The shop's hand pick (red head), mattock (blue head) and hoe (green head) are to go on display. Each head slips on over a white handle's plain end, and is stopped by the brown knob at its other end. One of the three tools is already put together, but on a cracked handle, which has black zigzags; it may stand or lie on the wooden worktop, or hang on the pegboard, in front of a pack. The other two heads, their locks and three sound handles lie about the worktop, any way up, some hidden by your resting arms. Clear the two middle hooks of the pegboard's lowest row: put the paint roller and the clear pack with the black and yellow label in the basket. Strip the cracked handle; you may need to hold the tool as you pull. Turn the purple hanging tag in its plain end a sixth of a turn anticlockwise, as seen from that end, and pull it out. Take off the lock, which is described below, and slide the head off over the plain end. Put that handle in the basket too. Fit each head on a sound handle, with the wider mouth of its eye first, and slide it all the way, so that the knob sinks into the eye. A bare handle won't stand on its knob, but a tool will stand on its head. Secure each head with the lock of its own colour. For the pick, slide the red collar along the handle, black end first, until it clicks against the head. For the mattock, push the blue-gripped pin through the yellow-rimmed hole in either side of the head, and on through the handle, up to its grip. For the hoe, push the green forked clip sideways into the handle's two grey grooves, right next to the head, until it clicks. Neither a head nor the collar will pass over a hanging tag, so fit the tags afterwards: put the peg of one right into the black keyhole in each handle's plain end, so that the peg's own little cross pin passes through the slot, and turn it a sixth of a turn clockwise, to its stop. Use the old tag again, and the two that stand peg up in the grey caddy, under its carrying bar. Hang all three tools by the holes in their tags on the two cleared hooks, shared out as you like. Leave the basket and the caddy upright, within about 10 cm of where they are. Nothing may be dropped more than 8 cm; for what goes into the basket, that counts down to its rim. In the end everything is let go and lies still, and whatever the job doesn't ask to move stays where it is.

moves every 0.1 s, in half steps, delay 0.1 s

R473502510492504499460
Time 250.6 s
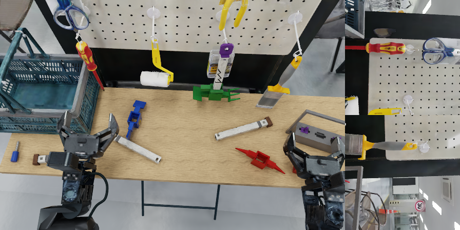C562 R587657327508492599600505492107e561643192 L445647337506481598600498494107e439644200

R445506520482508499460
R422500524482508499460e496500498
R447498514490504499467e514500499
R451492520490504499480
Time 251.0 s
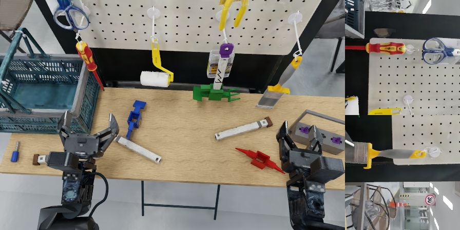C562 R578658330515503599599503485061e559643192 L445647337506481598600498494107e439644200

R448490530486512501489
R429474542486512505500
R450478530492506503500e510498531
R456472532494508504500e507496540
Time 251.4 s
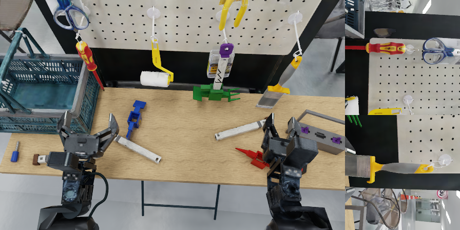C562 R568657336522514597597502477046e558643197 L445647337506481598600498494107e439644200

R455478536488512505500
R435464545489512509500
R456468534494508506500e510490553
R452472530494504506500e508488550
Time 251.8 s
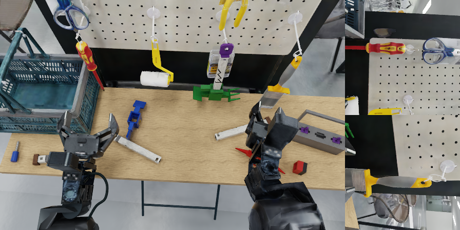C562 R559654342530523593595505468046e557642206 L445647337506481598600498494107e439644200

R448480526489506509500
R428470532487506513500
R452474524493502509500e510482551
R451476518500490502500
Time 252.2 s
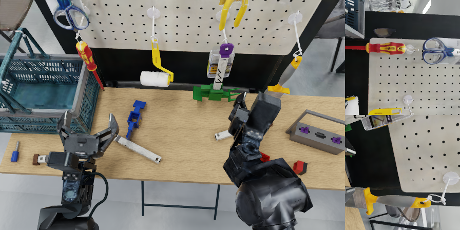C562 R550652345533533589593508463046e557639215 L445647337506481598600498494107e439644200

R449484510500484500500
R440488507498484502500
R456486505500488502500e528490524
R462488505502484498500e550488522
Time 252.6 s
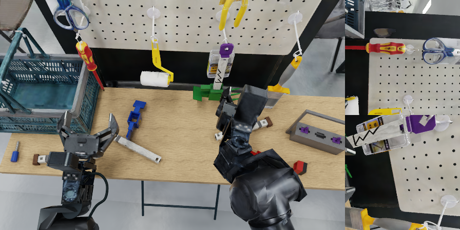C562 R538648348523535591595510472046e559638220 L445647337506481598600498494107e439644200

R477490508505480490500
R478492506505482492500
R482494503506486494500
R490494503504492496500e537486517
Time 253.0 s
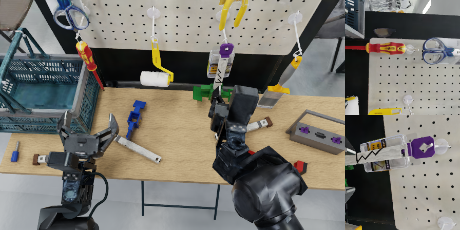C562 R532647348513532594598507484046e566636223 L445647337506481598600498494107e439644200

R490496503504492496500e544484521
R492492507505488490500
R488494505505486490500
R486494505503488492500
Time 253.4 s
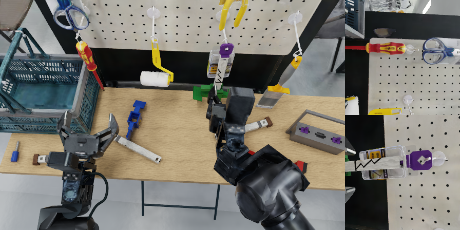C562 R530646349507529595600503491046e572634225 L445647337506481598600498494107e439644200

R486496503504488494500
R492496503504492496500e523488510
Re519490509
R504498502
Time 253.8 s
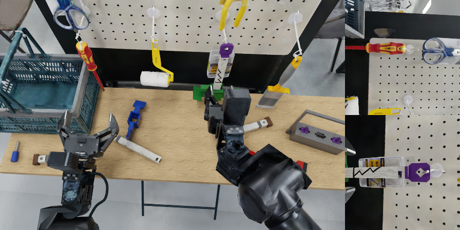C562 R527646349502527596600500498046e575633226 L445647337506481598600498494107e439644200

hold
hold
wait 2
R500506526
R500512552
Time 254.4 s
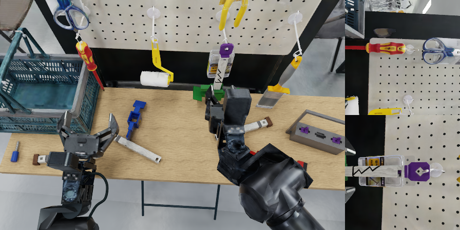C562 R528646350502526596600499498046e576632228 L445647337506481598600498494107e439644200

R500510554
R497506544
R497506538e493478535
R497506536e497476534
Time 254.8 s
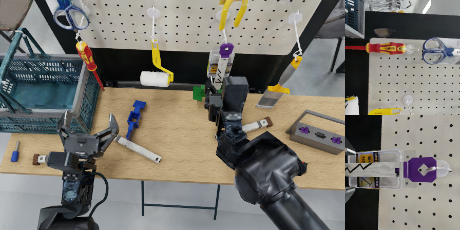C562 R528648359502526596600500498046e572629233 L445647337506481598600498494107e439644200

R502500524500498498460
R501498508500498500460
R498498500500500500465
R498500500500500500480
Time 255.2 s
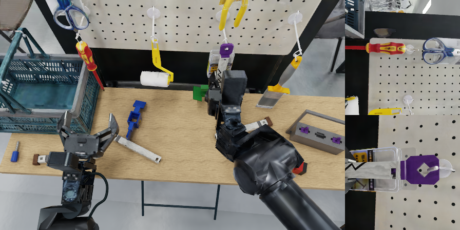C562 R528649363502527596600500498020e572626237 L445647337506481598600498494107e439644200

R498500500500500500480
R498500500498500500480
R498496498
R498490496
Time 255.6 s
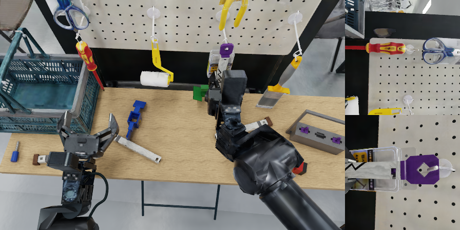C562 R528649363502527596600500498020e572626237 L445647337506481598600498494107e439644200

R499486488
R501484482
R500486478
R500488476e527498492
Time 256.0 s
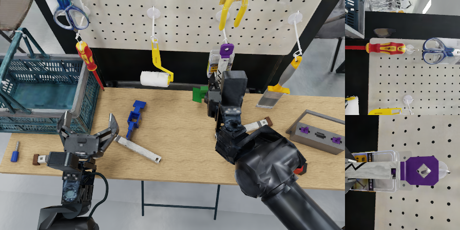C562 R528647360502528596600499498020e574627236 L445647337506481598600498494107e439644200

R502494474e529498490
R502494476
R501496484
R499500484
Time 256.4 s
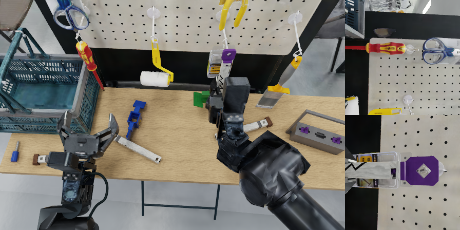C562 R528646356502527596600500498020e578627234 L445647337506481598600498494107e439644200

R499498484
R499498484
R499498484
R499498484
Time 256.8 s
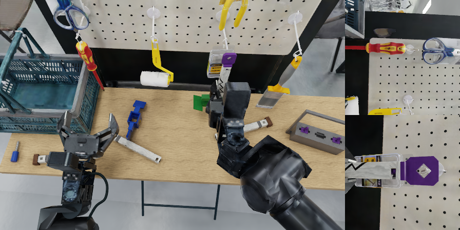C562 R528646353502527596600500498020e579628232 L445647337506481598600498494107e439644200

R499498484
R499498490
R500500496
Re508494503
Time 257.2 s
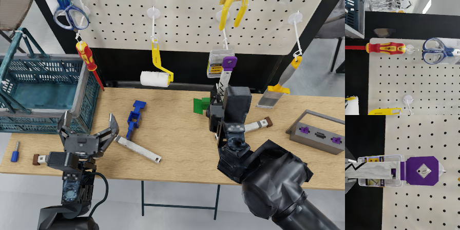C562 R528646350502528596600500498020e581628231 L445647337506481598600498494107e439644200

Re508494503
R500494502
R502494502
R500494502
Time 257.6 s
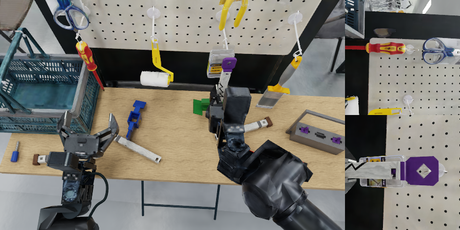C562 R528646350502528596600500498020e581628231 L445647337506481598600498494107e439644200

R500494502
R500494502
R500496502
R500496502
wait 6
R487508485502484500490 L508494497498516502460
R476516470502468500490 L514490495496532504460
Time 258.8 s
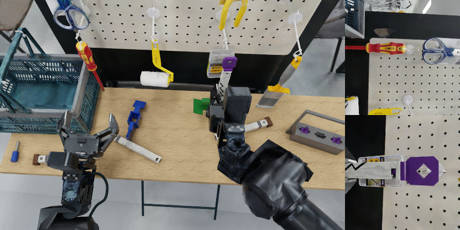C562 R527646350499527596600500501020e583627231 L445646337508482598600498491103e438643200

R483524467500462498490 L511486493496538506460e406484503
R490522475498464498490 L511486491496538506470e398478510
R495516482500464498490 L521488490495540508482
R493512485500464498490 L523488490494538506491
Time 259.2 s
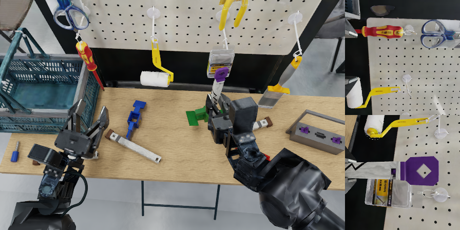C562 R522649344473527593596500528020e591625228 L448644336534485593594500465053e423641201

R497512488500466498490 L521486492496538506500
R497510490500464498490 L522484494498538506500
R497510492502464498490 L522486496496536506500
R497508492502466498490 L524488496496538506500
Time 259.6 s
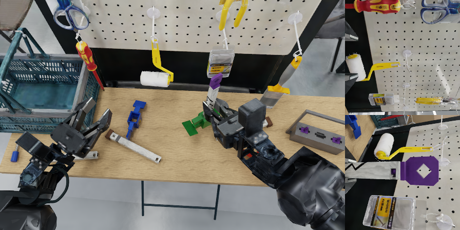C562 R519651341449527582585500553020e597622228 L454641334559489580580502440048e414637206

R497510492500466500490 L528484496496538504500
R495508492500464500490 L530484496496536504500
R496508494500466498490 L538482495498538504500
R494508494502466498490 L540484497498538504500
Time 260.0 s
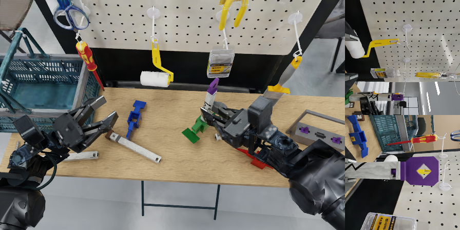C562 R517653338428526565567501574020e598618230 L460639332580493560560502420048e409633214

R489506493502464500490 L550482498498536504500
R487508491500464500490 L560478495498538504500
R487506491500468500490 L570480495498534504500
R487506491500472500490 L570482497498530504500
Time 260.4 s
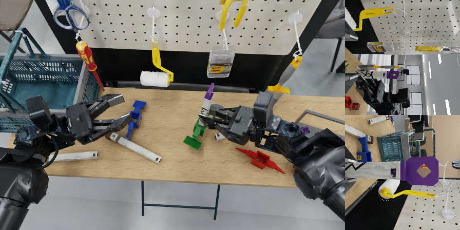C562 R515654335414526543545500589020e595616236 L471636330593496536536501407048e409630225

R487506491500478500490e469502518 L564486495498526502500
R483512487500478500490e465504519 L566494495498524502500
R479512484500474502490 L569504491498528502500
R481516483500478500490 L565504491500526502500
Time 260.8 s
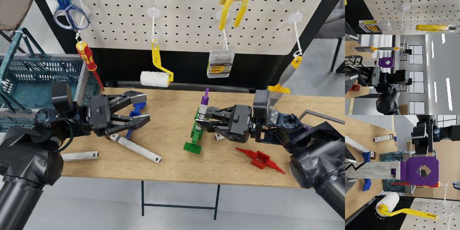C562 R513656332407526526527500596020e590616240 L484635328598499517517500402048e413629234

R479518484500482500490 L550506494500522500500
R476524478500482500490 L538510493500520500500
R476526478498484500490 L532514495498516500500
R478520482498486500490 L526510496500512500500
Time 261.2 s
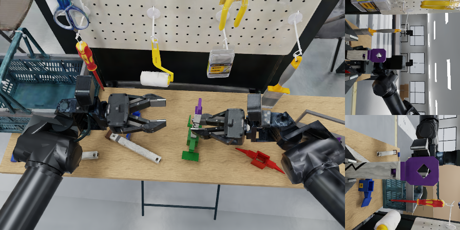C562 R509660328404526513513499599020e583616244 L493637326600500502502500400048e420628241

R485514487500490500490 L520508496500510500500
R489510493500494500490 L514506499500508500500
R494512494 L506502502
R494514496
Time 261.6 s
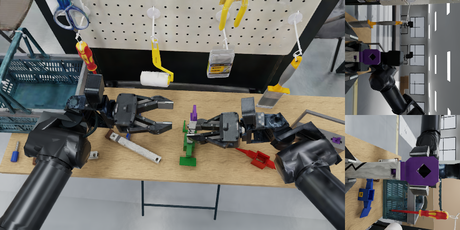C562 R507663325404526506506499600020e578617245 L497638325600500495495500400048e423627245

R496516496
R496518496
R496518496498498500490
R496512496
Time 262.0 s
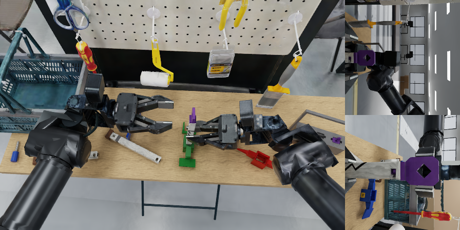C562 R506665325404526506506499600020e575617246 L497638325600500495495500400048e424626245

R496502500
hold
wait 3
L522498496500498500500
L538498493500496498500
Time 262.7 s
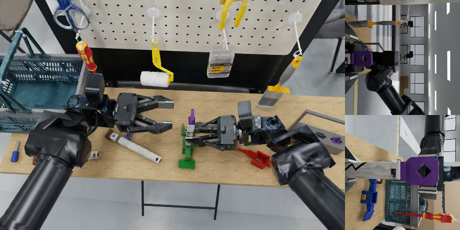C562 R506666325404526505505500600020e573617247 L497638325600500495495500400048e424627245

L533500489
L525504492
L524500498
L520498498
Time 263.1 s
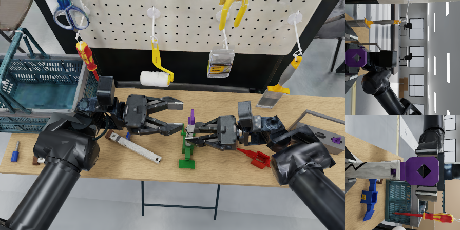C562 R506666325404526505505500600020e573617247 L503638324600499497497500400048e426628244

L516498499
L516498501
L518500499
L514500499
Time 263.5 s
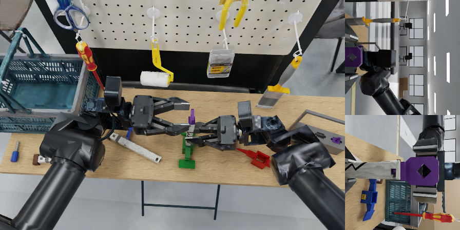C562 R506666325404526505505500600020e573617247 L507638324600499497497500400048e427628244

L506500500498498500460
L502500500498498500460
L500500500500500500464
L498500500500500500471
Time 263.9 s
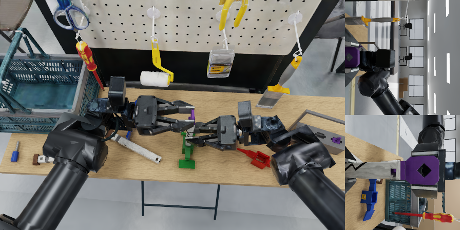C562 R506666325404526505505500600020e573617247 L509638324600499497497499400029e428629244

L498500500500500500471
L498500500500500500471
L498500500500484500490
L498500502500470500490
L496502496500466500490e463522443
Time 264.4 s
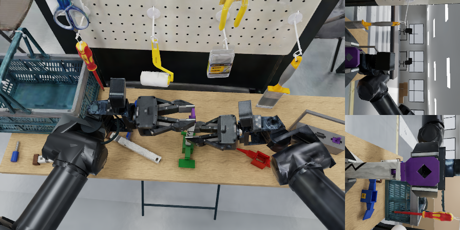C562 R506666325404526506506500600020e574617247 L509638325600499505505500400029e427630241

L496502494500466500490e467520442
L496504494500466500490
L496502494500466500490
L496502496498466500490
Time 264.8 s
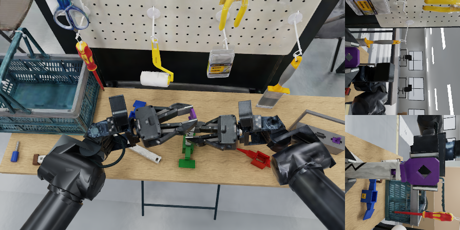C562 R506666325404526506506500600020e574617247 L509638325596498529529500404029e422634230

L496502496498466500490
L496502496500464500490
L496502496500464500490
L496500496500466500490
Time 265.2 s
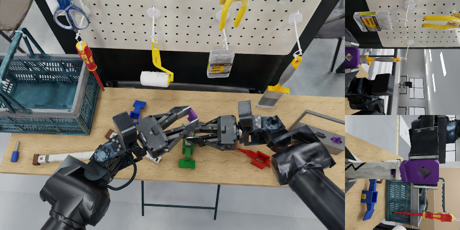C562 R506666325404526505506500600020e574617247 L509638325585499553553500415029e422638220

L498500496500466498490
L498500498500464498490
L498502498498464500490
L498502498498466500490e514506477
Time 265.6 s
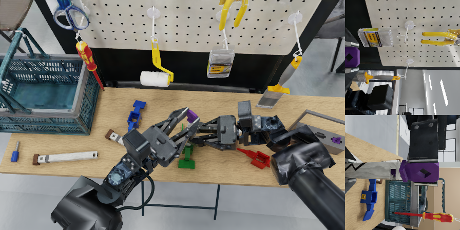C562 R506666325404526505505500600020e573617247 L508638325569499573573500431029e426641211

L498500498500466498490e511504483
L500502496500480500490
hold
hold
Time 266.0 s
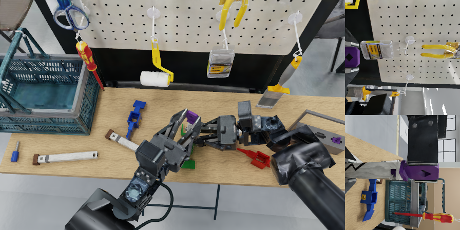C562 R506666325404526505505500600020e573617247 L508638324554499584584500446029e429642208

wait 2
L498496500
L498490500
L500484500
L500478500e477492518
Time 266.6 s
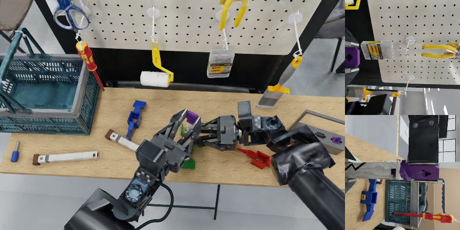C562 R506666325404526505505500600020e573617247 L508638324554500584584500446029e429642208

L500470500e474492522
L502464500
L502460502
L500464502
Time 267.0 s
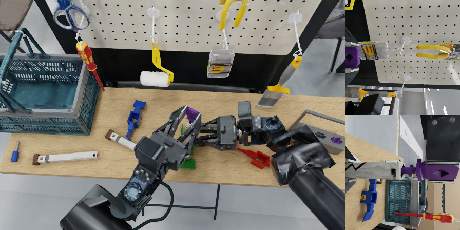C562 R506666325404526505505500600020e573617247 L508633324554500584584500446029e426641211

L498474502
L498488502
hold
hold
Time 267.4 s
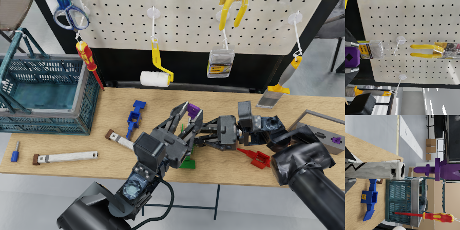C562 R506666325404526505505500600020e574617247 L508629324554499584584500446029e425640212

L482502525501510510490
L468506551500518520490
L460500555502514520490
L464502551504516522490
L464514551502522526490
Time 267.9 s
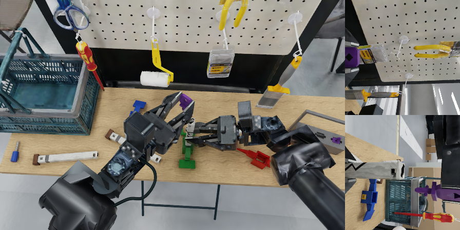C562 R506666325404526505505500600020e574617247 L504630331562505578578507438029e420638219

L460520553502522530490
L466520547502522530490
L476528532503522532490
L480530526505522532490
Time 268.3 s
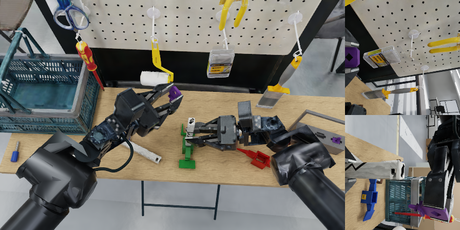C562 R506666325404526505505500600020e574617247 L498635339572518567563521426029e413630230

L487536515505522532490
L489542511503522532490
L494546500503522532490
L494548496503520534490
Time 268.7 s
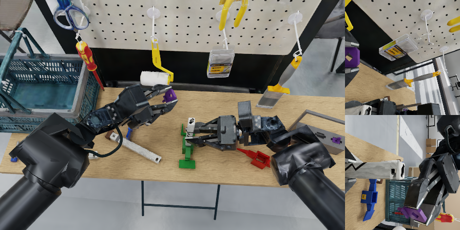C562 R506666325404526505505500600020e574617247 L495644342577536554541537417029e409623239

L497552488503522534490
L497550484503522532490
L494550478503520532490
L492550475503520534490
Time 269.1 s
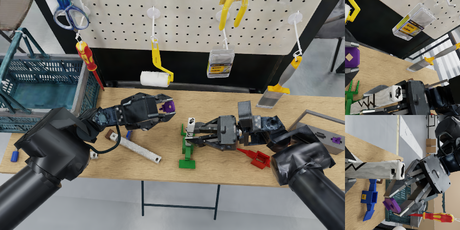C562 R506666325404526505505500600020e574617247 L495655339573553543518545413029e408619243

L490546473501522534490
L488544473501522532490
L482538473503522532490
L478538470501522532490
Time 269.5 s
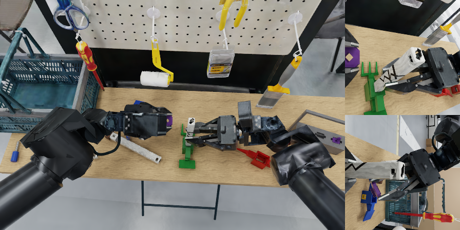C562 R506666325404526505505500600020e574617247 L492664333565569533493548412029e407616246

L474532470501524532490
L472528472500524530490
L468524472500524530490
L464522473500524530490
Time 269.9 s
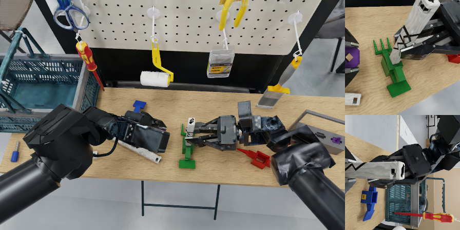C562 R506666325404526505505500600020e574617247 L487671327552582523468543416029e405612248

L462518475502524530490
L460518475502524530490
L460516473500526530490
L458514473500526530490
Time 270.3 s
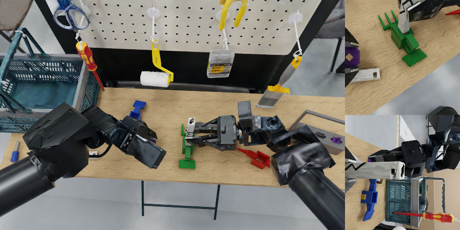C562 R506666325404526505505500600020e574617247 L479676321536592515445534424029e403609250

L456512477500524530490
L456514475500524530490
L456514477500526530490
L456514475500526530490
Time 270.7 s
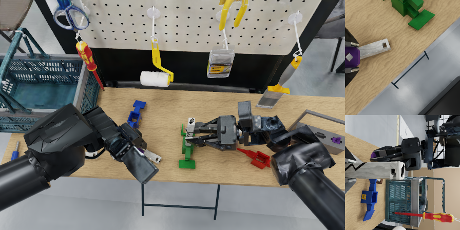C562 R506666325404526505505500600020e574617247 L470679316518598511426520435029e401606251

L456514477502524530490
L458514475500524528490
L475510484499516516490
L485516493501510510490
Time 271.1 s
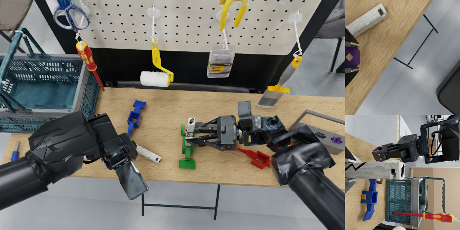C562 R506666325404526505505500600020e574617247 L462682311500600510414505449029e400604251

L486522495501508510490
L487526491499506510490
L491520493499506508490
L496512494500504504490
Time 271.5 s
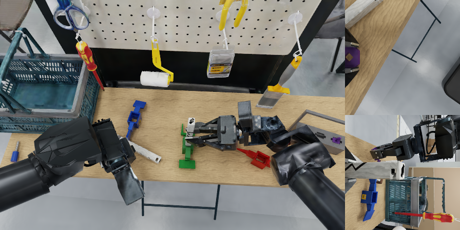C562 R506666325404526505505500600020e574617247 L460685310495599510412500453029e401604251

L498512496
L498514498
L498516498
L500516498
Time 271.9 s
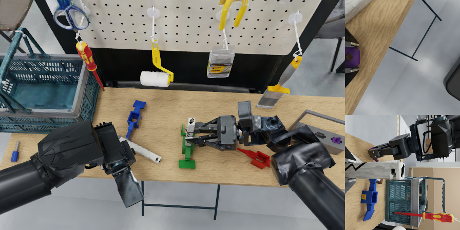C562 R506666325404526505505500600020e574617247 L459688310493599511411499454029e401605251

L500516498
L500512498498500500518
L500506498498500500518
L502502498500500500516
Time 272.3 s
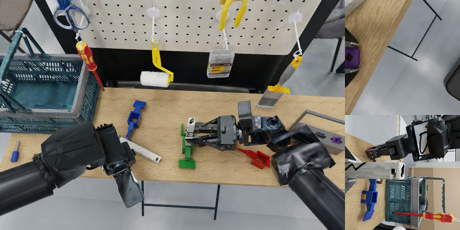C562 R506666325404526505505500600020e574617247 L459690310493599510411499454036e402605251

L500502498500500500505
hold
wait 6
L502462496
L506422494
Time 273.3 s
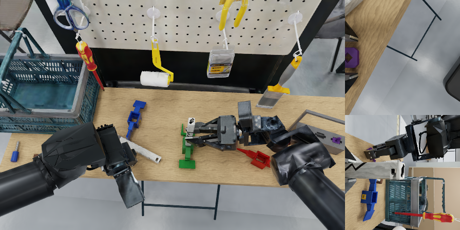C562 R506666325404526505505500600020e574617247 L459689309493599510411498454047e402605251

L510400505504498498500
L511402509504496496500
L518438525505484486485
L523468542508474475485
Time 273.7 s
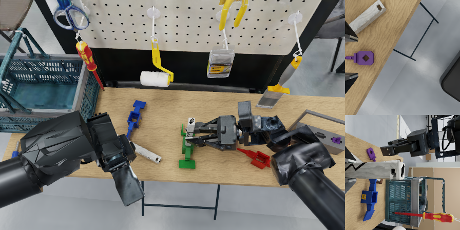C562 R506666325404526505505500600020e574617247 L461673309495599510413501452045e398601251

L525486540506472473489
L525488536504472474500
L529486534504472472500
L531484534504472472500
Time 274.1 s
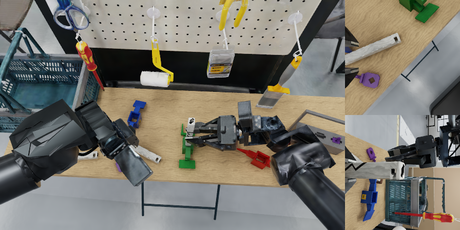C562 R506666325404526505505500600020e574617247 L466669316510598514424517438032e398602250

L530482530502472472500
L530482528502472472500
L528480526504472472500
L530480520502474472500
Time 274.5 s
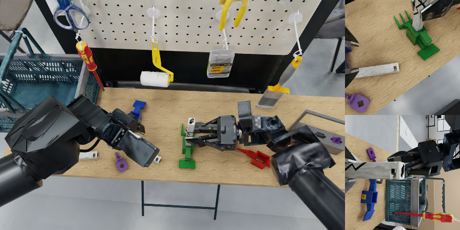C562 R506666325404526505505500600020e574617247 L473665323528594522446534423032e399605249

L529478518502474472500
L527478518502474472500
L527478514502474470500
L523478512500472470500
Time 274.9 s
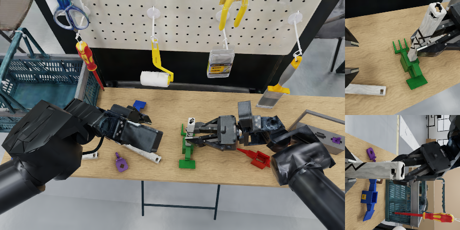C562 R506666325404526505505500600020e574617247 L478661327542586530470544416032e399608247

L521480508500472472500
L521480508500474472500
L521482506500472472500e514538473
L516482505500472472500e518540471
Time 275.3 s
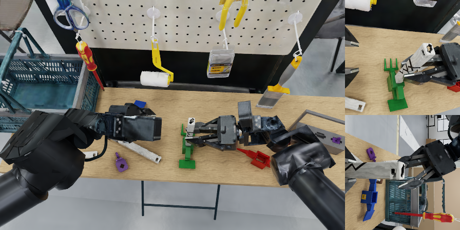C562 R506666325404526505505500600020e574617247 L482657330551576540497548412032e401613243

L516484499500472472500
L512486499498470474500
L512488497498470474500
L512488495500470472500
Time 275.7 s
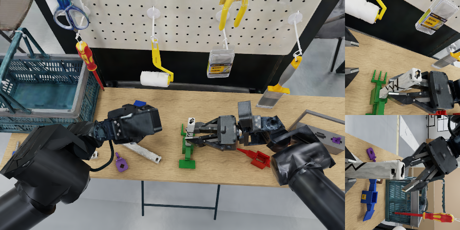C562 R506666325404526505505500600020e574617247 L485653331555566552525547415032e404621237

L509494491500470474500
L509498489500470474500
L509502485500470476500
L507504483500468476500
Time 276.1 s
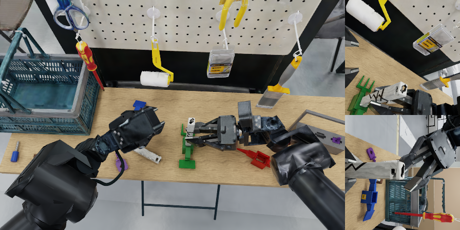C562 R506666325404526505505500600020e574617247 L486652330553555565551541424032e410630228

L510508479500468476500
L512514475500468476500
L514520471502468478500
L514524469502468478500
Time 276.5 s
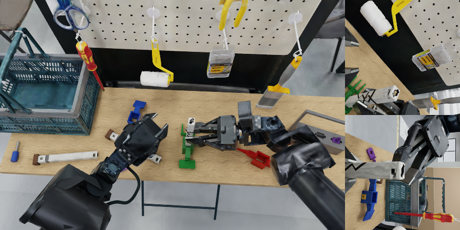C562 R506666325404526505505500600020e574617247 L488652328546546576570533437032e419637218

L519532462502468478500
L521536460502466478500
L531546455502466478500
L536552453502468478500e540504443
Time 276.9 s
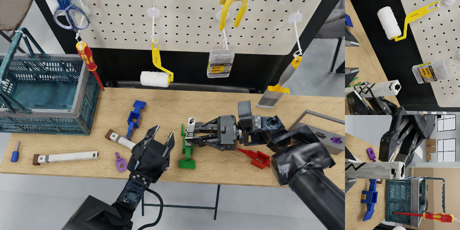C562 R506666325404526505505500600020e574617247 L491656322532536588588524458032e432643202

L544558452500472480500e525500460
L541552459503476486500
L539542465501484486500
L532536473499488488500e510500497
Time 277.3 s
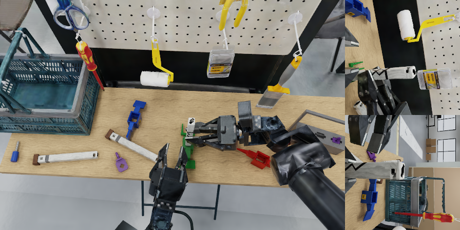C562 R506666325404526505505500600020e574617247 L498666313515529594598511481032e441643192

L525530482499488492500e495502512
L523522486502492496500
L521516488502494494500
L517514491502496494500e493502517
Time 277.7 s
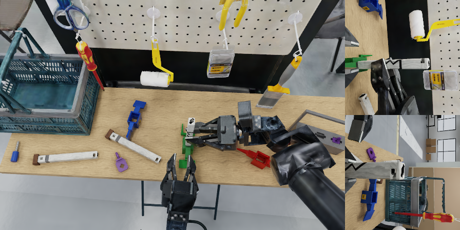C562 R506666325404526505505500600020e574617247 L503671310509528596599505489032e443643192

L513514493500496496500e482502525
L512508497502498500500
L512506497502498498500
L511510493502496498500e490502521
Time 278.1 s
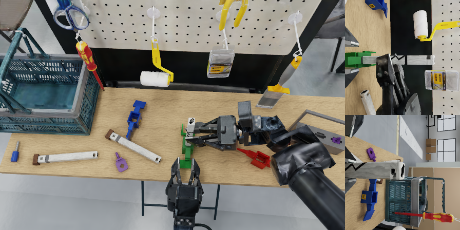C562 R506666325404526505505500600020e574617247 L505674308507527596600502492032e442644195

L510508495e482502529
L508502499
hold
hold
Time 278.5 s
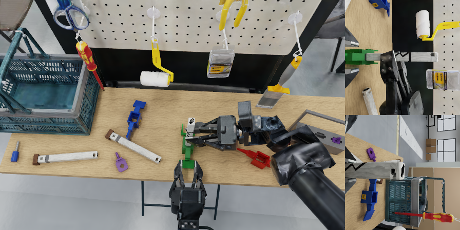C562 R506666325404526505505500600020e573617247 L507675307505526596600501494032e441644198

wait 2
R500502500 L500506522500498498500
R500504500 L501512540500496498500
L501510542
L503506536e492498555
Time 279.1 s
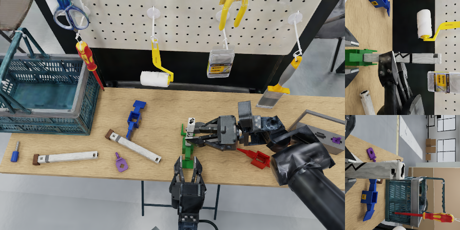C562 R506666325404526505505500600020e573617247 L507676311504526596600500495032e442644202

L503506532e483496560
L503502536
L504500520502500500468
L500500506500500500468
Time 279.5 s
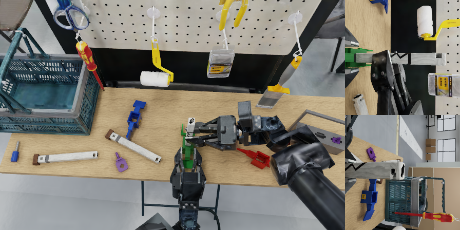C562 R506666325404526505505500600020e573617247 L507678317504526596600500496026e441643210

L502500500500500500480e496498506
L500502500500500500487
L500500502500500500487
L500500500500500500487
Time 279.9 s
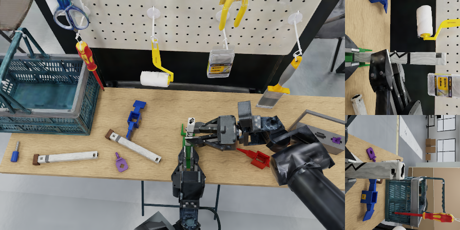C562 R506666325404526505505500600020e573617247 L507678318504526596600500496013e441643211

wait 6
L500500494
L501500486
L500502480
L500502474e477498508
L500502474e473496512
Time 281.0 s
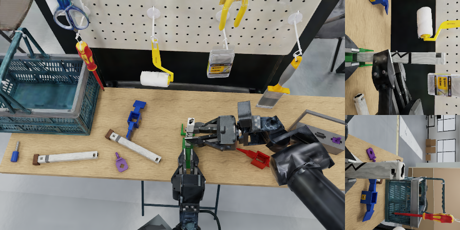C562 R506666325404526505505500600020e573617247 L507678315503526597600499497013e440643210

L502500478
L502500478
L500500478
L500500480
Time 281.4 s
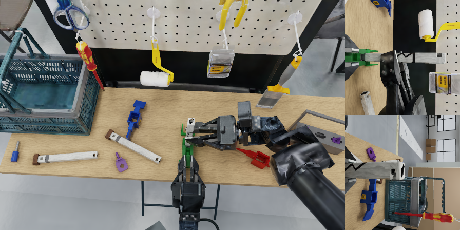C562 R506666325404526505505500600020e573617247 L507678311504526597600500496014e436643211

L499500488e485496511
L501500488e483496515
L501498490
L503498486
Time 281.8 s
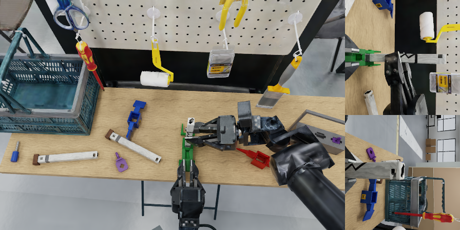C562 R506666325404526505505500600020e573617247 L507678308503526597600500496014e434643211

L501500486
L501500490
hold
hold
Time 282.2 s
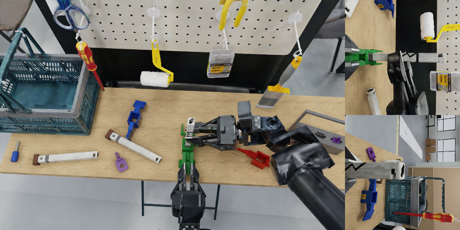C562 R506666325404526505505500600020e573617247 L507678306504526596600500496014e433643210

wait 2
L527502488500514500490
L556506474502528500490
L543504481502522500490
L541504481500522500490
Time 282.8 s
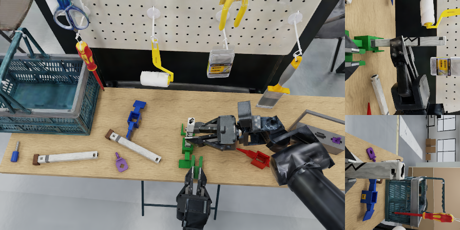C562 R506666325404526505505500600020e573617247 L513678302515525596599500485014e432642211

L554504478500530500490
L566504475500536500490
L565504479500536500490
L558504491500534502490
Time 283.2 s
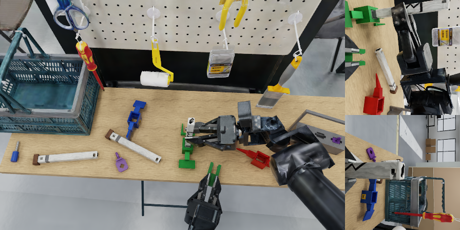C562 R506666325404526505505500600020e573617247 L525679298535525590593499464014e431642213

L552504500500534502490
L542500519500534502490
L533500532498534502490
L522496546498532502490
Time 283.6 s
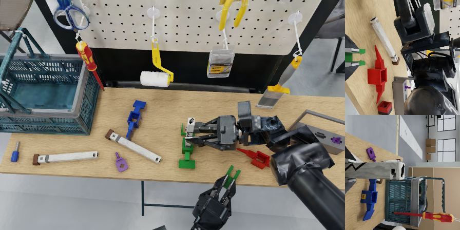C562 R506666325404526505505500600020e573617247 L536680297557527577581499441014e430640220

L516492549500528502490
L507492540500518502490
L502506524500510502490
L501520514500506502490
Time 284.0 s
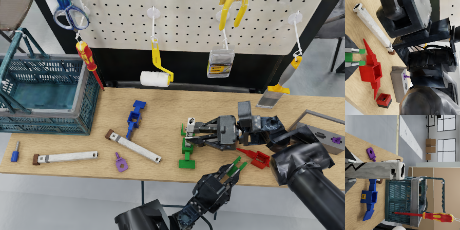C562 R506666325404526505505500600020e573617247 L539680304570528566569499428014e429637228

L501524508500504502490
L506514506
L504512504
L504512502
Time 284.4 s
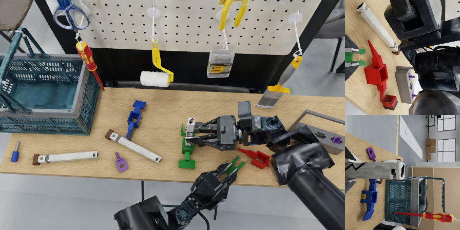C562 R506666325404526505505500600020e573617247 L539684306571529564567500426014e431637230

L502514500
L504514500
L504510500e503498510
L502504498500502498518e501496510
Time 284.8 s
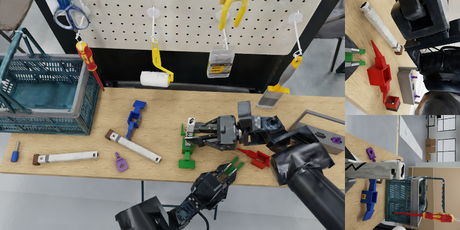C562 R506666325404526505505500600020e573617247 L539686306571529564567500426014e432637230

L502500502500502500518
L498502504500500500515
hold
hold
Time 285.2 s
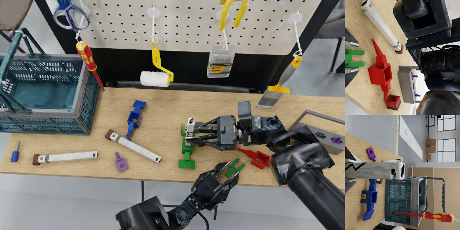C562 R506666325404526505505500600020e573617247 L539687306571528564567500426030e432637231

hold
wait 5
R500500500500500500518 L480484481
R500500500500500500518 L461470465
R500500500502500500516 L463480469
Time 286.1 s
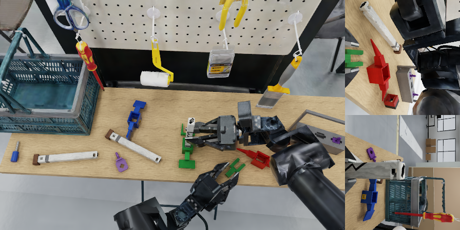C562 R506667325404526505505500600027e573617247 L537684304572528564567499426030e429637230

R496496500502500502505 L465480467
R496496502 L459470459
R498496502 L465478469
R496494502 L483494485
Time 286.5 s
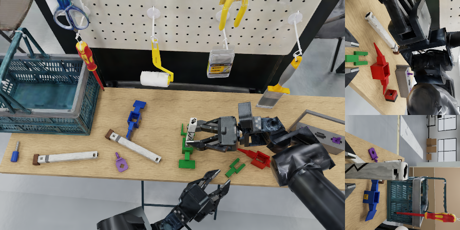C562 R506667325404527505506500600037e573617247 L530679298572528564567499426030e419635227

R496494502 L496500496
R494492502
R494492502
R524482500
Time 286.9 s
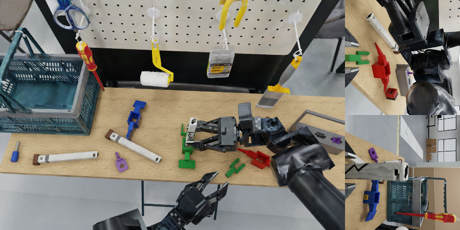C562 R506668325404526505505500600037e573617247 L529678297572528564567499425030e417634226

R554472500
R558476501
R538488499502508500500 L468500503500498500500
R522496494500514500500 L438500507500494500500
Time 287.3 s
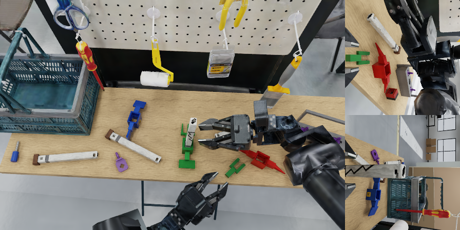C562 R515664325404526507507500600037e581617244 L528678296572528564567499425030e416634226

R519500490500514500500 L429500512500492502500
R509504491498518500521 L430498507
R497504492498524500521 L430494507
R493506487498522500514 L430496507502498500500
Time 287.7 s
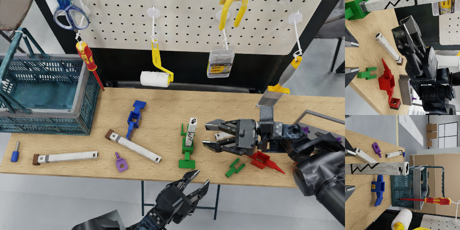C562 R517665324406527519520501598049e590618237 L514678298569528566569499428030e407630223

R493506487496522500500 L430494505e460478475
R493504491496524500500 L428494504e458476475
R491502491496522500500 L428494506500496500500
R491502491496522498500 L430492505
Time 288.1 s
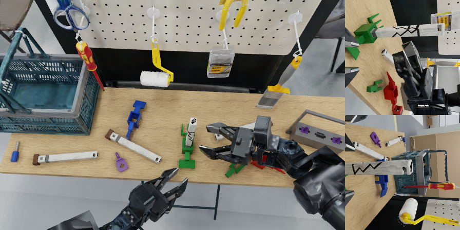C562 R516667323411529535537503593056e597620230 L500677299569528567570500429030e398625219

R489502491496524498500 L430492502
R489500491496522500500 L430494503
R489502489496522500500 L430492502
R489500491496524500500 L428490502
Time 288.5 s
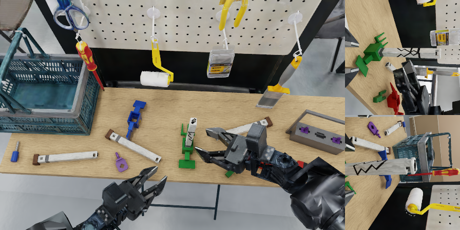C562 R515668322419532549553505585056e600621225 L487675300568528568571499429030e391618217

R487500491494522500500 L432490501
R485502491494526498500 L462496501
R485502491494534498500 L486500501
R479502486494534498500
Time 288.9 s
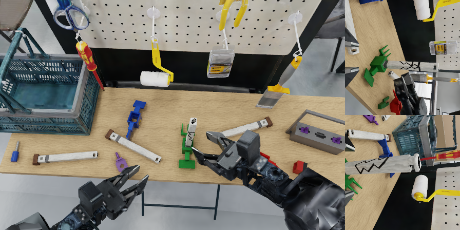C562 R514670321431536563569507572056e600623221 L476674300568528568571500429030e386613216

R475504484492534499500
R473502486492534499500
R473502484494534500500
R471502484494532500500
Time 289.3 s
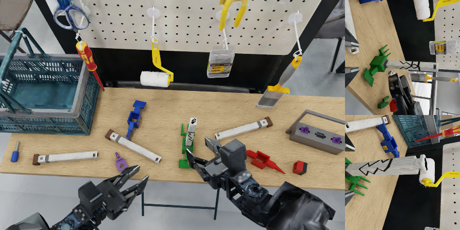C562 R512672319452542577586507550056e596628217 L476674300568528568571500429030e386613216

R471508482492534499500
R469506484494534496500
R465508483494534498500
R473502488498520500500e451524486
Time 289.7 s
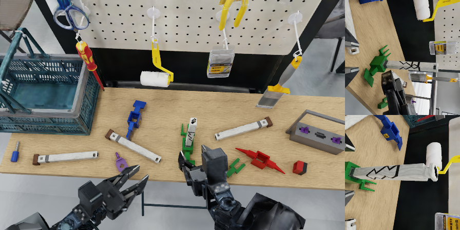C562 R509674316474547584596505526056e587634215 L476674300568528568571500429030e386613216

R479506488498516500500
R489508491500520498500
R483508487500518498500
R485506489498514498500
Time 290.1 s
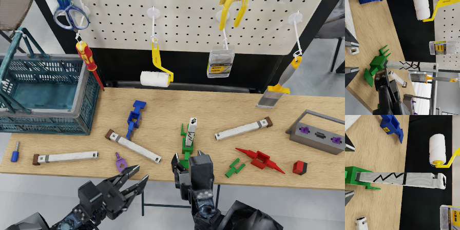C562 R506676314488548587599503513056e578638212 L476674300568528568571500429030e386613216

R493502491498516500500
R501502492500518498500
R505504492500520498500
R506502496500518500500
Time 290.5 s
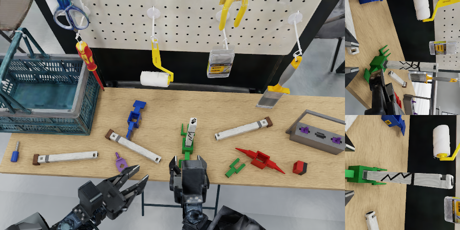C562 R506678312500549587600500501056e573639211 L476674300568528568571500429030e386613216

R500498498500508502500e495498508
R498496500e505496512
R500494504
R500494504
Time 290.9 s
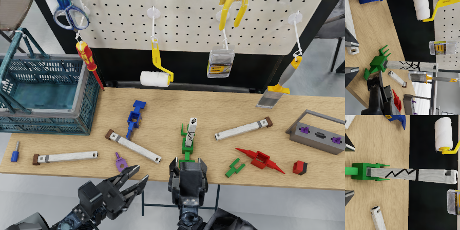C562 R507679311504550587600500496056e571640211 L476674300568528568571500429030e386613216

R500494504
R500496502
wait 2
R500508520
R499518534
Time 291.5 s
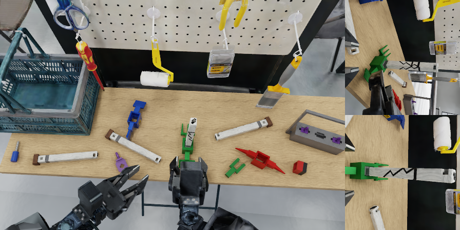C562 R507679312504549587600500495056e571640211 L476674300568528568571500429030e386613216

R501518536502502498500
R501512532
R500510526e496492526
R500506522e502490526
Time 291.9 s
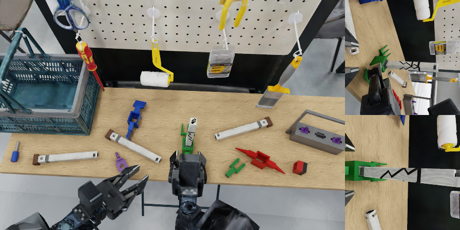C562 R507682318505549587600499495056e568639215 L476674300568528568571500429030e386613216

R501502516
R501502514
R499506512
R497506514
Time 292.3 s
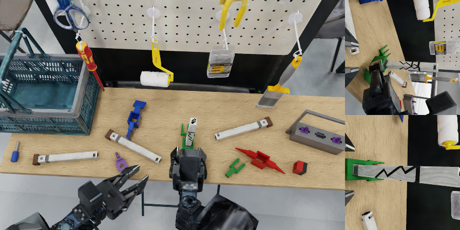C562 R507683321505549587600499494056e568638218 L476674300568528568571500429030e386613216

R499506514e502492520
R499502512e506490522
R501498508502500500460
R500498504500500500460
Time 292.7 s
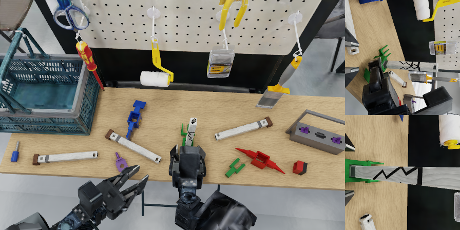C562 R507685323505549587600500494051e568637221 L476674300568528568571500429030e386613216

R500500500500500500460
R500500500500500500469
R500502500500500500469
R500502500500500500469
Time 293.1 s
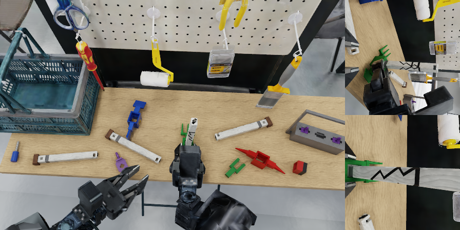C562 R507684323505549587600500494032e568636221 L476674300568528568571500429030e386613216

hold
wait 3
R500490500 L512498527498512504511
R500480500 L524496554496524506511
R500478502 L521484565500520506508
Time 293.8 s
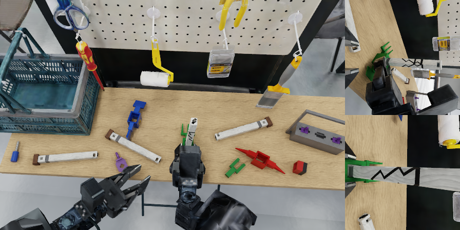C562 R507684323505549587600499494032e568636221 L478675302572531562566499425036e387613218

R502466506 L523484566500518506500
R502456504 L531492566498522506500
R502452506e522488518 L529490568500520506500
R502450504e522486520 L531490568500520506500
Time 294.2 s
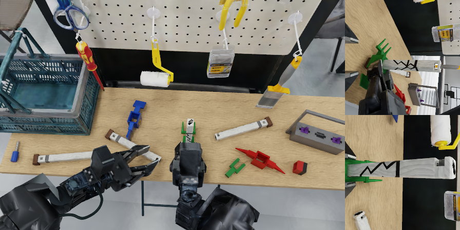C562 R507679322505550587600499494032e570636222 L483674314579535550553500415041e392615227

R502444506 L535492567498522506500
R500446506 L535490567500520506500
R500442506 L539488565499522508500
R502436504 L543488563497526510500
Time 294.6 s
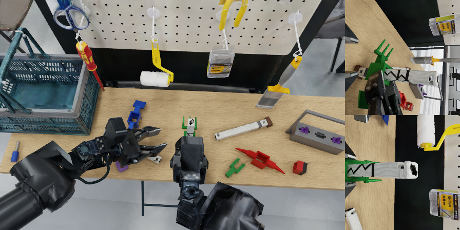C562 R508670323505550587600499494032e574634225 L490673325585539536539501408041e401617239

R502446504 L534482551500518506500
R502444506 L531480538499518508500
R502440504 L532486522495524512500
R500448506 L526480520499518508500
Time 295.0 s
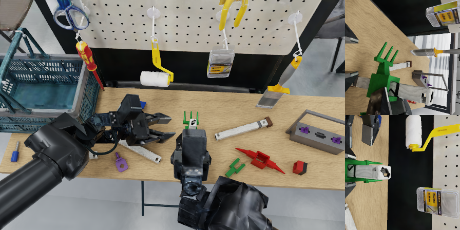C562 R508662322505550586600499494032e575632227 L495672332587545522525500403041e411616249

R500472506 L516480497497518508500
R502492502 L510488475495524512500
R502494502 L510486479499520510500
R500494502 L505492484502514504500
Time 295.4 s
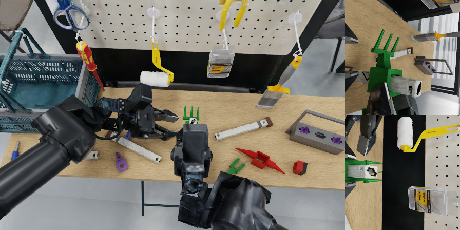C562 R508656323505549587600499494032e576631228 L500668331585552506508497400041e415612256

R500494502 L500500480502512502500
R500494502 L497504482500510502500
R500494502 L497504484500508500500
R500494502 L499502486502508500500e500508494
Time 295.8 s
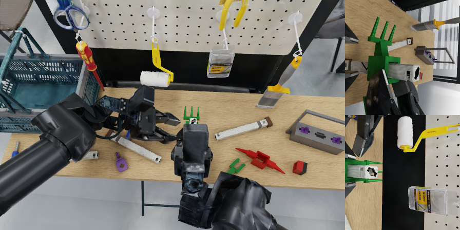C562 R508656323505549587600499494032e576631228 L500668328585553500501498400041e415611256

R500494502e507494508 L495504484502508502500
R500494500e507494508 L499502484502508500500
R500496500 L501500488502506500500
L498502496
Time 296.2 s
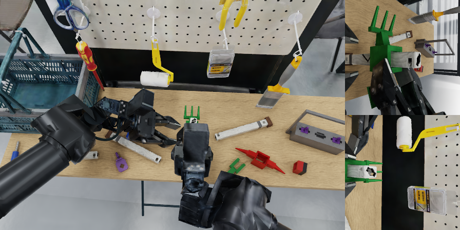C562 R508656323505549587600500494032e577631229 L500668325585552495495499400041e415612255

hold
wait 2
L516512497498502500500
L530518494
L536518493
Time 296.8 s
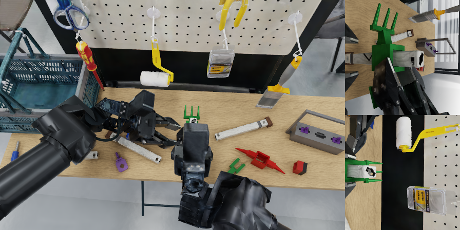C562 R508655323505549587600500494032e577631229 L501670324585553494494499400041e416613256

L530514498
L522514498
L520512498
L512508499
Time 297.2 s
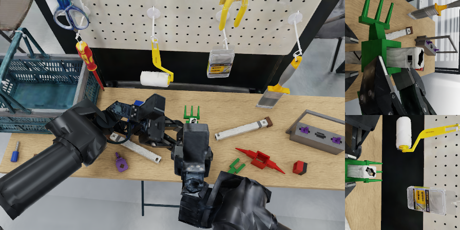C562 R508655323505549587600500494032e577631229 L506672324585553494493499400041e420614256

L512506497
L512508499
L516510499
L516510499
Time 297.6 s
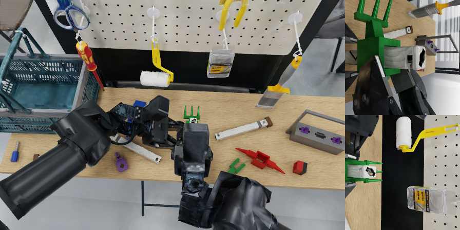C562 R508655323505549587600500494032e577631229 L508674324585553494493499400041e422615257

L512506499
L506502500500498498460
L502500500500498498460
L502500498500500500471
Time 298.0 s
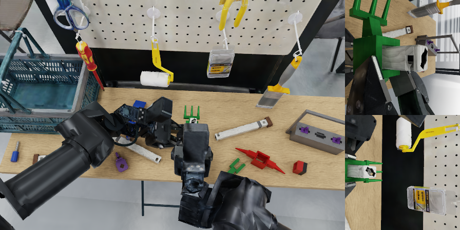C562 R508655323505549587600500494032e577631229 L510675323585552494494499400029e424615257

L502498500500500500480
L502498500500500500480
L502498500500500500480
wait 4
R500470502
R502442502
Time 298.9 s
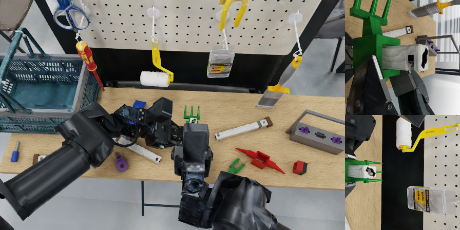C562 R508655323505549587600499494032e577630230 L510675323585552494494498400020e423615257

R500420504
R502420504
R502422504
R500422506
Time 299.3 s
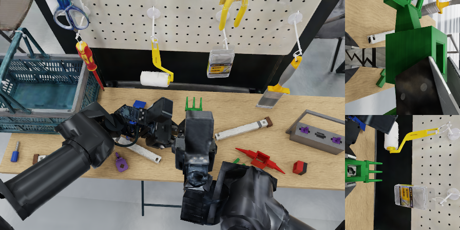C562 R509643323505550587600499494032e577628233 L510675323585552494494498400020e423615257

R498450504
R498478504e492502501
Re494506494
hold
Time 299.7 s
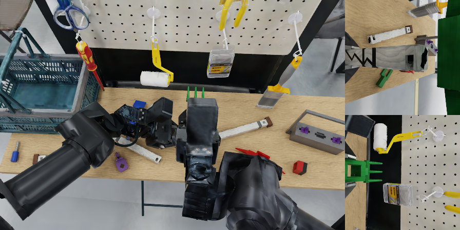C562 R509633323505549587600500494032e576626236 L510675323585552494494499400020e423615257

hold
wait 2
R518502497496496498490 L476482502498498500490
R534502493494494498490 L452464504
R548502494494494498490 L440454507500496500490
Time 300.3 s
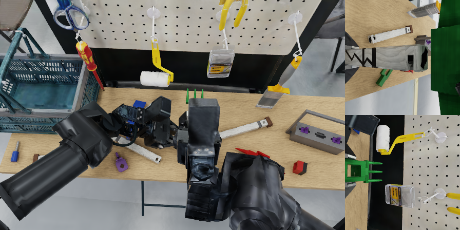C562 R510634323503550586600499497032e578626235 L508673323585552494495497400020e421615256

R555514490494496500490 L448460506494484500490
R567528487496498500490 L454470506490474501490
R555528486 L466482499492480501490
R529516492e514508477 L462482501492478503490
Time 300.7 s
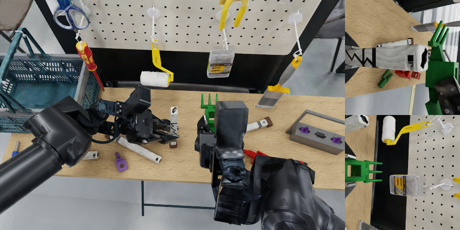C562 R520636321500553585600500500032e587625231 L497666325585553502507493401020e409611253

R508504497e495510488 L456476505490470503490
L446470506490466503490
L446470504490466505490
L444468506490466505490
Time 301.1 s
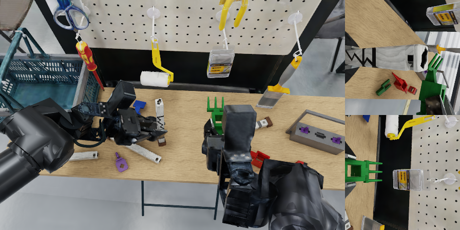C562 R523637320500553584600500500032e589626228 L488661326581555517530486406020e400608248

L446464508492466503490
L442464509492464505490
L440462507490466505490
L440458507490466503490e474488474
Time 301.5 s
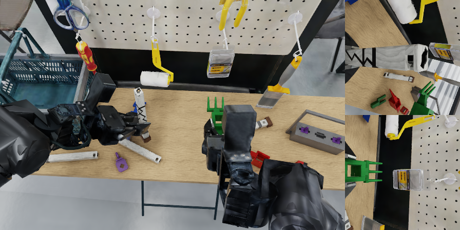C562 R523637320500554584600500500032e589626228 L477655328573560534554481418020e393604242

L439456511490466503490e476490478
Re490508495 L462472505494480502490
Re487510493 L458470507496482502490
L448464506490474503490
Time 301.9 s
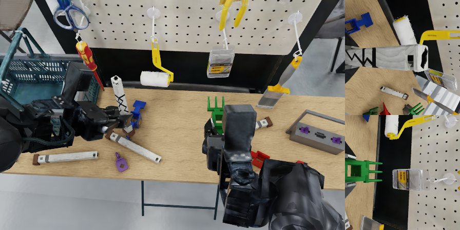C562 R523637320501553585600499500032e588627228 L467648330564564543569477432020e388601239

L453466510494478502490
L455466514494482502490
L445466512490476503490
L447464518492478505490
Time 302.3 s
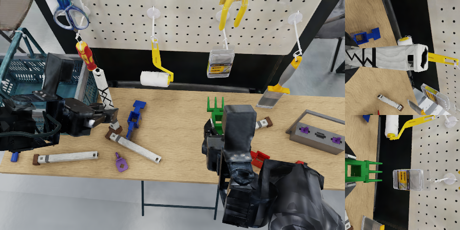C562 R523637320500553584600500500032e587628227 L458642331555568548580474445020e386598238

L446468522494478504490
L440470525492474503490
Re490508495 L444474524494478502490
Re487510493 L444480530494478504490
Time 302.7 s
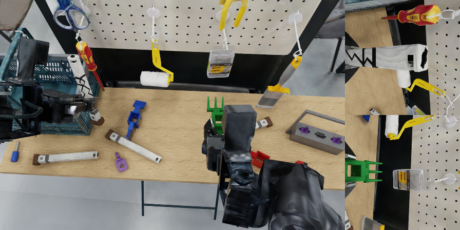C562 R523637320501553585600499500032e587628227 L447636334545573552588474461020e385595239

L439484535492474505490
L449486534494476504490
L451490536494476504490
L447496540494474504490
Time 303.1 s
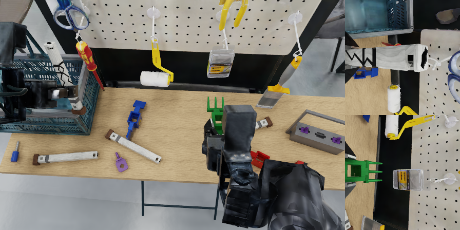C562 R523637320500554584600500500032e586629226 L436634340534577555594476476020e386594241

L453498538494478502490
L455502538494478502490
L449504544492474505490
Re490508495 L457504538492478505490e529502534
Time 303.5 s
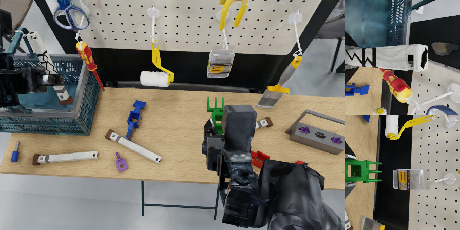C562 R523637320500553584600500500032e585629226 L424635348519581556598479496020e390593247

Re487508493 L459500537490480503490
L449500542486476501490
L457496536488480501490
L481524520496490500490
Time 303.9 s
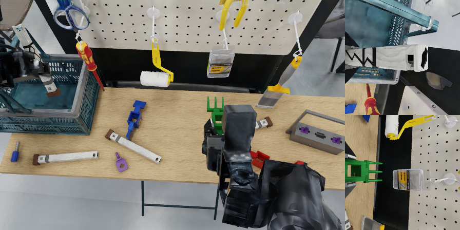C562 R523637320500553584600500500032e584630226 L414636355509586551597482513020e396591254

L495556508
L498562498
L502556496
L500550500
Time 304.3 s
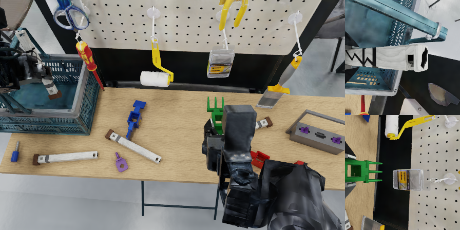C562 R523637320500553584600500500032e584630226 L412644357507586550597482516020e398592255

L502552496
Re490506495 L502538498
Re490506495 L500530498
L500526500
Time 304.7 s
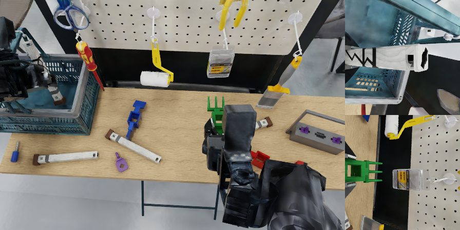C562 R523637320501553585600499500032e583630225 L412652357507586550597483516020e398595255

L500524498
L502520498
L502518500
L502518500
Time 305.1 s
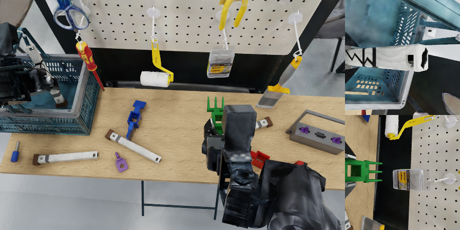C562 R523637320500553585600500500032e583631225 L412655357507586550597483516020e399596254

L500520500
L500516498
L500510498498500500518
L500504500498500500518
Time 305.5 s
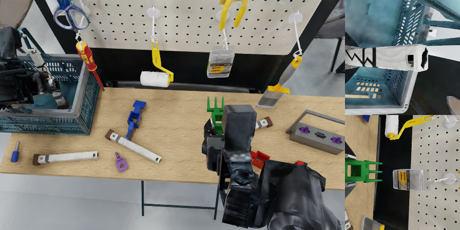C562 R523637320500553585600500500032e583631225 L412659357507586550597483516021e399597254

L502500502500500500515
hold
hold
hold
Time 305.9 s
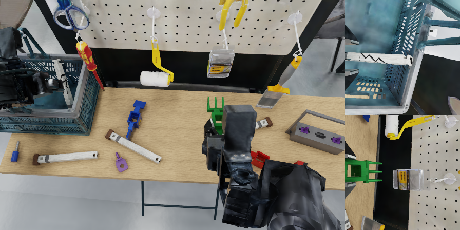C562 R523637320500553585600500500032e583631225 L412659357507587550597483516036e399597255

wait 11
L497454492
L497408486
L515400483500504494500
L536418473497510488500
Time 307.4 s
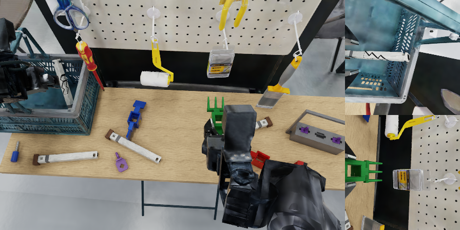C562 R523637320500553585600500500032e583631225 L413649355508587549597482516036e398595254

L556452474499514490510
L561474481504512494510
L569490481504512496507
L543498487502508498500
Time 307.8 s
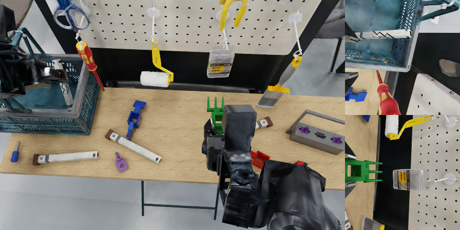C562 R523637320500553585600500500032e583631225 L425639350517586548597476508045e396595253

L548494494508508501500
L560490497514506503500
L576490494516508505500
L548498494508506503500
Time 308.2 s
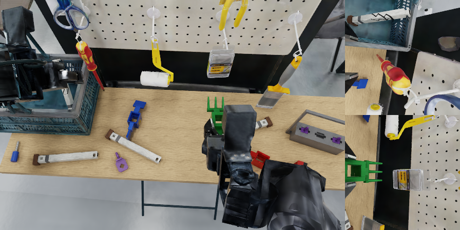C562 R523637320500553585600500500032e583631225 L436637349518583553597477502046e397598251

L550496498510506503500
L558490503519504507500
L578490500521506506500
L550496498512506503500
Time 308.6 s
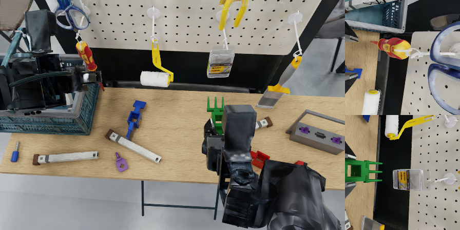C562 R523637320500553585600500500032e583631225 L447635350517577562598481497046e399603250

L550496500512504505500
L557490508519502509500
L583488504523506506500
L552496500512504503500
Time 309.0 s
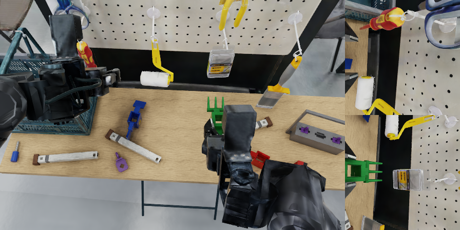C562 R523637320500553585600500500032e583631225 L458633351514569571599487493046e402607250

L552496502510504505500
L557488514517502509500
L575486510519504507500
L551490506512502505500
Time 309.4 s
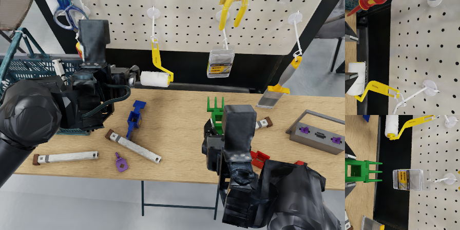C562 R523637320500553585600500500032e583631225 L467631353513563577599492491046e407610252

L541492507508504505500
L535490513508502505500
L537492511508502505500e531508512
L529496510506502506500
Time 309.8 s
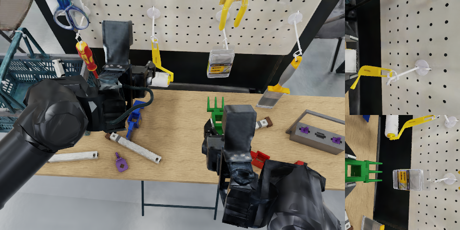C562 R523637320500553585600500500032e583631225 L477629355511556582599497489046e413612255

L523498506
L517498507502500502500
L515496507504500504500
L514498505
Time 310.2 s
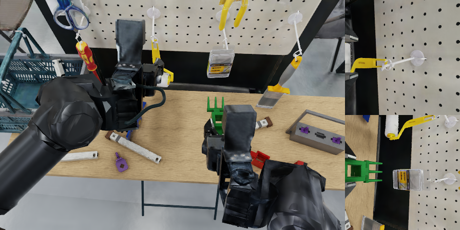C562 R523637320500553585600500500032e583631225 L481628356510554584599500488046e417612256

L514498505502502502500
L513496507504502502500
L508498503
L504500500
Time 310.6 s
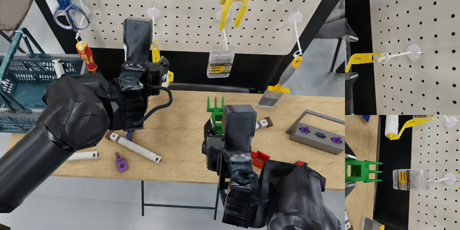C562 R523637320500553585600500500032e583631225 L484627357510552585599501487046e419612257

hold
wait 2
L504516524500502498500
L506530546502506494500
L504532546
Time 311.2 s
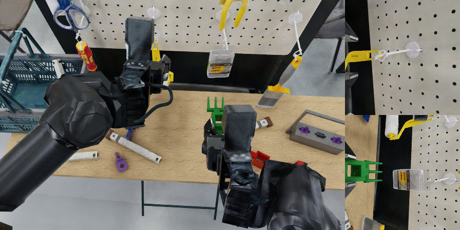C562 R523637320500553585600500500032e583631225 L485629360513551585599500485046e420612258

L501526536
L506518532
L504518530
L501510518498500500460
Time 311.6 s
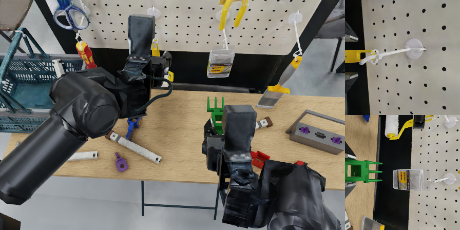C562 R523637320500553585600500500032e583631225 L486634368514551585599499484046e423611260

L500504506498500500460
L500500502500500500465
L500502500500500500480
L500502500500500500480
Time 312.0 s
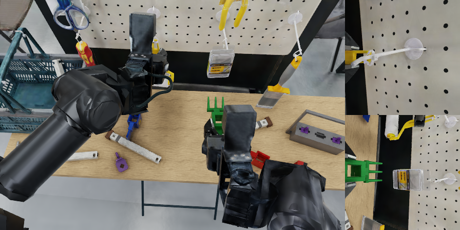C562 R523637320500553585600500500032e583631225 L486635369514551585599499485020e424611261

L500500500500500500480
L502490496
L506480494
L507478481
L506478469
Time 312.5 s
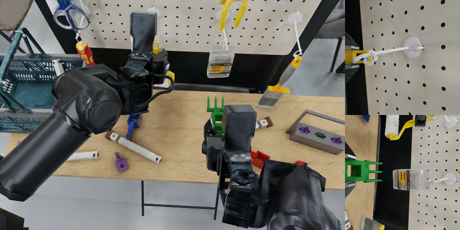C562 R523637320500553585600500500032e583631225 L487633368514551585599499485020e424611261

L503486462
L505490461
L504496476
L498498478
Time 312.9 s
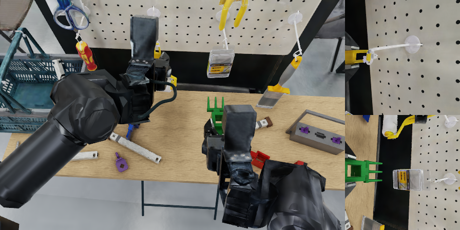C562 R523637320500553585600500500032e583631225 L488630362514551585599499485020e421612259

L496498476
L496498476
L496498480
L497498484
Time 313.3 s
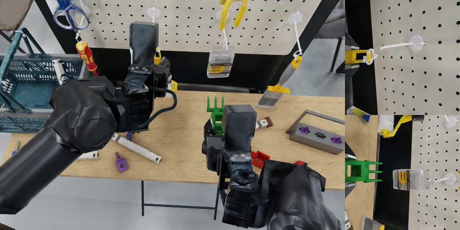C562 R523637320500553585600500500032e583631225 L488629357514551585599498485020e420614257

L497498484
L497500484
L497500486
L497500490
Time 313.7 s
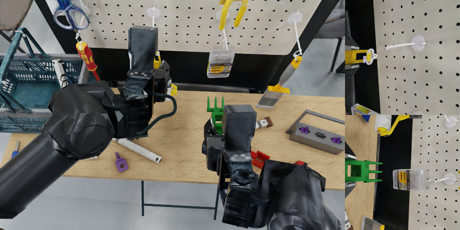C562 R523637320500553585600500500032e583631225 L488629354514551585599498485020e419614255

L496500494
L496500498
hold
hold
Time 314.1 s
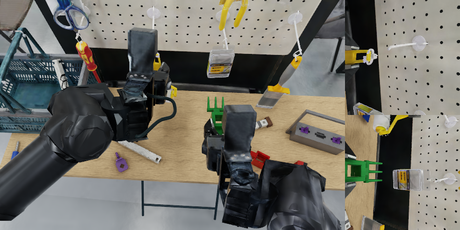C562 R523637320500553585600500500032e583631225 L487629353514551585599498484020e417614255

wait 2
L468494497500500506490
L439486495499500510490
L423480496501500512490
L452484498501500508490
L454486498501500508490
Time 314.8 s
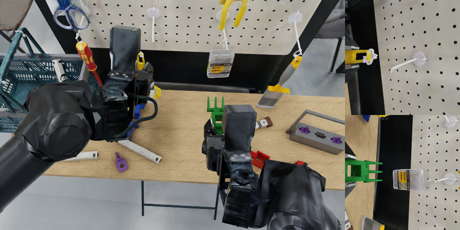C562 R523637320500553585600500500032e583631225 L478627352512552585599504484020e412612253

L443484494501500510490
L424478498501498514490
L454486498501500508490
L454486500501500508490
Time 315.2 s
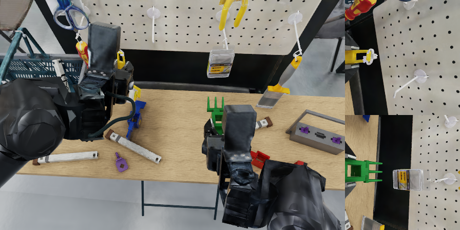C562 R523637320500553585600500500032e583631225 L465624351507553584598512484020e404608251

L442486497501500512490
L424478500501498516490
L454484500501498510490
L454486502501498510490
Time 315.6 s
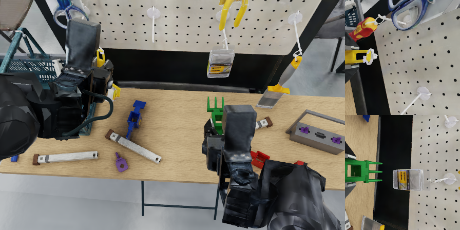C562 R523637320500553585600500500032e583631225 L455622350503554584597519484020e398604249

L440490503501500514490
L422486504501498518490
L450490502501498510490e485490491
L454496508501498510490e491494493
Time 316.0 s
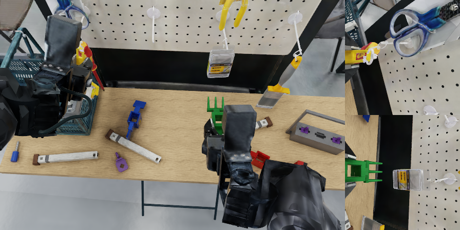C562 R523637320500553585600500500032e583631225 L443620351497553585595529486020e393599247

L443506511499498514490
L425508514497494518490
L453504510499496512490
L459510515499496510490
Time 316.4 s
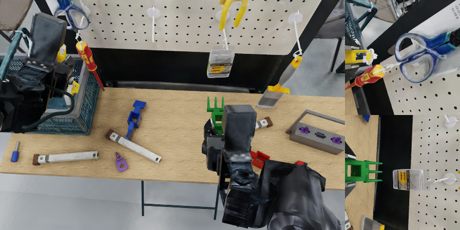C562 R523637320500553585600500500032e583631225 L432621353490553584592537487020e391597245

L448520524499496512490
L432524531497494514490
L457514519499496508490
L460502523499494508490
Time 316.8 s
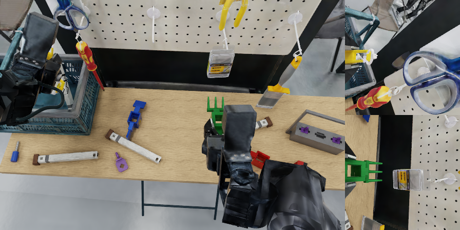C562 R523637320500553585600500500032e583631225 L422624357484553583589544489020e390595246

L449498536499492512490
L439496545499488514490
L468498527501494508490
L476508526500492506490
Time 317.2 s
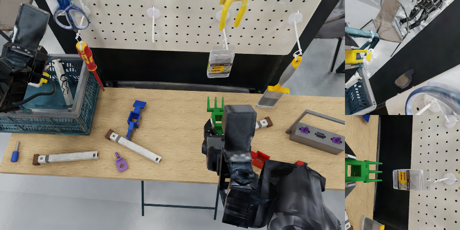C562 R523637320500553585600500500032e583631225 L412624363475552582586551494020e392594249

L467518535501488510490
L478544524498492506490
L497566508
L502564500
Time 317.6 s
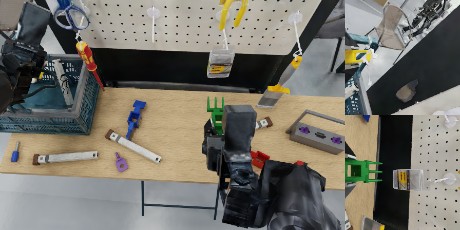C562 R523637320500553585600500500032e583631225 L406629369467550581583555499020e395595252

L502562496
L502554500
L502552498
L502540498
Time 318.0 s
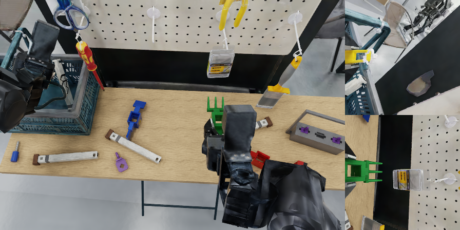C562 R523637320500553585600500500032e583631225 L406640369467550580583555499020e397599251

L502530498
L502528498e508518495
L502526500e508518495
L502522500
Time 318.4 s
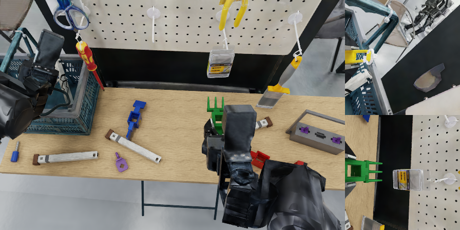C562 R523637320500553585600500500032e583631225 L406645369467550580583556499020e398601250

L502518500
L502516500
L502518500
L502514500
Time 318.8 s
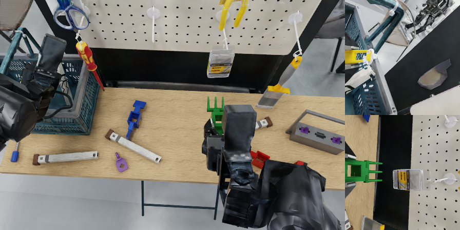C562 R523637320500553585600500500032e583631225 L406648369467550580583555499020e399603250

L502510500500500500518
L502504500500500500518
L502504500500500500516
hold
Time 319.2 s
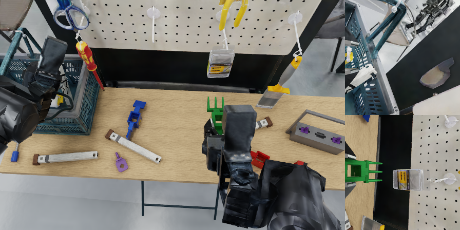C562 R523637320500553585600500500032e583631225 L406650369467550580583555499034e399603250

hold
hold
hold
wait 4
R526508494494494498490 L507474487
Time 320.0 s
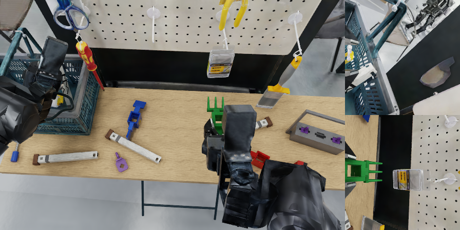C562 R523637320500553585600500500032e584631225 L406650369467550580583555499037e399603250

R551518488490490499490 L514446475
R573518488490492497490 L516426473
R573520486494494498490 L534454471502502498540
R571518486498498498490 L556486468502502498540
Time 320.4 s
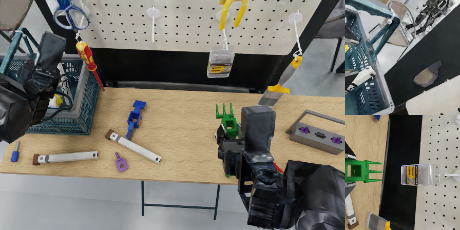C562 R531640317494559581600500507032e592628222 L410641364467550580583555499043e396602248

R573522484496500498490 L567506465500504498535
R545514488 L548506478500504498516
R524506496 L547502484500502496506
L559500481
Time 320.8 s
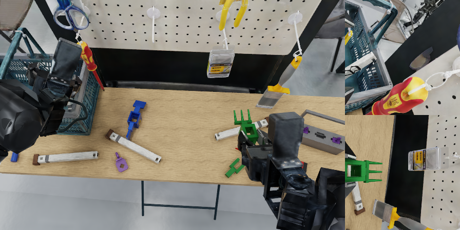C562 R541643315494560580600500508032e600626216 L420641358469550581584555498083e397605247

L577500478500504494500
L551500486500504496500
L548500492501506492500e518522499
L561498491503506488500e522524498
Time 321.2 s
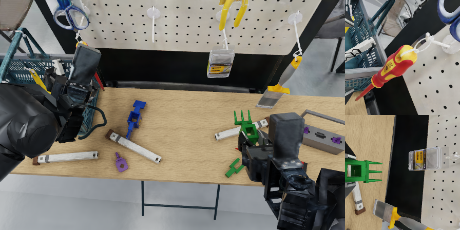C562 R542644315494560579600500508032e600626216 L431641355471551581585552497083e401608248

L579502488501508484500
L552500492501506490500
L548496496501506490500
L562496497501508486500
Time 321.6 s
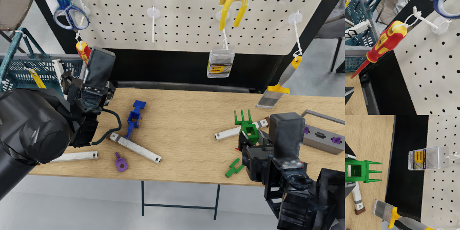C562 R542644315494560580600500508032e601626216 L443642354479553582589545494083e405612248

L578496498503510484500
L550498498501506490500
L550500498501506490500
L564498501501508488500
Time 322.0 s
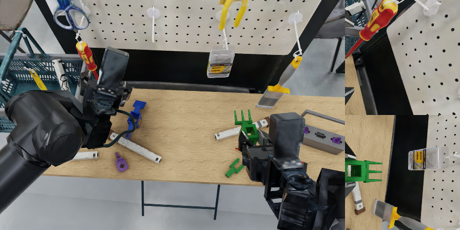C562 R542643315494560580600500508032e601625216 L455641353488553584592537490083e409614249

L578498502501508486500
L548498502501504492500
L548496504501506492500
L561496505501506490500
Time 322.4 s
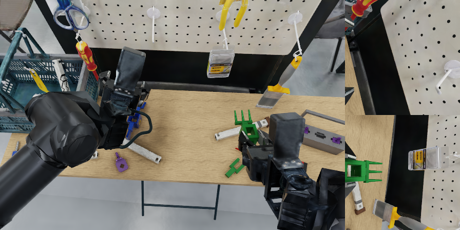C562 R542643315494560580600500508032e601625216 L467641353496553585594530486083e414617251

L579494504501508488500e545516511
L550496504501506492500
L548496504501504492500
L559498505501504490500
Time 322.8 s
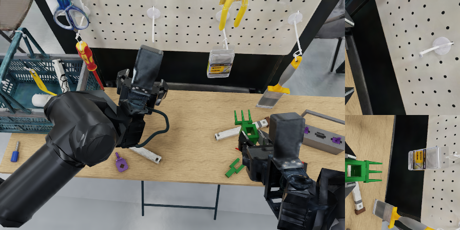C562 R542643315494560580600500508032e601625216 L479641354503552585595524482083e421619253

L579496504499508488500
L548496504500506494500
L547492506502504494500
L561494507501506490500
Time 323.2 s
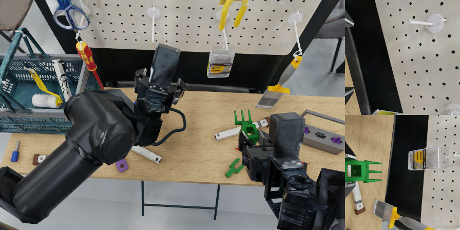C562 R542643315494560580600500508032e601625216 L490641355509552585596518479083e427619254

L579494504501508488500
L548494504500504494500
L550494502500506494500
L561492505501508490500
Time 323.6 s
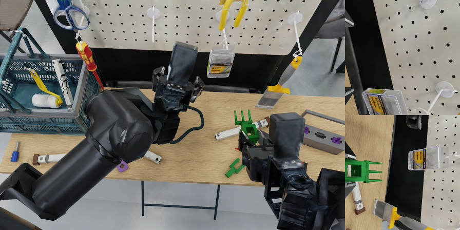C562 R542643315494560580600500508032e601625216 L501640356515551585596513475083e433619256

L570492502501508490500
L548494502500506494500
L540490499500506494500
L536490499499506492500e503486514
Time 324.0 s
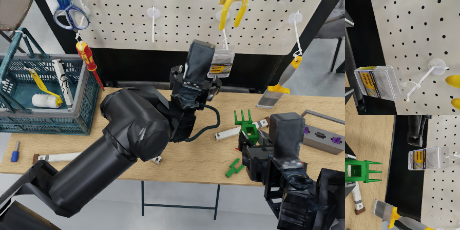C562 R542643315494560580600500508032e601625216 L513639356523550583595507470083e439619258

L536490499499508492500e499484514
L524492502502506496500
L516492503502504496500
L518496501
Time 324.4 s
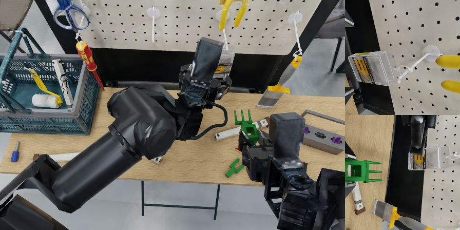C562 R542643315494560580600500508032e601625216 L520638356529549582594502466083e440617260

L516494501500502498500
L516494501500504496500e495486510
L514494501e491484513
L508494503502502498500
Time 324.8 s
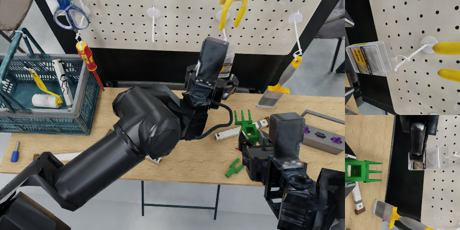C562 R542643315494560580600500508032e601625216 L524637355532549581593499464083e441616260

L506496502
hold
hold
hold
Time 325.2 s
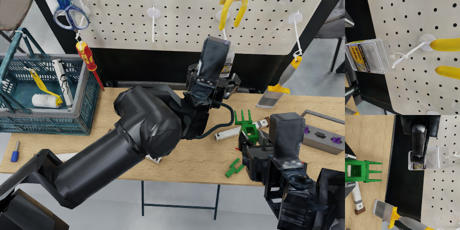C562 R542643315494560580600500508032e601625216 L525637356533548581593498463083e441614261

L508510523498500502500
L516522545496500502500
L518518545
L513514537
L512514531e521474516
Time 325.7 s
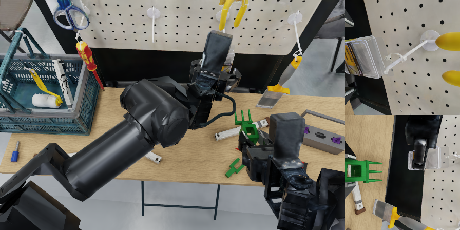C562 R542643315494560580600500508032e601625216 L527641363533549581593498463083e446611264

L512516527e519472517
L505506518500502502460
L502500506500502502460
L500496502500500502460
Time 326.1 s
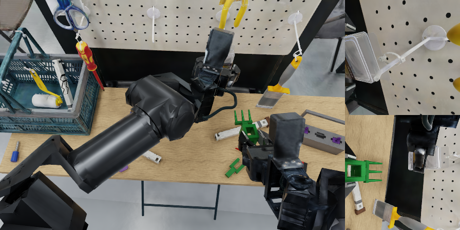C562 R542643315494560580600500508032e601625216 L529643367533550580593499463068e449608266

L500498500500500500460
L502498500500500500460
L502498500500500500460
L503494490
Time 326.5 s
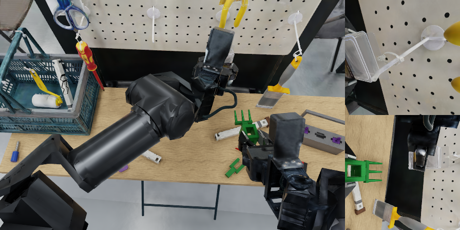C562 R542643315494560580600500508032e601625216 L528643367532550580593499463062e449608266

L506492477
L505490467
L501490464
L499488462
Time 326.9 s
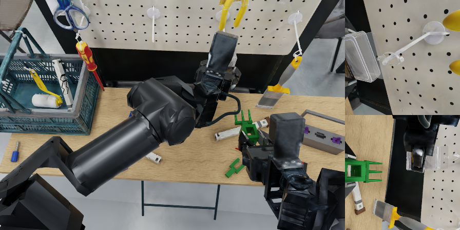C562 R542643315494560580600500508032e601625216 L529642362532550580593500463062e447609265

L499488462
L498492478e478498502
L500496480e480496502
L498492480
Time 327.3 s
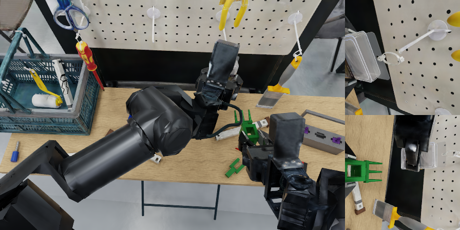C562 R542643315494560580600500508032e601625216 L529641356533550580593498463062e444611264

L502492476
L500496480
L499498484
L499496484
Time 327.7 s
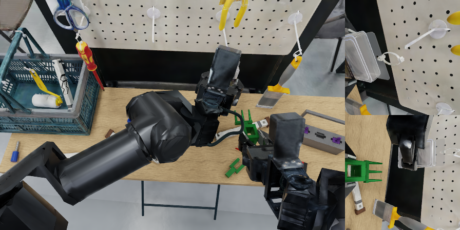C562 R542643315494560580600500508032e601625216 L529640352532550580593499463062e441612263

L499496484
L499496486e486494503
L499496490e486490505
L500494498
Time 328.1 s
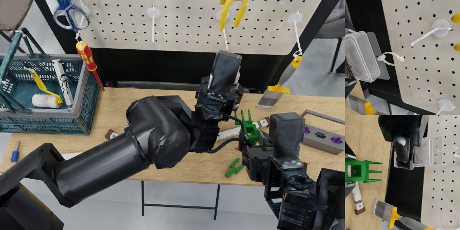C562 R542643315494560580600500508032e601625216 L529641349532550580593499463062e439613263

L500494502
L500494502
L500494502
L500496502
L500496500
L500496500
L500496502
L500496502
L500496500
L500496500
L500496502
L500496502
L470496500
L440496501
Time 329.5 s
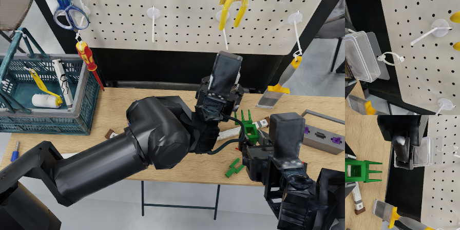C562 R542643315494560580600500508032e601625216 L529640349533550580593499463062e437612263

L420500504
L448500502
L450498502
L440496501
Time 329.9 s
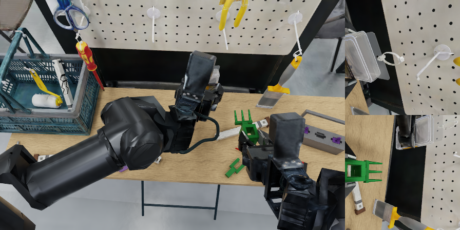C562 R542643315494560580600500508032e601625216 L517641349532550580593499463062e427612261

L420498508
L448498504
L450498504502500502490
L442498503
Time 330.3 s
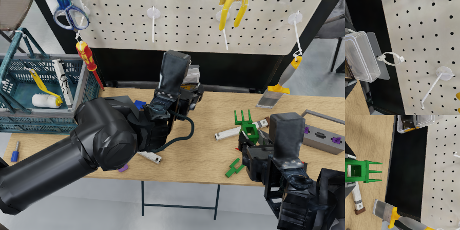C562 R542643315494560580600500508032e601625216 L505641350532550580593500463062e418611258

L420498508
L446496504
L448496504500496500490e470500480
L442496503e466500477
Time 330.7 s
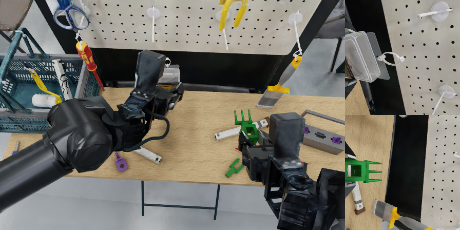C562 R542643315494560580600500508032e601625216 L493641350532550581593500463062e409609255

L422496506
L446496504
L448496504502498502490
L440494501
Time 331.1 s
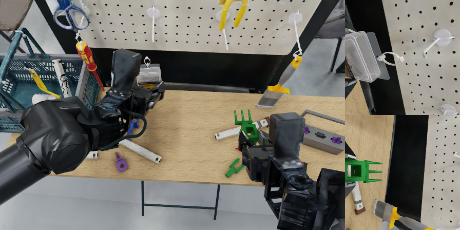C562 R542643315494560580600500508032e601625216 L481641351531550581593500464062e403607250

L420496504502496500490
L448494504
L450496502
L440494501500498500490
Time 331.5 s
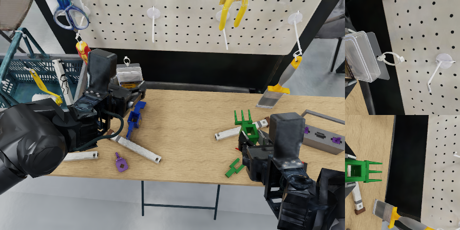C562 R542643315494560580600500508032e601625216 L470641351530550581594501465062e396605246

L418494504
L450494502
L450494502
L440492501
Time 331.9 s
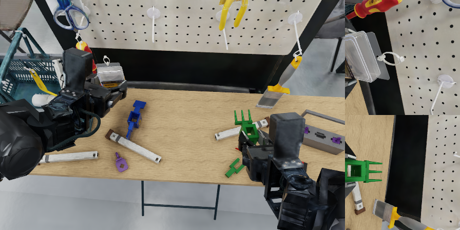C562 R542643315494560580600500508032e601625216 L458641352529550582594501466062e390601242

L420492504502496500490
L446494504e482492479
L448498504
L438496507
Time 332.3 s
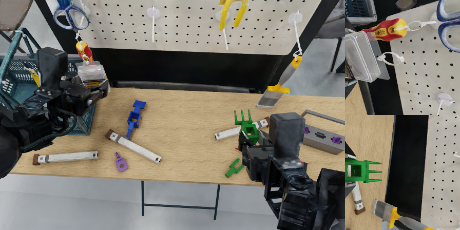C562 R542643315494560580600500508032e601625216 L447640352529549582594501467062e385598237

L417494513
L445492510
L449494518500496500490
L446494528
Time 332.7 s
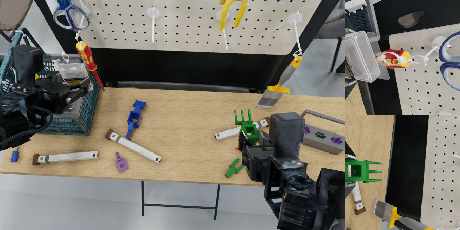C562 R542643315494560580600500508032e601625216 L435640354528550582595501467062e383595235

L429492538
L452490526
L465492537
L468494555
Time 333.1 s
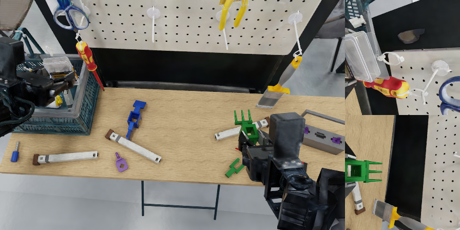C562 R542643315494560580600500508032e601625216 L424640359528550582595500468062e383594236

L461494567500498498490
L476492546
L484494547
L486500553
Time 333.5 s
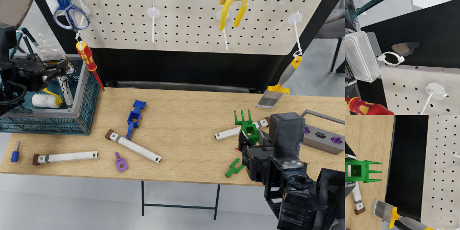C562 R542643315494560580600500508032e601625216 L418640369528550582595500468062e388596243

L486502555500498500490
L488496547
L494494527
L499504510
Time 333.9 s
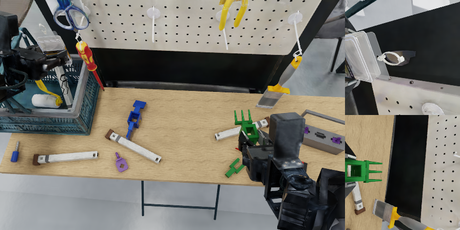C562 R542643315494560580600500508032e601625216 L416642378527551582595500468062e395596250

L498514504
L500520502
L500520500
L500516500
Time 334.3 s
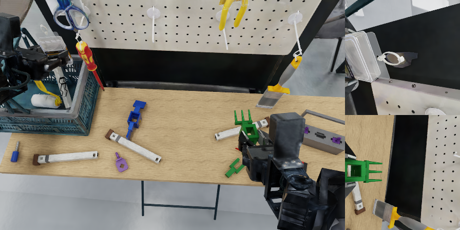C562 R542643315494560580600500508032e601625216 L415644379527550582595500469062e397597252

L500514500
L500514500
L500514500
L500508500500498500518
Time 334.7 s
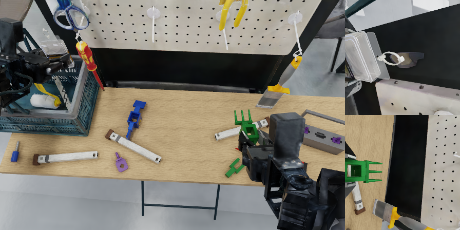C562 R542643315494560580600500508032e601625216 L415648379527550582595500469062e397599252

L500502500500498500518
L502498502500500498516
L502496502500500498505
L502498502
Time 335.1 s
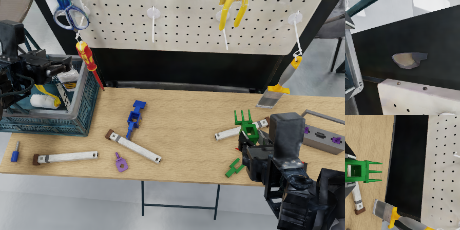C562 R542643315494560580600500508032e601625216 L415649379527551582595500469079e398599252

L502496502
L502496500
L502496500
hold
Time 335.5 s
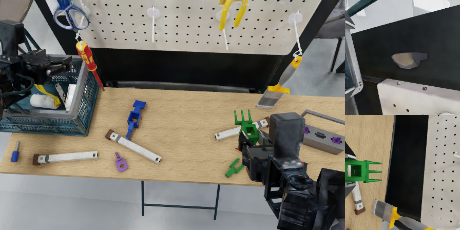C562 R542643315494560580600500508032e601625216 L415649379527550582595500469079e398599252

hold
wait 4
L509498493
L517498487
L524496476500502500470
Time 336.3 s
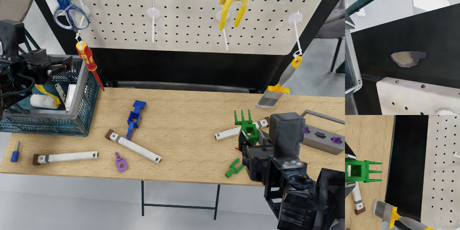C562 R542643315494560580600500508032e601625216 L417648378526550582595499470079e397599251

L524496468500502500470
L516492451500502500479
L509490433500500502495
L502496454
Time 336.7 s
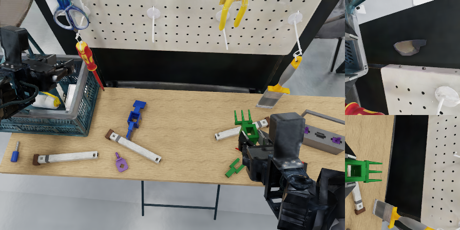C562 R542643315494560580600500508032e601625216 L421646372527550582595499469050e392599246

L506496451
L507490439
L503494456
L504500454498506502500
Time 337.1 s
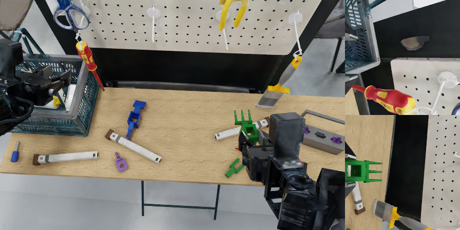C562 R542643315494560580600500508032e601625216 L421644361526550583595500470050e384596237

L509496437496508504500
L502496448496506506500
L506504447493516511500
L511510435489524517500
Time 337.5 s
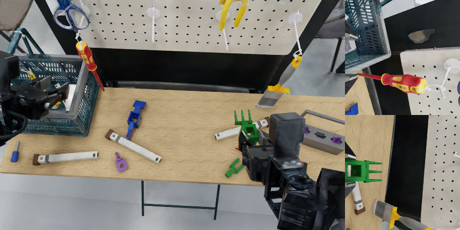C562 R542643315494560580600500508032e601625216 L423644350529553580593502464050e379590230

L505508456493516513500
L507510457493518513500
L508514443489524519500
L505516439488528523500
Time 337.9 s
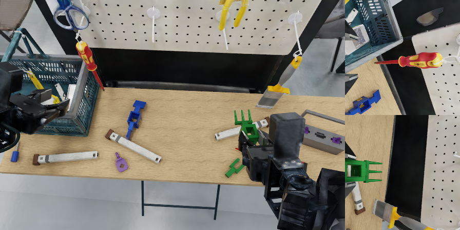C562 R542643315494560580600500508032e601625216 L424646339534561571587509451050e376585226

L506516445488528521500
L506520451486526521500
L505522456486526521500
L507526463485526519500
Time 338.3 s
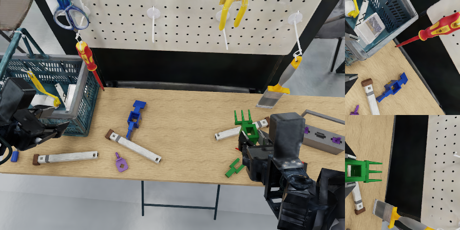C562 R542643315494560580600500508032e601625216 L425650328536574557573516434050e374581225

L505532465486526521500
L510538473483526519500
L512544475481526520500
L511550483481524520500
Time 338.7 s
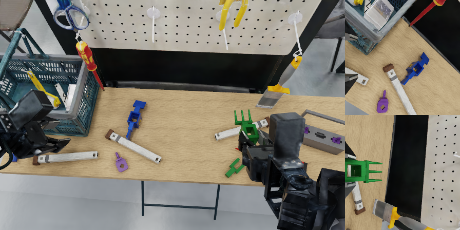C562 R542643315494560580600500508032e601625216 L425656321534584543558517421050e375583227

L509556485479522520500
L503556492479522518500
L500554494479522518500
L500532500489512511500e520526523
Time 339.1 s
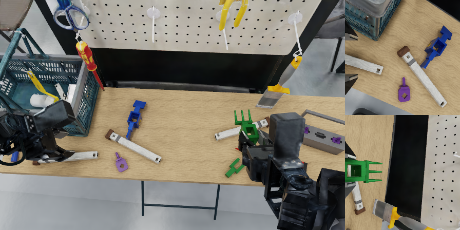C562 R542643315494560580600500508032e601625216 L425668317525594522539511409050e380589234

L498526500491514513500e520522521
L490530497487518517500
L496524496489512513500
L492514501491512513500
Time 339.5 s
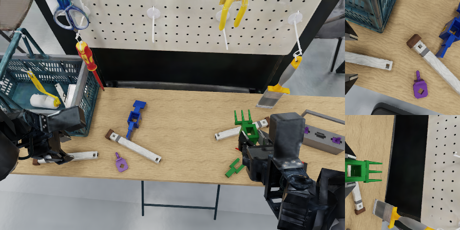C562 R542643315494560580600500508032e601625216 L424674317517598512529507404050e384593239

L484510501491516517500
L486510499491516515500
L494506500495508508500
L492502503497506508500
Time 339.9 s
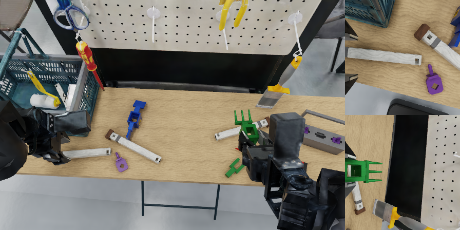C562 R542643315494560580600500508032e601625216 L421677316508600505519503402050e387593242

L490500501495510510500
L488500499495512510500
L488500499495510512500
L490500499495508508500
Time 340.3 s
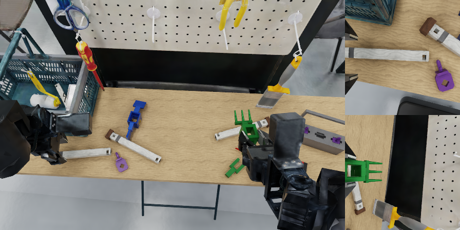C562 R542643315494560580600500508032e601625216 L418677316501600501513501401050e388593244

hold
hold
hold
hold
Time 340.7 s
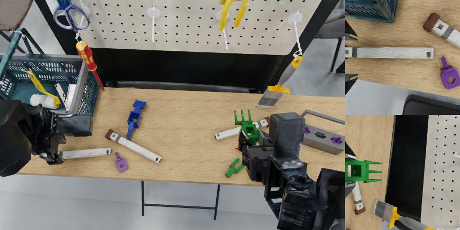C562 R542643315494560580600500508032e601625216 L417677316499600499510499401050e388593245

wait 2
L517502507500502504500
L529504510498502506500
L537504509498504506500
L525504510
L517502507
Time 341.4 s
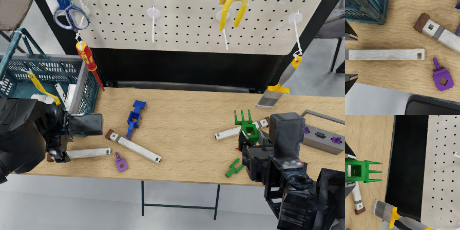C562 R542643315494560580600500508032e601625216 L422677317495600499508499400050e392594248

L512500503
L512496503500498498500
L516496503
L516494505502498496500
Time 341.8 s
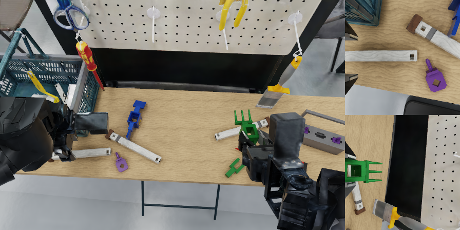C562 R542643315494560580600500508032e601625216 L425677318495600498508499400050e393595250

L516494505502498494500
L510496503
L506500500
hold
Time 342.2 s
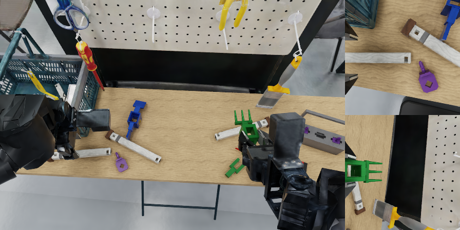C562 R542643315494560580600500508032e601625216 L427676319497600499509499400050e394595250

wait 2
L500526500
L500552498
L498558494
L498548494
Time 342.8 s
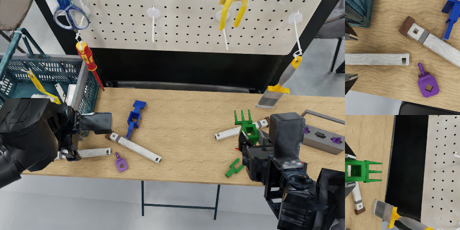C562 R542643315494560580600500508032e601625216 L427682319498600500509500400050e395598250

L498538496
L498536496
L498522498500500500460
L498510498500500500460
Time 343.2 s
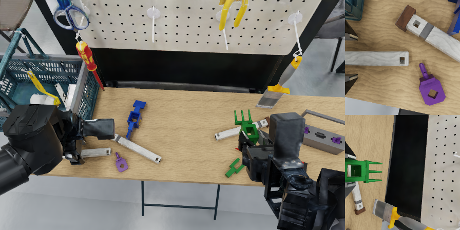C562 R542643315494560580600500508032e601625216 L427689319498600500509500400044e397601250

L500502498500500500462
L500502498500500500481
L498500498500500500480
L498500500500500500480
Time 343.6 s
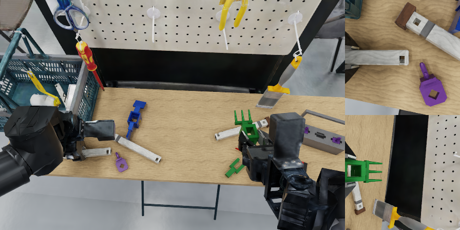C562 R542643315494560580600500508032e601625216 L427690319498600500509500400020e397601250

L500484500
L500466500
L498454502
L496452504
L496470504
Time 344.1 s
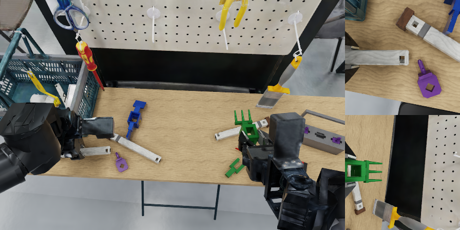C562 R542643315494560580600500508032e601625216 L428685318498600499509499400020e396599250

L496488504
L496498500
L496500500
hold
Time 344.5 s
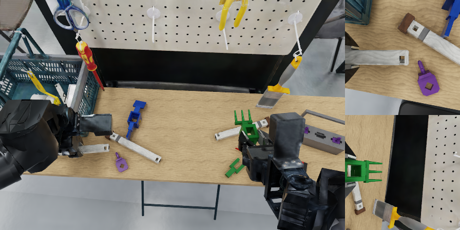C562 R542643315494560580600500508032e601625216 L428682319498600500509500400020e395597250

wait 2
L512498501507494489490
L526496504516486479490
L532492501520482472490
L534490499518484473490
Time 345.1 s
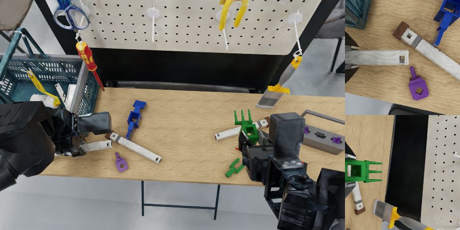C562 R542643315494560580600500508032e601625216 L431681320508599508516507401020e392598247

L532484499518484473490
L534480501520484472490
L534476503520484474490
L538474503518484475490
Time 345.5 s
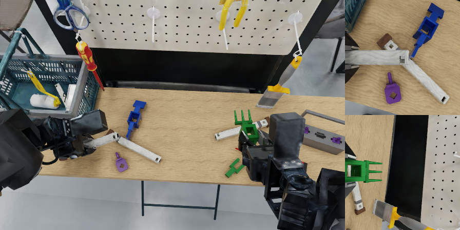C562 R542643315494560580600500508032e601625216 L437678321523595522528516405020e388600240

R488492505502486502490 L541470505518484473490
R475482510502470504490 L541468505520484472490
R475476514504466504490 L542470505520484472490
R475476516504466504490 L546470504518484475490
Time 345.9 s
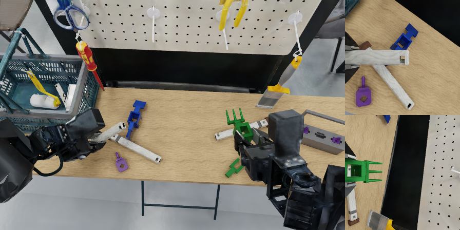C562 R538642315484560579598502519032e603624217 L446671323537584539543522412020e385601234

R473480512502466502490 L548472504518484475490
R473478514502466502490 L555472506520484472490
R471476514504466504490 L558478503518484473490
R473478514504466504490 L560480503518484473490
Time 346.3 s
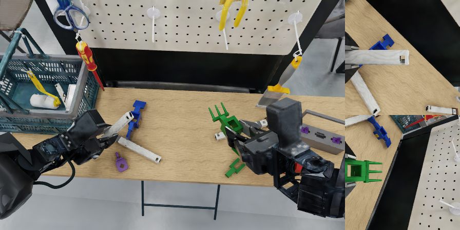C562 R530638317459557571588506547032e607617222 L456664326546567558559525424020e385606228

R471480514502466504490 L564482503518484473490e528554470
R471476516504466504490 L568486501518484473490e536562469
R471474518506466504490 L574490500518484471490
R471476516506466504490 L576494498518484471490
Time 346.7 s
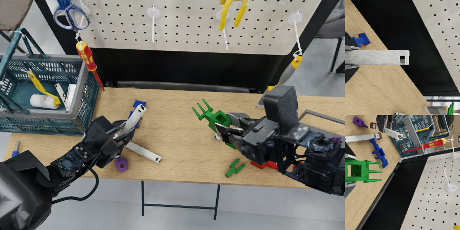C562 R524634319439554559573508568032e609611227 L469659327549549572573523435020e391616223

R473478516506468502490 L576500498518484473490
R473478514506468502490 L578506494516484475490
R481482512504480502490 L554508494509490483490
R481486510506482500490 L556510492509490483490
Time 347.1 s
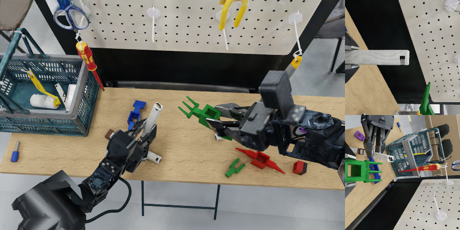C562 R518631321427551545555506583032e608607232 L483658328547530583583517447020e402628219

R472486506506474500490 L562506497514486479490
R476486506506478500490 L561514487509490481490
R472488504506478500490 L557516487509488483490
R462492499506472498490 L561510489515486481490
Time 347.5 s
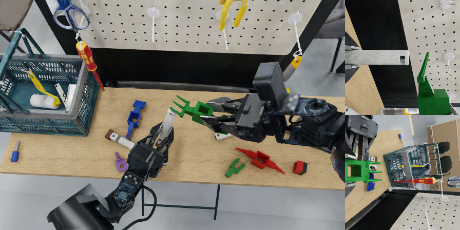C562 R514628322420550535541503591032e606604237 L493659327542516589589512456020e413635216

R468494501504478496490 L559516485509490483490
R484492503502492498490 L547518484507490485490
R494494502 L541508487511488485490
L543512483509490485490
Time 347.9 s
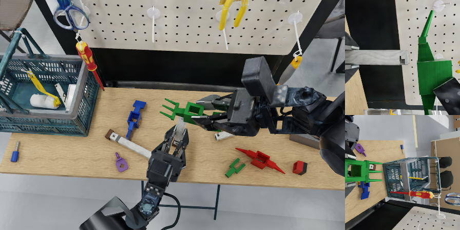C562 R509628322418551526531500595032e604602241 L503660325535503594593505465020e425640214

L529510488505492490490
R498510500 L514514495502496494490
R498516500 L506516498
R500520500 L502516500e493496517
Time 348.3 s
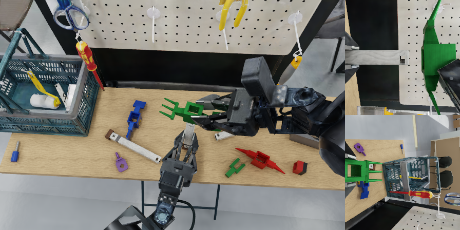C562 R509628322418550526531500595032e604603241 L507663323531498595595500469020e432642213

R500514500 L504506500e487494519
R500512500 L502504502
R498514500 L502508500
R498516498 L500512500
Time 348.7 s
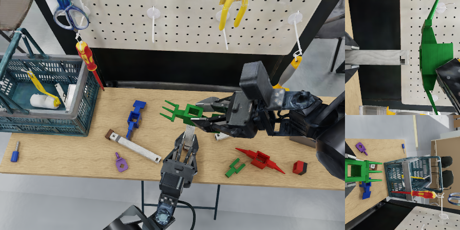C562 R509631322418550527531500595032e603604240 L508664323531498595595500469020e432642215

R498518498 L502510500
R500510500 L504504500e495496514
R500506500 Le493496513
hold
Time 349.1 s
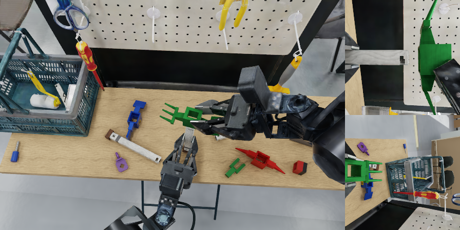C562 R509633322418550526531500595032e603605240 L508666323531498595595500469020e432641216

hold
hold
R498508498502500500490
R498516496504500500490
R500514494
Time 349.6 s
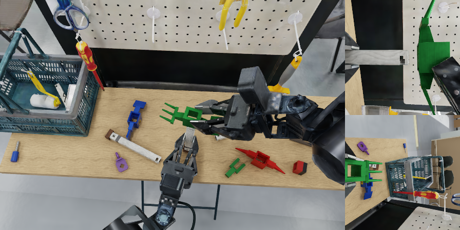C562 R509634322418550527531499595032e603605239 L508666323531498595595500469020e432641217

R502514496
R502514500
R502516500
R500514500
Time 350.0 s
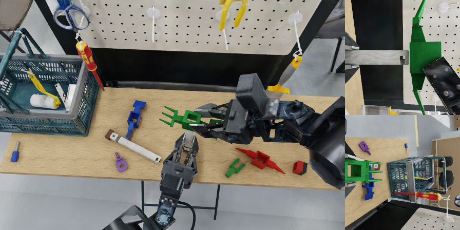C562 R509636321418550527531498595032e603606238 L508666323531498595595500469020e432641217

R500514500
R500514500
R500510500
R500504500
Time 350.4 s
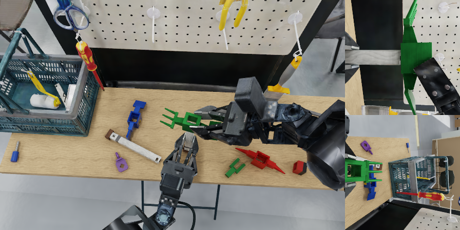C562 R509639321418550527531499595032e603607238 L508666323531498595595500469020e432641217

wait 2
R500502498
R498504498502500498490
R500508500
R500510500
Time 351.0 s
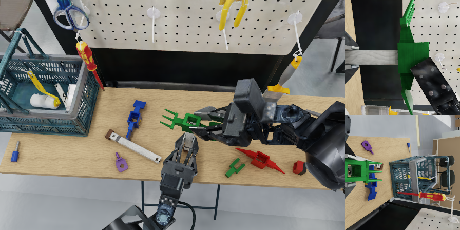C562 R509640321418550528531498595032e603607238 L508666323531498595595500469020e432641217

R500512500
R500516498
R500510500
R500512500
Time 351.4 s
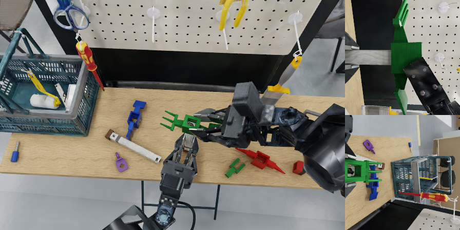C562 R509642321418551528531497595032e603608238 L508666323531498595595500469020e432641217

R498512500
R500514498
R500508500
hold
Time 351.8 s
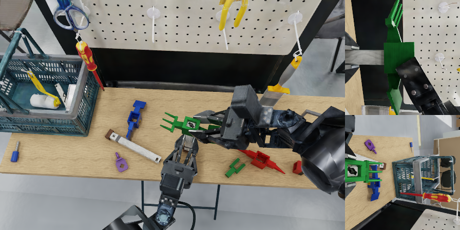C562 R509645321418551528531497595032e602609237 L508666323531498595595500469020e431641217

hold
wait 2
L500500500500500502520
L500500500500500502520
L500500500500500500517
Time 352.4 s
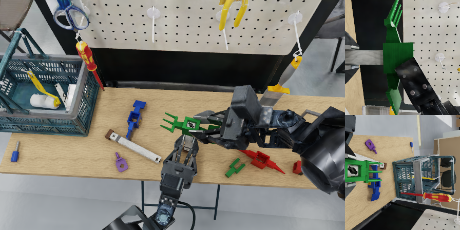C562 R509645321418551528531498595032e602609237 L508666323531498595595500469021e431641217

L500500500500500500505
hold
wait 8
L492500471
L481500443
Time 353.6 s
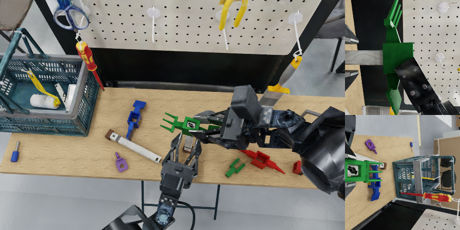C562 R509645321418551528531498595032e602609237 L508666322531498595595500469039e431641216

L485506443
L485506441
L481502435
L484506445
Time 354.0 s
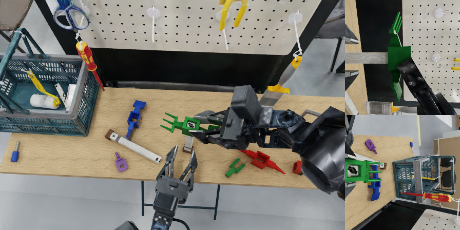C562 R509645321418551528531498595032e602609237 L504666312530498595595501470039e425641210

R500526500 L494506472
R500552502 L499500492
R502570498
R500568498496500502490
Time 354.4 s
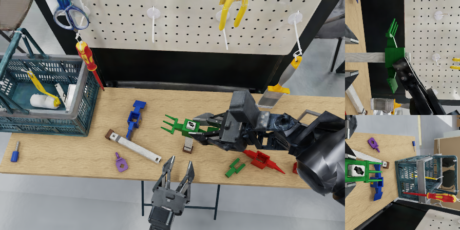C562 R509651322418550528531497595032e601611237 L503667307531498595595501469039e422640206

R500568500
R500568500
R500568498
R500568500
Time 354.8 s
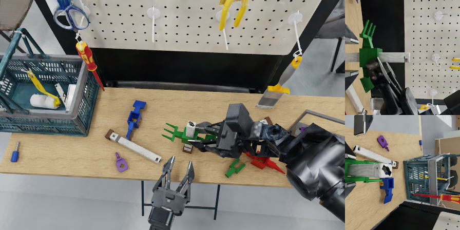C562 R509664322418550528531498595032e597615236 L503667306531498595595501469039e422640206

R500564500496500500490
R500556500
R500540500
R500532500
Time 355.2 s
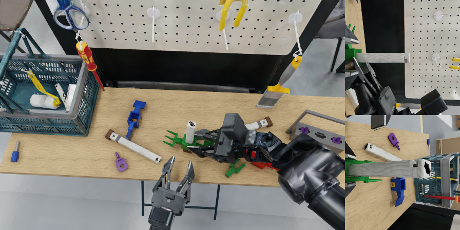C562 R510675323418550527530499595032e592618236 L503667306531498595595500469039e422640206

R498528500
R498526498
R498516498
R500512498
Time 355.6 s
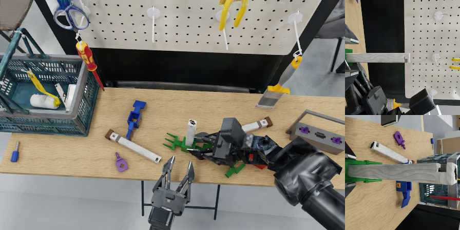C562 R509680323418550527530499595032e589620236 L503667306531498595595500469039e422640206

R500512500
R500516500
R500510500e490510495
R500510498
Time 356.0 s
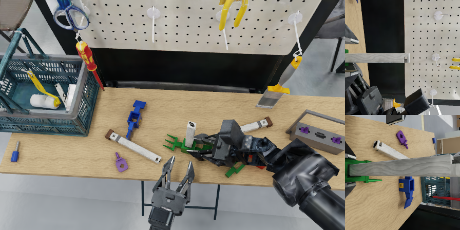C562 R510683323418550527530499595032e588621236 L503667306531498595595500469039e422640206

R498512500
R500510500
hold
hold
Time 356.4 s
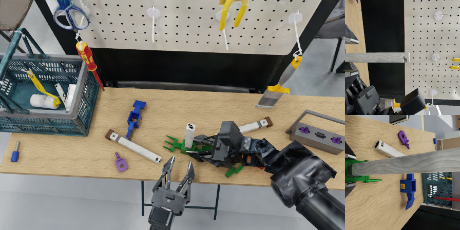C562 R509684323417550527530499595032e586622236 L503667306531498595595500469039e422640206

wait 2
R502502500498502500518
R502502500498502500518
R500500500500500500516
R498498500500500500505
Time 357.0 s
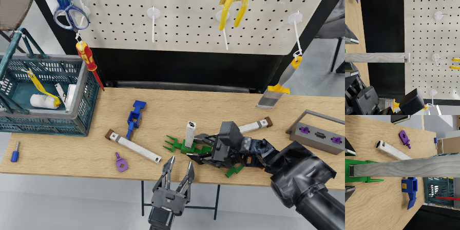C562 R509685323418550527531500595046e586622236 L503667306531498595595500469039e422640206

R500496502
R500496502
hold
hold
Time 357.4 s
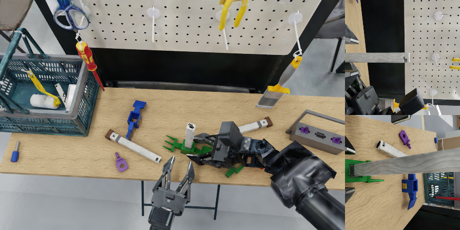C562 R509685322418550527531500595048e586622236 L503667306531498595595500469039e422640206

hold
hold
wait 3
R517488493 L529496490496508502500
R535474487 L556494478492516505500
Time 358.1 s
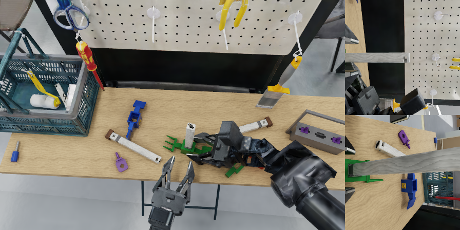C562 R510684322418550526531500595048e587622235 L503667306532499595595501468039e422640206

R545472486 L566490475490520505500
R545480482504502502500 L560496469490518505500
R542486479506504504500 L559500461490516505500
R542494477506504504500 L559506455490516505500
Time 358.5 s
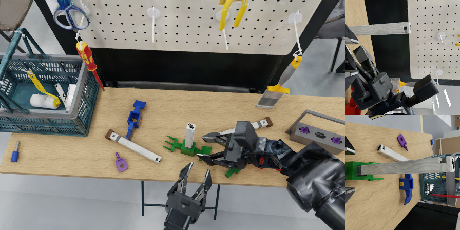C562 R517678320417549528532498595048e595620231 L515666300543507590590502457039e422640207

R538482473507504508500 L559514459488522505500
R536472469509504511500 L561522463486526505500
R528480474507502509500 L542516477492518505500
R525470490500500502500 L527520492492518505500
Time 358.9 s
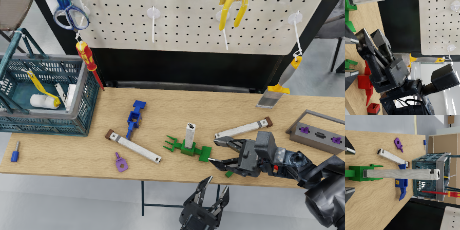C562 R524673315415542533534495594048e603619224 L526670292555516582583502444039e422640208

R518450505496500498500 L522530502490520505500
R519438515498500496500 L515530511492518507500e503500518
R513460511 L507520508496510504500
R509468509498498496500 L499520514498508502500
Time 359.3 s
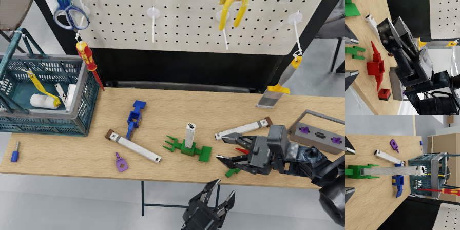C562 R528665316416543532534497594048e608615223 L531675291565522573575501433039e423640211

R505470508496496494500 L497524518498510502500
R503466512498496494500 L494524523498508502500
R503472510 L494520521498506502500
R503478508498498496500 L495518516
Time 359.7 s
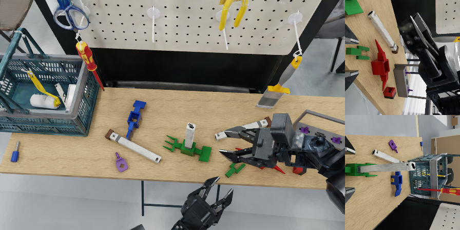C562 R529660317417547529532498595048e609612225 L531680293569524568570500429039e423640213

R502484506 L495512514498504500500
R500482506e498498504 L497512510
R502486504498498498500 L497510514500504500500
R500486504 L497512512498504502500
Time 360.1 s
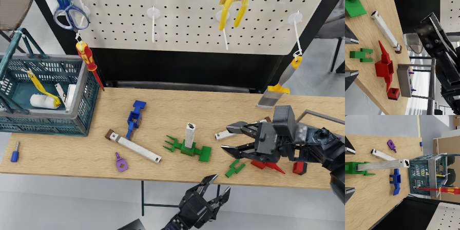C562 R530656318417549528532499595048e610610227 L530683295571525566568500426039e423639215

R498488504500498498500 L499508510
R498492502 L500504506
hold
L502498502
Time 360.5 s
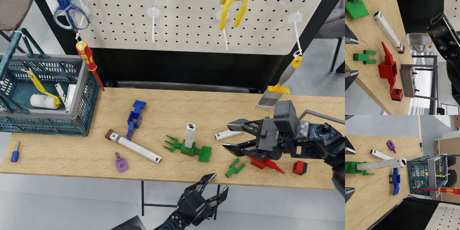C562 R530654319418550527531499595048e610610228 L529684296572526565567500426039e424639217

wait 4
L520506519
L537512535
L539510537
L532508530
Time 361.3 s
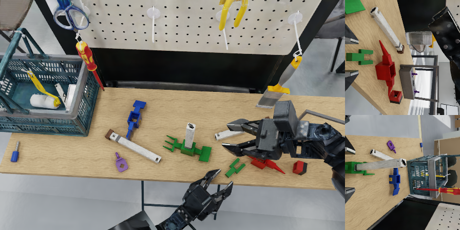C562 R530654319418550527531499595048e610610228 L534686301572526564567499426039e429640219

L526510524
L526508522
L515506513500502500460
L506502506500502500460
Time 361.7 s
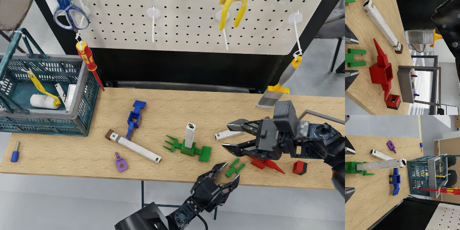C562 R530654319418550527531499595048e610610228 L539687305572526564567499426033e436640222

L500502500500500500473
L500502498500500500487
L500502498500500500487
L500502498500500500487
L500484498
L502466498
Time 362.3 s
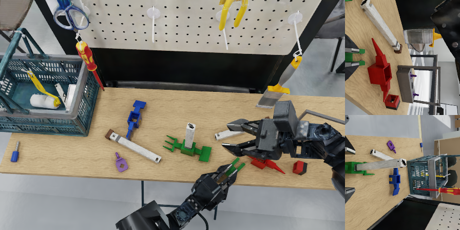C562 R530654319418550527531499595048e610610228 L540687306572526564566499425014e436640223

L500456500e473492514
L498456500e473490516
L498474500
L500490500
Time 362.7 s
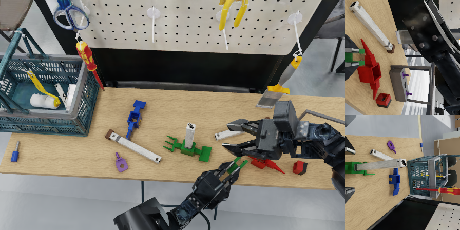C562 R530654319418550527531499595048e610610228 L540679306572526564567499425014e432639225

L498502498
hold
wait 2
R475512492500504494487 L475508492500504494490
R449526484501506488487 L451512486501510488490
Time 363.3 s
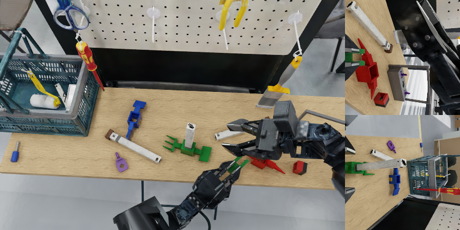C562 R529655319418551528532499595047e609610228 L539678305573524563566499425014e431639225

R432526475501504488491 L435524485499510488490
R449528492502500502500 L429520488497508490490
R465530509505498514500 L425510486498506494490
R483536515503500512500 L433506489498504496490
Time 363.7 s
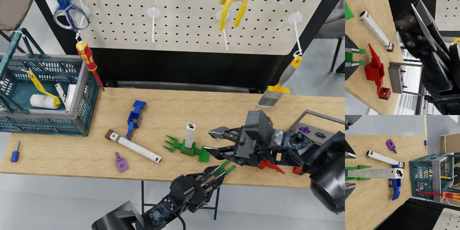C562 R519659318420552531533496594037e606613229 L528680302580518558560493420014e422638222

R491536507505498516500 L435498489498500500490
R500532506508496523500 L431492489
R508538501506496522500 L435494491500498504490
R504536500506498522500 L435496493500496506490
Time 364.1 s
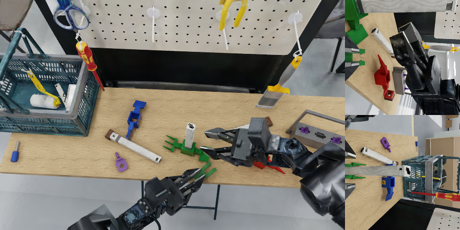C562 R517664319414541531531495595037e601618228 L516680301580518557559492420014e413635219

R498528500506496522500 L435494493501494508490
R498530500502498520500 L437496495501494508490
R498516504501500512500 L463498495
R498508502 L470500496500496504490
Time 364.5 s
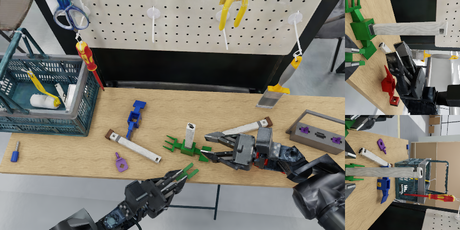C562 R517670319408526529529495596037e593624228 L503679299577522560562495422014e403629216

L470500496500496504490
L468500497500496506490e482492481
L474500496500496504490e487494483
L480500496500496502490
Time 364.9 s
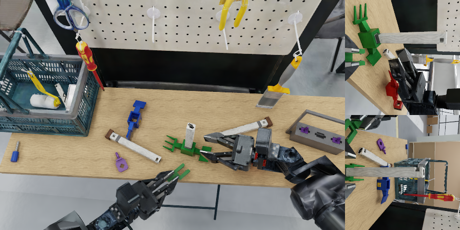C562 R517671319408525529529496596037e592624229 L497679299575524562564497424014e400627214

L482502497
L484500499500498504490
L484500499
L484498497502498502490
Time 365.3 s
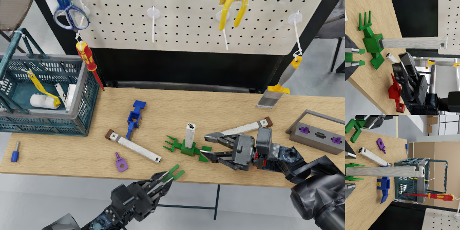C562 R517671319408525529529496596037e592624229 L494679298573526563566499425014e398626212

L488500497
L494500498
hold
hold
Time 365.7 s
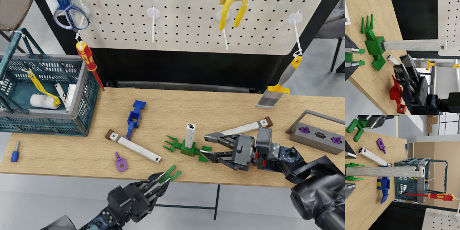C562 R517671319408525529529496596037e591624229 L492679298572526564566499425014e396625212

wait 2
R482504505
R467508511
R461506511
R467504509
R474504506
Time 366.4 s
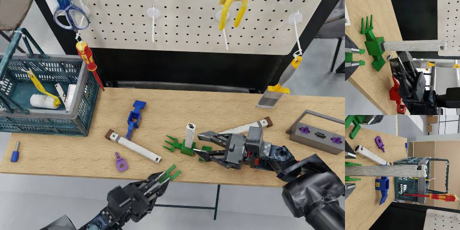C562 R512672321408525530530496595037e588625231 L492679298572526564567500425014e396625212

R478504506
R486502503
R486500503
R486502505
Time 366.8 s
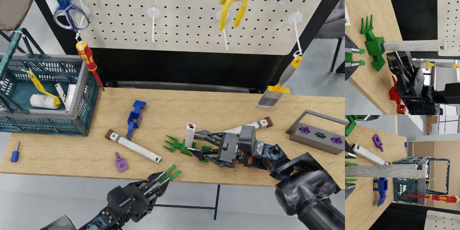C562 R509673322408525530530496595037e585626232 L492679298572526564567500425014e396625212

R484504505
R484504503
R488502503
R492500501500500498463
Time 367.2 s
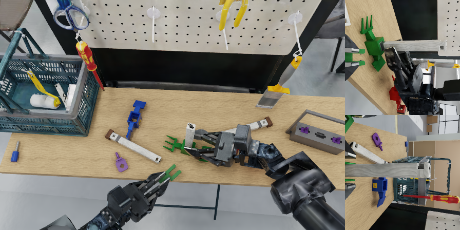C562 R506674323408525530530496595037e583626233 L492679298572526564567500425014e396625212

R496500500500500498463
R498500498500498500475
R500500498500498500484
R500500500500500500484
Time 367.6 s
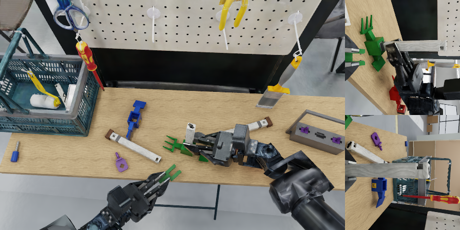C562 R505674323408525530530496595016e582626234 L492679298572526564567500425014e396625212

R500500500500500498484
hold
hold
hold
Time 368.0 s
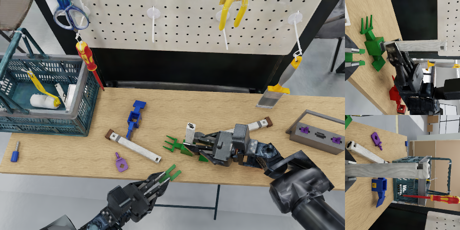C562 R505674323408526530530496595016e582626234 L492679298572526564567500425014e396625212

hold
R517488487500496498490 L518488497504514504490
R534476473 L536474493508528505490
R553478466502494494490 L536474519508530503490
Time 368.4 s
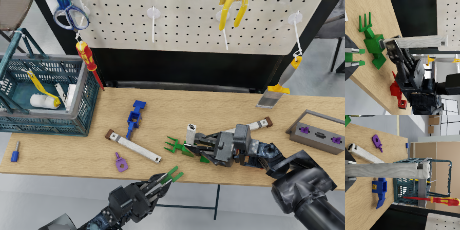C562 R507672321408527528528495596016e586625232 L494678297576526559561502421014e397625213

R563490459501490490490 L527484540506526502490
R563494461501490490490 L522492550504522502490
R544496470500488494490 L523492560504522502490
R528496480496484498490 L522494573504522500490
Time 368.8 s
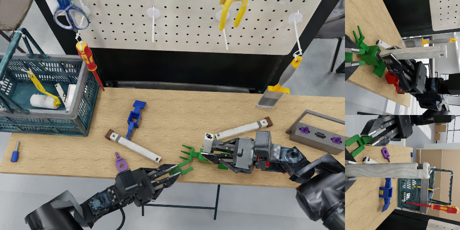C562 R518670314408532522521494598016e596622228 L500675303586525544544505410014e400626222

R519492488496484500490 L520492577504522500490
R506498500497484508490 L520492577500524498490
R490508505493482517490 L520490579498526498490
R485510509493488515490 L515490561498518498490
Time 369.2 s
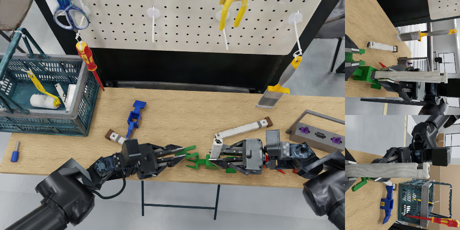C562 R521671311405530508508498600016e595621230 L503675316593524527526505404014e410627234

R489510511498496506490 L512488523496520498490
R495514508 L511494487490530499490
R498510504 L510496473492528501490
L508498471496520502490
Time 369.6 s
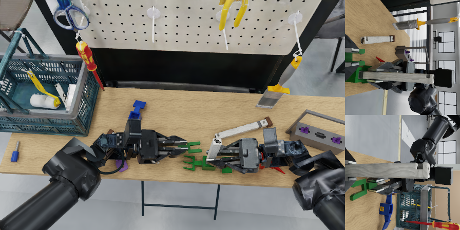C562 R520674312404526504504500600016e587623235 L505673318597524508508500400014e419626243

L506502471498516502490
L504504474498514502490
L503502486500510502490
L502508494
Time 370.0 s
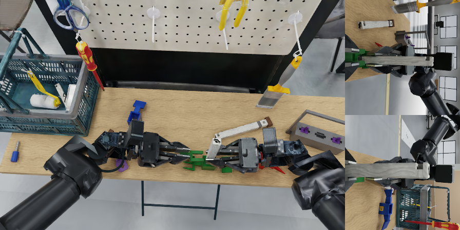C562 R520674312403526504504500600016e586623235 L506673312597526496497499400014e419625245

L502512500
L504516500
L502516500
L502516500
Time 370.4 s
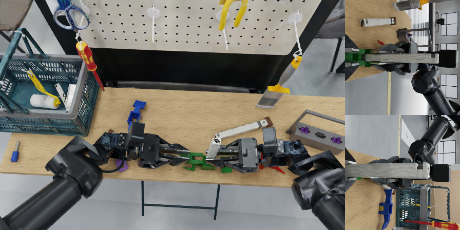C562 R520674312403526504505500600016e586623235 L506676312596526495495499400014e421625245

L502510500
L504504500
hold
hold
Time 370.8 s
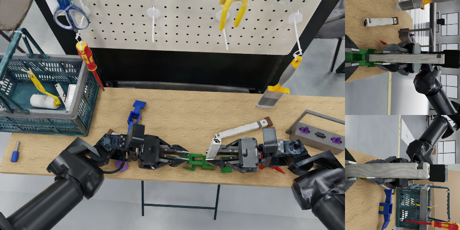C562 R520674312403526504505500600016e586623235 L506677312596526495495499400014e423626245

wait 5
R500502500 L504500500500498498490
R500506500 L508498497
R500506500 L512500497
R500504500 L514500497
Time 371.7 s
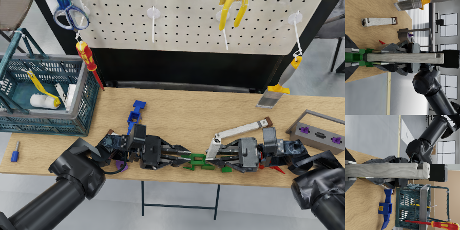C562 R520674312403525504504499600016e585623235 L508677312597525496496499400014e423626245

R502504498 L516500499
R502504498 L516500499
R500504498 L520498498
R500504498 L522498498
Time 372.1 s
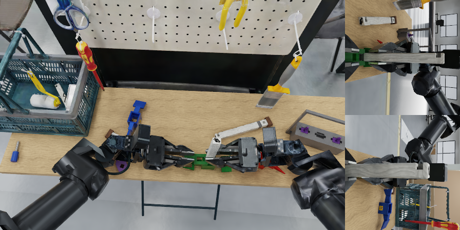C562 R520674312403525504504499600016e585623236 L510677312597526496496499400014e424626245

R500504498 L524498496
R500504498 L520498498
R500504498 L516498499
R500504498 L516498497
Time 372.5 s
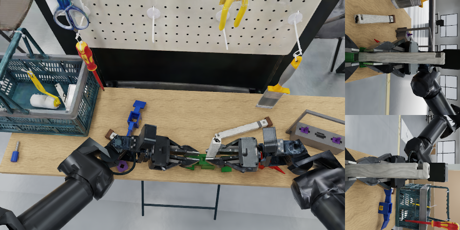C562 R520674312403525505505499600016e585623236 L514677312597526496496499400014e426627246

R500504498 L518498497
R500504498 L518498497
R500504498 L512498497
R500504498 L506498498
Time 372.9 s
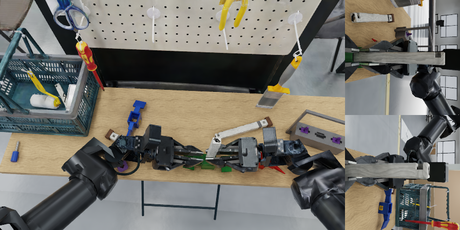C562 R520674312403525505505499600016e585623236 L516677312597526497497499400014e427627246

R500504498 L504498498
R500504498 L504498498
R500504498 L504500498
R500504498 L504500498
R500504498 L504500498
R500504498 L504498498
R500504498 L504498498
R500504498 L504498500
R500504498 L504498498
R500504498 L504500498
R500504498 L504500498
R500504498500500500518 L504498500500500500516
R500504498500500500518 L504498500500500500516
R500502498500500500516 L502500498500500500514
R498496500500500502505 L494502502
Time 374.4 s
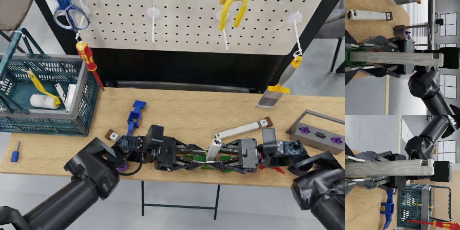C562 R520675312404526505505500600030e585623235 L517677311597525496496499400027e428627246

R498496500 L494502504
R500496500 L494504504
R500494500 L492504503
R498494500 L494502502
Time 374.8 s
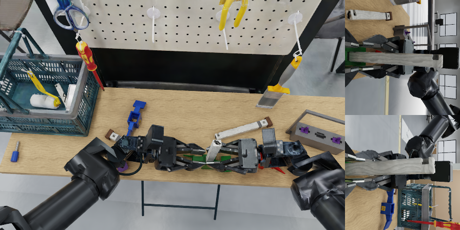C562 R520675312404526505505500600033e585623235 L518677311597525496496499400029e428627246

R498494500 L494502502
R500494500 L492504505
R500494500 L492504505
R500496502 L492504505
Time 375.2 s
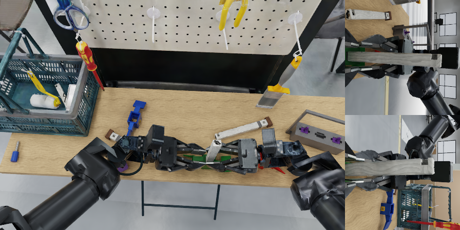C562 R520675312404526505505500600033e585623235 L518677311597525496496499400029e428627246

R500496502 L492504503
R528484500 L470498504
R554472498 L450494506
R560474501 L446494508
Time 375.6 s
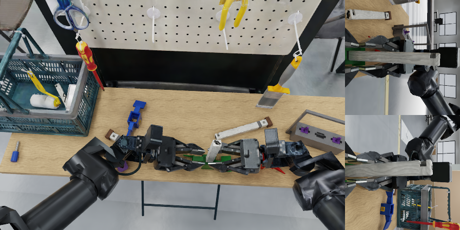C562 R523674311403526504504500600033e587623234 L516676311597525495495499400029e426627246

R552480500506512502500 L442490507
R548482498512520505500 L434486505
R545494490515528507493 L450494506
R537500491515532509493 L476500504
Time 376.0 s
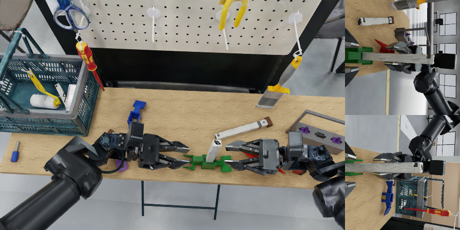C562 R533670312404523516515494599032e595622228 L505674311597525496496499400029e419625244

R529502486513532511494 L494502500
R529502488513532511500 L494502502
R531502486513534511500 L492502505
R533502487511534511500 L492502505
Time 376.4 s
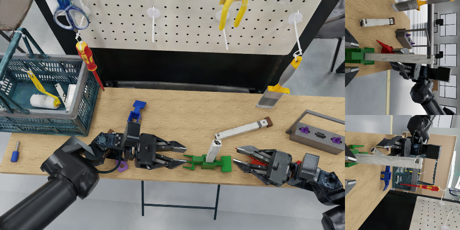C562 R539670312410514542540486591026e601625216 L504673311597525496496499400029e418625244

R533502487509534511500 L492502505
R535502491509534511500 L494502502
R538502493507534511500 L494502502
R540502495505536512500 L494502504
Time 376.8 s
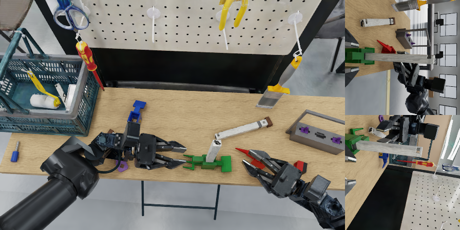C562 R547670311423504564563484576026e602628207 L504674311597525496496499400029e418625244

R542500497505536512500e488518455 L492502505
R546502498505536512500e485518457 L494502504
R552500502503538512500 L494502502
R552502504501536510500 L494500502
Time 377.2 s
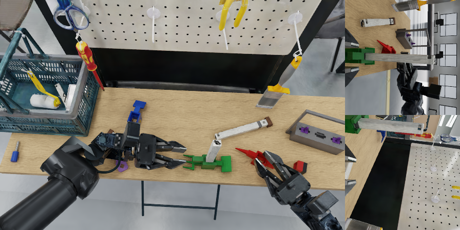C562 R555671312441498580580486559026e600630200 L504674311597525496496499400029e418625244

R559500507501536508500 L492500505
R563500509499538508500 L492502505
R567502511496536506500 L492502505
R569502511498536506500 L492502505
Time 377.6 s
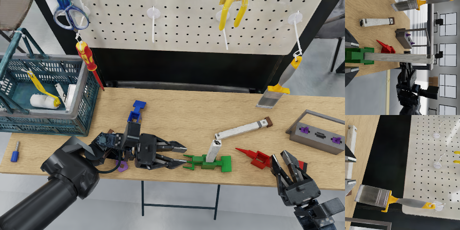C562 R569672314468496595595492531026e599631194 L505673311597525496496499400029e418625244

R543498507500522504500 L492502503
R543500507498520504500 L492502503
R563500511498530504500 L492502505
R549496508498522504500 L492502505
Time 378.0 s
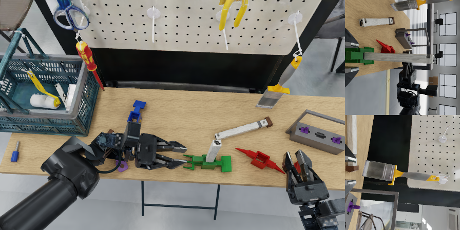C562 R581673315488497599599494512026e598632192 L505673311597525495495499400029e418625244

R547498506498522504500 L492502505
R567498507498530504500e485508493 L492502505
R555498506500524504500e483510493 L492502505
R550498500500522504500 L492502505
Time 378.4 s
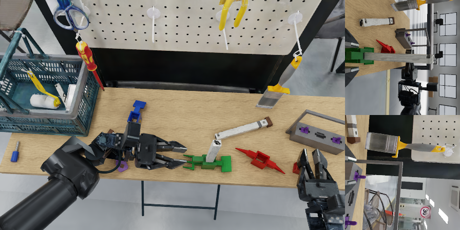C562 R592674317506499600600496494026e597633191 L505673311597525495495499400029e418625244

R556502500500526504500 L492502505
R556500500500524504500 L492502503
R530498502500512504500 L494502502
R526496502502510502500
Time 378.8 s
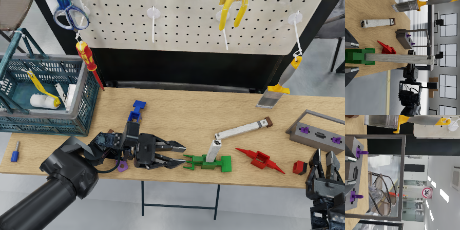C562 R602675316521500598598498479026e595634191 L504673312597525496496499400029e418625244

R530496500502512502500
R530496500502512502500
R524494500502510502500
R520496500502508502500
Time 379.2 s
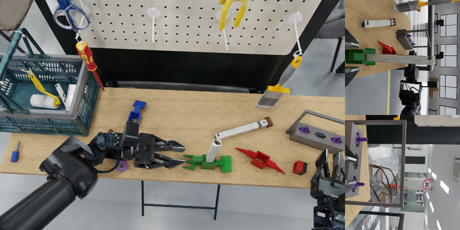C562 R607676316529500596596498471026e594634191 L504674312597526496496499400029e418625244

R518496501502508502500
R518496501502508502500
R516494503502506502500
R516494503502506502500
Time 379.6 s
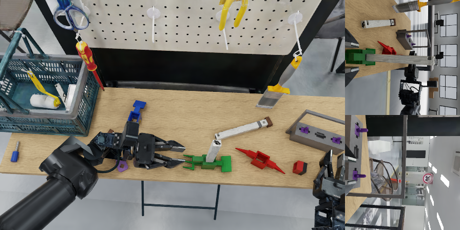C562 R610676315533501594594499467026e594635192 L504674312597526496496499400029e418625244

R512494501
R506494502
R502494502
R502494502
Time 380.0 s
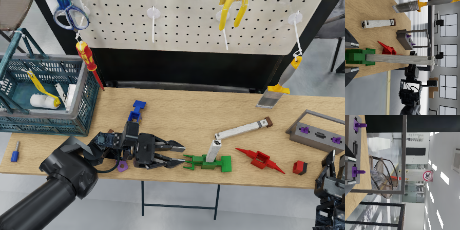C562 R612676315535501594594499465026e593635192 L504674312597526496496499400029e418625244

R502494502
R502494502
R502494502
R502494502
R500496502
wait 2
R510498525
R518498549
R520494553
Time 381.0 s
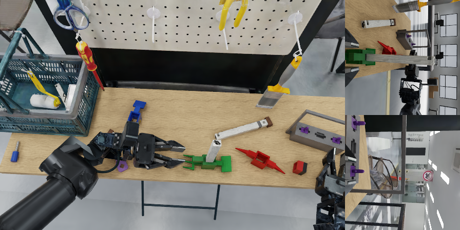C562 R613676318535501594594499465026e593635195 L504674312597526496496499400029e418625244

R516492545
R513496539
R513498537
R508498521500500500474
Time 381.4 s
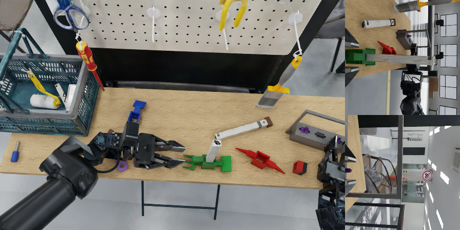C562 R617676326535500594594499465026e591635203 L504674312597526496496499400029e418625244

R503496508502500500474
R500500502500500500484
R500502500500500500494
R500500500500500500494
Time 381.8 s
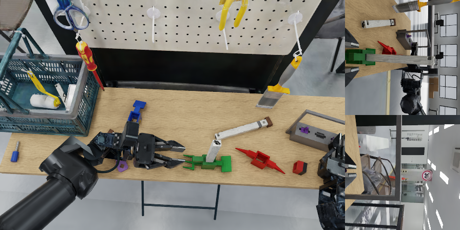C562 R617675328535500594594500465006e590635205 L504674312597526496496499400029e418625244

R500500500500500500494
R500486500
R500472500
R502464500
R502464498
R502462496
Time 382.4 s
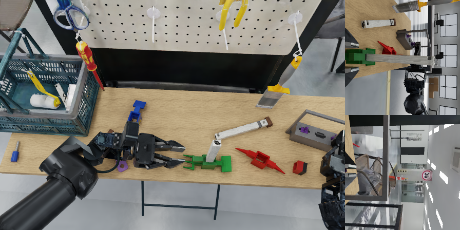C562 R617671329536500593593500464006e593634203 L504674312597526496496499400029e418625244

R500462496
R494476480
R489490467
R489504465
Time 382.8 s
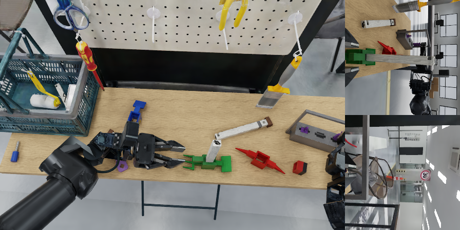C562 R616663327536499593593500464006e598632198 L504674312597526496496499400029e418625244

R492506471
R494504476
R494502480e496504480
R497500484e495504482
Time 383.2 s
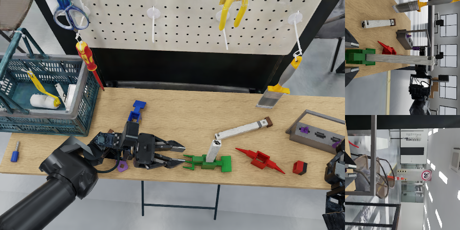C562 R614664321535500594594500465006e599632193 L504674312597526496496499400029e418625244

R495504484
R493504485
R495502484
R499502490
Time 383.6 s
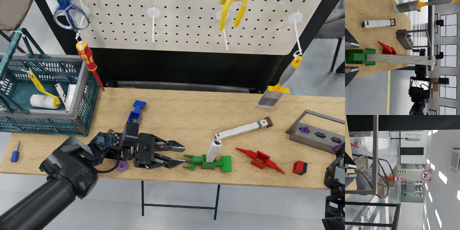C562 R613664319535500593594500465006e598632190 L504674312597526496496499400029e418625244

R502502496
hold
hold
R471494494503500512494 L493482491497496488500
R443490488508500523494 L487462483496492478500
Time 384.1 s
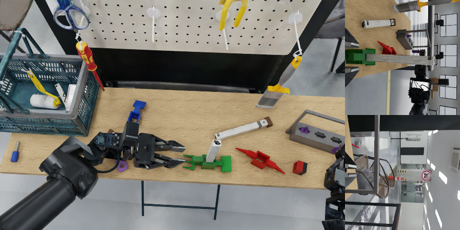C562 R613663318536500593593501464006e598632189 L504673312597524497497499400029e417625243

R429490488508498525494 L482464479496492478500
R427492486506500526494 L480456475496492478500
R427486486504500526494 L480448473496492476500
R423486486504500528494 L476446470496492476500
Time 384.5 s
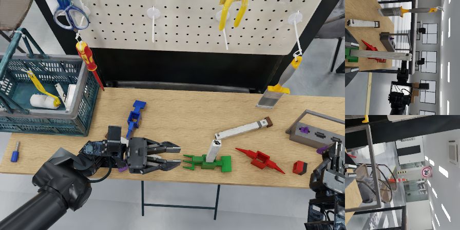C562 R600660315536501593592519464006e594634185 L500663308600507502503496400029e412626237

R425484486502500528494 L482458475496492476500
R425482486498502528494 L486468479496494476500
R429480486498504526494 L489474483496494476500
R427476486498504526494e457516483 L493476487496492474500
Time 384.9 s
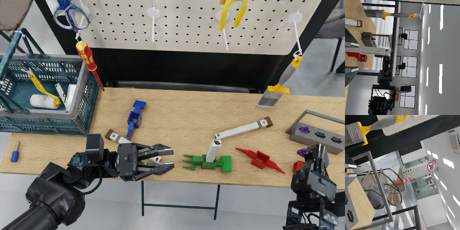C562 R586657313537507593586536463006e588637182 L496655304599490508507493401029e408628230

R427476486498504528494e451516486 L495480486494492474500
R435476485498506528494 L495484488494492476500
R433476487496506526494 L495486490496492476500
R429474488496506528494 L495488492496492474500
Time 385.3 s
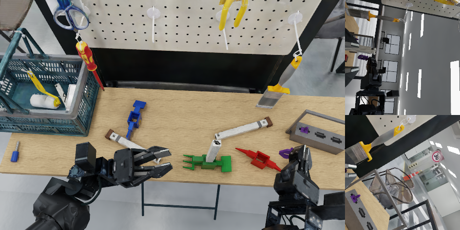C562 R575652310539514591577549459006e581639180 L495650302596475514511488401029e410631226

R433472489498504526494 L497490492496492476500
R433472489500504526494e475508512 L498490494496492478500
R429470490500504526494e479506518 L498490494496492476500
R423466492500500526494 L498490494494492474500
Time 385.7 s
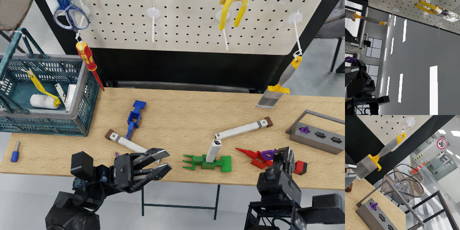C562 R561647307540525588563562454006e574641181 L493647301588457520515484402029e415635222

R452476498501500518494 L500496496497496486500
R454480498503496516494 L500496496497496486500
R439478495504494520494e498502520 L496492498496492480500
R425472494504494526494e496502526 L500492494496492476500
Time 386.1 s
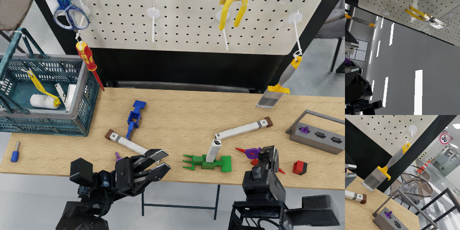C562 R552643306536529589556569454006e569642183 L493646301582448525516480403029e419637220

R448476498505494516494 L500496496497496486500
R446478500505490516494 L498494498497494484500
R434480499508486519494e501500518 L496490498496492478500e537514483
R430476500508484519494e506500524 L502492494496492476500
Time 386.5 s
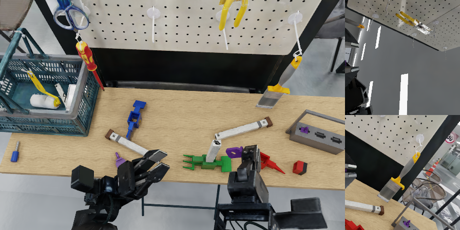C562 R538639305527531591546579460006e568643186 L492644300571437530518475405029e425640217

R428480504507478517494 L500496498497494486500
R426480504510476519494
R446486500507482513494
R450490502505482514494e522498522
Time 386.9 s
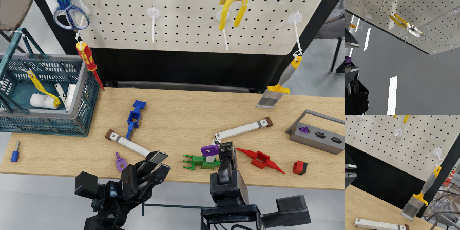C562 R526636306511529595541586470006e568643189 L492643299565432533518472406029e430641215

R448492504503478514494e528496530
R454490506505480510494 Le493496511
R472492504504488506494 Le491496511
R474496502500488506494
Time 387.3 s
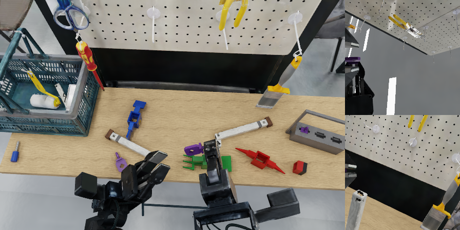C562 R516634306495526596535591477006e572642193 L492643299565432534519471406029e429641215

R474500502498488506494
R476496502500490506494e518496521
R478498502500490506494e518496523
R482496503502490504494
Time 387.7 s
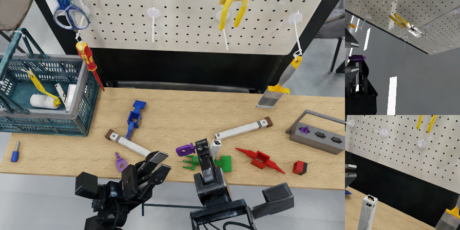C562 R511634307487526596532592479006e573642195 L492643299565432533519472406029e428641216

R484498501500492502494
R482498499500492502494
R482498501500492504494
R490498501
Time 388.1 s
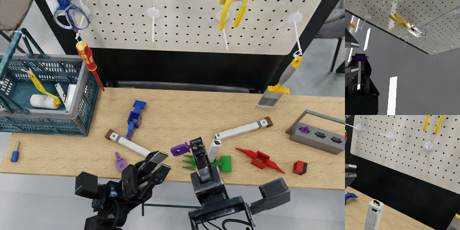C562 R508634307481526595531593481006e575641196 L492643299565432533519472406029e428641216

R496498500 Le495496508
Le495496508
hold
hold
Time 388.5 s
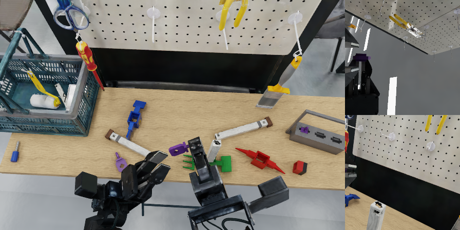C562 R508634307480525595531593481006e575641197 L492643299565432534519472406029e427640217

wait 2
L513486507
L527470514502496502500
L529466512
L525472508
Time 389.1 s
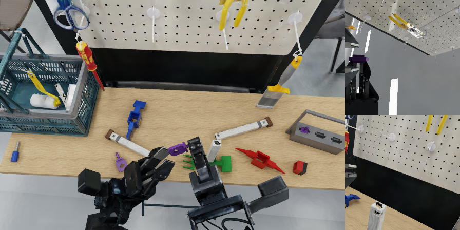C562 R507634307479525594531593482006e575641197 L495640301565433535521472406029e428640218

L523476508
L523476508
L514484505500502498471
L508492499500502498471
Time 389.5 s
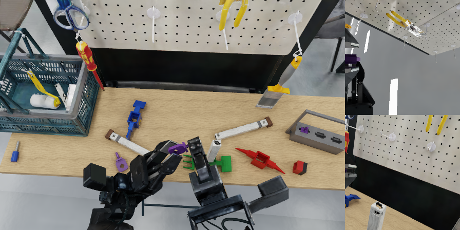C562 R507634307479525594531593482006e575641197 L498636303565432534521473406023e428640219

L504498500500502500482
L502500502500500500494
L502498502500500500494
L502500500500500500494
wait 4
R498500498500500500517
R500500498500500500517
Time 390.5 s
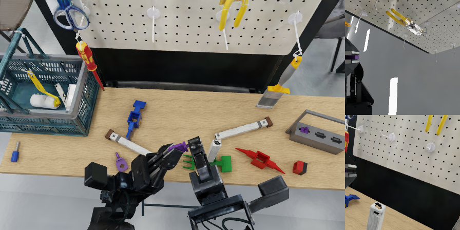C562 R508634307479525595531593482007e575641197 L499635303565432534520473406006e428640219

R500502500500500500514
hold
hold
R504500502
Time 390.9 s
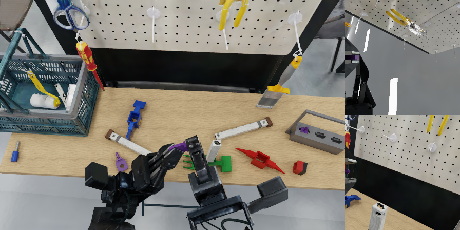C562 R507633307479525594531593482022e575641197 L499636303565432534520473406006e429640219

R504500502
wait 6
R508492471
R514486443
R506492449
R509508463501498492500
R516514469505498484500
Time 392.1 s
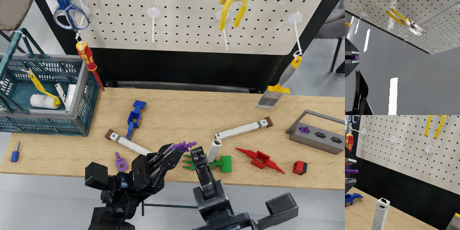C562 R509631299480525595532593483022e579641191 L499636303565432534520473406006e428640219

R517530483508496475518 L498490504491496513494
R514540497512496469518 L499480508482494525494
R514544505513500465512 L496474502482494531494
R511540507513500463500 L500474500482494531494
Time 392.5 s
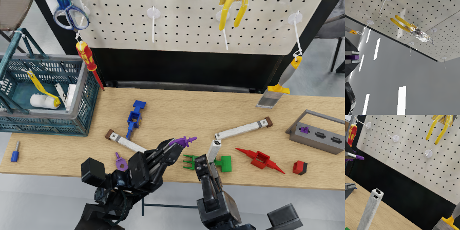C562 R513637297483521596549587490038e584639189 L499633306571444542528467410006e419637218

R509536507511500463500 L502474502480494532494
R509532507511502463500 L504474504480494532494
R509530507509502463500 L504472504482496531494
R508530505507502463500 L506470506484496531494
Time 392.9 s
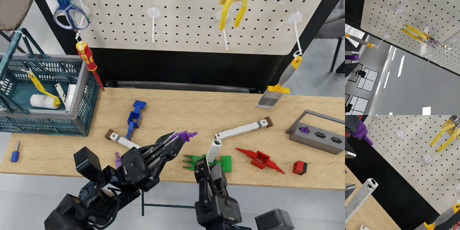C562 R516643299490516598570571496039e586638191 L500630307579469553541462417006e402628218

R509528507505502463500 L505470510484494531494
R508528505503502464500 L509470509484494531494
R509524507503500464500e503498508 L509470509484494531494
R509526507501500462500e505498508 L511468507484494531494
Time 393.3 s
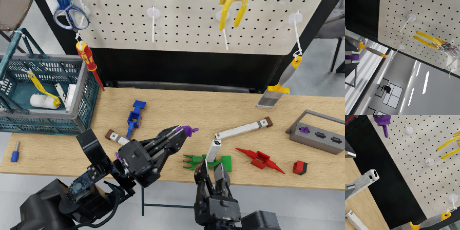C562 R517649300495514599586550497039e587638193 L502626309580496560554461425006e392618223

R513526507497502462500 L511470507487494533494
R509524507495500462500 L513470509487494533494
R507522508493498462500 L513470509486492531494
R509520507493498464500 L513468509488492531494
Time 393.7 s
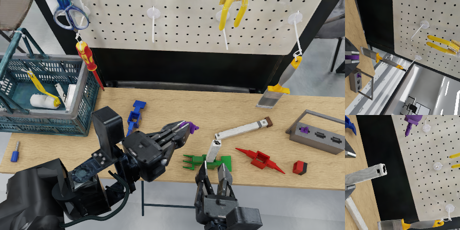C562 R520655301500518598597524495039e588637196 L503624311574524563567466434006e391611231

R509520507491496467500 L516472505488494531494
R509522507487496467500 L518474505488494531494
R504508506492498481500 L520478500486492531494
R498496504 L520482500486492531494
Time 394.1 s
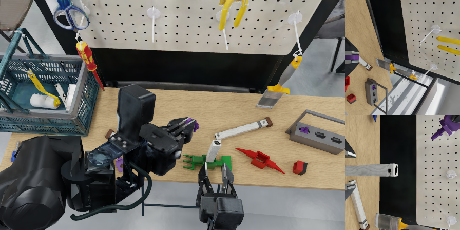C562 R522660302504525597600502496039e590636200 L505622311563546563577475441006e396609242

L522486496488492531494
L522490494489492533494
L525496488489492533494
L527500488489492533494
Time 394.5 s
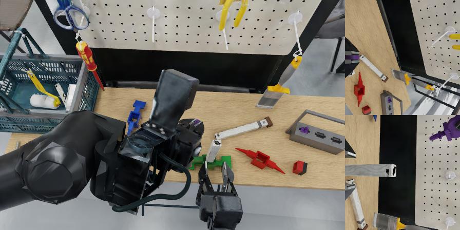C562 R522659302504525597600499496039e591636201 L509620309542568560586491450006e411604258

L535512483487492533494
L539518485487492533494
L542522501485502519494e540418549
L532516524491510509494e525430532
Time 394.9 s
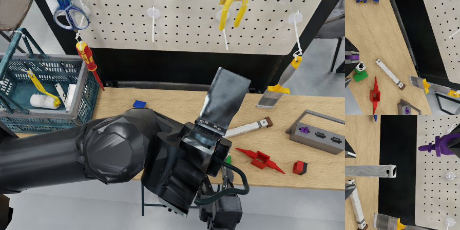C562 R522659302504525597600499496039e591636201 L516624305524581553589504454006e424597268

L522514530490508503494
L522512522490506501494
L513508515494504500494
L507510509e501468508
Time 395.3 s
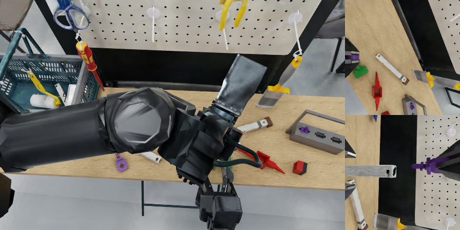C562 R522659302504525597600499496039e591636201 L521626310525585546586502448006e428588273

L504514506498502500494e494468506
L497514508498502500494
L499514508
L499516508498500500494
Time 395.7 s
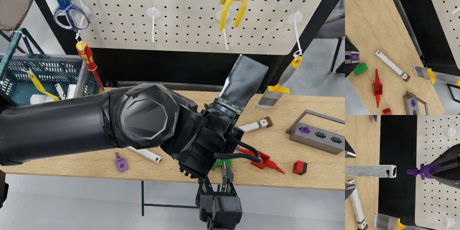C562 R522659302504525597600499496039e590636201 L523629311527586544584500446006e429585274

L500518506496502500494
L500514504e498490502
L500506502e496490502
hold
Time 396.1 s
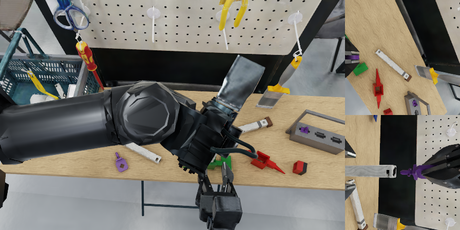C562 R522659302504525597600499496039e590636201 L523631312528587542584499445006e429584274

hold
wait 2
R501506518502500500500
R501510532504500500500
R503508534506500500500
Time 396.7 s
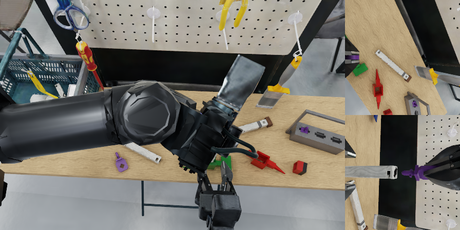C562 R521661304503525597600499497039e590636202 L523631312528587542584499446006e429584274

R502504530
R504504526
R504500524
R503498514
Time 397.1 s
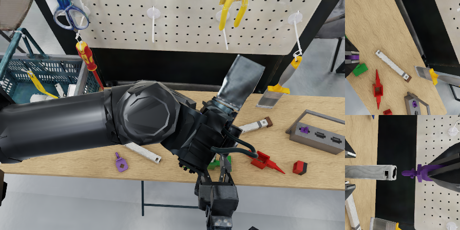C562 R522662309503523597600499497039e588636204 L523631312528587542584499446006e429584274

R501500512
R501502514
R503500518
R503500518
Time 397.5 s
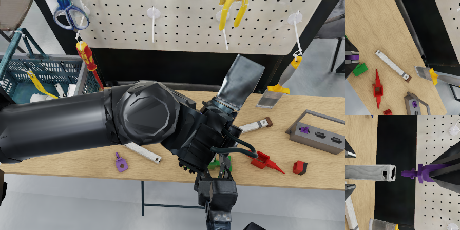C562 R521663311503523597600499497039e587636205 L523631312528587542584499446006e429584274

R503500514
R502498506500500502461
R502496502500500502461
R502496502500502500473
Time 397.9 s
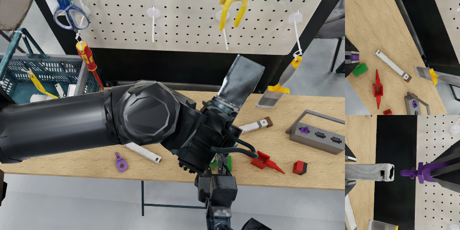C562 R522663313503523597600499497024e586636207 L523631312528587542584499446006e429584274

R502498502500502500480
R502498502502500500480
R502498502502500500480
hold
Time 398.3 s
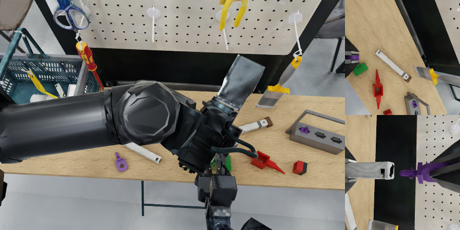C562 R522663313503523597600499497020e586636207 L523631312528587542584499446006e429584274

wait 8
L498502498502498500494
L498504496
L497506492504498500494
L497506492
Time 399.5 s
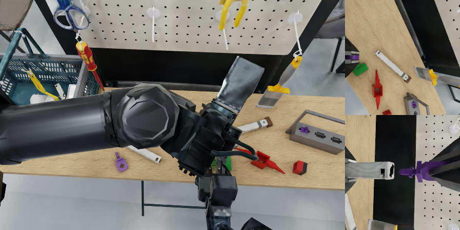C562 R522663314503523597600499497020e586636207 L522631312527586543585500447006e428584274

L500512494
L500514500
L500518500e498494500
L500520500e498494500
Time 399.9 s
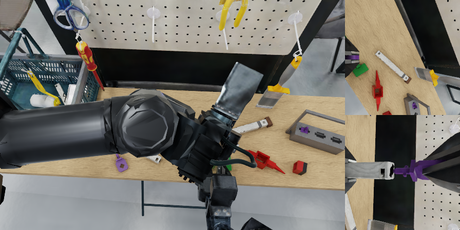C562 R522663314503523597600499497020e586636207 L522633311527585544585500447006e427585273

L498518502
L498516500
L498512500
L500514502
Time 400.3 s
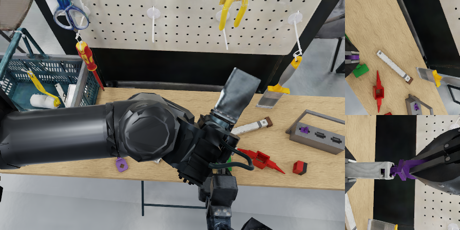C562 R522663314503523597600499497020e586636207 L522636311527585544585501447006e427585273

L500516502
L500516502
L498510500
L498506500
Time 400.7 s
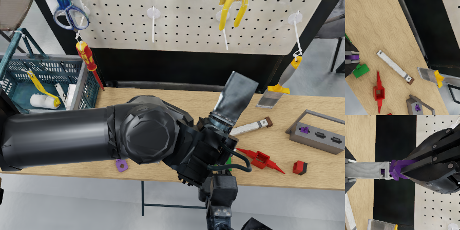C562 R522663314503523597600499497020e586636207 L522638311527585544585500447006e427586273

hold
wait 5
L500502500502514502494
L500500500502528502494
L498500502500534502494
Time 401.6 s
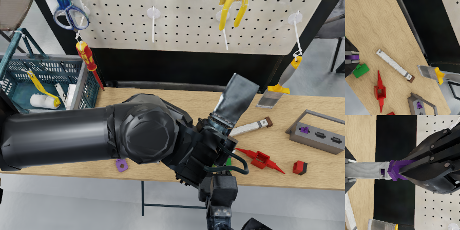C562 R522663314503523597600499497020e586636206 L522639311530585543581501441006e427586273

L498500502498536502494
L498500502500536502494
L498500502500534502494
L498500500500534502494
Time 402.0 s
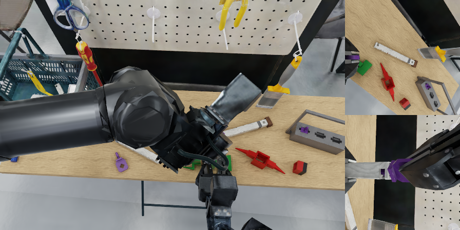C562 R522663314504523597600499497020e586636206 L523639310540585534562502422006e426581274

L498500500500534502494
L498500500500534502494
L498500500500534502494
L498500500500536502494
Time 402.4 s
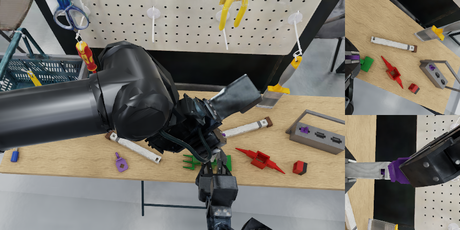C562 R522663314504523597600499497020e586636206 L523639310547586522540502408006e426577274

L498500500500536504494
L498500500502534504494
L498500500502534502494e498486500
L498500500500536502494e498488500
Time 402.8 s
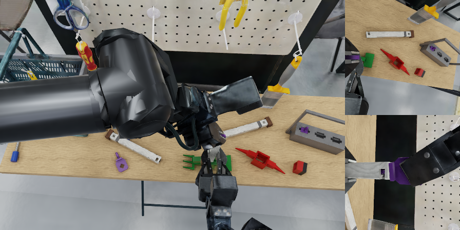C562 R522663314503523597600499497020e586636206 L523639310550586510515502401006e426573275

L498500498500536502494
L498500500500534502494
L498502500500534502494
L498502502502520502494
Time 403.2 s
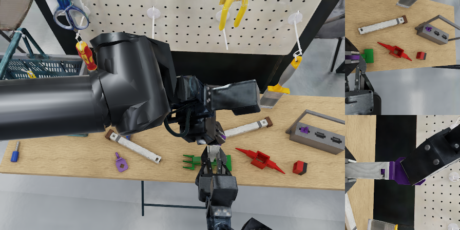C562 R522663314503523597600499497020e586636206 L522639310550586496489502401006e426570275

hold
hold
hold
L498502500500500502516
L498500500500500502516
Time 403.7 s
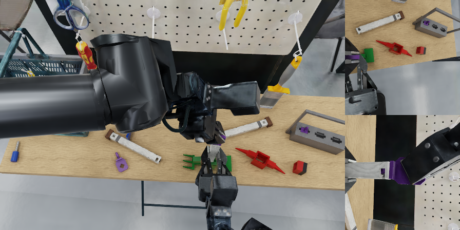C562 R522663314503523597600499497020e586636206 L522639310550587494483503401007e426569275

L500500500500500500513
L504496500
L504496498
L504496498
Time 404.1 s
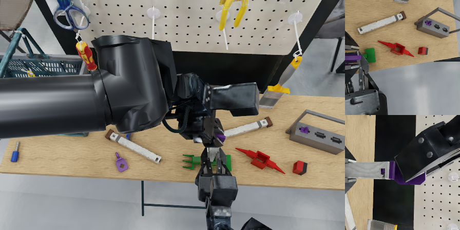C562 R522663314503523597600499497020e586636207 L522640311549587495483503401021e426569275

L504496498
L504494498
L504494498
L504496498
L504496498
L504494498
L504496498
L490470499
L476446500
R503478512 L471428508
R504458524 L475426510498500498500
R508446548 L481436520494504496500
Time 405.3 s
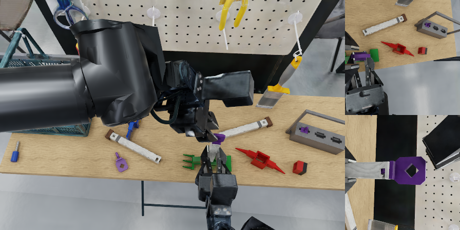C562 R522661314503524597600499497020e586636208 L517631311549587493483502402021e423565274

R509452563502498502490 L486446531494506496500
R509460563 L487460535494504498500
R511462565500496500490 L467484519500500498500
R509462567496494500490 L446506504506496500500
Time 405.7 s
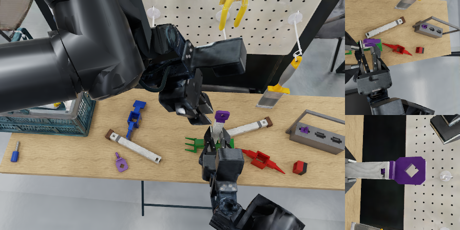C562 R523654325501525597600500499020e587634215 L513622316549586488480498402021e421561273

R511460565498494502490 L437514495506494500500
R511458567498494502490 L442514482
R511464569494494502490 L440516473502498500500e440518471
R513462565496496502490e487484539 L444516472e443520470
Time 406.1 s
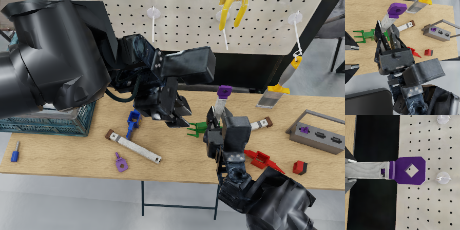C562 R525649337496529596600501504020e587630223 L501626315549587494483502402021e411562269

R511462557502494502490e490488531 L475506482
R506472546504492500490 L495498492
R507478538504494498490 L504494496
R506480530504496498490 L504494498
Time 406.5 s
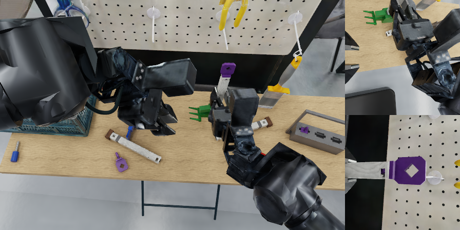C562 R527644347491529595600502509020e585627229 L495628312549587494484503401021e405564265

R506484524502496500490 L504496498
R504488520502496500490 L504496498
R503488518 L504494498
R503496514502498500490 L504494498
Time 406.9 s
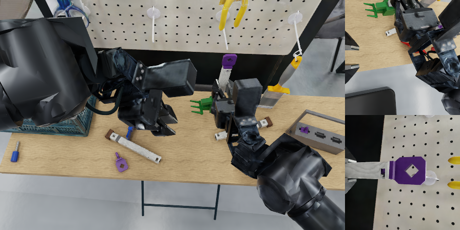C562 R527642351489528595599501512020e586626231 L495628312549587494483502401021e405564265

R499502512504496500490 L504494498
R501508512 L504494498
R499508508502498498490 L504494500
R498500504 L502496500
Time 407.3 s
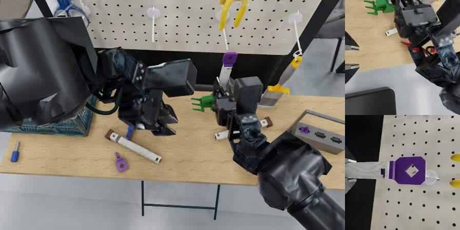C562 R528643354487527596599500513020e585625232 L495628312549587494483503401021e405564265

R498496502
R498496500
R498496500
R498496500
R498496500
R498496500
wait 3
R498498506
R499498510
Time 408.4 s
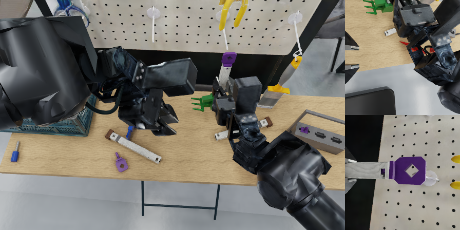C562 R528643354487526596599499514020e585625232 L496627312549587494483502401021e405564265

R499498514500498500490
R499500514
R501498516
R499500516
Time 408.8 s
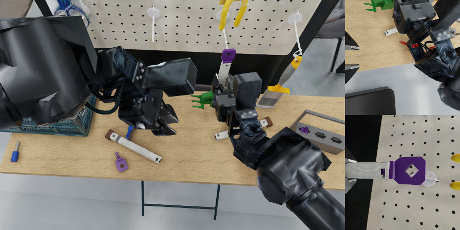C562 R528643357486526595599499515020e584624234 L496627312549587494483502401021e405564265

R499500516
R499502516
R499504514
R501506512
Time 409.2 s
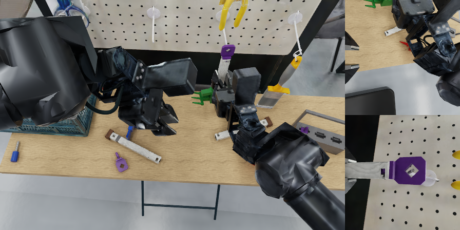C562 R528643360486526595599499515020e583624236 L496627312549587494483502401021e405564265

R501508510
R503508512
R500504522
R498500530
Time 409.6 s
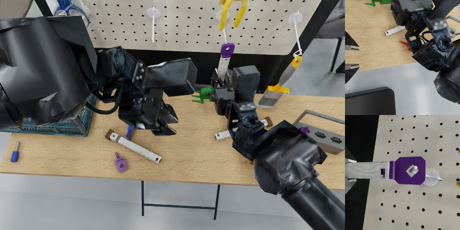C562 R528644362486526595599499515020e581623237 L496627312549587494483502401021e405564265

R497494534
R497494532
R498496522
R497498518
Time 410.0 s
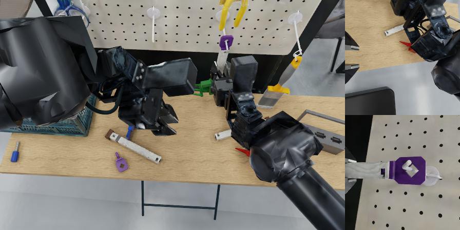C562 R528644368486526595599499515020e578621241 L496627312549587494483502401021e405564265

R497498518
R497498518e495484518
R497496516e497482518
R501498512
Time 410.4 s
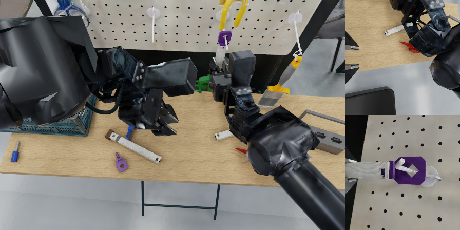C562 R527644371486526595599500515020e576619244 L496627312549587494483502401021e405564265

R503502512
R499508510
R499506508
R498502504
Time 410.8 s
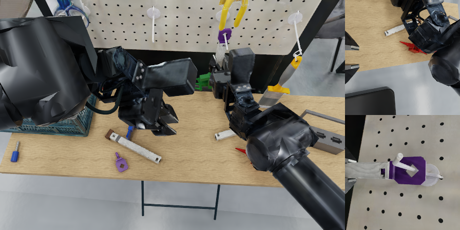C562 R527644373486526595599499515020e575617246 L496627312549587494483502401021e405564265

hold
hold
hold
hold
R500500500500500500520
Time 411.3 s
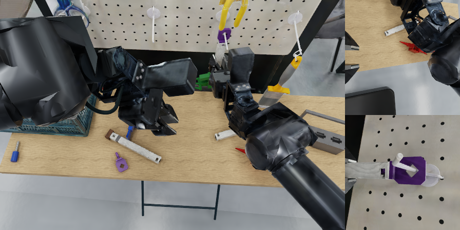C562 R527644374486526595599499515020e574617246 L496627312549587494483502401021e405564265

R500500500500500500520
R500500500500500500517
R500504500498500500505
hold
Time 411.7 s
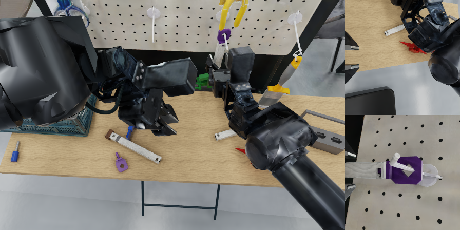C562 R527644374486526596599499515038e574617246 L496627312549587494483502401021e405564265

hold
R502504498
R508496469
R512486443
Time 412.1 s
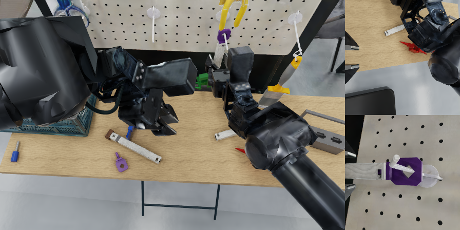C562 R527643373486526595599500515038e575617245 L496627312549587494483502401021e405564265

R512494451
R520504448498496500500
R525504436498492500500
R530504445498494498500
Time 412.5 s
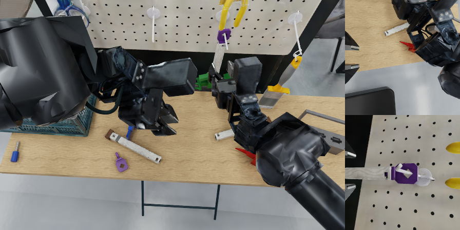C562 R528641363483526595598500517038e584620239 L496627312549587494483502401021e405564265

R536520453494488496519
R544530452492482497519
R560536451492480497513
R545528466496486496500
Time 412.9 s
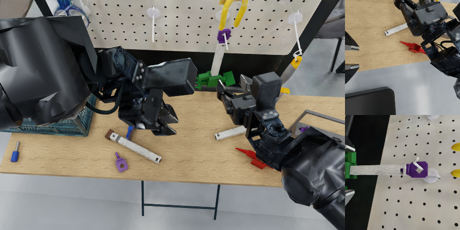C562 R533643354475529592596500526054e594620232 L496627312549587494483502401021e405564265

R545526466496488496500
R543528457494480498500
R556536449492478497500
R544528466496488496500
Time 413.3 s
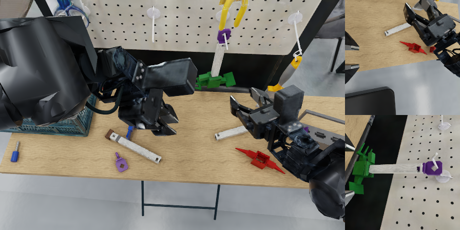C562 R542649345461533586591500541056e605616225 L496627312549587494483502401021e405564265

R542526467496488498500
R543532455494480498500
R558540451494480496500
R544530466496488496500
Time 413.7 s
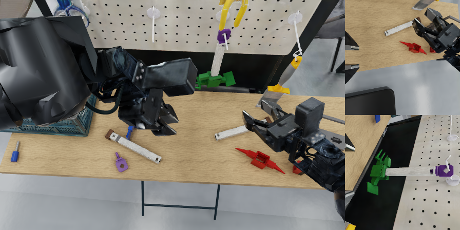C562 R548652338451535580586501551056e612613219 L496627312549587494483502401021e405564265

R541532465494488496500
R543532457494482498500
R558540451494482498500e520490468
R542530467496488498500e510498477
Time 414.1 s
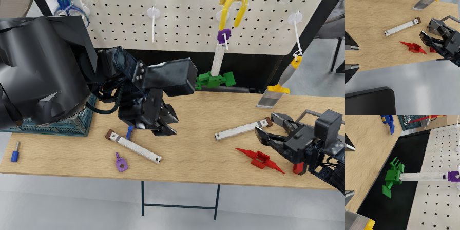C562 R556657330442538572579502562056e617609215 L496627312549587494483502401021e405564265

R540532467496488498500
R543534459496482498500
R557544453496482496500
R540534469496490496500
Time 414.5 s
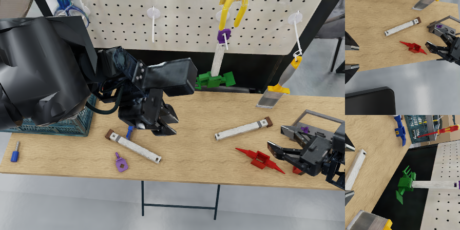C562 R564663323433539563570503571056e619608211 L496627312549587494483502401021e405564265

R530536470495490492500
R521536466495484490500
R526538468493486489500
R520528476495488490500
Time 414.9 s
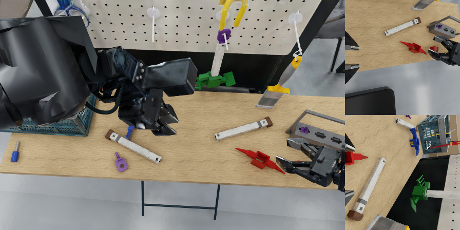C562 R570671315429545554561503579056e620608209 L496627312549587494483502401021e405564265

R513514487500492494500
R505514488498494494500
R499516484495494492500
R499514484495494490500
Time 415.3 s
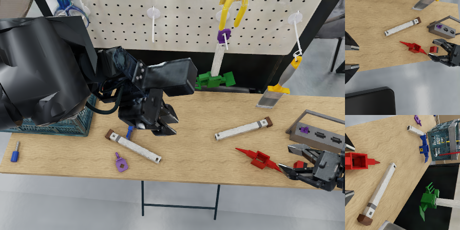C562 R572674312428550548556501583056e620607209 L496627312549587494483502401021e405564265

R499510486497492492500
R501510488497494492500
R501512488497494492500
R499510488497494492500
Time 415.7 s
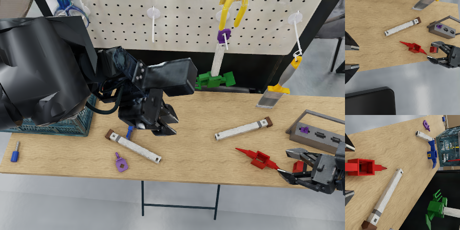C562 R572677309429555544552500585056e621606210 L496627312549587494483502401021e405564265

R499506492498496496500
R500502496
hold
R502502498
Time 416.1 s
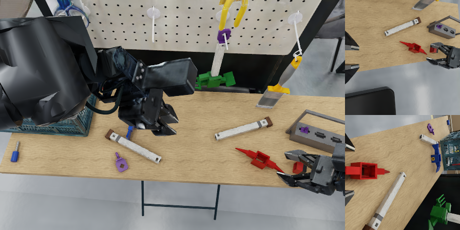C562 R571678308429557541550500586056e621606210 L496627312549587494483502401021e405564265

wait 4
R481516510
R462530521
R456530522
R464522521
R471520518
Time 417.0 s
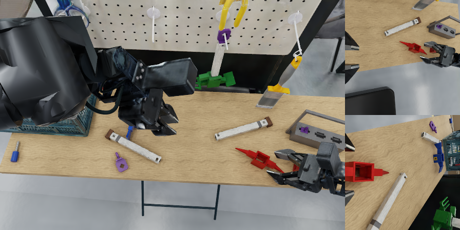C562 R566683310429557541550500587056e617610213 L496627312549587494483502401021e405564265

R471520516
R483512509500500500460
R492502505500500500460
R500498504500500498460
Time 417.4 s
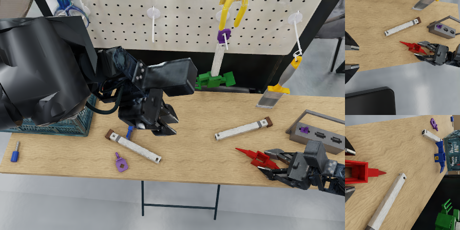C562 R561686313429557541550500587039e614613216 L496627312549587494483502401021e405564265

R500500502500500500469
R500500502500500500469
R500500500500500500469
R500482500
R500464500
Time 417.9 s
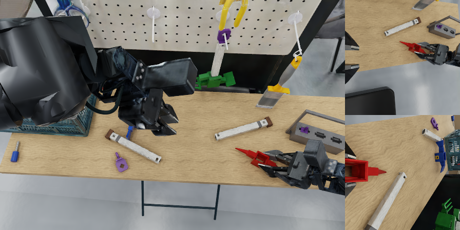C562 R562685313429558541550500587032e614612216 L496627312549587494483502401021e405564265

R500452504
R500450506
R500468506
R502484504
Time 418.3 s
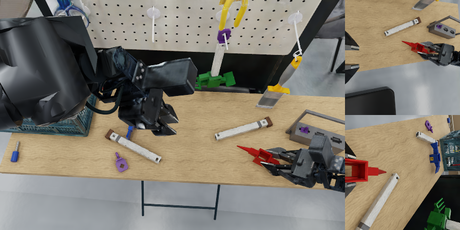C562 R561679312429558541550500587032e617609215 L496627312549587494483502401021e405564265

R500494504
R500496504
R500496504
R500496504
R498496504
R498496504
R498496502
R500496502
R500496502
R500496502
R500496502
R480486502514498501490 L511526507492490497530
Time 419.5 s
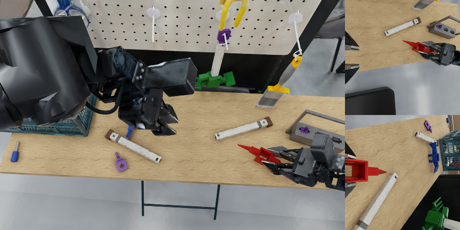C562 R562678313429558541550500587032e618609214 L496627312549587494483502401021e405565266

R462478501530496500490 L519554515481480491530
R467488493520496500490 L515550509483486493521
R467490491520496500490 L506538506481486493505
R460480499532494499490 L504532506475482492500
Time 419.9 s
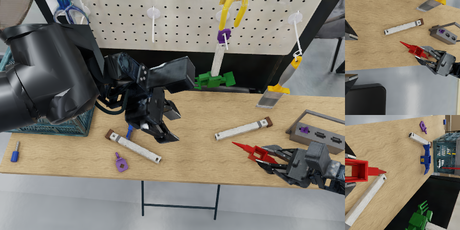C562 R556674313429551548548486586032e618610212 L498635314554584490493493401051e408569267

R448478496534492501490 L498536506471478492500
R446480498534492499490 L496532504469480490500
R444478500534492499490 L494526504469480488500
R444476502534492501490 L492524503471480488500
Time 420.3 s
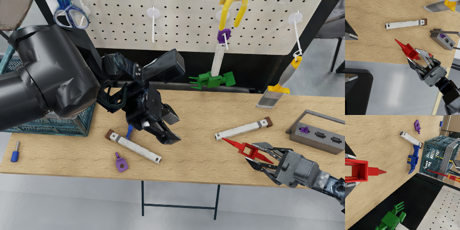C562 R547668314427538556544463582032e616613211 L498640315562577482506473404051e410574268

R446478506534494501490 L492522501471480488500
R448480508534494499490 L494520500471480488500
R448478508534494499490 L492518501471482488500
R449478510536494501490 L492516499469482486500
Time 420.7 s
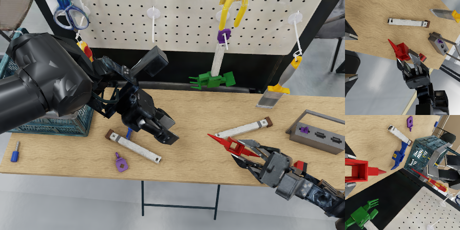C562 R537664316424524561540443572032e611617213 L497643315571566476515453413051e411579268

R449476512536492501490 L492516501469482486500
R449478514534492499490 L492518499471482488500
R451476516536494499490e458526523 L494516498471482488500
R451476514536494499490e456524526 L494514496469482486500e506536494
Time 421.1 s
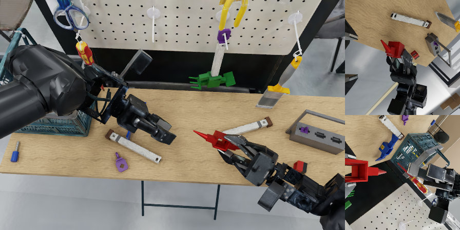C562 R528659318421508561535425556032e605621217 L495646315580553473520434428051e411584267

R453476514534496501490 L492514497469482486500e505536492
R455478514536496501490 L494514494471482484500
R455476514536494499490 L494514494471484486500
R455480512536494497490 L494514494469484486500
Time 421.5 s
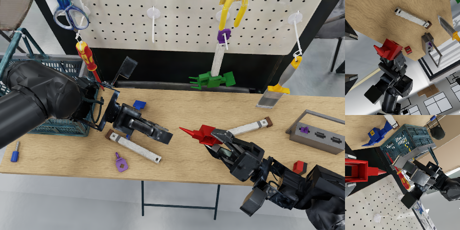C562 R519655320419493559533412535032e597625223 L494648314589538474520418446051e412590266

R459482509536494497490 L494512496469482486500
R460486505536494495490 L492512495469482486500
R466488499536494493490 L494510494481490493500
R469490494536494493490 L498506496
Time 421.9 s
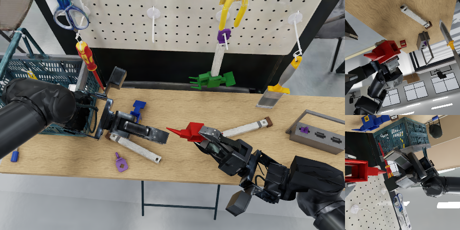C562 R511653320416481552529405512032e591625229 L492649314594525478516407467051e413595265

R477496486533494491490
R480500481533494489490
R486502477531492490490
R492500479525492492490
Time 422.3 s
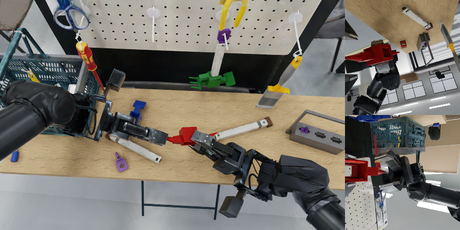C562 R507653317413476542522403489032e589624232 L492650314595524478516407468051e413595265

R495498482519494492490
R497500490512498495490
R499500488512496497490
R499500486516496497490
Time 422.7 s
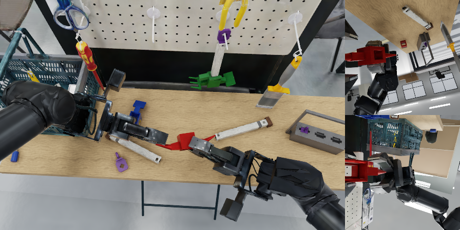C562 R506653314410475536518404478032e590623232 L492650313595524478516407468051e413595265

R499500486516496495490
R499498484516494495490
R499498490512496497490
hold
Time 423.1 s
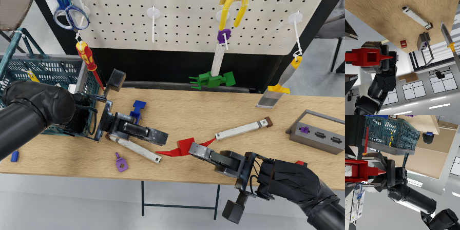C562 R506653311408474530516406468032e590623232 L492650313595524478516407468051e413595265

hold
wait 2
L518504499
L532508495
L534508493500502498500
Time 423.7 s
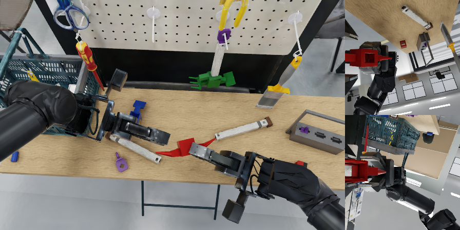C562 R506653311408474530515407467032e590623232 L494650313595524478517407468051e414596265

L526508494
L520508496
L516508497
L508506497
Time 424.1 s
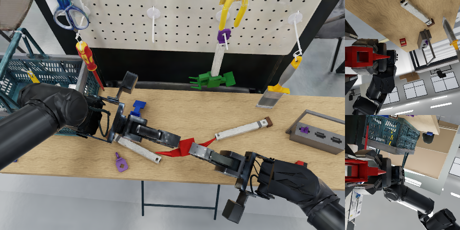C562 R506653311408474530516407467032e590623232 L500651312594524477516407468051e417597266

L508504497
L512506497
L514506497
L514506495
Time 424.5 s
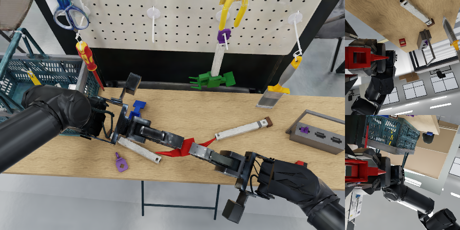C562 R506653311408474530516407467032e590623232 L502652312594524477516407468051e418598266

L508504497
L504502500500500500460
L500502500500500500460
L500502500500500500460
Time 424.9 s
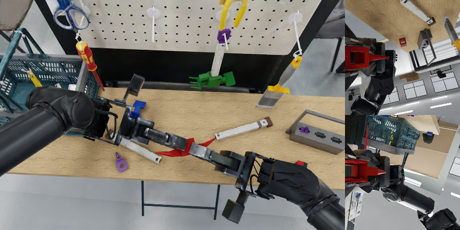C562 R506653311408474530516407467032e590623232 L503652311594524477516407468036e418598266

L498502500500500500468
L498502500500500500468
L498502502500500500468
hold
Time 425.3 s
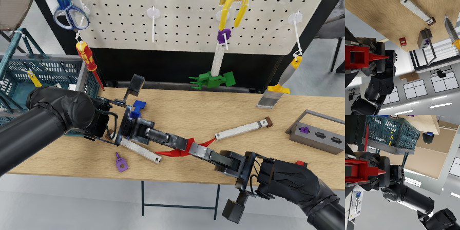C562 R506653311408474530516407467032e590623232 L503652311594523477515407468032e418598266

hold
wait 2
R500500498498500500517
R500500498498500500517
R500502498500500500515
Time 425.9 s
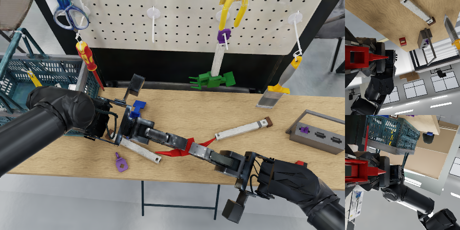C562 R506652311408474530516407467038e591623232 L503652311594523477515407468032e419598266

R504504502
R504504502
R502504502
R502504500
R502504500
R502504502
R504504502
R504504502
R502504500
R502504500
R529512492
R559520483
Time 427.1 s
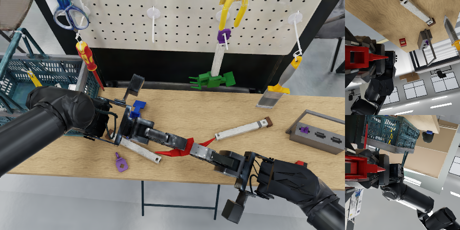C562 R506652311408473529517407467047e591623231 L503653311594524477516407468032e419598266

R557524485
R540522499489506491500
R531518510481512485500
R522508518481514485500 L473500486
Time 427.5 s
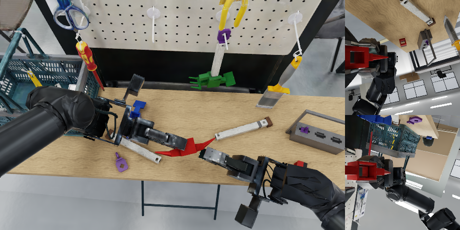C562 R515655310408478533512405470047e596622229 L503653311594524477516407468032e418598265

R510504519481512485500 L446500474
R502502520481512487500 L428504472
R504502522481512487500 L430502471
R504504522481512485500 L431500469
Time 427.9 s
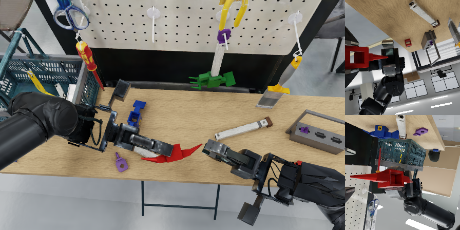C562 R516656314410493543500401484047e600620226 L493652307594523477515407468032e409597261

R504500522483512485500 L429502469
R506500528479516484500 L456504481
R507504534475518482500 L485504493
R509502533472518480500
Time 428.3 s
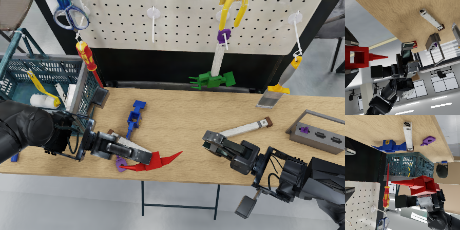C562 R516657320415511552487401500047e602619225 L483652302594524477516407468032e401596256

R509502535472518480500
R511500537472518480500
R511500541472516480500
R510500545475516482500
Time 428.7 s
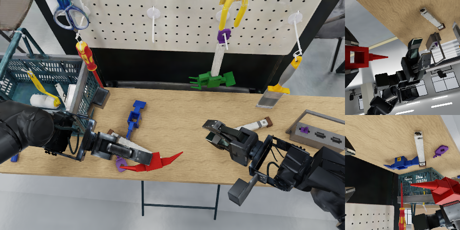C562 R519658327426535557474407524047e602619226 L483652302594524477516407468032e401596256

R510500549474516480500
R512504551474516480500
R515506557474516480500
R515514559472516478500
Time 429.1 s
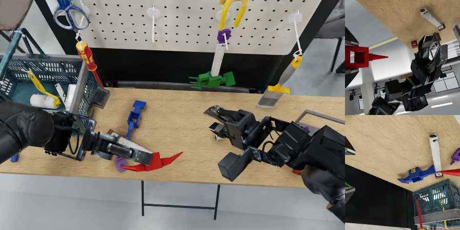C562 R522660336440557556465418545047e597617233 L483652302594524477516407468032e401596256

R515514563474516478500
R519514559474514478500
R522518554474514476500
R531514536474516474500
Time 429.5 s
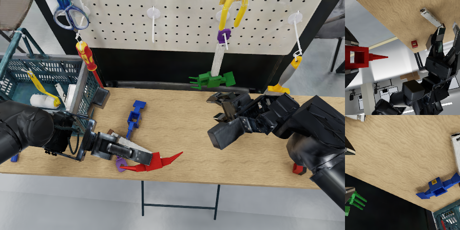C562 R526665347457576548459436565047e588613244 L483652302594524477516407468032e401596256

R535512515474516476500
R545512490476518478500
R554516474474520478500
R555520464475518482500
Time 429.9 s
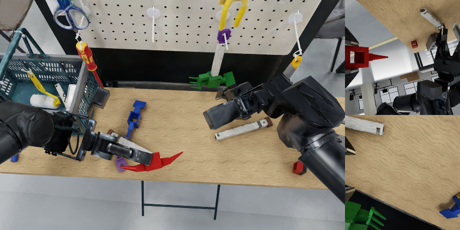C562 R534668348477590536459457580047e582608250 L483652302594524477516407468032e401596256

R554520468479518484500
R546516472485514487500
R534516477487510491500
R533518481487510493500
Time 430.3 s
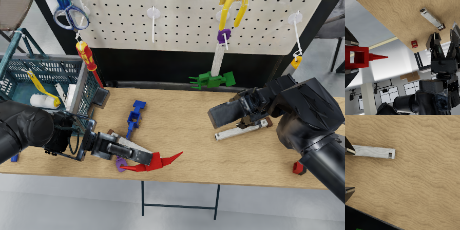C562 R543671342489596526464472589047e583608250 L483652302594524477516407468032e401596256

R529518484490508495500
R523514486492506495500
R521512488494506496500
R517510491494506496500
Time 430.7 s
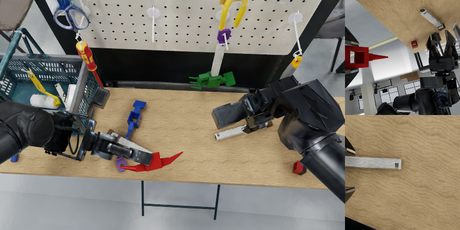C562 R548673340494598520468479592047e583608250 L483652302594524477516407468032e401596256

R517510491494506496500
R517510491496506496500
R517510491496504496500
R511510491
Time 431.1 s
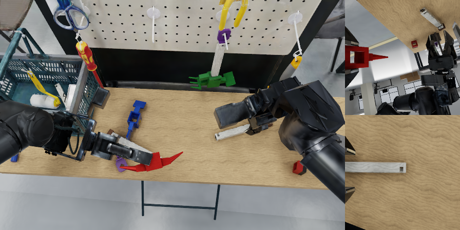C562 R550674339496598518471482594047e584608250 L483652302594524477516407468032e401596256

R508506493
R506506496
R506504496
R504504496
R504504496
R504504496
R504504496
R506506496
R504504498
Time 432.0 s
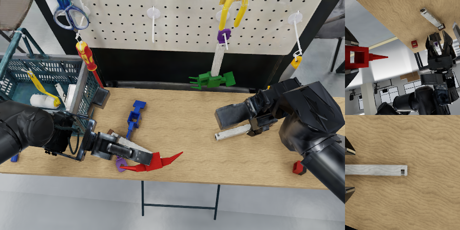C562 R551675338497599517471483594047e584608250 L483652302594524477516407468032e401596256

hold
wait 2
R502528504
R498552506
R496554504
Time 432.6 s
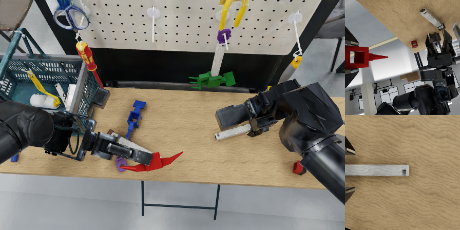C562 R552678339497599517471483594047e582609250 L483652302594524477516407468032e401596256

R494544502
R496536504
R496534504
R496518504498500502460
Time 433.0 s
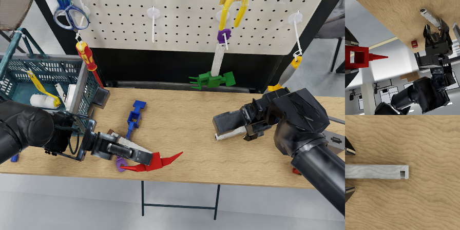C562 R552688339497599517471483594047e577610251 L483652302594524477516407468032e401596256

R496504502498500502460
R498498502500500500464
R496498502500500500479
R498498502500500500479
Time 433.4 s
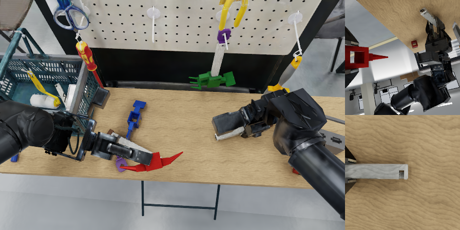C562 R551689340497599516472484595021e575609252 L483652302594524477516407468032e401596256

R498498502500500500479
R500480500
R498464500
R500454502
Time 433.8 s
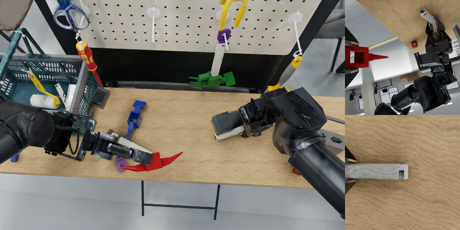C562 R551687339497599515471485595022e576609252 L483652302594524477516407468032e401596256

R502454504
R502470506
R500488504
hold
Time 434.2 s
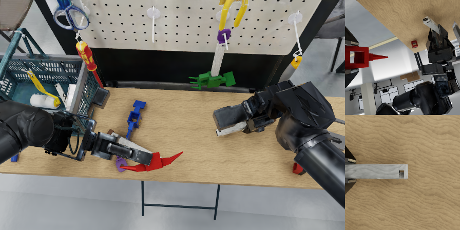C562 R551681340497599515471485595022e579608251 L483652302594524477516407468032e401596256

hold
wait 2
R496494498507506508490 L507476517509502507490
R490492495511512515490 L517454533515504513490
R489496491512512519490 L526432546521504512490
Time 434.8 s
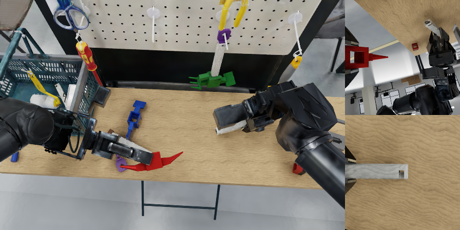C562 R550679340494598519475480595022e581609250 L483651304593528477519408465032e401594257

R493502491507508511490 L516454531513502507490
R491500491509510513490 L518454527519504507490
R483494491514516519490 L522452530527504510490
R489496489509514517490 L522448528524504504490
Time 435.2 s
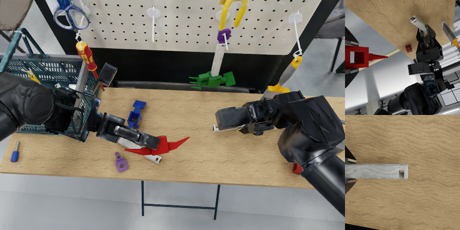C562 R548678339487596526483472595022e585613245 L487643309591536479524414456032e402590260

R487496485510514519490 L522456524526502502490
R483490487516518525490 L524466522533502505490
R481490483518520529490 L519466517528502502490
R480494481516520529490 L513476511520502500490
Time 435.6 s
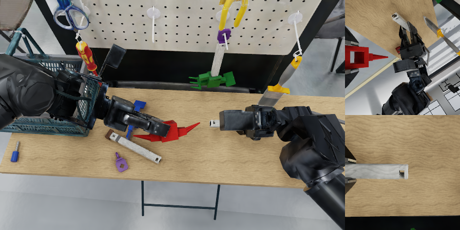C562 R545675338475588540503459591022e589619237 L493634315589544486526427437032e402586261

R480492479514522527490 L507490508516500501490
R478490480514522529490 L508490505514500501490
R476488480514520529490 L506492506512500501490
R478490480514520529490 L506494506514500501490
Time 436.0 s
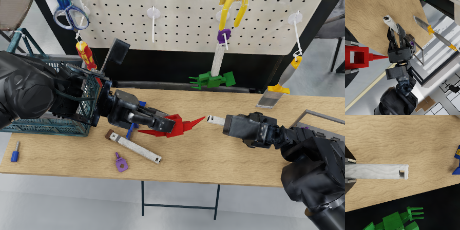C562 R541671335466576555525451584022e590627226 L495631316588546490526434429032e400585260

R476488480514522529490 L506494506514500499490
R476490480514522529490 L506494504512500499490
R472488480514520529490 L506496504512500501490
R474488480514522531490 L506496506514500501490
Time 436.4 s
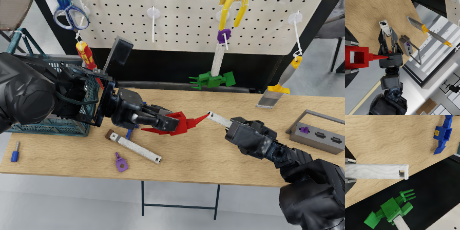C562 R537668333462562569548449572022e586634216 L497630317588546494525441423032e399585259

R472486480514522531490 L508496503514500501490e498512494
R472490480512522529490 L508496503512500501490e498512494
R472490480514520529490 L510496501512500499490
R473488482514520531490 L510496503514500501490
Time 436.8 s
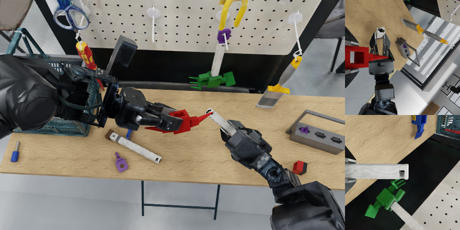C562 R533664330463545581568453557022e578639205 L499629317588547498525449418032e399587258

R475492482512522531490 L508498503512500501490
R475492482512522531490e473510462 L508496503512500501490
R473494482514522531490e483506467 L510498503514500501490
R473496484514520527490 L512496503514502501490
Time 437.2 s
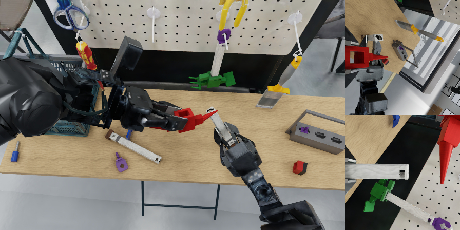C562 R529661328469528591585465539021e570642196 L502629318588548502526457414032e399587258

R469504484512520529490 L520496504522502502490
R469504484512522531490 L529496508530504502490
R471508484512522531490e481502491 L542496503532508503490
R471508486512522531490e490500503 L548500504535506505490
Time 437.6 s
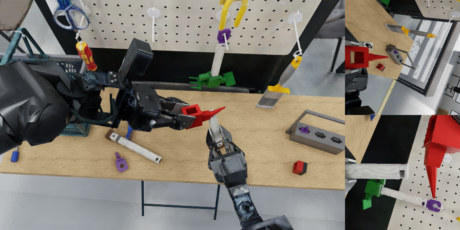C562 R524659325481512597596481521021e563643191 L506628320587548509524473407032e399588258

R469512488512516523490 L550500504533508507490
R469510492510514523490 L541502505529506508490
R473510494506512520490 L533502507523504506490
R484514497503506510490e514500523 L516510503510504503490
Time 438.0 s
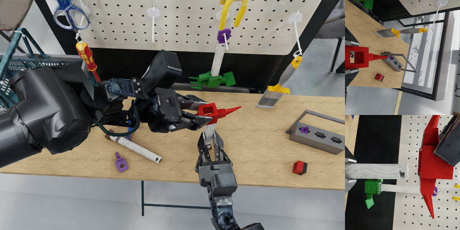C562 R519661324492501600600497508021e559643192 L515629321585550516521496402032e403589260

R492516499e536498529 L504516502
R498512502 L498520504
R498504502 L498514502
R498504500e526496520 L498512500
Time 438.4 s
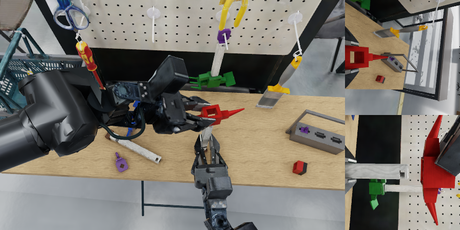C562 R518664323493500600600499507021e562643196 L517631321585550516520498402032e404590261

R500506500e534496525 L498512502
R498506502 L498516502
R498508502 L498518502
R498506502 L498512502
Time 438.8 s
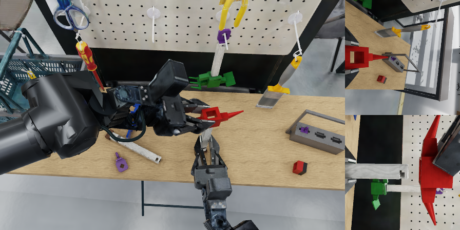C562 R518666323493500600600499507021e566643199 L517633321585550516520499402032e404591261

Re517496517 L498506502
R496496500e519496517
R498494502
hold
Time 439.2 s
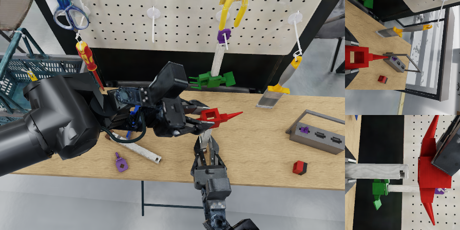C562 R518666323493500600600500507021e567642201 L517635321585550516520498402032e404592261

hold
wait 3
L500508500500498500490
L500516502
L500514500
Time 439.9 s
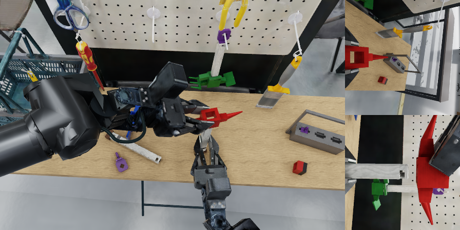C562 R518666323493500600600499507021e568642201 L517635321585550517520499402032e404592261

L500514500
L500512500
L500514498
L500516498
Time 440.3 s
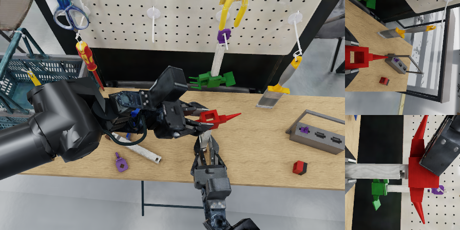C562 R517666323493500600600500507021e568642201 L517638321585550517521499402032e405593260

L500516500
L500516500
L500508500
hold
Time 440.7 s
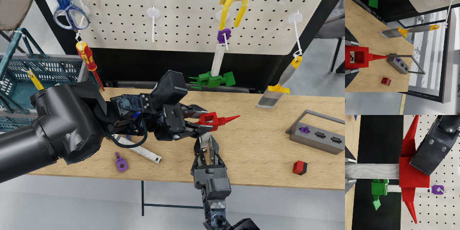C562 R517666323493500600600500507021e568642201 L517641321585550517521499402032e405594260

hold
hold
L500502498502498500490
L500504498
L500508498
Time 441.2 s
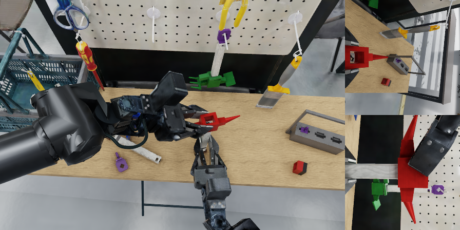C562 R517666323493500600600500507021e568642201 L517641322585550518521499402032e405595260

L498510500
L498514500
L500516500
L500512500
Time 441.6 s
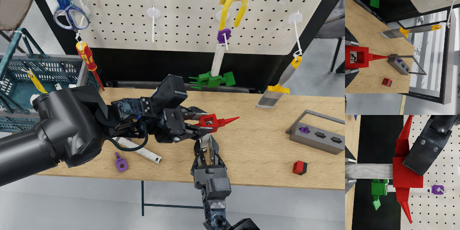C562 R517666323493500600600500507021e568642201 L517643321585550519522500402032e405596260

L500512498
L500512500
L500514500
L500510498
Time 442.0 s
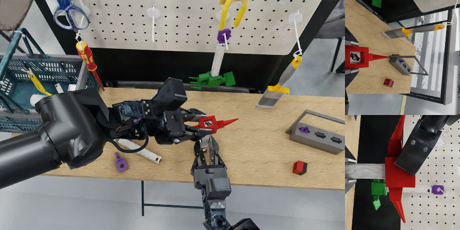C562 R517666323493500600600500507021e568642201 L517645321585550519522500402032e406596260

L500504498
hold
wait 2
R500500500500500500520
R500500500500500500520
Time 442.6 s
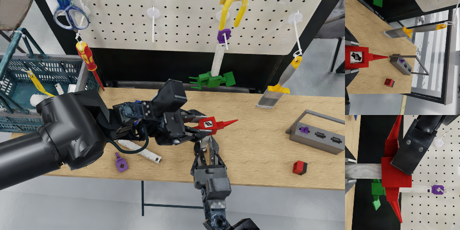C562 R517666323493500600600500507022e568642201 L517646321585550518522499402032e406597260

R500500500500500500518
R500502500500500500505
hold
hold
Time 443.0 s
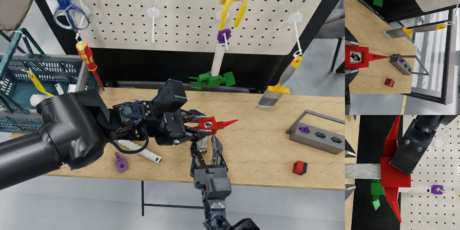C562 R518666323493500600600500507040e568642201 L517646321585550518522499402032e406597260

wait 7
R502500470
R503500440
R503508442
R505510439
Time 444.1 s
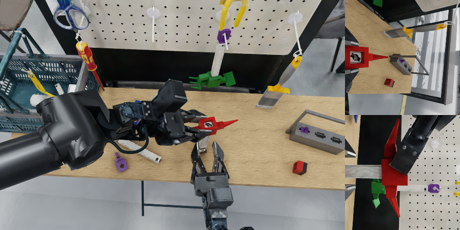C562 R518665318494499600600500506040e569642197 L517646321585550518522499402032e406597260

R507504431e539494461
R503508440e536492469
R502506470 L500526500
R501500492 L500552500
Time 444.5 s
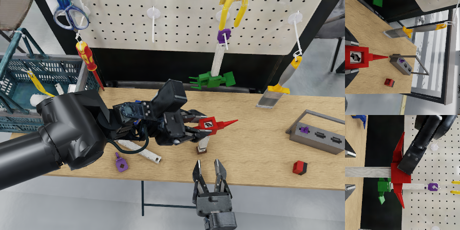C562 R518666306493500600600500507040e575642190 L517646321585550519522500402032e406597259

L500570498
L500570498
L500568498
L500568498
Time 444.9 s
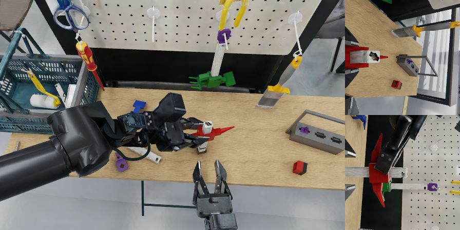C562 R519666306493500600600500507040e576641190 L517658322585550519522500402032e409602259

Re511498509 L500568498
Re511498511 L500568498
L500564498
L502556498
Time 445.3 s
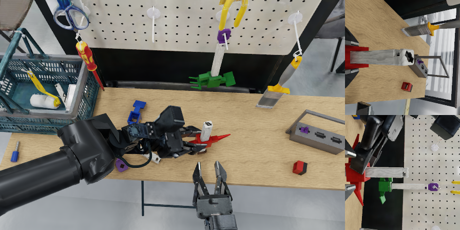C562 R519666305493500600600500507040e577641191 L517671322585550519522500402032e413608258

L500542500
L500534500
L500528500
L502524498
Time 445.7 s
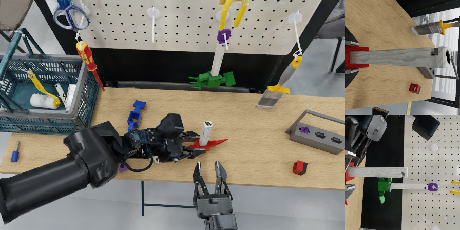C562 R519666306493500600600500507040e577641191 L516679322585550519522500402032e417612257

L500516498
L500512500e508514493
L500512500
Re509498509 L502514500
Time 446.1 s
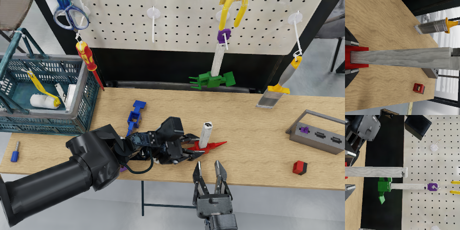C562 R519666306493500600600500507040e577641191 L516682321585550518521500402032e419613256

Re509498509 L502510502
L502508502
L500510502
L500508500
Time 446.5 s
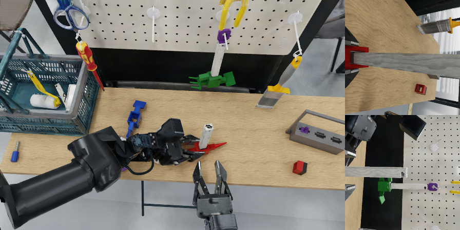C562 R519666306493500600600500507040e578641192 L517685321585550519522500402032e420615256

hold
hold
hold
R520508519489492491500 L500502500500500500518
R539516539479484484500 L500502500500500500518
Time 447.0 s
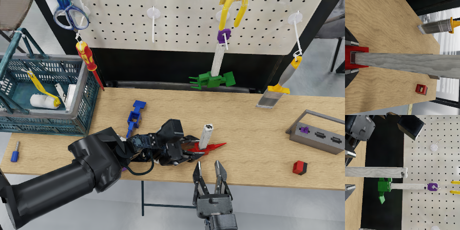C562 R519666306493500600600500507040e578641192 L517685321585550519522500402032e421615255

R554504550478482478515 L500502500500500500516
R552500548480482477515 L500500500500500500505
R550496546480482477510
R550498546478482476500
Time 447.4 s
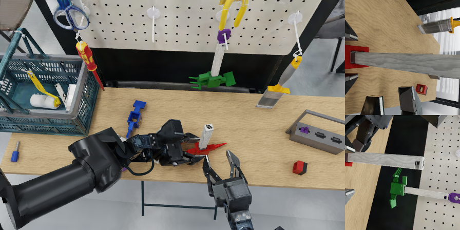C562 R527671314480522596597488523053e591635198 L517686321585550519522500402049e421616255

R546492545480482477500
R545492543480484477500
R543492541478484476500 L478486496
R541490539478484476500 L457470491
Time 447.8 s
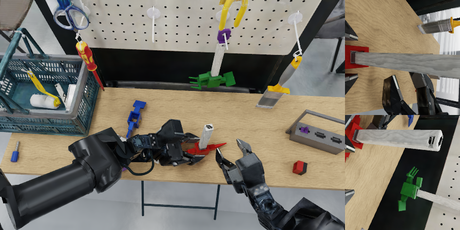C562 R535673320474540588591479536054e599630206 L517686321585550519522500402049e421616255

R539488537480484475500 L441462495
R539492533480484475500 L443460494
R539496531478486476500 L468476497
R538496529478486476500 L488490499
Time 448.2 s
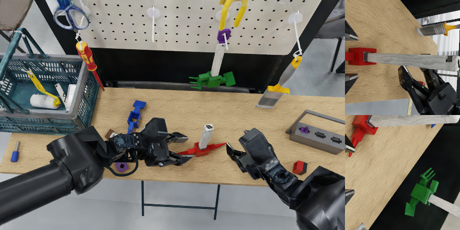C562 R542674325473559576581472552054e604622217 L508679319585550518521499402049e410611253

R536496525478486476500
R540496523478486476500
R538496519478486476500
R537498517478486476500
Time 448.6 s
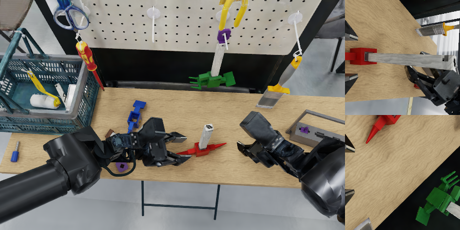C562 R550676328477577560570470565054e604614229 L506678319585550518521500402049e409611253

R537500513476486476500
R541502509476488474500
R542502505478488474500
R542504501478488476500
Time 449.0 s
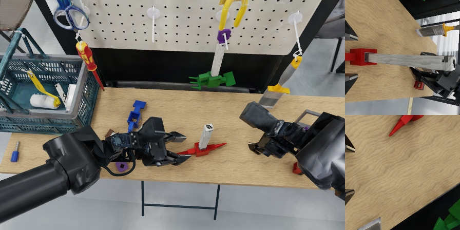C562 R558678329486590542558472577054e602605240 L506678319585550518522500402049e409610253

R546504492476488474500
R547502488474488474500
R549498480474490474500
R552496476476490474500
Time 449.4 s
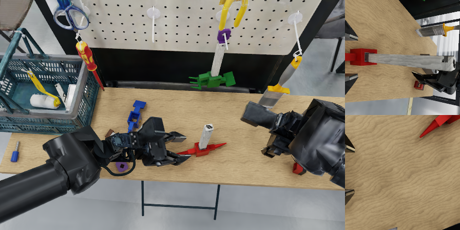C562 R569681325502598521545481587054e599597248 L506678319585550518522500402049e409610253

R549492466476492478500
R545488464476494480500
R536488473483496485500
R527484480489498489500
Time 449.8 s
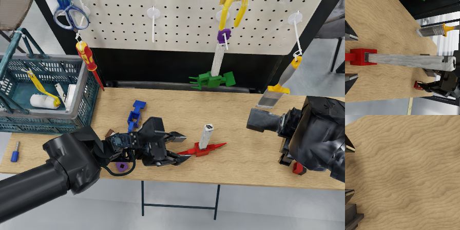C562 R578680317515599504538491592054e598590252 L506678319585550518522500402049e409610253

R520484478489500491500
R517486481491500493500
R513488485494498494500
R511490487494498496500
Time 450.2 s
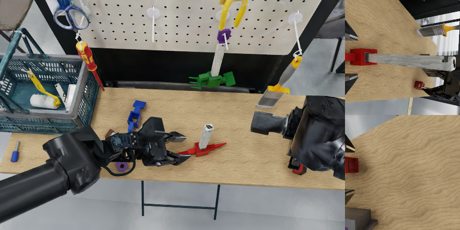C562 R582678313520598497537495593054e598587253 L506678319585550518522500402049e409610253

R511492489494500496500
R509492491496500496500
R507492491496500496500
R507492489496500496500
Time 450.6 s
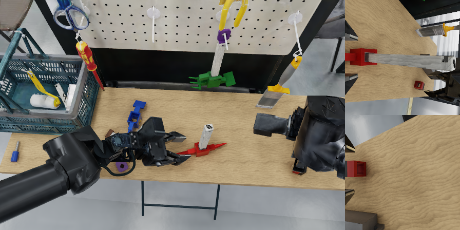C562 R584676311523597493537498593054e598585253 L506678319585550518522500402049e409610253

R506494494
R502498498
hold
hold
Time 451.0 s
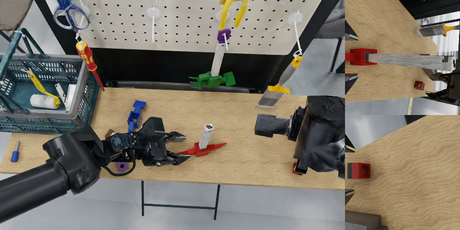C562 R585676310524597492537499593054e598585253 L506678319585550518522500402049e409610253

hold
R506526496498498498500
R510550495
R509556491
R507548491
R506538494
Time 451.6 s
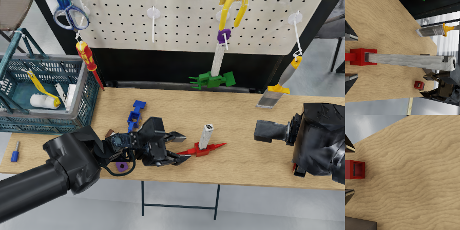C562 R587683309525596491536499593054e597589253 L506678319585550518522500402049e409610253

R504536494
R502522498500498502460
R498510498500498502460
R498502500500500500460
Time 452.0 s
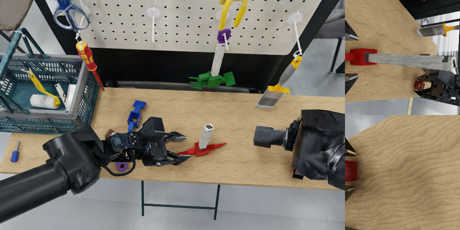C562 R588689308525596491535500594036e596592252 L506678319585550518522500402049e409610253

R498500500500500500472
R498500500500500500472
R498500500500500500472
R498482500
R498464500
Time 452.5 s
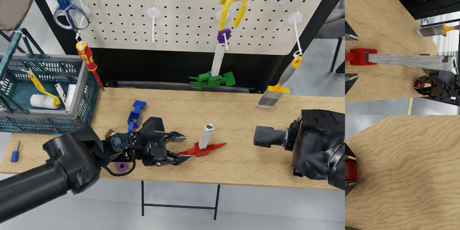C562 R588689308525596491535500594029e597591252 L506678319585550518522500402049e409610253

R500454504
R500454504
R500472504
R500488504
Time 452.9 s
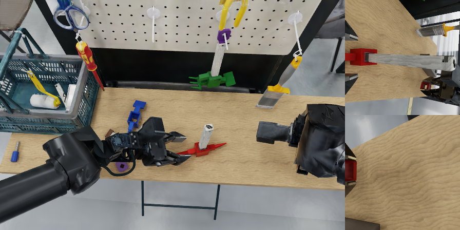C562 R588682308525596491535500593029e599587252 L506678319585550518522500402049e409610253

hold
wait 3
R496500500511504511490 L480500481
R492500501522510522490 L459500463
R496500498524514526490 L446506452
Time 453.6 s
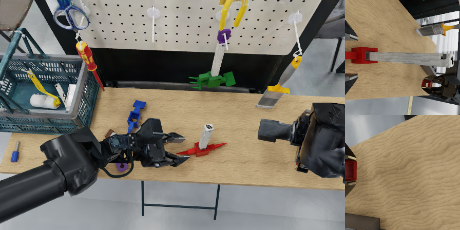C562 R587680309520598497537496593029e602587249 L504677317585550519521500402049e406610251

R494500496522514526490 L446506448
R492498499522514526490 L469504466
R490496501524516526490 L489502487
R490492501522516526490 L504498498
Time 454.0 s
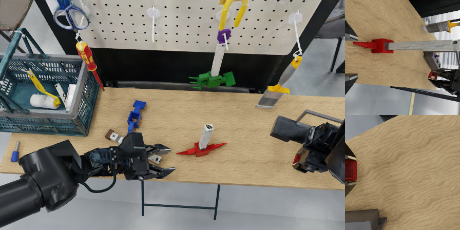C562 R585679311502599513547487587029e612591239 L495678310585550519522499402049e398607246

R486490501522514526490
R484486505522516524490
R480482506522516524490
R473474508522516524490
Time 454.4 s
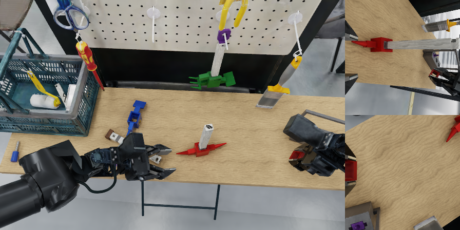C562 R581675313487594531559482579029e618594229 L496678309585550518522499402049e398607246

R469470508522516524490
R457464511522516524490
R451460512522516524490
R466474507513510515490
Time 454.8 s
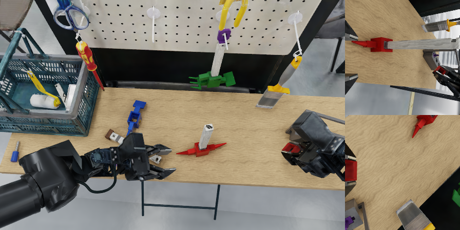C562 R573667316476584548571481568029e621596222 L496678309585550518522499402049e398607246

R466476503509508513490
R453462510513512515490
R449460510515510515490
R446462508515508517490
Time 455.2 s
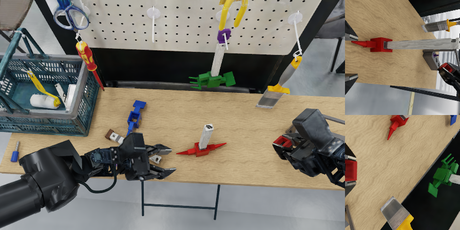C562 R567662317473578557577482561029e622598219 L496678310585550518522499402049e398607246

R442462509515510517490e487532489
R440460509515510517490e483536493
R436462505515510517490
R436460507515512517490
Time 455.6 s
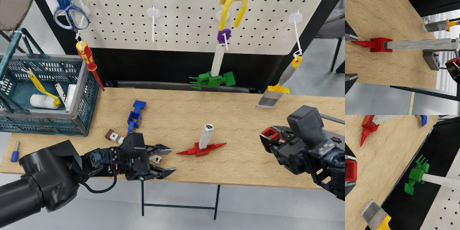C562 R555652320469566569584485552029e619604218 L496678310585550518522499402049e398607246

R436462505515510517490
R436462505516510519490
R434464505518512519490
R440468505515510517490
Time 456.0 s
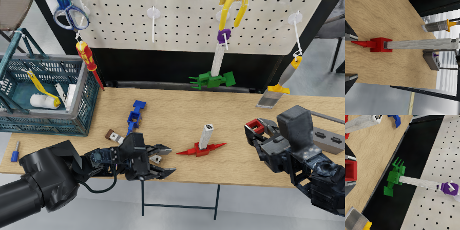C562 R543644322469553579589488543029e615610218 L496678310585550518522499402049e398607246

R438472501515512517490
R436468503519514517490
R440478499513510515490
R446488496511508513490e454544496
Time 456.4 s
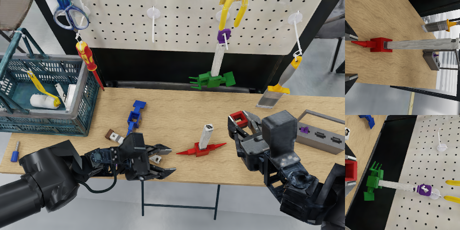C562 R533637323472540587594492534029e609617218 L496678310585550518522499402049e398607246

R452488500513510511490
R454494496511510513490
R459496495509506509490
R474500496504504506490
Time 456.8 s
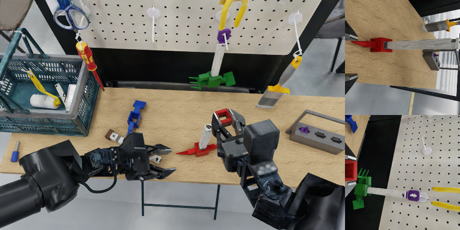C562 R523634323475529592596497527029e600625217 L496678310585550518522499402049e398607246

R482506497502504504490
R488512499502504504490
R488516499
R490516499502502502490
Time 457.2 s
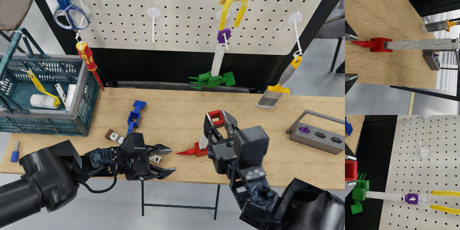C562 R520635323477526594597499524029e597628217 L496678310585550518522500402049e398607246

R490514499502502504490
R488516497500502504490
R492512499
R496506498
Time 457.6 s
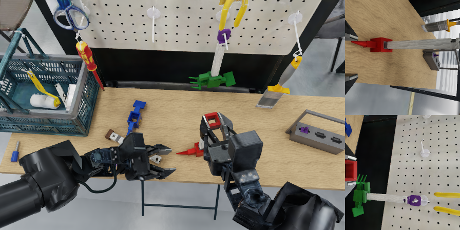C562 R518637323477524594597500523029e595629216 L496678310585550518522500402049e398607246

hold
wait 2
R500506500
R500508498502502500490
R500512498
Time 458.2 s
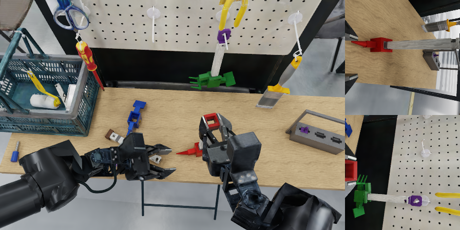C562 R518638323478524595597500523029e594630215 L496678310585550518522500402049e398607246

R498514498
R500516500
R500516500
R500512498
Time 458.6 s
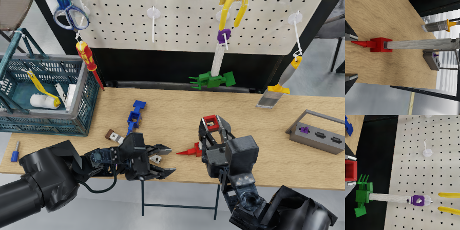C562 R518640323478523595598500522029e594630215 L496678310585550518522500402049e398607246

R498512500
R498514500
R500518500
R500514498
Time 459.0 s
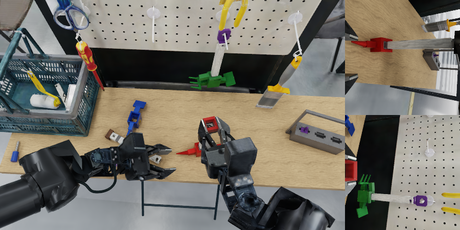C562 R518642323478523595598500522029e593631214 L496678310585550518522500402049e398607246

R500512498
R500510498
R500506500
R500504500
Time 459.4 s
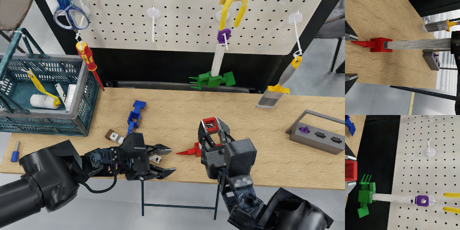C562 R518643323478523595598500522029e593631214 L496678310585550518522500402049e398607246

R500504498
R500504498
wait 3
R498532502
R498560504498500500490
R498578502
R498578502494500498490
R498576502
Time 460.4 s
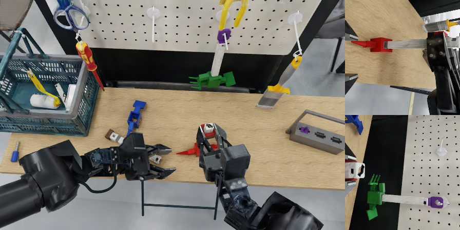C562 R517654324478524595597500522029e591633212 L496678310585550518522500402049e398607246

R498570504
R500548500
R500542500
R498538504498500500490
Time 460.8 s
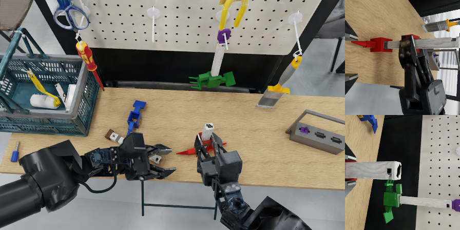C562 R517666324478526594597500522029e587635211 L496678310585550518522500402049e398607246

R498544500
R498524500e483508493
R500522500e483508493
R500522502
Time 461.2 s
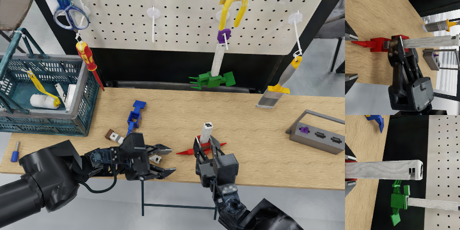C562 R517672324478527594597500523029e585636211 L496678310585550518522500402049e398607246

R502522502
R500512502
R500512500
R500512500
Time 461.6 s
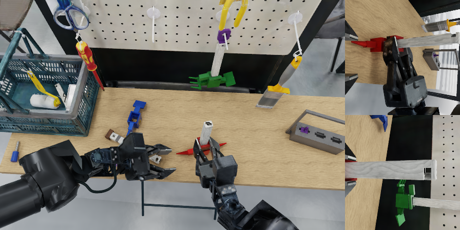C562 R517676325478527594597500522029e583637210 L496678310585550518522500402049e398607246

R500512498
R500512500
R498512500
R498508500
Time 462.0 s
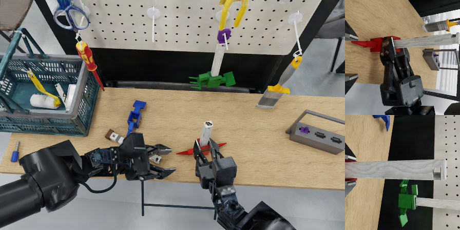C562 R517678325478527594597500522029e582637210 L496678310585550518522500402049e398607246

hold
hold
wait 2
R500502498500500500516
R500502498500500500516
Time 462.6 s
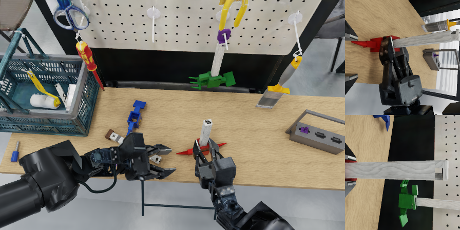C562 R517678325478526594597500522029e582637210 L496678310585550518522500402049e398607246

R500502498498500500514
hold
R502496504
R502494504
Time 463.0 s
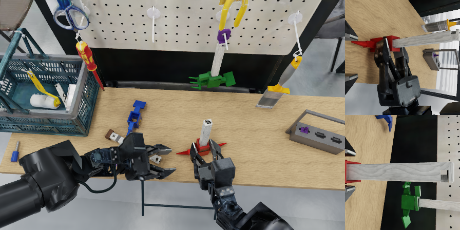C562 R517679324478528594597500523043e582637210 L496678310585550518522500402049e398607246

R502494504
R508484475
R514476447
R512486455
R521482458502506498500
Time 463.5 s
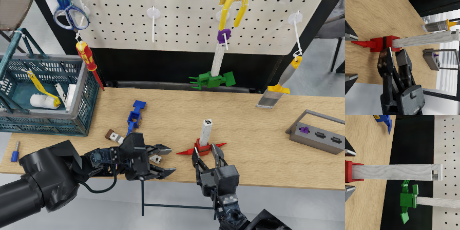C562 R518677318478527594597501523043e585637206 L496678310585550518522500402049e398607246

R531468455504512500500
R546458472508522499482
R562456497510532497482
R567458513512532499487
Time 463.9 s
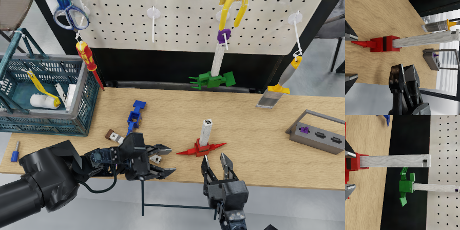C562 R526672312490525596599498510034e589636200 L496678310585550518522500402049e398607246

R569466515514530499500
R553476510510522499500
R553488512508518499500e491506487
R566488517512520499500e489506489
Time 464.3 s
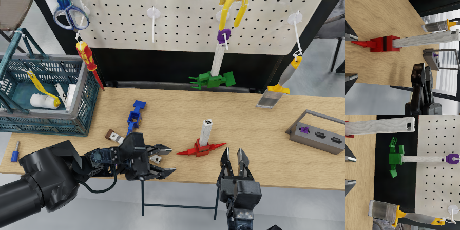C562 R538667314508518598600497492026e589637198 L496678310585550518522500402049e398607246

R574494518512522499500
R574502516512516499500
R574508518512510499500
R578512518510510497500
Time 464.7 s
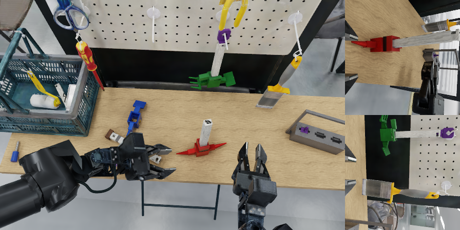C562 R551667318519510598598498481026e588637197 L496678310585550518522500402049e398607246

R549504512506506498500
R547506512508502497500
R559508515512500499500
R577518516510502497500
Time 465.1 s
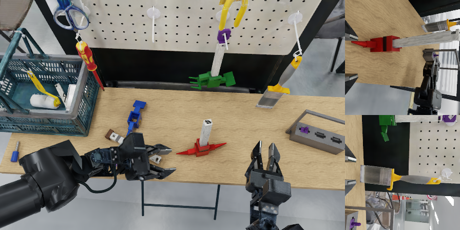C562 R561670320521504598598498479026e588637197 L496678310585550518522500402049e398607246

R549508510506502498500
R551506510504504500500e496502500
R561504511506504502500
R571512508504508502500
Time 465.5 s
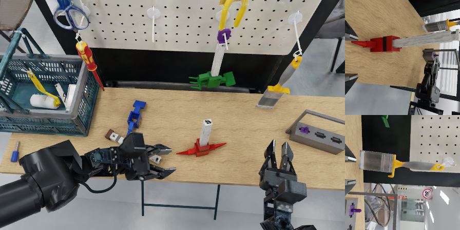C562 R570672322521501598598498479026e589637198 L496678310585550518522500402049e398607246

R549508506
R539498507502508500500
R539494507502510500500
R537494507502510502500
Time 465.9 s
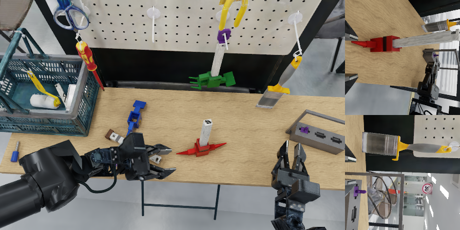C562 R582676322526500596596498474026e589637199 L496678310585550518522500402049e398607246

R531494506502510502500
R525492506502508502500
R521492506502506502500
R518492505504506502500
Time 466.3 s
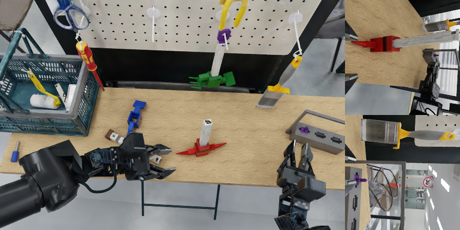C562 R586676323531501595595498469026e588637200 L496678310585550518522500402049e398607246

R518494505504506502500
R518494505502506500500
R516492505502506500500
R510492503
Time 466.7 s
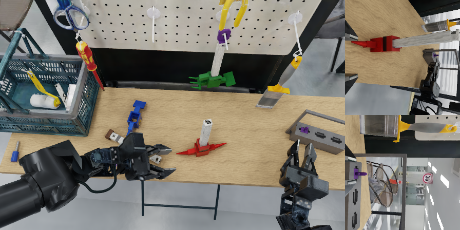C562 R590677323535501594594499465026e588637200 L496678310585550518522500402049e398607246

R504492504
R504490504
R504490504
R504492504
R504492504
R504490504
R504490504
R504490502
R504490502
R504492504
R504492502
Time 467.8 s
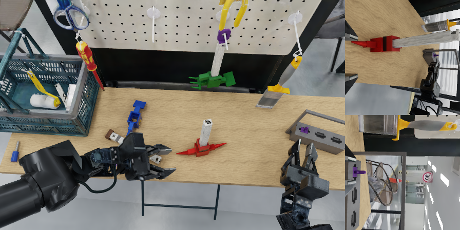C562 R590676323535500594594499465026e587637201 L496678310585550518522500402049e398607246

R504492502
R502492502
R504492502
R504492502
R514492527
R522492550
R522486556
R518484549
R517486541
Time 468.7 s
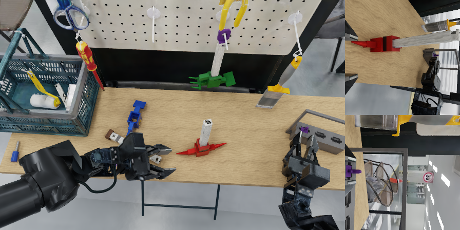C562 R593677331535501594594499465026e585637207 L496678310585550518522500402049e398607246

R517486539
R512486525502500502474
R507486511502500502474
R504490504502502500484
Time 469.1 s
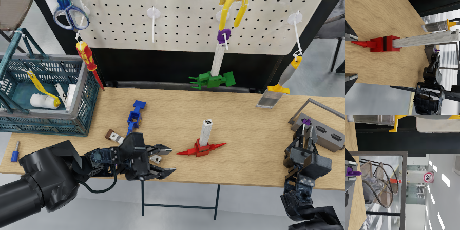C562 R595677336535501594594499465008e583636212 L496678310585550518522500402049e398607246

R504492502
R504492502
R502492504
R502478504
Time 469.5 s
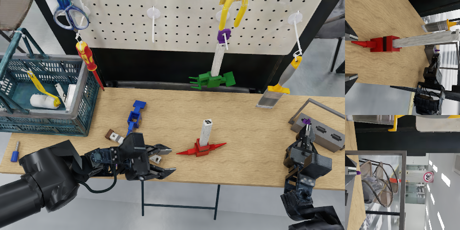C562 R595677336535501594594499465000e584636212 L496678310585550518522500402049e398607246

R504462504
R504454502
R506456500
R504456498
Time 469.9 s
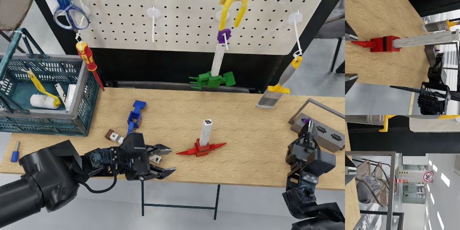C562 R595671337535501594594499465000e587635210 L496678310585550518522500402049e398607246

R504454498
R499468482
R494480470
R494494468
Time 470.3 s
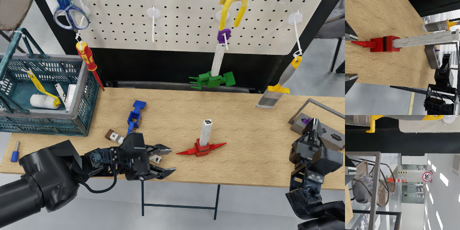C562 R595665335536500593593499464000e591634207 L496678310585550518522500402049e398607246

R494494474
R494494478
R495496482e498504480
R495496484e497504482
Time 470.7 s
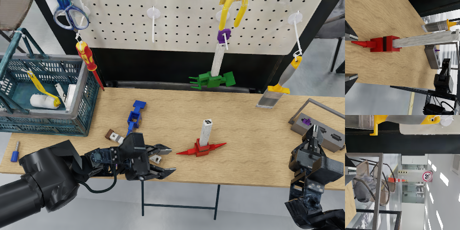C562 R593665329535501593593499465000e593634202 L496678310585550518522500402049e398607246

R497496486
R497494486
R499492486
R501492492
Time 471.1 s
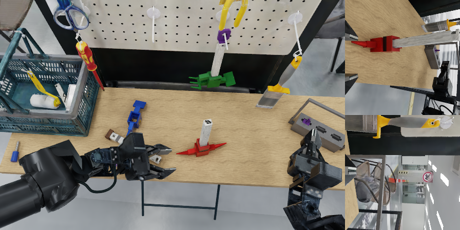C562 R591665326535501594594499465000e593635199 L496678310585550518522500402049e398607246

R502494498
R504492502
R504492502
R504492502
R504492502
R504492502
R502494502
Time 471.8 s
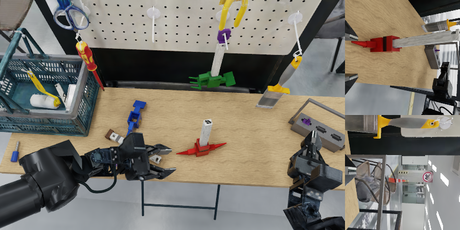C562 R591665326535501594594499465000e593635198 L496678310585550518522500402049e398607246

R500494502
R500496500
R500496500
hold
R500496502
hold
R514524499494504504526
R526546500489508507526
R528552500489510507520
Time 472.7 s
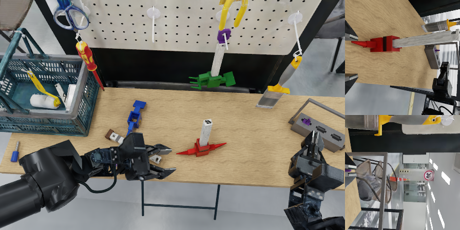C562 R593666326537502593593500463005e593635198 L496678310585550518522500402049e398607246

R514526501494506502505
R504510502491512507500
R502508504483520511500
R487496517487516509500
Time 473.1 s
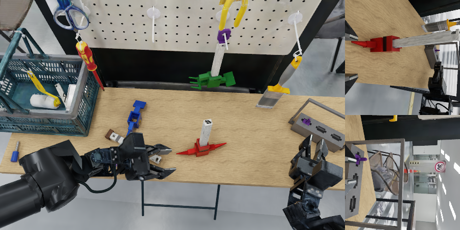C562 R597674325545514588589500454024e591635200 L496678310585550518522500402049e398607246

R482488525492508505500
R482488525494506504500
R483490519496506504500
R485492517498504504500
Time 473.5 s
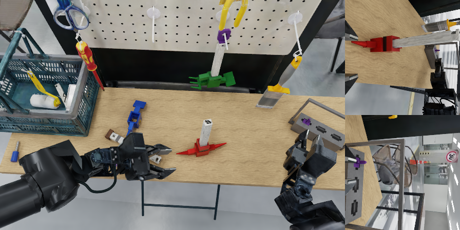C562 R595673329551521583585500448024e589636204 L496678310585550518522500402049e398607246

R487496515496502502500
R489496515496504502500
R489494515496504502500
R489496513
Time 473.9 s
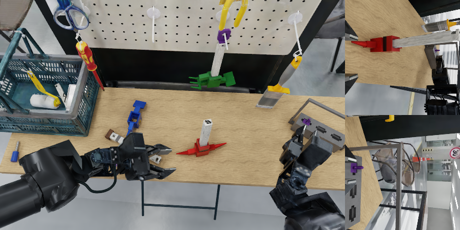C562 R593672331553524581584500445024e587636207 L496678310585550518522500402049e398607246

R492498507
R496500502
R496502500
hold
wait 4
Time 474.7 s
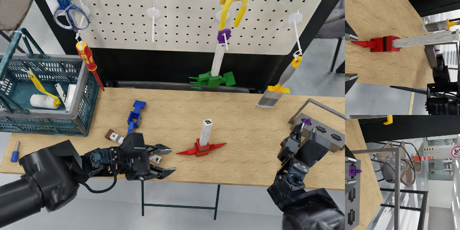C562 R592672332553525581583500445024e586636208 L496678310585550518522500402049e398607246

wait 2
R514508521
R527514542
R530508544
R527502538
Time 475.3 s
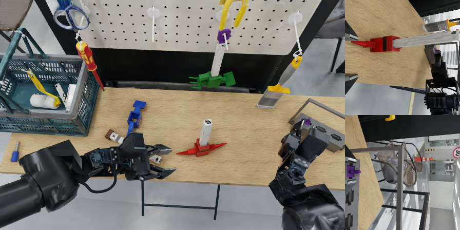C562 R595674337553525581584499445024e585635212 L496678310585550518522500402049e398607246

R523504532
R520504530
R512498519500502500475
R505494508500502500475
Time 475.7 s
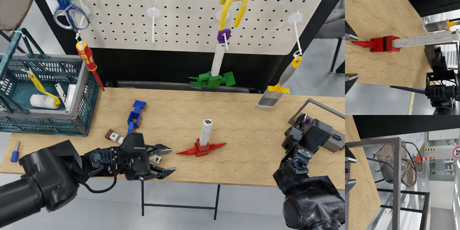C562 R599676343553526581584499445019e583634218 L496678310585550518522500402049e398607246

R502496502500502502485
R502498500502500502494
R500498500502500500494
R502498500500500500494
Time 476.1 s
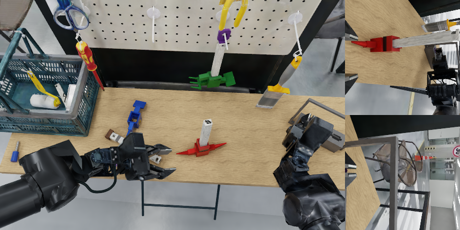C562 R599676343554526580583500445006e583634219 L496678310585550518522500402049e398607246

R502486500
R502470500
R502460500
R502462500
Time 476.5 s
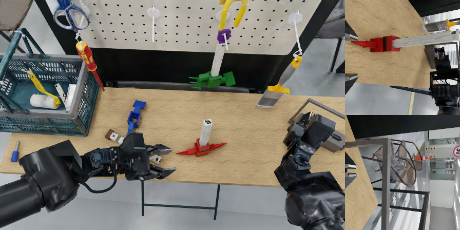C562 R599672343554526580583500445006e584634218 L496678310585550518522500402049e398607246

R502462500
R502460498
R493472485
R486488473
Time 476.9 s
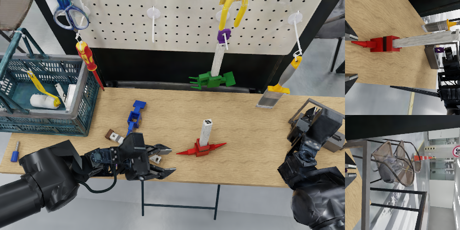C562 R598665343554526580583500445006e587633216 L496678310585550518522500402049e398607246

R484500469
R486502475
R488502479
R491504483
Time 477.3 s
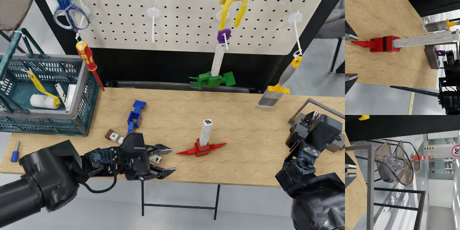C562 R595663338554525580583500444006e588634212 L496678310585550518522500402049e398607246

R493502485
R493502485
R493502487
R491502487
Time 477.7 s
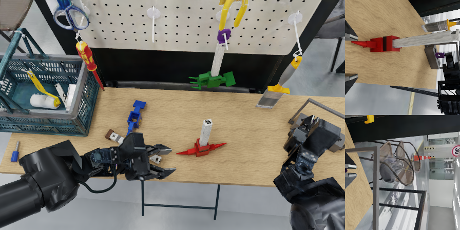C562 R594664335554526580583500444006e589634210 L496678310585550518522500402049e398607246

R495500490
R498500496
hold
hold
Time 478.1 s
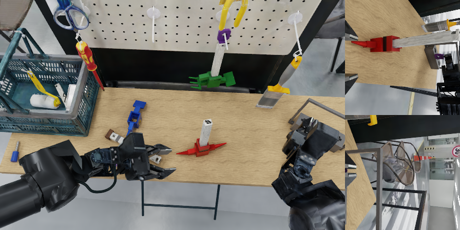C562 R593664334554526580583500445006e589635209 L496678310585550518522500402049e398608246

hold
R471496490503500512494 L498496498497498490500
R443494484504498526494 L498490496496494478500
R441496485504496526494 L494496496496494478500
R444494482504498524494 L494498494494494478476
R436496481504498528494 L496492496494494476476
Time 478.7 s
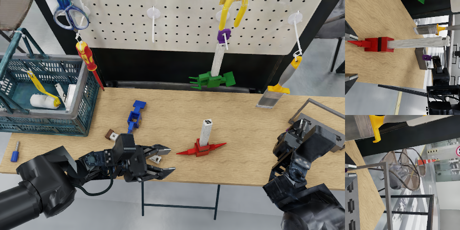C562 R583663332548531582583513446006e586636206 L495676309590538520524495403045e398610243

R438496483504498526494 L496496494494494480484
R440498481502496526494 L496496494494494478500
R434498479500496528494 L498492496494494476500
R438498481500496524494 L498496496494494478500
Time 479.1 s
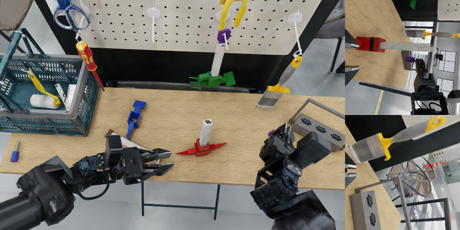C562 R570662328540538583581529448006e582639203 L495673309595523523526487404026e399614240

R438500479500494524494 L498494494494494478500
R432502475500492528494 L496494494494494476500
R434502477498492526494 L496496496494494478500
R434500477498492526494 L496496496494494478500
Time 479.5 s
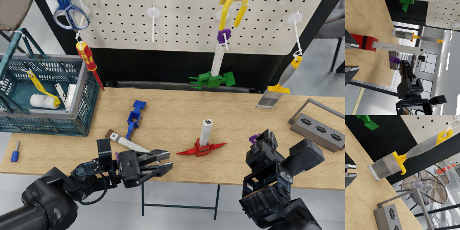C562 R558662324528545585576543452006e578640199 L494671308596508526527479406026e402619238

R432498477498490526494 L498492496494494474500
R440500479498492524494e501500490 L498494496494494478500
R440498479498494526494e502500494 L498494494494494478500
R434496479498492528494 L496490496494492472500
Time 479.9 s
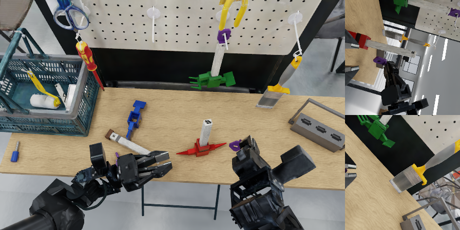C562 R546662320516550585571554455006e576641197 L494669307596495529527472408026e405623235

R449494486498494522494 L498496496494494478500
R449496486496496526494 L498496494492494479500
R441492487497498534494 L494486498492492471500
R437490487497500540494e488502497 L495488492491492467500
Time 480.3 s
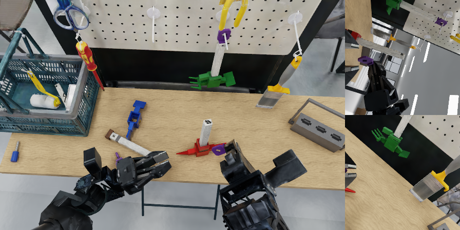C562 R533662316501554584560567456006e573642195 L493666307591478535525462411026e410628232

R441490489497500540494e494502500 L495488492491492467500
R445486490497498536494 L494486494491490467500
R449484492495500537494 L494484494491490467500e532528467
R453486494495502539494 L493478491491490467500
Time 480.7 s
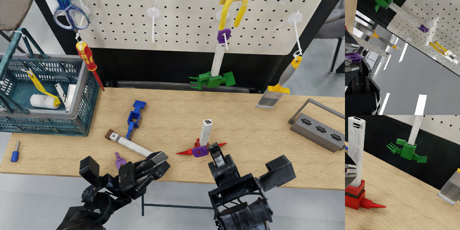C562 R521660314485555582540580454006e570642194 L492662306581459541519452414026e416633228

R461486495495502537494e500500506 L487472491489490467500
R478492498496502522494e519496515 L493480491494494478500
R482490499497500518494 L500492494499498492500
R480488500496500522494
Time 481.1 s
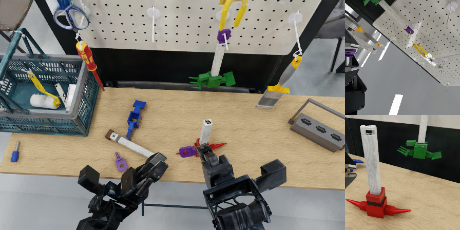C562 R514658313475554580523584451006e569643195 L491659304571447547514445418026e419636223

R482488499496502522494e509498507
R490492499497502514494e519496513
R492492499499500510494
R490490501497500514494
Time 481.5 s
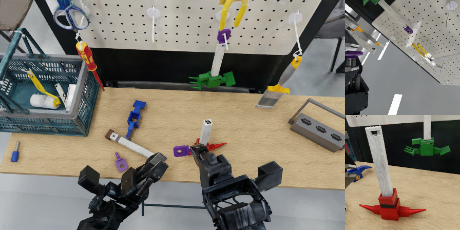C562 R510656312467552579510585448006e570642196 L491658304570447547514445418026e419636222

R490492499497500516494
R490492499497500516494e515496509
R492494499497500514494e521496512
R498494502
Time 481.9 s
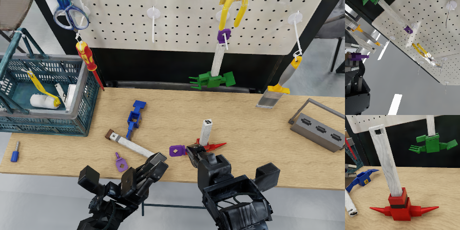C562 R507655312461550577500584446006e571642196 L491658304570447547514445418026e419636222

R500496502
hold
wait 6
L515490511
L530478520504500502500
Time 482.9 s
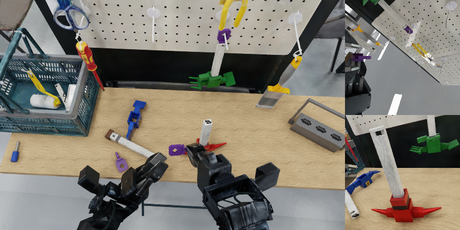C562 R507655312460549577499584446006e572642197 L491658305570447548514445418026e420636223

L534474519
L525478516
L523482514
L523482514
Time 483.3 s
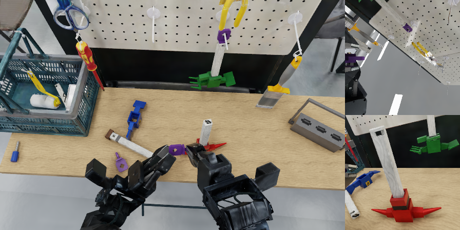C562 R507655312460549577499584446006e572642197 L496654308570446547515446417026e422636225

L517488507500502500474
L508494501500502500474
L504500500500502500485
L502500500500500500494
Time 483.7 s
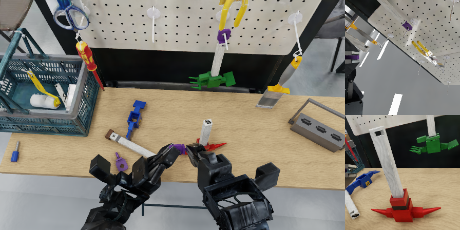C562 R507655312460549577499584446006e572642197 L498652310570446547514447417006e422636226

L500500500500500500494
L500500500500500500494
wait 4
R500500500500500500517
R500500500500500500517
R500500500500500500514
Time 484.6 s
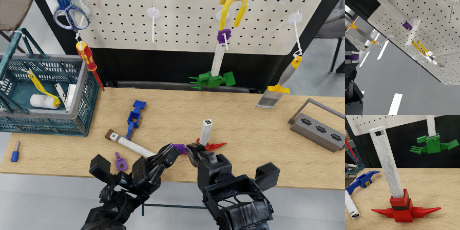C562 R507655312460549577499584446008e572642197 L498652310570446547514447417006e423636226

hold
hold
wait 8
R512486477
R524470454
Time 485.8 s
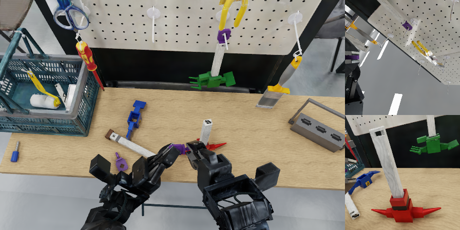C562 R507654311460549577499584446021e573642196 L498652310570446547514447417006e423636226

R525478458
R520498470505500490500
R516508477510498479500e535490489
R505522486514494473518e532492501 L504494506493496515494
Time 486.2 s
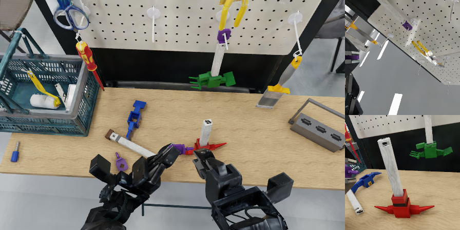C562 R511650304462549579503586449021e577641192 L498652310570446547514447417006e421636226

R498530500517492467518 L509488511486492529494
R496536506519492464512 L505478510487492533494
R494534506519492466500 L505476508487492533494
R496534506517492467500 L507474508487492533494
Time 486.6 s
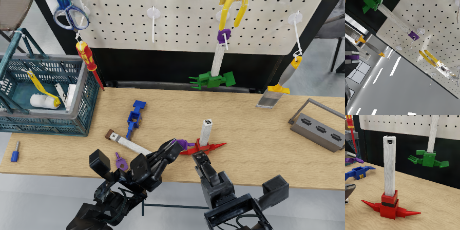C562 R511654304468546583523589460038e581640192 L500651312575463555528443423006e413632226

R497532508517492467500 L507474508486492531494
R497530508519492466500 L507470509484494531494
R497530508519494466500 L507470509485494533494
R499530508517494467500 L505464512487494533494
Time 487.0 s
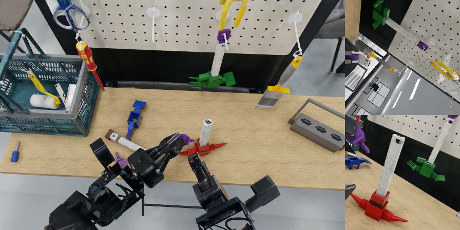C562 R511661306475540588548584476038e582640195 L501647315576493564550443434006e400622229

R499526508518492469500 L507464511486494531494
R501522508519492466500 L507464513486492531494
R503524508519494466500 L509462515486492531494
R503520508519492466500 L509458515486494531494
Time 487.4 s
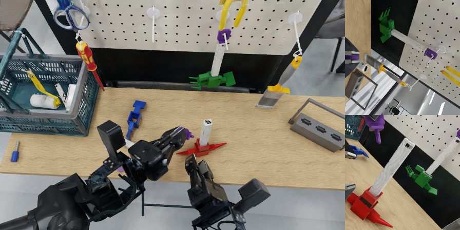C562 R510665307480532592568573490038e582639197 L503643317571520568567450445006e394613235

R505516510519492466500 L509456517486494531494
R509510511519494466500e500498506 L512456519489492533494e522482546
R511508509517494467500e502498506 L518456521489494533494e534486553
R517496511518492469500 L524454518488494529494
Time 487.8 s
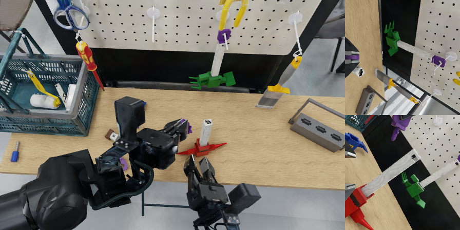C562 R511667309481523595584554503038e583639200 L504639319558545568581462455006e396608244

R525484512517492467500 L524454522490492531494
R531476514519492464500 L530456522493492533494
R531470512519492466500 L536456521493492535494
R525480510518494471500 L541466515496494530494
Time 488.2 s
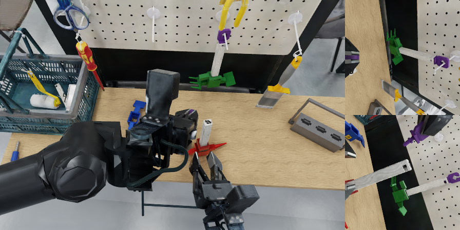C562 R516664311480515597594532514038e588637202 L508632322540564566591480464006e408604256

R517488509514496477500 L541472513500494522494
R511498507511496483500 L535484507497496518494
R508500505509496485500 L527488506499498514494
R508502503509498487500 L516498505501498508494
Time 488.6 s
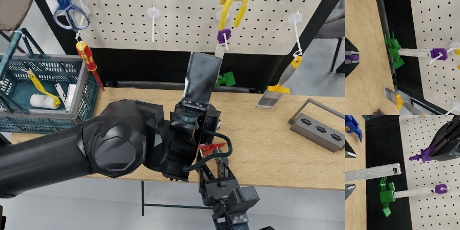C562 R518662312479509597597516520038e591635204 L515628324527571566595494468006e421601266

R506502504507498487500 L510508503498498504494
R504502504507500489500 L508514501498498504494
R504502506507500489500 L508514501
R504504504507498489500 L508514501500500504494e507488508
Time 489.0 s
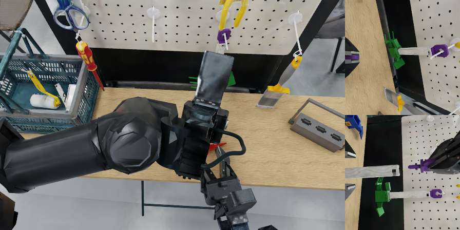C562 R519662313478505597597506521038e592634205 L517629325523572566595497469006e425600267

R504500504507498489500 L506514502e505486508
R504500502504500494500 L502506504
hold
hold
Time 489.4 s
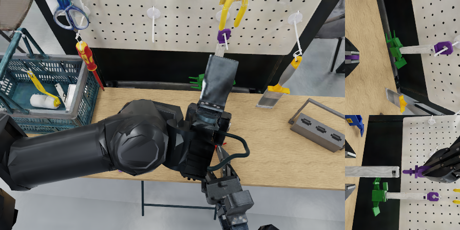C562 R520662313478503597597501522038e592634206 L518632325522572566595499469006e426599268

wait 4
R496502520
R493502537
R491498539
R493494533
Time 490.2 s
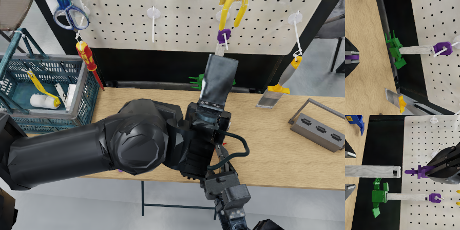C562 R519663316478504597597500522038e591634208 L518631325522572566595499469006e426598268

R494498527
R496498522
R497498514
R497498514
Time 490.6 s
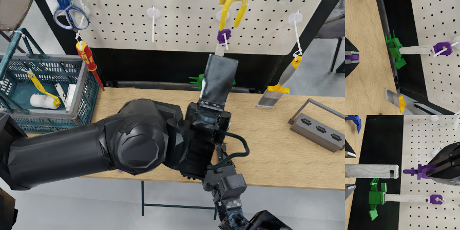C562 R518663322478503597598500522038e588635211 L518631325522572566595499469006e426598268

R497500516
R497498518
R497498516
R497498512
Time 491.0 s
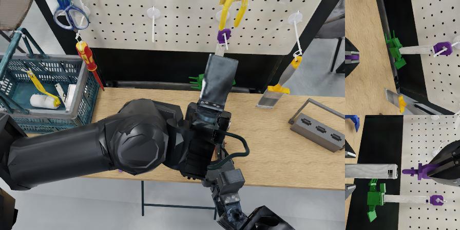C562 R517663324478503597598500522038e586635213 L518631325522572566595499469006e426598268

R498498506500500500461
R500498504500498500461
R500498502500498502473
R502498502500500502481
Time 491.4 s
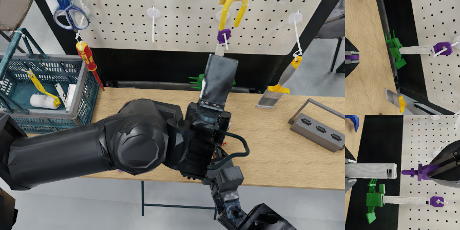C562 R517663325477503597597500523020e586635214 L518631325522572566595499469006e426598268

R502498502500502500480
R502498502500502500480
hold
hold
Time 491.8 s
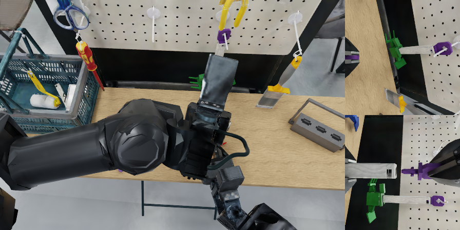C562 R517663326478503597597500522020e586635214 L518631325522572566595499469006e426598268

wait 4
L500502500
L500504502498498500494
L500510500
L500514498
L500518498
L500520498
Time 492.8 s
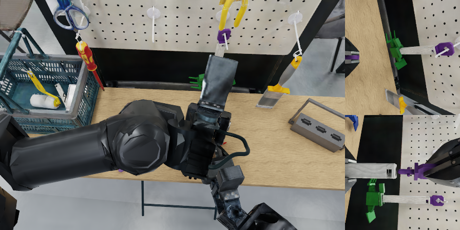C562 R517662326478503597597500522020e586635214 L518633325522572566595499470006e426599268

L498520498e494496500
L500520498e492494501
L498514498
L498514496
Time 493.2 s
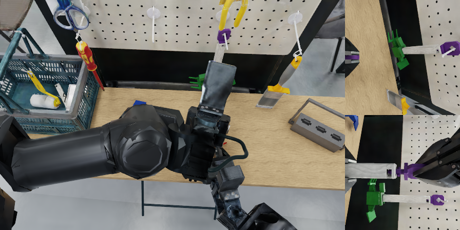C562 R517662326478503598598500522020e586635214 L519636325522572566595499470006e426599268

L498516496
L498518498
L498512498
L498506498
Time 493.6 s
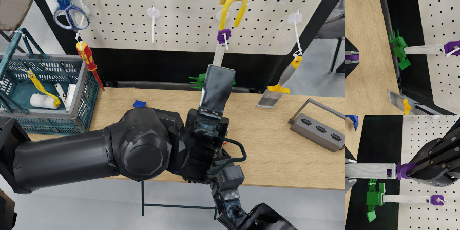C562 R517662326478503597598500522020e586635214 L519638325522572566595499470006e426599268

hold
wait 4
L500502498500516498494
L502502498500530498494
L500500498500536500494
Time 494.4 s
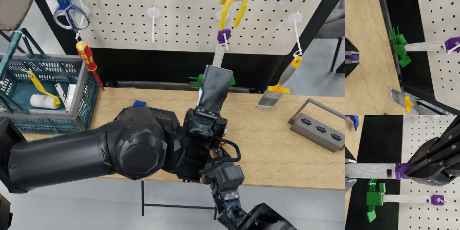C562 R517663326478504597598500522020e586635214 L519639325525572565594498466006e424599268

L498500500500536500494
L498500500500536500494
L498500500500534500494
L498500498502536500494
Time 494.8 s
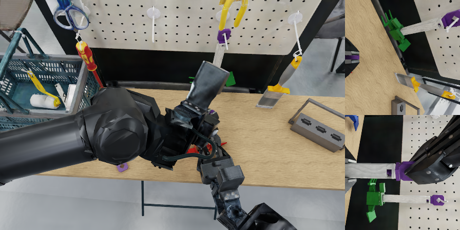C562 R517663326478504597598500522020e586635214 L519639325542572555581497442006e419594268

L498500498502536500494
L498500500500534500494
L500500500500536502494
L500500500500536502494
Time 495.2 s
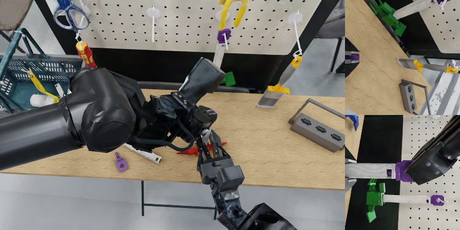C562 R517663326478503597598500522020e586635214 L519639325558571541561497421006e415588268

L498500498500534500494
L498500500500534500494e498490502
L500502498500536500494
L500502500500534500494
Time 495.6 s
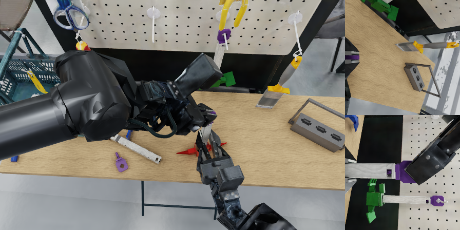C562 R517662326478503597597500522020e586635214 L519639324567570524538497407006e415585269

L500502500500534500494
L500502500500536500494
L500502500500534500494
L500502500500520500494
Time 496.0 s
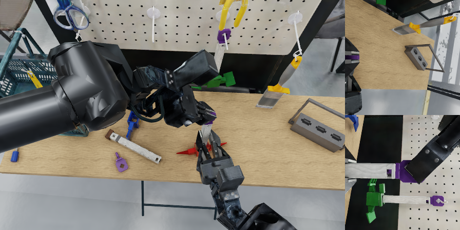C562 R517662326478503597597500522020e586635214 L519639324571570506512496401006e416582270

hold
hold
hold
hold
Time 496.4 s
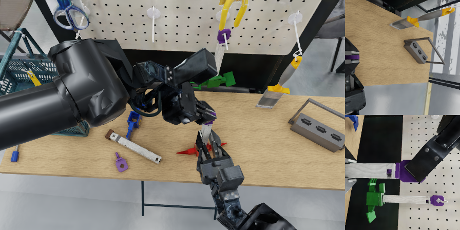C562 R517662326478503597598500522020e586635214 L519639324572569502507496400006e417582271

L500502500500500502516
L500500500500500500516
L500500500500500500513
hold
hold
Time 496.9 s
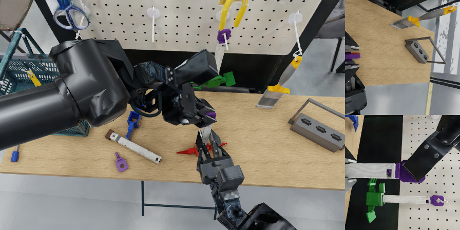C562 R517662326478503597597500522020e586635214 L519639324571570502507496400020e417582271

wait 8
L482480499
L462462499
R509482511 L450448502
R520464523 L450448500
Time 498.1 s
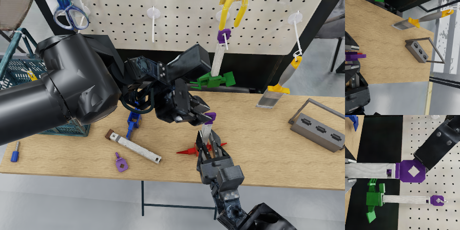C562 R517662326478504597597500522020e586634214 L514635323571570502507496400021e414579269

R526454544502502500490 L470468500
R523456558 L490488501
R519460559502502498490
R513456559500502496490
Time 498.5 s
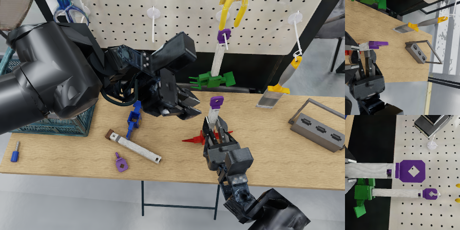C562 R521656333478504598598500522020e588632217 L509629324572570502507496400021e409576268

R507452562500502496490
R505448560502502496490
R503466536
R506474528502502500490
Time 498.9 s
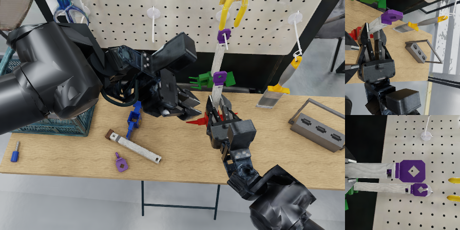C562 R524647345480505598598497520020e587629225 L509629324571570502507496400021e409576268

R510478529502504502490
R512474531504506502490e485500511
R508476525504504502490e485502507
R505486518
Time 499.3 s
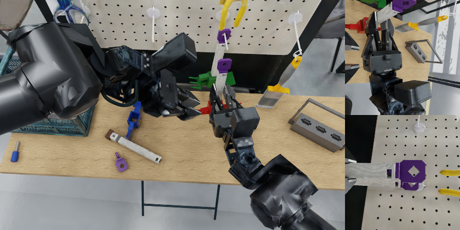C562 R526643350483503598598497517020e586628227 L509629324571570502507496400021e409576268

R505492514502502502490
R505490514
R503490510
R503496508502502502490
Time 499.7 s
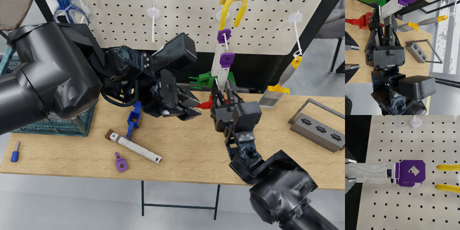C562 R527641353484501599599498516020e584628229 L509629324571570502507496400021e409576268

R505506508
R503512508500502504490
R502508506
hold
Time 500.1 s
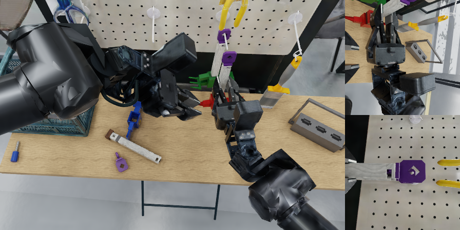C562 R528642354485500599599499515020e583628229 L509629324571570502507496400021e409576268

hold
hold
R498498504
R497498510502498502490
R497496514
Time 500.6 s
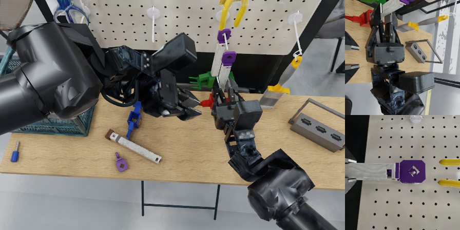C562 R528642355485500599599500515020e582629230 L509629324571570502507496400021e409576268

R499496516504498500490
R499494516
R499498516
R497496516
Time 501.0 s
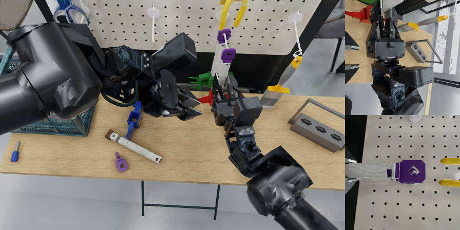C562 R528643358484499599599500516020e580628231 L509629324571570502507496400021e409576268

R499496516
R501498516
R501502514
R501504512
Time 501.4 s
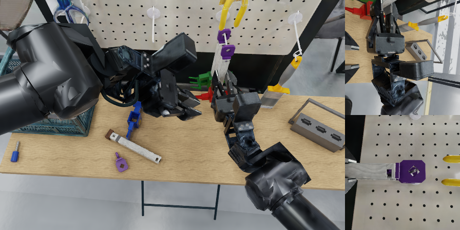C562 R528643361484498599599500516020e578627233 L509629324571570502507496400021e409576268

R501504512
R501506514
R499506514e493490517
R499504510e499490514
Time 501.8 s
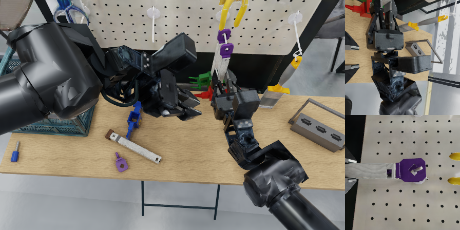C562 R528644363484498599599500516020e576627235 L509629324571570502507496400021e409576268

R498500504
hold
hold
hold
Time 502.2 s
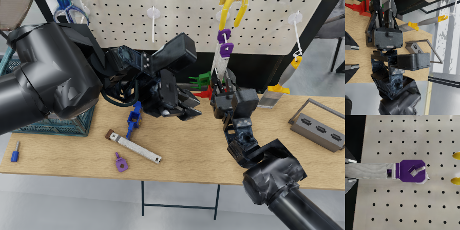C562 R528645364484498599599500516020e576626236 L509629324571570502507496400021e409577268

R500498500500500500520 L489522511498484502536
R500498500500500500520 L476546522496470504536
R500498500500500500517 L466562523498466502525
R500504500498500500505 L464562523500468500507
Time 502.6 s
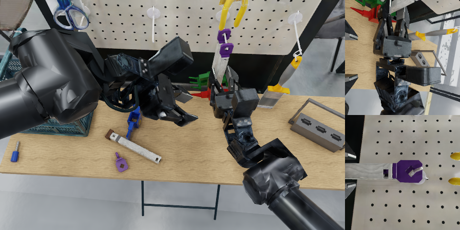C562 R528644364484498599599500516036e576626236 L506635327569571511520496402053e408579267

R500504500 L473546512500478498500
R500504500 L475546512502480496500
R502504500 L471552518506476494500
R502506500 L469556514504478496500
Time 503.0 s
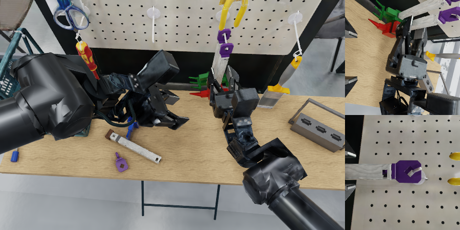C562 R527644364484498599599500516038e576626236 L502643330568570523535497406057e405584264

R502506500 L469558510504480494500
R502506500e507492508 L467558517507478491500
R502506500e507490509 L463564513506478494500
R504504480 L459562511506480494500
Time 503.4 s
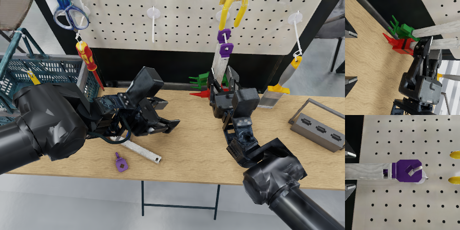C562 R527644364484498599599501516038e577625236 L495656334566565539551499414057e401592258

R507504459 L455560514508478493500e485546465
R508512449 L449564512506478494500e487546465
R511516439 L446558506502472496500
R512516429 L434552505502466502500
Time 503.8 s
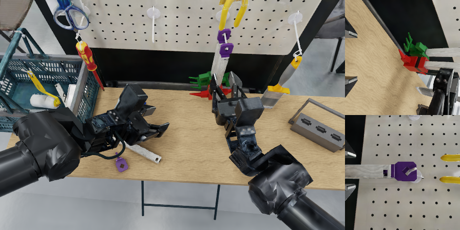C562 R529643357484497599599501516038e583626233 L486667337562559552564501423057e399599252

R508516451 L460528501500480502500
R504516480 L467518495496480502500
R502510496 L462510501496470504500
R500508498 L456516495492466505500
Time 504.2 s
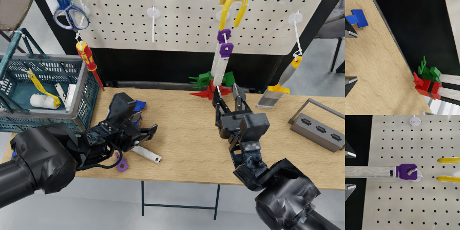C562 R530644349484498599599501516038e588627228 L477672338549561562578502437057e396602249

R500508498 L461514493492468503500
R500508498 L476506496496480502500
R500508498 L480506498494482502500
R500506498 L476504500494480502500
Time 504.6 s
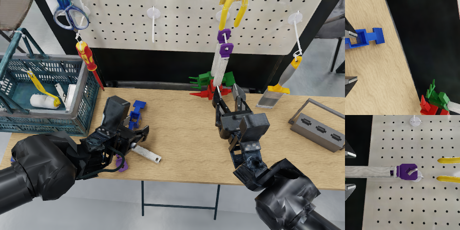C562 R530644349484498599599501516038e588627228 L470675337535565568588501453057e395603247

L480504498494480500500
L490502497496488500500
L490502499496490500500
L488502501496486500500
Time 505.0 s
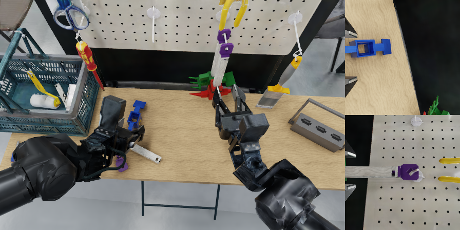C562 R530644349484498599599500516038e588627228 L467676336527568568593500463057e395603246

L486504499496486500500
L488504497496486500500
L488502499496488500500
L496498500498494500500
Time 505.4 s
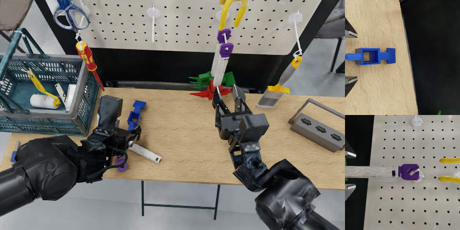C562 R530645349484499599599500516038e588627228 L463677336519570568596500473057e395604246

L500498502e504510496
Le504510496
hold
hold
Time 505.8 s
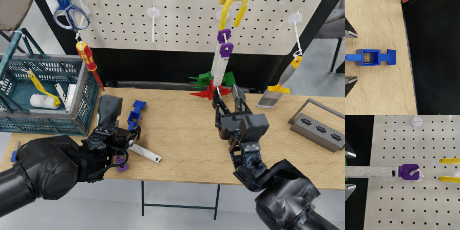C562 R530645349484499599599500516038e588627228 L463677336518571568597500475057e396606245

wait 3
L505518518
L511536535
L511538537
L506530532
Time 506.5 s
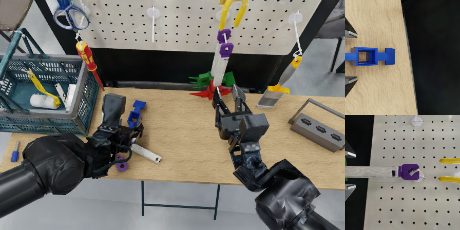C562 R530645349484499599599500516038e588627228 L465681340518571568597500475057e400608247

L504524528
L504524526
L503512516500498500460
L500504506500498500460
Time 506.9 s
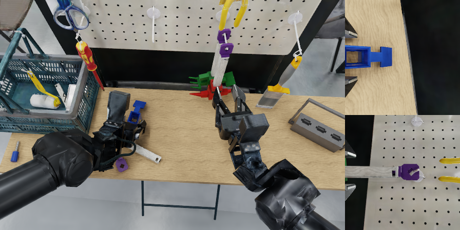C562 R530645349484499599599500516038e588627228 L466686344518571568597500475057e405610250

L500498502500500500460
L500498502500500500469
L500498502500500500468
L500498502500500500468
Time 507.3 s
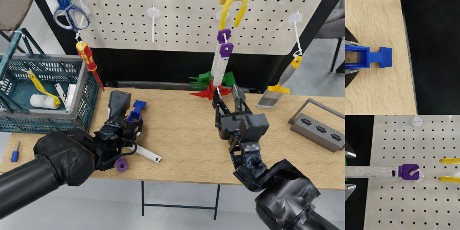C562 R530645349484499599599500516038e588627228 L466686345517571568597500475032e405610251

L500480502
L500464502
L498450506
L496448506
L498466506
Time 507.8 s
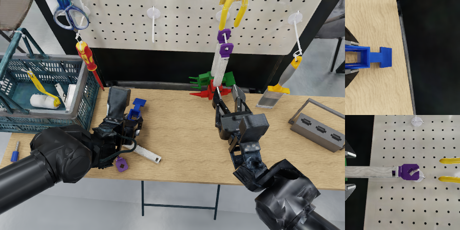C562 R530645349484499599599500516038e588627228 L466681344517572567597500475032e404608251

L498484506
L498496502
L498496502
L498496502
L498496502
hold
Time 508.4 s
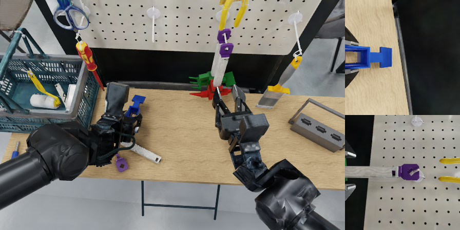C562 R530645349484499599599500516038e588627228 L466678345517571568597500475032e403607251

hold
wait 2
L521482510510514497490
L540464521517528493490
L544456521519532492490
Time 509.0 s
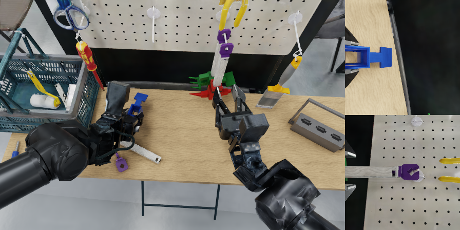C562 R530645349484499599599500516038e588627228 L469675346524568570595500468032e402606251

L537460517522530494490
L533464509524530494490
L530470504524528494490
L524472500526526494490
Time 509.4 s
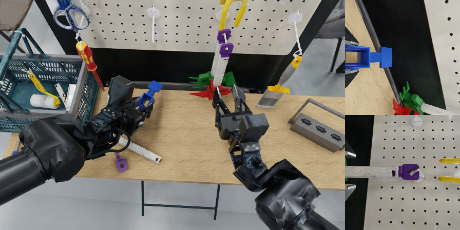C562 R530645349484499599599500516038e588627228 L477666350543554572585502448032e401605251

L522476494526526494490
L515482489528524496490
L515482489530522496490
L513484485530520496490
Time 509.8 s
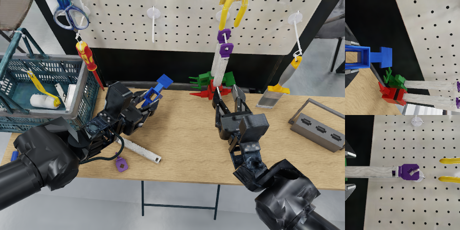C562 R530645349484499599599500516038e588627228 L482659349559536572574511434032e399606249

L511486483530518498490
L511488481532518497490
L510486479534516497490
L512488477534514499490
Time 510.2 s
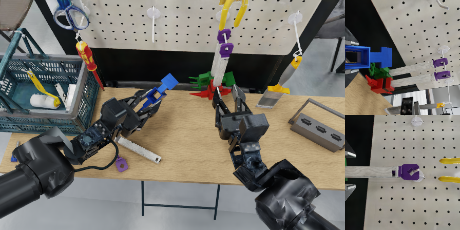C562 R530645349484499599599500516038e588627228 L484653346569517570565527429032e400609247

L512488475534512499490
R498496494492488501513 L510486475534510499490e519530490
R495492490482476501513 L510488475534510501490e521528490
R501482490480472502509 L508484475536506499490
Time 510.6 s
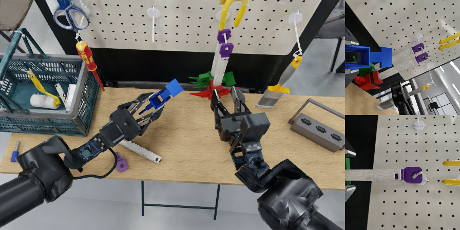C562 R529646348478504597597502522046e591626227 L487649341576499565559546433032e403613246

R503476492482472501500 L508484475536504499490
R503478492482472501500 L510484473536504501490
R501478492480472502500 L510484473536504503490
R501476490478474504500 L512484473536504503490
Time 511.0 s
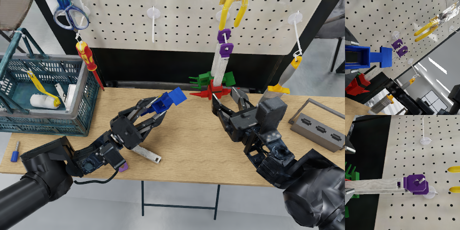C562 R528645345457519588590509542051e600619228 L489645336578482560556563446032e407616246

R501474492480474504500 L514484471536502503490
R501476492480474504500 L516482471536500503490
R501476492478474502500 L516480469536500503490
R501474492478476502500 L520482468536500503490
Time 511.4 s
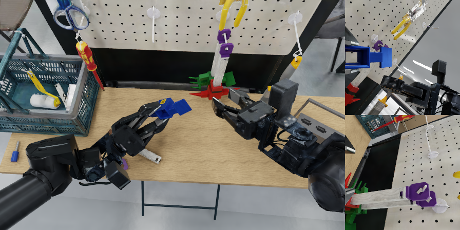C562 R526643341440532573580520557051e606611230 L491641330579469552553577466032e409617246

R501472492478476504500 L523484466538498503490
R499474490476476504500 L525486464539496505490
R499474492476478504500 L527488462537496505490
R493472489476478504500 L527488462535496505490
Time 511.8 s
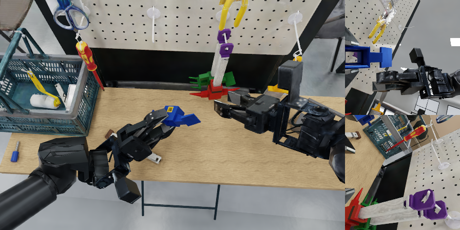C562 R526640337427542554568534565051e607604236 L496638323580458543550586490032e409618246

R491474485476476504500 L527492462535496507490
R488472481476476504500 L527492460537496507490
R488470481474478504500 L529494460537494507490e504520478
R486466471474478504500 L531494461535494507490e506522477
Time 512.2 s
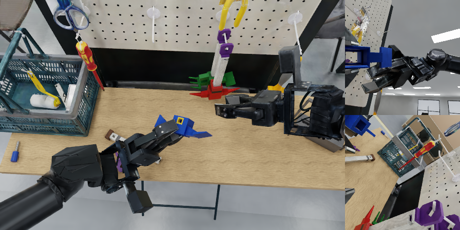C562 R524637332418549531555549568051e605597243 L501636316581452533545588516032e408619243

R485464461474478504500 L531494463535492505490
R488464449479484508500 L526494470531494506490
R491466442483490509500e509504489 L522496474525496506490
R497474442487492509500e517512481 L518496478522496504490
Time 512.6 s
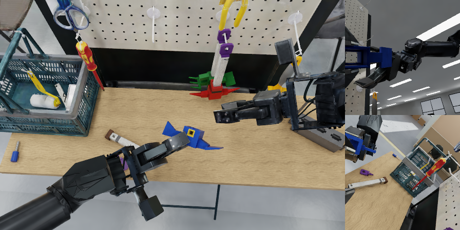C562 R522631322413549511544563564051e603592247 L506634309583450525539583539032e409622240

R497484464492496507500 L515498485512498501490
R504494470494498506500 L511500489508498503490
R505494467495500510500 L509500489510498505490
R509498467495500510500 L509500489510498503490
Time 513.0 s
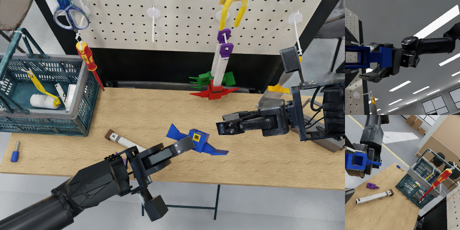C562 R521628313411544505538569561051e606594244 L508633307584449522535580549032e409623240

R508498473496500506500 L507502491508498503490
R504496480498500506500 L506502494506498502490
R503496484498500506500 L506500494506500502490
R505498486 L506502494
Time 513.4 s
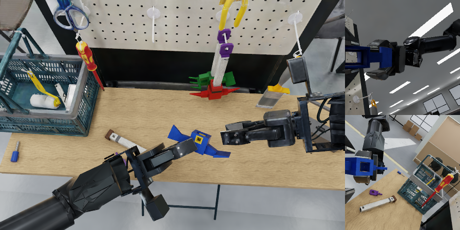C562 R523628309409541504535572560051e609596240 L509633306584450520533577554032e409623239

R503496486498500504500 L506500494504500502490
R503494488498500506500 L506498496506498502490
R503496488 L506500496
R502496494 L504502496
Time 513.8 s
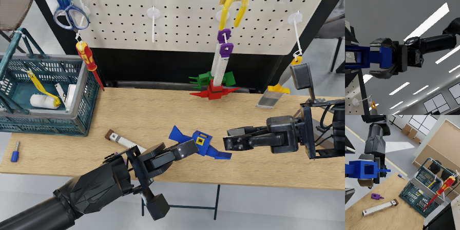C562 R523627305408538503532574558051e611596237 L510633306585450519532575558032e409623239

L504504496
R500496502 L504504496
R500496502 L504504498
R498496502 L504504498
R498496502 L502502498
R498496502 L502504498
R498496502 L502504498
R498496502 L502504498
R498496502 L502504498
L502504498
L502504498
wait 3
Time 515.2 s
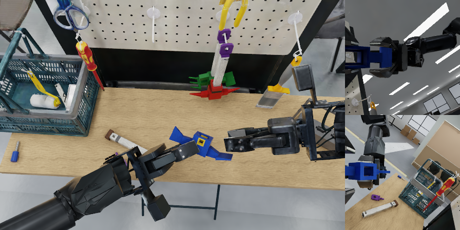C562 R524627305407537503532575558051e611597237 L510633305585450519532575558032e409623239

hold
R484506501
R470510502
R468512501498498500500
R474512500
R480510502
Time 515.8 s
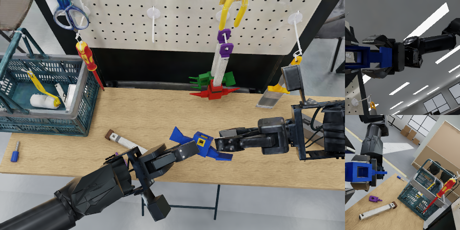C562 R519628305407537503532575559051e609598238 L510633305585450519532575557032e409623239

R484508499
R490506499
R490508499
R488508499
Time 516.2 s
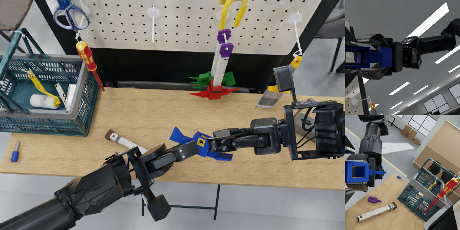C562 R516629305407537503532575558051e608599239 L510633305585450519532575557032e409623239

R486510499
R488510499
R492506499
R498504498498500500460
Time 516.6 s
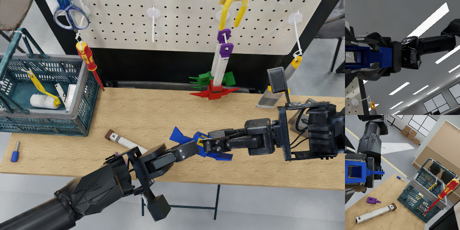C562 R513630305407537503532575559051e606600240 L510633305585450519532575557032e409623239

R500504500500500500460
R502504500500500500460
R500502498500498500469
R500502498500498500469
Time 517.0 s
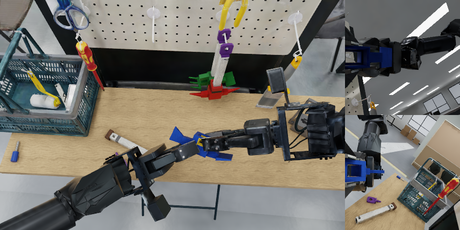C562 R513631306407537503532575558032e606600240 L510633305585450519532575558032e410623239

R500500498498500500469
hold
hold
hold
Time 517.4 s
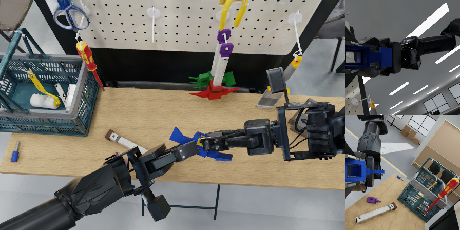C562 R513631306407537503532575558032e606600240 L510633305585450519532575557032e410623239

hold
L500500500500500500516
L500500500500500500516
L500500500500500500515
L500500500500500500505
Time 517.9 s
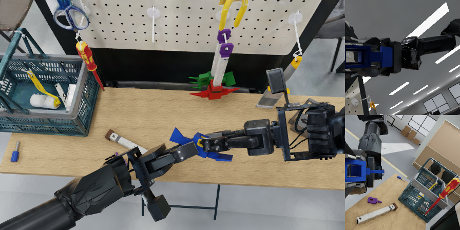C562 R513631305407537502532575558032e606600240 L510633305585450519532575557045e409623239

hold
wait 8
L475514494
L449530488
L451532492
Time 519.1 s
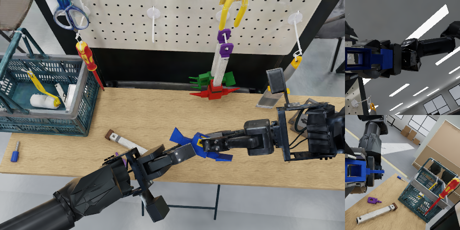C562 R513631305407537502532575558032e606600240 L508634304584449518533575558047e408623238

L466534499491496509500
L472534502485492513500
R515480485 L482534505479490518486
R532460471 L497528508475490518486
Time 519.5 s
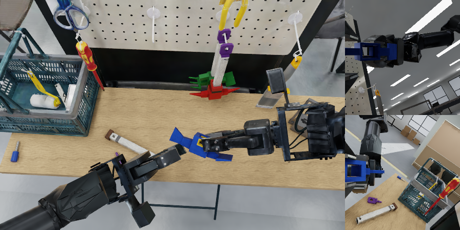C562 R513631305407537502532575558032e606600240 L501640304586455523527580554047e404622236

R534464475 L500512506483494511490
R536472469 L500514506483492511500
R538472453 L501520514477490516500
R535480461 L501514508481492514500
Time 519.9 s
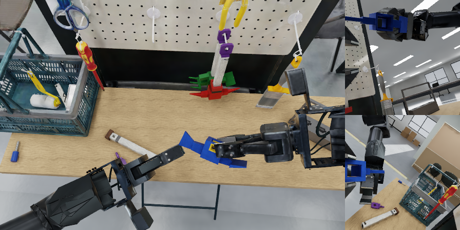C562 R519623299407536502531575558032e613597235 L501645307588472537512591541034e400620233

R521494482 L501514512481492516500
R506502494 L501522518475490520500
L500522524472488520500
L500520528472488520500
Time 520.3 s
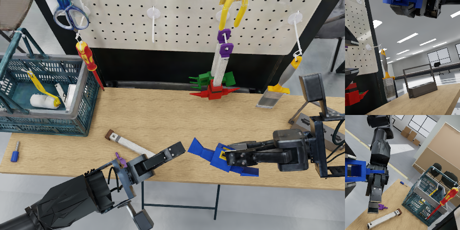C562 R522621295407537503531575558032e616596231 L502650310588491547497597524034e397618232

L502518530474490522500
L501518534474490522500
L499516538474490522500
L499516542474490522500
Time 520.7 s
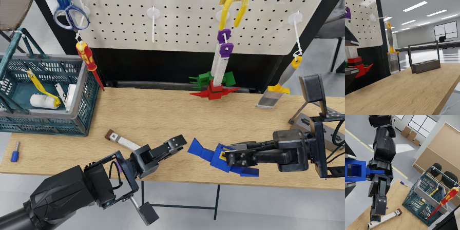C562 R523621295407537502532575558032e616596231 L502656316583517553479598502034e397616234

L499514544476490522500
L498514548476488522500e522504524
L494514551476488522500e526504528
L494512551475488520500
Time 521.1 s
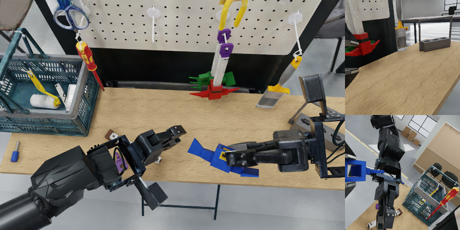C562 R523621295407537502532575558032e616596231 L501662324574542553463591480034e400616239

L488514551474488522500
L488512551474490524500
L486510547476490524500
L483510541476488524500
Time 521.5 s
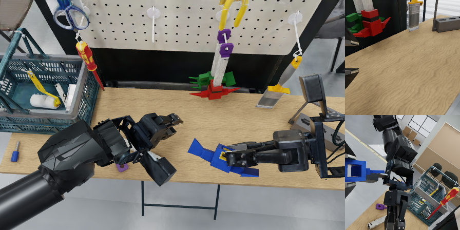C562 R523621295407537502532575558032e616596231 L498666333561564548451577459034e406615247

L480512532476488524500
L478512524476488524500
L473512514476486524500
L472510504476486524500
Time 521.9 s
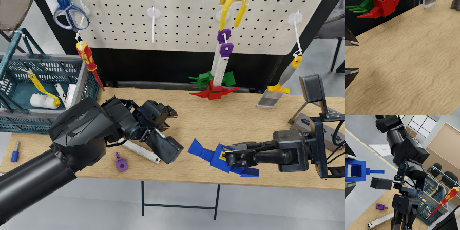C562 R523621295407537502532575558032e616596231 L494669338546580540443560444034e412613253

L469510492476486524500
L467510485476486524500
L460512475474486524500
L457512469476484522500
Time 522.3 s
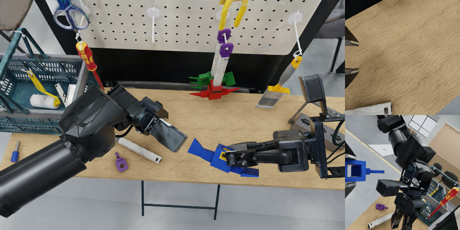C562 R523621295407537502532575558032e616596231 L486672335524594525441534427034e417611257

L451512466477484520500
L455512465479486518500
L462508475485488513500
L469506482489490511500
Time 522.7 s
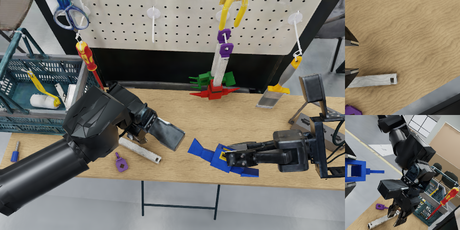C562 R523621295407537502532575558032e616596231 L477675329508599511447514417034e417610258

L471506486491492509500
L473506490492494507500
L475504492494494504500
L479504494496496504500
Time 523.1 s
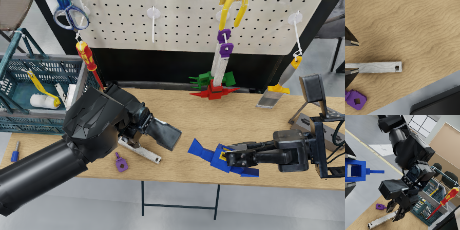C562 R523621295407537502532575558032e616596231 L473676326503600505450506414034e416610258

L481504493496496504500
L483504493494496504500
L483502493496496504500
L484502495496496504500
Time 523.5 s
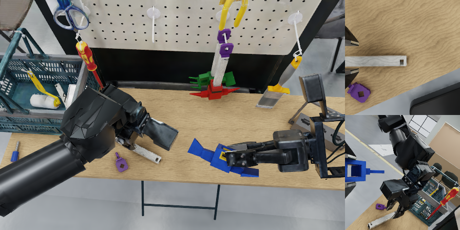C562 R523621295407537502532575558032e616596231 L469676324500600502452502412034e416610258

L488502497
L494502500
L496500500
hold
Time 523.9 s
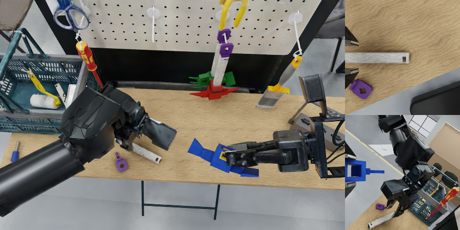C562 R523621295407537502532575558032e616596231 L468677324499600501454500411034e415610258

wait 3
L496526500
L496552500
L498558496
L502548494
L502538498
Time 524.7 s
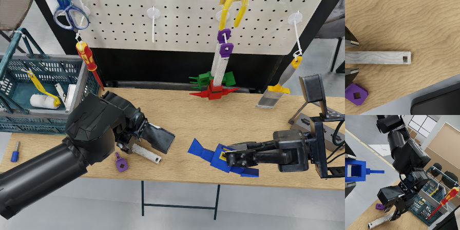C562 R523621295407537502532575558032e616596231 L467685324498600501454500411034e417612257

L500538498
L500524498498500498466
L500510496498500498466
L502502500500500500479
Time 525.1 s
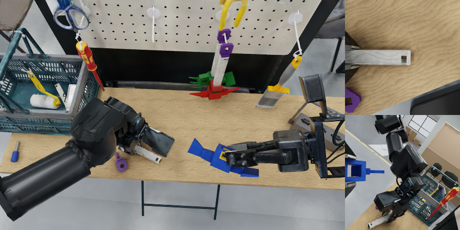C562 R523621295407537502532575558032e616596231 L466690324498600500454500411021e419613257

L502502500500500500480
L502502500500500500480
L502500500500500500480
L502484500
L502466500
L500454504
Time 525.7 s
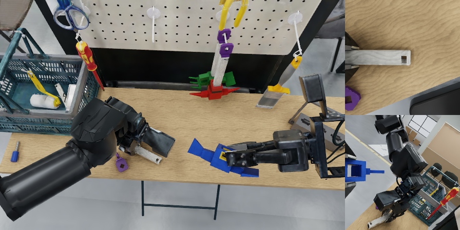C562 R523621295407537502532575558032e616596231 L467689323498600499454499411020e419613257

L500452504
L500472504
L500490504
hold
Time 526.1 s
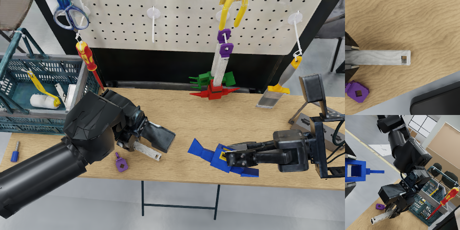C562 R523621295407537502532575558032e617596230 L467682324499600500454499411020e416611257

hold
R495506512514508497490 L510490495499496484490
R490512523527518492490 L519482490497494468490
R488516523531520492490 L521478492497492462490
R486520521530520494490 L523480492495492464490
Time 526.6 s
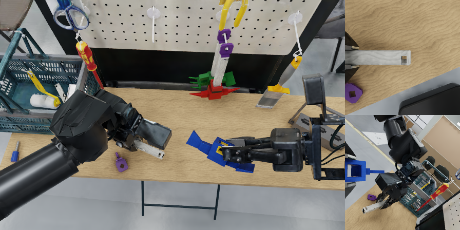C562 R521622299409539515540566564032e618597228 L470679323513599499457505410020e413611255

R484522521528522494490 L528482496495490464490
R482522522525524492490 L530484498495490464490
R480522522525524492490 L530484498495490464490
R478522524526524494490 L530484498493490464490
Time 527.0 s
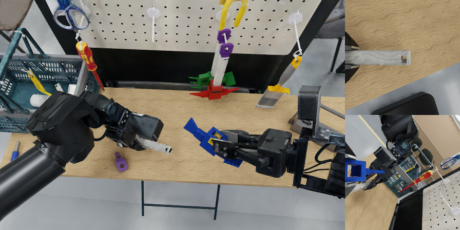C562 R519626305417539540555548568032e618602222 L477675322539592497465512407020e410613251

R474522522524526494490 L532484497493488464490
R472524522521526492490 L534484499493488464490
R468520521522526494490 L538484495493490464490
R468516523520528494490 L538484495493490464490
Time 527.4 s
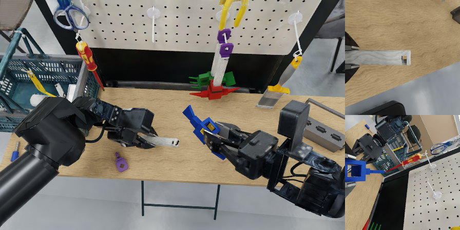C562 R516630312430535563572531562032e615609220 L483671322562579497476516404020e410617248

R465512519515530493490 L538486493491488465490
R465506519515530493490 L538486493491488465490
R467498515515530493490e442552507 L539486491491490463490
R469496510511532493490e437550509 L539486489491490463490
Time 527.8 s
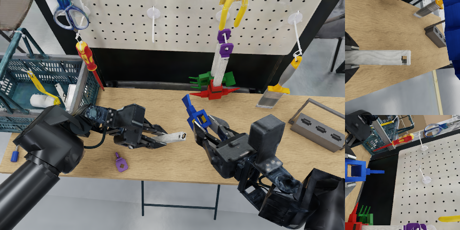C562 R512632318450530581587518547032e606618221 L491667321580560499487515402020e412621244

R474488504505532492490 L539490489491488465490
R478482500501532488490 L539490489491488465490
R485476493493526487490 L541492489489490465490
R491472487485522485490 L541494489489490465490
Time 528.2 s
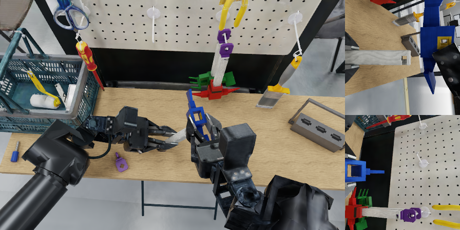C562 R509632319475532591597508524032e595624225 L499663319593537503499512401020e416627240

R503470486479516484490 L541496491489490465490
R503472488473510484490 L541500489489488463490
R502478498485506493490 L542502493491488463490
R497482508 L538508493491490467490
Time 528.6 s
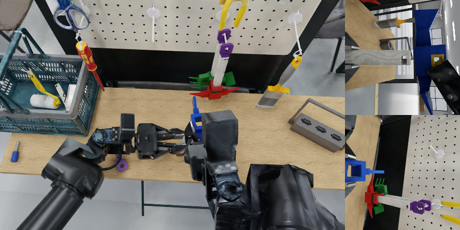C562 R510629315489550586599499513032e587624233 L507661318599512509508504400020e424632236

R498496502 L526506496492494479490
R500508502e491512491 L512512497495498492490
R500516502e491514487 L502512500
R498520498 L500514502
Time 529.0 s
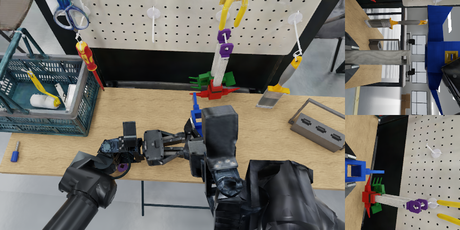C562 R510628316490549586599499512032e586625233 L511663317599501512512499401020e431635235

R498512498 L502506502
R498510500 L504506500
R498514500 L504508500
R500518500 L502512500
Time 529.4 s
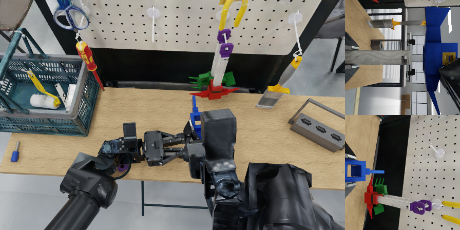C562 R510631316490550586599500512032e585626231 L511665317599501512512499401020e432635236

R500518500 L502510500e497494510
R500510500 L504506500e493494511
R500504500e491508493 L502504498
Re491508493
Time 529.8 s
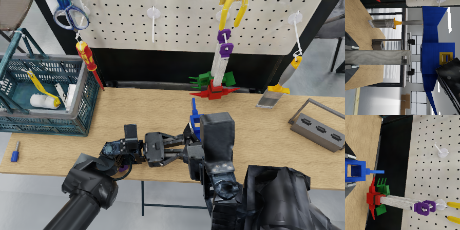C562 R510633316490550586599499512032e585627230 L512667317599500512512499401020e432634237

hold
hold
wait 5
R498508500
R498516500
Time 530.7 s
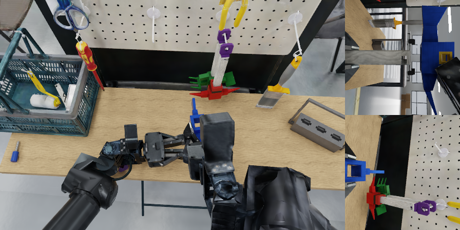C562 R510633316490550586599500512032e584628230 L512667317599500512512499401020e432634237

R498516498
R500516498
R502516500
R502518500
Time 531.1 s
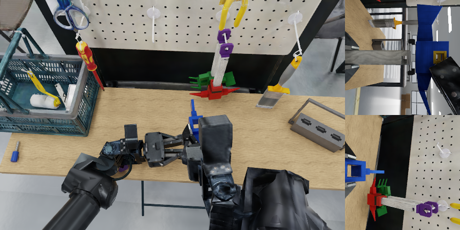C562 R510635316489549586599500512032e584628229 L512667317599500512512499401020e432634237

R502518500
R502518500
R502518498
R502512498
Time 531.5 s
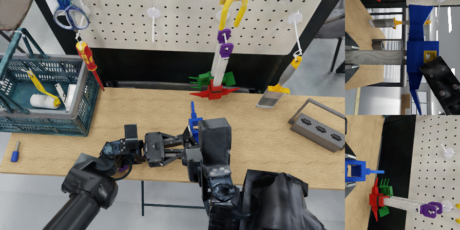C562 R510638316489549586599500512032e585629228 L512667317599500512512499401020e432634237

R500506498
Re496506494
hold
hold
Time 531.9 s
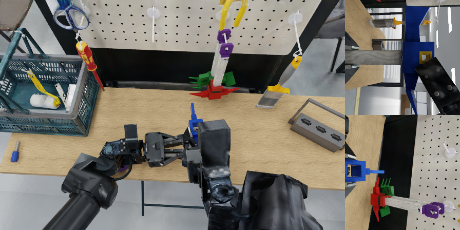C562 R510639316490550586599499512032e584629227 L512667317599500512512499401020e432634237

hold
hold
R502502502
R504504502500498502490
R504508502
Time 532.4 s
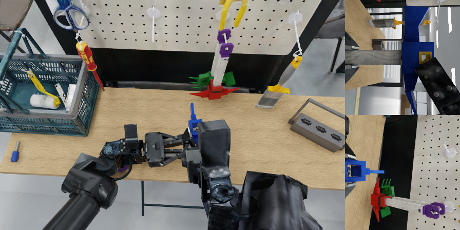C562 R510639316489550586599500512032e584629227 L512667317599500512512499401020e432634237

R506512500
R502516500
R500518498
R500514498
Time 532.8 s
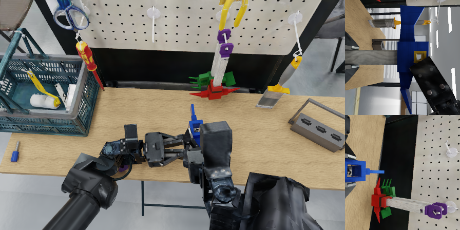C562 R510641316488549586599501513032e585630225 L512667317599500512512499401020e432634237

R502512498
R502516500
R502518500
R500512498
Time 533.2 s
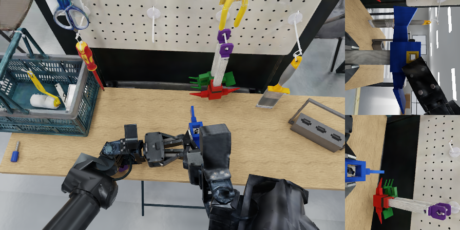C562 R510644316488549586599501513032e585630225 L512667317599500512512499401020e432634237

R500504498
hold
hold
L500500500500500500520
L500500500500500500520
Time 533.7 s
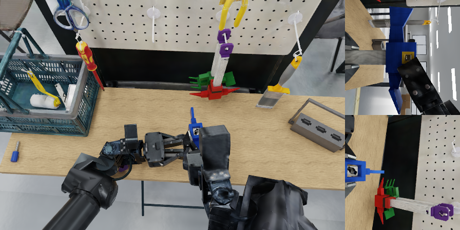C562 R510644316488550586599501513032e585630224 L512667317599500512512499401021e432634237

L500500500500500500517
L500500500500500500505
hold
hold
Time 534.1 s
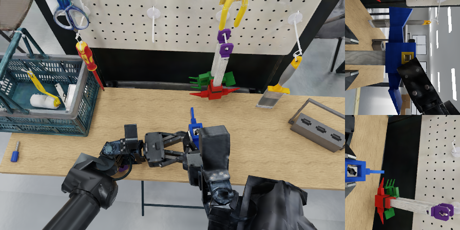C562 R510645316488550586599501513032e585630224 L512667317599500512512499401039e431634237

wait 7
L470500496
L441500493
L441506495
L443504492
L437500489
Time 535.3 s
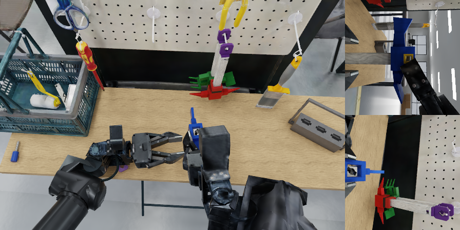C562 R510645316488550586599501513032e585630224 L502666316599500511511499401039e426633235

L443504494
R500526500 L474504496
R500552500 L494502498
R502572496
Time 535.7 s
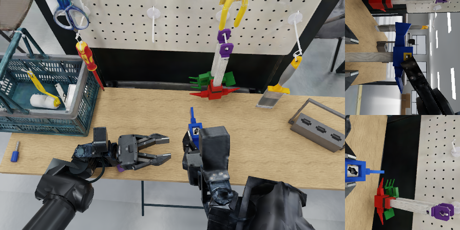C562 R510647316488549587599501513032e585631223 L494666315599500512512499401039e422633234

R500570496
R500570496
R500570496
R500570496
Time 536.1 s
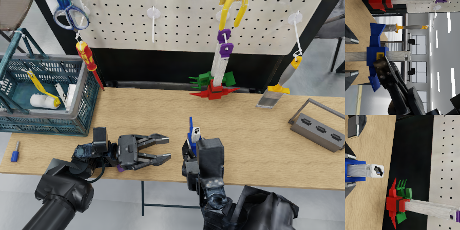C562 R510660316488549586599501513032e585633220 L494666315599500512512499401039e422633234

R498568496
R498564496
R498556496500500498490
R498542498
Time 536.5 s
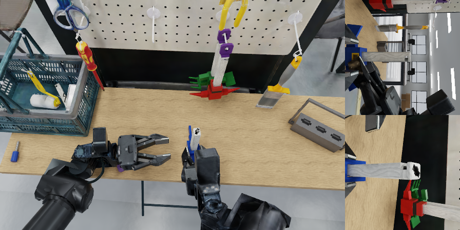C562 R510671316489549586599501513032e584634217 L494667315599500512512499401039e422633234

R496534496
R496528498
R498526498
R498516498
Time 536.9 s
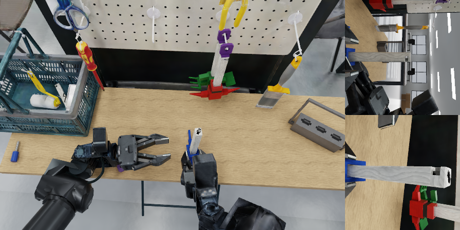C562 R510679316489549587599500513032e582635216 L494667315599500512512499401039e422633234

R498512500
R498514500
R498516498
R496510498
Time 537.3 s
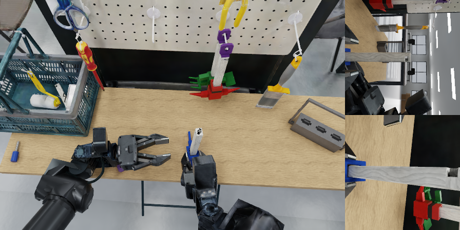C562 R510682316489549587599500513032e581636215 L494667315599500512512499401039e422633234

R496510498
R498512500
R498510500
R498504500
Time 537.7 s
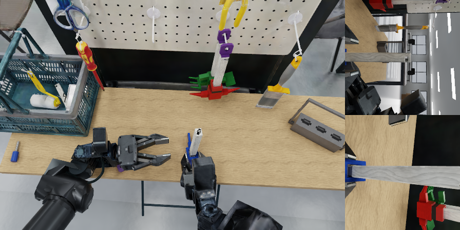C562 R510684316489549586599500513032e580636215 L494667315599500512512499401039e422633234

hold
hold
hold
hold
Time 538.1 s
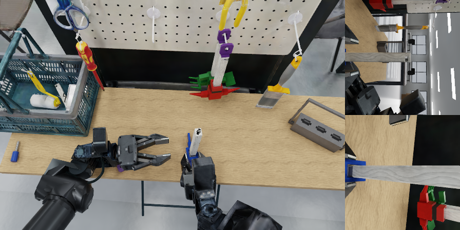C562 R510684316489549587599500513032e580636215 L494667315599500512512499401039e422633234

hold
hold
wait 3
R500500500500500500518 L470500500500490502500
R500500500500500500518 L440500501498480504500
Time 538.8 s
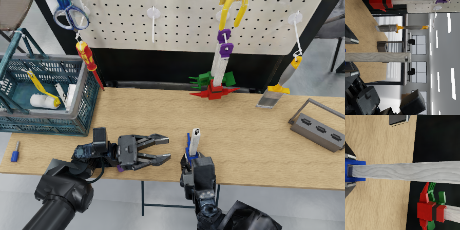C562 R510684316489549586599500513032e580636215 L493666315599500513513499401039e421633233

R500500500500500500516 L423506496496476506500
R500500500500500500505 L455504491498486504500
L457506489498488504500
L441504495496482504500
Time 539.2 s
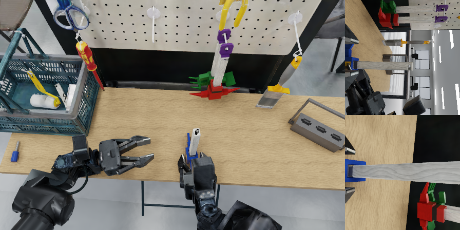C562 R510684316489549586599500513048e580636215 L482667315596504526526499404039e412632225

L423508492496476506500
L455506491498486504500
L457506487496488502500
L443504490498482502500
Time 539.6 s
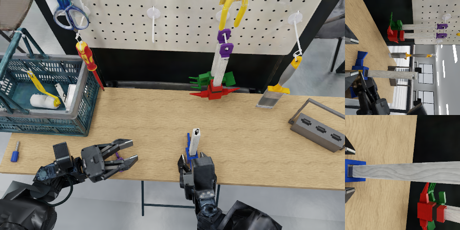C562 R510684316489549586599500513048e580636215 L470668314592507538539498408039e404630217

L425510488496478506500
L457508489496488504500
L457506487498488502500
L443506488498482502500
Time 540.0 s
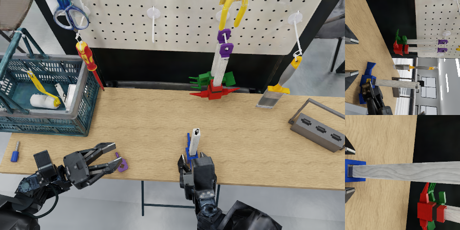C562 R510684316489549586599500513048e580636215 L459669313587510549549498413039e399627211

L426512484496478504500
L457508487498488502500
R503488482 L457508487498488502500
R505476463 L441508489498482502500
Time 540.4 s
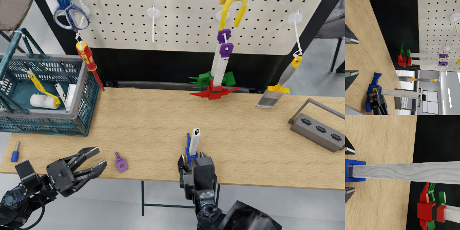C562 R510684315489549587599500513048e581636215 L448670311580512559560498420039e395624204

R506472453 L428512482496480504500
R506486469 L459508487498488502500
R497498484496498500500 L457506487498488502500e498496474
R491502489492500499500 L441508487498484500500
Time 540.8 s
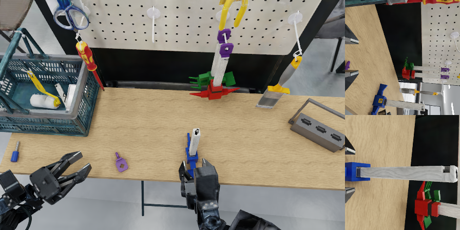C562 R511680309489549586599500513048e584636212 L437671309573514567568498427039e392622199

R487498489492500499500 L426514482496480500500
R490494497 L457510489498488500500
R502482502492502501487 L457510489498488502500
R512472503484502499487 L441508489498482502500
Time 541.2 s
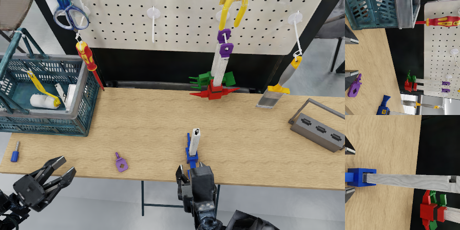C562 R509680307489555583599500513047e584636213 L426673306565515575576497435039e391621194

R515458511482500499491 L426514482496480502500
R511470513490500499500 L455510488498488500500
R507458517492502499500 L455510491498488500500
R503446512486502497500 L441510491498482500500
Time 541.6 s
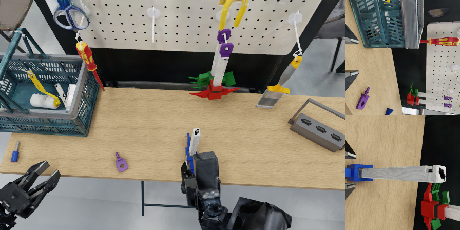C562 R511676307490564576599501513037e584634217 L414675304556516581582497443039e390619191

R502422524486500499500 L425516486496478500500
R502446520494500500500 L457512489496488500500
R501472516 L456512495496486500500
L442514497496480500500
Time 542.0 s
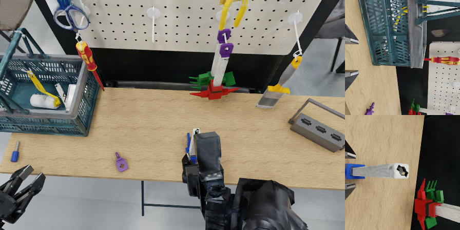C562 R511666309490570570599501513037e582632223 L403677302547518587588496453039e390619188

L427520494496476500500
L432524497494474502500
L438522503494474502500
L450516504496480502500
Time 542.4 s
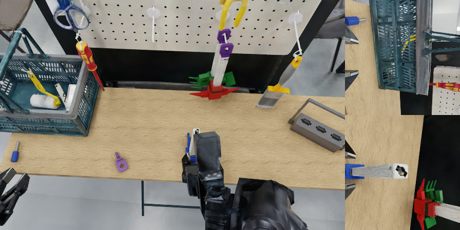C562 R511666309490570571599501513037e582632223 L391680302533521592594496467039e391619187

L468512503498486502500
L474506506498488502500
L476506506498488502500
L478506506498490502500
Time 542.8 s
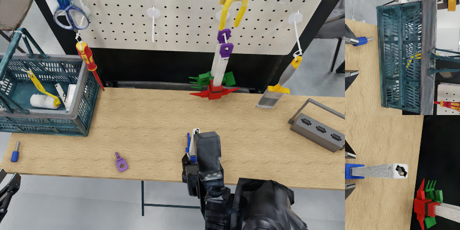C562 R511666309491570571599501513037e582632223 L382682303520523595598497480039e391619187

L482506505498492502500
L484506505498492502500
L486504503498494502500
L488504503498494502500
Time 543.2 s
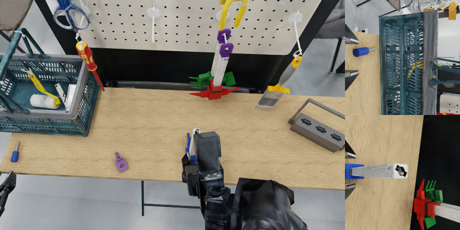C562 R511666309491570571599501513037e582632223 L378683304514525596599498486039e392620187

L486504503498494502500
L490504503498496502500
L494502502
Le508508499
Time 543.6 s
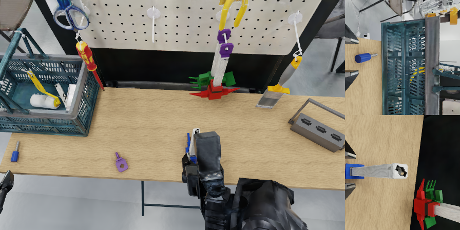C562 R511666309491570571599501513037e582632223 L376684304511526596599499489039e392620187

Le508508499
hold
L502498504
L504500502
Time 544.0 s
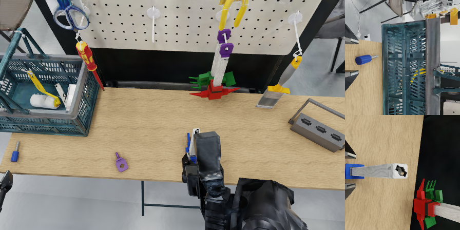C562 R511666309491570571599501513037e582632223 L375684304510526596599500489039e392620187

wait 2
R499518518 L510500505502484500500
R497536536 L521502510502470500500
R497540536 L526510528502476498500
R496532530 L518514545500486498500
R496526526 L504510554500492500500
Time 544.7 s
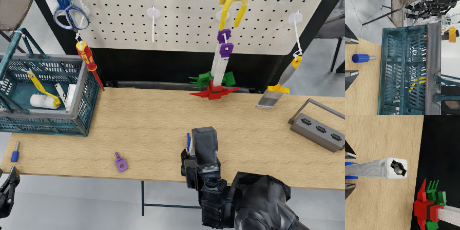C562 R510671315490570571599501512037e580632225 L378686308495526596600500505039e396624187

R496524524 L500506548
R497514514 L499508540
R498506504 L499508538
R500502500498500500463 L500506524500500498460
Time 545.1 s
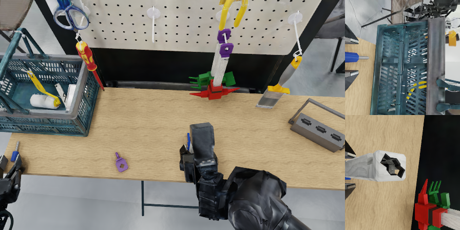C562 R510675319491570571599501512037e578631227 L378687316492526596600500508039e398627194

R500502500498500500463e505494508 L501502510502500498460
R500500500498500500476 L500502500500500500473
R502500502500498498485 L500504498500500500485
R504502502500500498484 L500504500498500500485
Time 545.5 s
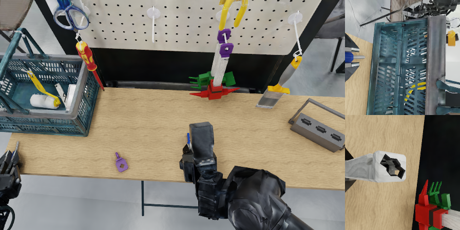C562 R510675319490571570599501512016e578631228 L378687319493525597600500508015e399628196

R502502500500500500484 L500504500498500500485
L502504498
L502504498
L502504498
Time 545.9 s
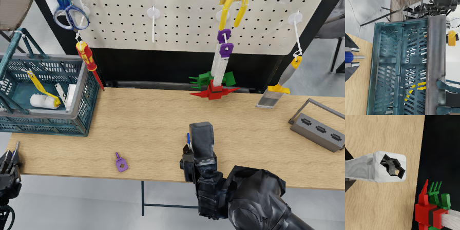C562 R510675319490571570599501513016e579631228 L378687319493525597600500508016e399628196

L500504498
L500504498
L500504498
L500490498
L500478498
L500472500
L500482500
L500486500
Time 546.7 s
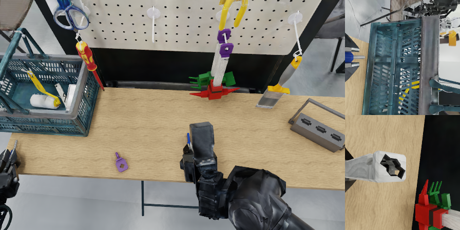C562 R510675319490571570599501513016e579631228 L378684319493526596600499508016e397626195

L498486500
L498482500
L498484500
L498484500
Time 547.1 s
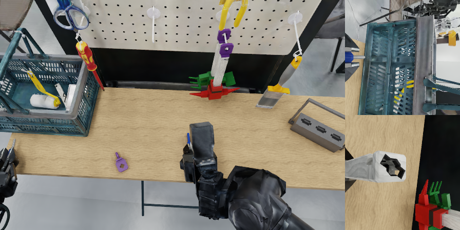C562 R510675319490571570599501513016e579631228 L378681318493526596600499508016e396625193

Re507494508 L498484500
Re507494508 L498490500
hold
hold
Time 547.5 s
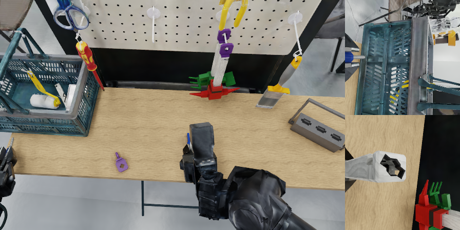C562 R510675319490571570599501513016e580630229 L378679318493526596600500507016e394623192

hold
L527504492500516498490
L555508484498530496490
L567512479498536496490
L571510480498536496490
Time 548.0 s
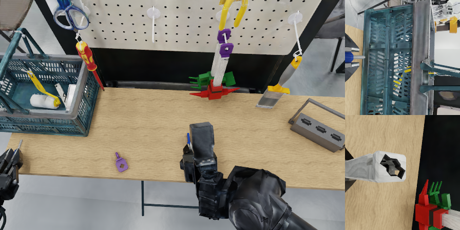C562 R510675319490571570599501513016e580630229 L385680317507526596600498493016e393622192

L543508489498520498490
L544504493498520498490
L564500493500528496490
L554500496500522498490
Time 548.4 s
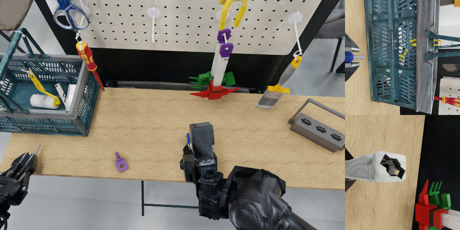C562 R510675319490571570599501513016e580630229 L397681314526527593597495474016e392621192

L556498498500522498490
L570496497500526498490
L566496499502524498490
L566496501502524498490
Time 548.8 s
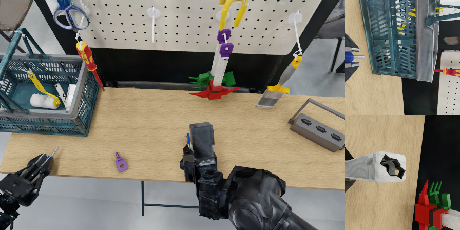C562 R510675319490571570599501513016e580630229 L407681313540527588592493460016e392621193

L568494503500524498490
L570494502500524498490
L573492504502526500490
L575494504502526500490
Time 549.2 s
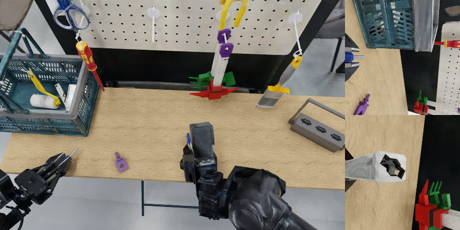C562 R510675319490571570599501513016e580630229 L423680313557526578582492443016e392622197

L575492504502524498490
L575492504502524498490
L579492506502526500490
L577492508502526500490
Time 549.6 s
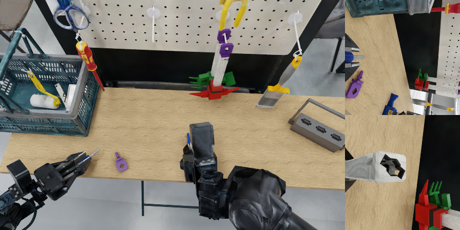C562 R510675319490571570599501513016e580630229 L438679313570525567570492429016e394624202

L577490508502524498490
L577492506502524498490
L577494506502524500490
L575494506502524500490
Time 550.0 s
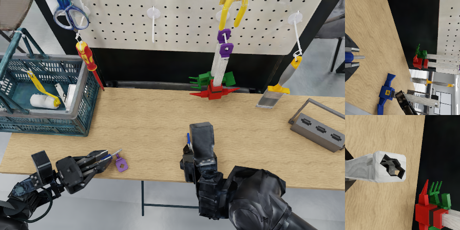C562 R510675319490571570599501513016e580630229 L451678313580524555558492419016e396626208

L577492506504526500490
L575494506504526500490
L575494508504524500490
L577496508504524502490
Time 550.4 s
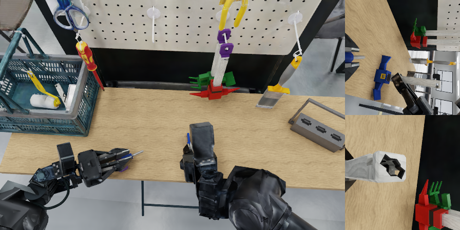C562 R510675319490571570599501513016e580630229 L467678313589524538541494409016e402629217

L577496506504524502490
L573496506504524500490
L563498507504520500490
L553498508504516502490
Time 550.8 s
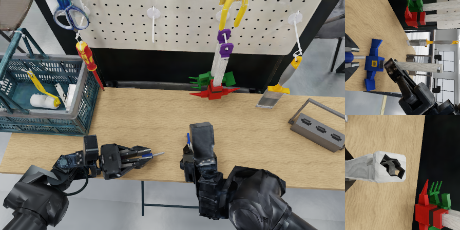C562 R510675319490571570599501513016e580630229 L482678314594524523525496403016e409631225

L542498505504514502490
L537498505502512500490
L520500504
L514504503
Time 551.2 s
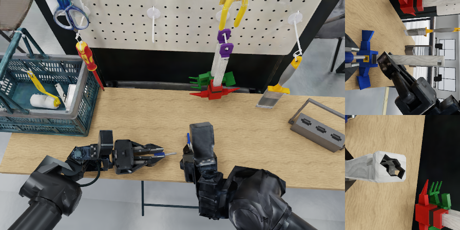C562 R510675319490571570599501513016e580630229 L489678315596524515516498401016e415631231

L510512501502502500490
L514514499
L512512501502504500490
L512512501
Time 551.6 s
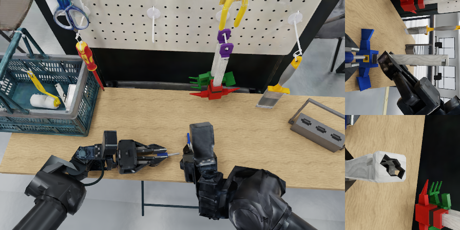C562 R510675319490571570599501513016e580630229 L491680315596524514515499401016e417632232

L512512501500504502490
L510510499
L506502502
hold
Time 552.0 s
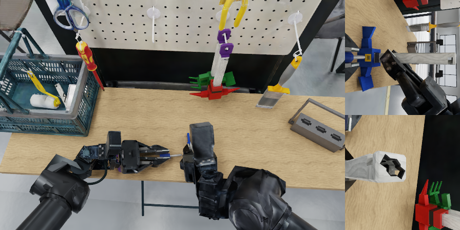C562 R510675319490571570599501513016e580630229 L493682315596525512513499401016e420632234

hold
hold
R500502500 L506500500
R500504500 L508502499502500498490
R500504500 L508502499
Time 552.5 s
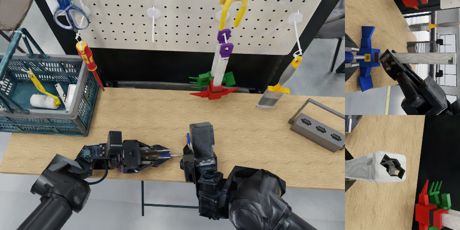C562 R510675319490571570599501513016e580630229 L493682315596525512512500401016e421632235

R500504500 L508504499
R500504500 L510502501
R500504498 L512500503
R500504498 L514500503
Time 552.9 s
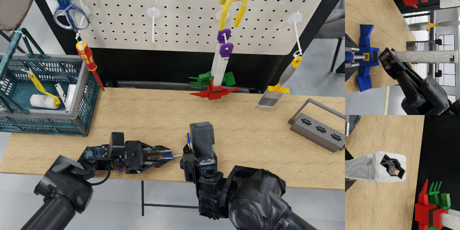C562 R510675319490570570599501512016e580630229 L495682315596524512513500401016e422632235

R500504498 L516500503
R500504498 L518502503
R500504498 L516500503
L518500503
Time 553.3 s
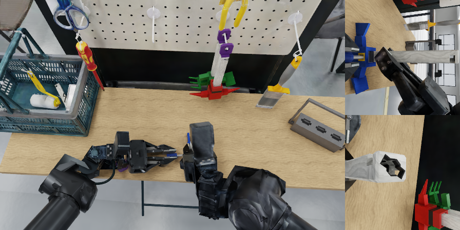C562 R510675319490570570599501512016e580630229 L498682315596524512512500401016e424632236

Re506494506 L518500503
Re507494508 L520498502
L518498501
L516498501
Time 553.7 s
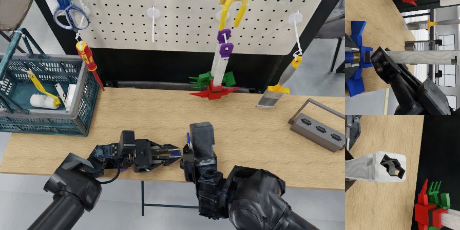C562 R510675319490570571599501512016e580629230 L501683316596524512513500401016e426633236

L516500501
L516500501
L516498501
L510498499
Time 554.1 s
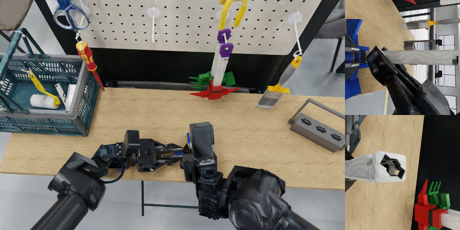C562 R510675319490570571599501512016e580629230 L504683316596524512513500401016e427633237

L506498500
hold
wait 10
R502502498500500498518 L500500500500500500516
R502502498500500498518 L500500500500500500516
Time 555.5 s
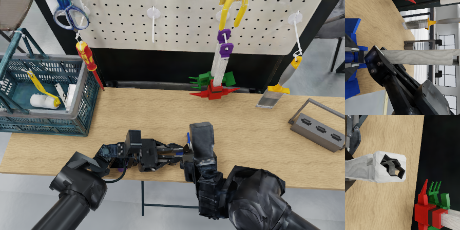C562 R510675319490570571599501512017e580629230 L504683316596524512513500401016e427633237

R500502498500500500516 L500500500500500500514
R500498500500500500505 L494502500
L494502500
R500496502 L496502500
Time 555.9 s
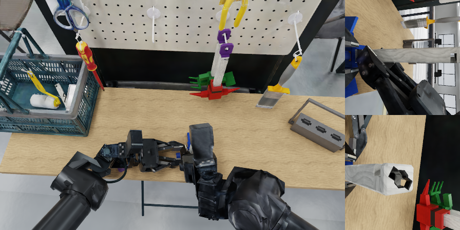C562 R510676319491571570599501512033e580629230 L505682316596524512512500401031e428633237

R500496502 L494504500
R500496502 L494504500
R498496502 L496504502
L496504502
L496502502
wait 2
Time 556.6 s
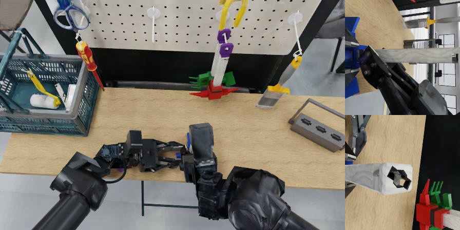C562 R510676319491571570599500512033e581629229 L505682316596524512512500401031e427633237

R503476482 L474494498
R505454461 L447488494
R505456463 L443492494
R507468467500490504500 L447494494500502504500
R512470469502482504500 L449492492503506508500
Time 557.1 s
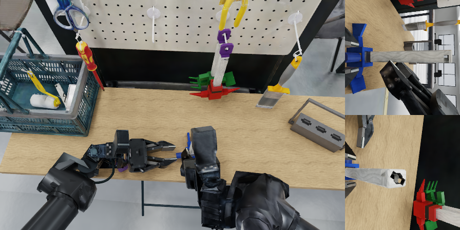C562 R510669314491570570599500512033e583629228 L498680315596524512513500401031e422632235

R521480482504474504507 L460496497509512517500
R519492490504466506507 L480504498514516525500
R526496498504464504505 L492502499516520529525
R524496498504464504500 L492500499514520529525
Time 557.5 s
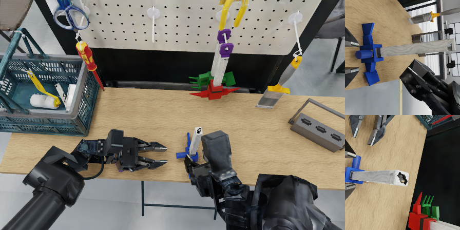C562 R512665309471568567594506535038e595624226 L491680314593536505502508400035e416629236

R522494502506466504500 L490498501514520529516
R520494504506466504500 L490498499516520527500
R518492505504466506500 L488498499516520527500
R521492508504466506500 L484500497514520529500
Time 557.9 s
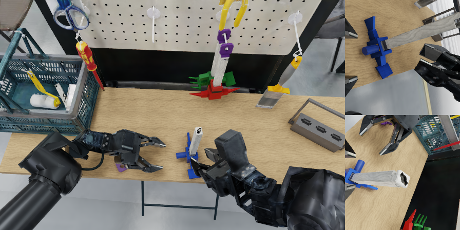C562 R514664309451564559580508559039e604617226 L489681313584555497485517403055e413625240

R519494511506466506500 L484498499514520529500
R517494513507468508500 L482496499516520529500
R515494513507466508500 L480496498516520529500
R515494515506466506500 L478496496514520529500
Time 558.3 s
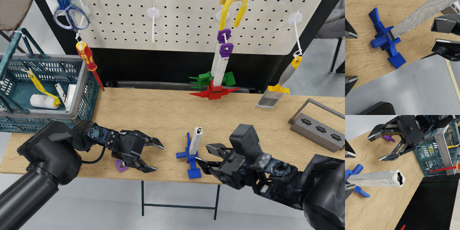C562 R515662310435559548565510576039e609612226 L486681312572569493469522408055e410622242

R513494517506466506500 L476496496514520527500
R511492517506466506500 L474496498516520527500
R511492517506466504500 L470496496516520529500
R508492519508466503500e480502524 L469494494514520529500
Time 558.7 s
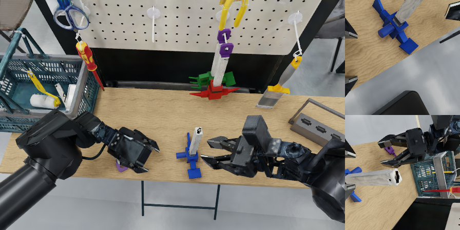C562 R518661312420553528539509592039e609608230 L480681311552585492449523417055e407617245

R506490522508466503500e472504528 L467492495514520529500
R504490520506466506500 L465492495516520527500
R506488522506464504500 L465492495516520527500
R506490522506464502500 L463492495514520529500
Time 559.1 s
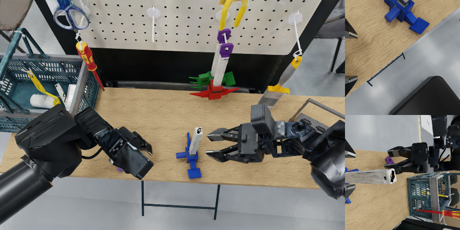C562 R519659315414550509513505599039e603608236 L474679310533594495433520428055e404614246

R502486524508466501500 L465492495514522529500
R502484524508466501500 L465492495514520527500
R499490518504480500500 L480496498507512515500
R497496512 L484496497507510513500
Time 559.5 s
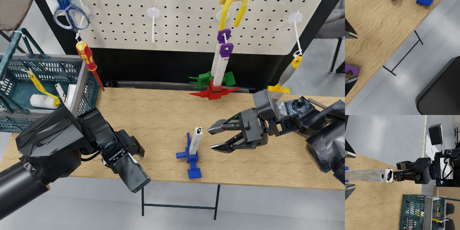C562 R521657318413549490489501599039e595607245 L467678309514599501421512440055e402611246

L478496498509512517500
L480496496509512517500
L488498499505508510500
L490498499505506508500
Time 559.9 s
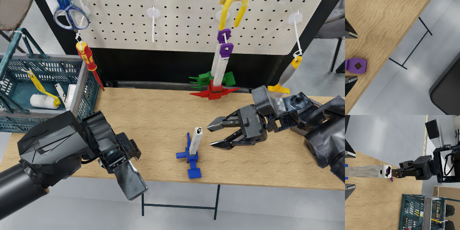C562 R520657319414549489488501599039e593607246 L464677308504600506416507447055e400610246

L484496499507508511500
L482496497507510513500
L484496499507510513500
L488498499505506510500
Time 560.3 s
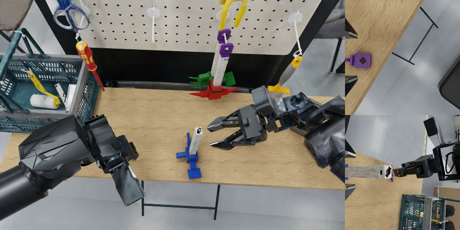C562 R520657319414549489488501599039e593607246 L461677308496599511412502452055e400609246

L494500498
L496500500
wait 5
R480514498500498504500 L496526504
R460528497500496506500 L494552506
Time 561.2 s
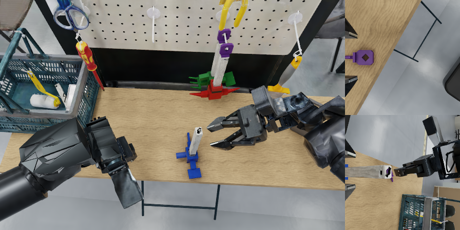C562 R520657319414549489488500599039e592607246 L459677309494599513411500454055e400609246

R453530494 L496556502
R459522493 L500548500
R465516495 L500538502
R467518495 L500536500
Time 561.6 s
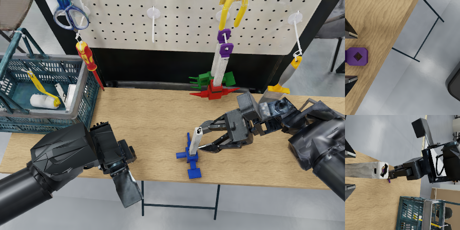C562 R513661319413547488486500599039e586609248 L458686310493599513411500453055e401611246

R482512495498500500460 L502522498498502500460
R494504496498500502460 L504510498498502500460
R500502500500502500473 L504502500500500500460
R500502500500502500481 L504500500500500500471
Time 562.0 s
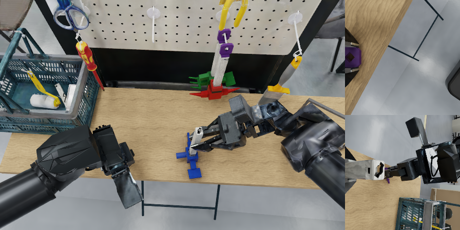C562 R509663318413547488486500599020e584610248 L458690310493599512411499454029e403612246

R500500500500500500480 L504500500500500498471
R500502500498500500480 L504500500500500498471
hold
hold
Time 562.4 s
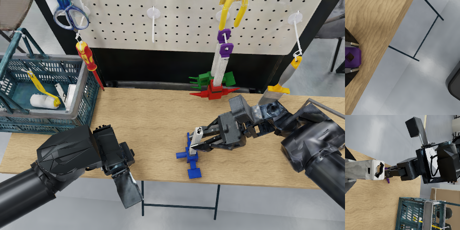C562 R509663318413547488486500599020e584610248 L458690310493599512411499454029e403612246

hold
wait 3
L502488500
L502476500
L500472500
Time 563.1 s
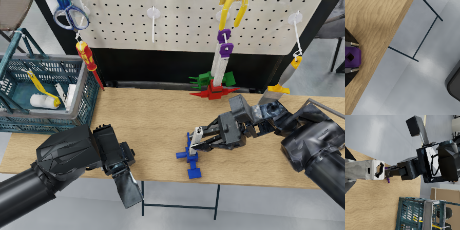C562 R509663318413547488486500599020e584610248 L459689310494599512411500454029e403612246

L496482502
L498486502
L498484502
L498482504
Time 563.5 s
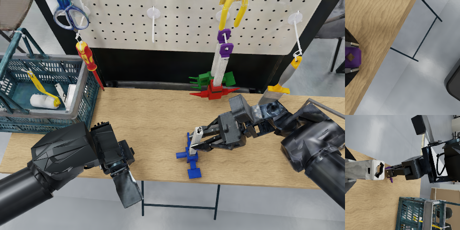C562 R509663318413547488486500599020e584610248 L459685310494599512411500454029e402611246

L496482502
L498484502
L498486502
L498490502
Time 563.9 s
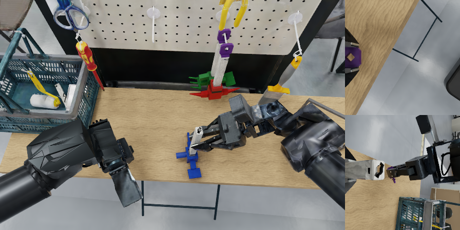C562 R509663318413547488486500599020e584610248 L459682310494599512411500454029e401610246

L498496502
hold
hold
L519492513501490488490
L542486525502480476490
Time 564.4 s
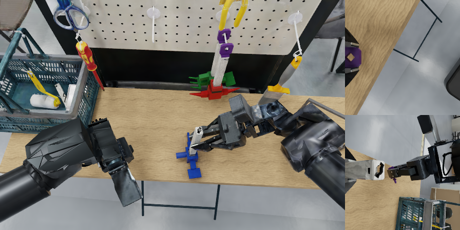C562 R509663318413547488486500599020e584610248 L459681310495599512412501453029e401610246

L546482528502476472490
L542484527502476472490
L532484528502476472490
L530486528500476470490
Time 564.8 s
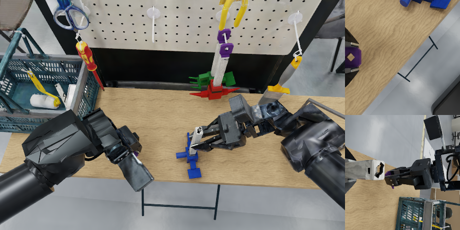C562 R509663318413547488486500599020e584610248 L468678316513598514423519440029e403612246

L526484528500474470490
L524482528502474472490
L522482526502476472490
L524482524502478470490
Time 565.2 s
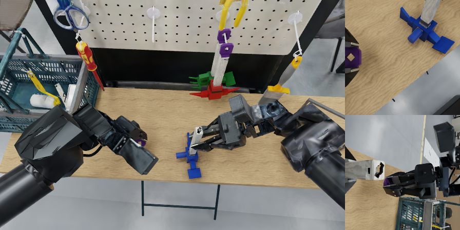C562 R509663318413547488486500599020e584610248 L473674322530593519441534427029e404615244

L520480525502476470490
L518480525500476470490
L520478525500476472490
L518478525500476472490
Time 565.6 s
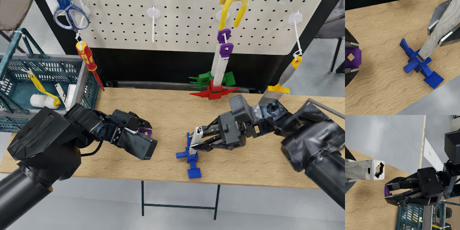C562 R509663318413547488486500599020e584610248 L478669328546585527463546419029e404618242

L520476523502476470490
L518476523502476470490
L520474523500476470490
L520472523500476470490
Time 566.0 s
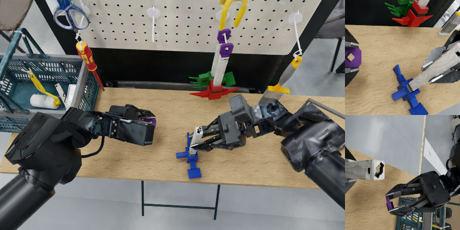C562 R509663318413547488486500599020e584610248 L481664333557573537488552415029e407622239

L522470520500478470490
L522470520500478470490
L524466520500476470490
L525464518500476470490
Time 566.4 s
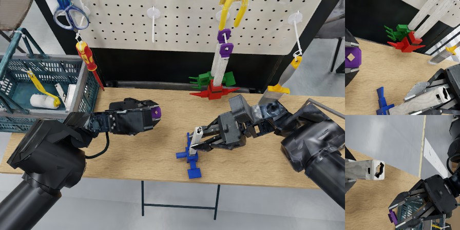C562 R509663318413547488486500599020e584610248 L485658338564560547514552416029e411626236

L529460514500476470490
L529460512500476470490
L533458507500476470490
L532458503498476470490
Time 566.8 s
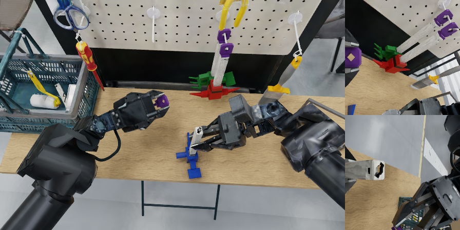C562 R509663318413547488486500599020e584610248 L491649342566546559539547421029e418631233

L536458495498478470490
L535458489500478470490
L536462479500476470490
L536466473500476470490
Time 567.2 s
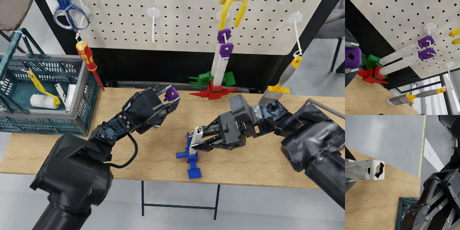C562 R509663318413547488486500599020e584610248 L497641342563532571561536429029e427637227

L537468463500476470490
L537472457502476472490e532518447
L538474447504476472490e522514444
L537478441502478474490
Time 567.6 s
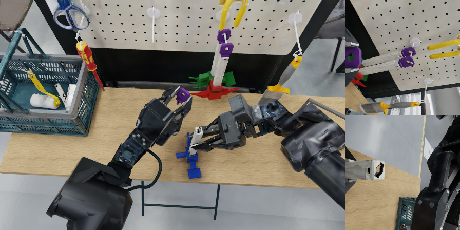C562 R509663318412547488486500599020e584610248 L503633335553518583580522444029e437642218

L529488458501490482490
L523490464501492486490e498504474
L517490467503488488490e488502479
L525490460503492488490
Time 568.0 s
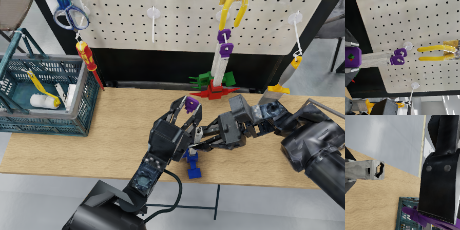C562 R509663318412547488486500599020e584610248 L507630328546511588587513453029e440643210

L519494466501492490490
L514494477501494492490e486500495
L513502481502496494490e471496508
L507506487
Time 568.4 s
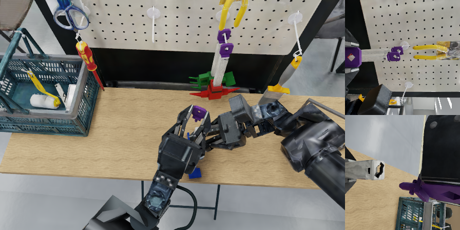C562 R509663318412547488486500599020e584610248 L511629322541507591591506459029e440644205

L511512487502498498490
L507512489502496496490
L509516487e473496512
L507512487500498496490e464494521
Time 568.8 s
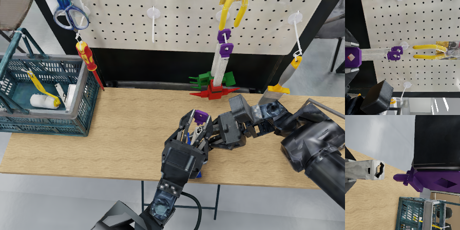C562 R509663318412547488486500599020e584610248 L512630320538504592592504461029e437644205

L506506494
L506504496
hold
hold
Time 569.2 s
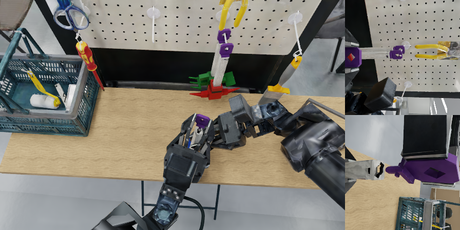C562 R509663318412547488486500599020e584610248 L513631318538504592592503462029e433643207

hold
L500504500
L500508500
L500514500
L500516498e477494516
L500520498e471494518
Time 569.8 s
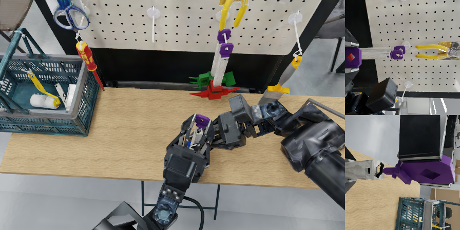C562 R509663318412547488486500599020e584610248 L513633318538503593593503462029e433643207

L500518500
L500518500
L500518500
L500516498
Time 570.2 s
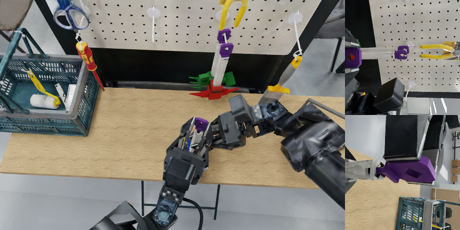C562 R509663318412547488486500599020e584610248 L513636318538503592592503462029e429642209

L500516498e485496511
L500516498e483494513
L500514500
L500510500
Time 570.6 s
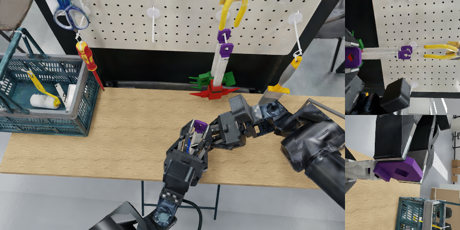C562 R509663318412547488486500599020e584610248 L512638318538503592592503462029e427641210

L500504500
hold
hold
L500502500500516500490
L500502500498530500490
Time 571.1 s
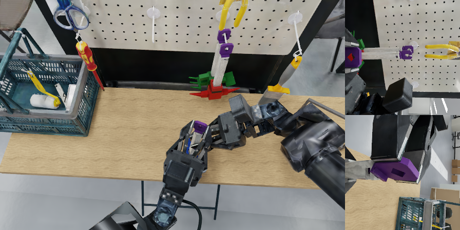C562 R509663318412547488486500599020e584610248 L512639318540503592592503460029e426641211

L498502500498536500490
L498502500498536500490
L498502500498536500490
L498502500498536500490
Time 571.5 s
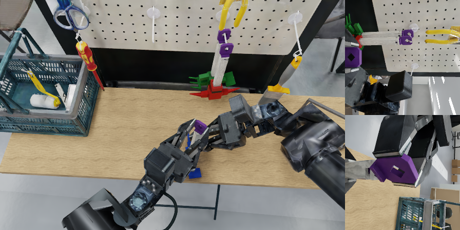C562 R509663318412547488486500599020e584610248 L513639318562504578578502438029e417637215

L498502500500536500490
L498502500500536502490
L498502502498534502490
L498502502498534500490
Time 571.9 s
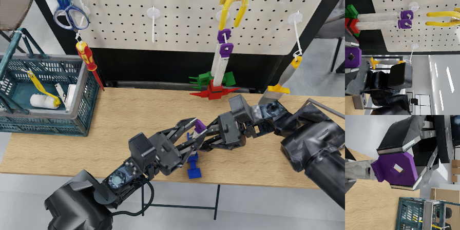C562 R509663318412547488486501599020e584610248 L513639318580504560560501420029e411633221

L500502502498536500490
L500502502498536500490
L500502502498536500490
L500502502498536500490
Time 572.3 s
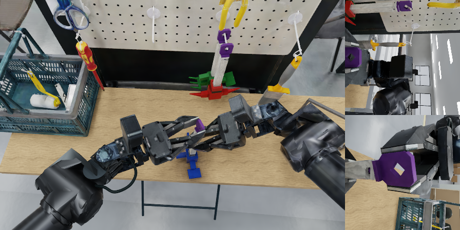C562 R509663318412547487486501599020e584610248 L512639318593505536536500407029e410630229

L500502502498534500490
L502502502498534500490
L502502504498536500490
L502502504498536500490
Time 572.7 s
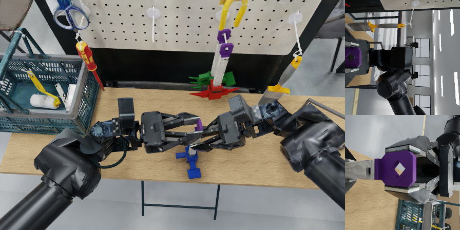C562 R509663318412547487486501599020e584610248 L512639318599505511511499401029e413627238

L502502504500520500490
L502502502
hold
hold
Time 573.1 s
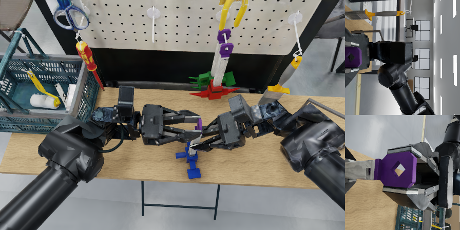C562 R509663318412547488486501599020e584611248 L512639318600504499499499400030e417625243

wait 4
R502500500502500500518
R502500500502500500518
R500498500500500500515
R496490502
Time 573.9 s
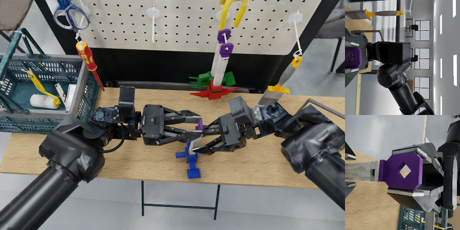C562 R510665318413548488487501599034e584611248 L512639318600504499499499400029e418625243

R496488502
R496488502
R496490502
R496490502
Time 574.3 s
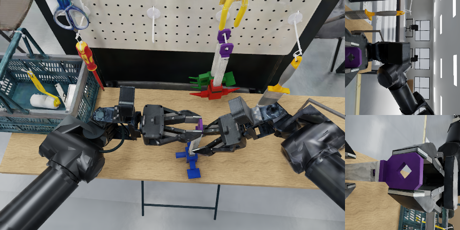C562 R510665317413548488487501599036e584611248 L512639318600504499499499400029e418625243

R496490504
R498492504
R498494502
R496494502
R498494502
R525480506
R551466510
R559462515
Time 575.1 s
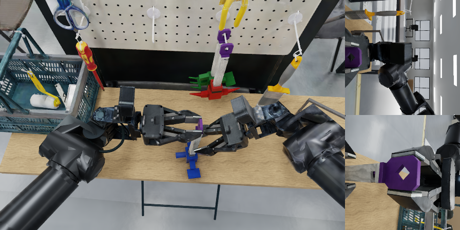C562 R512663317413547487486502599036e586610247 L512639318600504499499499400029e417625243

R559462513 L495486512502496500490
R559460511 L490470527504492498490
R557462514 L488464529504492496490
R531474512 L486456545505482492490
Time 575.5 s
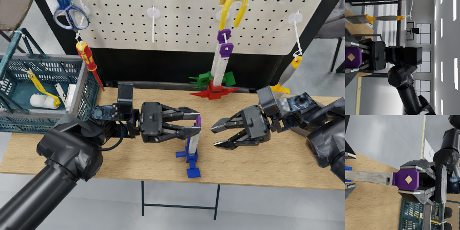C562 R524656319413547487486502599036e592607247 L511638321600505502502499400029e417625244

R508488505 L485456563507470487490
R500494502 L491466539505482490490
R500494502 L500470526501482490490
R500494502 L503464538501470490490
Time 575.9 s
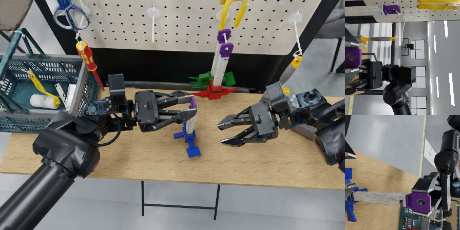C562 R527655320413547488487501599036e593606246 L508633330598500518518501402029e417625243

R500494502 L509458535501466490490
R500494502 L512458527499466490490
R500496502 L516456521497466492490
L519458517498466494490
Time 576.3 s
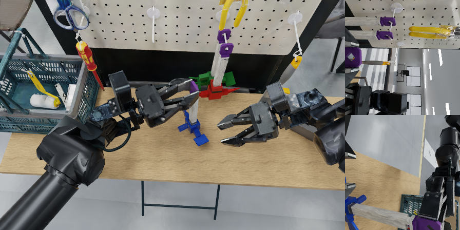C562 R527654320413547488486501599036e593606246 L509629338590497543543497410029e418628240

L519454513500468496490
L519454511500468496490
L515454511500466498490
L515454509498466498490
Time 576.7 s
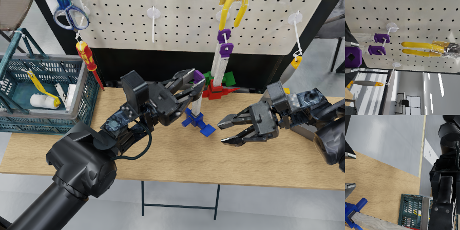C562 R527654320413547488486501599036e593606246 L512624342576499565565495424029e420630237

L509454507500468500490
L503454508502468500490
L491458509502466500490
L487462509502466500490
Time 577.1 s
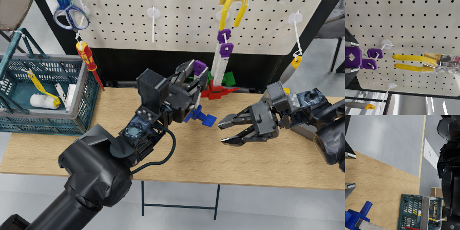C562 R527654320413547488486501599036e593606246 L512619345559502581581496441029e425632236

L471464512504466502490
L461466513504468500490
L445472516506466500490
L439476519506466500490
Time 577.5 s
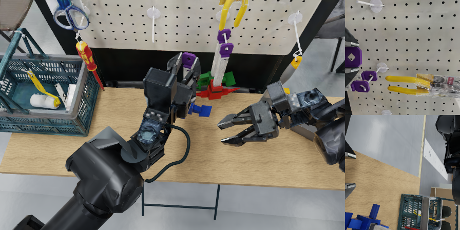C562 R527654320413547488486501599036e593606246 L504615349533502594594500467029e430634236

L463482511504480498490e494496506
L469484508504486496490e487492509
L463486511504484498490
L461486513504484498490
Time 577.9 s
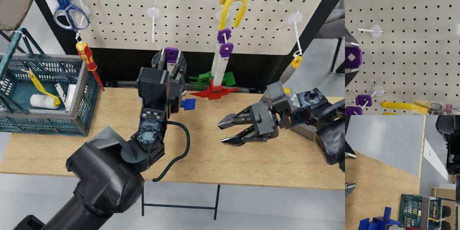C562 R527654320413547488486501599036e593606246 L495614351517501599599500483029e430634236

L469486510504488498490
L475486508504490498490
L486486503504494498490
L490490503504496498490e487492509
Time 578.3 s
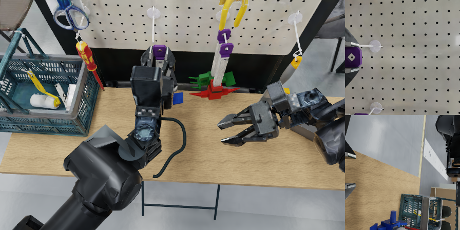C562 R527654320413547488486501599036e593606246 L489614353509500600600501491029e430634236

L490496505e485492509
L489498507504496500490
L490496505504496498490
L490496505502496498490
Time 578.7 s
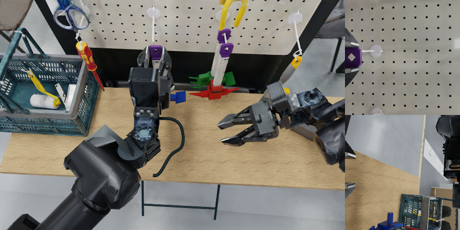C562 R527654320413547488486501599036e593606246 L487616354506499600600501494029e429633236

L492496505502496496490
L496490502
L498488500e491494507
L500486500e491494507
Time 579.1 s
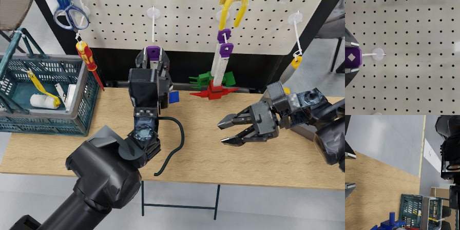C562 R527654320413547488486501599036e593606246 L486617354503500600600501497029e429634236

L500486502
L500486500
L500486500
L500484500
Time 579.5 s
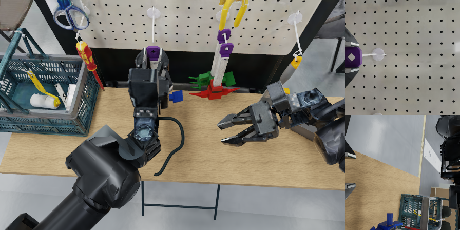C562 R527654320413547488486501599036e593606246 L485617355503500600600500497029e428633237

L500484500
L500486500
L500486500
L500486500
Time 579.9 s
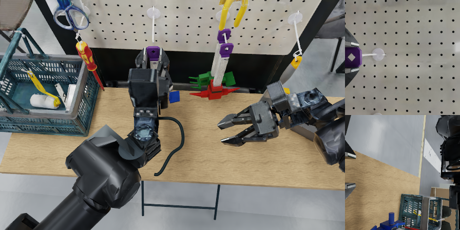C562 R527654320413547488486501599036e593606246 L485617355503500600600500497029e428633237

L500486500
L500486500
L500488500
L500490500
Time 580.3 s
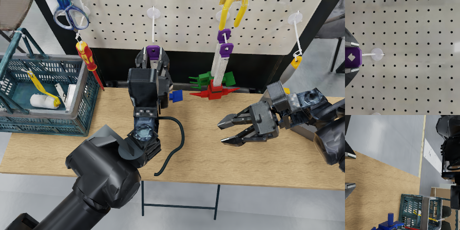C562 R527654320413547488486501599036e593606246 L486616354503499600600500497029e428633237

L500494500
hold
hold
hold
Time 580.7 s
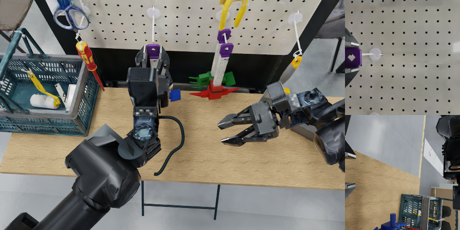C562 R527654320413547488486501599036e593606246 L486615354503498600600500497029e428633237

hold
hold
hold
hold
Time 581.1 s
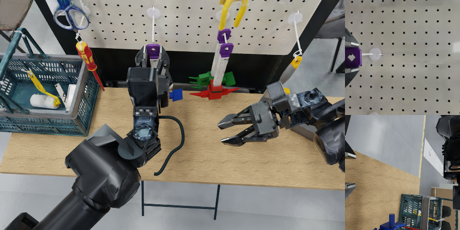C562 R527654320413547488486501599036e593606246 L486615354503498600600500497029e428633237

hold
hold
hold
hold
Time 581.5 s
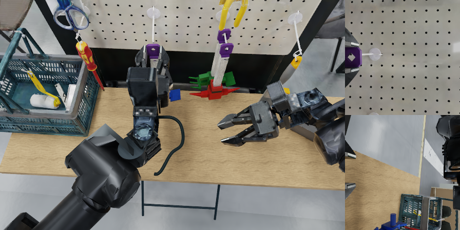C562 R527654320413547488486501599036e593606246 L486615354503498600600500497029e428633237

hold
hold
hold
hold
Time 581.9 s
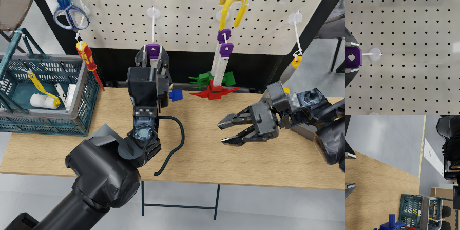C562 R527654320413547488486501599036e593606246 L486615354503498600600500497029e428633237

hold
hold
hold
L500502506498500500490
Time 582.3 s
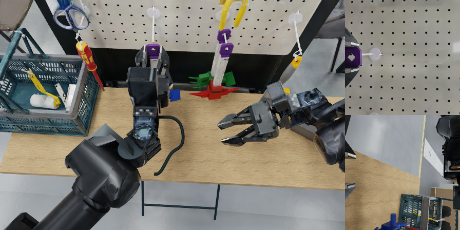C562 R527654320413547488486501599036e593606246 L486615354503498600600500497029e428633237

L499502512496500500490
L499500514496500500490
L499500514494500500490
L501502516
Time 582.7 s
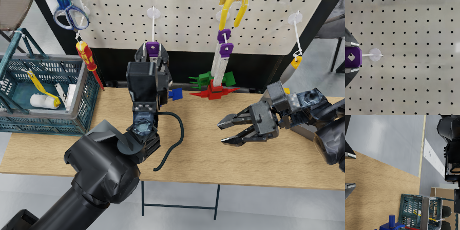C562 R527654320413547488486501599036e593606246 L485616356503501600600500497029e428632239

L499500518
L499502518e495488516
L499504518e493488517
L499506516
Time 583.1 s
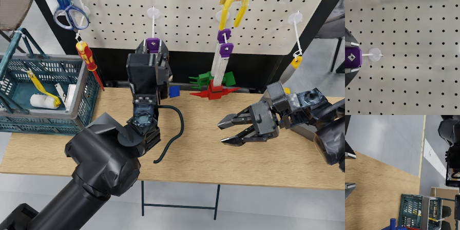C562 R527654320413547488486501599036e593606246 L485616360503503600600499497029e429631241

L499508514
L499510514
L499508514
L501506516
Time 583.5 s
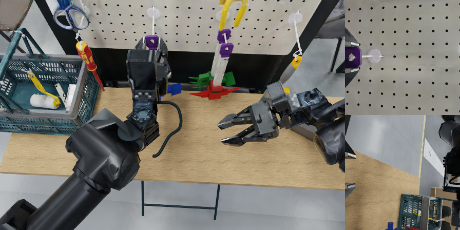C562 R527654320413547488486501599036e593606246 L485617363503503600600500497029e429630243

L501504516
L501502516
L501502516e497488514
L503502510e493488513
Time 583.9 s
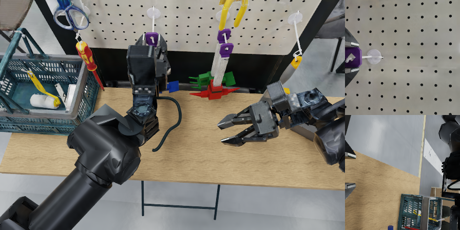C562 R527654320413547488486501599036e593606246 L484618365503503600600500497029e430629244

L501504510
L501508510
L501510508
L502504504
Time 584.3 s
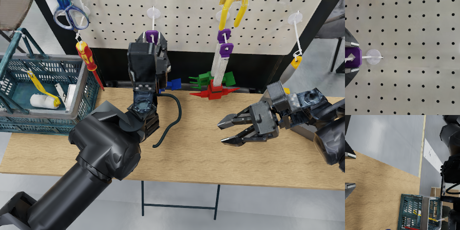C562 R527654320413547488486501599036e593606246 L484619368503502600600500497029e429627246

hold
hold
hold
hold
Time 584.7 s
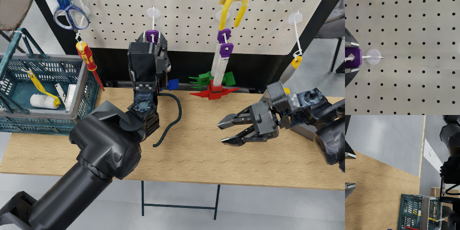C562 R527654320413547488486501599036e593606246 L484619368503502600600500497029e430627247

hold
hold
hold
hold
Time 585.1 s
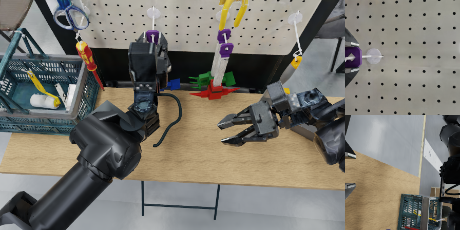C562 R527654320413547488486501599036e593606246 L485619368503502600600500497029e430627247

hold
hold
hold
hold
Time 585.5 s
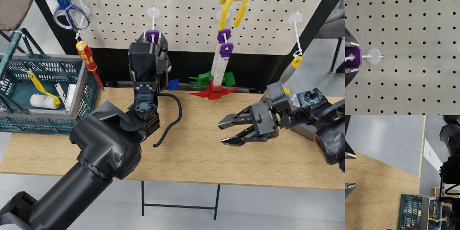C562 R527654320413547488486501599036e593606246 L485619368503502600600500497029e430627247

hold
hold
hold
hold
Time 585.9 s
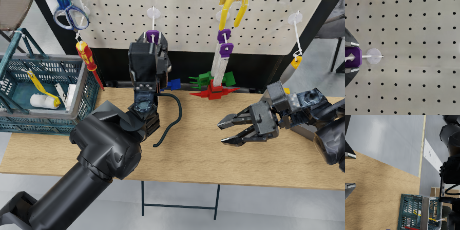C562 R527654320413547488486501599036e593606246 L485619368503502600600500497029e430627247

hold
hold
hold
hold
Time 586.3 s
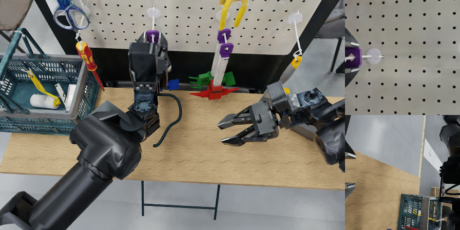C562 R527654320413547488486501599036e593606246 L485619368503502600600500497029e430627247

hold
hold
hold
hold
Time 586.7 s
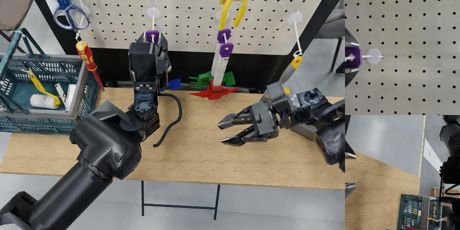C562 R527654320413547488486501599036e593606246 L485619368503502600600500497029e430627247

hold
hold
hold
hold
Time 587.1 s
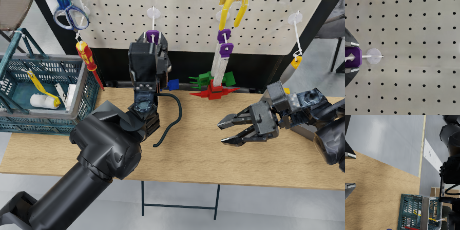C562 R527654320413547488486501599036e593606246 L485619368503502600600500497029e430627247

hold
hold
hold
hold
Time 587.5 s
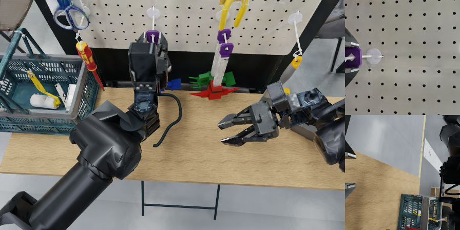C562 R527654320413547488486501599036e593606246 L485619368503502600600500497029e430627247

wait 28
L500500500500500500520
L500500500500500500520
L500500500500500500518
L500502500500500500505
hold
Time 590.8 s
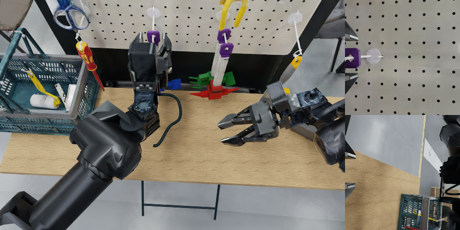C562 R527654320413547488486501599036e593606246 L485619368503502600600500497048e430627247

hold
hold
L500502470
L497502440
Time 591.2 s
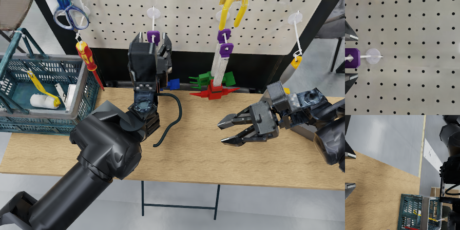C562 R527654320413547488486501599036e593606246 L485618367503502600600500497048e429628246

L498504454
L496506452
L493502438
L496504454
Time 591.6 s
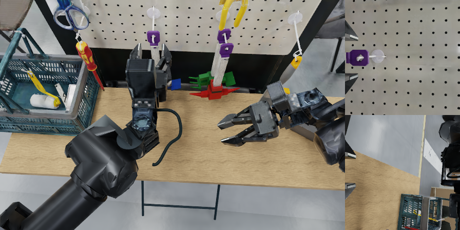C562 R527654320413547488486501599036e593606246 L484618357503502600600500497048e425630241

L472506470492508503500
L445502470486514503500
L429494469486512505500
L431500469484512505500
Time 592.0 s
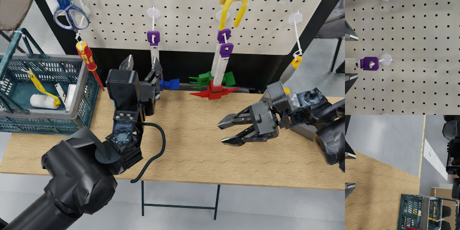C562 R527654320413547488486501599036e593606246 L478619350510509599599500490048e415629235

L431508469482514505500
L436508475486512505500
L462528471484516505500
L483546467478518506500
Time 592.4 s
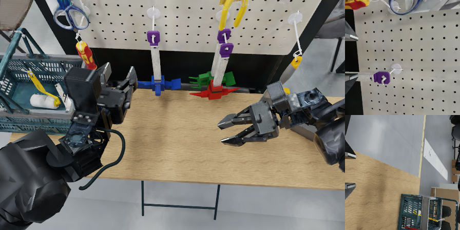C562 R527654320413547488486501599036e593606246 L467620344520520596598501479048e401623230

L490538477484512505500
L505524484490508503500e495500492
L515526485492508503500
L519522486492508501500
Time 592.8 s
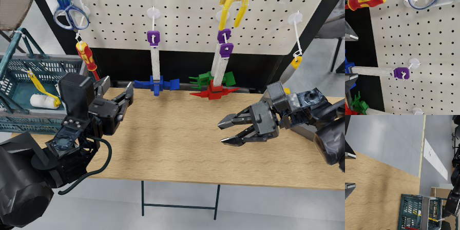C562 R527654320413547488486501599036e593606246 L467627340528530591596501471048e396620227

L515520489492506503500
L513516491494504502500
L511512493
L509512493496504500500
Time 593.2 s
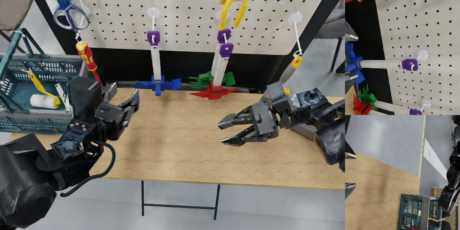C562 R527654320413547488486501599036e593606246 L470631337531535589594500467048e397620228

L509514491496504500500
L508514493496504500500
L506512494
L502508496
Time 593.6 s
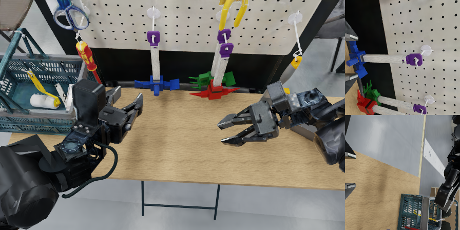C562 R527654320413547488486501599036e593606246 L472633336533536587593499464048e397621228

L500504498
hold
hold
hold
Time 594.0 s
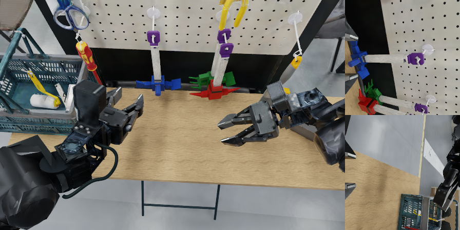C562 R527654320413547488486501599036e593606246 L472633336534537587593499464048e397621228

hold
hold
hold
hold
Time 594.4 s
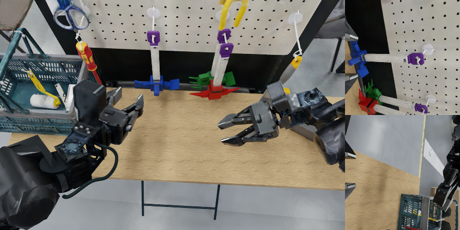C562 R527654320413547488486501599036e593606246 L472633336533537587593499464048e397621228

hold
hold
hold
hold
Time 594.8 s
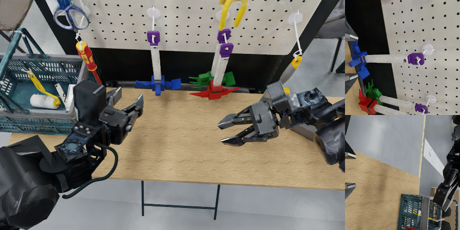C562 R527654320413547488486501599036e593606246 L472634336533537587593499464048e397621228

hold
hold
hold
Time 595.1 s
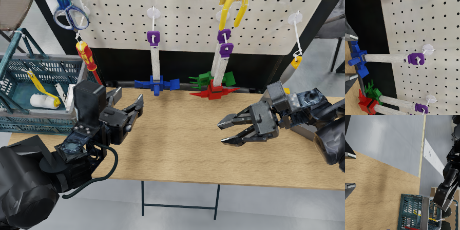C562 R527654320413547488486501599036e593606246 L472634336533537587593499464048e397621228

hold
hold
hold
hold
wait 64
done
